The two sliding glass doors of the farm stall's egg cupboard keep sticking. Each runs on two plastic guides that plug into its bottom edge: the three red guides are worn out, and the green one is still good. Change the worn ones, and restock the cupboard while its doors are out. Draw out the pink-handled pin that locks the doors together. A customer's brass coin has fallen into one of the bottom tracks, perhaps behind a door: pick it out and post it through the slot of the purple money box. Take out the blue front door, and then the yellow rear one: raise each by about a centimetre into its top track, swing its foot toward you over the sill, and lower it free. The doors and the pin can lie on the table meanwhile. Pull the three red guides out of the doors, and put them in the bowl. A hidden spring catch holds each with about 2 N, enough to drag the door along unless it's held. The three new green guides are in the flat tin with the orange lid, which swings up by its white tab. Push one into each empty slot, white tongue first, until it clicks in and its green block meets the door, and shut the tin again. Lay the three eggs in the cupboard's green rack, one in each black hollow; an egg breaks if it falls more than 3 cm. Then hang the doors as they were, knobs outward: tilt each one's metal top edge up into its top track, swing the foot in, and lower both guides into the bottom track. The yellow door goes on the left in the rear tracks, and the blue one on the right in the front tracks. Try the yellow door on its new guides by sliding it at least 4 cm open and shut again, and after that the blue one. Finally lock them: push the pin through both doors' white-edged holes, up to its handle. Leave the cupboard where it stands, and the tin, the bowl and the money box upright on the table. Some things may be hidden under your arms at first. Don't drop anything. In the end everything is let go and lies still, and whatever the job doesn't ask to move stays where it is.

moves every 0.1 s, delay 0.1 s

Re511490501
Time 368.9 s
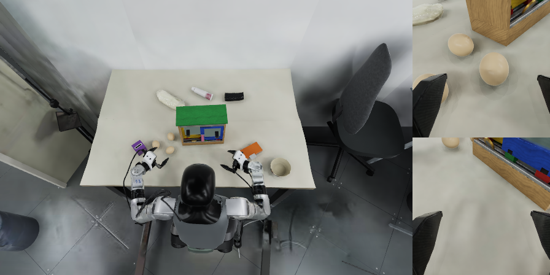C563 R518780362415530544546501589082e557760294 L437776372560530574574514435083e422761291

Re520478503
Re524470507
R496498500499500503500e516478507
R497499500499500503500
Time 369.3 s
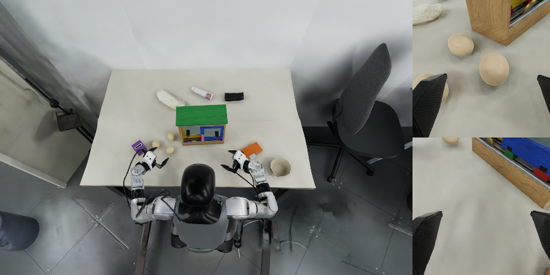C563 R518780362416532544546500589082e562755295 L437776372560530574574514435083e422761291

R498499500
R502498502
R503498502
R502498502
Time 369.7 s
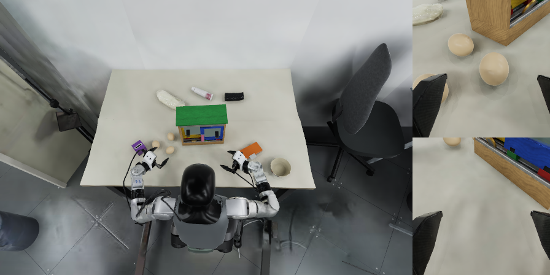C563 R517780362415530543546501589082e564753296 L437776372560530574574514435083e422761291

hold
hold
hold
hold
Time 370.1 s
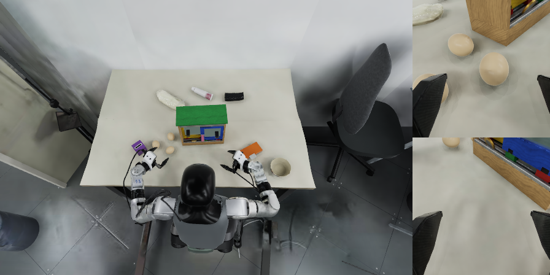C563 R518780362415530544546501589082e564752296 L437776372560530574574514435083e422761291

R493496503500508500460
R486492506499515499460
R480490506498519499467
R480489507498520499485
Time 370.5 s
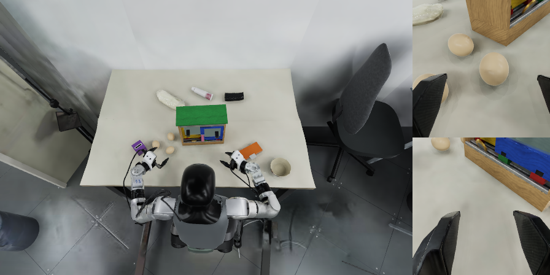C563 R514778364423531555559501581040e564753295 L437776372560530574574514435083e422761291

R480490506497520499495
R480490506497520499500
R480490506497520498500
R480491505497520498500
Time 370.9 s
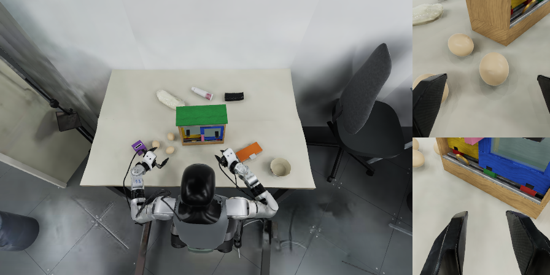C563 R508774368438533571576502565035e561755296 L437776372560530574574514435083e422761291

R480493503497519497500
R481494503497519497500
R481494503496519497500
R482495503496520496500
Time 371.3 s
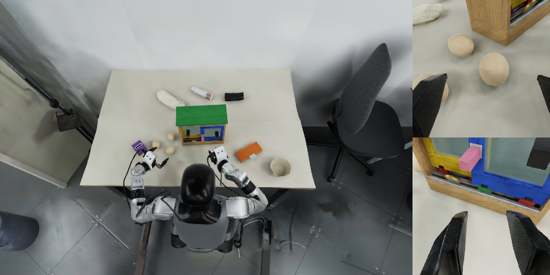C563 R501770371458535583590503544035e552762303 L437776372560530574574514435083e422761291

R489498500497512496500
R491500500498511496500
R491499502498511497500
R486496502499511498500
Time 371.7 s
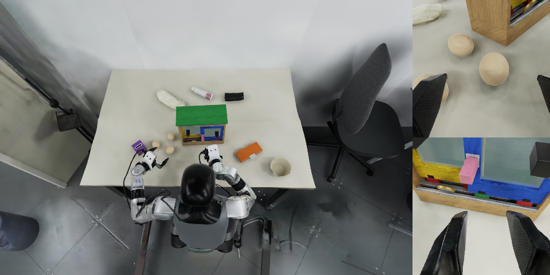C563 R498768373475539589596501527035e541765310 L437776372560530574574514435083e422761291

R492499501499507498500
R493499500499506498500
R492498501500506498500
R489496501500506499500
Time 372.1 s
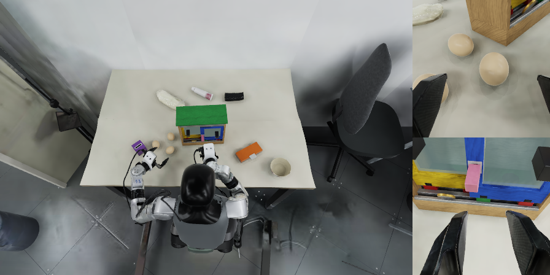C563 R494767374485541590599501516035e533766313 L437776372560530574574514435083e422761291

R491497502500506498500
R491496502500506498500
R492496501500506498500
R494497500501503499500
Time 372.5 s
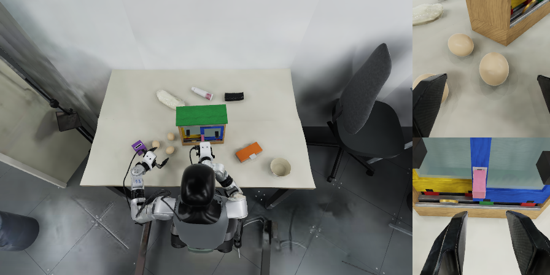C563 R493766375492542590600500509035e527766314 L437776372560530574574514435083e422761291

R496498499e491502497
R497498498e494502497
R497498498
R497497499
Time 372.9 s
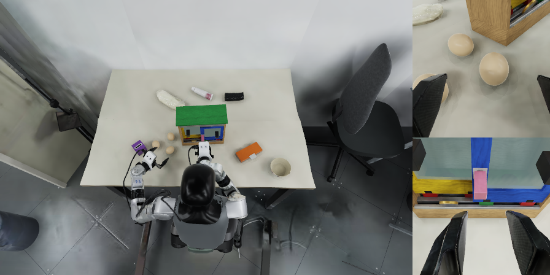C563 R492766375495542591600499506035e525766314 L437776372560530574574514434083e422761291

R497498499
R496498498
R497499498
R498500499
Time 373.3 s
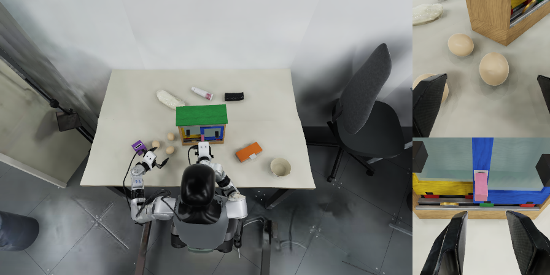C563 R492765375494541591600499507035e524766314 L437776372560530574574514435083e422761291

hold
hold
hold
R499502509
R498503517499500501500
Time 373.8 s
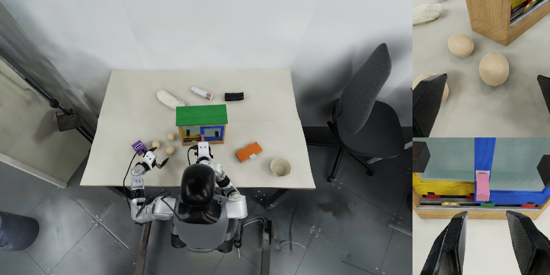C563 R491766375494541591600499507035e524766314 L437776372560530574574514434083e422761291

R498502521
R500502519499502501500
R501501516
R502501514
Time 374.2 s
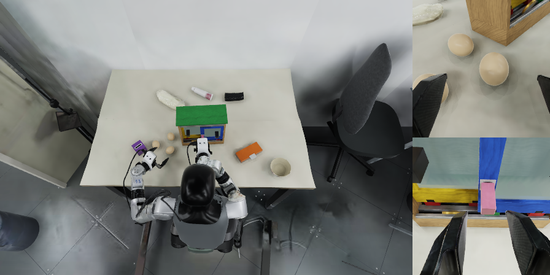C563 R490767380493542590600500507035e524764317 L437776372560530574574514434083e422761291

R501499512
R502499511
R502498511
R502498511
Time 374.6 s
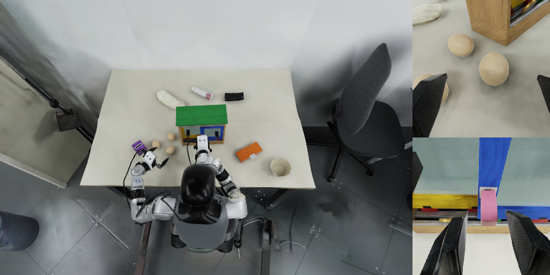C563 R490768384494543590600500507035e524763319 L437776372560530574574514434083e422761291

R502498509
R502498506
R502497504
R502496503
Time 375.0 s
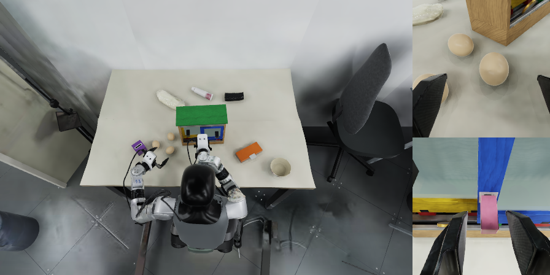C563 R490768386494543590600500507035e524762320 L437776372560530574574514434083e422761291

R502496503
R502496503
R502497503
R502498502500500501465
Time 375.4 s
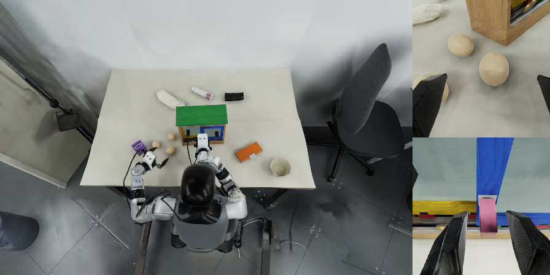C563 R490768386494543590600500507035e524762320 L437776372560530574574514434083e422761291

R501499501500500501465
R500499500499500500480
R499500499500500500487
R500500499500500500487
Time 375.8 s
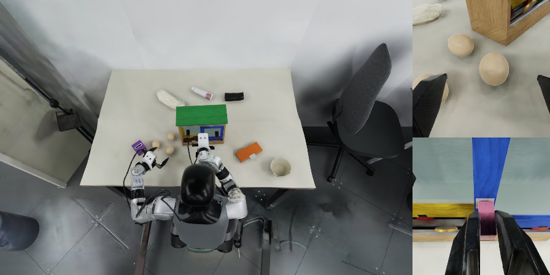C563 R491767387494542590600500506014e524762320 L437776372560530574574514434083e422761291

R499500500500500501487
hold
hold
hold
hold
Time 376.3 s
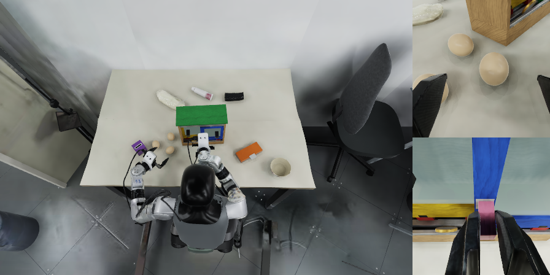C563 R491767387494542590600501506014e524762320 L437776372560530574574514434083e423762291

hold
R499500492 L508497503499493499460
R499499485 L516493506498485497460
R498498476 L522490507498481496474
R498498472 L523489507498480496493
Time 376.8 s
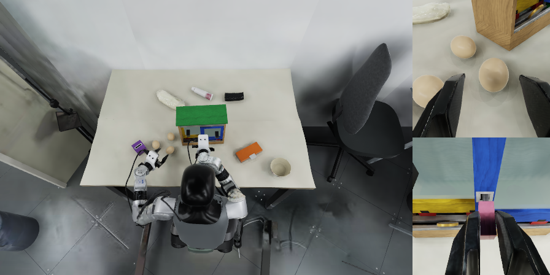C563 R491767383495543590600501505014e524763318 L440775373552529581582512443047e424763289

R498498471 L523490507497480496500
R499498472 L524491506497480496500
R500498476 L525491506497480496500
R501499480 L525493505496480496500
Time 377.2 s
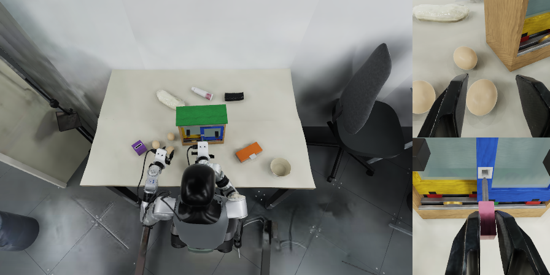C563 R491767374495542590600502505014e523767313 L447771376530529591594507466043e431768290

R514504486e502509483 L524497505496484498500
R527509490499499499490e512510480 L523501504496487499500
R539510494499501498490 L522502504497489500500
R526505497 L516501503498494500500
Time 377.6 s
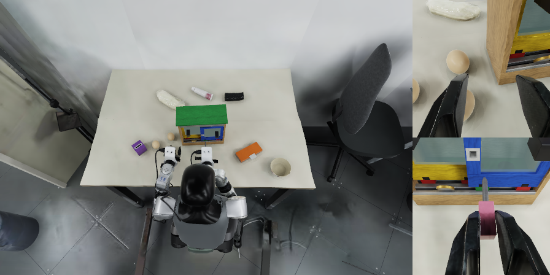C563 R497769369495543590600501505014e526770307 L455769378513531594599502486043e442772295

R523507495 L513502502499497501500
R528510494 L512503502
R537513493498500500490 L515503503500498501500
R521506496 L512501502
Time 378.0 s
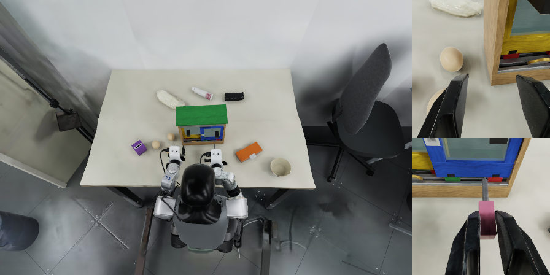C563 R508772367496544590600499504014e534770302 L458770378507533594600502492043e447773298

R522505494 L512500502
R528509490499501500490 L513500503500499500500
R536511486 L516501504
R531507487 L518502504500498499500
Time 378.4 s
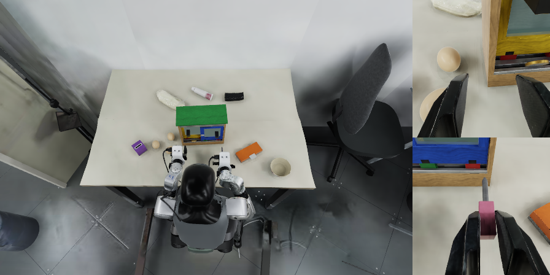C563 R517776363496546589600500504013e543769294 L460771379504533594600502495043e449773298

R529505487 L520503505500498500500
R527504487501501500490 L520502505
R528504487e523481471 L521503505501499500500
R528504486500502499490e521478470 L520503504
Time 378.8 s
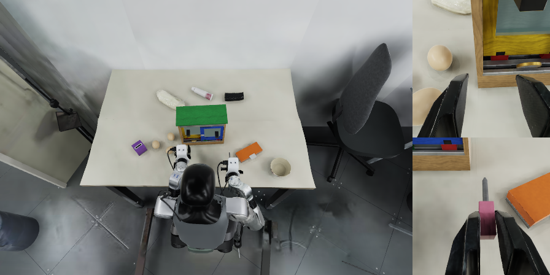C563 R528779357496547588600501504013e551764280 L465773381500534594600502500043e454774300

R527504485 L521501505501499500500
R526503484 L521500505
R528503484 L522501504501500500500
R525502486501501499490 L521502504501499500500
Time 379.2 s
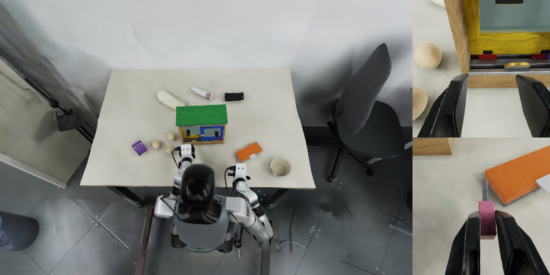C563 R535782351497549587600502502013e555758271 L469775382497534594600502502043e458773300

R523502489 L522501504
R521503489 L517498503
R522504488500501497490e505479484 L512496501
R522505487499501497490e505479486 L510495500
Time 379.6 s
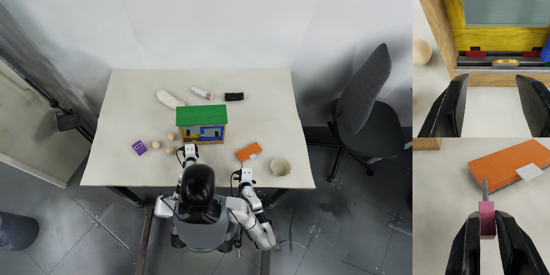C563 R543783346498548588600503501013e556751262 L473776383495534594600502505043e461773301

R521504488 L510495500
R517506491 L510495500
R513509494 L510495500
R510511495 L507496500
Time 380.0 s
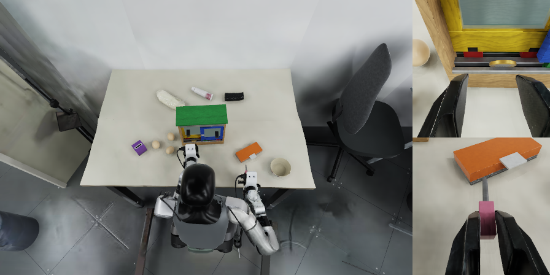C563 R547784343498547588600502501013e556747259 L474776383496534594600502504043e461773301

R509514493 L504497500
R509514492498501498490 L502499500
R508513492498501498490
R507511493498501498490
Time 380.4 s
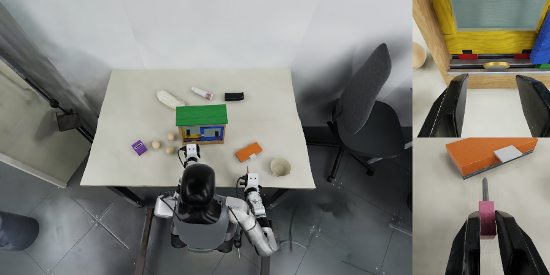C563 R549788342499546589600502500013e555748258 L475775383497533594600502503043e461773301

R505511494497500498490e502496499
R504511494e502497500
R503511495
R504510496
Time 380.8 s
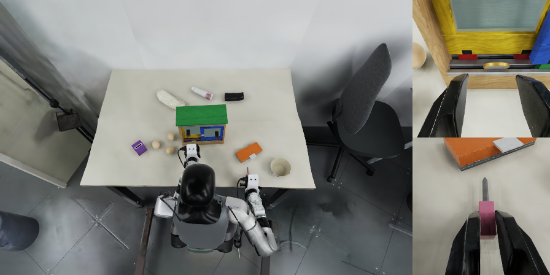C563 R550790341499547588600501501013e555748258 L475775383497533594600502503043e461773301

R503508496
R503505496
R503503496
R503503496
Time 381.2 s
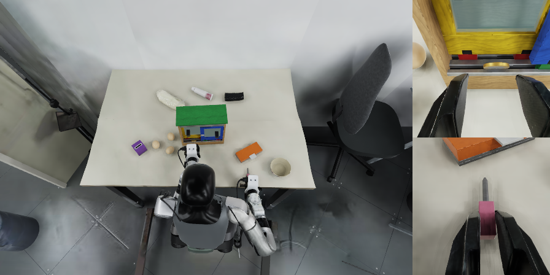C563 R550792341499548588600501500013e554749258 L475775383497533594600502503043e461773301

R503503496499501499518
R503503496499501499517
R503503496499500499513
R502503497
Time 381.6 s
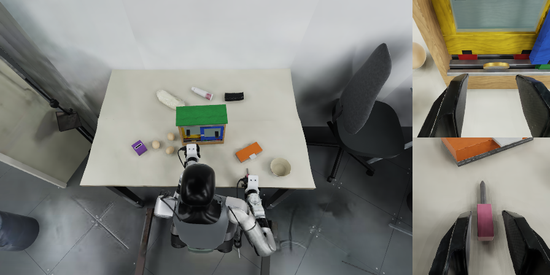C563 R550792341500548588600501500029e554749258 L475775383497533594600502503043e461773301

R501501499
hold
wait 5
R500485500 L501501503
R500470500 L502502505
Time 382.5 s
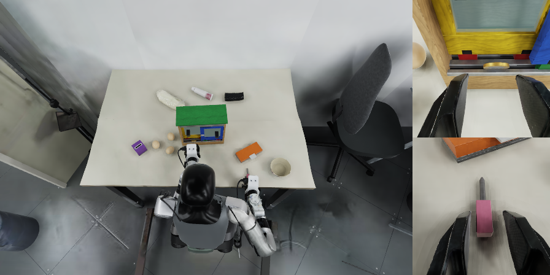C563 R551791340500548588600499501029e555747257 L475775383497533594600502503043e461773301

R499464500 L501503506
R504477511501494502483 L501504507
R510491522501486502483 L501505508
R514501522500486501490 L501505509
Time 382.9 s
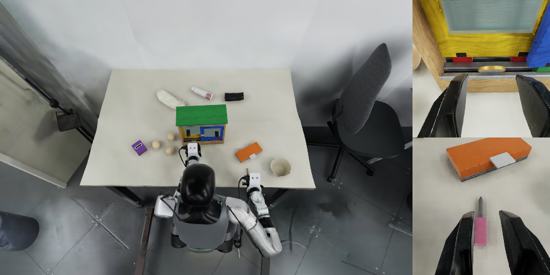C563 R551783342495548587600499507018e558742258 L477776385497533594600502502043e462772303

R515502517500489501500 L501505509
R512501514500491501500 L501506509
R511500515501491501500 L500507508
R511500515501491501500 L499506507
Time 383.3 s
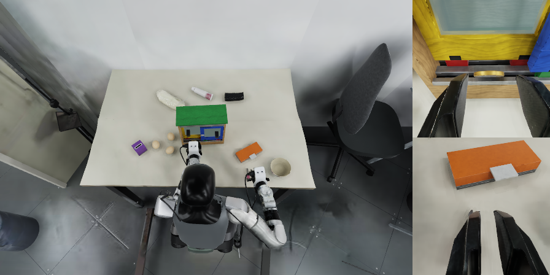C563 R555783349479548585597499524013e564742266 L477778388497533594600502502043e462772305

R511501514500491501500 L498506507
R511502514500491500500 L498503505
R511502514500491500500 L498501502
R509501509501495500500 L498500501
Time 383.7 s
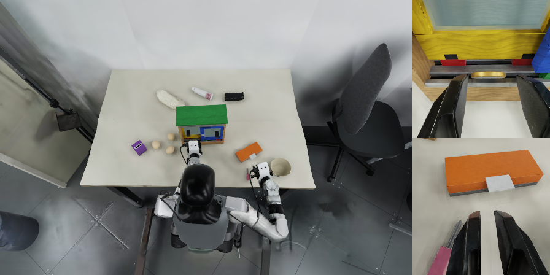C563 R557784353469548582594500535013e566743271 L477780390497533594600502502043e462771306

R508501507500496500500 L498499501
R506499507501496500500 L498499501
R507499509501496500500 L498500501
R507498509501496500500
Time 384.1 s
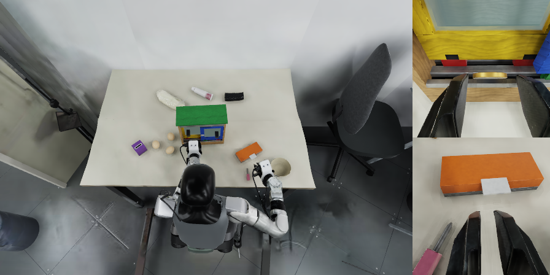C563 R559784355464548580591501541013e567744275 L477780390497533594600502503043e462771306

R507498509501496500500 L499499500500499500460
R507498509501495499500 L499499500500499500460
R508498509501495499500 L500500500500500500472
R508498509501496499500 L501500500500500500472
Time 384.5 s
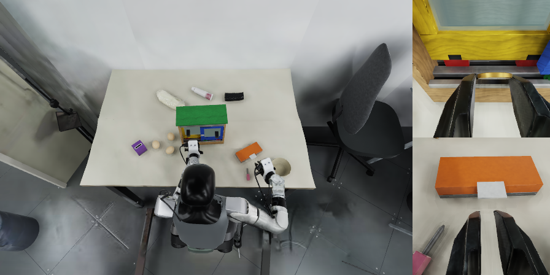C563 R560785358459548578588501547013e567745279 L476780390496533594600502503029e462771306

R506498506 L500499500500500500472
R504498504
R503496504
R503495504
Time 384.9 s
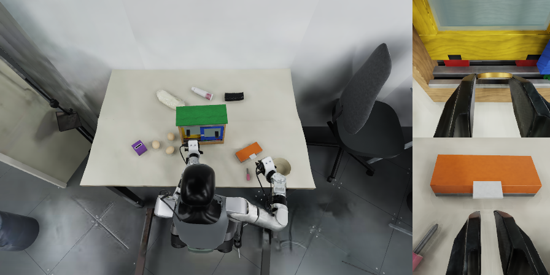C563 R562786358457549576587501549013e568745281 L476780390496533594600502503029e462771306

R503495504
R503495504
R503495504
R502497503
R501498502
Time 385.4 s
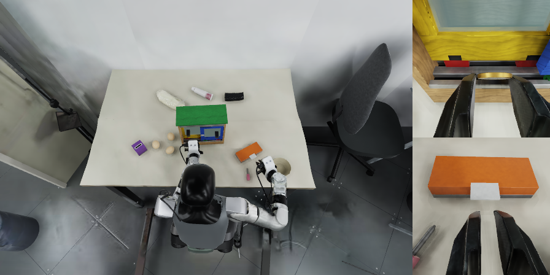C563 R562785359457548576587500549013e568745281 L476780390496533594600502503029e462771306

R501498501
hold
hold
hold
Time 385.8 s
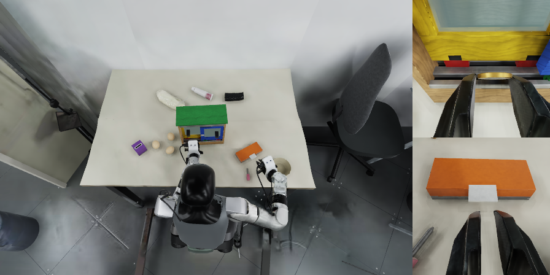C563 R562784360457548577587499549013e568746282 L476780390496533594600502503029e462771306

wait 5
R498507503
R496515506499499501500
R494521508
R494526506496499499500
R493519506497499499500
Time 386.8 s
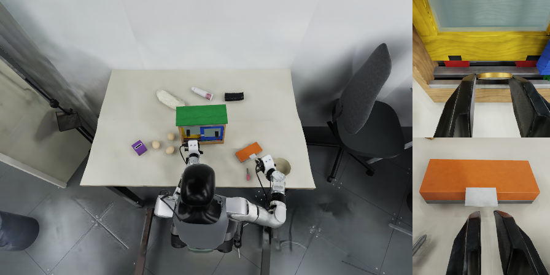C563 R561787364456545577587500550013e567748285 L476780390496533594600502503029e462771306

R493516506496499499500
R492511507497500499500
R492508508
R493499505496500499500
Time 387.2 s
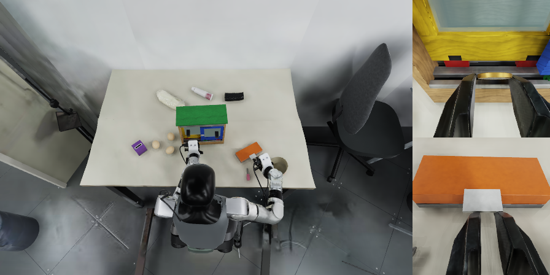C563 R559791366456548576587501550013e566750289 L476780390496533594600502503029e462771306

R494490503496499498500
R493481505494499497500
R491475509494499497500
R489475513493500497500
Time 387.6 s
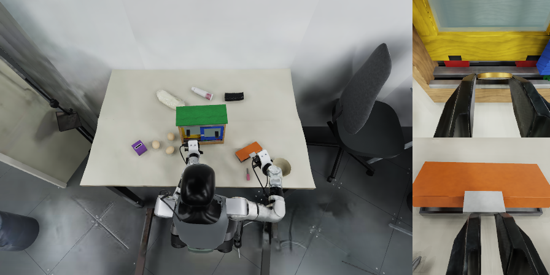C563 R558787368457553573586500550013e567747291 L476780390496533594600502503029e462771306

R488477514493500497500
R487483516492500497500
R487488517492500496500
R487495517492501496500
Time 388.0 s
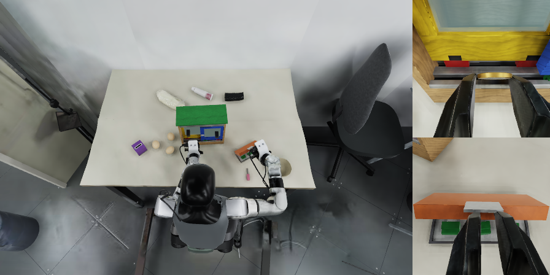C563 R553776376458560569586501551013e568742299 L476780390496533594600502503029e462771306

R491501514492501496500
R493504511493501496500
R497505507495501497500
R497505506496501497500
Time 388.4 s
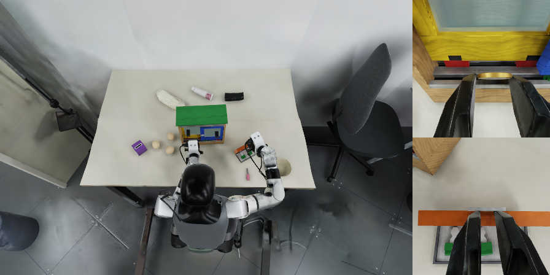C563 R551775380460565565586502551013e567740306 L476780390496533594600502503029e462771306

R497503507497500497500
R496502508497500497500
R496503507497500497500
R496503507498500498500
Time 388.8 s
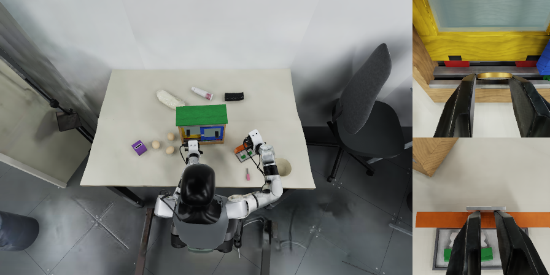C563 R549775383462568563587502550013e565739310 L476780390496533594600502503029e462771306

R496502508498500498500
R497501506
R498501503
hold
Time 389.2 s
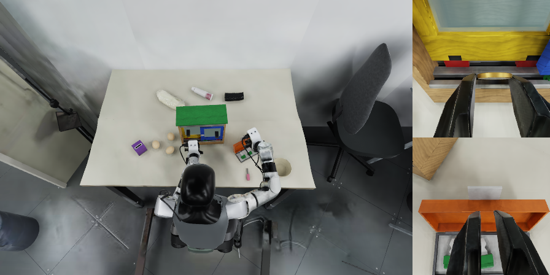C563 R549776384463569562587503549013e564739313 L476780390496533594600502503029e462771306

R498500502
R498500502
R498499502
R500499502
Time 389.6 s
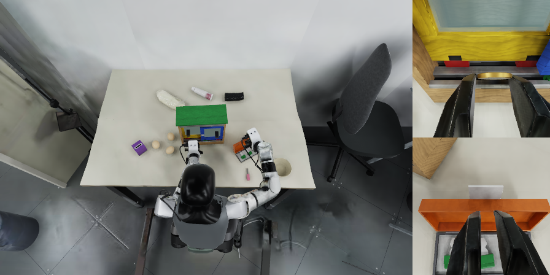C563 R548776384463570561587503550013e564739313 L476780390496533594600502503029e462771306

hold
hold
hold
hold
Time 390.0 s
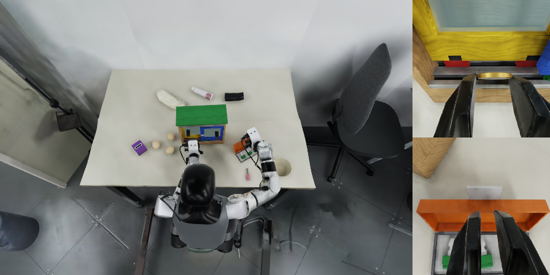C563 R549776384463570561587502550013e564739313 L476780390496533594600502503029e462771306

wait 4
L501491495
L501481489
Re500500500 L501484490e500501498
L501490480
Re500500500 L501498483e496503491
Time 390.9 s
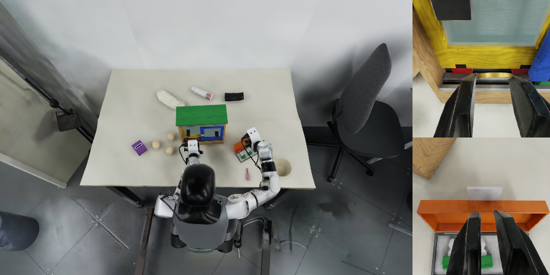C563 R548776385463570561587502550013e564739313 L476774387495532595600502504029e463772305

Re500500500 L502499489e494502496
L503496483499501499490
Re500500500 L503498484e496502492
L503495478
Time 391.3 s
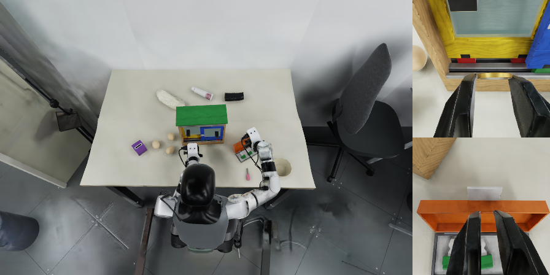C563 R548776385463570561587502550013e564739313 L476773381495533594600502505029e461773302

L488497485496497498490
Re500500500 L486499490496497499490e497501496
L476501495494494498490
L474503496494494498490
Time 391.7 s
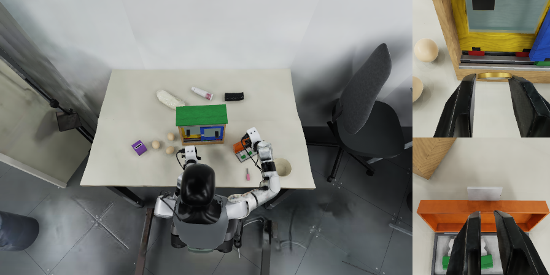C563 R548776385463570561587502550013e564739313 L472771377493536593600501507029e461773300

L466502497493492496490
L462503498492491496490
L459503498491490496490
L458505498490490496490
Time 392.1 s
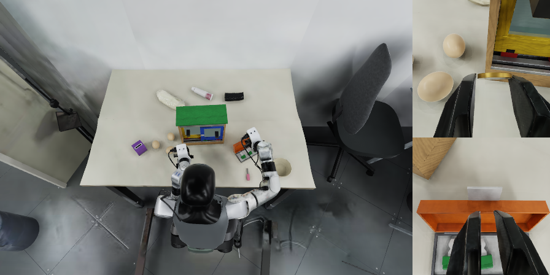C563 R548776385463570561587502550013e564739313 L461770377484542589598499518029e460772303

L458506498490490496490
L459507498490491496490
L460507498490491495490
L458507498490491496490
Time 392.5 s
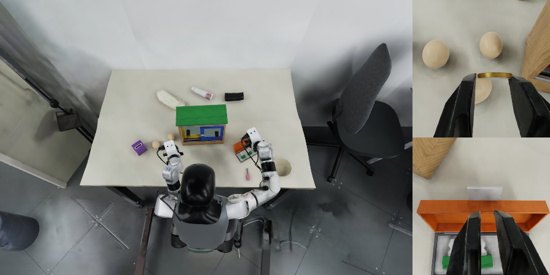C563 R548776385463570561587502550013e564739313 L446770378475551582595496531029e460770310

L459508498489491496490
L462507499490492495490
L466505500491493493490
L465505499491492493490
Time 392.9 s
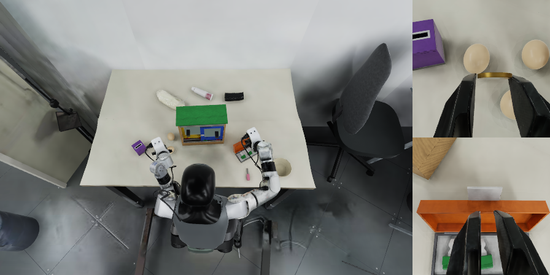C563 R548776385463570561587502550013e564739313 L430771378466560572590497544029e451767317

L463504500491492494490
L462505500491492494490
L464505500492492495490
L475504499494494496490
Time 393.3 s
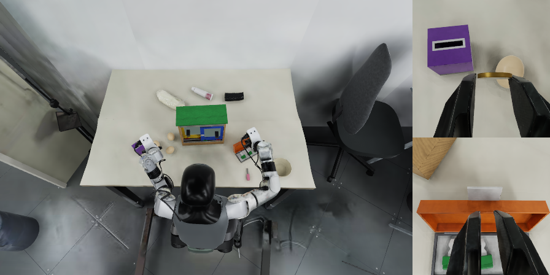C563 R548776385463570561587502550013e564739313 L415772378461569561584498555029e442761321

L480503500495495496490
L479502499496495497490e479489498
L478501499496494498490e477489496
L485501500497496498490
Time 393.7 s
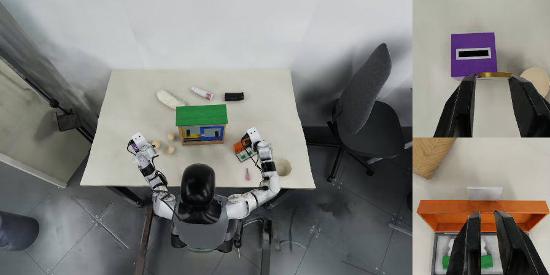C563 R548776385463570561587502550013e564739313 L408772378460573555580499560029e437757323

L490502501497498497490
L489500500498498498490
L489499500499497498490
L489499500499497499490
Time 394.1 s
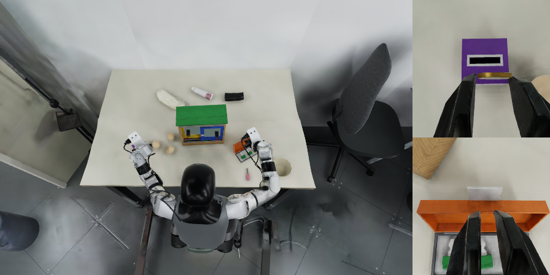C563 R548776385463570561587502550013e564739313 L405773378460576552578499562029e432755322

L487499499498497499490e486491495
L488499499498497500490e485491495
L494500500
L498501500
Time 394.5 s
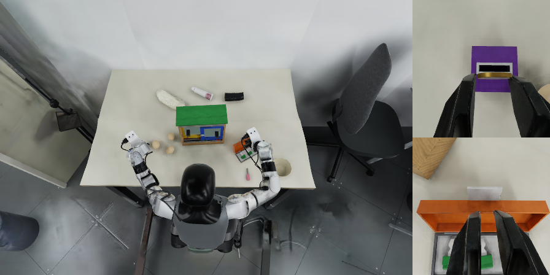C563 R548776385463570561587502550013e564739313 L402772379458577549577501564029e429752322

L497499499
L496498498
L496498498
L496498498
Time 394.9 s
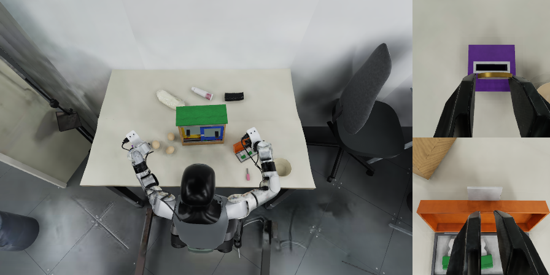C563 R548776385463570561587502550013e564739313 L402773379458577549577501564029e429752322

L497499498
L498500499
hold
hold
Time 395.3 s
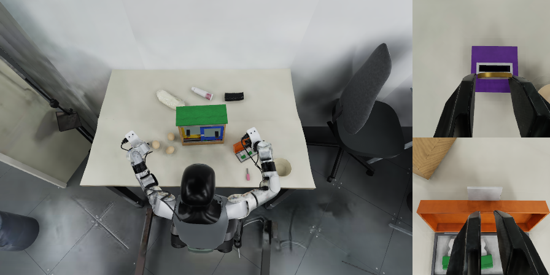C563 R548776385463570561587502550013e564739313 L401772379458577548576501565029e429752322

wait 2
L499504503
L499508506500501500490
L498510507499501500490
L497509505
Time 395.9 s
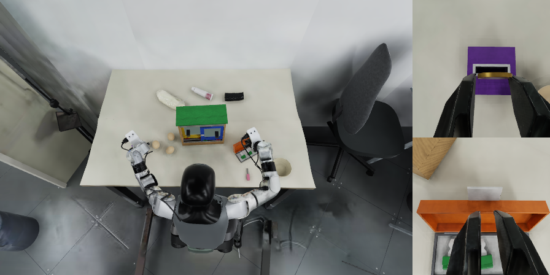C563 R548776385463570561587502550013e564739313 L401775380460577549577499564029e428752321

L498506503
L498502502
L498501502
L498501501
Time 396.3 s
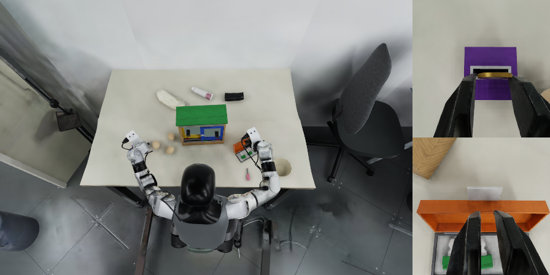C563 R548776385463570561587502550013e564739313 L401777381461578549577499563029e428751321

L498502501
L498502501
L498504500
L498504499
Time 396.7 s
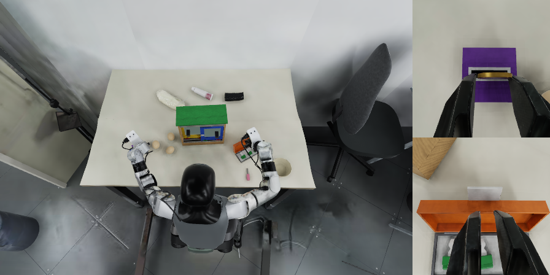C563 R548776385463570561587502550013e564739313 L401777381461578549577499563029e428751321

L498505499
L499506499
L499505498
L500503499
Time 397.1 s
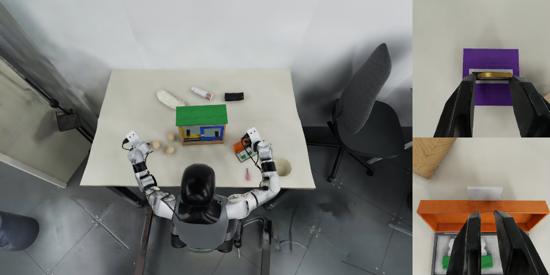C563 R548776385463570561587502550013e564739313 L400779381460578549577499564029e427752321

hold
hold
hold
hold
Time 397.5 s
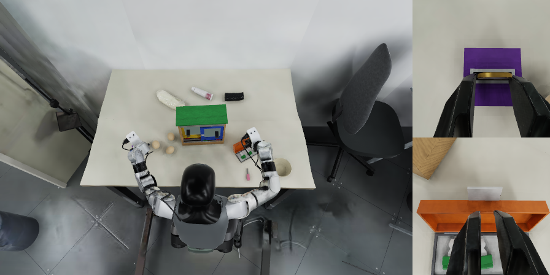C563 R548776385463570561587502550013e564739313 L400779381460578548577500564029e427752321

L500500500499501501514
L500500500499501500510
L500500500500501500507
hold
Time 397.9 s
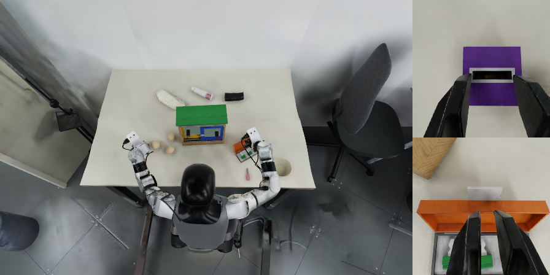C563 R548776385463570561587502550013e564739313 L401779381460578548577500563038e428752321

hold
hold
hold
hold
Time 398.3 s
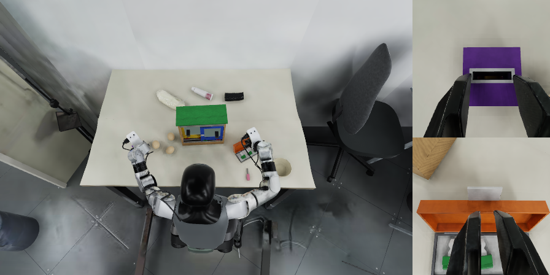C563 R548776385463570561587502550013e564739312 L400779381460578549578501563038e428752321

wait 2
R506498486502499498525 L504488498500501502500
R512496473504498497524 L508476495501503504500
R510493473505497498513 L511475496502504503500
R503490474511494497500 L521484498504509506500
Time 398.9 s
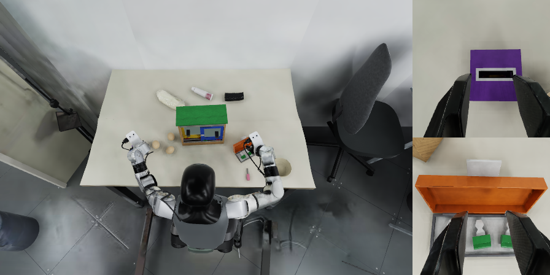C563 R553777376465571562586498551036e567739304 L401773379457575550578504562038e428753320

R502492471516493494500 L529492499504513511500
R501492473516493494500 L535494499506516515500e503519483
R497485484517493495500 L536492500506517516500e499515481
R499485489515494496500 L538493500507517515500
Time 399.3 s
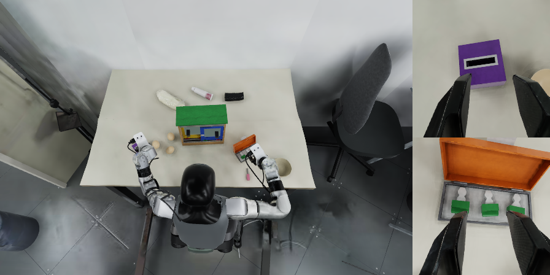C563 R554778366465566567582487555036e570738291 L409771378454567559585513552038e430757317

R502490486513495495500 L538492501507516515500
R505492479515494492500 L537494499507516515500
R506494471518493491500 L535494499506515516500
R505492476516494492500 L535495498506515516500
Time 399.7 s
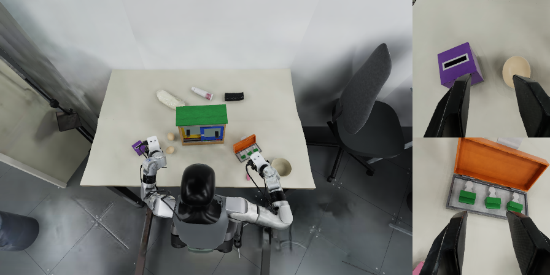C563 R555777359465558573578474558036e570738280 L421768378456553573590526535038e429761311

R503489486513494493500 L535496498506515516500
R501493489509495494500 L535497497506515516500
R502499486506497496500 L534496497506514516500
R502501485506497496500 L534495497506514516500
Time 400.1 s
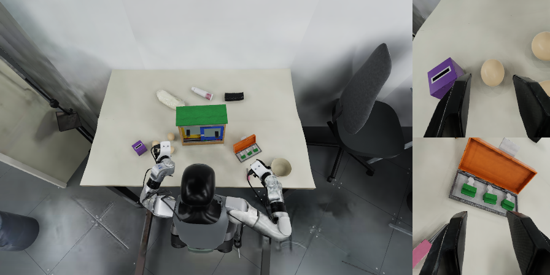C563 R556774353465549580571459557036e567739270 L435766376464537585588543519038e429763308

R502501486506497496500 L533496497506514516500
R503502486505497496500 L533497498506515516500
R504503486503498497500 L533497499506515516500
R503503487503498497500 L534496500506514516500
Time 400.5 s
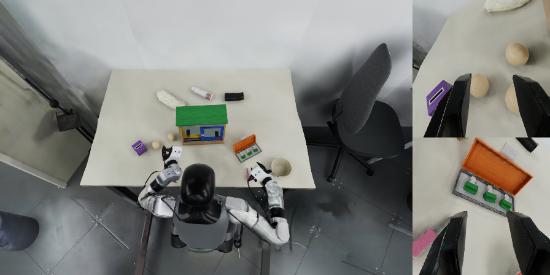C563 R556774350464544582568452556036e565740266 L446765375473526593581557508038e428762308

R503503487503498497500 L534496501506514515500
R503504486503498497500 L533497501506514516500
R503504486502499498500 L532497502506514516500
R503503486502499498500 L533498503506514516500
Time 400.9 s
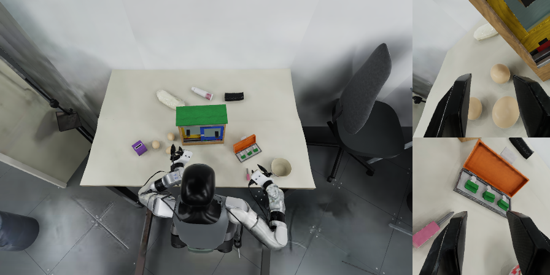C563 R557773347463541584564446555036e563740263 L458763375487514598570572499038e428760312

R503503486502498498500 L532498504506514517500
R502504489 L532499505506514517500
R501504492 L531499505506514517500
R501504494 L531499506506513517500
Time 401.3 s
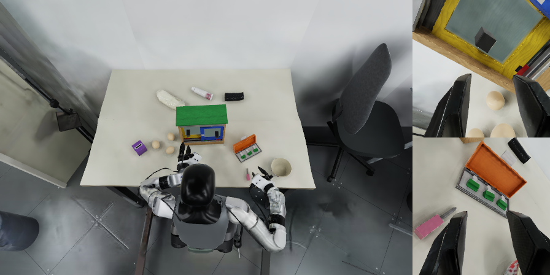C563 R557773344462538584561442554036e561741261 L472761376507505600551585493038e431756319

R501505495 L532499506506513517500
R501504495 L532499506506513517500
R501504495 L532498505506514517500
R501503496 L526498504505511514500
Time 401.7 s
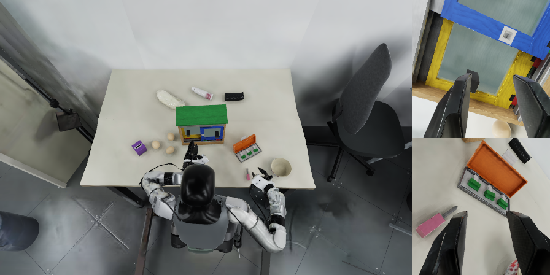C563 R557774343462539584561442554036e561741261 L483760378522501598534594492038e433752325

R500501498 L521499504504509510500
L518499504503507508500
L518496504504507507500
L519495504505507507500
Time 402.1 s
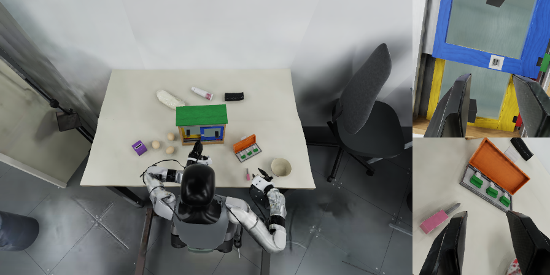C563 R557774343463540584561443555036e561740260 L490760378534501594520598492038e436748329

L518495504505507507500
L519495505505507507500
L519495504504507507500
L513495504503505504500
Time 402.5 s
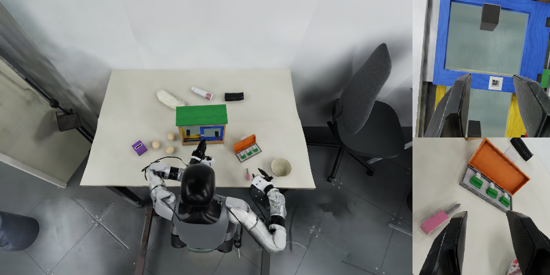C563 R557774343463540584562443555036e561740260 L497760379543501590508599495038e439744333

L509495503503503503500
L509495503503503502500
L510493504504503503500
L511493504504504503500
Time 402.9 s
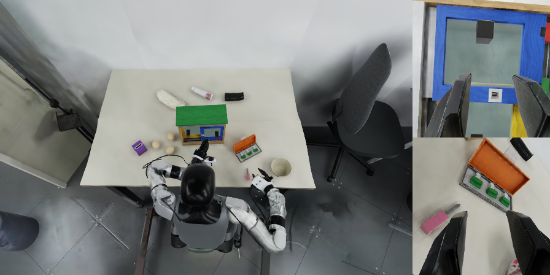C563 R557774343463540584562443555036e561740260 L499760379546503589504600495038e441743334

L512493504504504503500
L512493504504504503500
L512493503504504503500
L512493503504504503500
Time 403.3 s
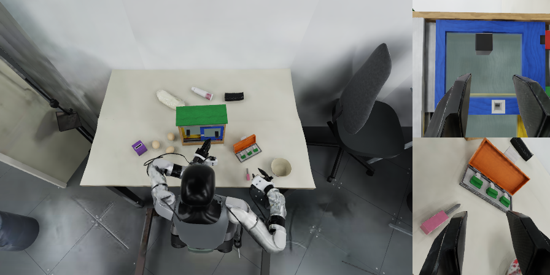C563 R557774343463540584562443555036e561740260 L502760379550503586499600497038e442741335

L509493503504503501500
L506493503503501499500
L504493503503500499500
L503493503503500499500
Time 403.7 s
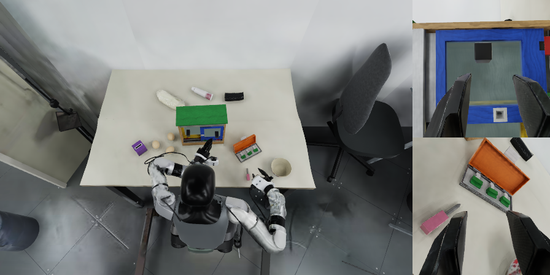C563 R557774343463540584562443555036e561740260 L504760379553504585496600498038e443739336

L503493503
L503492503503500498500
L502493503
L502495502
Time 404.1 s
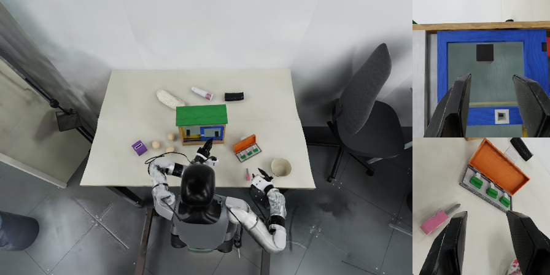C563 R557774343463540584562443555036e561740260 L505760380553502585496600499038e443740336

L502497501
L501498500
hold
hold
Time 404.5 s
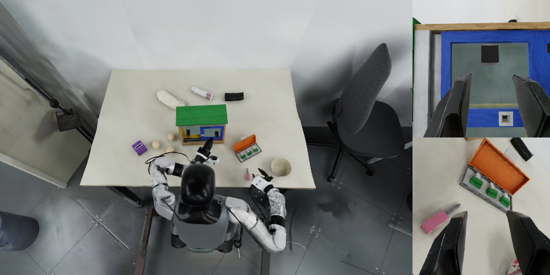C563 R557774343463540584562443555036e561740260 L505759380553501585497600501038e444739336

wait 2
L505500506
L510499511499501499500
L511500515
L508501513
L506502510
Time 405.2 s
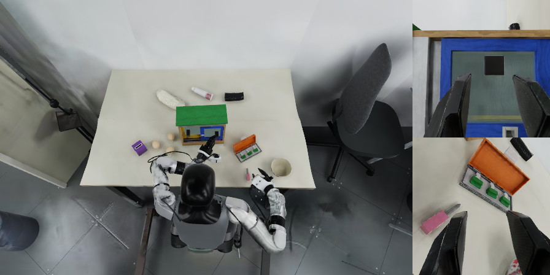C563 R557774343463540584562443555036e561740260 L509758384554500584499600500038e447739337

L504501508
L504501508
L504500508
L504500509
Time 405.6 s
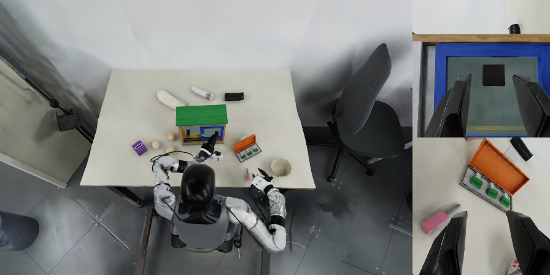C563 R557774343463540584562443555036e561740260 L511758386554501584499600500038e449739337

L504500509
L502500506
L501500503
hold
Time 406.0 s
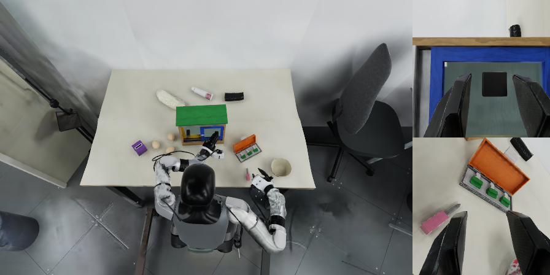C563 R557774343462540584562443555036e561740260 L512758388554501584499600500038e450739338

hold
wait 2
L500500501499500500462
L500500500499500500462
L500500500500500499477
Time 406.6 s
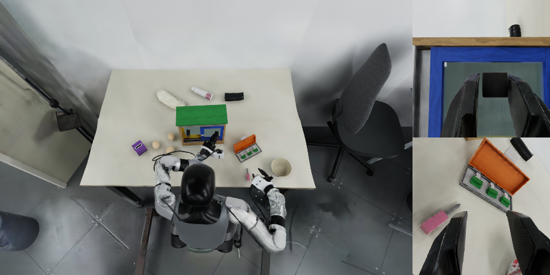C563 R557774343462540584562443555036e561740260 L512758388554501584499600500018e450739338

L499502500499500500484
L499502500499500500483
L499502500499500500483
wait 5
R497499503 L498498500
R494499505 L497495500501499500490
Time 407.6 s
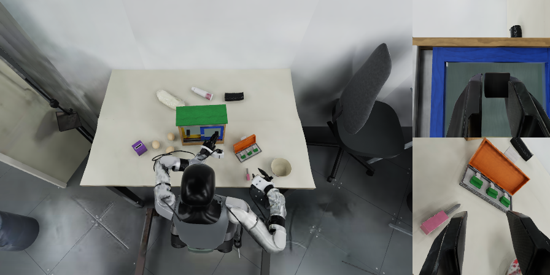C563 R557774343462540584562443555036e561740260 L512758388554501584499600500018e450738338

R492498507 L496491500
R491499507 L496487500
R491498508 L498488500
R491499508 L501490500
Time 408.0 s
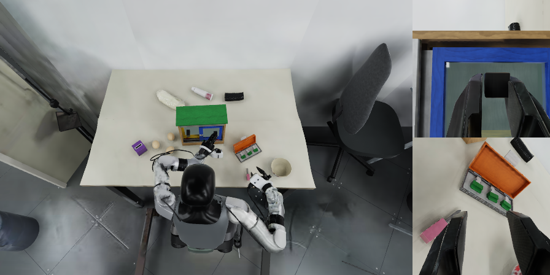C563 R555774345463540584562444554036e561740261 L510757388553503585498600498018e448737338

R490499508 L502492500501500498490
R490499507 L502492500
R493499505 L502492498499501499490
R497500502 L503493497496501499490
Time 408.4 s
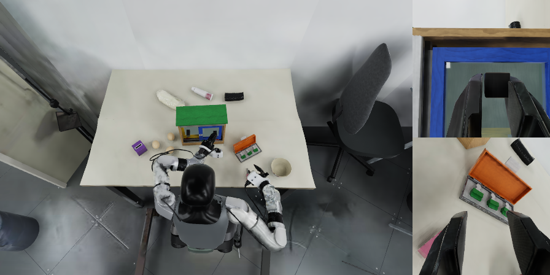C563 R552773347463540584562444555036e562741262 L510756388553503585498600497018e448736338

L502495494491501498490
L501495492487500498490
L501499493491500498490
L502502496497500499490
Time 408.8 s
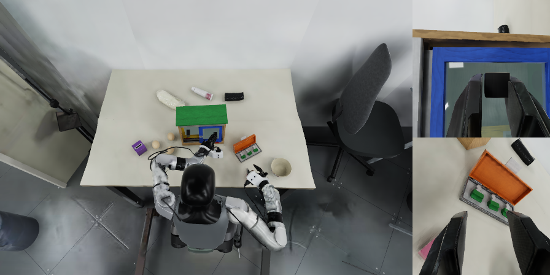C563 R552773347463540584562444555036e562741262 L510757386554515583499599483018e447735338

L502507498
L501510499
L500512499
L502511498503500499490
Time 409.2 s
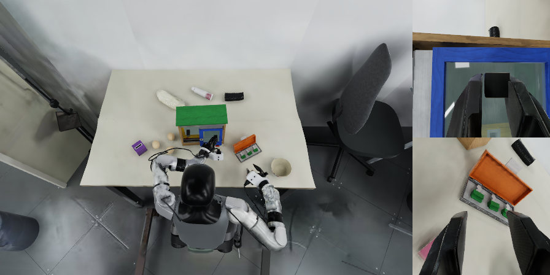C563 R551773347463540584562444555036e562741263 L510761384553517583499598480018e447736338

L502504500504500499490
L502498501504500499490
L501494497504500499490
L503495491503501499490
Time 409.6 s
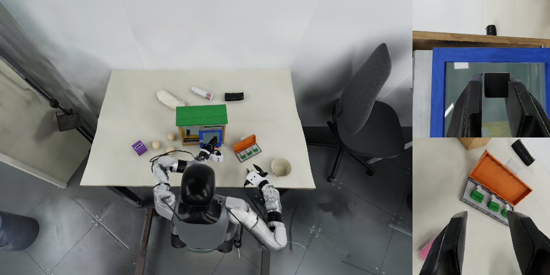C563 R551773347463540584562444555036e562741263 L510764384553516583499598481018e448739337

L504493479
L505490470502500498490
L507488474496498492490
L509487484492497488490
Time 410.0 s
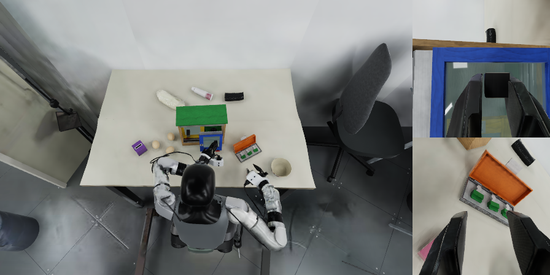C563 R551773347463540584562444555036e562741263 L511763377553516583500598481018e448741336

L509485492490496484490
L510485494488496483490
L510485495488496482490
L510485495488495482490
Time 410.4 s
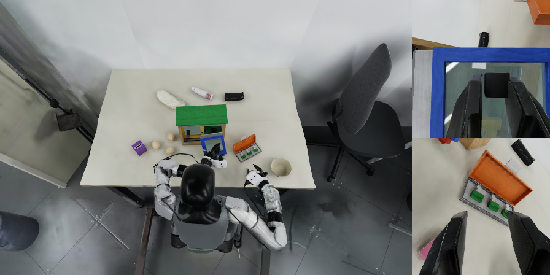C563 R551773347463540584562444555036e562741263 L514760373552520583517593466018e450745335

L510488495488495482490
L509489496487495483490
L510491496487496483490
L509494496487495483490
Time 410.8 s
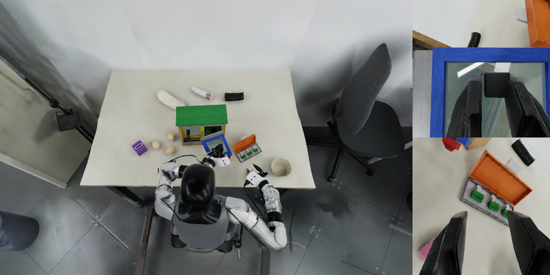C563 R551773347463540584562444555036e562741263 L517758371552525582537580453018e453749333

L508498496487494483490
L509499496487495483490
L509501496488495483490
L510503495488495482490
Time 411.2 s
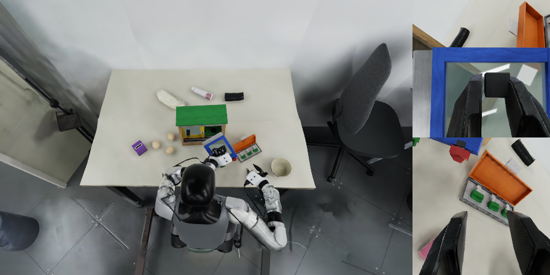C563 R551773347463540584562444555036e562741263 L519759370552530580554562443018e457755330

L509503495490497485490
L508501496492498488490
L507500496494498490490
L509501494493499490490
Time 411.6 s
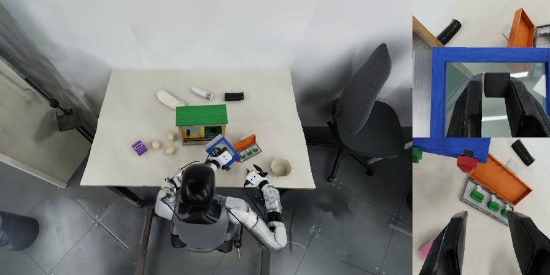C563 R551773347463540584562444555036e562741263 L521761369552532579565545439018e459759326

L508502495493498490490
L508502495493499490490
L508502494494499490490
L509501494494499490490
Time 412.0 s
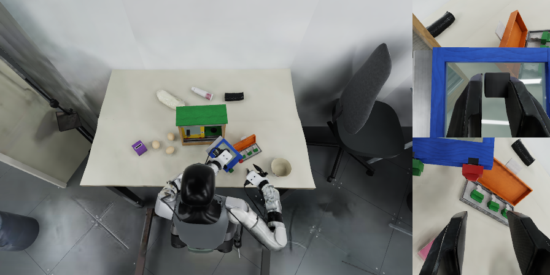C563 R551773347463540584562444555036e562741263 L523763368553534578571532438018e460761324

L508499494496500493490
L506498495498500496490
L504498496
L505498495
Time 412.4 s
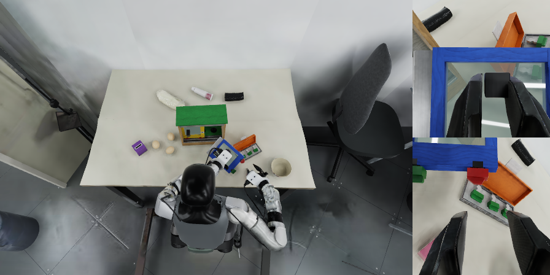C563 R551773347463540584562444555036e562741263 L523764368553535577574526438018e461762322

L505498495
L505498495
L504498496
L503498497
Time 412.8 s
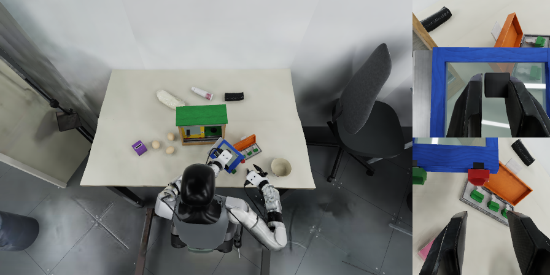C563 R551773347463540584562444555036e562741263 L524764367553535577574525437018e462762322

L502499498
L501499498
hold
hold
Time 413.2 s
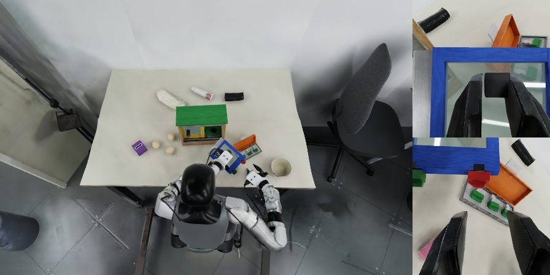C563 R551773347463540584562444555036e563741263 L525763367554534577574525437018e462762322

hold
hold
R493501506
R488501511
R489502509
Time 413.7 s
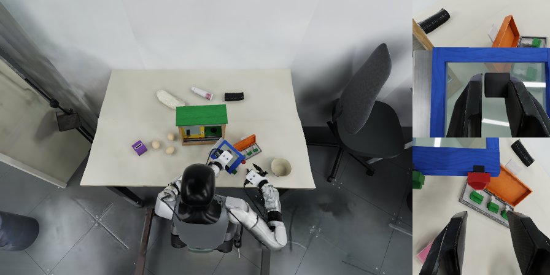C563 R550773350462539584562443554036e563741264 L525763367554534577574525437018e462762322

R490503506498500501500
R490503506
R490502507
R492502506499500502500
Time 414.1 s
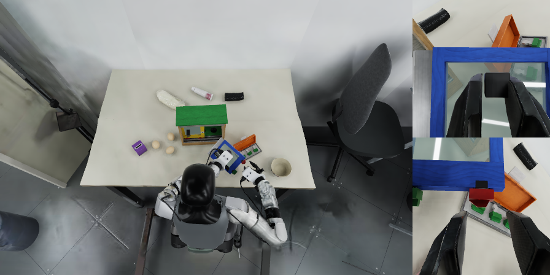C563 R547773352462540583562444555036e564742267 L524763367554534577573525437018e462762322

R493501505
R493500505
R494500503
R494499503
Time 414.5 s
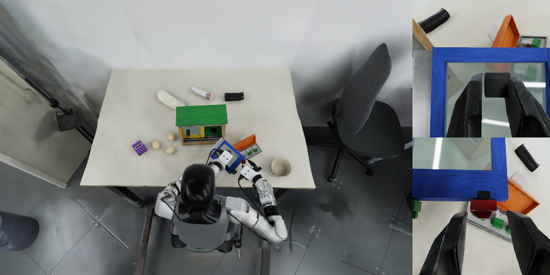C563 R545774354462540583562445555036e565743269 L524763367554534577573525437018e462762322

R494498503
R495498503
R497499501
hold
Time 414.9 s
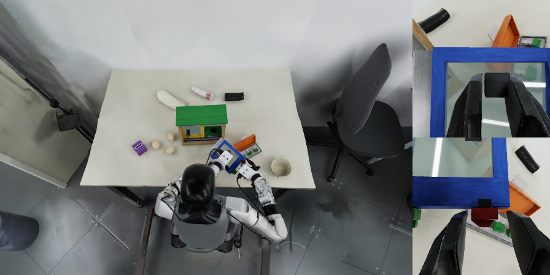C563 R543773355462541583562445556036e565744270 L524763367554534577573525437018e462762322

hold
hold
hold
hold
R499500500500500500464
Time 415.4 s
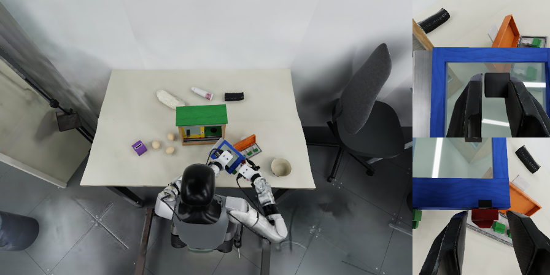C563 R543773355462541583563445556036e565744270 L524763367554534577573525437018e462762322

R499500500500500500464
R500500501500500500478
R500500501500499500478
R500500500500499500478
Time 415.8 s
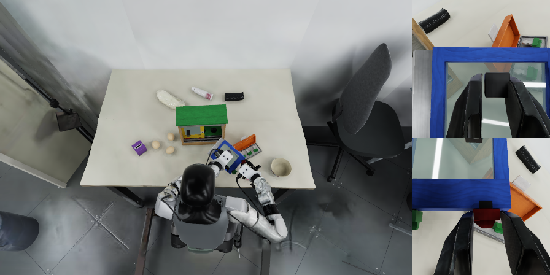C563 R543773355461541583563445556023e565744270 L524763367554534577574525437018e462762322

hold
hold
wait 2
R503501498
R506501495
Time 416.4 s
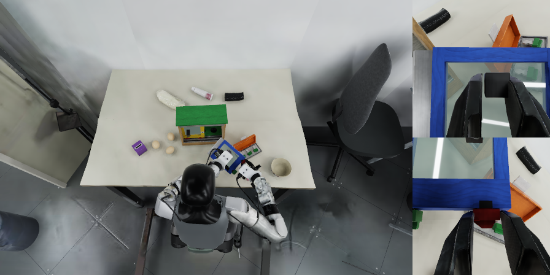C563 R543773355461540583562446556023e565744270 L524763367554534577573525437018e462762322

R508502494
R509502494
R515504491 L497500503
R522506487 L497500504
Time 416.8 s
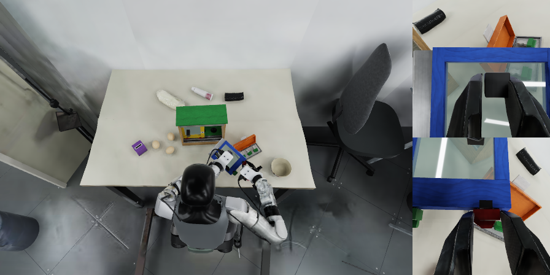C563 R544773353459539582562445557023e564743268 L526763365557535574572523434018e462762322

R527508486499503499490 L495500505502497501490
R528509486497504499490 L493500507502497501490
R535509493491509501490 L490500510502495502490
R544509499484514503490 L487500512503494502490
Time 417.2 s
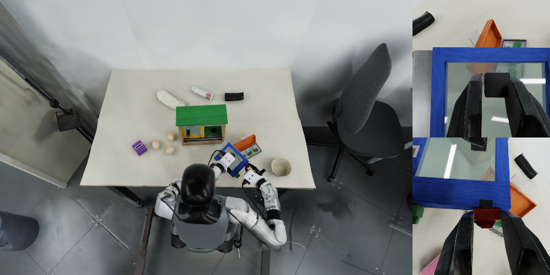C563 R547772349454536581560445558023e564741266 L530763362562534570569520430018e463762322

R553510504480519504490 L485501514503492503490
R563513506477524504490 L484502514503493504490
R571515507476529503490 L483504514503492505490
R579516508476533502490 L482504515503492505490
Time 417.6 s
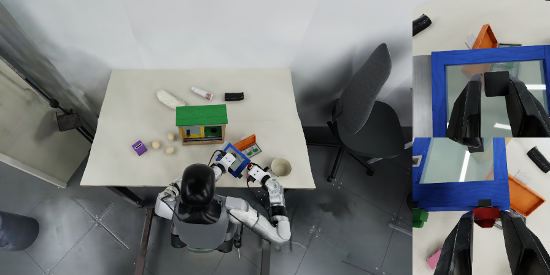C563 R550770349450545574562460567023e567738268 L531762361564533570568518429020e463762322

R581515508477534501490 L473504522504489507481e491500503
R577512507478532501490 L475500520505489506480
R537499504483514508490 L497500502501499501481
R537498505483514507490 L504499497
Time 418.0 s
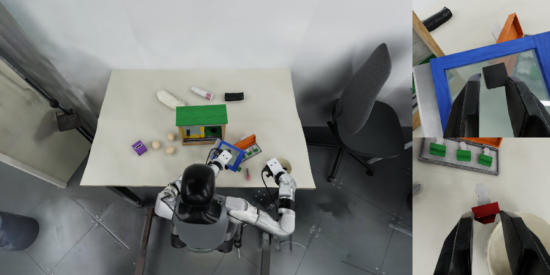C563 R575775351474565571584478550023e570733275 L524763367553534577574525438021e461762322

R538502503482515507490 L504499497
R538504502483515507490 L503499497
R527506498488511505490 L503499498
R522516493489509504490 L503499498
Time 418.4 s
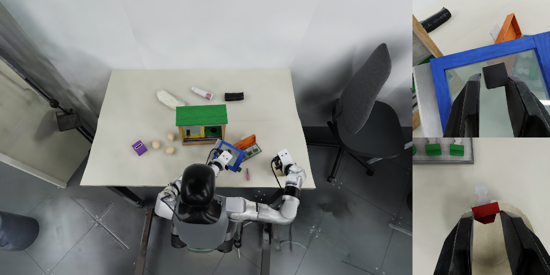C563 R587773354478575562592494539023e572729287 L524763367554534577574525437021e462762322

R517519494490506503490
R515514498493505501490
R512517493494504499490
R507515494496503499490
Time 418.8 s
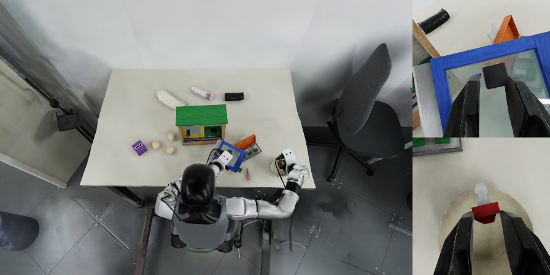C563 R590778353477578558593501536023e572730292 L525763367555534577573525437021e462762322

R505511498
R505509500
R505507500
R504507501
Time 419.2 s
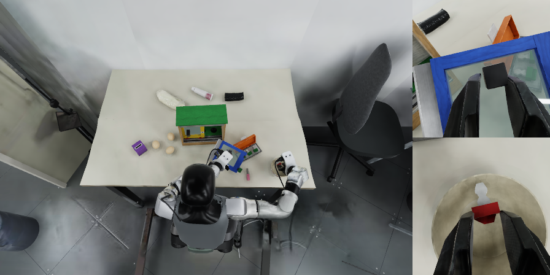C563 R590783352477579556594503535023e572733292 L525763367555534577573525437021e462762322

R504507501
R504505501
R505502500
R504500500
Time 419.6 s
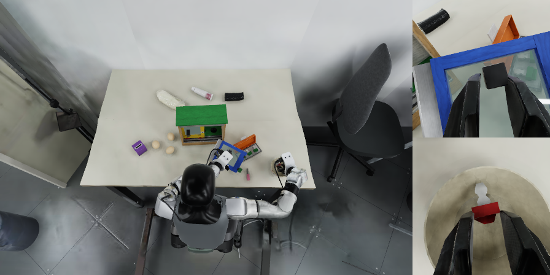C563 R590785352477579556594503534023e571734292 L525763367554534577573525437021e462762322

R504499501
R503499501
R503499500
R503499500
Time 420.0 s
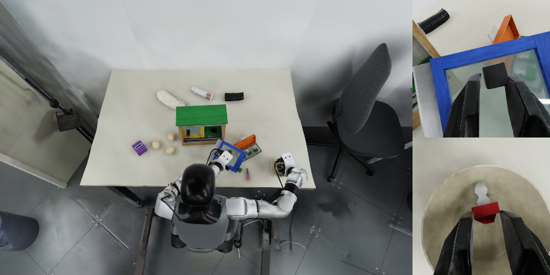C563 R591786352478580557594502534023e571734292 L525763367554534577573525437021e462762322

R503498500
R503499500
R502499500
R501498501
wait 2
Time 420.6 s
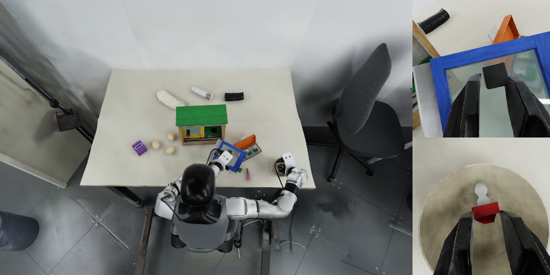C563 R591786352479580556594501533023e571734292 L525763367554534577573525437021e462762322

hold
hold
R500500500500499500514
R500500500500499500508
R500479500500500499505
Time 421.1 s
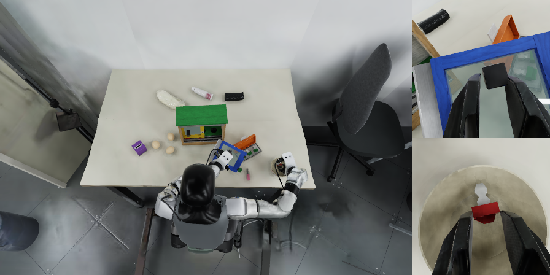C563 R591785352479579557594501534032e571733292 L525763367554534577573525437021e462762322

R500459499
R485463510502498502505
R471480522504496505505
R468494523504495505500
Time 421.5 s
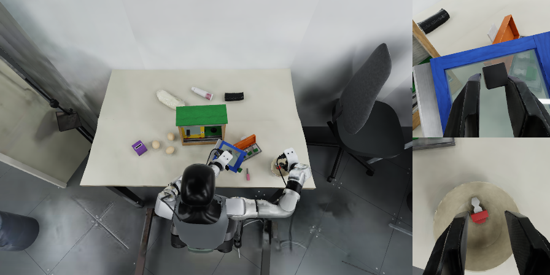C563 R589773355479579558593499536035e572728293 L525763367554534577573525437021e462762322

R470501522503495504500
R469506522502495504500
R473506520502496503500
R475513518502496501500
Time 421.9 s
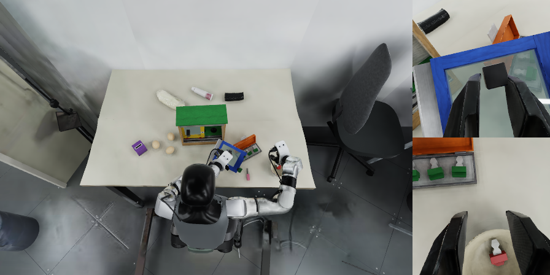C563 R579773364472575560591501541035e571731297 L525763367554534577573525437021e462762322

R475517519502495501500
R475517519503495502500
R486511512502497501500
R490510509501498500500
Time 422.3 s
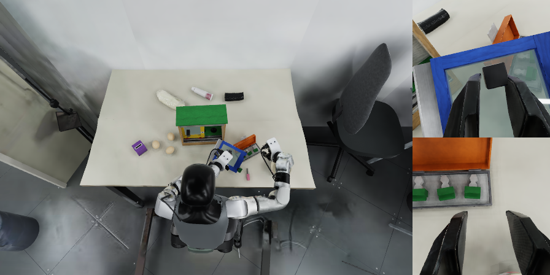C563 R571778370467572561589502546035e569736301 L525763367554534577573525437021e462762322

R489509510502498500500
R487510511502497501500
R489508509502497501500
R491506508
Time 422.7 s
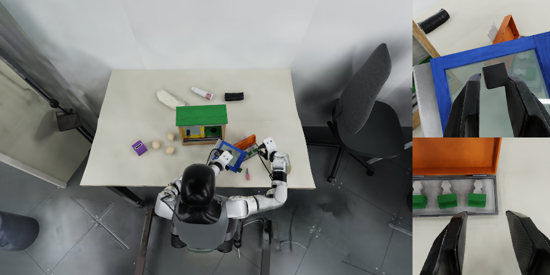C563 R568781373466571561588502547035e568739303 L525763367554534577573525437021e462762322

R491506506
R491505507501498500500
R491504507
R492504507502498501500
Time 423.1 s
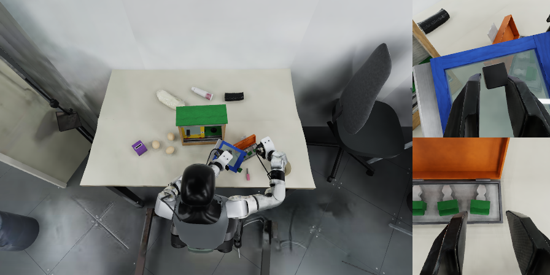C563 R566783375465571561587502549035e567740305 L525763367554534577573525437021e462762322

R493504505
R494502504
R495500503
R495499502
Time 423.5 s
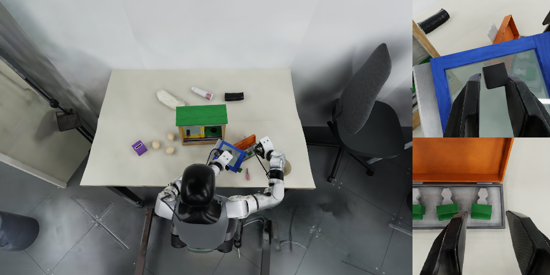C563 R565785376464570561587501549035e567741306 L525763367554534577573525437021e462762322

R495499502
R495499502
R497499502
R498499502
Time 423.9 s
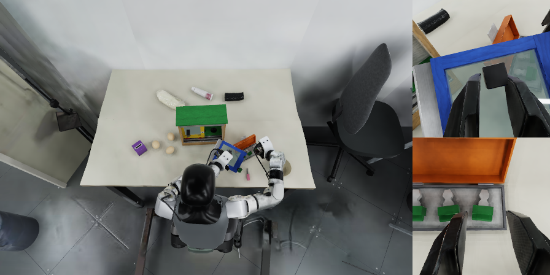C563 R565784377464570562587501550035e567741306 L525763367554534577573525437021e462762322

hold
hold
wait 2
R498506502500504500500
R497511503500507500500
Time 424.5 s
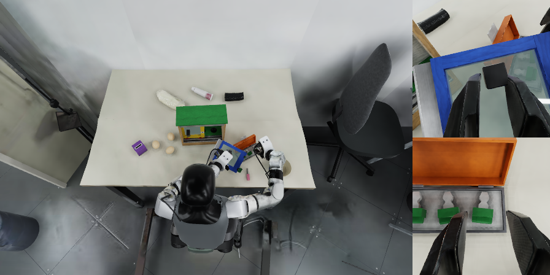C563 R564785377464570562587501549035e566742306 L525763367554534577573525437021e462762322

R497512503500508501500
R498509503500508502500
R499505502501505501500
R500506500500503501500
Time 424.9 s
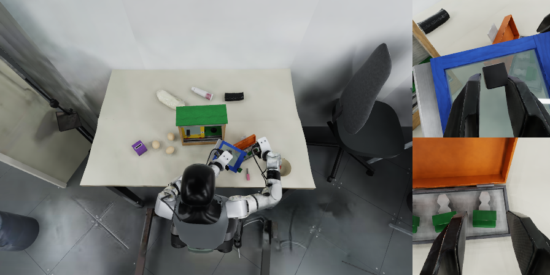C563 R563789378469570565591501542035e565744306 L525763367554534577573525437021e462762322

R500507500
R500508500
R501509500
R501507499
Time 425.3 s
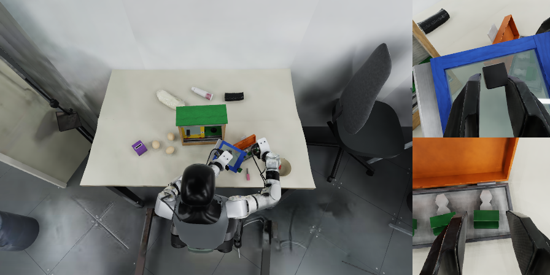C563 R563791378469569565591502541035e565745306 L525763367554534577573525437021e462762322

R501505499
R501502499
R501503498
R501502499
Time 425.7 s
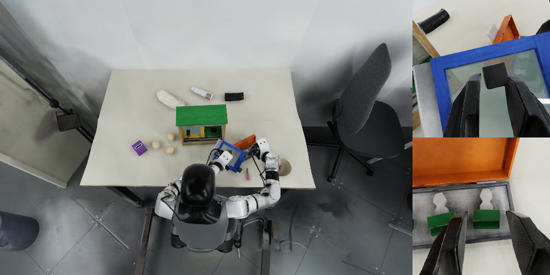C563 R563792379469569565591502541035e564746307 L525763367554534577573525437021e462762322

R501502499
R501502499
R500501499500500500465
R500501499500500500465
R500500500500500500478
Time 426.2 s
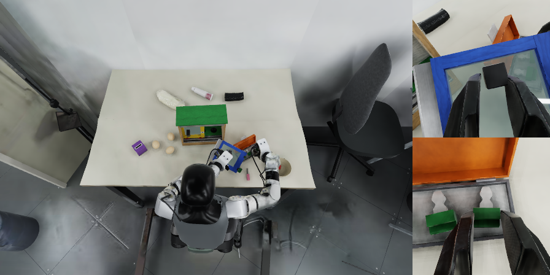C563 R563792378470569565591502541023e564746306 L525763367554534577573525437021e462762322

R500500500500500500478
R500500499500500500478
hold
hold
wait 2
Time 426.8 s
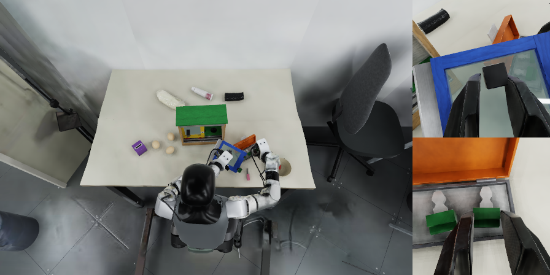C563 R563792378470569565591501541023e565745305 L525763367554534577573525437021e462762322

R500484494502499499490
R500468488504498497490
R492467481510493495490
R482474478516490493490
R479479477520488492490
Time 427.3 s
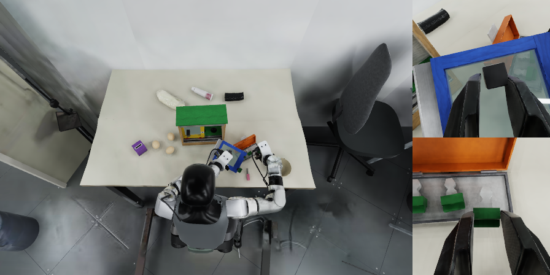C563 R563787369472569566589493545023e568743295 L525763367554534577573525437021e462762322

R478474481523487491490
R480472482524487490490
R481474480524487489490
R483476482522488489490
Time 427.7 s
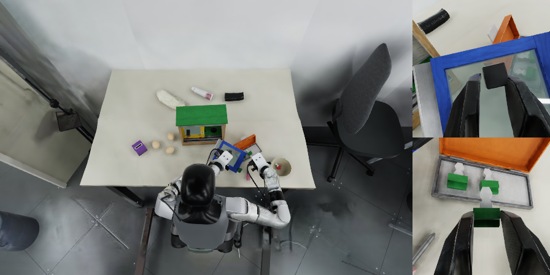C563 R557783359469558575580473554023e569741280 L525763367554534577573525437021e462762322

R485478485520489491490
R488482488516491492490
R493488493511494495490
R494491494509496496490
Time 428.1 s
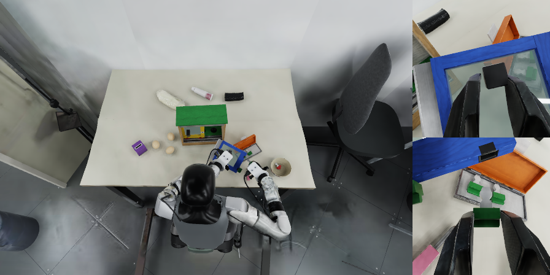C563 R553778354466548581570455556023e567739271 L525763367554534577573525437021e462762322

R495493492508497497490
R495495491507497497490
R496494493506496497490
R496495493505497497490
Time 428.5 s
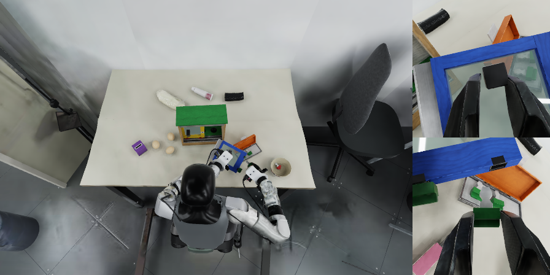C563 R551777352465544583566449555023e566739268 L525763367554534577573525437021e462762322

R496496492505497497490
R496496492505497498490
R497496494504498498490
R498497496
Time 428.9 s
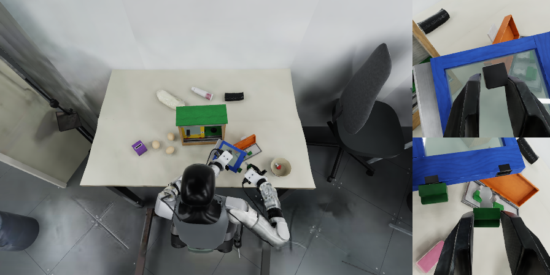C563 R550776350463541583562444555023e565739266 L525763367554534577573525437021e462762322

R499498498
hold
hold
hold
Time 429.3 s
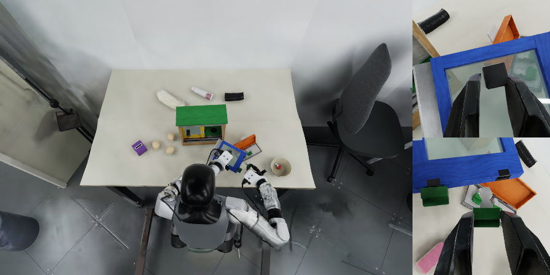C563 R549775350463540584561443555023e565739266 L525763367554534577573525437021e462762322

hold
hold
hold
R504498505498495499490
R506497509496491497490
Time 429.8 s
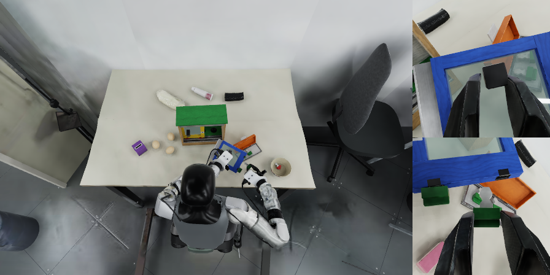C563 R549775350462540583561443555023e565739266 L525763367554534577573525437021e462762322

R509497511495491497490
R506498506496495499490
R506498505497496499490
R505498506497495499490
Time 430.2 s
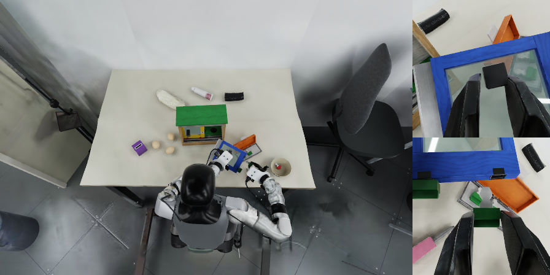C563 R551774352456546577553443563023e568737271 L525763367554534577573525437021e462762322

R506496508497494498490
R505498506496494499490
R506499506496495499490
R505499505497496499490
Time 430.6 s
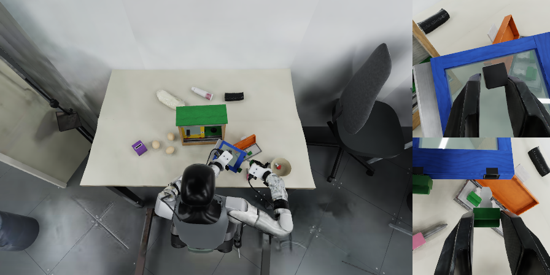C563 R553773355451549572546444569023e569736275 L525763367554534577573525437021e462762322

R504500503498498500490
R502500501
R501499501
R501498501
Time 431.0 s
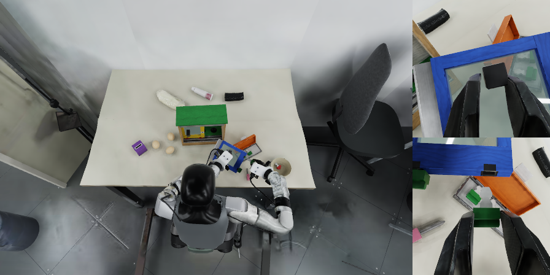C563 R554773355450551570544445571023e570736277 L525763367554534577573525437021e462762322

R501498501
R501498501
R500498501
R500499501
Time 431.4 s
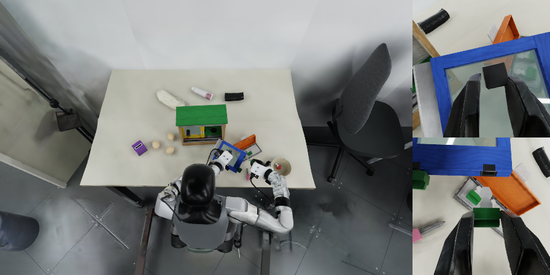C563 R554773355450551570545446571023e570736277 L525763367554534577573525437021e462762322

hold
hold
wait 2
R496499503499500501490
R492497506
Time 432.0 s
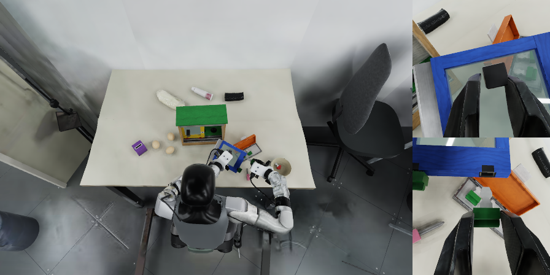C563 R554773355450551570545446571023e570736277 L525763367554534577573525437021e462762322

R491498504
R495501501
R497501500
R498501500
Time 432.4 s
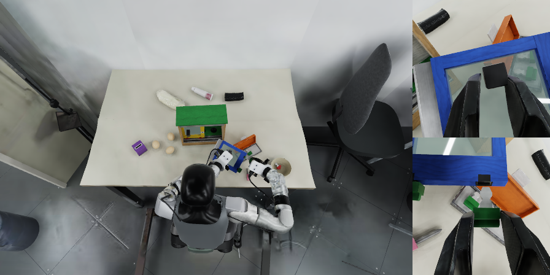C563 R552772357449551570545447572023e570736278 L525763367554534577573525437021e462762322

R496500501
R495500501
R494500502
R494500502
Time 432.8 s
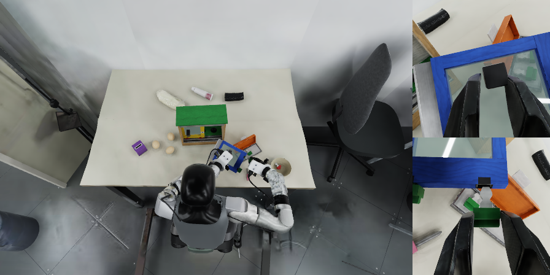C563 R551772357449551570545447572023e570736278 L525763367554534577573525437021e462762322

R491500503
R489500504
R489500504
R492499503
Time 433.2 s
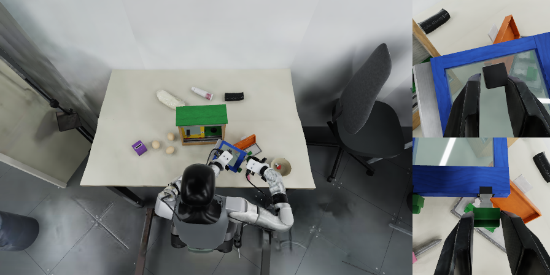C563 R549772359449551570545447572023e570736279 L525763367554534577574525437021e462762322

R493500502
R492499503
R490499504
R490499504
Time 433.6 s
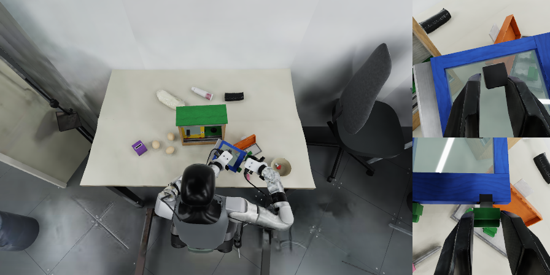C563 R546772360449551569545447572023e571736281 L524763367554534577574525437021e462762322

R493499503
R495499501
R496498500
R496498500 L502499499
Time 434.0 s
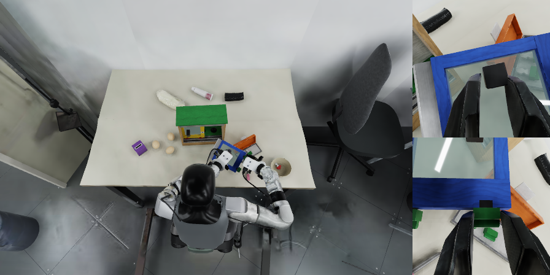C563 R545772361450552569545447572023e571736282 L524763367553534578574526438021e462762322

R497498500 L502499499
R497498500 L501499499
R497498500
R497498500 L501499499
R497498500
R498499500
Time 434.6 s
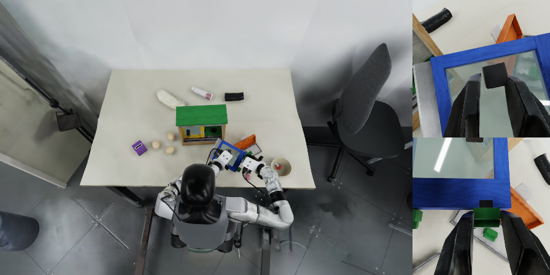C563 R545772361450552570545447572023e571736282 L524763367553534578574526438020e462762322

R499499499500499501515
R500499499500499501515
R501499499500499501511
R504499500
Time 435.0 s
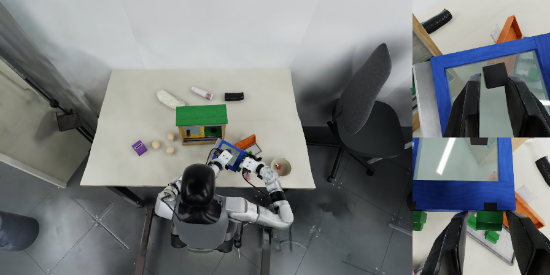C563 R545772360448551569545448573036e571736281 L524763367554533578574525438020e462762322

R517501493
R530503487
R528502490 L498501501
R521502494 L495500505
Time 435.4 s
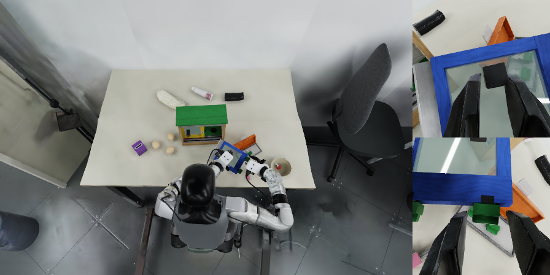C563 R550772357447550569545447572036e570736278 L526763366557534575572524435020e462762322

R515503495 L495500504
R507504489501500498500 L496501503
R498503483503499498500 L497501503
R490502480505498497500 L496504501497506503490
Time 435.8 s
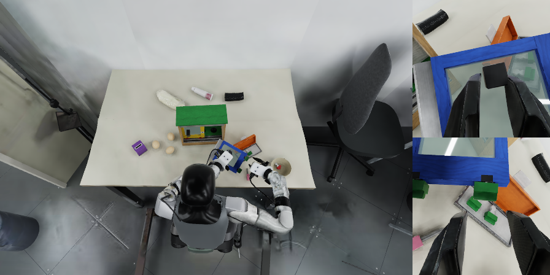C563 R552772354447548569544446572036e569736276 L525763366555534576573525436020e461762322

R488499480506497496500 L495507500494513506490
R489500483506497496500 L496509497492518508490
R491500485505498497500 L498509494491519508490
R492501486504499497500 L497509494491519508490
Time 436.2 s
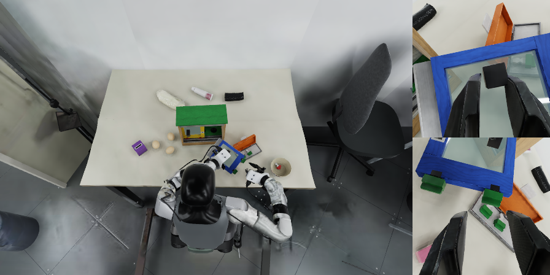C563 R546771348445544571540440569036e567736269 L523766367562543566561526425020e457759326

R493503486503499497500 L496510496490518508490
R493503486503498497500 L495511496490518508490
R493504485503498497500 L495511496490518508490
R494504486502499497500 L495510496491518508490
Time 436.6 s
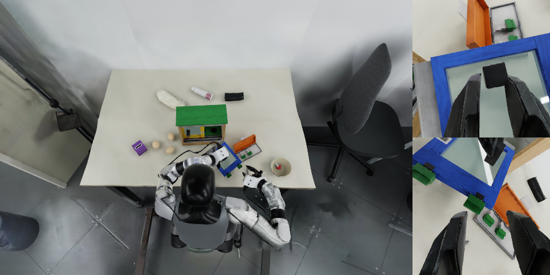C563 R542770343443540572536434566036e565737264 L522770365570557543537522410020e451751332

R494504487502499497500 L495509497491518507490
R495504488501499498500 L494510499491517508490
R495505488501499498500 L493509502492517508490
R495505487501500498500 L492508502493517508490
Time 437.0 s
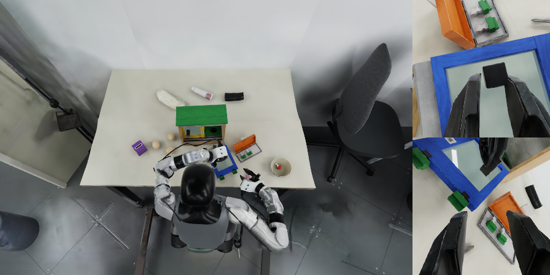C563 R539770340442538572533430563036e562737261 L521773363571568518513514402020e449743336

R495505487501500498500 L490508503493516508490
R495505487501499498500 L490509503493516508490
R495505487501499498500 L491509504493515508490
R497506491 L493510504495512506490
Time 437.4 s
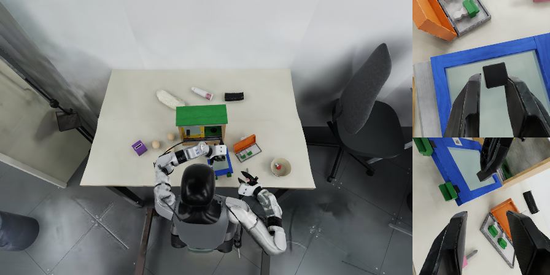C563 R536769336441536573532427561036e560738258 L519777362566575500493506400020e450738338

R500506494 L493512504496509505490
R502506497497501499500 L495511505499504502490
R502506497497501499500 L497508506
R503507497497502499500 L498506506
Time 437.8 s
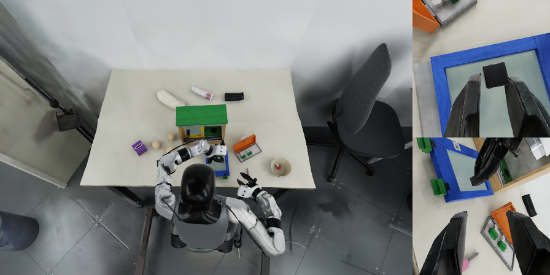C563 R535769335441535573530426560036e559738257 L518782361561578489482500402020e453737338

R503507497497502499500 L498506505
R502506498497501499500 L498503506
R501504499 L499502506
R500502499 L499501505
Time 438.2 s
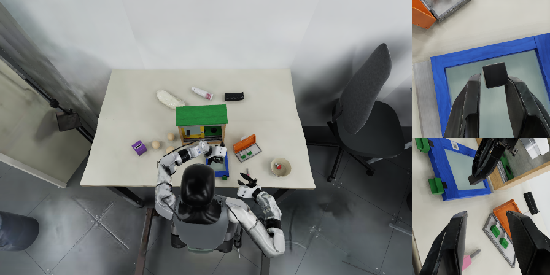C563 R536770335442537573530427561036e559738257 L517784362561578489481501402020e453739338

R500501499 L499502505
L498502505
L498503505
L498505505
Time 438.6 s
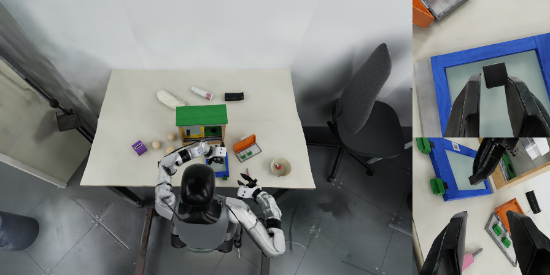C563 R536771335442538572530427562036e559737257 L518786362562578489481501402020e454739338

L498504505
L497503505
L496503505
L496503505
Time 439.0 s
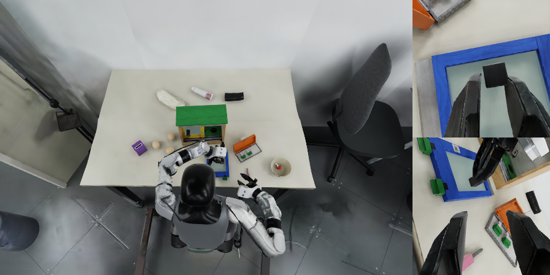C563 R536771335442538572530428562036e559737257 L518786362563577488480501402020e454740338

L496503505500498502517
L496503505500498502517
L496503504499497501514
L497500503
L499499502
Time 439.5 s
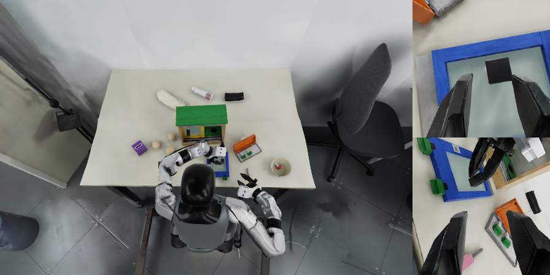C563 R536771335442538572530428562036e559737257 L517787362561578489482501402036e454740337

L499498502
L499498502
hold
hold
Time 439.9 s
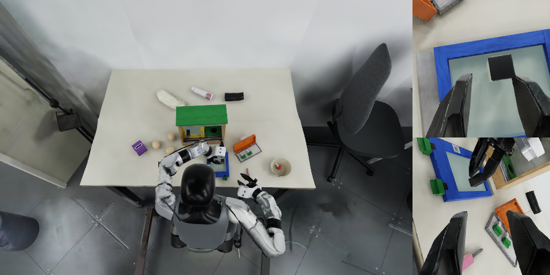C563 R536771335442538572530428562036e559737257 L517787363562578490483501402036e454740338

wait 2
L497487500
L493475501
L491468499
L492467497
L486478497507500500500
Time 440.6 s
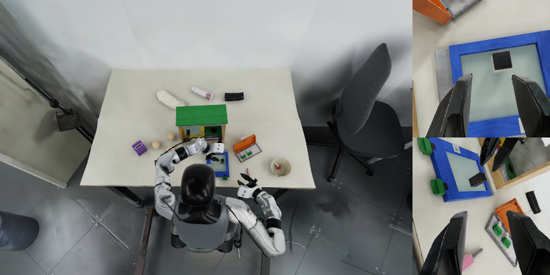C563 R536771335442538572530428562036e559737257 L513777365562578491484502401036e449735338

L481488499516499500500
L479495499521499500500
L481496500523499500500
L480495502524499500500
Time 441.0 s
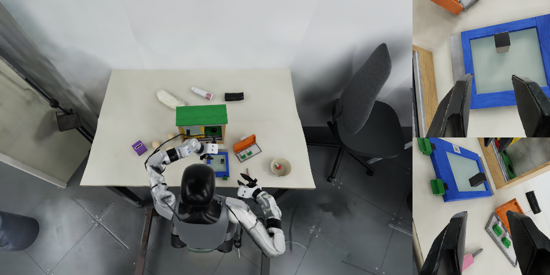C563 R536771335442538572530428562036e559737257 L506774365562579506486519403036e440733336

L479494503524499500500
L479494504524499500500
L480493504524499500500
L481492505525499499500
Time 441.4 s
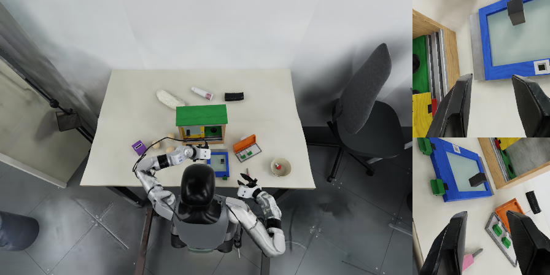C563 R536771335442538572530428562036e559737257 L496772368560573533490548413036e428733330

L481492506525499500500
L481492507525499500500
L482491507525499500500
L482491508524499500500
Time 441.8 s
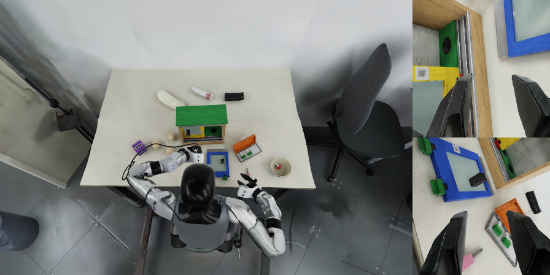C563 R536771335442538572530428562036e559737257 L488769370559561552493568427036e422733324

L482490509524499500500
L482489510524499500500
L482489510524499500500
L482489511524498501500
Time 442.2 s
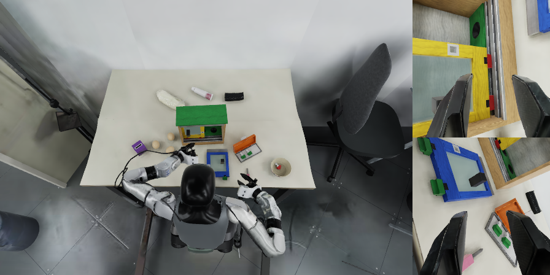C563 R536771335442537572530428562036e559737257 L480765375558541571496588453036e417733318

L480490512524498501500
L487494507516499501500
L488496506514499501500
L488496505514499501500
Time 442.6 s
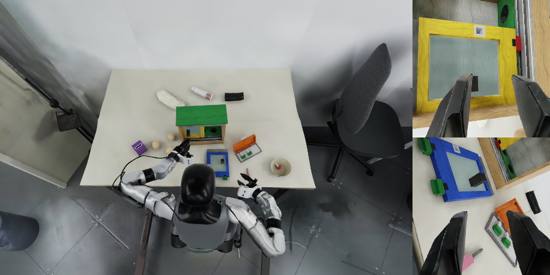C563 R536771335442537572530428562036e559737257 L475762378556525579497596472036e416734316

L487497506514499501500
L492498502509500501500
L494499502507499501500
L495500501507500501500
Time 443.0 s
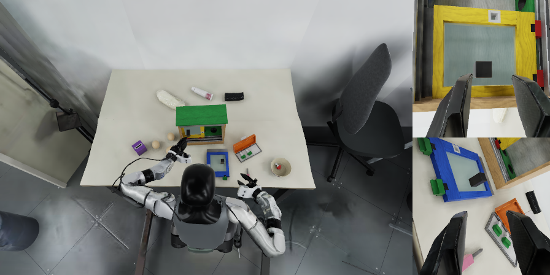C563 R536771335442537572530428562036e559737257 L472759381554513583498599486036e416734315

L492500502508499501500
L493500502507500501500
L494500501507500501500
L494501501507500501500
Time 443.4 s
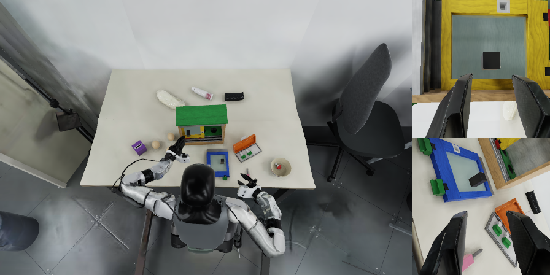C563 R536771335442537572530428562036e559737257 L469758382553505585498600495036e416735315

L497503500504500501500
L499503498
L500504497
L500504497
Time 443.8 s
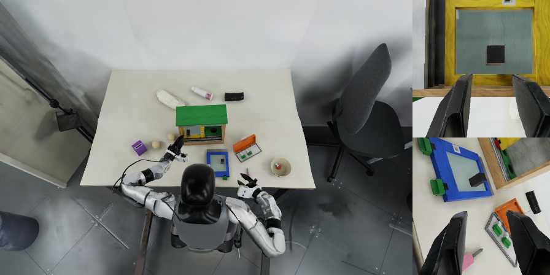C563 R536771335442537572530428562036e559737257 L468757383552501585498600500036e416736315

L500504497
L500504497
L500503498
L501501499
hold
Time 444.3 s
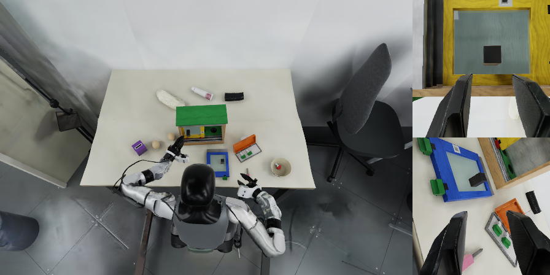C563 R536771335442537572530428562036e559737257 L468758382553501585497600500036e416736315

hold
L506501506
L510501512500501499500
L510500515
L507500514500501500500
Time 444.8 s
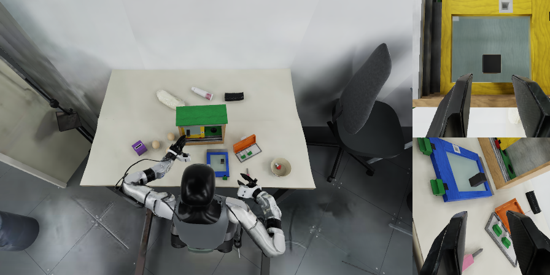C563 R536771335442537572530428562036e559737257 L471759384554501584498600500036e417738317

L506500510
L505500509
L505499508
L505499508
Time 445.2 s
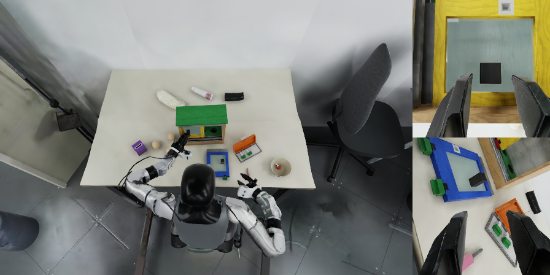C563 R536771335442537572530428562036e559737257 L473759388554501584498600500036e419739319

L505498508
L505499509
L503498507
L501498504
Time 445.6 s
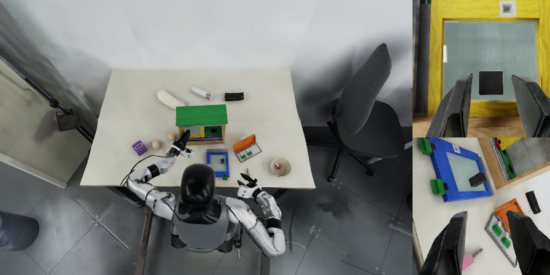C563 R536771335442537572530428562036e559737257 L475759390554501584498600500036e421740321

L501498502
L501497501
L501497501
L501497501
L501498501
L501498501500500500464
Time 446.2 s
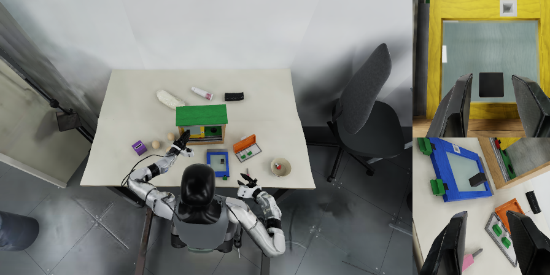C563 R536771335442537572530428562036e559737257 L475759390555501584498600500036e421740321

L500499501500500500464
L500500500499500500479
L500503499499500500483
L500503500499500500483
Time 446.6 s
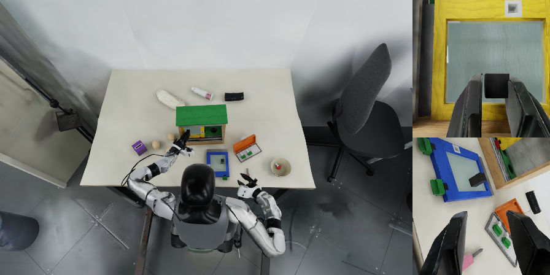C563 R536771335442537572530428562036e559738257 L475758391555500584498600501018e421740321

L500502500499500500483
L500502500
L500502500
L500502500
hold
R496502505 L501498500
R491504511 L503494501
R488506515 L505490501
R487507515 L505487500
R487508515 L504488500
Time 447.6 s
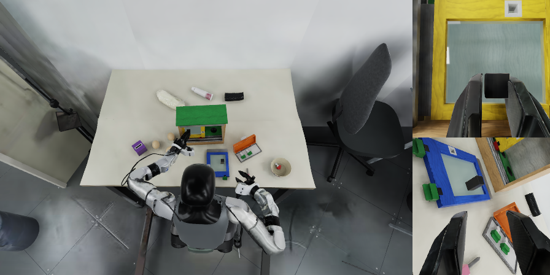C563 R533771340442537572530427561036e561741260 L476758391554504584497600498018e421739322

R487508514 L502489500
R488507513 L501489500502500498490
R489506511 L501489500
R490506511 L502490499499500498490
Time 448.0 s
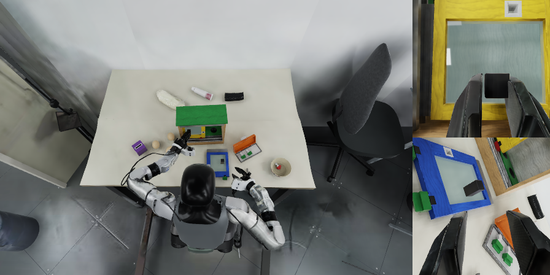C563 R529773344442537572531428562036e562744264 L476757391554505584496600497018e421739322

R490506511 L502490497497501498490
R490505511 L503492493491501498490
R490505511 L503494491487501497490
R490505511 L502494491485500497490
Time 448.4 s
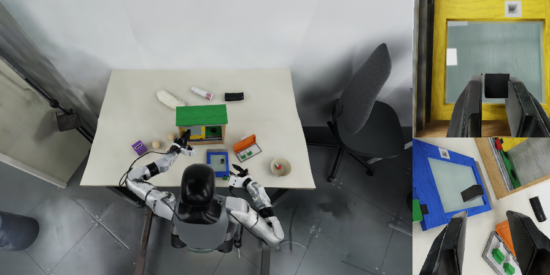C563 R526775348442538572531428562036e562748268 L476756390554511583497599489018e420736321

R489505511 L501493492485500498490
R493505507 L502498493491500498490
R497504503 L500499497
R499502500 L500504498
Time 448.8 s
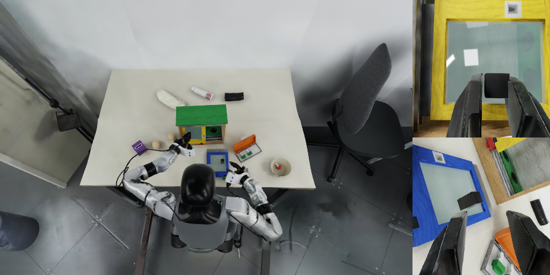C563 R524776352442538572531428563036e562750272 L477757386555525580498596472018e418733320

L500507498503499499490
L501511497503500499490
L500510498504500500490
R498499501 L499504501504500500490
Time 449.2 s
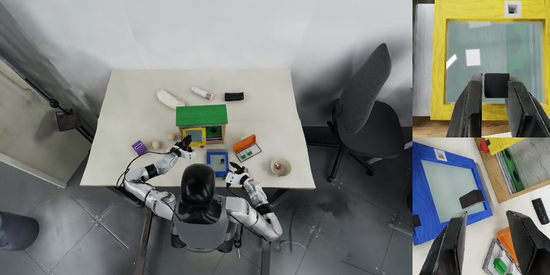C563 R524777352442538572531429563036e562751272 L477763385555525580499596470018e418736319

L500498502504500500490
L500495498504500500490
L501494492503500500490
L502493478
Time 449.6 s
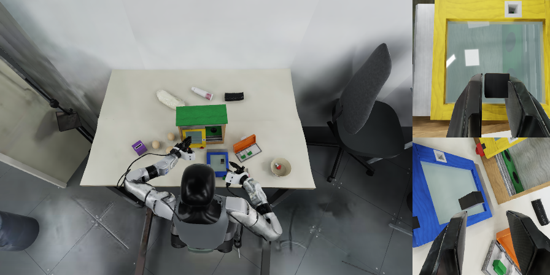C563 R523776352442538572530428563036e562751272 L477764383555525580499596471018e418736318

L502491468503499500490
L502491475504500500490
L505489480503499496490
L506489482501497492490
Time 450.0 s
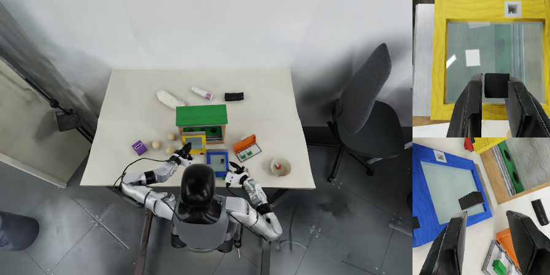C563 R523776352442538572530428563036e562751272 L477763374554524580500596471018e416736316

L509488485498494486490
L510486491496492482490
L511486495495492480490
L509487496495491480490
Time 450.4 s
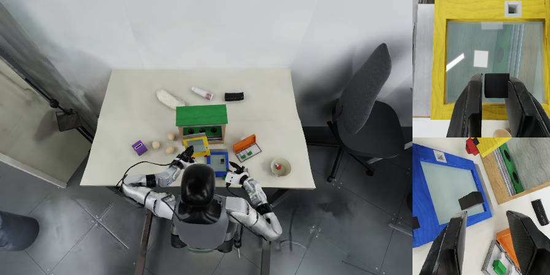C563 R523776352442538572530428563036e562751272 L480761370553521582517592465018e417739315

L509488496495491480490
L509489496495491480490
L509491496495491480490
L509493496495491480490
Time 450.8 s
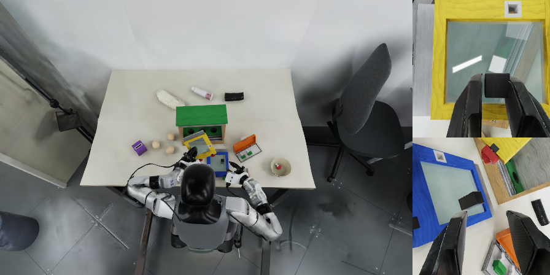C563 R523776352442538572530428563036e562751272 L484758368548517586545580459018e421747316

L508495496494491481490
L507497496494491481490
L507499496495491481490
L507502496495491480490
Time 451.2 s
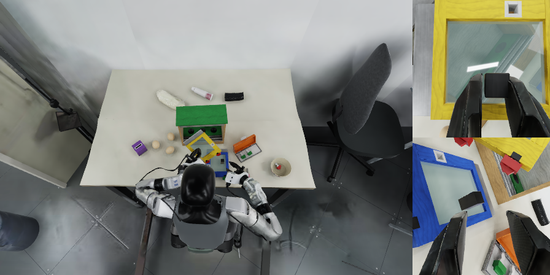C563 R523776352442538572530428563036e562751272 L488759366543515589566562457018e427757314

L507504497495491481490
L508505496495492480490
L505502497497495487490
L503500498498496490490
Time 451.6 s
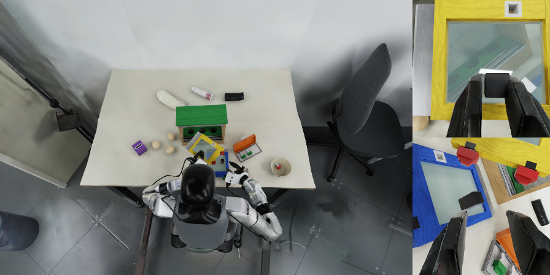C563 R523776352442538572530428563036e562751272 L490762365538515591580545460018e432763311

L504499498499496491490
L505502496497496489490
L506502496497496489490
L506502496498496489490
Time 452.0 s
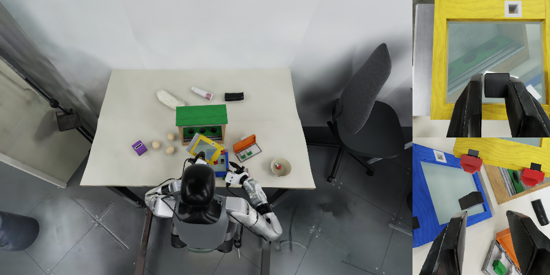C563 R523776352442538572530428563036e562751272 L490763364534515593587533463018e435766308

L506502496498496489490
L506502496498496490490
L507500495498496489490
L505499496499498493490
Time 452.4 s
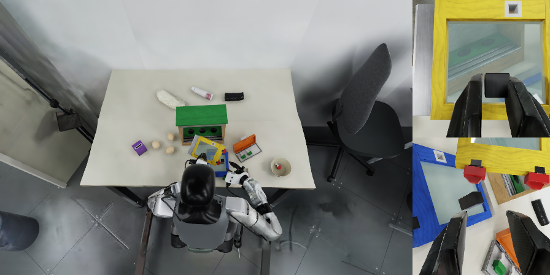C563 R523776352442538572530428563036e562751272 L492766364531516594592521466018e438769305

L503498497501499496490
L502497497
L502497497
L502497497
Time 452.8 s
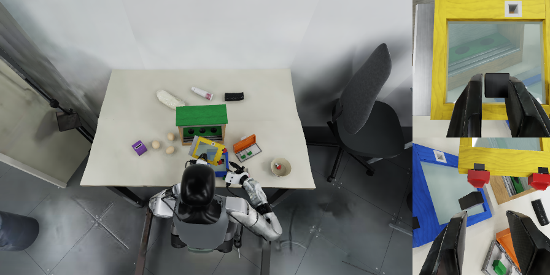C563 R523776352442538572530428563036e562751272 L492766364530516594593518467018e439769304

L502497497
L502497497
L502497498
L501498499
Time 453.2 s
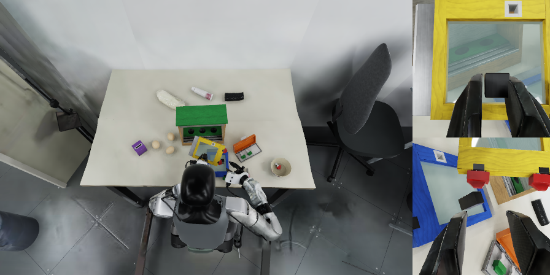C563 R523776352442538572530428563036e562751272 L493765363530515594593518467018e439769304

hold
hold
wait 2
R493501503500500501500
R486502505500500502500
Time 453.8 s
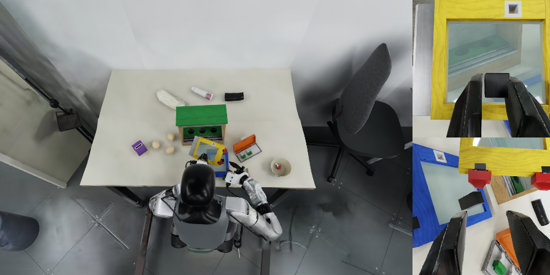C563 R523776352442538572531428563036e562752273 L493765363530514594593518467018e439769304

R487503504
R488504503499500502500
R489503503
R489502504500499502500
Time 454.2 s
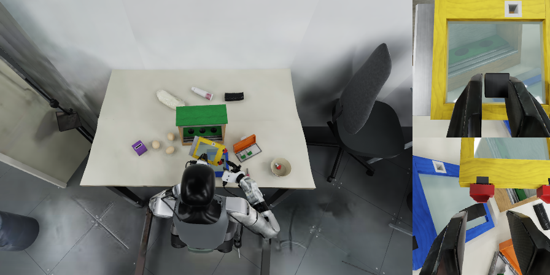C563 R519777354441537572532429563036e561754275 L493765363530514594593518467018e439769304

R491502502
R492501502
R493501502
R494500501
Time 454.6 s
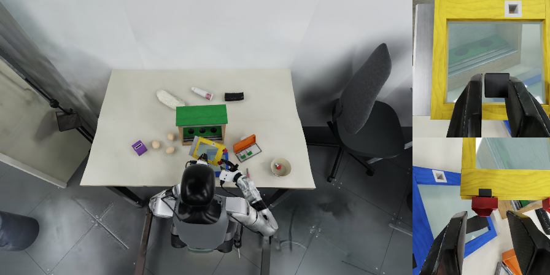C563 R515777355439536571532429563036e560756277 L493765363530514594593518467018e439769304

R494500501
R493499501
R494499501
R497500500
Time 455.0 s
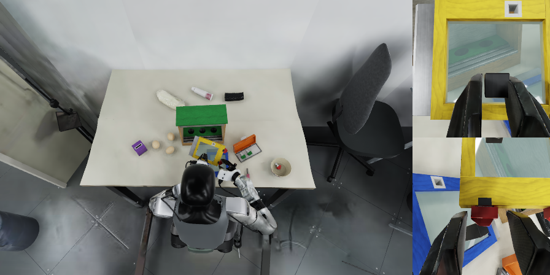C563 R513777356440536571533429563036e559757278 L493765363530514594593518467018e439769304

hold
hold
hold
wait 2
R499500500500500500464
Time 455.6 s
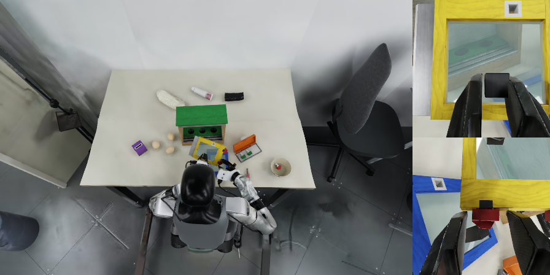C563 R513777356440536571532429563036e559757279 L493765363530514594593518467018e439769304

R500500500500500500464
R500500500500500500478
R500499500500500500478
R500499500500500500478
hold
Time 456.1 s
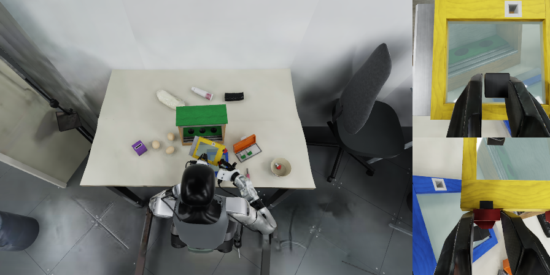C563 R513777356440536571532430563023e559758279 L493765363530514594593518467018e439769304

hold
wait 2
R503500499
R505500498
R508501497
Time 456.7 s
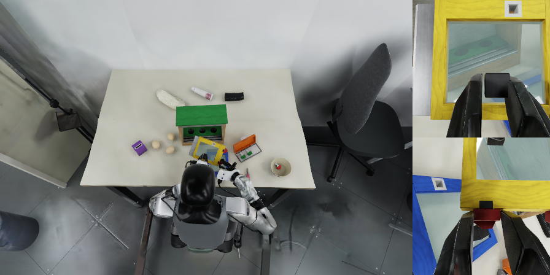C563 R513777356440536571532429563023e559757278 L493765363531514594593517467018e439770304

R509502497
R511503497 L497500501
R512504498 L496500501
R513505498 L496500502
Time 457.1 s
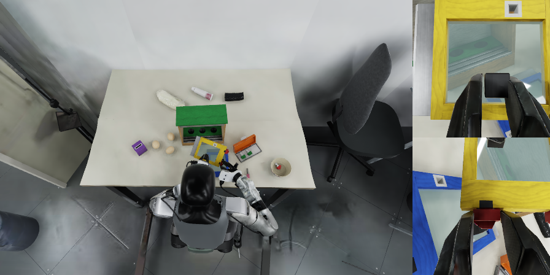C563 R515776354438534570531428562023e560755277 L495765362533514593592516465018e440770304

R515506498498502499490 L495501502
R515506499498503499490 L494501503500497502490
R516507500498504499490 L493501503500497502490
R510504498 L502501500
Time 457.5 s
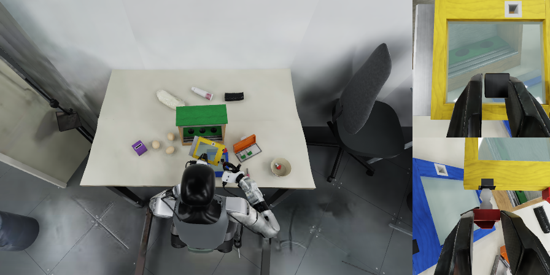C563 R518777354439536571531429563023e561754275 L492765363529514595593517469018e439770304

R510503499 L503501499
R508502500 L502500499
R505501500
R503501500
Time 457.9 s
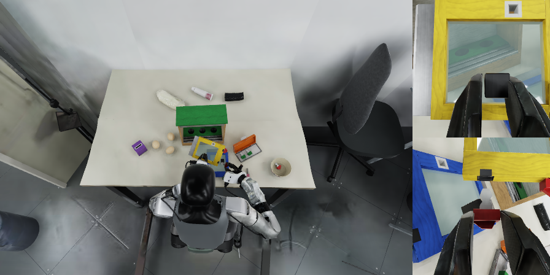C563 R521778353439536571532429563023e562753274 L493765363530515594593518467018e439769304

R503502500
R503502500
R503502500
R502501500
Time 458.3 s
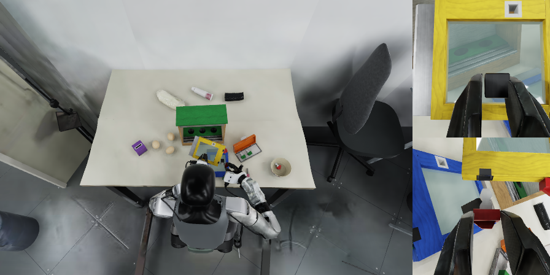C563 R521778353440536571532429563023e562753274 L493765363531515594593517467018e439769304

hold
hold
hold
R511501499498502501490
R521502497497504502490
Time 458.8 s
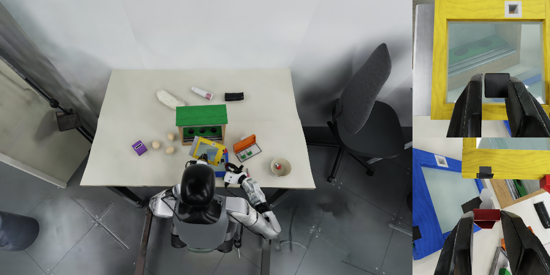C563 R522779353440536572533430563023e562752273 L493765363531515594593517467018e439769304

R530500499494509504490
R533497502492514506490
R535495504490517507490
R536495504489517508490
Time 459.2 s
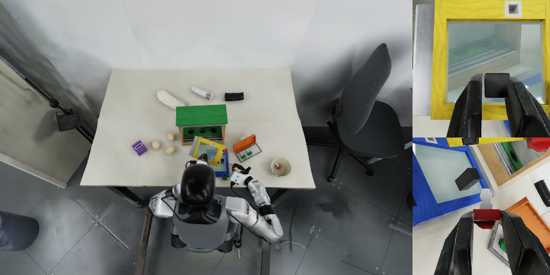C563 R532779352448539576545437564023e563749270 L493765363531515594593517467018e439769304

R536495504489517508490
R536495504488517508490
R537496504488517507490
R537496503488517507490
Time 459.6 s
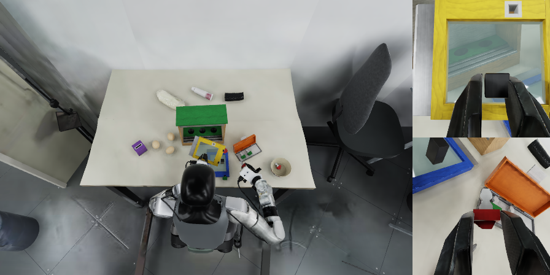C563 R545778352460545580563451560023e563746268 L493765363531515594593517467018e439769304

R537497502488518507490
R539497502488518507490
R539497502488518507490
R540497502488518507490
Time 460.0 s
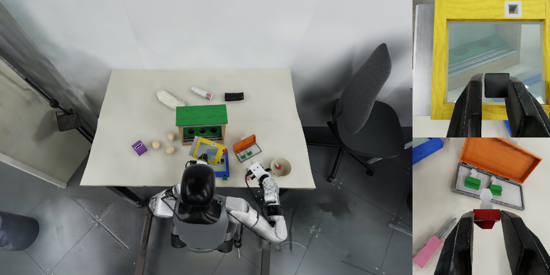C563 R559777352473555579580467550023e565743270 L493765363531515594593517467018e439769304

R539496503489518507490
R540496502489519507490
R540497502488519508490
R540497501488519508490
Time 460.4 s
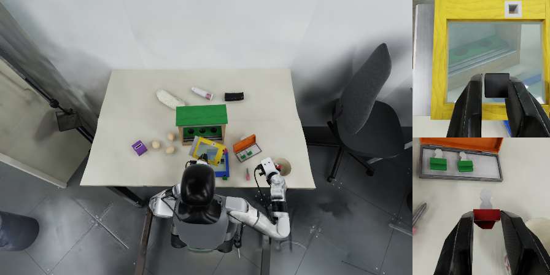C563 R571777352484564575592481535023e568740274 L493765363531515594593517467018e439769304

R540497501488519508490
R540497500488519508490
R540497501488519507490
R538500499488518508490
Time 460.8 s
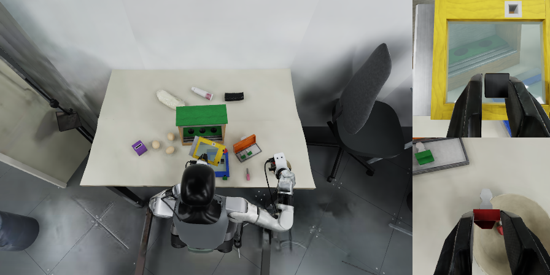C563 R583775352493571570598492519023e570737280 L493765363531515594593517467018e439769304

R526502497491513506490
R521509496493510504490
R517512498494508503490
R516508500496507502490
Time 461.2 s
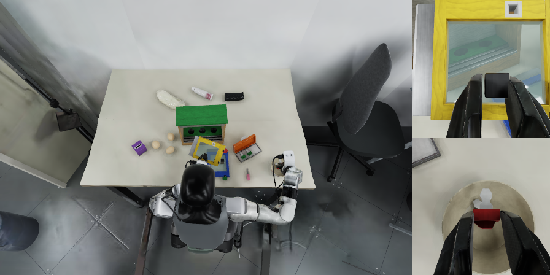C563 R590777352497578563600501504023e571734286 L493765363531515594593517467018e439769304

R512510498497504500490
R508510498498502499490
R505509501
R504507501
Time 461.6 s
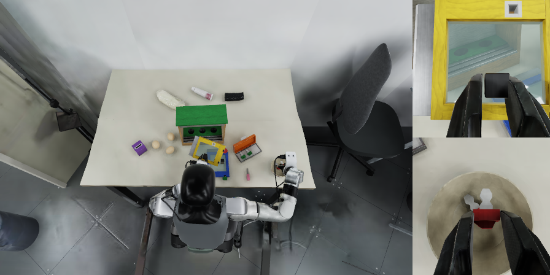C563 R593781351497580560600503500023e571735288 L493765363531515594593517467018e439769304

R504506501
R504505502
R505506502
R505504502
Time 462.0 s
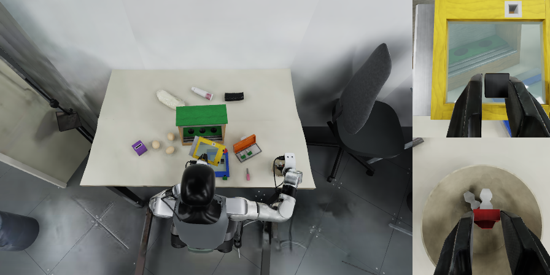C563 R592784351497580560600504500023e571736288 L493765363531515594593517467018e439769304

R505501501
R504499501
R504498501
R504498501
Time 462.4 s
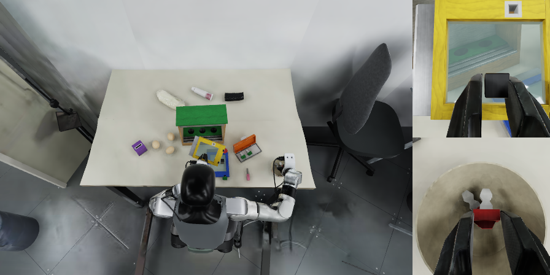C563 R593786351497580560600504500023e571737289 L493765363531515594593517467018e439769304

R504497501
R504498501
R503498501
R502497502
R501498502
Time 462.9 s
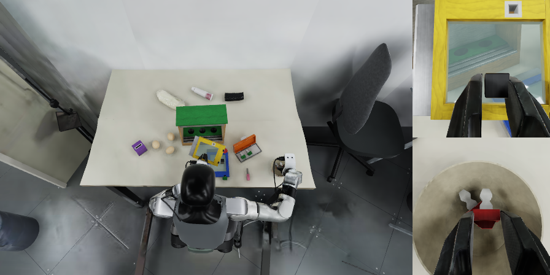C563 R593785351498580560600502500023e571737289 L493765363531515594593517467018e439769304

R501498501
hold
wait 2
R500500500500500500514
R500500500500500500508
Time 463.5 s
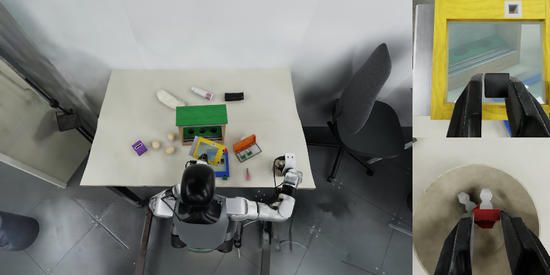C563 R594785351499580560600502500024e571737289 L493765363531515594593517467018e439769304

R500500500500500500505
hold
hold
hold
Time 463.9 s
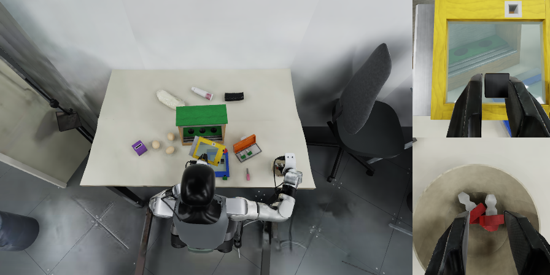C563 R594785351499580560600502500031e571737289 L493765363531515594593517467018e439769304

R500480500
R500460500
R484465506502495501505
R468483513503490503505
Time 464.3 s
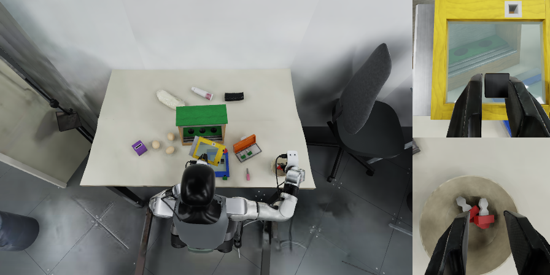C563 R595777352500580560600500500032e572733289 L493765363531515594593517467018e439769304

R459494517504487503500
R472497512502491502500
R471502510501490502500
R467504513502489502500
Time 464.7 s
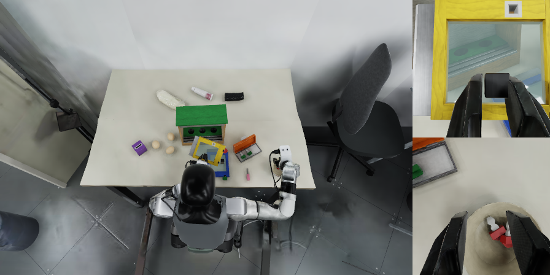C563 R584773357491577563599501513035e572733290 L493765363531515594593517467018e439769304

R461504516503486503500
R461510516504486503500
R462516516503486502500
R464518515503486501500
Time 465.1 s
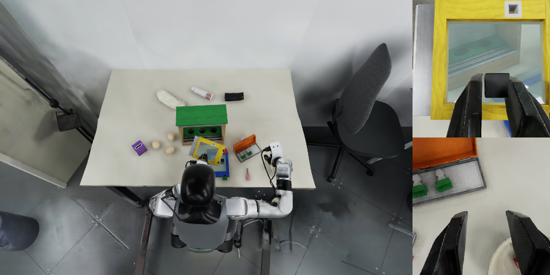C563 R572774364479574564596503528035e571735293 L493765363531515594593517467018e439769304

R477512510502490500500
R481512507502492500500
R481511507502493501500
R481510508502493501500
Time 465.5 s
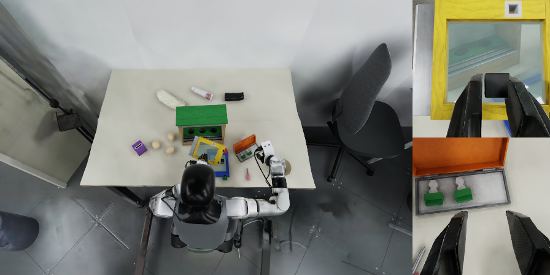C563 R564779368471572564592502539035e570739296 L493765363531515594593517467018e439769304

R484509507502493500500
R487508506501494500500
R489506505501496501500
R490505504501496501500
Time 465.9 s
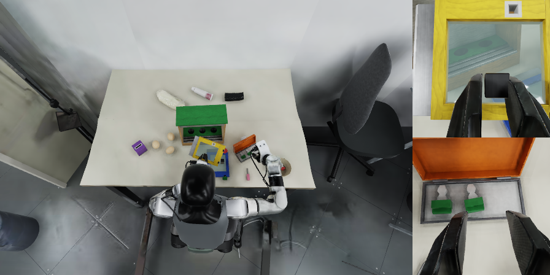C563 R559782370467571563589501545035e569742298 L493765363531515594593517467018e439769304

R490505504501496501500
R490504504501496501500
R490504504501497501500
R492503503
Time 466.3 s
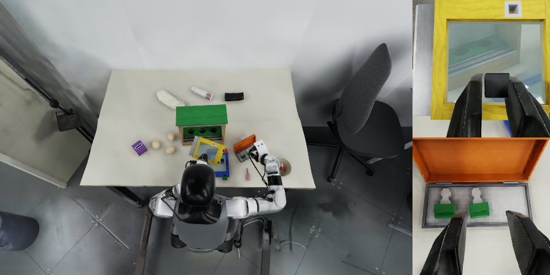C563 R557783371465570562588502548035e568743299 L493765363531515594593517467018e439769304

R494501502
R496500502
R496500502
R496500502
R496500501
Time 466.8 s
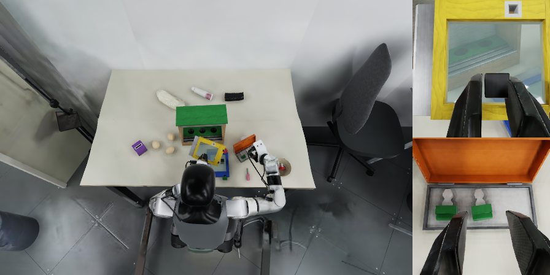C563 R556784371464570562587502549035e568743300 L493765363531515594593517467018e439769304

R497499501
R498499501
R498499500
hold
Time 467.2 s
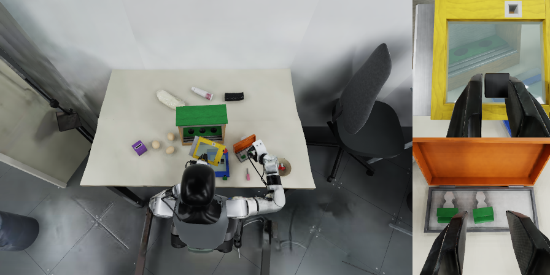C563 R556784372463569562587502549035e568743300 L493765363531515594593517467018e439769304

hold
hold
hold
R500507502500495500500
R499512504500491499500
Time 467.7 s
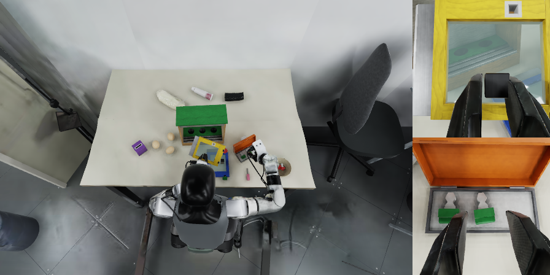C563 R555784372462569562586502551035e567744301 L493765363531515594593517467018e439769304

R499515505500489499500
R499514503500490498500
R500510501500494499500
R501508500500497499500
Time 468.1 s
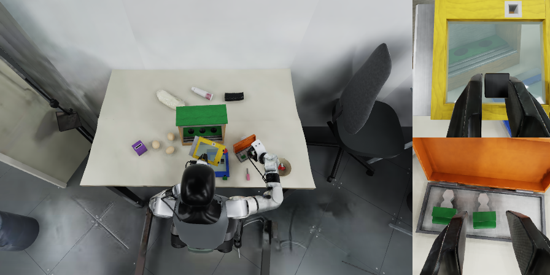C563 R555788373456569558581501559035e566745303 L493765363531515594593517467018e439769304

R500507500
R500508501
R500508501
R500507500
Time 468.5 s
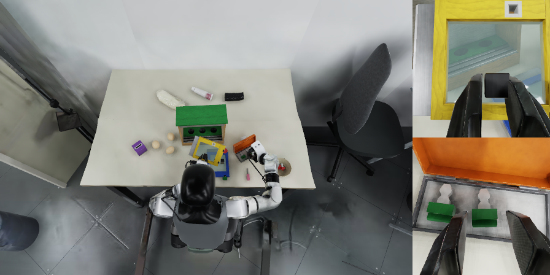C563 R555791373456569557580501560035e566746304 L493765363531515594593517467018e439769304

R500503500
hold
hold
hold
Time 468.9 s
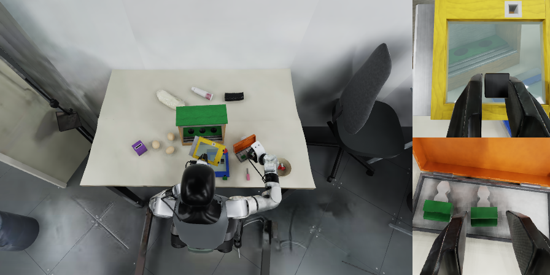C563 R555792374456569557580501560035e565746304 L493765363531515594593517467018e439769304

hold
hold
R499500500500499500465
R499500501500500500465
R500499501500500500478
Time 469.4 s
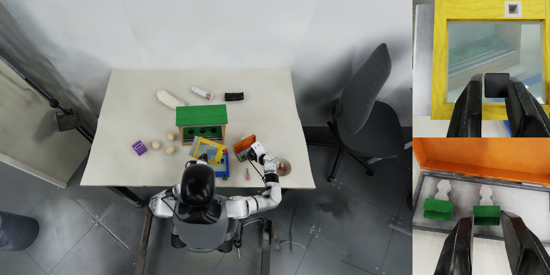C563 R555792373456569557579501561023e565746304 L493765363531515594593517467018e439769304

R500499501500500500478
R500500500500500500478
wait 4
R500484495502499499490
R499468490504498498490
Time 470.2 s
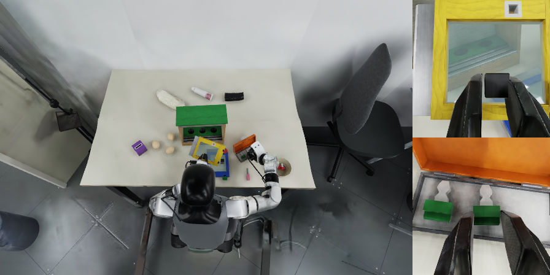C563 R555791373456570556579500561023e566745302 L493765363531515594593517467018e439769304

R490469484509494497490
R480479481514491496490
R476485479518488495490
R476482482521488494490
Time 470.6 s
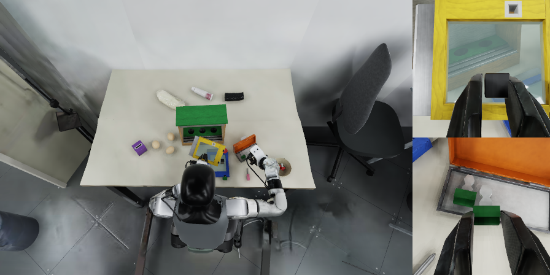C563 R552786364456567559573489567023e569742293 L493765363531515594593517467018e439769304

R476481485522488494490
R476483486521488493490
R474484487521488492490
R473487487520488492490
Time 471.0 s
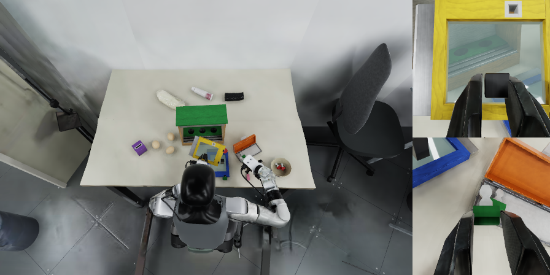C563 R543782359452557567561467572023e569742283 L493765363531515594593517467018e439769304

R471489488520488493490
R470491489519488493490
R470494489517489493490
R473498489513490494490
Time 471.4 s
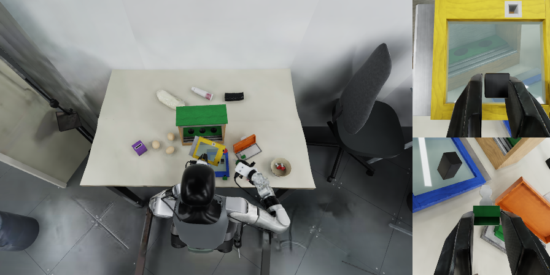C563 R535779356449548571549448570023e568742278 L493765363531515594593517467018e439769304

R478499491511492495490
R486501493506495497490
R488501494505496498490
R489501494504497499490
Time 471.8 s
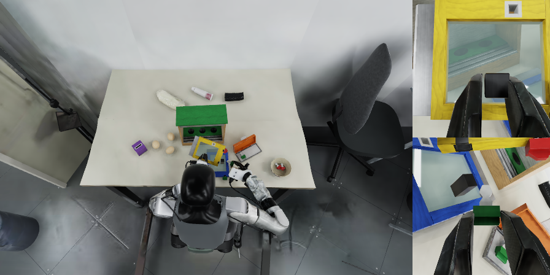C563 R528778355445543572538436567023e568744277 L493765363531515594593517467018e439769304

R488501494505497499490
R489500494504497499490
R489500494504497499490
R489500494504496499490
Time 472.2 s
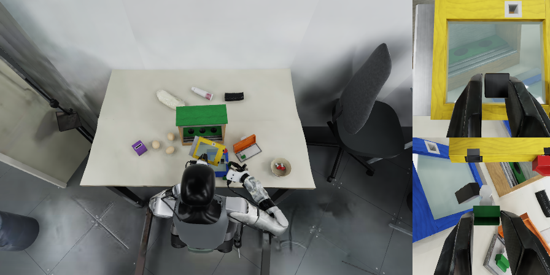C563 R525778354444540573534431564023e567745277 L493765363531515594593517467018e439769304

R489501494504496499490
R492501496502498500490
R495501497
R497500497
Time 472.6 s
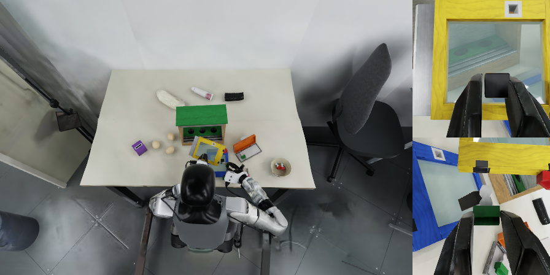C563 R523778353443538572531428563023e567745277 L493765363531515594593517467018e439769304

R498501497
R498501497
R499502498
R499501498
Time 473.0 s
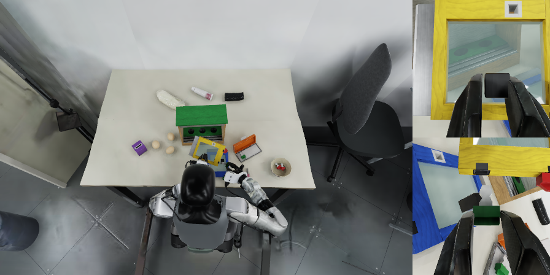C563 R522778353443538572531429562023e567745277 L493765363531515594593517467018e439769304

hold
hold
hold
hold
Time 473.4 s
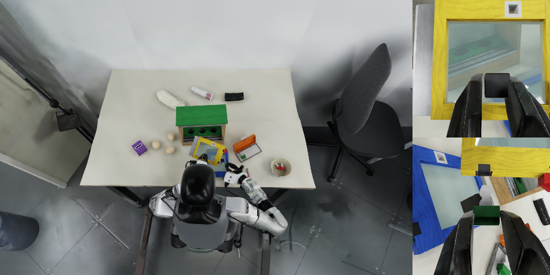C563 R522778353442538572532429563023e567745277 L493765363531515594593517467018e439769304

R495500501500499502490
R491500501500498504490
R492500501500498503490
R496501500
R498501500
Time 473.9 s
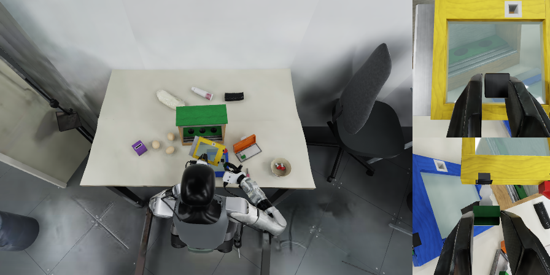C563 R520777353440536572533430563023e566747277 L493765363531515594593517467018e439769304

hold
R497500501
R496499502
R495499502
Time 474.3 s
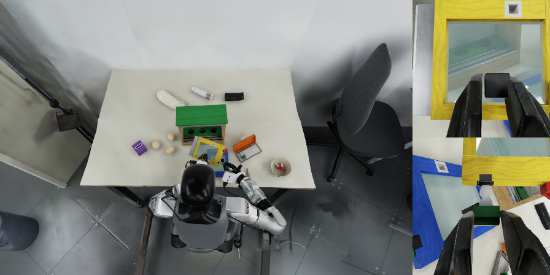C563 R519778353440536571533430563023e566747278 L493765363531515594593517467018e439769304

R494499501
R491499502
R489498502
R488498502
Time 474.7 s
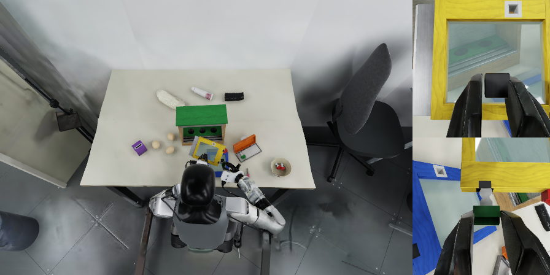C563 R517777354440536572533430563023e566749279 L493765363531515594593517467018e439769304

R492499501
R493499501
R492498501
R490497501
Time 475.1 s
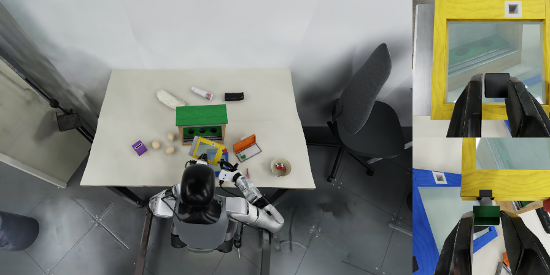C563 R515777355440537572533430563023e565751281 L492765363530515594593518468018e439769304

R490497501
R492498501
R495499500
R496498499
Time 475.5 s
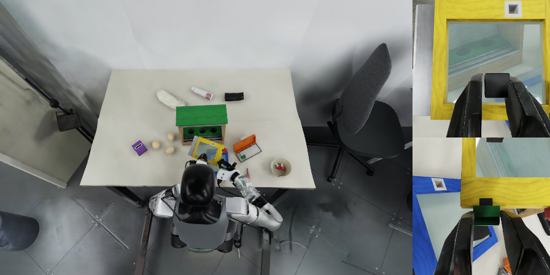C563 R513777356441537572533430563023e564752282 L492765363530515594593518468018e439769304

R496498499 L502500499
R496498499 L502500499
R496498499
R497498499
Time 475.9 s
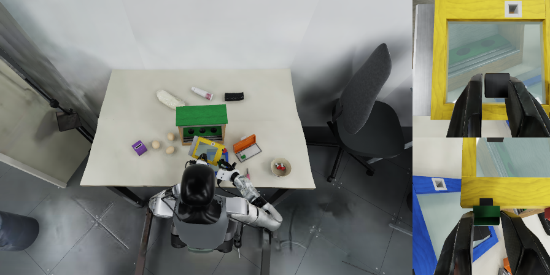C563 R513777356441537572533430563023e564752282 L492765363529515594593518468018e439769304

R497498499
R497498499
R497498499
R498498499500499501515
R499498498500499501515
R501499498500499501512
R504499500
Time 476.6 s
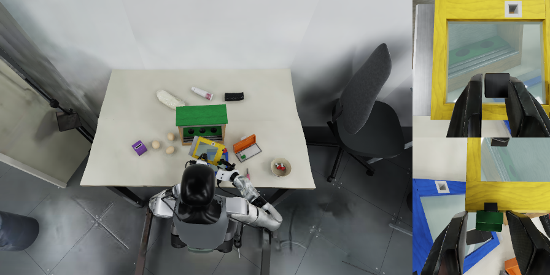C563 R512777355440537571532430564036e565751281 L492764363530514594593517468018e439769304

R518501497
R531504493
R530504496 L498501501
R524502502501503499500 L496500502
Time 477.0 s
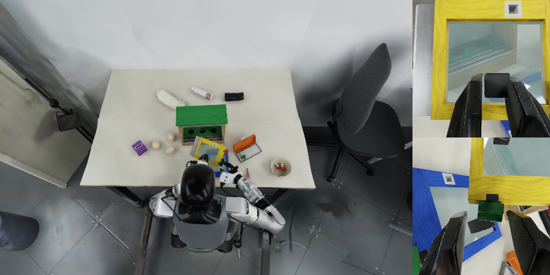C563 R516778352438536569531431565037e566748279 L494765362532515593592517465018e439769304

R518501503501503499500 L496500502
R519491514499504499500 L497500502
R518477528499504499500 L498500501
R517469537499504499500
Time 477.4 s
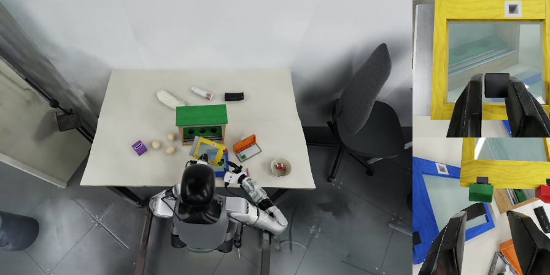C563 R521773356437535570531429563037e567745280 L493765363531515594593517467018e439769304

R517469537498504499500
R511482526497505499500
R505494516497505499500
R501501509497505499500
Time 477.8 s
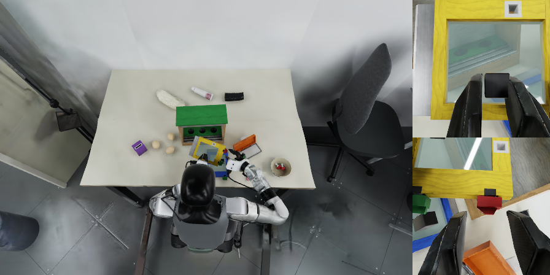C563 R522764365438535570531429563037e569744287 L493765363531515594593517467018e439769304

R500502506498504500500
R501502506498504499500
R501501506499504499500
R503501506499504499500
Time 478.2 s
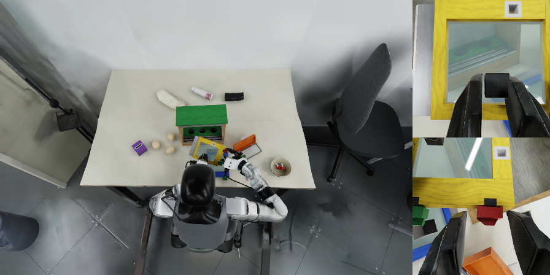C563 R519764365437535570531430564037e568745289 L493765363531515594593517467018e439769304

R504501506499504499500
R503500507500504499500
R503500506500503499500
R505501505500503499500
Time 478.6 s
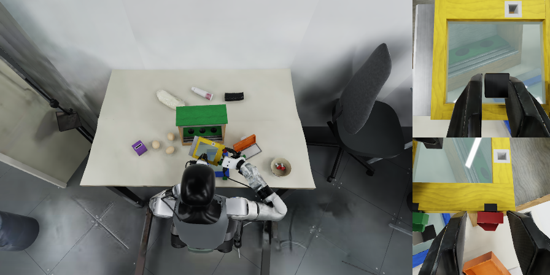C563 R518764366438536570532430564037e568745291 L492765363530515594593518468018e439769304

R506500505
R506500505
R506500505
R506500504
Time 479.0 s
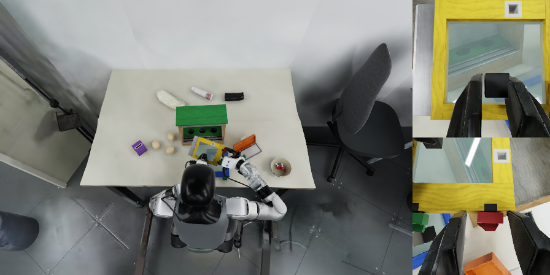C563 R518764366438536570532431564037e568745291 L492765363529515594593518468018e439769304

R506500504
R505499504501502499463
R504499503500502500463
R501500501500500500478
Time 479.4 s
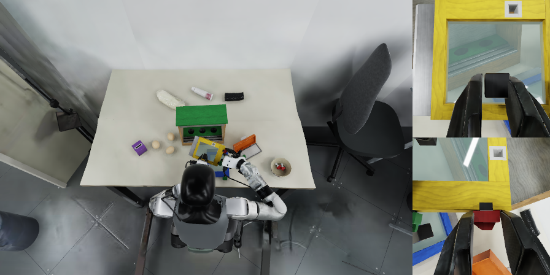C563 R519764367439536571533430564023e568745291 L493765363531515594593518467018e439769304

R501500501500500500478
R501500501500500500478
hold
hold
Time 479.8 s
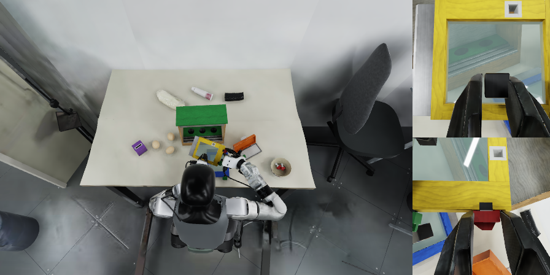C563 R519764367439536571533430564023e568745291 L493765363531515594593518467018e439769304

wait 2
R504500499
R506500498
R509501497
R510501498 L498500501
R512502498 L497500502
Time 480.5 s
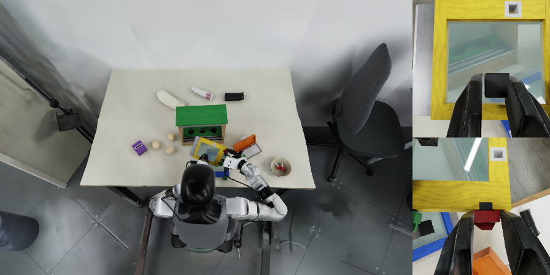C563 R520764366438535570532430564023e568745290 L494765362532515593592517465018e439770304

R513503498 L496500502
R512503498 L495500502
R513504499 L493500503501497501490
R512505499499502499490 L492500504501496501490
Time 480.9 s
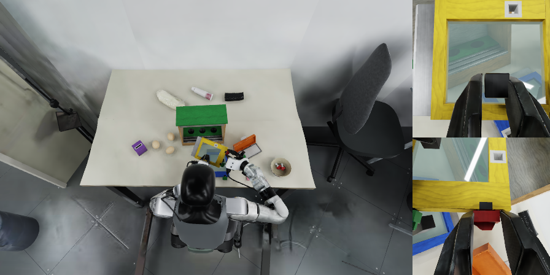C563 R522763365437534570532429563023e569743288 L496765362535515592592515463018e440770304

R513506499498503498490 L491500504501496502490
R515507500498503498490 L490501505501495502490
R516507500498504498490 L489500505501494502490
R515507501498504499490 L488500506501494502490
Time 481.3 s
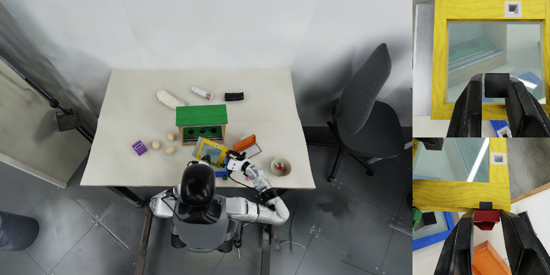C563 R523763363435533569531429563023e569743286 L497765361537515591591514461018e440770304

R513507502497504498490 L487500506502493503490
R512507503497504498490 L486500507502493503490
R511508504497505498490 L486500507502493503490
R501504499
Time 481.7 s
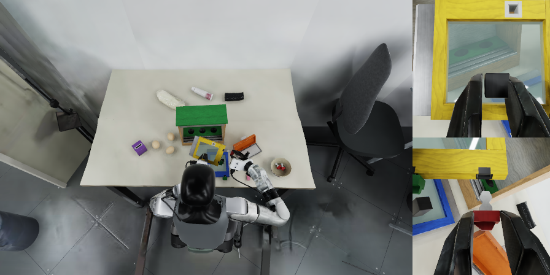C563 R528765365441536572533429563023e569742285 L492764363529514594593518468018e439770304

R497502497 L502502499
R498502497
R499502498
hold
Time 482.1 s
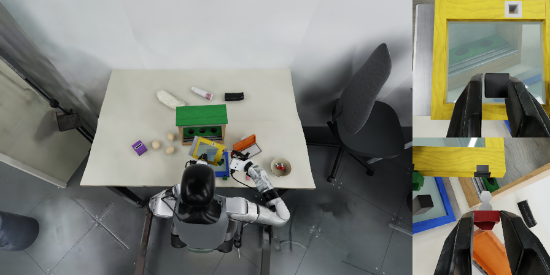C563 R528765364440536572533430563023e569742285 L493765363530515594593518467018e439769304

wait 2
R511502498498502501490
R522503495496504503490
R535502496493509506490
R540500498491512508490
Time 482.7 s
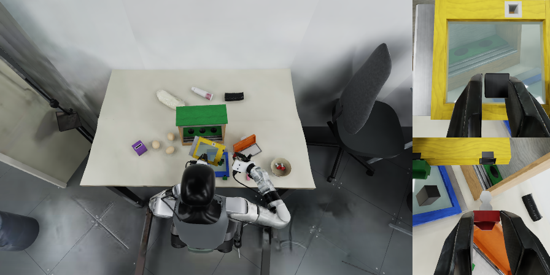C563 R534768362442539572538435566023e569741282 L493765363531515594593518467018e439769304

R528497501494509506490
R529497501494510506490
R534500499491512507490
R529500499493510506490
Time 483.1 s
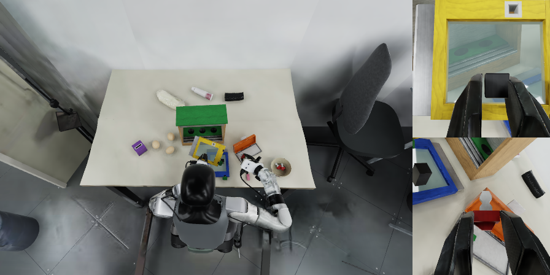C563 R545769360449542575552446566023e569739278 L493765363531515594593518467018e439769304

R531499500493511507490
R535501498491513508490
R529501498492510506490
R531500499492511506490
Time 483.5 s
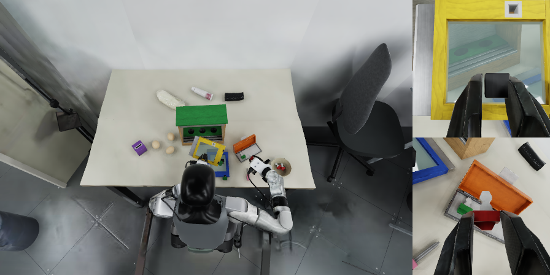C563 R555770358455545577564457563023e569737276 L493765363531515594593518467018e439769304

R536501498490512507490
R530501498492511506490
R531501498492511507490
R536502497490513508490
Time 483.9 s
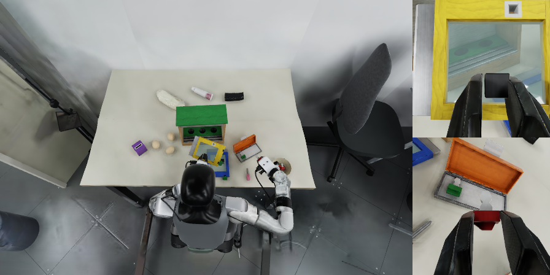C563 R564771357460550577574468559023e570736276 L493765363531515594593518467018e439769304

R530501498492511506490
R531500498492511506490
R536501497491512507490
R530500499493510506490
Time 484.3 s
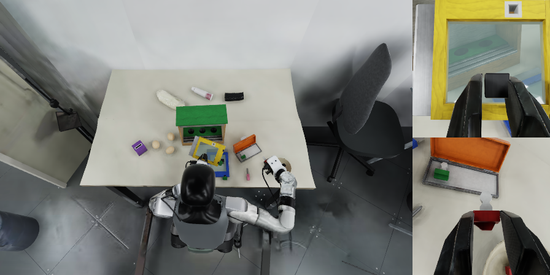C563 R574772355465555576583481552023e570734278 L493765363531515594593518467018e439769304

R531502497492512507490
R533504495490512508490
R529502496491511506490
R526508495492509505490
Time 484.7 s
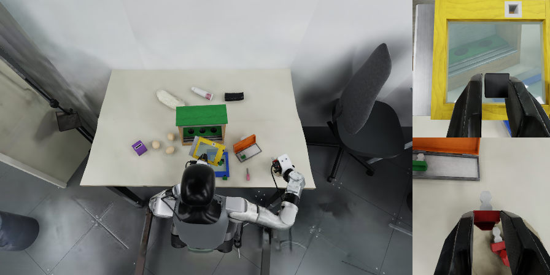C563 R583773354470559575590490543023e571734281 L493765363531515594593518467018e439769304

R521511495493508505490
R521510496494508504490
R515515494494505502490
R509515496496502501490
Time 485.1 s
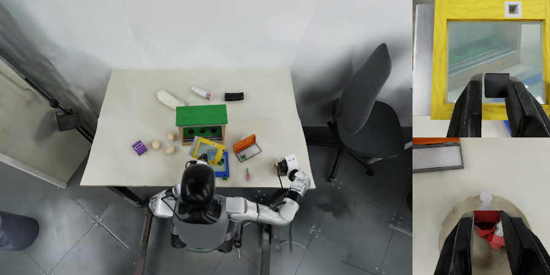C563 R590776353473562574594499535023e571734285 L493765363531515594593518467018e439769304

R505514497
R504511497
R503510498
R503508499
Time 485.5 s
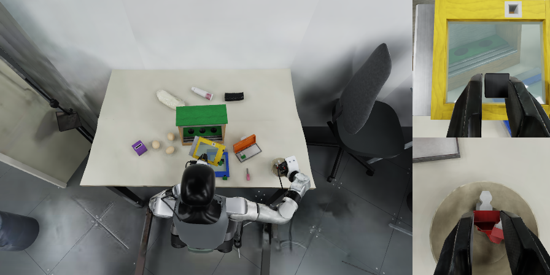C563 R591781352473564572594501535023e571737287 L493765363531515594593518467018e439769304

R503508499
R503507499
R502504499
R502502499
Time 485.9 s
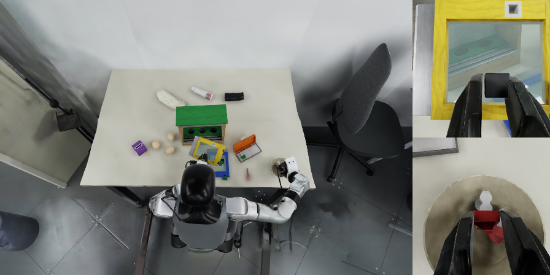C563 R591783352473564572594501535023e571738287 L493765363531515594593518467018e439769304

R502500499
R502500499
hold
R502500499
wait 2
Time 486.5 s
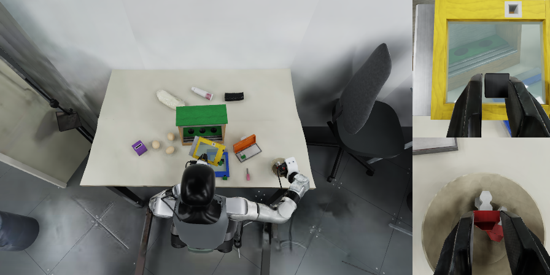C563 R591783352473564572594501534023e571738288 L493765363531515594593518467018e439769304

hold
hold
R500500501500501500514
R500500501500501500508
R500482500500501500505
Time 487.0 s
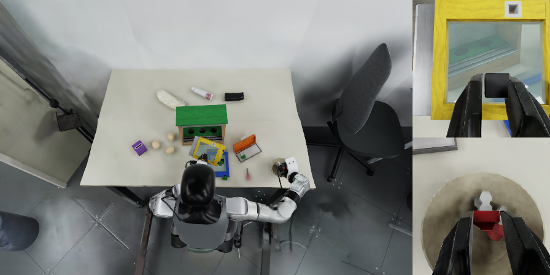C563 R591783352473564572594501534028e571738287 L493765363531515594593518467018e439769304

R500464500
R484466506501499501505
R468479513501497502505
R463490513501497502500
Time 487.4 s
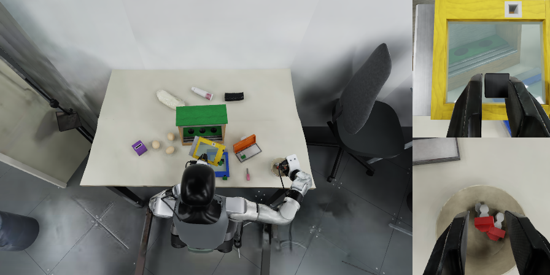C563 R589775352474566571594500535034e572732285 L493765363531515594593518467018e439769304

R463492513501497501500
R461494513500497500500
R464495512500496500500
R464500511499496500500
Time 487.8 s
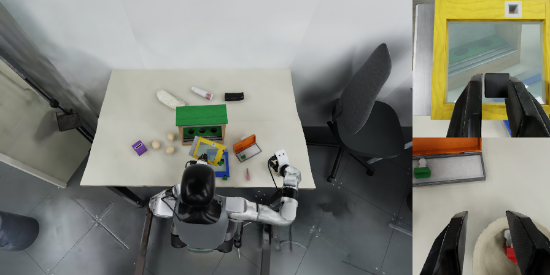C563 R577773357471566569592500539035e572731284 L493765363531515594593518467018e439769304

R463506510498497500500
R466509508498497500500
R467514507497497501500
R468517507497497501500
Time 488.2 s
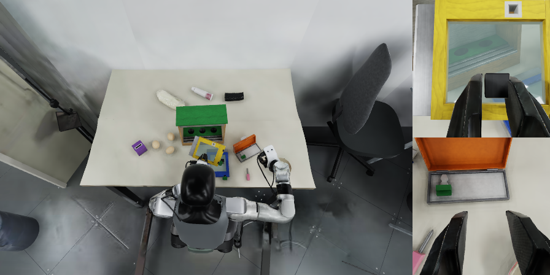C563 R563775362468567567590499544035e572732288 L493765363531515594593518467018e439769304

R469518506497497501500
R480514502
R484512501
R485510503499499499500
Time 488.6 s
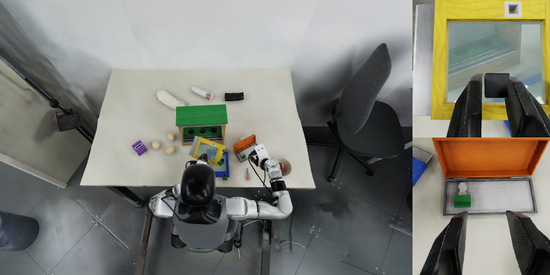C563 R555779364465568564589501547035e571736292 L493765363531515594593518467018e439769304

R483508504
R487507503500498499500
R490507502
R491505503
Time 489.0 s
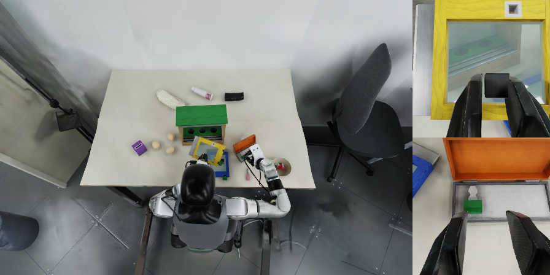C563 R551782365464569563588501548035e570738294 L493765363531515594593518467018e439769304

R491504503500499500500
R491503503
R492503503
R493503503
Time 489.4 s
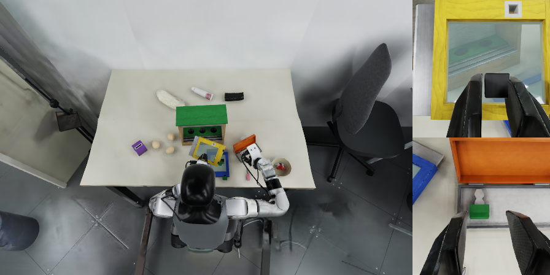C563 R548783366464569562587501549035e570740295 L493765363531515594593518467018e439769304

R495501502
R497500501
R498499501
R498499501
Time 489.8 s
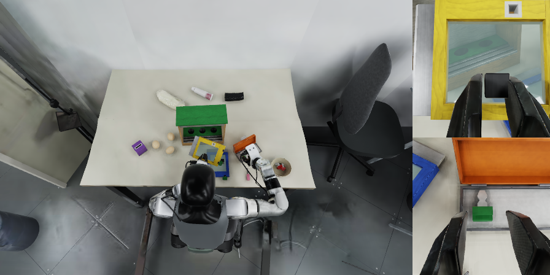C563 R547784367464569562587501549035e569741296 L493765363531515594593518467018e439769304

R498499501
R498499501
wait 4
R499505503
R498510504500499500500
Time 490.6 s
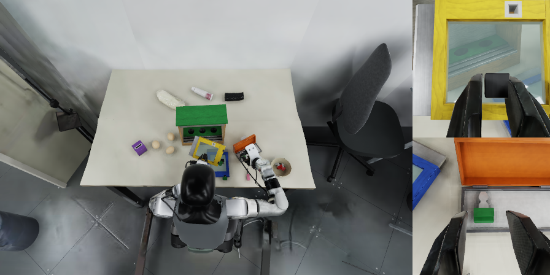C563 R546784367464569563587501549035e569742296 L493765363531515594593518467018e439769304

R498514505
R499513503
R499508502
R500507501
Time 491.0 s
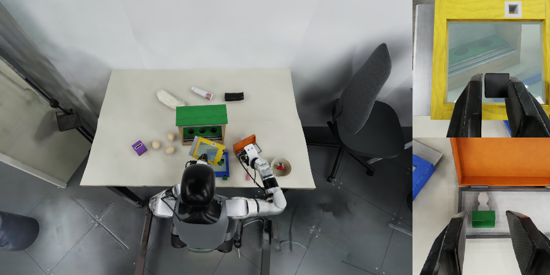C563 R546788368464569563587501549035e568744297 L493765363531515594593518467018e439769304

R499507500
R499509500
R499509500
R500509499
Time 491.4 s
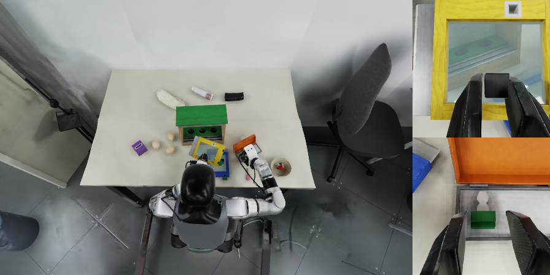C563 R546791369464569563587501549035e568745297 L493765363531515594593518467018e439769304

R500505499
R500503498
R499502498
R499502498
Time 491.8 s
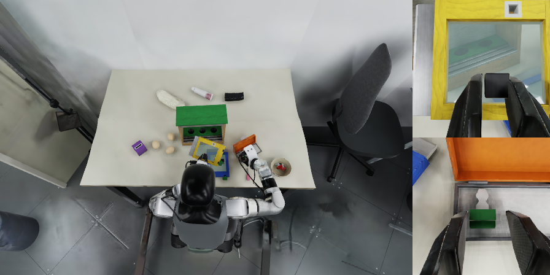C563 R546791369464569563587500550035e567745297 L493765363531515594593518467018e439769304

R499502498
R499502499
R499501499499500500465
R500501500499500500465
R500500500500500500478
R500500500500500500478
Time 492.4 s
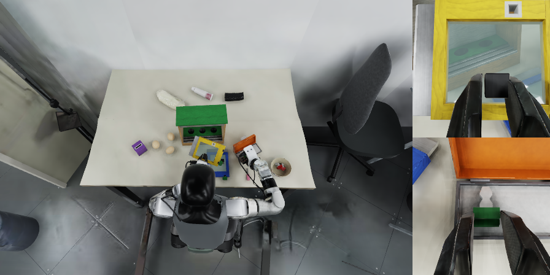C563 R546792368464569562587501550023e568745297 L493765363531515594593518467018e439769304

R500500500500500500478
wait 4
R500483497502498499490
R500466494504497498490
R492465494509492496490
R485473497514489495490
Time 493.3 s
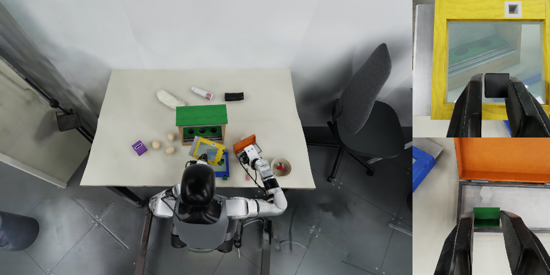C563 R546786367464569562585497552023e569742295 L493765363531515594593518467018e439769304

R483480498517486493490
R485480499519486491490
R485479500520486491490
R485480500520486491490
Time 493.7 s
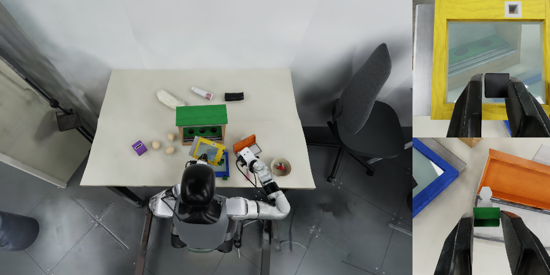C563 R540780365458561568574479564023e570739291 L493765363531515594593518467018e439769304

R485480499519486491490
R485480498519486491490
R484480498519486491490
R484481498519485491490
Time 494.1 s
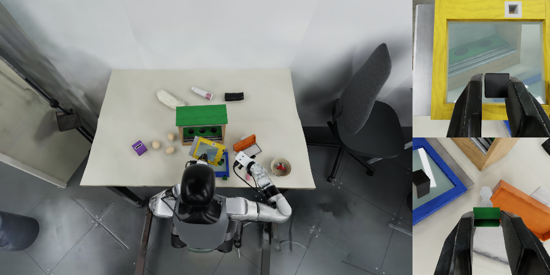C563 R536775365454552572561460569023e571738288 L493765363531515594593518467018e439769304

R484482497519485490490
R485483496518486490490
R484483495518486491490
R484483495518486491490
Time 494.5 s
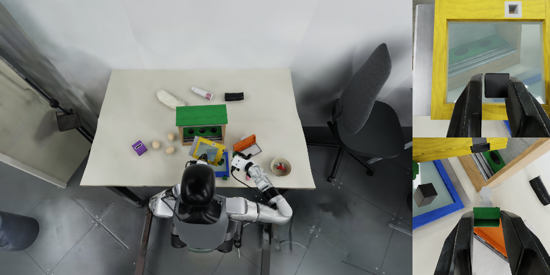C563 R530768364446542573541437567023e571737287 L493765363531515594593518467018e439769304

R490488497512490494490
R495494498506495497490
R499498500
hold
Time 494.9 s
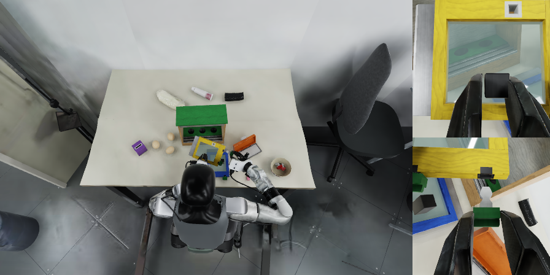C563 R527766364442538572532429563023e571737286 L493765363531515594593518467018e439769304

hold
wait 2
R496499501500500502490
R492499503500499503490
R492500502
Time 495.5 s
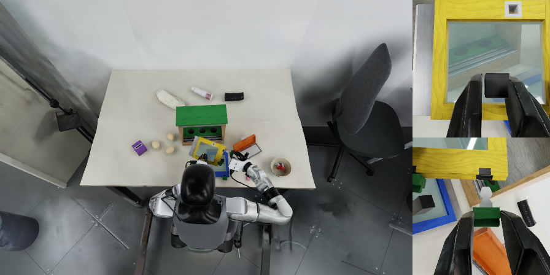C563 R526765365441536572532429562023e571737287 L493765363531515594593518467018e439769304

R495503500
R499504499
R498501499
R497501500
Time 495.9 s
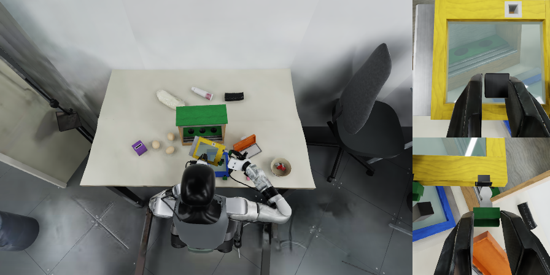C563 R525765365440536572533429563023e571739288 L493765363531515594593518467018e439769304

R495500500
R493500500
R494500500
R491500501
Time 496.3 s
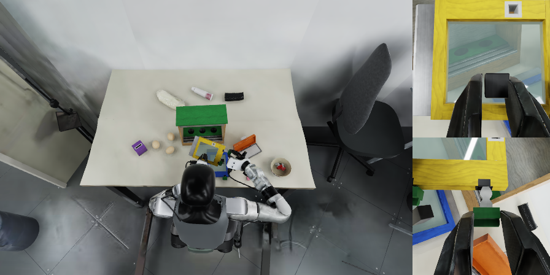C563 R524765365440536572533429563023e570739288 L493765363531515594593518467018e439769304

R489499502
R489500502
R493500501
R493500501
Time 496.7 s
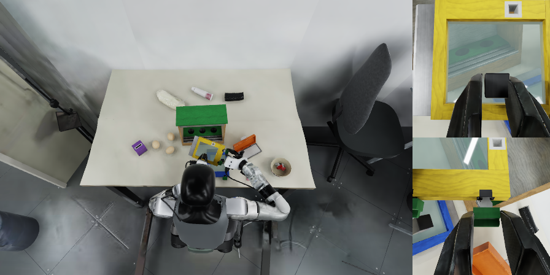C563 R521764366440536572533430563023e570740291 L492765363530514594593518468018e439769304

R491499501
R490498501
R490498501
R493499501
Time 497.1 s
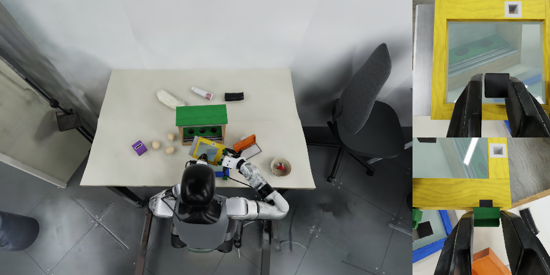C563 R519764367441537572533430563023e570741292 L492765363530515594593518468018e439769304

R495499500
R496499499 L502500499
R496499499 L503499499
R497499499 L503499499
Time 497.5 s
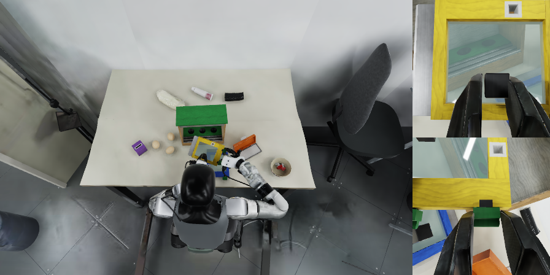C563 R518765367441537572533430563023e569742293 L492765363529515595593518469018e439769304

R497498499 L502499499
R497497499 L502499499
R497498499 L502499499
R497498499 L502499500
R498498499501499501515 L502499500
R499499499501499501515 L502499500
R500499498500499501512
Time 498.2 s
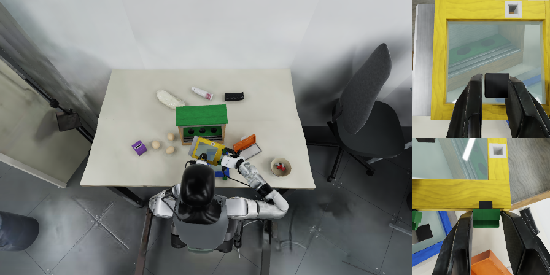C563 R518764367440536571533430563035e569742293 L492765363530514594593518468018e439769304

R503500499
R517503495
R531505492
R529504494 L497501501
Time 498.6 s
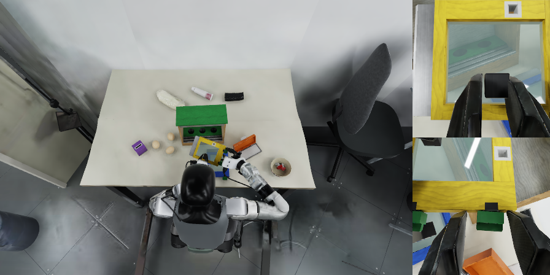C563 R520765365439536571532430564037e570741291 L494765363532515593592517465018e439769304

R521500500 L493499503501497501490
R515500501 L495499502
R518504507498500492511 L496499501
R520506514496498485511 L498499501
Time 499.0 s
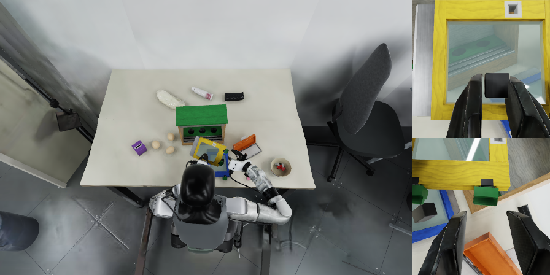C563 R526765364438535570531429563039e571738287 L493765363532515594592517466018e439769304

R522508520494496480506 L494503500496506503490
R524513519492497479500 L490506500492512507490
R526515519491497479500 L488508498490517509490
R527515518491497479500 L490506498489518508490
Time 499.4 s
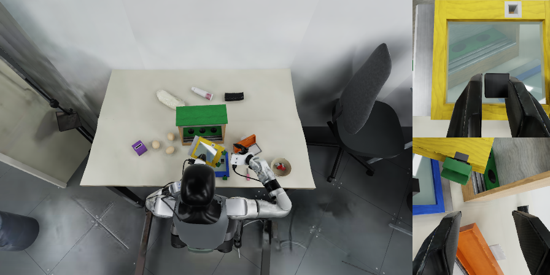C563 R531765371442552563508427568047e570736296 L490767363540524588587522455018e433765306

R526514518492497479500 L489507497488518509490
R526514518492497479500 L489506498488518508490
R524512515493499482500 L487507498488518508490
R522511511494500485500 L487507499488517508490
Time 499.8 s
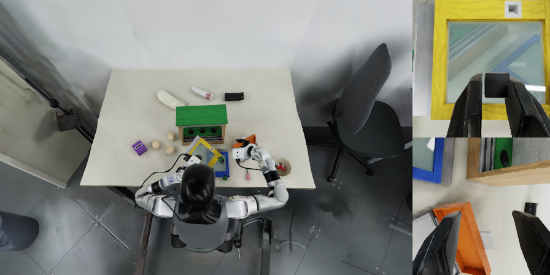C563 R535766377449566555488431572047e569736303 L487769362553539575573524436018e424758308

R520509509495501488500 L485508500488516509490
R517506510496500489500 L485508500488517509490
R517505510496500489500 L484508501489516509490
R517505510496500489500 L484507502489516509490
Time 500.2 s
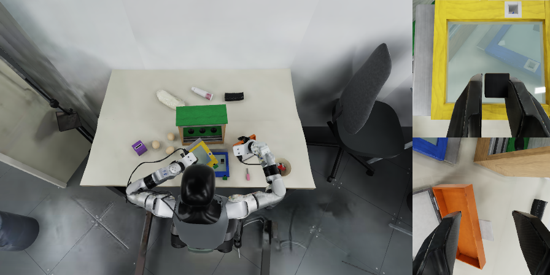C563 R539768380457575550475437574047e567735309 L483772361563555555554521418018e418748311

R518505510496501490500 L483507502490516509490
R518504510497501490500 L481508503490516510490
R516504509497501491500 L480508503490516510490
R515503508497501492500 L480508503490515510490
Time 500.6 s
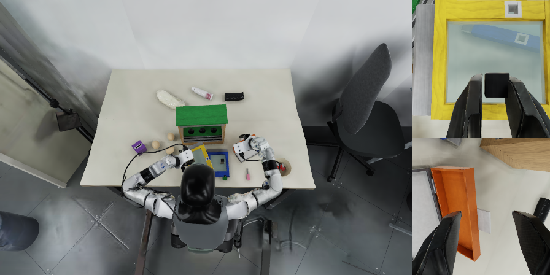C563 R542769383465582546465443574047e565735314 L479775360566568532531514406018e417740314

R514503507497501493500 L479509503490515511490
R514502507498501493500 L478509503490515511490
R514502507498501493500 L481512504492512509490
R513501507498501493500 L484514503493509507490
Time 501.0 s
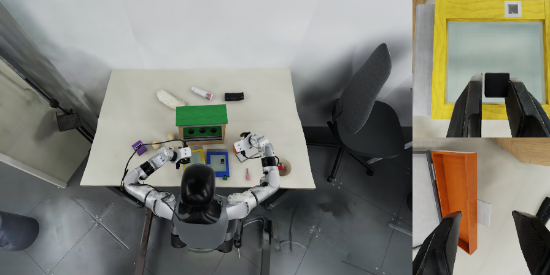C563 R544770385471585543458448574047e563734317 L474778360561578510510505401018e418737318

R511501505498502495500 L489513503496504504490
R510501502498503498500 L492510505
R508500501499504499500 L495508506
R506498501500504500500 L496507506
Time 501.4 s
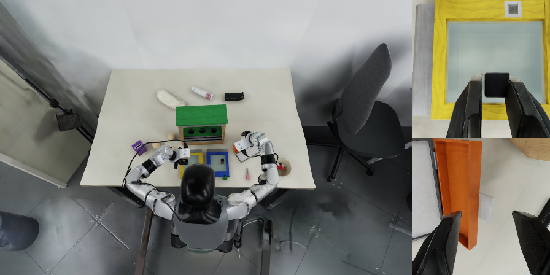C563 R546771386474588541454452575047e561733320 L472784359558581500502499400018e420738320

R505498502500503500500 L495504506
R506499501500503500500 L495502506
R506499501500503500500 L496502506
R503499501 L496502506
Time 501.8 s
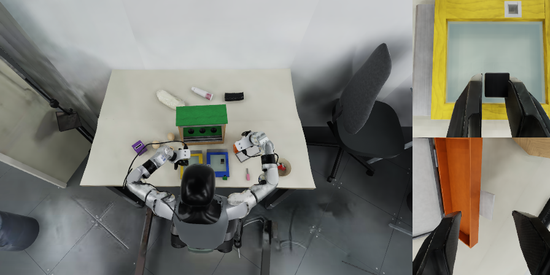C563 R547771386475588541455452575047e561733319 L472786359558581500502499400018e420739320

L496502506
L496503506
L496504506
L495503506
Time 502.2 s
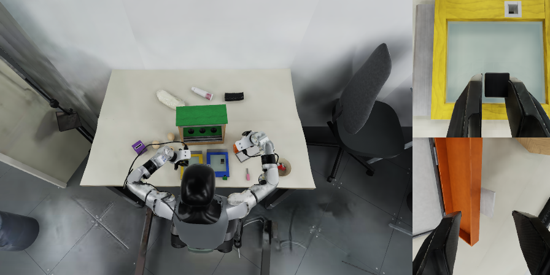C563 R548771386476588541456452576047e561733319 L473787359559581500501499400018e420740320

L494502506501497501490
L494502506501497501490
L494502506501497501490
L494502506501497501519
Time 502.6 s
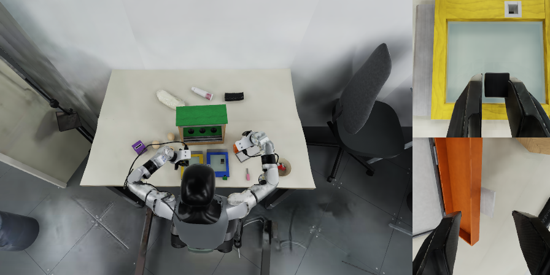C563 R548771386476588542456452576047e561733319 L473787359559581500501499400018e420740320

L494502506501497502519
L494501505501497501515
L496500503
L497499503
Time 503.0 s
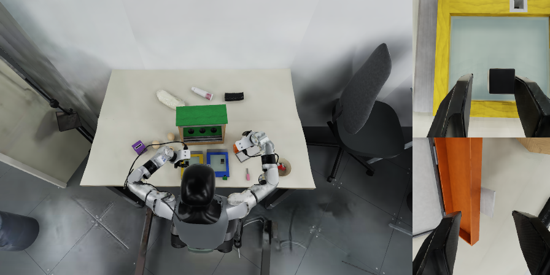C563 R548771386476588542456452576047e561733319 L472789360558581501503500400035e420740320

L498498503
L499498501
hold
hold
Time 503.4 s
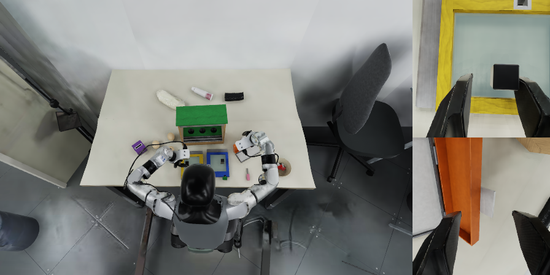C563 R548771386476588542456452576047e561733319 L471788361558581503504501400035e420740320

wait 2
R497508503 L497487499
R494516506 L493475499
R493522508 L492467499
R495524509 L493466498
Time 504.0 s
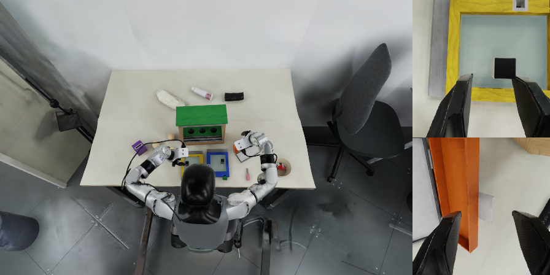C563 R546774388475587542457451576047e560734321 L469781361557582504503502400035e418737319

R497519508 L492478500500492497527
R499514505 L490491502502485495527
R503508497 L490499504504480493515
R505503491500500500500 L491498506505479492500
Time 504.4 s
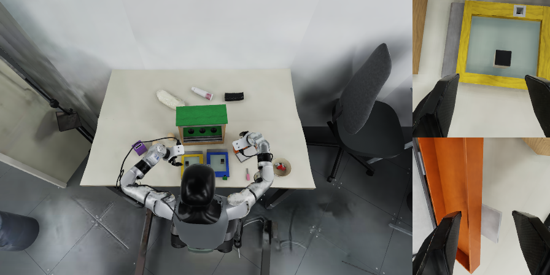C563 R545779390475587542457451576047e558736322 L465776362559580512515503401061e416733316

R508499483501499501500 L491497507506479492500
R509495480503499502500 L490496508506479492500
R509494478504498502500 L490497508506479492500
R508495477503498503500 L491496508506480491500
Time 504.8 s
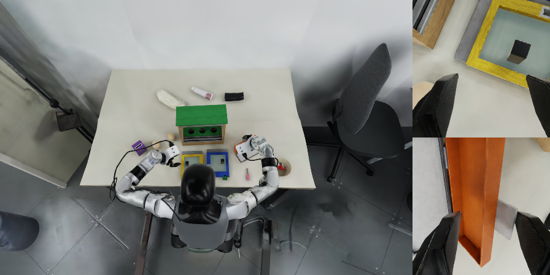C563 R550778383475586544457449575047e563735315 L459777364558574534543508410062e412732308

R506493480504498504481 L490496508507480492500
R504490484505498504481 L489495509507479492500
R504494486506498505489 L489496509507479492500
R504499486507498506500 L489496509507479492500
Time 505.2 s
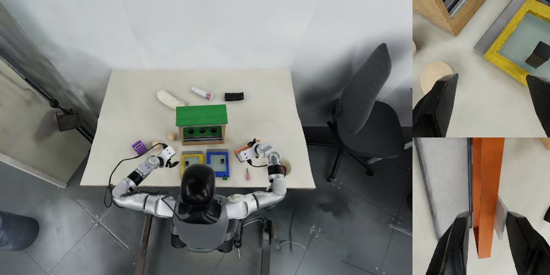C563 R553777377473584548458445572030e568733307 L455777366554567551562509422062e410730303

R503502489507498505500 L488496508506479492500
R501502492507499505500 L487496508506479492500
R501506494508499505500 L486498508506478492500e499511489
R504511492507500504500 L486498508506478493500e500515489
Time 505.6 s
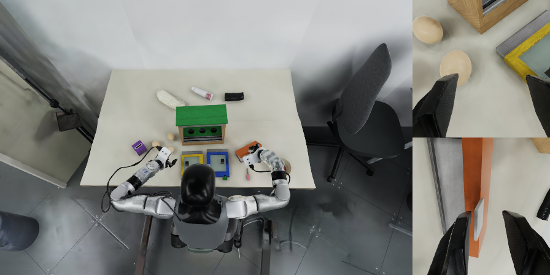C563 R555778373467577555462436566029e570732301 L449777368542558570583508444062e409731299

R505512493506499502500 L489498506506482494500
R505511494505499501500 L491497505505486496500
R505511495504500501500 L492499503503489496500
R505512494503500501500 L492501502502489496500
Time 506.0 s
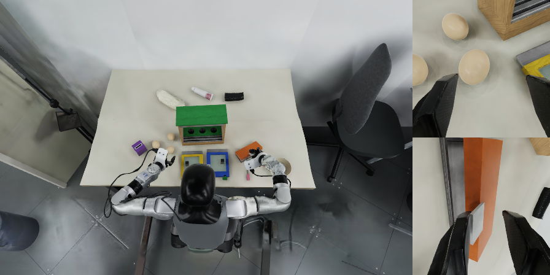C563 R555782371464572560463430561029e571733298 L445776371531551580592506461062e409736296

R505513493503500502500 L490502502502486495500
R505513493503500502500 L490503502503485495500
R504512493 L491502502503487495500
R504508494 L495502500501492497500
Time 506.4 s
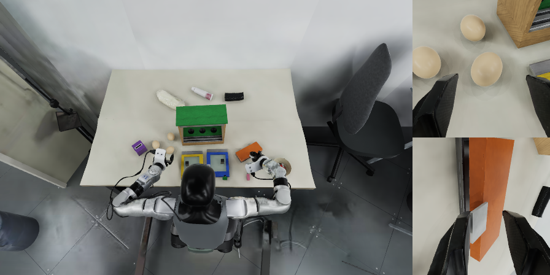C563 R557785370462568563465427559029e571734297 L442776372521547586597502475062e410738295

R504505493 L497503498500496499500
R505504491 L499504498
R506503491 L500504498
R505502492 L500504498
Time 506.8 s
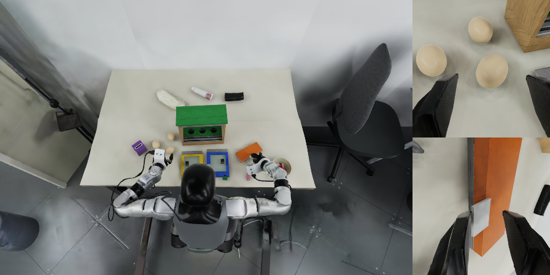C563 R558786367463568563465427558029e571734296 L441776372518545587598501480062e410740295

R504502492 L500504497
R503502494 L500503498
R502502496 L500502499
R502502497
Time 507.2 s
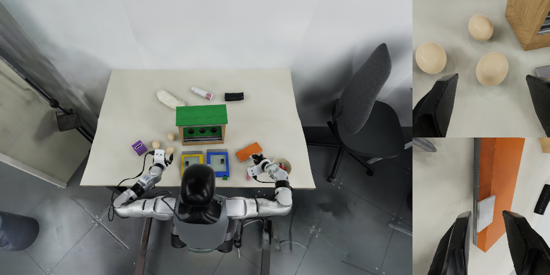C563 R559786366462568563465427558029e571733295 L441777372517546587598501480062e410740295

R502502497
R502502497
R503502497
R502502498
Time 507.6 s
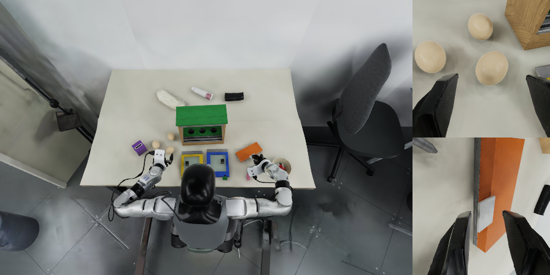C563 R559786366462568563465427558029e571733295 L441777372517546587598501480062e410740295

hold
hold
R501486499 L501504503500503500500
R501470499 L502508507500506500500
R498475500 L500507506500504501500
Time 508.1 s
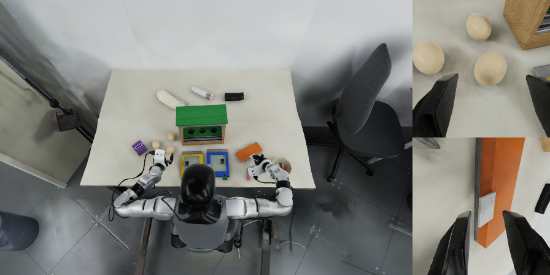C563 R560783365464569563464428559029e571731294 L442777372519546587598500478062e410741295

R486488497493502505510 L500509505499504501500
R479498493485504507510 L501511506499505501500
R475498491480505508505 L501512509499507501500
R475499490478505508500 L500514509499507501500
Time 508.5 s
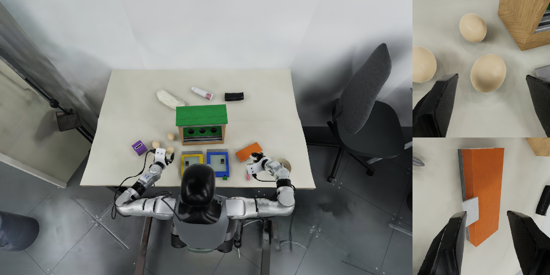C563 R556778364462573556469432567037e572727294 L443780375525545586596500472062e411743297

R475501488477505508500 L500514508499507501500
R474502488477505509500 L501514508499507501500
R474502488477505509500 L500511507499504501500
R474502488477505508500 L499509506
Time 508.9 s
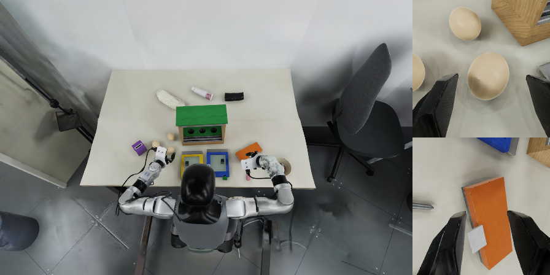C563 R547778361457581539480449584037e571728297 L444784378532546583593500464062e413746299

R479502489481505506500 L500507505
R484502490484504505500 L500507505
R486502492487503504500 L500506505
R486501493488502504500 L500507505
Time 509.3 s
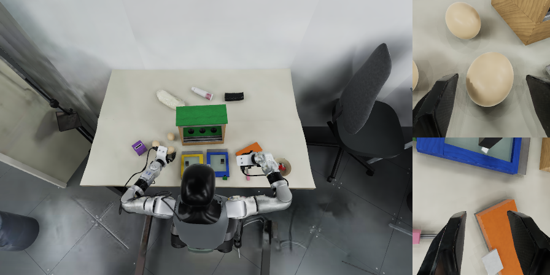C563 R540779358452584524488467594037e571730300 L445787380533546582593500463062e414748301

R486501493488502504500 L500504503
R486500493488502504500 L499502502
R485500494489502504500
R486500494489502504500
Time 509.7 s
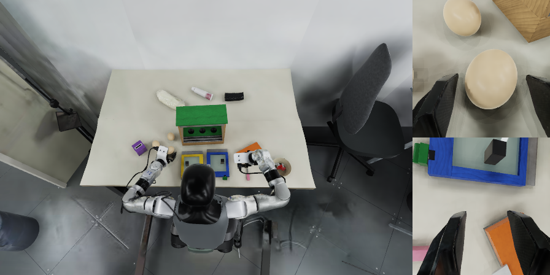C563 R535779356447584513493480598037e570732303 L445788381532547582593500463062e415750302

R490500495492501503500
R492500496493501502500
R492500496493501502500
R493499498495500502500
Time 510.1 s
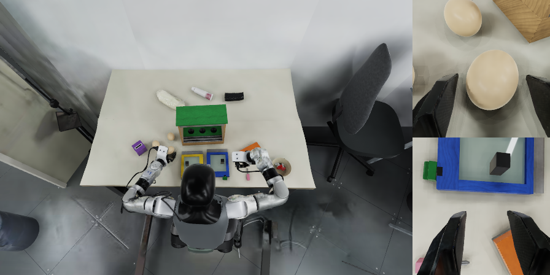C563 R532779354445583507496489599037e569733305 L445788381532547582593500463062e415750302

R493500497495500502500 L500500500501500500473
R491499497495500502500 L500500500500500500473
R492499498496500502500 L500499500500500500485
R492499498495500502500 L500501499500500500495
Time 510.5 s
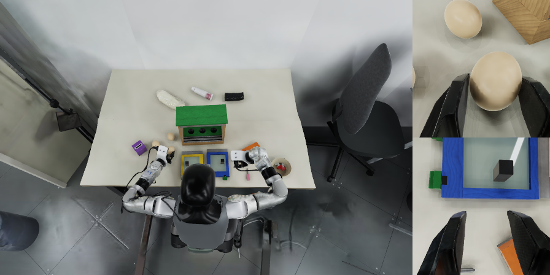C563 R531779354443582503498494600037e568733307 L445788381532546583593500463041e415750302

R491499497494500502500 L500500499500500500495
R493499498495500502500 L500500499500500500495
R496500498 L500500499500500500505
R497500499
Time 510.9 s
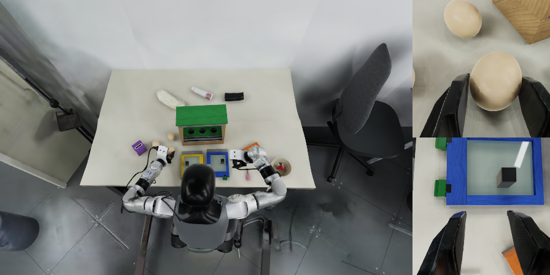C563 R529778353442581500499499600037e568734308 L445788381533546582593500463041e415750302

R497500500
R497500500
R497500500
hold
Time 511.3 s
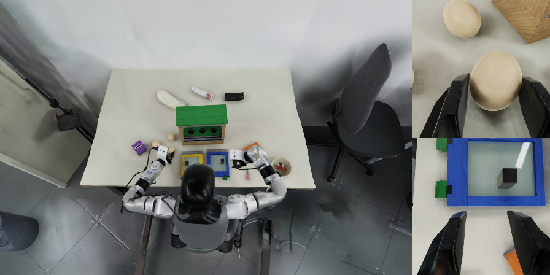C563 R528779353441581499498500600037e568734308 L445788381533546582593500463041e415750302

hold
hold
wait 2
L502481500
L504461500
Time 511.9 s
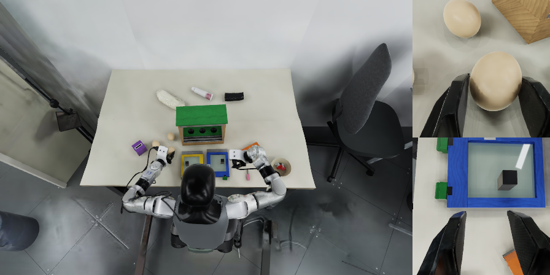C563 R528778353441581499498500600037e568734308 L445787381532546582593501463041e415749302

L520463496501500499500
L535477493502501497500
L536488494502501497500
L536492494503501498500
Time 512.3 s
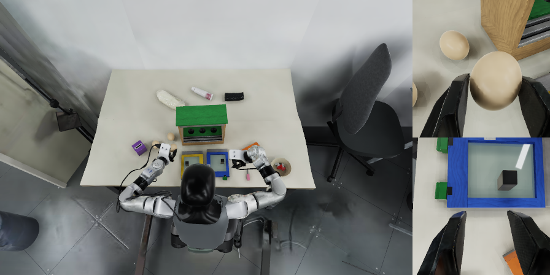C563 R528778353441581499498500600037e568734308 L451777379532545583593502463041e414745302

L539496493
L540496493503501498500
L539496498503501499500
L540497503504501500500
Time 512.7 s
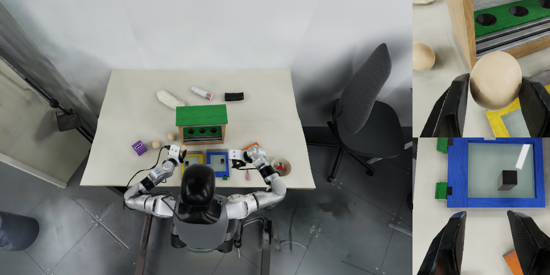C563 R528778353441581499498500600037e568734308 L464775377534541584593500463041e417751306

L536498505503501501500
L533500510503501501500
L531500516503501501500
L530500517
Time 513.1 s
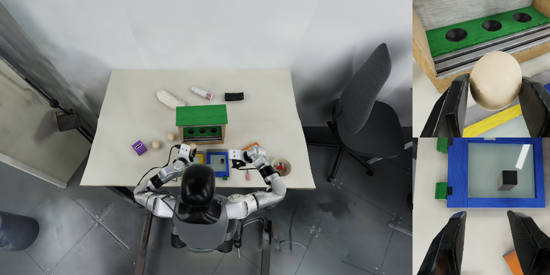C563 R528778353441581499498500600037e568734308 L477773380536537586592500461041e425756312

L528500520503500501500
L529500523
L528499525503500500500
L518500517
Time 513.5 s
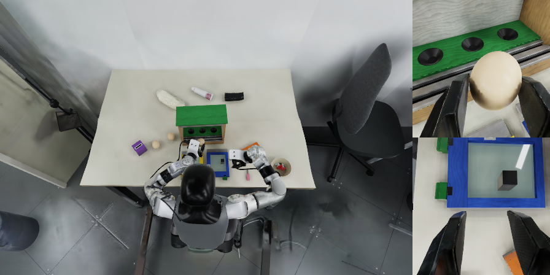C563 R528778353441581499498500600037e568734308 L488773387536535587592501461041e435759319

L515499514503501500500
L517496513503501500500
L519495513503502500500
L516496511503501500500
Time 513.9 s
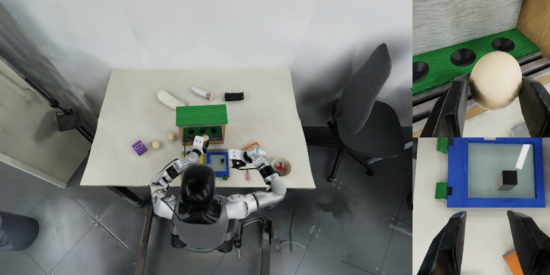C563 R528778353441581499498500600037e568734308 L493773392536534587592501462041e441759323

L513496509
L513495507503502500500
L512494507503502500500
L513494506503502500500
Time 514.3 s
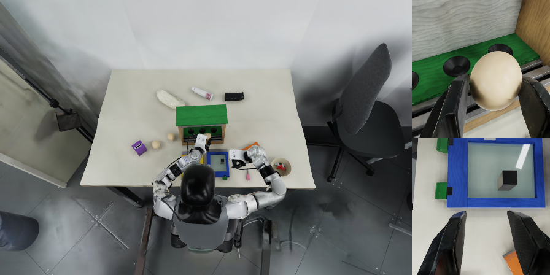C563 R528778353441581499498500600037e568734308 L496774395536533588592502462041e445758325

L513493506502502499500
L513493505
L511493503
L509494501
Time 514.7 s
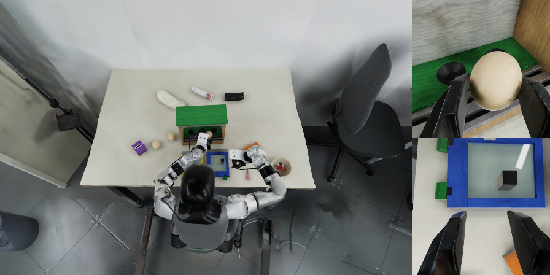C563 R528778353441581499498500600037e568734308 L498774397536533587592501462041e447758326

L507493500503502500500
L508493500503502500500
L508493500503502500500
L508494500
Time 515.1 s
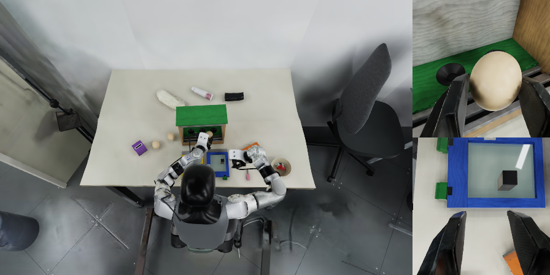C563 R528778353441581499498500600037e568734308 L498774397536532588592502462041e447758326

L507495499
L504496500
L501498500
hold
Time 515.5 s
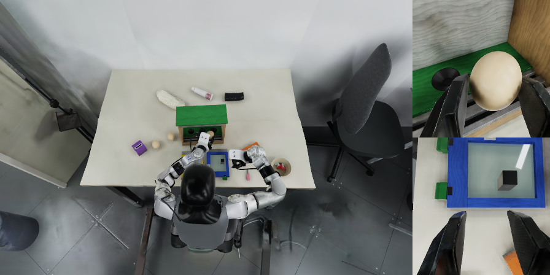C563 R528778353441581499498500600037e568734308 L499773397537531588592502460041e448757327

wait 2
L506500511
L510501521
L505504520
L502507517
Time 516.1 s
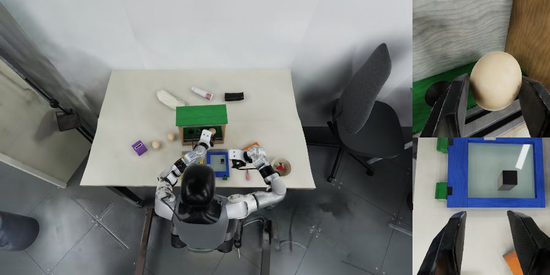C563 R528778353441581499498500600037e568734308 L504772401539530587591502459041e452755329

L501506517
L502504517
L502504514
L501503510
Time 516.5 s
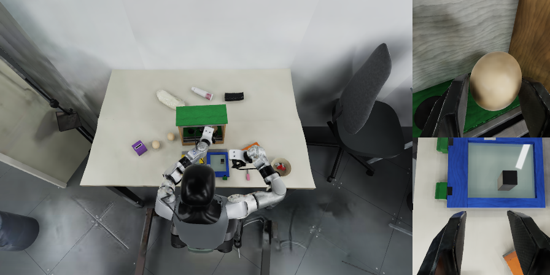C563 R528778353441581499498500600037e568734308 L506773406538530587591502459041e457753331

L498506507
L498508503
L499507501
L499507501
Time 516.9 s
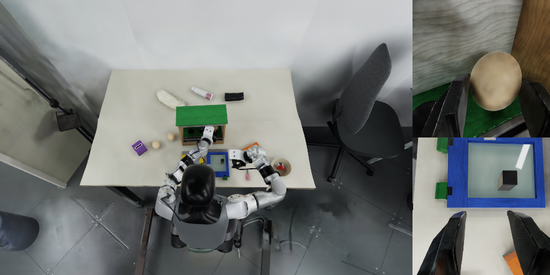C563 R528778353441581499498500600037e568734308 L505774408537530588592502461041e460752331

L500509500
L499509499
L499506499
L500504499
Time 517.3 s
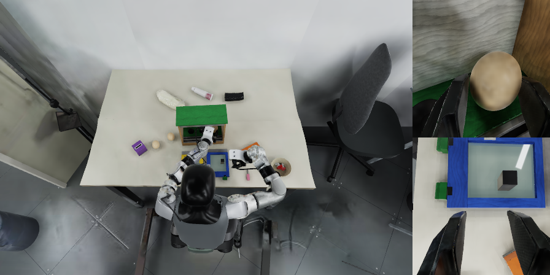C563 R528778353441581499498500600037e568734308 L505776408537530588592502461041e461752331

L500504499
L500503499
L500503499
L500503499
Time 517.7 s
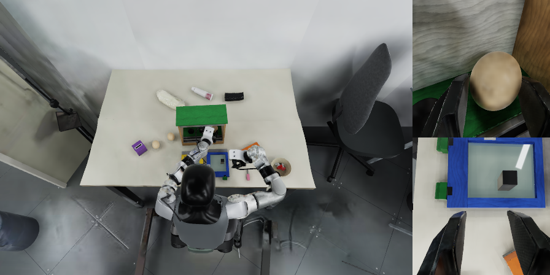C563 R528778353441581499498500600037e568734308 L505776408537530588592502461041e461752331

L499502500499500500514
L500501500499500500509
hold
hold
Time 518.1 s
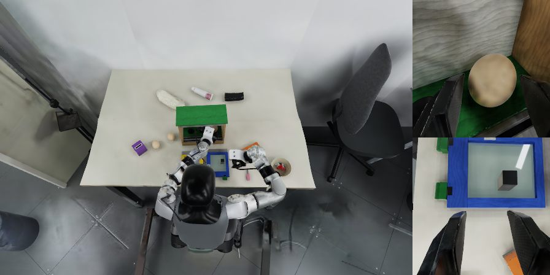C563 R528778353441581499498500600037e568734308 L505777408537530588592502460050e461752331

hold
hold
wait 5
L495495487
L490490473
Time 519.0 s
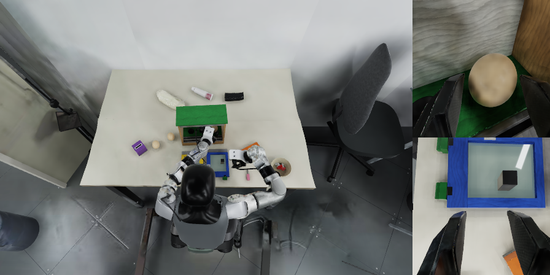C563 R528778353441581499498500600037e568734308 L504777407536531588592502461050e458754330

L492485465
L496482462
L494482462
L491483464
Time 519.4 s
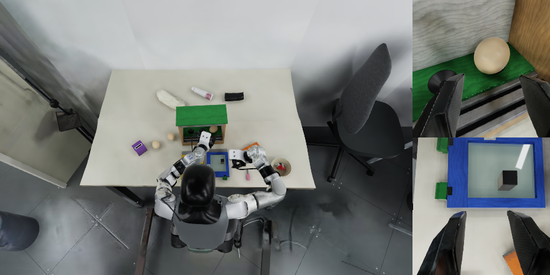C563 R528778353441581499498500600037e568734308 L500773397536531588592503461050e449758327

L484488467500495498512
L475495470499490498512
L471499474498487498507
L466499481498486499500
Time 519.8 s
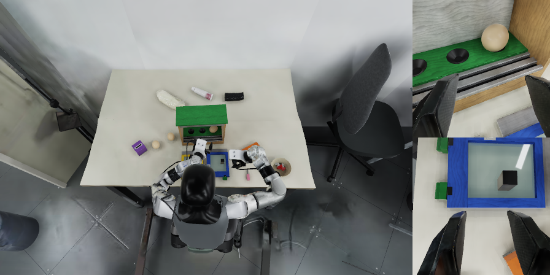C563 R528778353441581499498500600037e568734308 L491771384529532590595501469061e440761320

L462500485498485499500
L461502488498486499500
L461502491498486499500
L459502493498486499500
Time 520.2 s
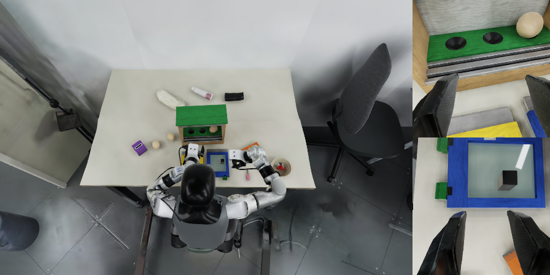C563 R528778353441581499498500600037e568734308 L480772380515535592599501483061e436763315

L459502494498486498500e489504481
L458503494498485498500e490504481
L456503494498485499500
L457502494498486500500
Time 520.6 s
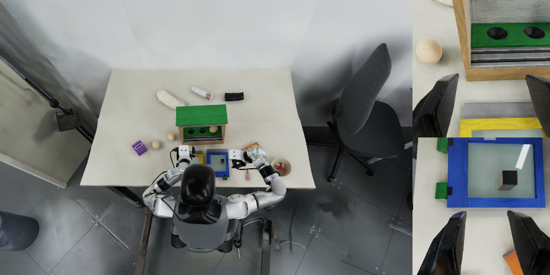C563 R528778353441581499498500600037e568734308 L466773379500538593600499500061e431764309

L457503494498485499500
L456503494498485499500
L456504493498485499500
L456503495497485499500
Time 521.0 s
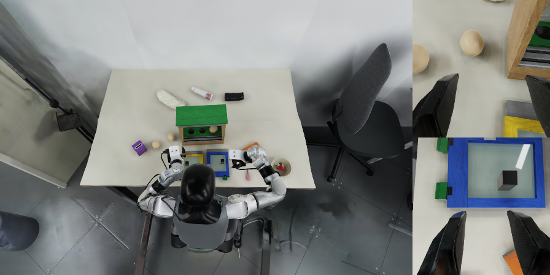C563 R528778353441581499498500600037e568734308 L451774377485540590599499517061e427763305

L457503498497485499500
L458504499497486499500
L470505498498490500500
L475504501498491500500
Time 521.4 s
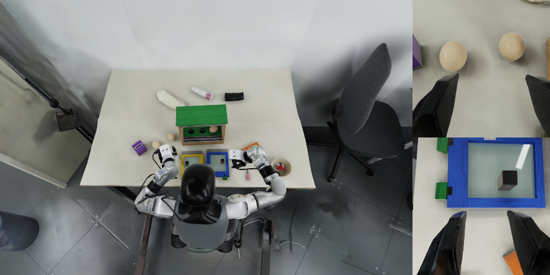C563 R528778353441581499498500600037e568734308 L438775377471543585594499533061e425761303

L477504504498492501500
L477504505498492501500
L480504504498493501500e502501502
L483503503499494501500
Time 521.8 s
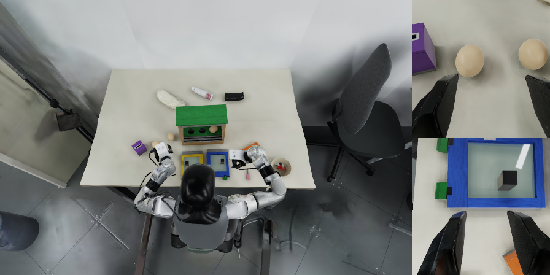C563 R528778353441581499498500600037e568734308 L433776379465545582592499539061e425761304

L485503502499495501500
L485501501499495502500
L486501501499495501500
L486502501499495501500
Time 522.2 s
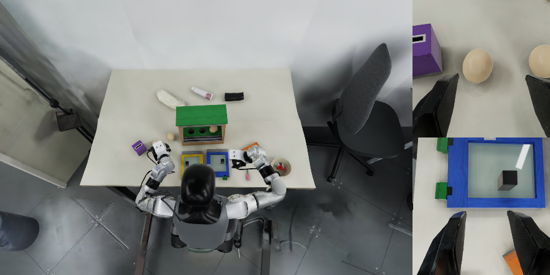C563 R528778353441581499498500600037e568734308 L430776381462546580590499543061e426761305

L488503501499496501500
L491502500
L493501498
L494501498
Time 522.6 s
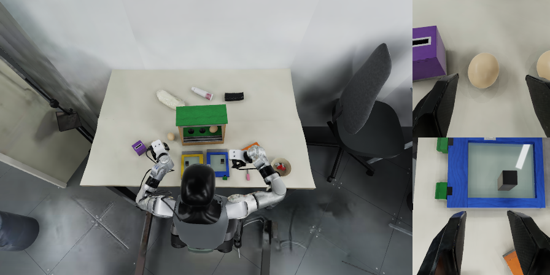C563 R528778353441581499498500600037e568734308 L427777381459546579589499546061e426761306

L495501498
L495501498
L495501498
L495501498
L496500498
L497499499
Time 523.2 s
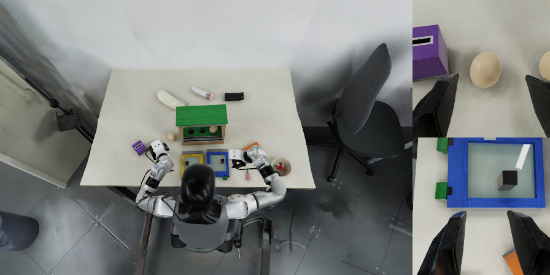C563 R528778353441581499498500600037e568734308 L427777381459547578588499547061e426761306

hold
hold
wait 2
L497508506
L493515510
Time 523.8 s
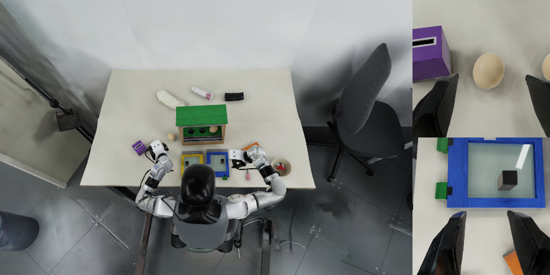C563 R528778353441581499498500600037e568734308 L426777381458546579588500547061e426761306

L492519512
L494517510
L496514509
L498509506
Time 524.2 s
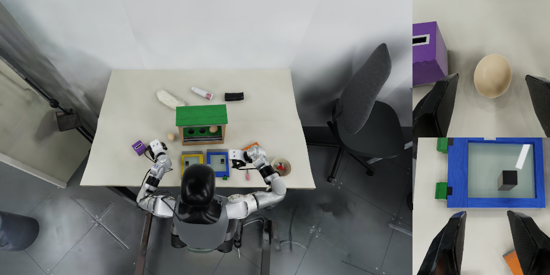C563 R528778353441581499498500600037e568734308 L423783385458546578588500548061e427761307

L500507505
L500507505
L500507505
L500508505
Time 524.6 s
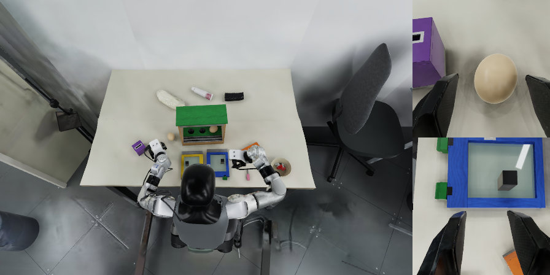C563 R528778353441581499498500600037e568734308 L422785386458546578588500548061e427762307

L500508505
L501507505
L502504504
L503502502
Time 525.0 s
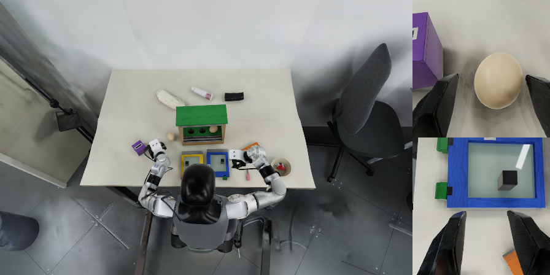C563 R528778353441581499498500600037e568734308 L421787388458546578588500548061e428762308

L503501501
L503501501
L503501501
L502500501
L501500501500500500474
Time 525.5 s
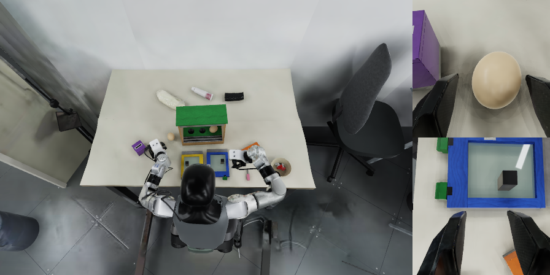C563 R528778353441581499498500600037e568734308 L421787388458546578588500547061e428762308

L501500501500500500474
L500500500500500500485
L500500500500500500495
L500500500500500500495
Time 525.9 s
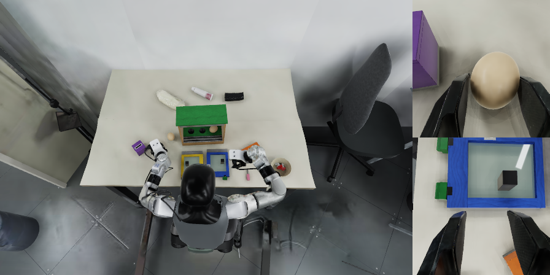C563 R528778353441581499498500600037e568734308 L422787388458546578588500547041e428761309

L500500500500500500495
L500500500500500500505
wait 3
L502480499
L504461498
L519464493501502499500
L531478487
L532490486501502500500
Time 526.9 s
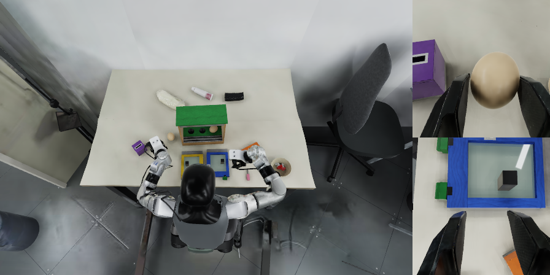C563 R528778353441581499498500600037e568734308 L425777387457544579588501547041e427760310

L534495485501502501500
L536498484502502501500
L537497483502502502500
L536496483503502502500
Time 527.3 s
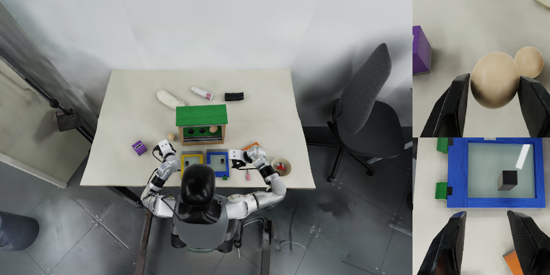C563 R528778353441581499498500600037e568734308 L437775381459543581589500545041e431764308

L537496483503502502500e524516495
L537497483503502502500e528516493
L538497486502502503500
L537496490503502504500
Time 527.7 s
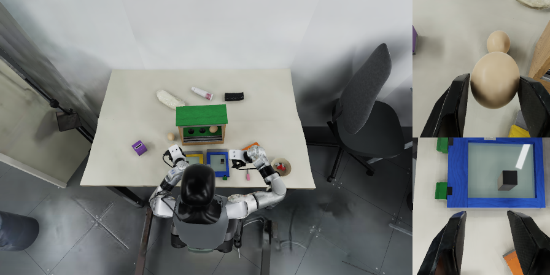C563 R528778353441581499498500600037e568734308 L450774375461540583590498543041e439769307

L532497493502503503500
L531498503502503503500e531506501
L533499513502503503500e536504505
L524500512502502503500
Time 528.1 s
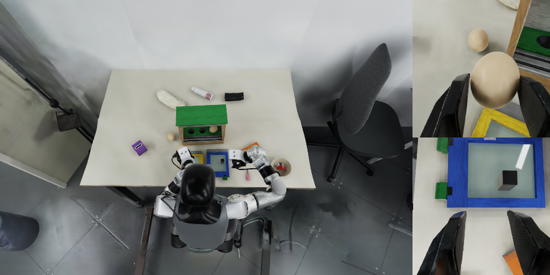C563 R528778353441581499498500600037e568734308 L464772375463536586591498540041e449770308

L516500519502502505500
L518501526502502503500
L521500530501503502500e523492516
L513503517e518496506
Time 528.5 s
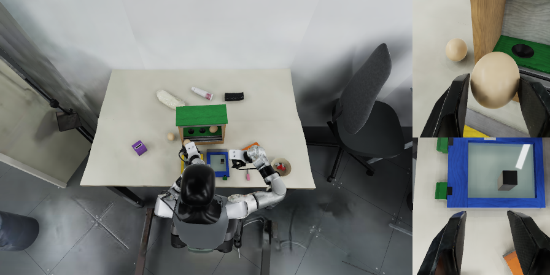C563 R528778353441581499498500600037e568734308 L468771382462531587592501540041e456769312

L508503514500501501500
L509500516
L511499517502502501500
L510500513
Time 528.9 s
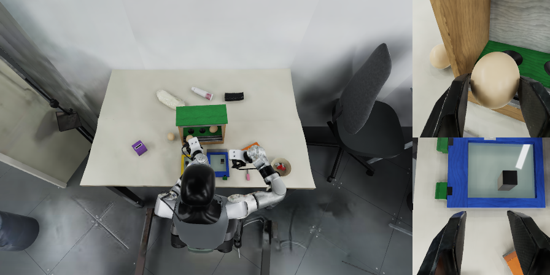C563 R528778353441581499498500600037e568734308 L471772389462531587592502539041e461767315

L509500510
L510499509
L509499508
L509499508
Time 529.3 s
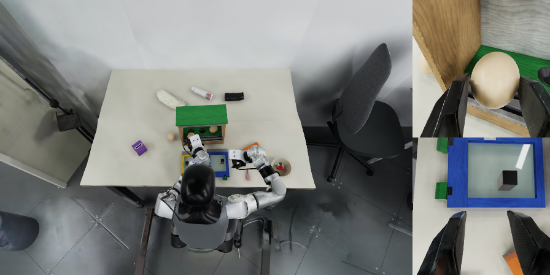C563 R528778353441581499498500600037e568734308 L473772393462530587592502539041e462765318

L509498507501502500500
L509498507
L508498504
L507498502
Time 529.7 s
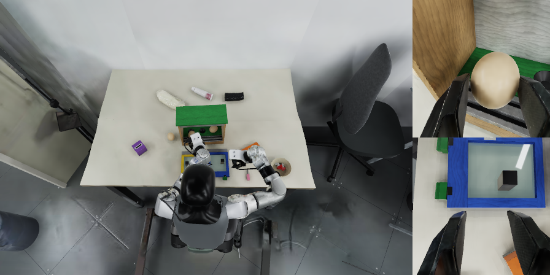C563 R528778353441581499498500600037e568734308 L473772395462530587592502539041e463764320

L507497500
L507496500
L506496500
L507496500
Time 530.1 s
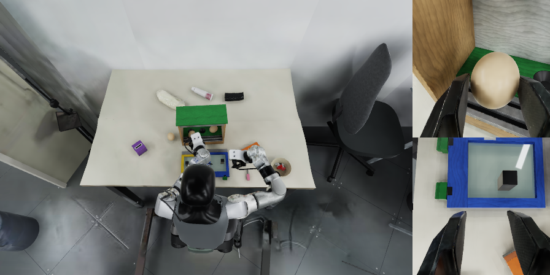C563 R528778353441581499498500600037e568734308 L474773395462531587592502539041e464764320

L506497500
L504498500
L502499500
hold
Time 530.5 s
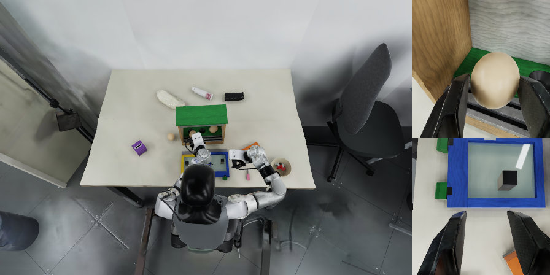C563 R528778353441581499498500600037e568734308 L475772395463530588592502538041e464764320

hold
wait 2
L497501511
L494502520
L492505518
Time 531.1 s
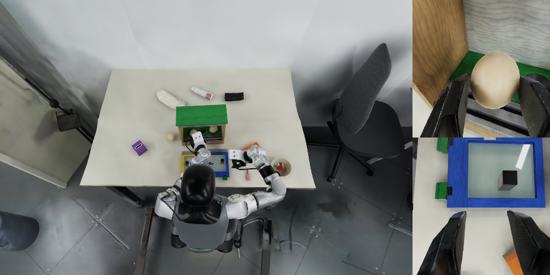C563 R528778353441581499498500600037e568734308 L476771397465529589593501537041e464763321

L490509515
L491508515
L492507515
L491507512
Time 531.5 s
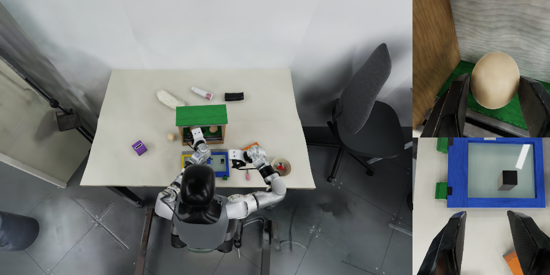C563 R528778353441581499498500600037e568734308 L475772403465529589593500536041e466759325

L492506508
L494507504
L496508501
L497507501
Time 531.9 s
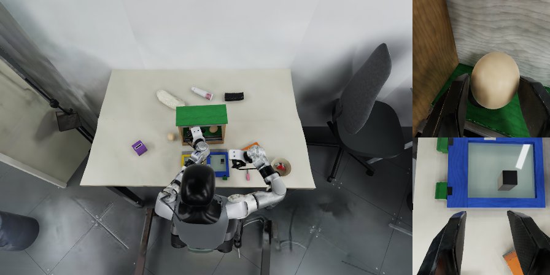C563 R528778353441581499498500600037e568734308 L473774406465530589593501537041e466757326

L497507501
L497508500
L498506500
L498504500
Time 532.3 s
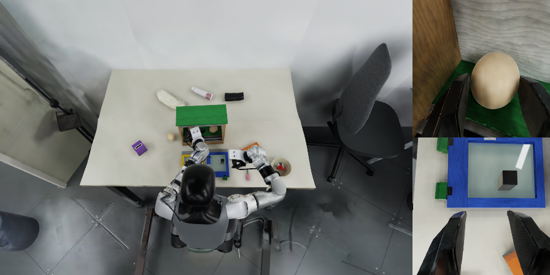C563 R528778353441581499498500600037e568734308 L472776406464530588593501537041e466757327

L498504500
L498501500
hold
hold
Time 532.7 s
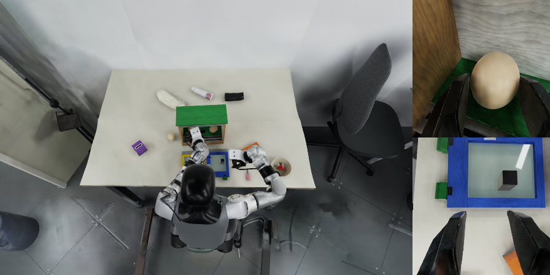C563 R528778353441581499498500600037e568734308 L472777406464530588593501537041e466757326

hold
L499501500500500501514
L499501500500500501509
hold
hold
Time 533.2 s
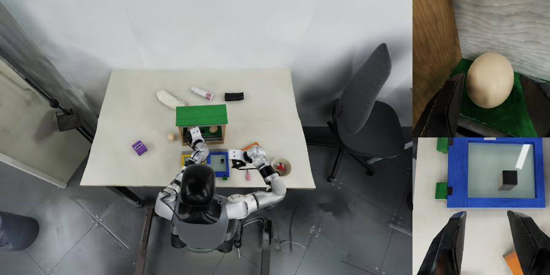C563 R528778353441581499498500600037e568734308 L472777406464530588593502537050e466757326

hold
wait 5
L506495487
L512490474
L516484469
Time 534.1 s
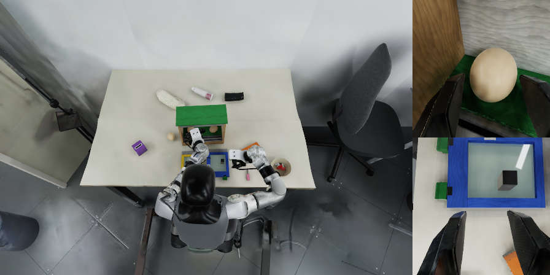C563 R528778353441581499498500600037e568734308 L472777403463531588592502538050e466759325

L519480468
L518481467
L517483467
L499487470500504500513
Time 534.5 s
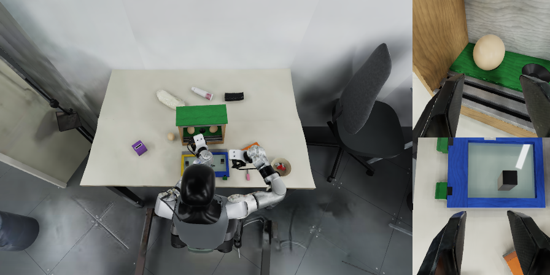C563 R528778353441581499498500600037e568734308 L478772392463530588592502538050e465765318

L482492472498508500513
L474494474497511499507
L474495474496512498500e473513475
L475496474496513498500e474511475
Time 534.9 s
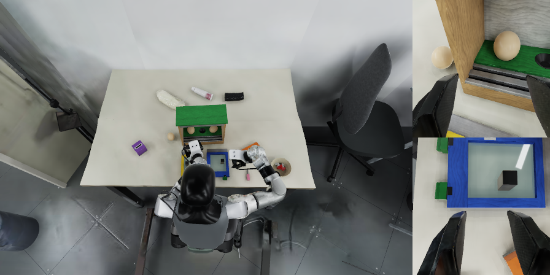C563 R528778353441581499498500600037e568734308 L471769383470531590595504530062e457770311

L472496475497512498500
L469497479497513499500
L468499481496514498500
L476500487496511498500
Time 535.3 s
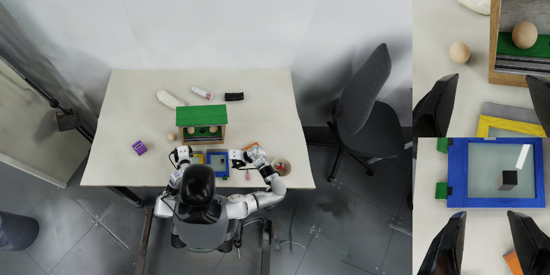C563 R528778353441581499498500600037e568734308 L459768375486535592599504514062e445771303

L478503498496512498500
L475508508495514498500
L471514519494513499500
L476515526494511497500
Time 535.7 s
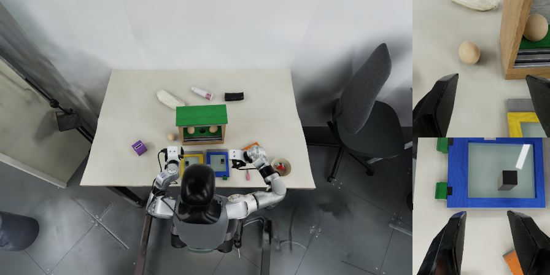C563 R528778353441581499498500600037e568734308 L451770377501540592600504497062e433768301

L480514527495509497500
L483510517497504498500
L485509514498502499500
L488507514498503500500
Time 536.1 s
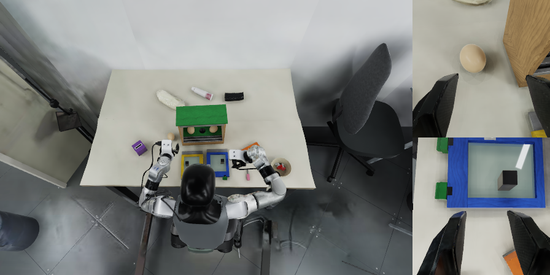C563 R528778353441581499498500600037e568734308 L448773385511543589599501487062e428763304

L486506515498503500500
L486506512498502500500
L488505510
L488504509499500500500
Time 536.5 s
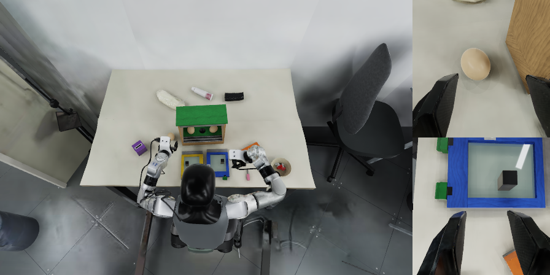C563 R528778353441581499498500600037e568734308 L446776390516545588598501482062e427761307

L489503508499501500500
L489502507
L489501507499500500500
L489501506
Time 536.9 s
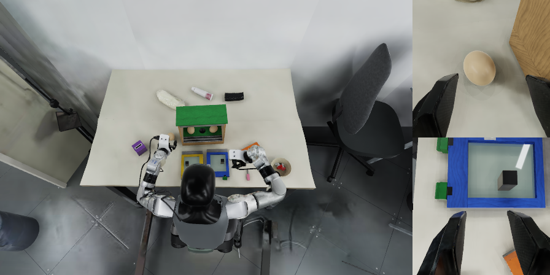C563 R528778353441581499498500600037e568734308 L445777392518546587598500479062e426760309

L490500504
L491499502
L492497501
L492497501
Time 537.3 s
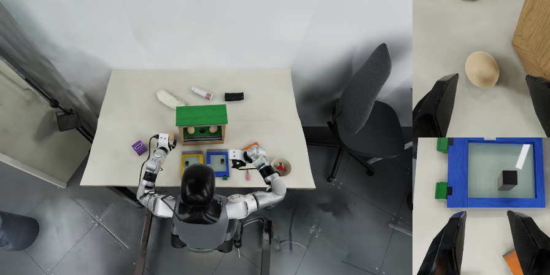C563 R528778353441581499498500600037e568734308 L444778394519547586598500479062e426759311

L493497501
L492497500
L494497500
L496498500
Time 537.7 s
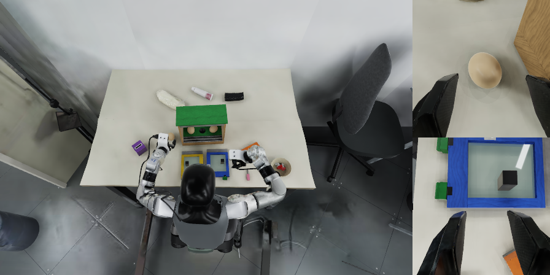C563 R528778353441581499498500600037e568734308 L443777394518547586598500479062e426759311

hold
hold
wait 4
L501509507
L501515512
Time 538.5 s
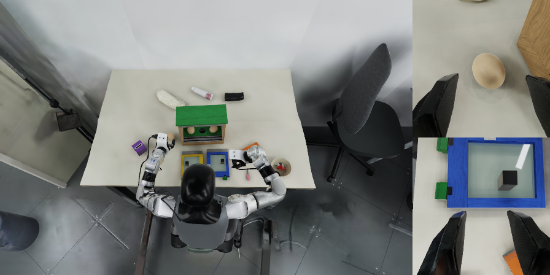C563 R528778353441581499498500600037e568734308 L442777394517547587598500480062e426759311

L501519515
L501517513
L501514511
L501509507
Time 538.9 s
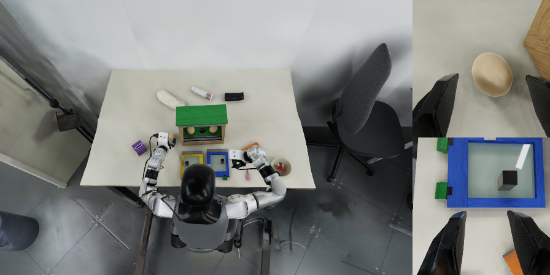C563 R528778353441581499498500600037e568734308 L443783398517547587598499481062e429759313

L502507506
L503506506
L504507506
L504507506
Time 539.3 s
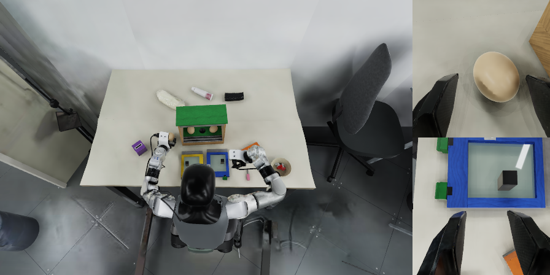C563 R528778353441581499498500600037e568734308 L442786400517547587598499481062e430759315

L504507506
L504505506
L503503504
L503501502
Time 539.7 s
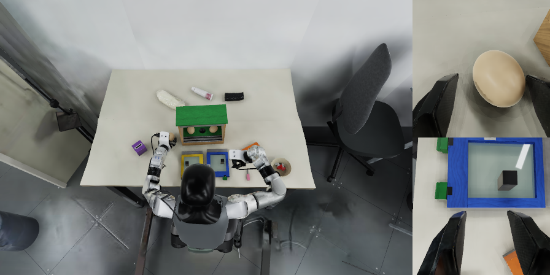C563 R528778353441581499498500600037e568734308 L443788402517547587598499481062e432759316

L504500501
L504499501
L504500501
L504499501
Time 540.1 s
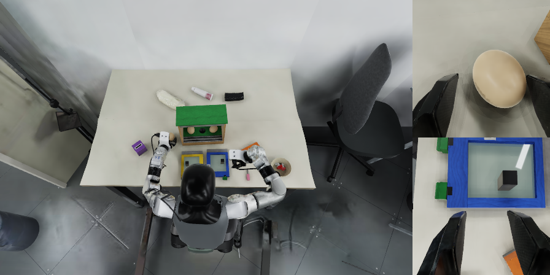C563 R528778353441581499498500600037e568734308 L443788402517547587598500481062e432759317

L502499501501502500474
L501500501500501500474
L500500501500500500485
L499500500500500500494
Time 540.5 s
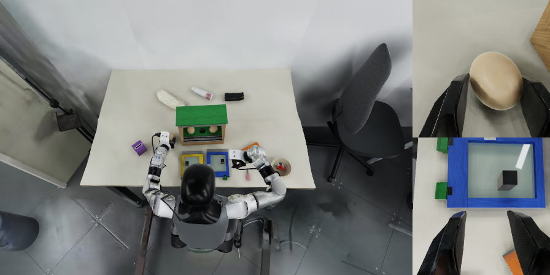C563 R528778353441581499498500600037e568734308 L444788402518546587598500479042e432759317

L500501499500500500494
L500501499500500500494
L499501499500500500504
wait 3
L501479497
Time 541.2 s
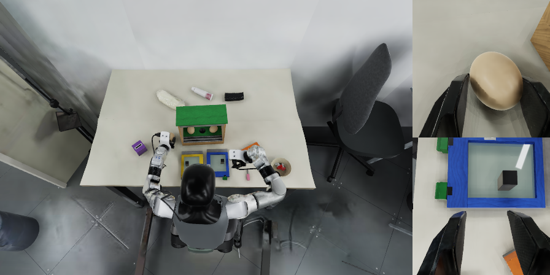C563 R528778353441581499498500600037e568734308 L444788402518546587598500480042e431759316

L502459495
L509463481501498499500
L515480469501498498500
L518489464503498498500
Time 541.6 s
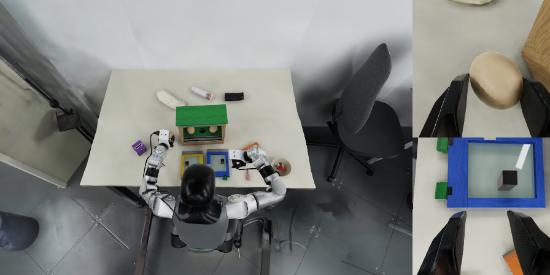C563 R528778353441581499498500600037e568734308 L444779398516546587598502481042e429759314

L518489465503497498500
L518490465504497498500
L517492463504497499500
L512494475503498499500
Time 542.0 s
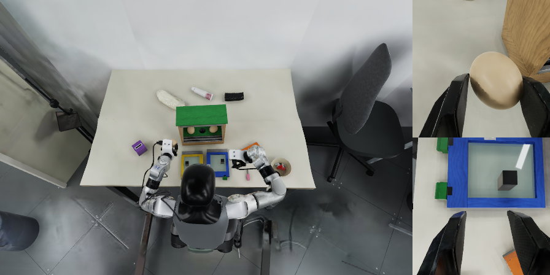C563 R528778353441581499498500600037e568734308 L449777385513544589599502485042e428764304

L516494476503498499500
L520496473503497499500
L521499474502498499500
L525497487503497500500
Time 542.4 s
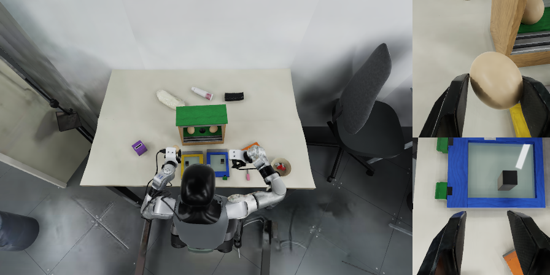C563 R528778353441581499498500600037e568734308 L455775374510539591599500489042e432768297

L531497497503496501500
L535498509502496500500
L534500518502497501500
L530504522500497502500
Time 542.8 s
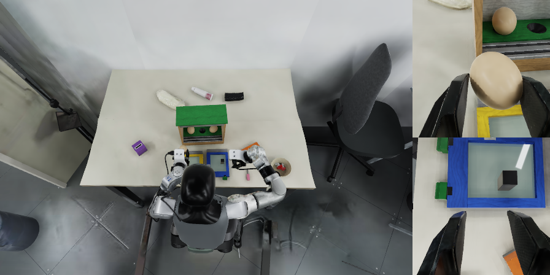C563 R528778353441581499498500600037e568734308 L465772376506534594600500493042e439771299

L530506524500497502500
L530505525500496501500
L528505525501496501500
L521505517
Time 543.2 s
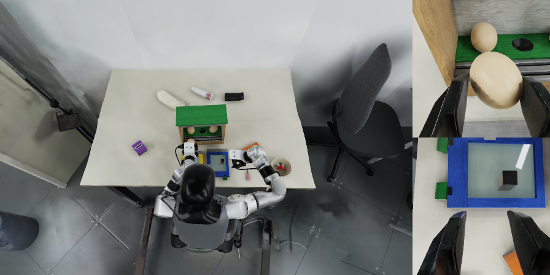C563 R528778353441581499498500600037e568734308 L475772385501532595600501498042e449771308

L518504514
L518502513500499501500
L519500513
L515501511501499501500
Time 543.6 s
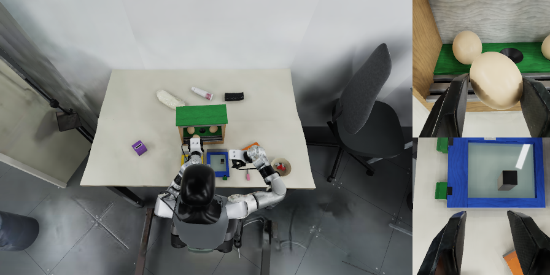C563 R528778353441581499498500600037e568734308 L481772391499531595600502501042e455769313

L513501508
L512500506
L512499505
L512499505501500500500
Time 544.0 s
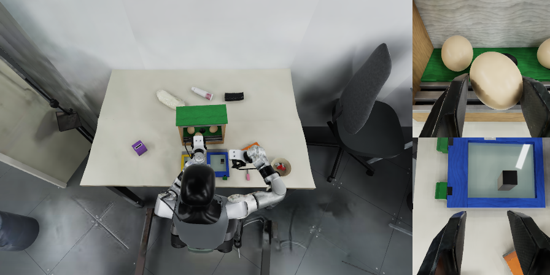C563 R528778353441581499498500600037e568734308 L483772394496531595600502503042e458767316

L512499505
L512499505
L509498503
L508498501
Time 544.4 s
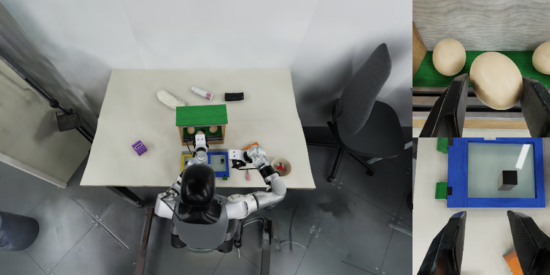C563 R528778353441581499498500600037e568734308 L486773396495531595600502504042e460766317

L507498500
L506497500
L507497499
L507497499
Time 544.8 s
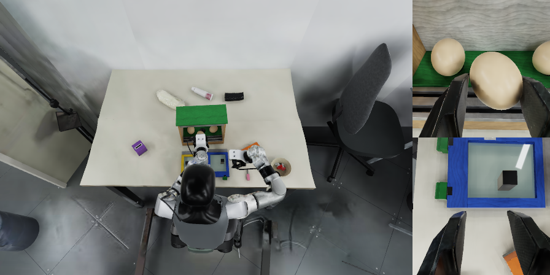C563 R528778353441581499498500600037e568734308 L486773396495531595600502504042e461766318

L505498499
L503498500
L502499500
hold
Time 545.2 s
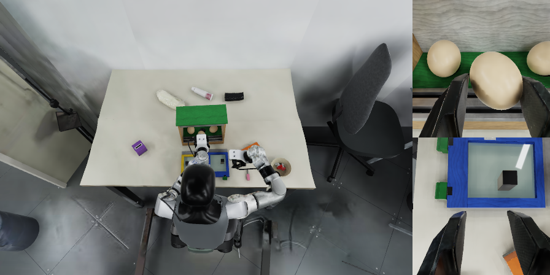C563 R528778353441581499498500600037e568734308 L487772396496530595600502503042e461766318

hold
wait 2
L500502512
L500504522
L498505520
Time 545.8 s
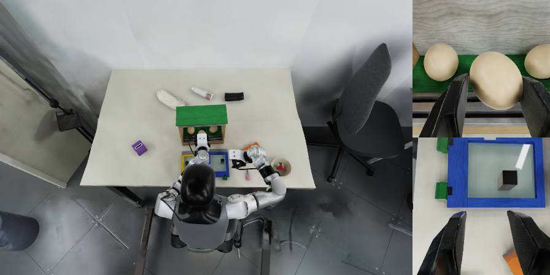C563 R528778353441581499498500600037e568734308 L488772398497529596600502502042e462765319

L497507517
L498506516
L498504516
L497505513
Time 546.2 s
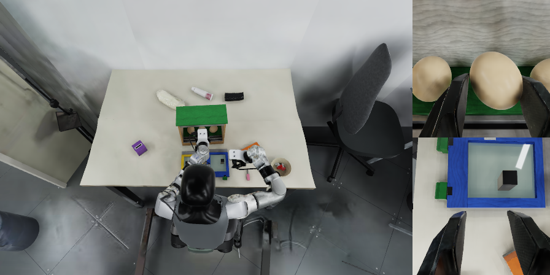C563 R528778353441581499498500600037e568734308 L488773405497530595600502503042e464761323

L498503510
L498505506
L499506502
L499505501
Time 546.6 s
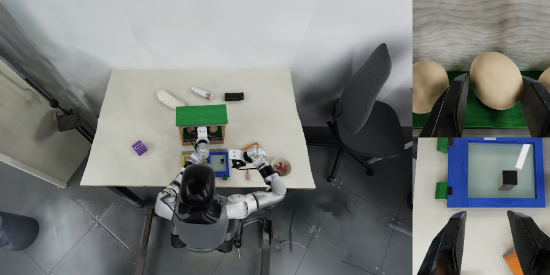C563 R528778353441581499498500600037e568734308 L488775408496531595600502503042e465759325

L499505501
L499508500
L499506500
L499504500
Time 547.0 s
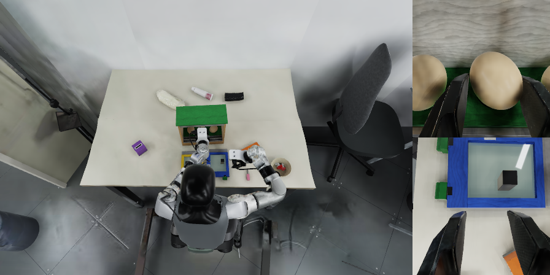C563 R528778353441581499498500600037e568734308 L488777408496530595600502503042e465759325

hold
hold
hold
hold
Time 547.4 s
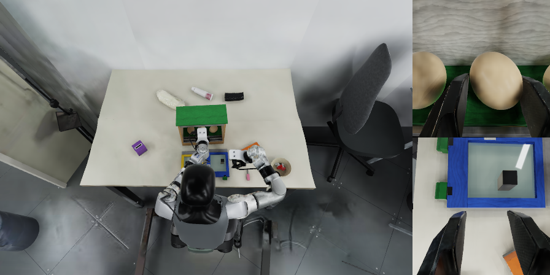C563 R528778353441581499498500600037e568734308 L488777408496530595600502503042e465759325

hold
L500500500501500500514
L500500500501500500509
hold
hold
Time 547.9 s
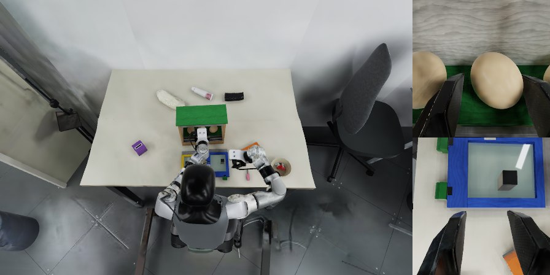C563 R528778353441581499498500600037e567734308 L487777408496530595600502503051e465760324

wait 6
R497500502 L501495486
R493500505 L502490472
R491500506 L505483466
R492501506 L506478466
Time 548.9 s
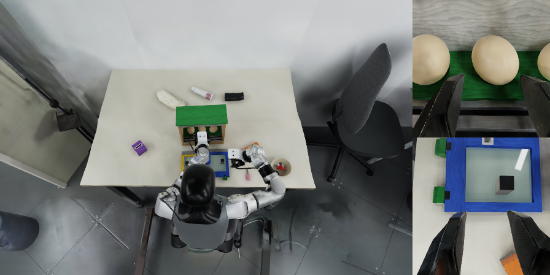C563 R526778354440580499497499600037e567735310 L488777401496531595600501503051e464763321

R492501507 L504480464
R492501507 L504482464
R493502506 L500489472497508502488
R494502505 L496496480494515505488
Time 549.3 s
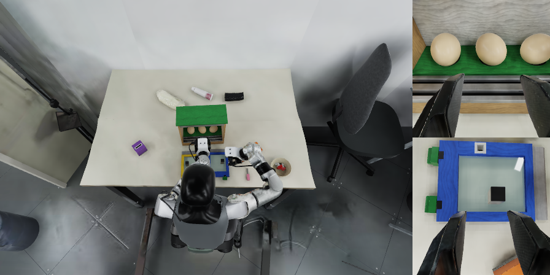C563 R523778357440580499497500600037e565736313 L489771388498530595600503501046e459768314

R494501505 L494501484492520506493
R494501505 L493504484491521506500
R494501505 L494504483491522505500
R494501505e496496507 L494504483491522505500
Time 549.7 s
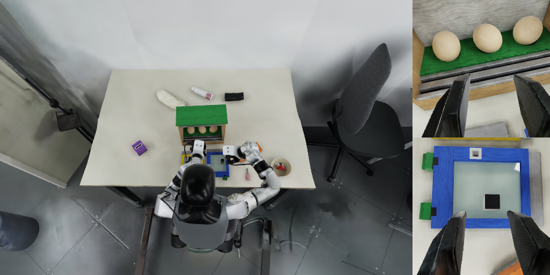C563 R521778358441580498497500600037e564736315 L486771384515537592597510480039e451768314

R494501505e496495507 L493505483491521505500
R493501504 L492505482491521505500
R495501502 L492504483491520505500
R497500501 L491503483491520505500
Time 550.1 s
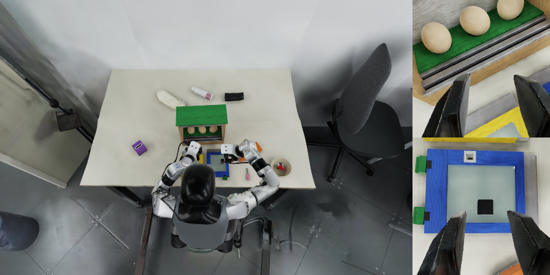C563 R519778360442581499497500600037e562735317 L482773379535549580586516452039e438764315

L491502484491520505500
L490502484491520505500
R498500500 L491502484491520505500
L491502484491520505500
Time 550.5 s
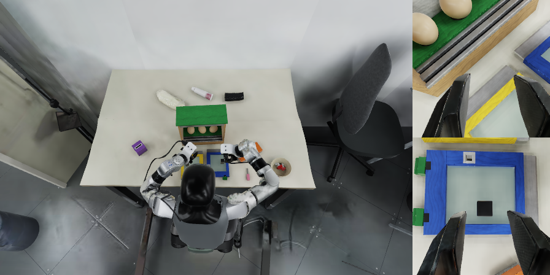C563 R519779360441581499498500600037e562735318 L479774374547558566572517433039e429757316

L490501485492519504500
L489502487492519505500
L487501489493518505500
L487500489493518506500
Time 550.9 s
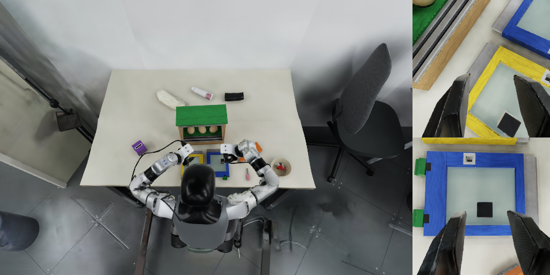C563 R518779360441581498498500600037e562735318 L477775368558568545551513415039e421747316

L488500491495514504500
L490499494496511503500
L490499497497509503500
L490497499498508503500
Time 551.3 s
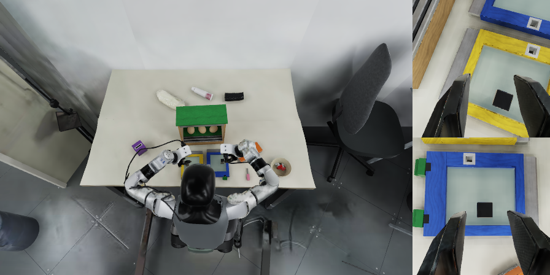C563 R518779360441581498498500600037e562735318 L475776363561574528533508406039e418741316

L488498497497510504500
L487498496497511504500
L487498497497510504500
L490498500499505502500
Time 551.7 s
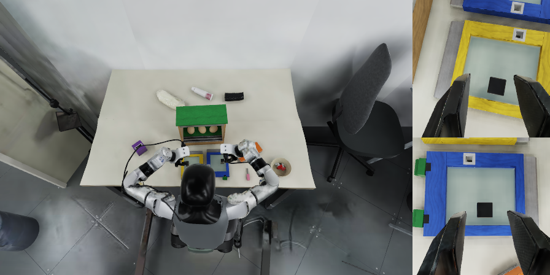C563 R518779360441581498498500600037e562735318 L472777360561578514517504402039e417738317

L492497501500503502500
L492496501500503502500
Re501495500 L491496501499503502500
Re501495500 L491496502499503502500
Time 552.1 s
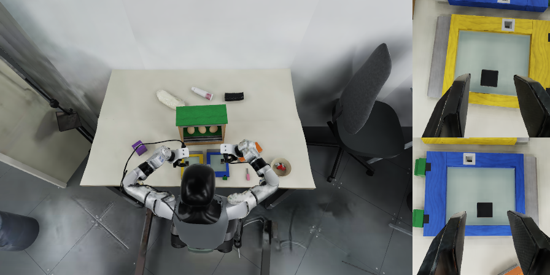C563 R518779360441581499498500600037e562735318 L471778358559580507509502400039e417737317

L491496502499504502500
L491496502499504502500
L493495503
L494495505
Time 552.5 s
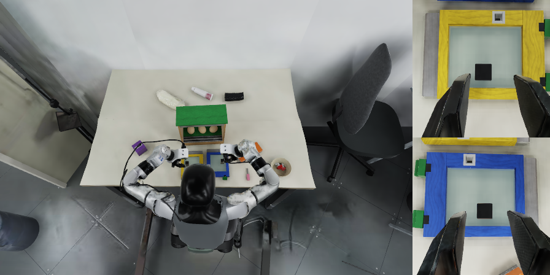C563 R518778360441581498497500600037e562734318 L470778357557582500501499400039e418736318

L495495506502497499500
L495494507502497499500
L496494507502497499500
L496494507502497499500
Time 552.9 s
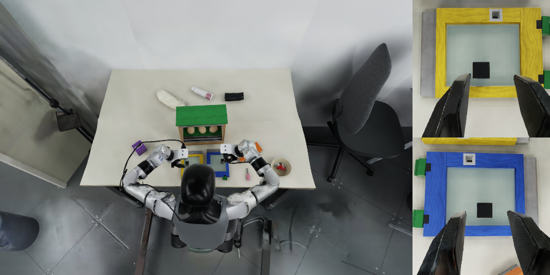C563 R518779360441581498498500600037e562734318 L469778357557582499500499400039e417736318

L498495505
L499497503
L499499501
hold
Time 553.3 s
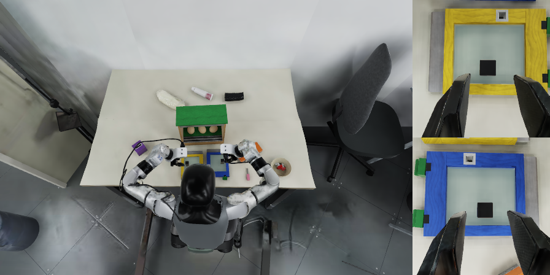C563 R518779360441581498498500600037e562734318 L469777358557582501502501400039e417735318

hold
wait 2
R499504501 L501504500
R498508501 L502508501
R497512500 L503511501
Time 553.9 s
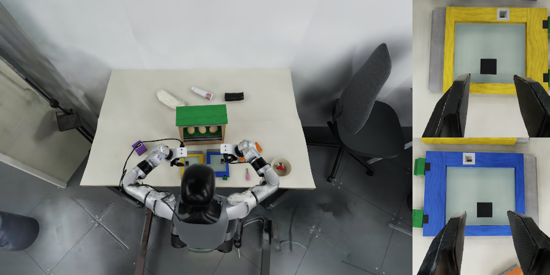C563 R518779360441581499498500600037e562735318 L469778358558582502503500400039e417736318

R497514499 L504513500499502500500
R498515499 L503513501
R498514500 L503513501
R498515500 L502513501
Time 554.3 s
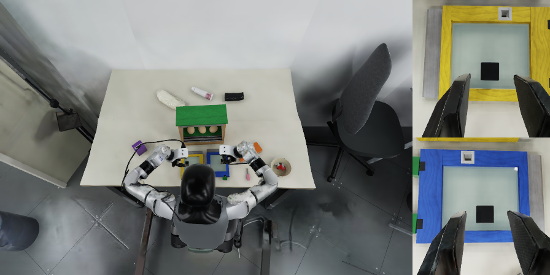C563 R517784360441580499498500600037e561737318 L470781358559581500502499400039e418738318

R498514500499500499500 L502513501
R499511499 L502509500
R498509499 L503508500
R496508499 L504508500
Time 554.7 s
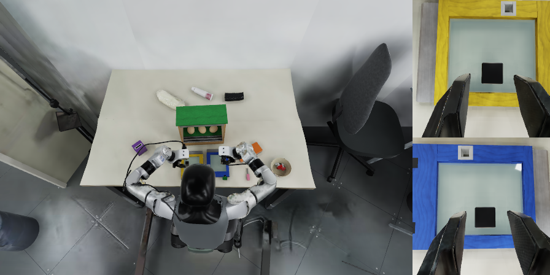C563 R516787361441581498498501600037e560738319 L471785359558581500502499400039e419740319

R496507498 L504507499
R497508498 L504507499
R497509498 L505508499
R496508498 L505507499
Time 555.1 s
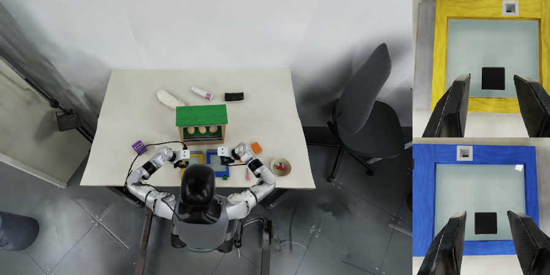C563 R515789360441580498498501600037e560739319 L472786358559581500502499400039e420741319

R498506499 L502505500
R500504499 L500503500
R500503498 L500502500
R500503498 L501502499
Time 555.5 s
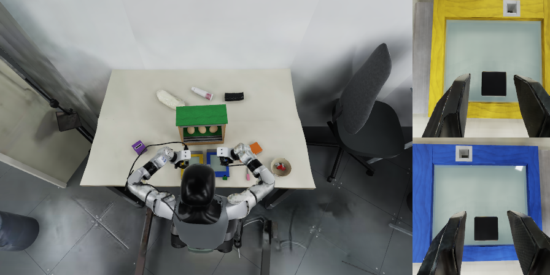C563 R514789361441581498498501600037e559740319 L472787359558581500502499400039e420742319

R500503498 L501502499
R500502499
R500501499500499500462 L501500499500501500461
R500501499500499500462 L501500499500501500461
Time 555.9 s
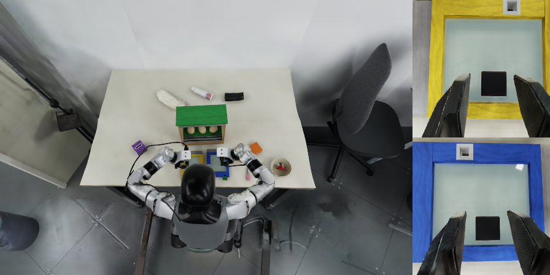C563 R514790360441581498498501600030e559740319 L472788358558582500502499400032e421742319

R499500499500500500477 L501500500500501500477
R500500500500500500483 L501500500500501500484
R500500500500500500483 L501500500500501500484
R500500500500500500483 L500500500500500500483
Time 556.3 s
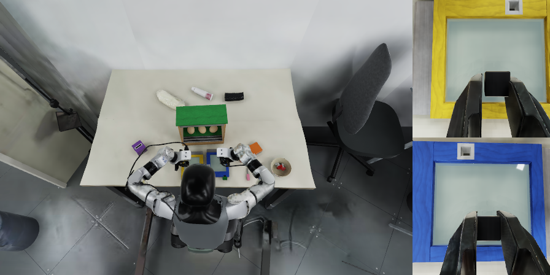C563 R514790360441581498498501600018e559740319 L473788358558582500501499400018e420741320

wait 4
L500483501503500500490
L500466502505500500490
L502464503513500500490
L505472504518500500490
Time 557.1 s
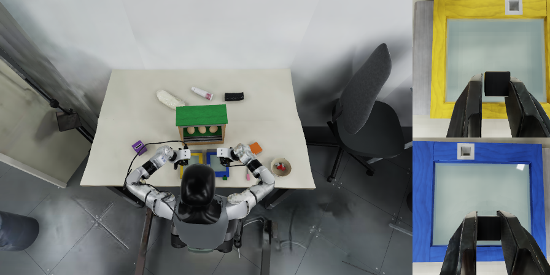C563 R514790360441581498498501600018e559740319 L472782359556583504501504400018e419739319

L505481505522500500490
L504481506523499500490
L503481508524499501490
L503480509525500501490
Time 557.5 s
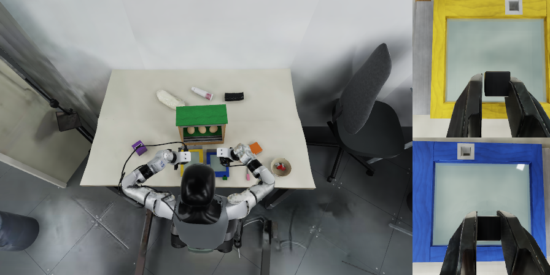C563 R514790360441581498498501600018e559740319 L473776360556579523501527404018e416736315

L503481511525500501490
L503482511525500501490
L504482513526500501490
L503483513526499502490
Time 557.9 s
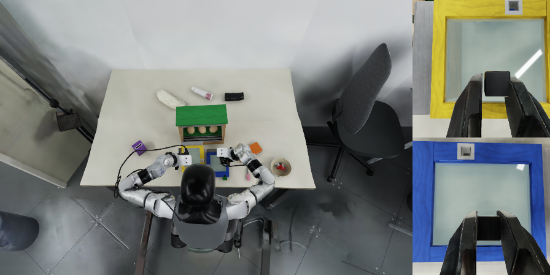C563 R514790360441581498498501600018e559740319 L474770363555569547501555417018e414735311

L503484514526499502490
L503486514525499502490
L502488514524499502490
L504488514525500502490
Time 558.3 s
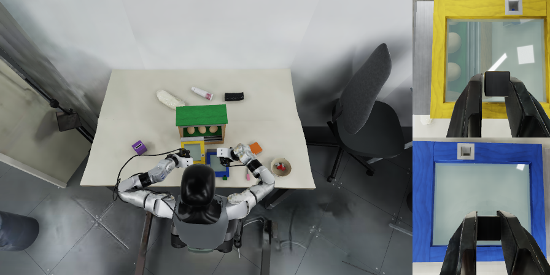C563 R514790360441581498498501600018e559740319 L475766367554556563501574433018e414737310

L504489513523500502490
L504490512521500502490
L501492511518499502490
L500494507511500502490
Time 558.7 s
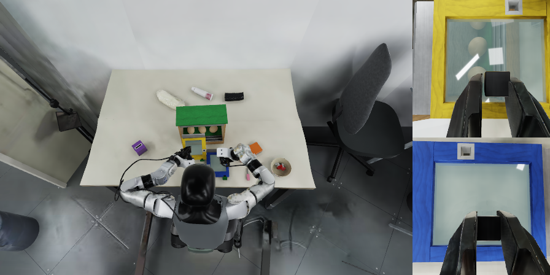C563 R514790360441581498498501600018e559740319 L477763371553537576500590456018e415740310

L500494506510500501490
L502493507512500501490
L502492508515499501490
L502493507513500501490
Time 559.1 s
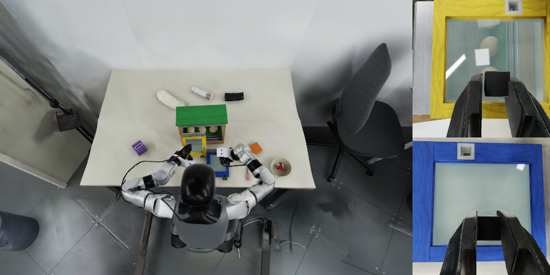C563 R514790360441581498498501600018e559740319 L477762373553531579500593464018e415742311

L500494505509499501490
L500496502505500500490
L501495500503500500490
L500495501
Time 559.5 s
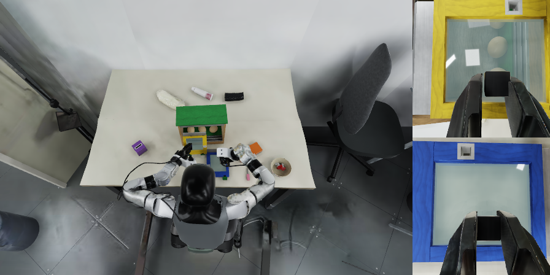C563 R514790360441581498498501600018e559740319 L478761374553525581499596471018e416743311

L500496501
L500496500
L501496500
L501497500
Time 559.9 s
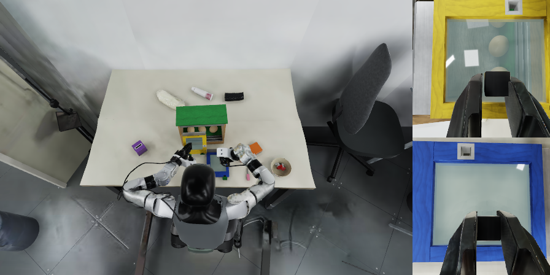C563 R514790360441581498498501600018e559740319 L478761374552524582499596473018e416743311

hold
hold
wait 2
L498500510
L496500521
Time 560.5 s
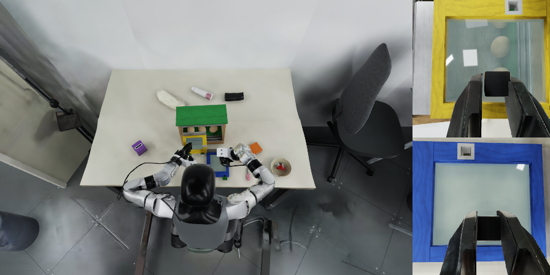C563 R514790360441581498498501600018e559740319 L478760375553523582499597474018e416743312

L495502528
L494504529
L495503522
L496502514
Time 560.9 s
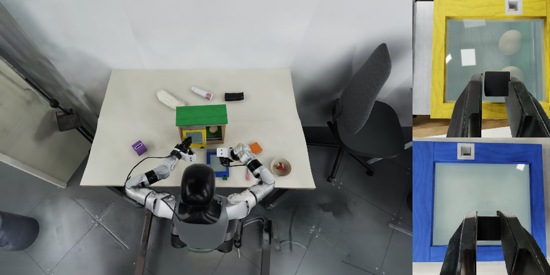C563 R514790360441581498498501600018e559740319 L477760384553522582498597475018e418743315

L497501507
L499499504
L499497502
L499496502
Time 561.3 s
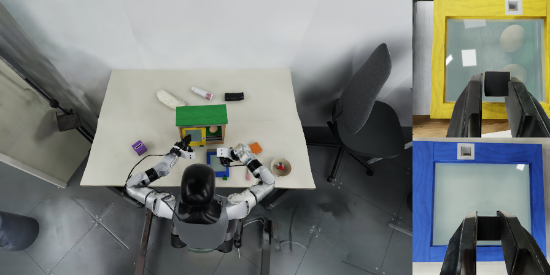C563 R514790360441581498498501600018e559740319 L476760385553523582498597474018e419743316

L499492504
L499487505500500499490
L498485506
L498484506501500499490
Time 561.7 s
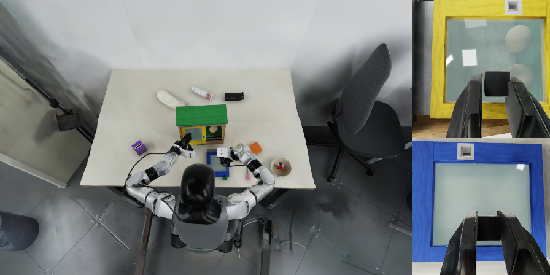C563 R514790360441581498498501600018e559740319 L476757387553523582498597474018e419742317

R499485500502500501490 L499488505503500499490
R499470501504500501490 L498492505504500499490
R497470501504499501490 L498494505504500499490
R494475503511499503490 L498496505504500500490
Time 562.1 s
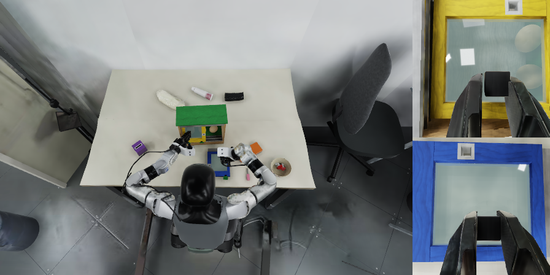C563 R515786360443582500499499600018e561738318 L476755388553520582498597477018e419742317

R494482504517499503490 L499497505505499500490
R494481506522499503490 L499497505507499500490
R492480506523498503490 L499497505507499500490
R493480507524498502490 L498497505507500500490
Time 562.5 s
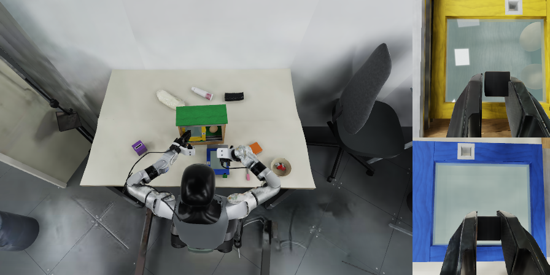C563 R514780361441579517498478597018e564736314 L476755389553516584498598483018e419743317

R493480507524498502490 L498497505507500500490
R492481508525498502490 L499497505508500500490
R492481508525498502490 L499497505508499500490
R492482509525498502490 L499497505508500500490
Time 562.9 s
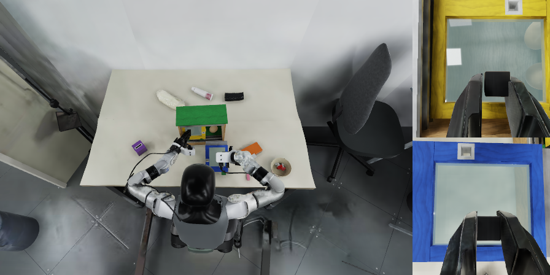C563 R512775364441572537498452588018e567735309 L476755390553510584497599490018e420744318

R492482509525498502490 L499497505507500500490
R492484510525498502490 L498497503505500500490
R492484510525498502490 L497498502
R491485510525499502490 L496499501
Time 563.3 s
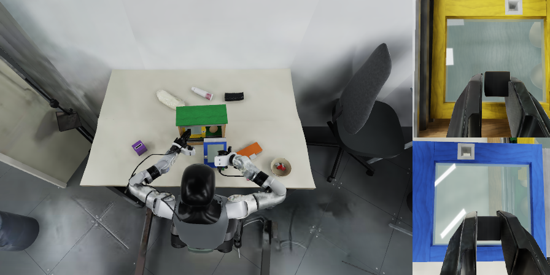C563 R510771367440558555497430571018e568736306 L476755391553505585497600496018e421745318

R490488509524499501490 L495501501
R489489509524498501490 L495504501
R490490510524499501490 L495508502
R493493507516499501490 L496507502
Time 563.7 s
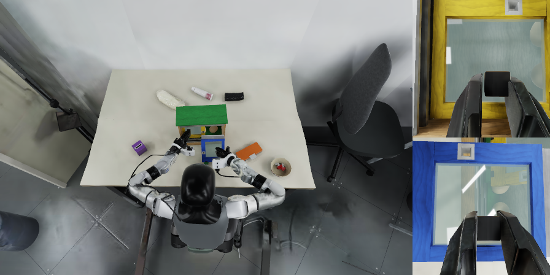C563 R507767371439541568497413549018e567739306 L475756391553504585497600497018e421745317

R496494505512499500490 L498505501
R497495505511499500490 L499505500
R494495504512499501490 L499505501
R494495504513499501490 L499505501500500500490
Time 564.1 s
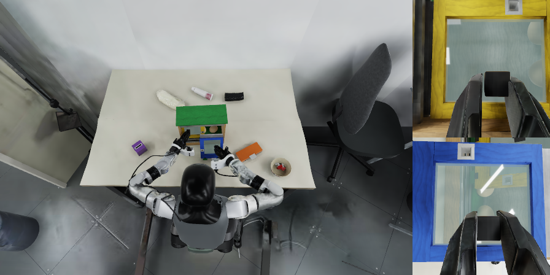C563 R506766373439531573497407538018e566742306 L475757391553503585497600498018e421746317

R494494505514499501490 L499504501
R495494506514499500490 L499503501
R493494505515499500490 L499502502
R495495503511499500490 L499502502500499499490
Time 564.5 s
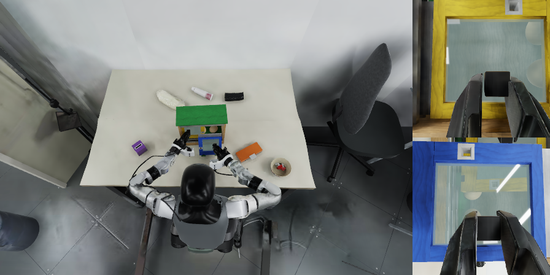C563 R504765375439521576497403525018e565744307 L475758391553503585497600499018e421746317

R497496502507500500490 L499502501
R499498501503500500490 L499501501
R499498500
R499498500
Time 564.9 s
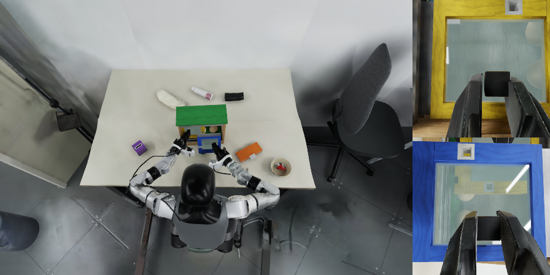C563 R503764376439517577497402518018e564746307 L475758391553502585498600499018e421747318

R499497499
R499498499
R499498499
R499498500
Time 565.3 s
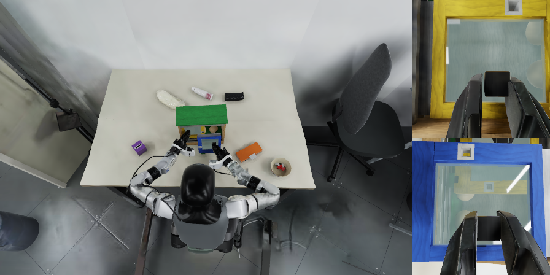C563 R503764376439516577497402518018e564746307 L475758391553502585498600499018e421747318

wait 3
R502498510
R504498520
R507499527
R508501529
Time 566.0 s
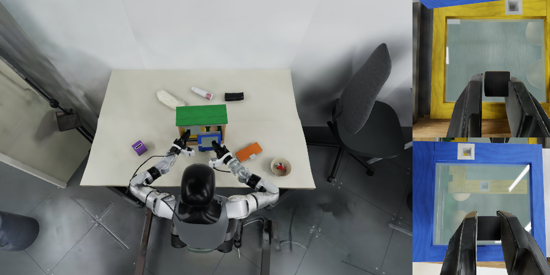C563 R504763379438515577496401516018e563746309 L475758391553502585498600499018e422747318

R506500521
R504500515
R502499508
R501497505
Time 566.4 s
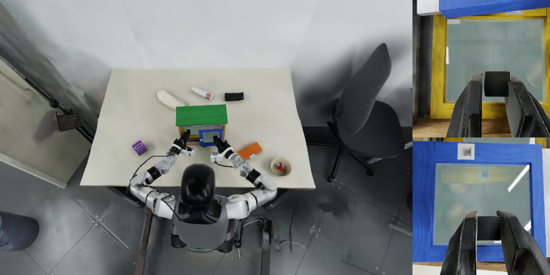C563 R505763386438515577496401516018e562745312 L475758391553502585498600499018e422747318

R502496503
R501495503
R501490504
R501485505
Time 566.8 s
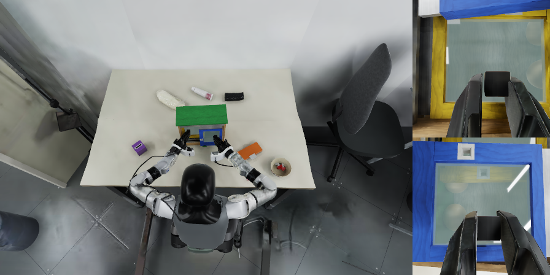C563 R505762386438516577496402517018e562745313 L475758391553502585498600499018e422747318

R501483505501501501490
R502483506
R502487506503501501490
R502489506504501501490
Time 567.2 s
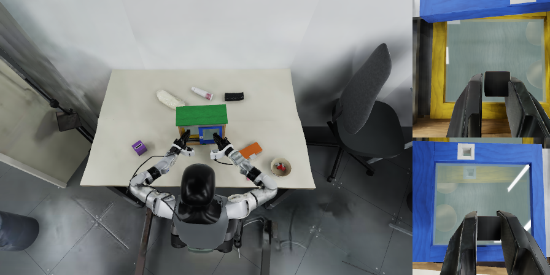C563 R505758387438514577497401515018e562744313 L475758391553502585498600499018e422747318

R501493506506501501490
R501494506507501500490
R501496506507500500490
R501496506507500500490
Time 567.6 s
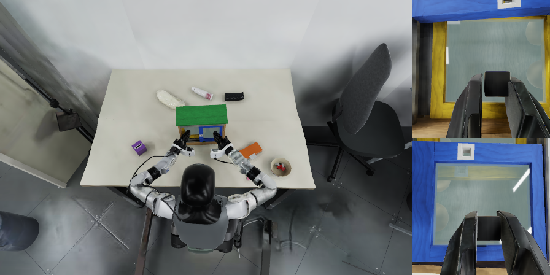C563 R505757389438510578497401511018e561744314 L475758391553502585498600499018e422747318

R501496505507500501490
R501496505506500501490
R502497504505500501490
R503498503
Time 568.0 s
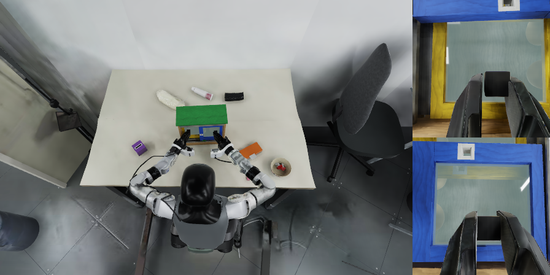C563 R505757390438505578497400505018e561745314 L475758391553502585498600499018e422747318

R503499503
R504501502
R504504502
R504506502
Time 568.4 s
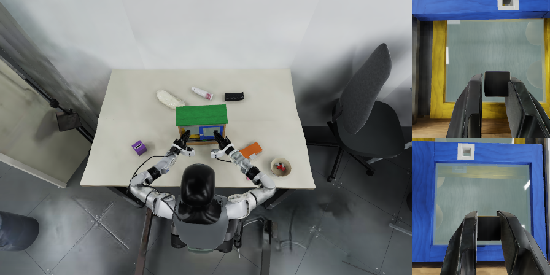C563 R506757390437503578498400502018e560745314 L475758391553502585498600499018e422747318

R503507502
R502506501
R502506501
R502504501
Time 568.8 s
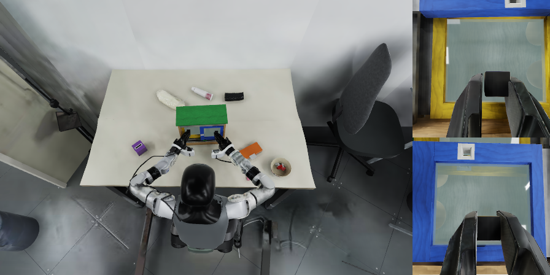C563 R506759390438502578498400501018e560746314 L475758391553502585498600499018e422747318

R501503502
R501502502
R501502502
R502501502
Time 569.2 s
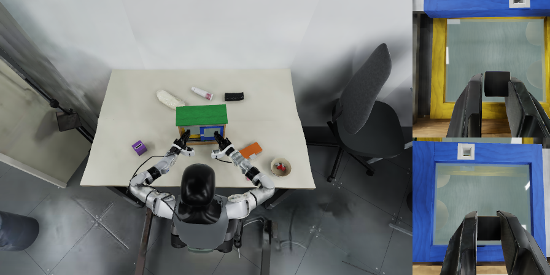C563 R506759390437502578498400502018e560746314 L475758391553502585498600499018e422747318

R501501502
R501501502
hold
hold
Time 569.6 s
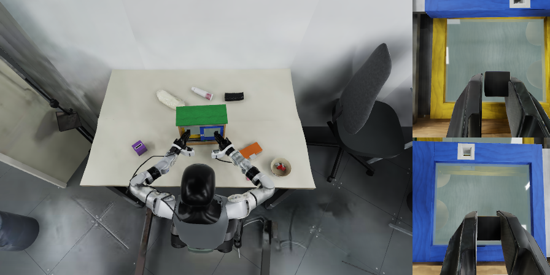C563 R506760390437502578498400501018e560746314 L475758391553502585498600499018e422747318

hold
L503500500
L505499500
L514499500
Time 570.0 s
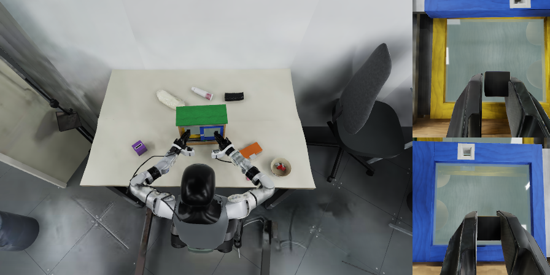C563 R506760390437502578498400501018e560746315 L475758391552502585498600499018e422747318

L520499500
L522499500
L514499499
L512499498
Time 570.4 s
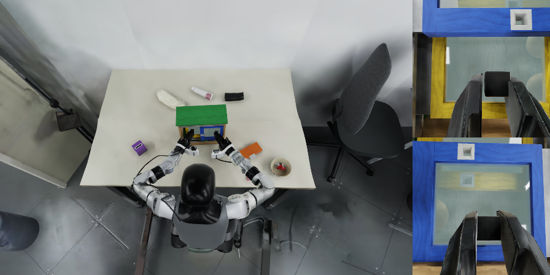C563 R506760390437502578498400501018e560746315 L480758392552503585498600498018e425749320

L513499498
L514499498
L513499498
L513499498
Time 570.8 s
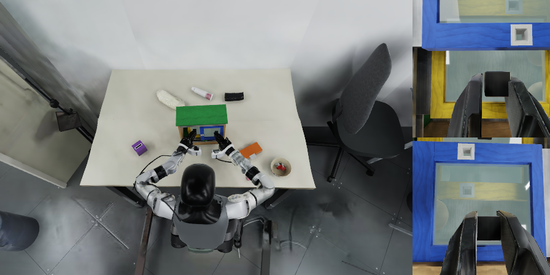C563 R506760390437502578498400501018e560746315 L483758392551503586498600498018e427750321

L513499498
L512499498
L509499498
L506499498
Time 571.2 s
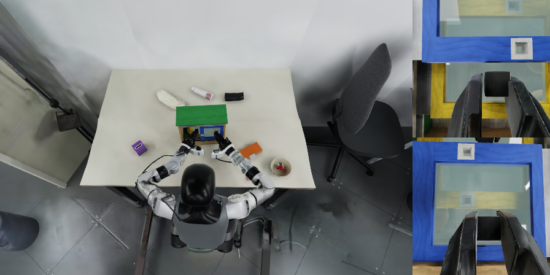C563 R506760390437502578498400501018e560746315 L486758392551503586498600498018e428750322

L505499498
L505499498
L505499498
L505499497
L504499498
L503499498
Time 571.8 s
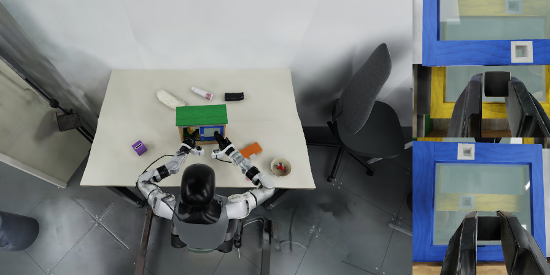C563 R506760390437502578498400501018e560746315 L486758392552502586498600499018e429751322

L503499498
L502499498
L502499499
hold
hold
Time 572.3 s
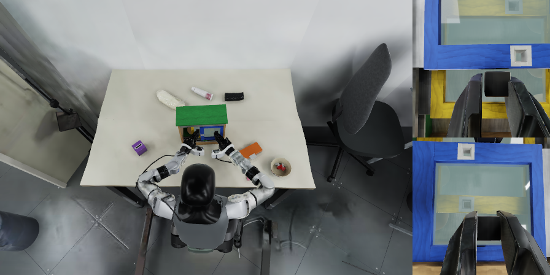C563 R506760390437502578498400501018e560746315 L487758392552503585498600499018e428750322

hold
L490500500
L481500499
L481500500
L483500500
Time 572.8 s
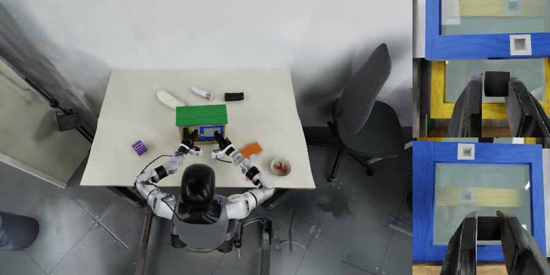C563 R506760390437502578498400501018e560746315 L484758391553502585497600500018e427749321

L483500501
L482500501
L484500501
L487500501
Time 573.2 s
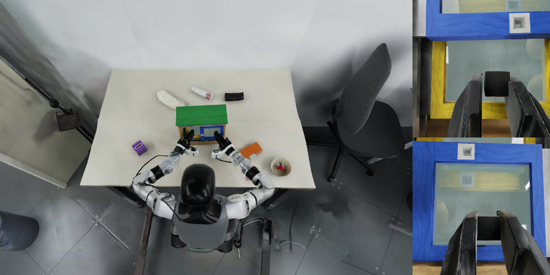C563 R506760390437502578498400501018e560746315 L479758391554502584497600499018e424748319

L488500501
L487500502
L486500501
L486500501
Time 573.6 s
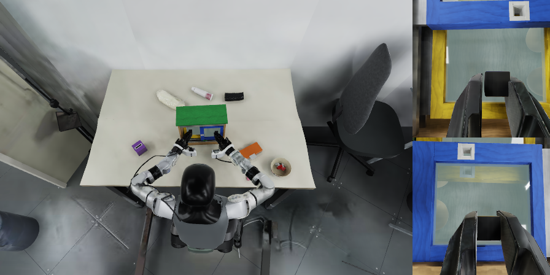C563 R506760390437502578498400501018e560746315 L477758391554502584497600499018e422747318

L489500502
L492500502
L493500502
L494500502
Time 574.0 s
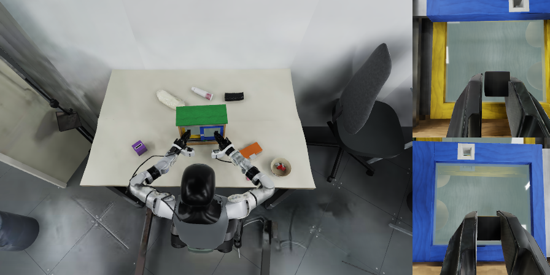C563 R506760390437502578498400501018e560746315 L476758391554502584497600499018e421746318

L494500502
L494500502
L494500502
L495499502
L497499501
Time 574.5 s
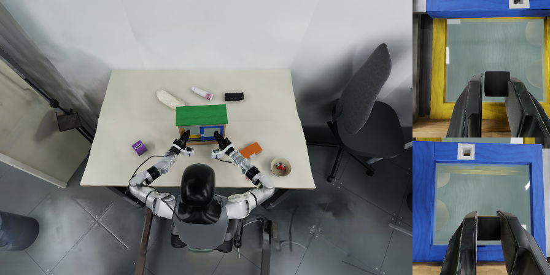C563 R506760390437502578498400501018e560746315 L475758391554502584498600499018e421746317

hold
hold
R497499499 L499500501501500500519
R494498499 L499500501501500500519
R489498498 L500500500500500500515
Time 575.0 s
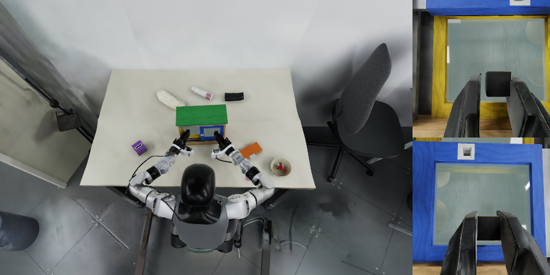C563 R506760390438503578498400502018e559746315 L474758391553502585498600499027e421746317

R485498497 L502501499
R482498497 L497501490
R481498496 L492501482
R484498497 L489499476
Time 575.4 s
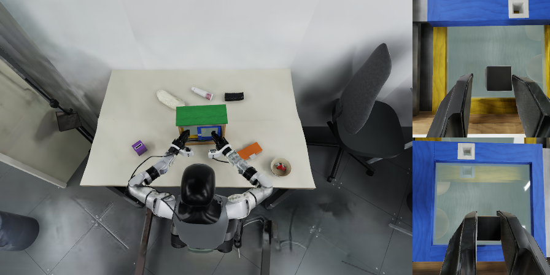C563 R501760390439503579498400503018e558748316 L472758389553503585497600498035e419745315

R487498497 L490497476
R489498497 L486497480
R489498496 L482497483
R488498496 L480498485
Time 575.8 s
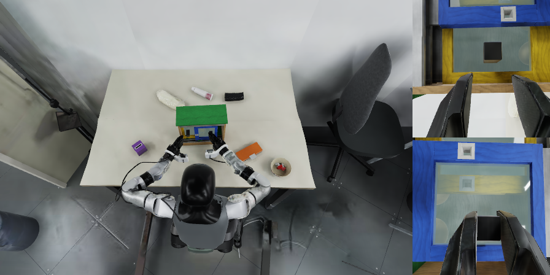C563 R499760390439503579498400502018e556749317 L466758382552503585496600499035e415741310

R488498497 L480498485
R488498497 L483499493
R488497497 L485499500
R491497497 L485501505
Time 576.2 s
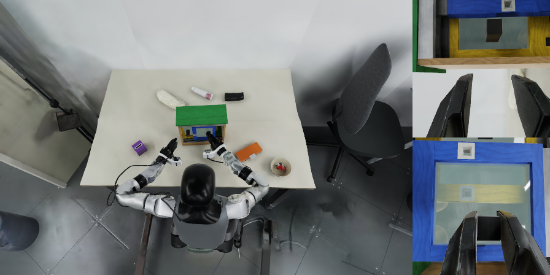C563 R496760390439503579498400503018e555750318 L459757379553502585497600500035e412736305

R493498497 L484501506
R495498497 L489501509
R495498497 L492501512
R496498497 L495502514
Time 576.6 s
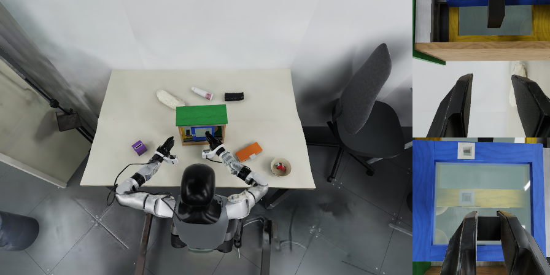C563 R495760390439503579498400503018e554750318 L455757381553501585498600500035e412736306

R496498497 L496504514
R496498497 L497504512
R497498498 L497505510
R497498498 L498505508
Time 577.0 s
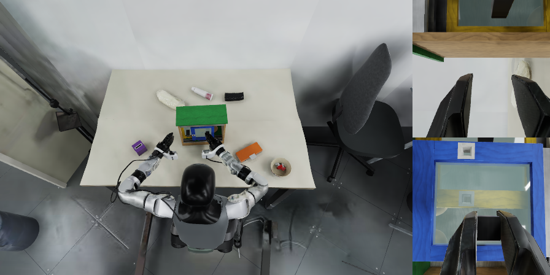C563 R495759390439503579497400502018e554750318 L454756386553501585499600500035e413738309

R498498499 L498505508
L498504508
L498504508
L499504506
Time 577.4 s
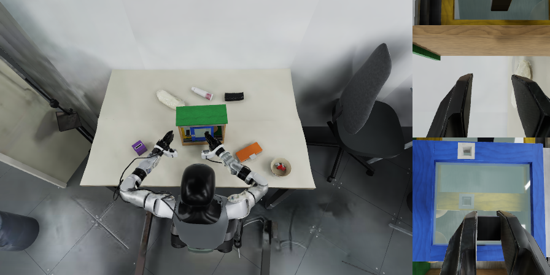C563 R494759390438503578497400502018e554750318 L454756389553501585499600500035e414739311

L499504503
L499504501
L500503500
L501503500
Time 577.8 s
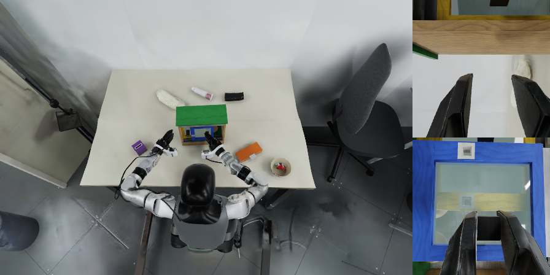C563 R494759390438503578497400502018e554750318 L454757391553501585498600499035e415739311

L501502500
hold
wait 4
R511500502
R519500503
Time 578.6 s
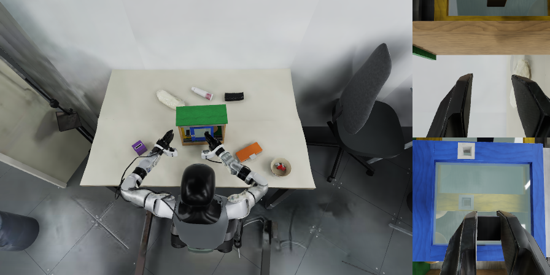C563 R495759389438503578497400502018e555750318 L454757391553502585498600499035e415739312

R518501503
R518502503
R518501504
R519502504
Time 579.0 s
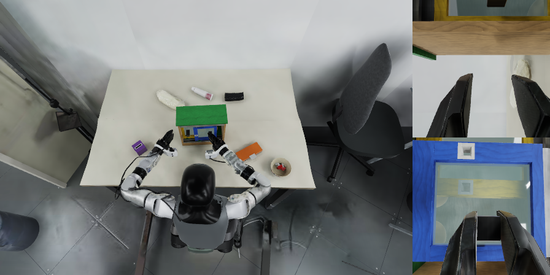C563 R499759390437503577497400501018e557748317 L454757391553502585498600499035e415739312

R516501504
R513501503
R513501503
R514501503
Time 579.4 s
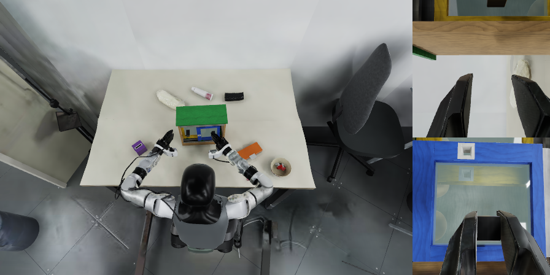C563 R503759390436503577497400501018e559747316 L454757391553502585498600499035e415739312

R515501503
R514501503
R511501503
R508501503
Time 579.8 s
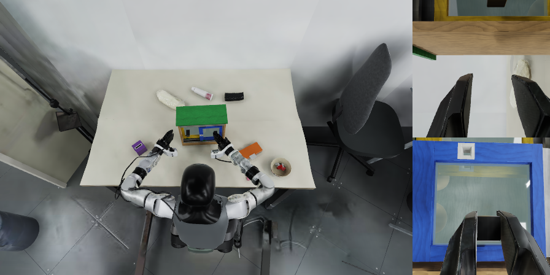C563 R505759390436503577497400501018e560746315 L454757391553502585498600499035e415739312

R507502503
R507502503
R507501502
R507501502
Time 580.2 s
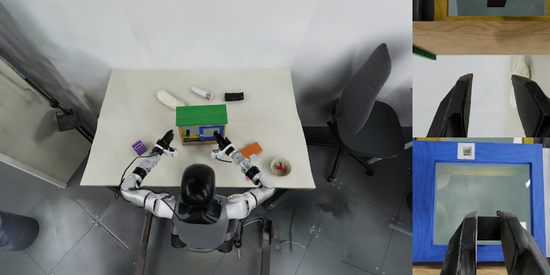C563 R506759390436503577497400501018e560746315 L454757391553502585498600499035e415739312

R505501502
R503500502
R502500501
hold
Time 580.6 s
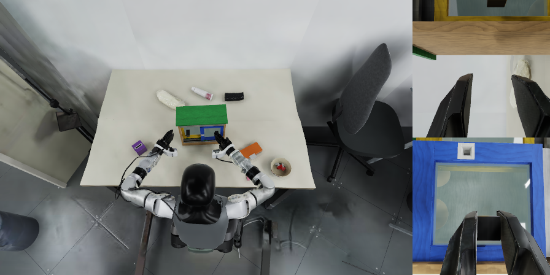C563 R507759390437503578498400502018e560746315 L454757391553502585498600499035e415739312

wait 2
R501500500501500500519
R501500500501500500519
R500500500500500500515
R499504500
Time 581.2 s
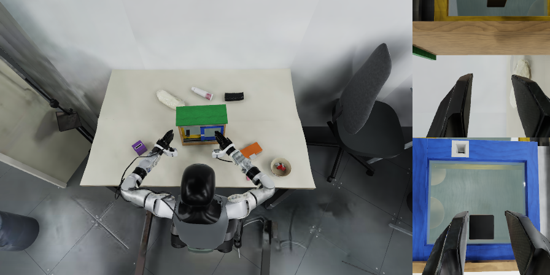C563 R507758391438501578499400500034e560746314 L454757391553502585498600499035e415739312

R499504499
R499503499
R499502499
R499502499
hold
R509501488
R519500477
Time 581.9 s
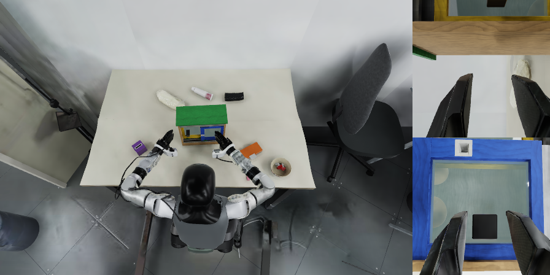C563 R508760390438503578497400502035e561745312 L454757391553502585498600499035e415739312

R520496473
R515495478498503508500
R513500481494507514500
R515503483490511518500
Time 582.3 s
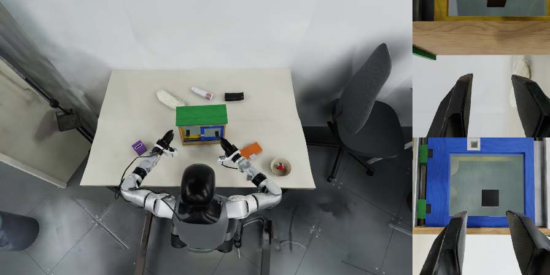C563 R515762380440503580503400507035e566743305 L454757391553502585498600499035e415739312

R516502484490512518500
R516503484490512518500
R517504484490512517500
R517505484489511517500
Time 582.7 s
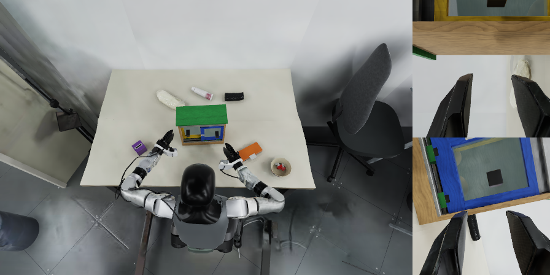C563 R521765374453503588526405517035e568744298 L454757391553502585498600499035e415739312

R517505483489511518500
R516506483489511518500
R516506482489512518500
R516506482489512518500
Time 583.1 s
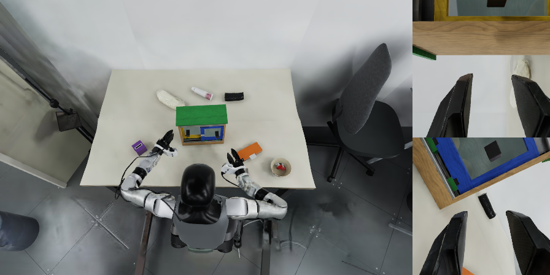C563 R527768368464506593545414524035e569743292 L454757391553502585498600499035e415739312

R516507482489512518500
R516507482489511518500
R516508482489511518500
R515508482489511518500
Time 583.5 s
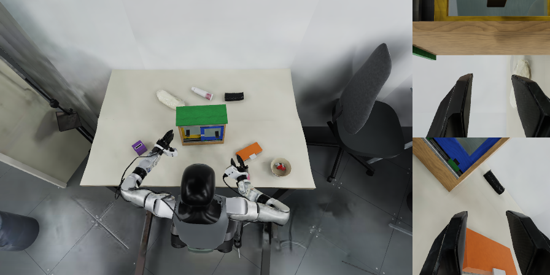C563 R533772361476513596566429526035e570740286 L454757391553502585498600499035e415739312

R515508482489511518500
R515508481488511518500
R515509481488511518500
R515509481488512519500
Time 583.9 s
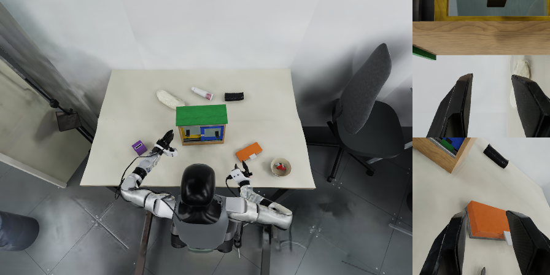C563 R539776354486522597582448524035e571736282 L454757391553502585498600499035e415739312

R516509481488512519500
R516509481488512518500
R516509481489512518500
R514510482489511517500
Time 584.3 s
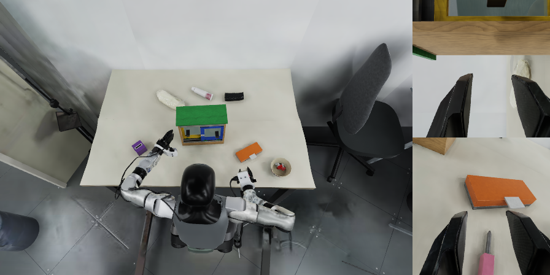C563 R545780346495534594595472515035e571730280 L454757391553502585498600499035e415739312

R512509484490509515500
R511508486492508512500
R507506490495506508500
R506506491495505507500
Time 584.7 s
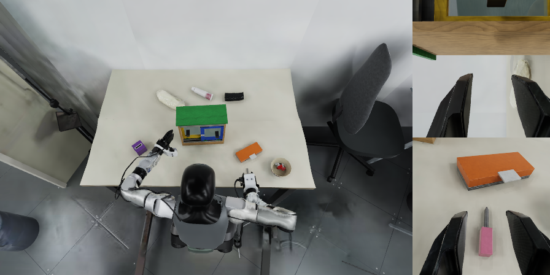C563 R548781342499540591599487507035e571726279 L454757391553502585498600499035e415739312

R505506491495504506500
R506507490494504506500
R506507490494504506500
R506507490494504506500
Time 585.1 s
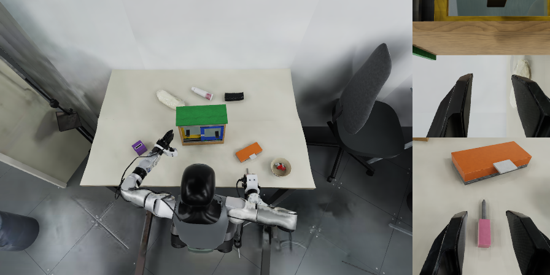C563 R549782340499543590600493504035e571725279 L454757391553502585498600499035e415739312

R506507490494504506500
R505506491496503504500
R503505493497502502500
R502504495
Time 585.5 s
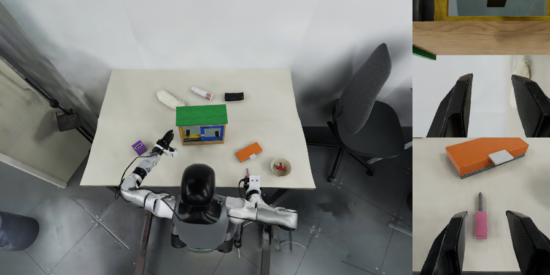C563 R551783339500546589600499501035e571723280 L454757391553502585498600499035e415739312

R501505494497501500500
R501504494
R501504494
R500504495
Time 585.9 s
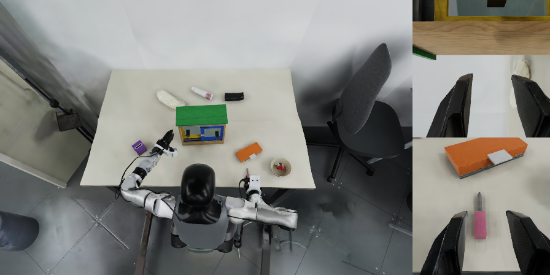C563 R551783338500547588600499501035e571723280 L454757391553502585498600499035e415739312

R500503497
R500502498
hold
hold
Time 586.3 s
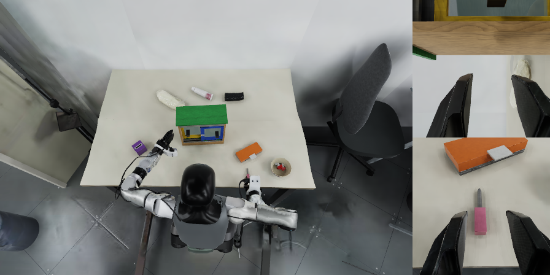C563 R551784338500548588600500500035e571724279 L454757391553502585498600499035e415739312

hold
R499505503
R498510507
R499509506
R500509504
R500509504
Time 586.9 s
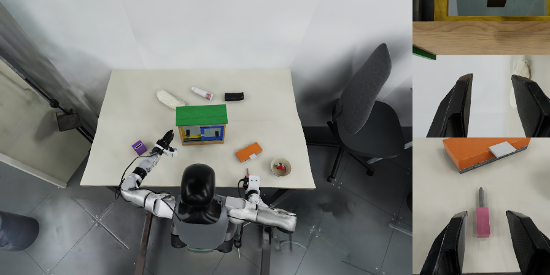C563 R550787339500548588600500499035e571727278 L454757391553502585498600499035e415739312

R499509506
R500506504
R500506502
R500507501
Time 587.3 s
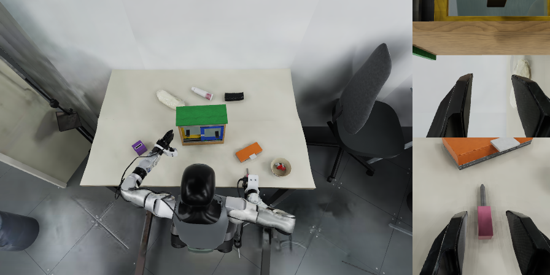C563 R550790340501549587600500499035e570731277 L454757391553502585498600499035e415739312

R501508501
R500507501
R500504501
R499501502
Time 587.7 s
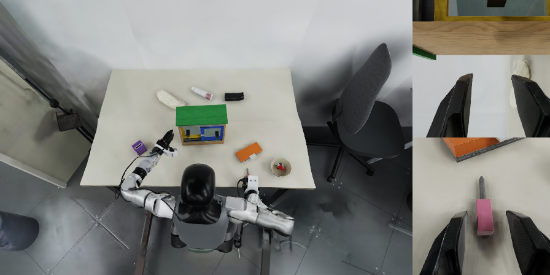C563 R550792340501549587600500499035e570733276 L454757391553502585498600499035e415739312

R500499502
R499499502
R499499502
R499498502
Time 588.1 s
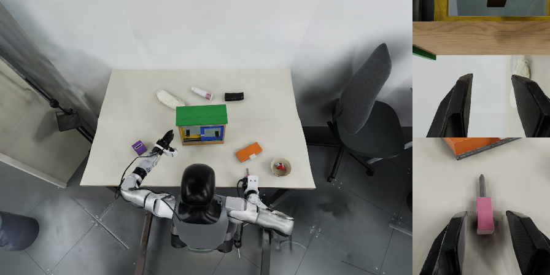C563 R550793340501549587600500499035e570734276 L454757391553502585498600499035e415739312

R500499502501498500464
R500499501501499500464
R501499501501500500479
R500498501500500500487
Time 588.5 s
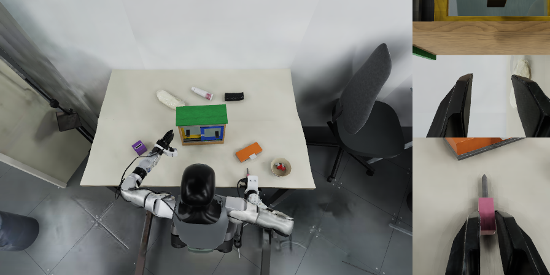C563 R550793340500549587600500500013e570734276 L454757391553502585498600499035e415739312

R500499501500500500487
R500499501500500500488
hold
hold
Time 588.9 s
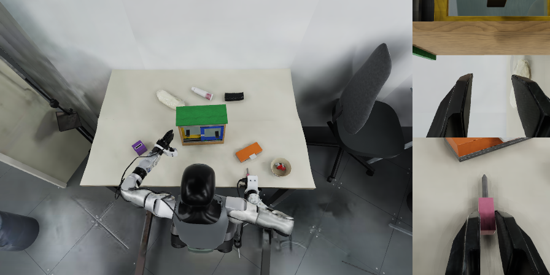C563 R550792340499549587600500501013e570732277 L454757391553502585498600499035e415739312

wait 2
R492483507
R483465513
R471466517
R465477517
R466487515
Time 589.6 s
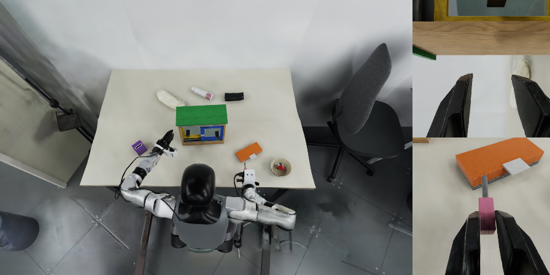C563 R542781348500546589600500500013e571731282 L454757391553502585498600499035e415739312

R467493511497498499490
R467496510497498499490
R467496511497498499490
R467496511497498498490
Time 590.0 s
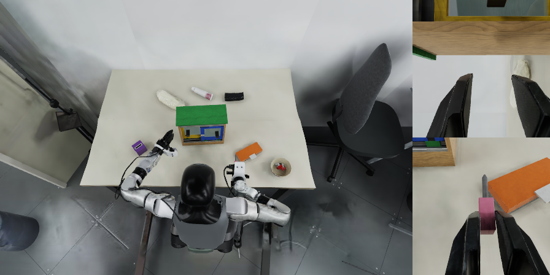C563 R531777354498546589600502501013e569741288 L454757391553502585498600499035e415739312

R466496511497498498490
R467496511497498498490
R469496512497499497490
R469496514497499497490
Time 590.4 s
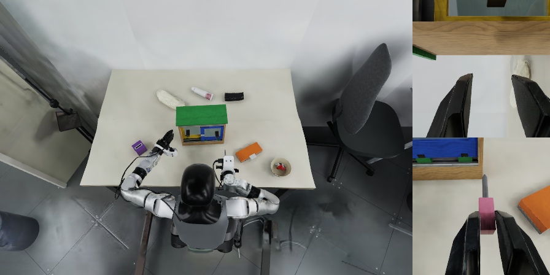C563 R518774360496547588600502504013e562752301 L454757391553502585498600499035e415739312

R469496514498499497490
R470495515498499498490
R470494516
R471493516
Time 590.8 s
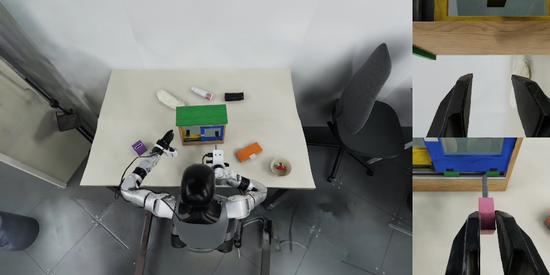C563 R507771365495548588600501505013e552756313 L454757391553502585498600499035e415739312

R481496511
R485497510
R485496509
R483494510
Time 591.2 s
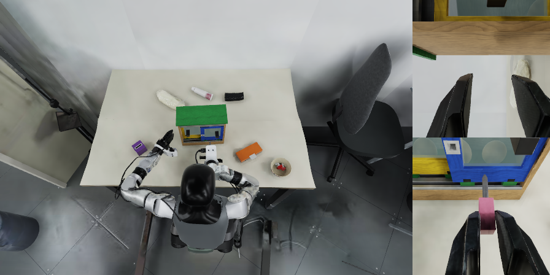C563 R499769370496549587600500505013e545756320 L454757391553502585498600499035e415739312

R487494508501499499490
R490495507
R490495506
R490495505
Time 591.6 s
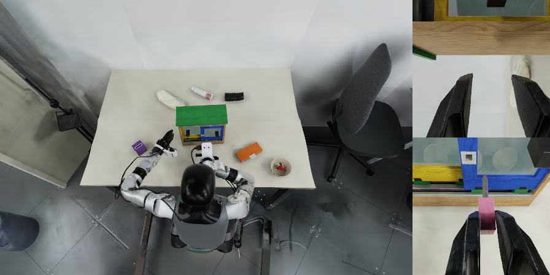C563 R495768372496549587600499505013e540755323 L454757391553502585498600499035e415739312

R490494505
R491494505
R492494505
R494495504
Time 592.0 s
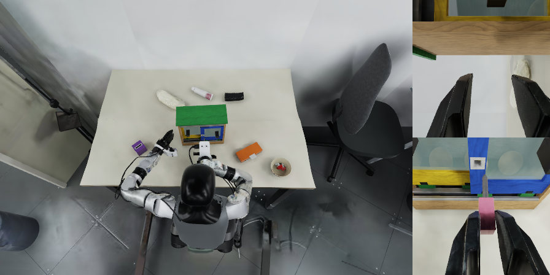C563 R493768374496549587600499505013e538755325 L454757391553502585498600499035e415739312

R496496502
R497496502
R497495501
R497495501
R497495501
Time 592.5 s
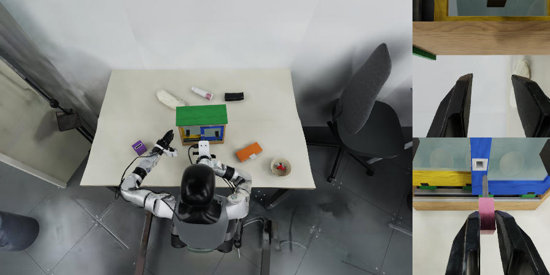C563 R492768374496549587600499505013e537755325 L454757391553502585498600499035e415739312

R498496501
R499498501
hold
hold
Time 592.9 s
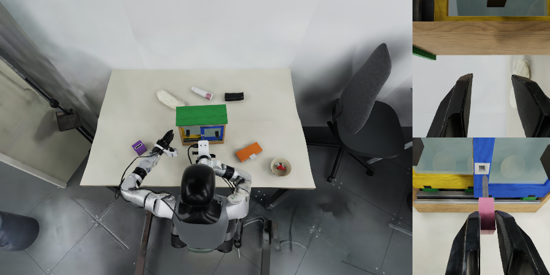C563 R492767374496549587600499506013e537754326 L454757391553502585498600499035e415739312

hold
R499500501
R499500501500499501490
R498500502
R498499502
R499500505
R499500507
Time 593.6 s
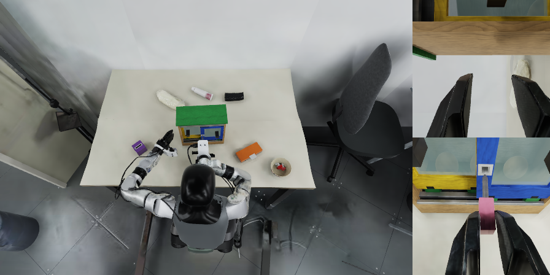C563 R491767375494549587600500507014e537754326 L454757391553502585498600499035e415739312

R500500508
R500499508
R500499508
R499499508
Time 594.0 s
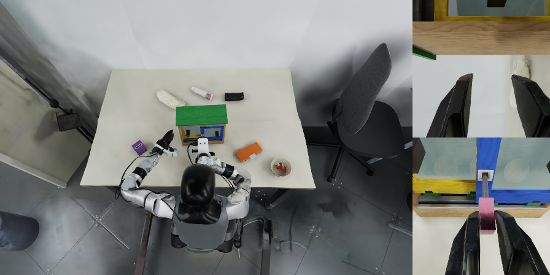C563 R491767377494549587600500507014e536753327 L454757391553502585498600499035e415739312

R499500509
R500500509
R501500508
R501500508
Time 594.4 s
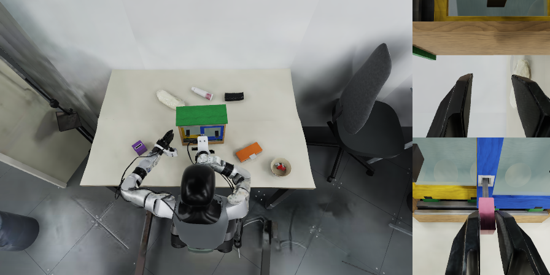C563 R491767380494549587600500507014e536752328 L454757391553502585498600499035e415739312

R500500508
R500500508
R501500508
R501500509
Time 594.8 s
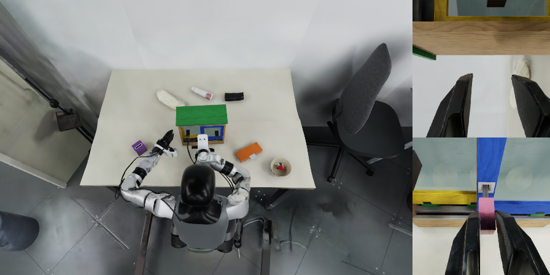C563 R490767382494549587600500507014e535751328 L454757391553502585498600499035e415739312

R500500508
R500500508
R501500508
R501500507
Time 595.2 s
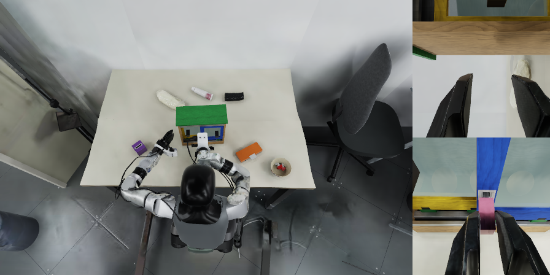C563 R490767385494549587600500507014e535750329 L454757391553502585498600499035e415739312

R500500505
R500500503
R501500502
hold
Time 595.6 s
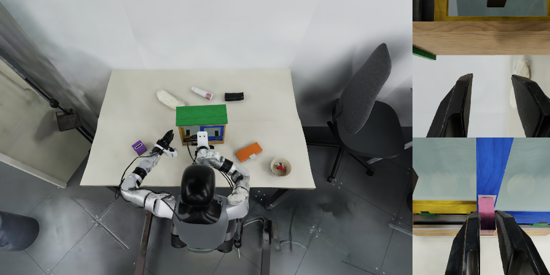C563 R490767386494549587600500507014e534750330 L454757391553502585498600499035e415739312

hold
hold
R500500502
hold
R500500502
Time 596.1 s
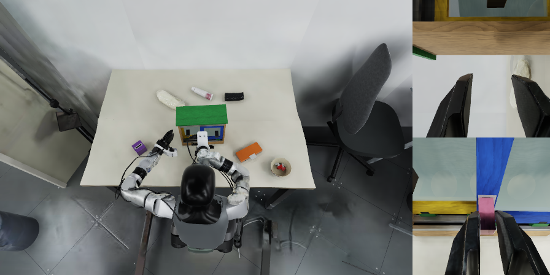C563 R490767386494549587600500507014e534750330 L454757391553502585498600499035e415739312

R500499502500500501521
R500499501500500501521
R501498501501500500516
R501498500
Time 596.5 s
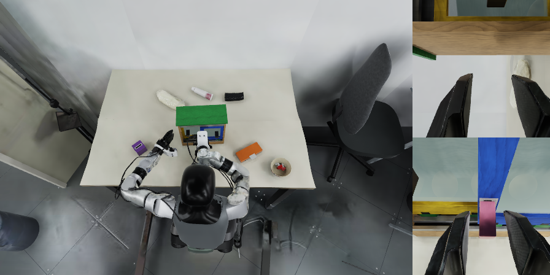C563 R490767386493549587600501507033e534750330 L454757391553502585498600499035e415739312

R501499500
hold
hold
R502497485
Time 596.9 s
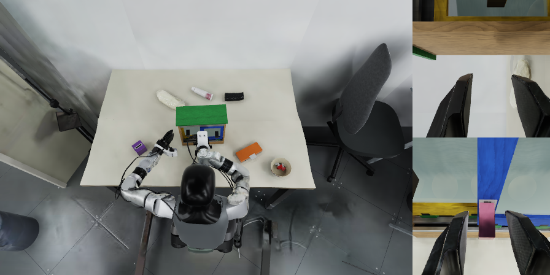C563 R490767387493548587600501507034e535750329 L454757391553502585498600499035e415739312

R503495471
R502494464
R500496474
R511482479
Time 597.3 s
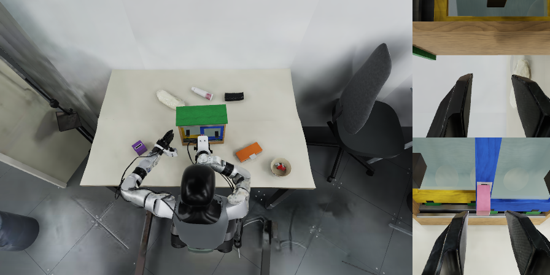C563 R490764377494547588600501507034e538748329 L454757391553502585498600499035e415739312

R522468480
R515476482497499501500e530436517
R504504484492500502500
R498518491491500501500
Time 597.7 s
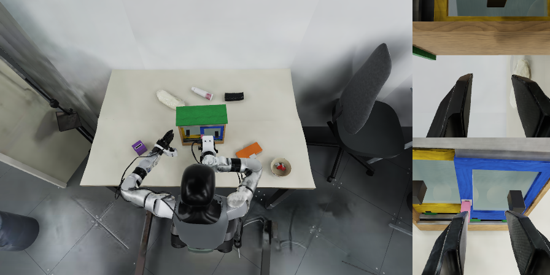C563 R496754373493546589600500508034e546734332 L454757391553502585498600499035e415739312

R501506499497501500500
R501504500
R501502501
R501502501
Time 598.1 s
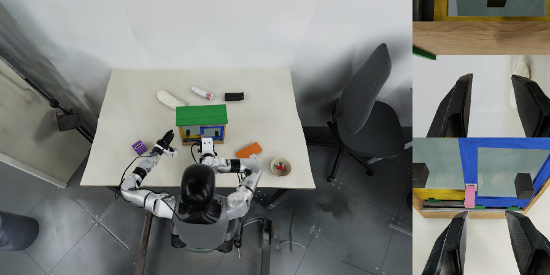C563 R496755372493548588600501507034e545734332 L454757391553502585498600499035e415739312

hold
hold
hold
hold
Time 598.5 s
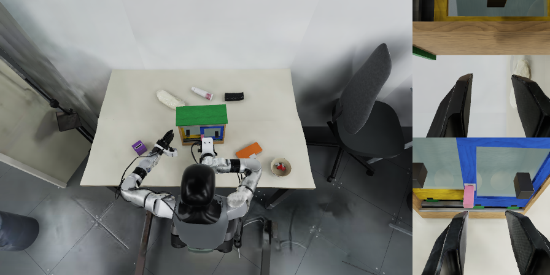C563 R496756372494548588600501507034e545735332 L454757391553502585498600499035e415739312

hold
hold
hold
hold
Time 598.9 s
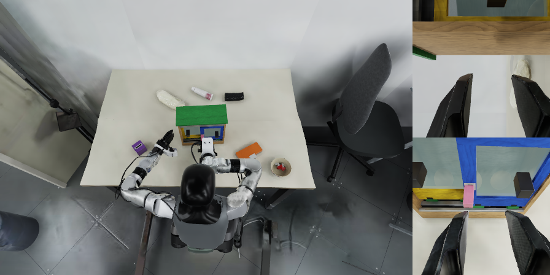C563 R496756372494548587600501507034e545735332 L454757391553502585498600499035e415739312

hold
hold
hold
hold
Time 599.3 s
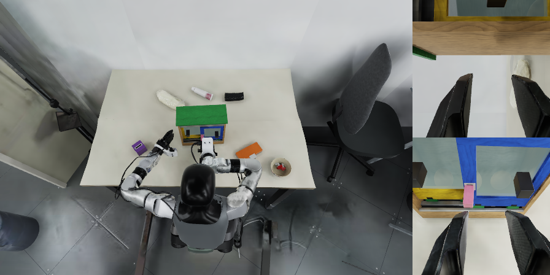C563 R496756372494548587600501507034e545735332 L454757391553502585498600499035e415739312

hold
hold
hold
hold
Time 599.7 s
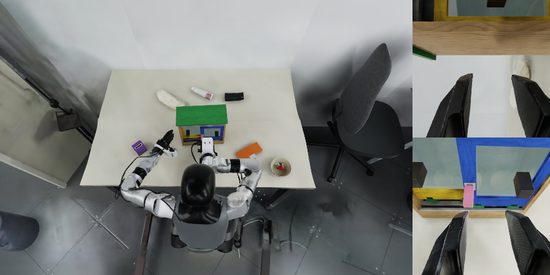C563 R496756372494548587600501507034e545735332 L454757391553502585498600499035e415739312

done
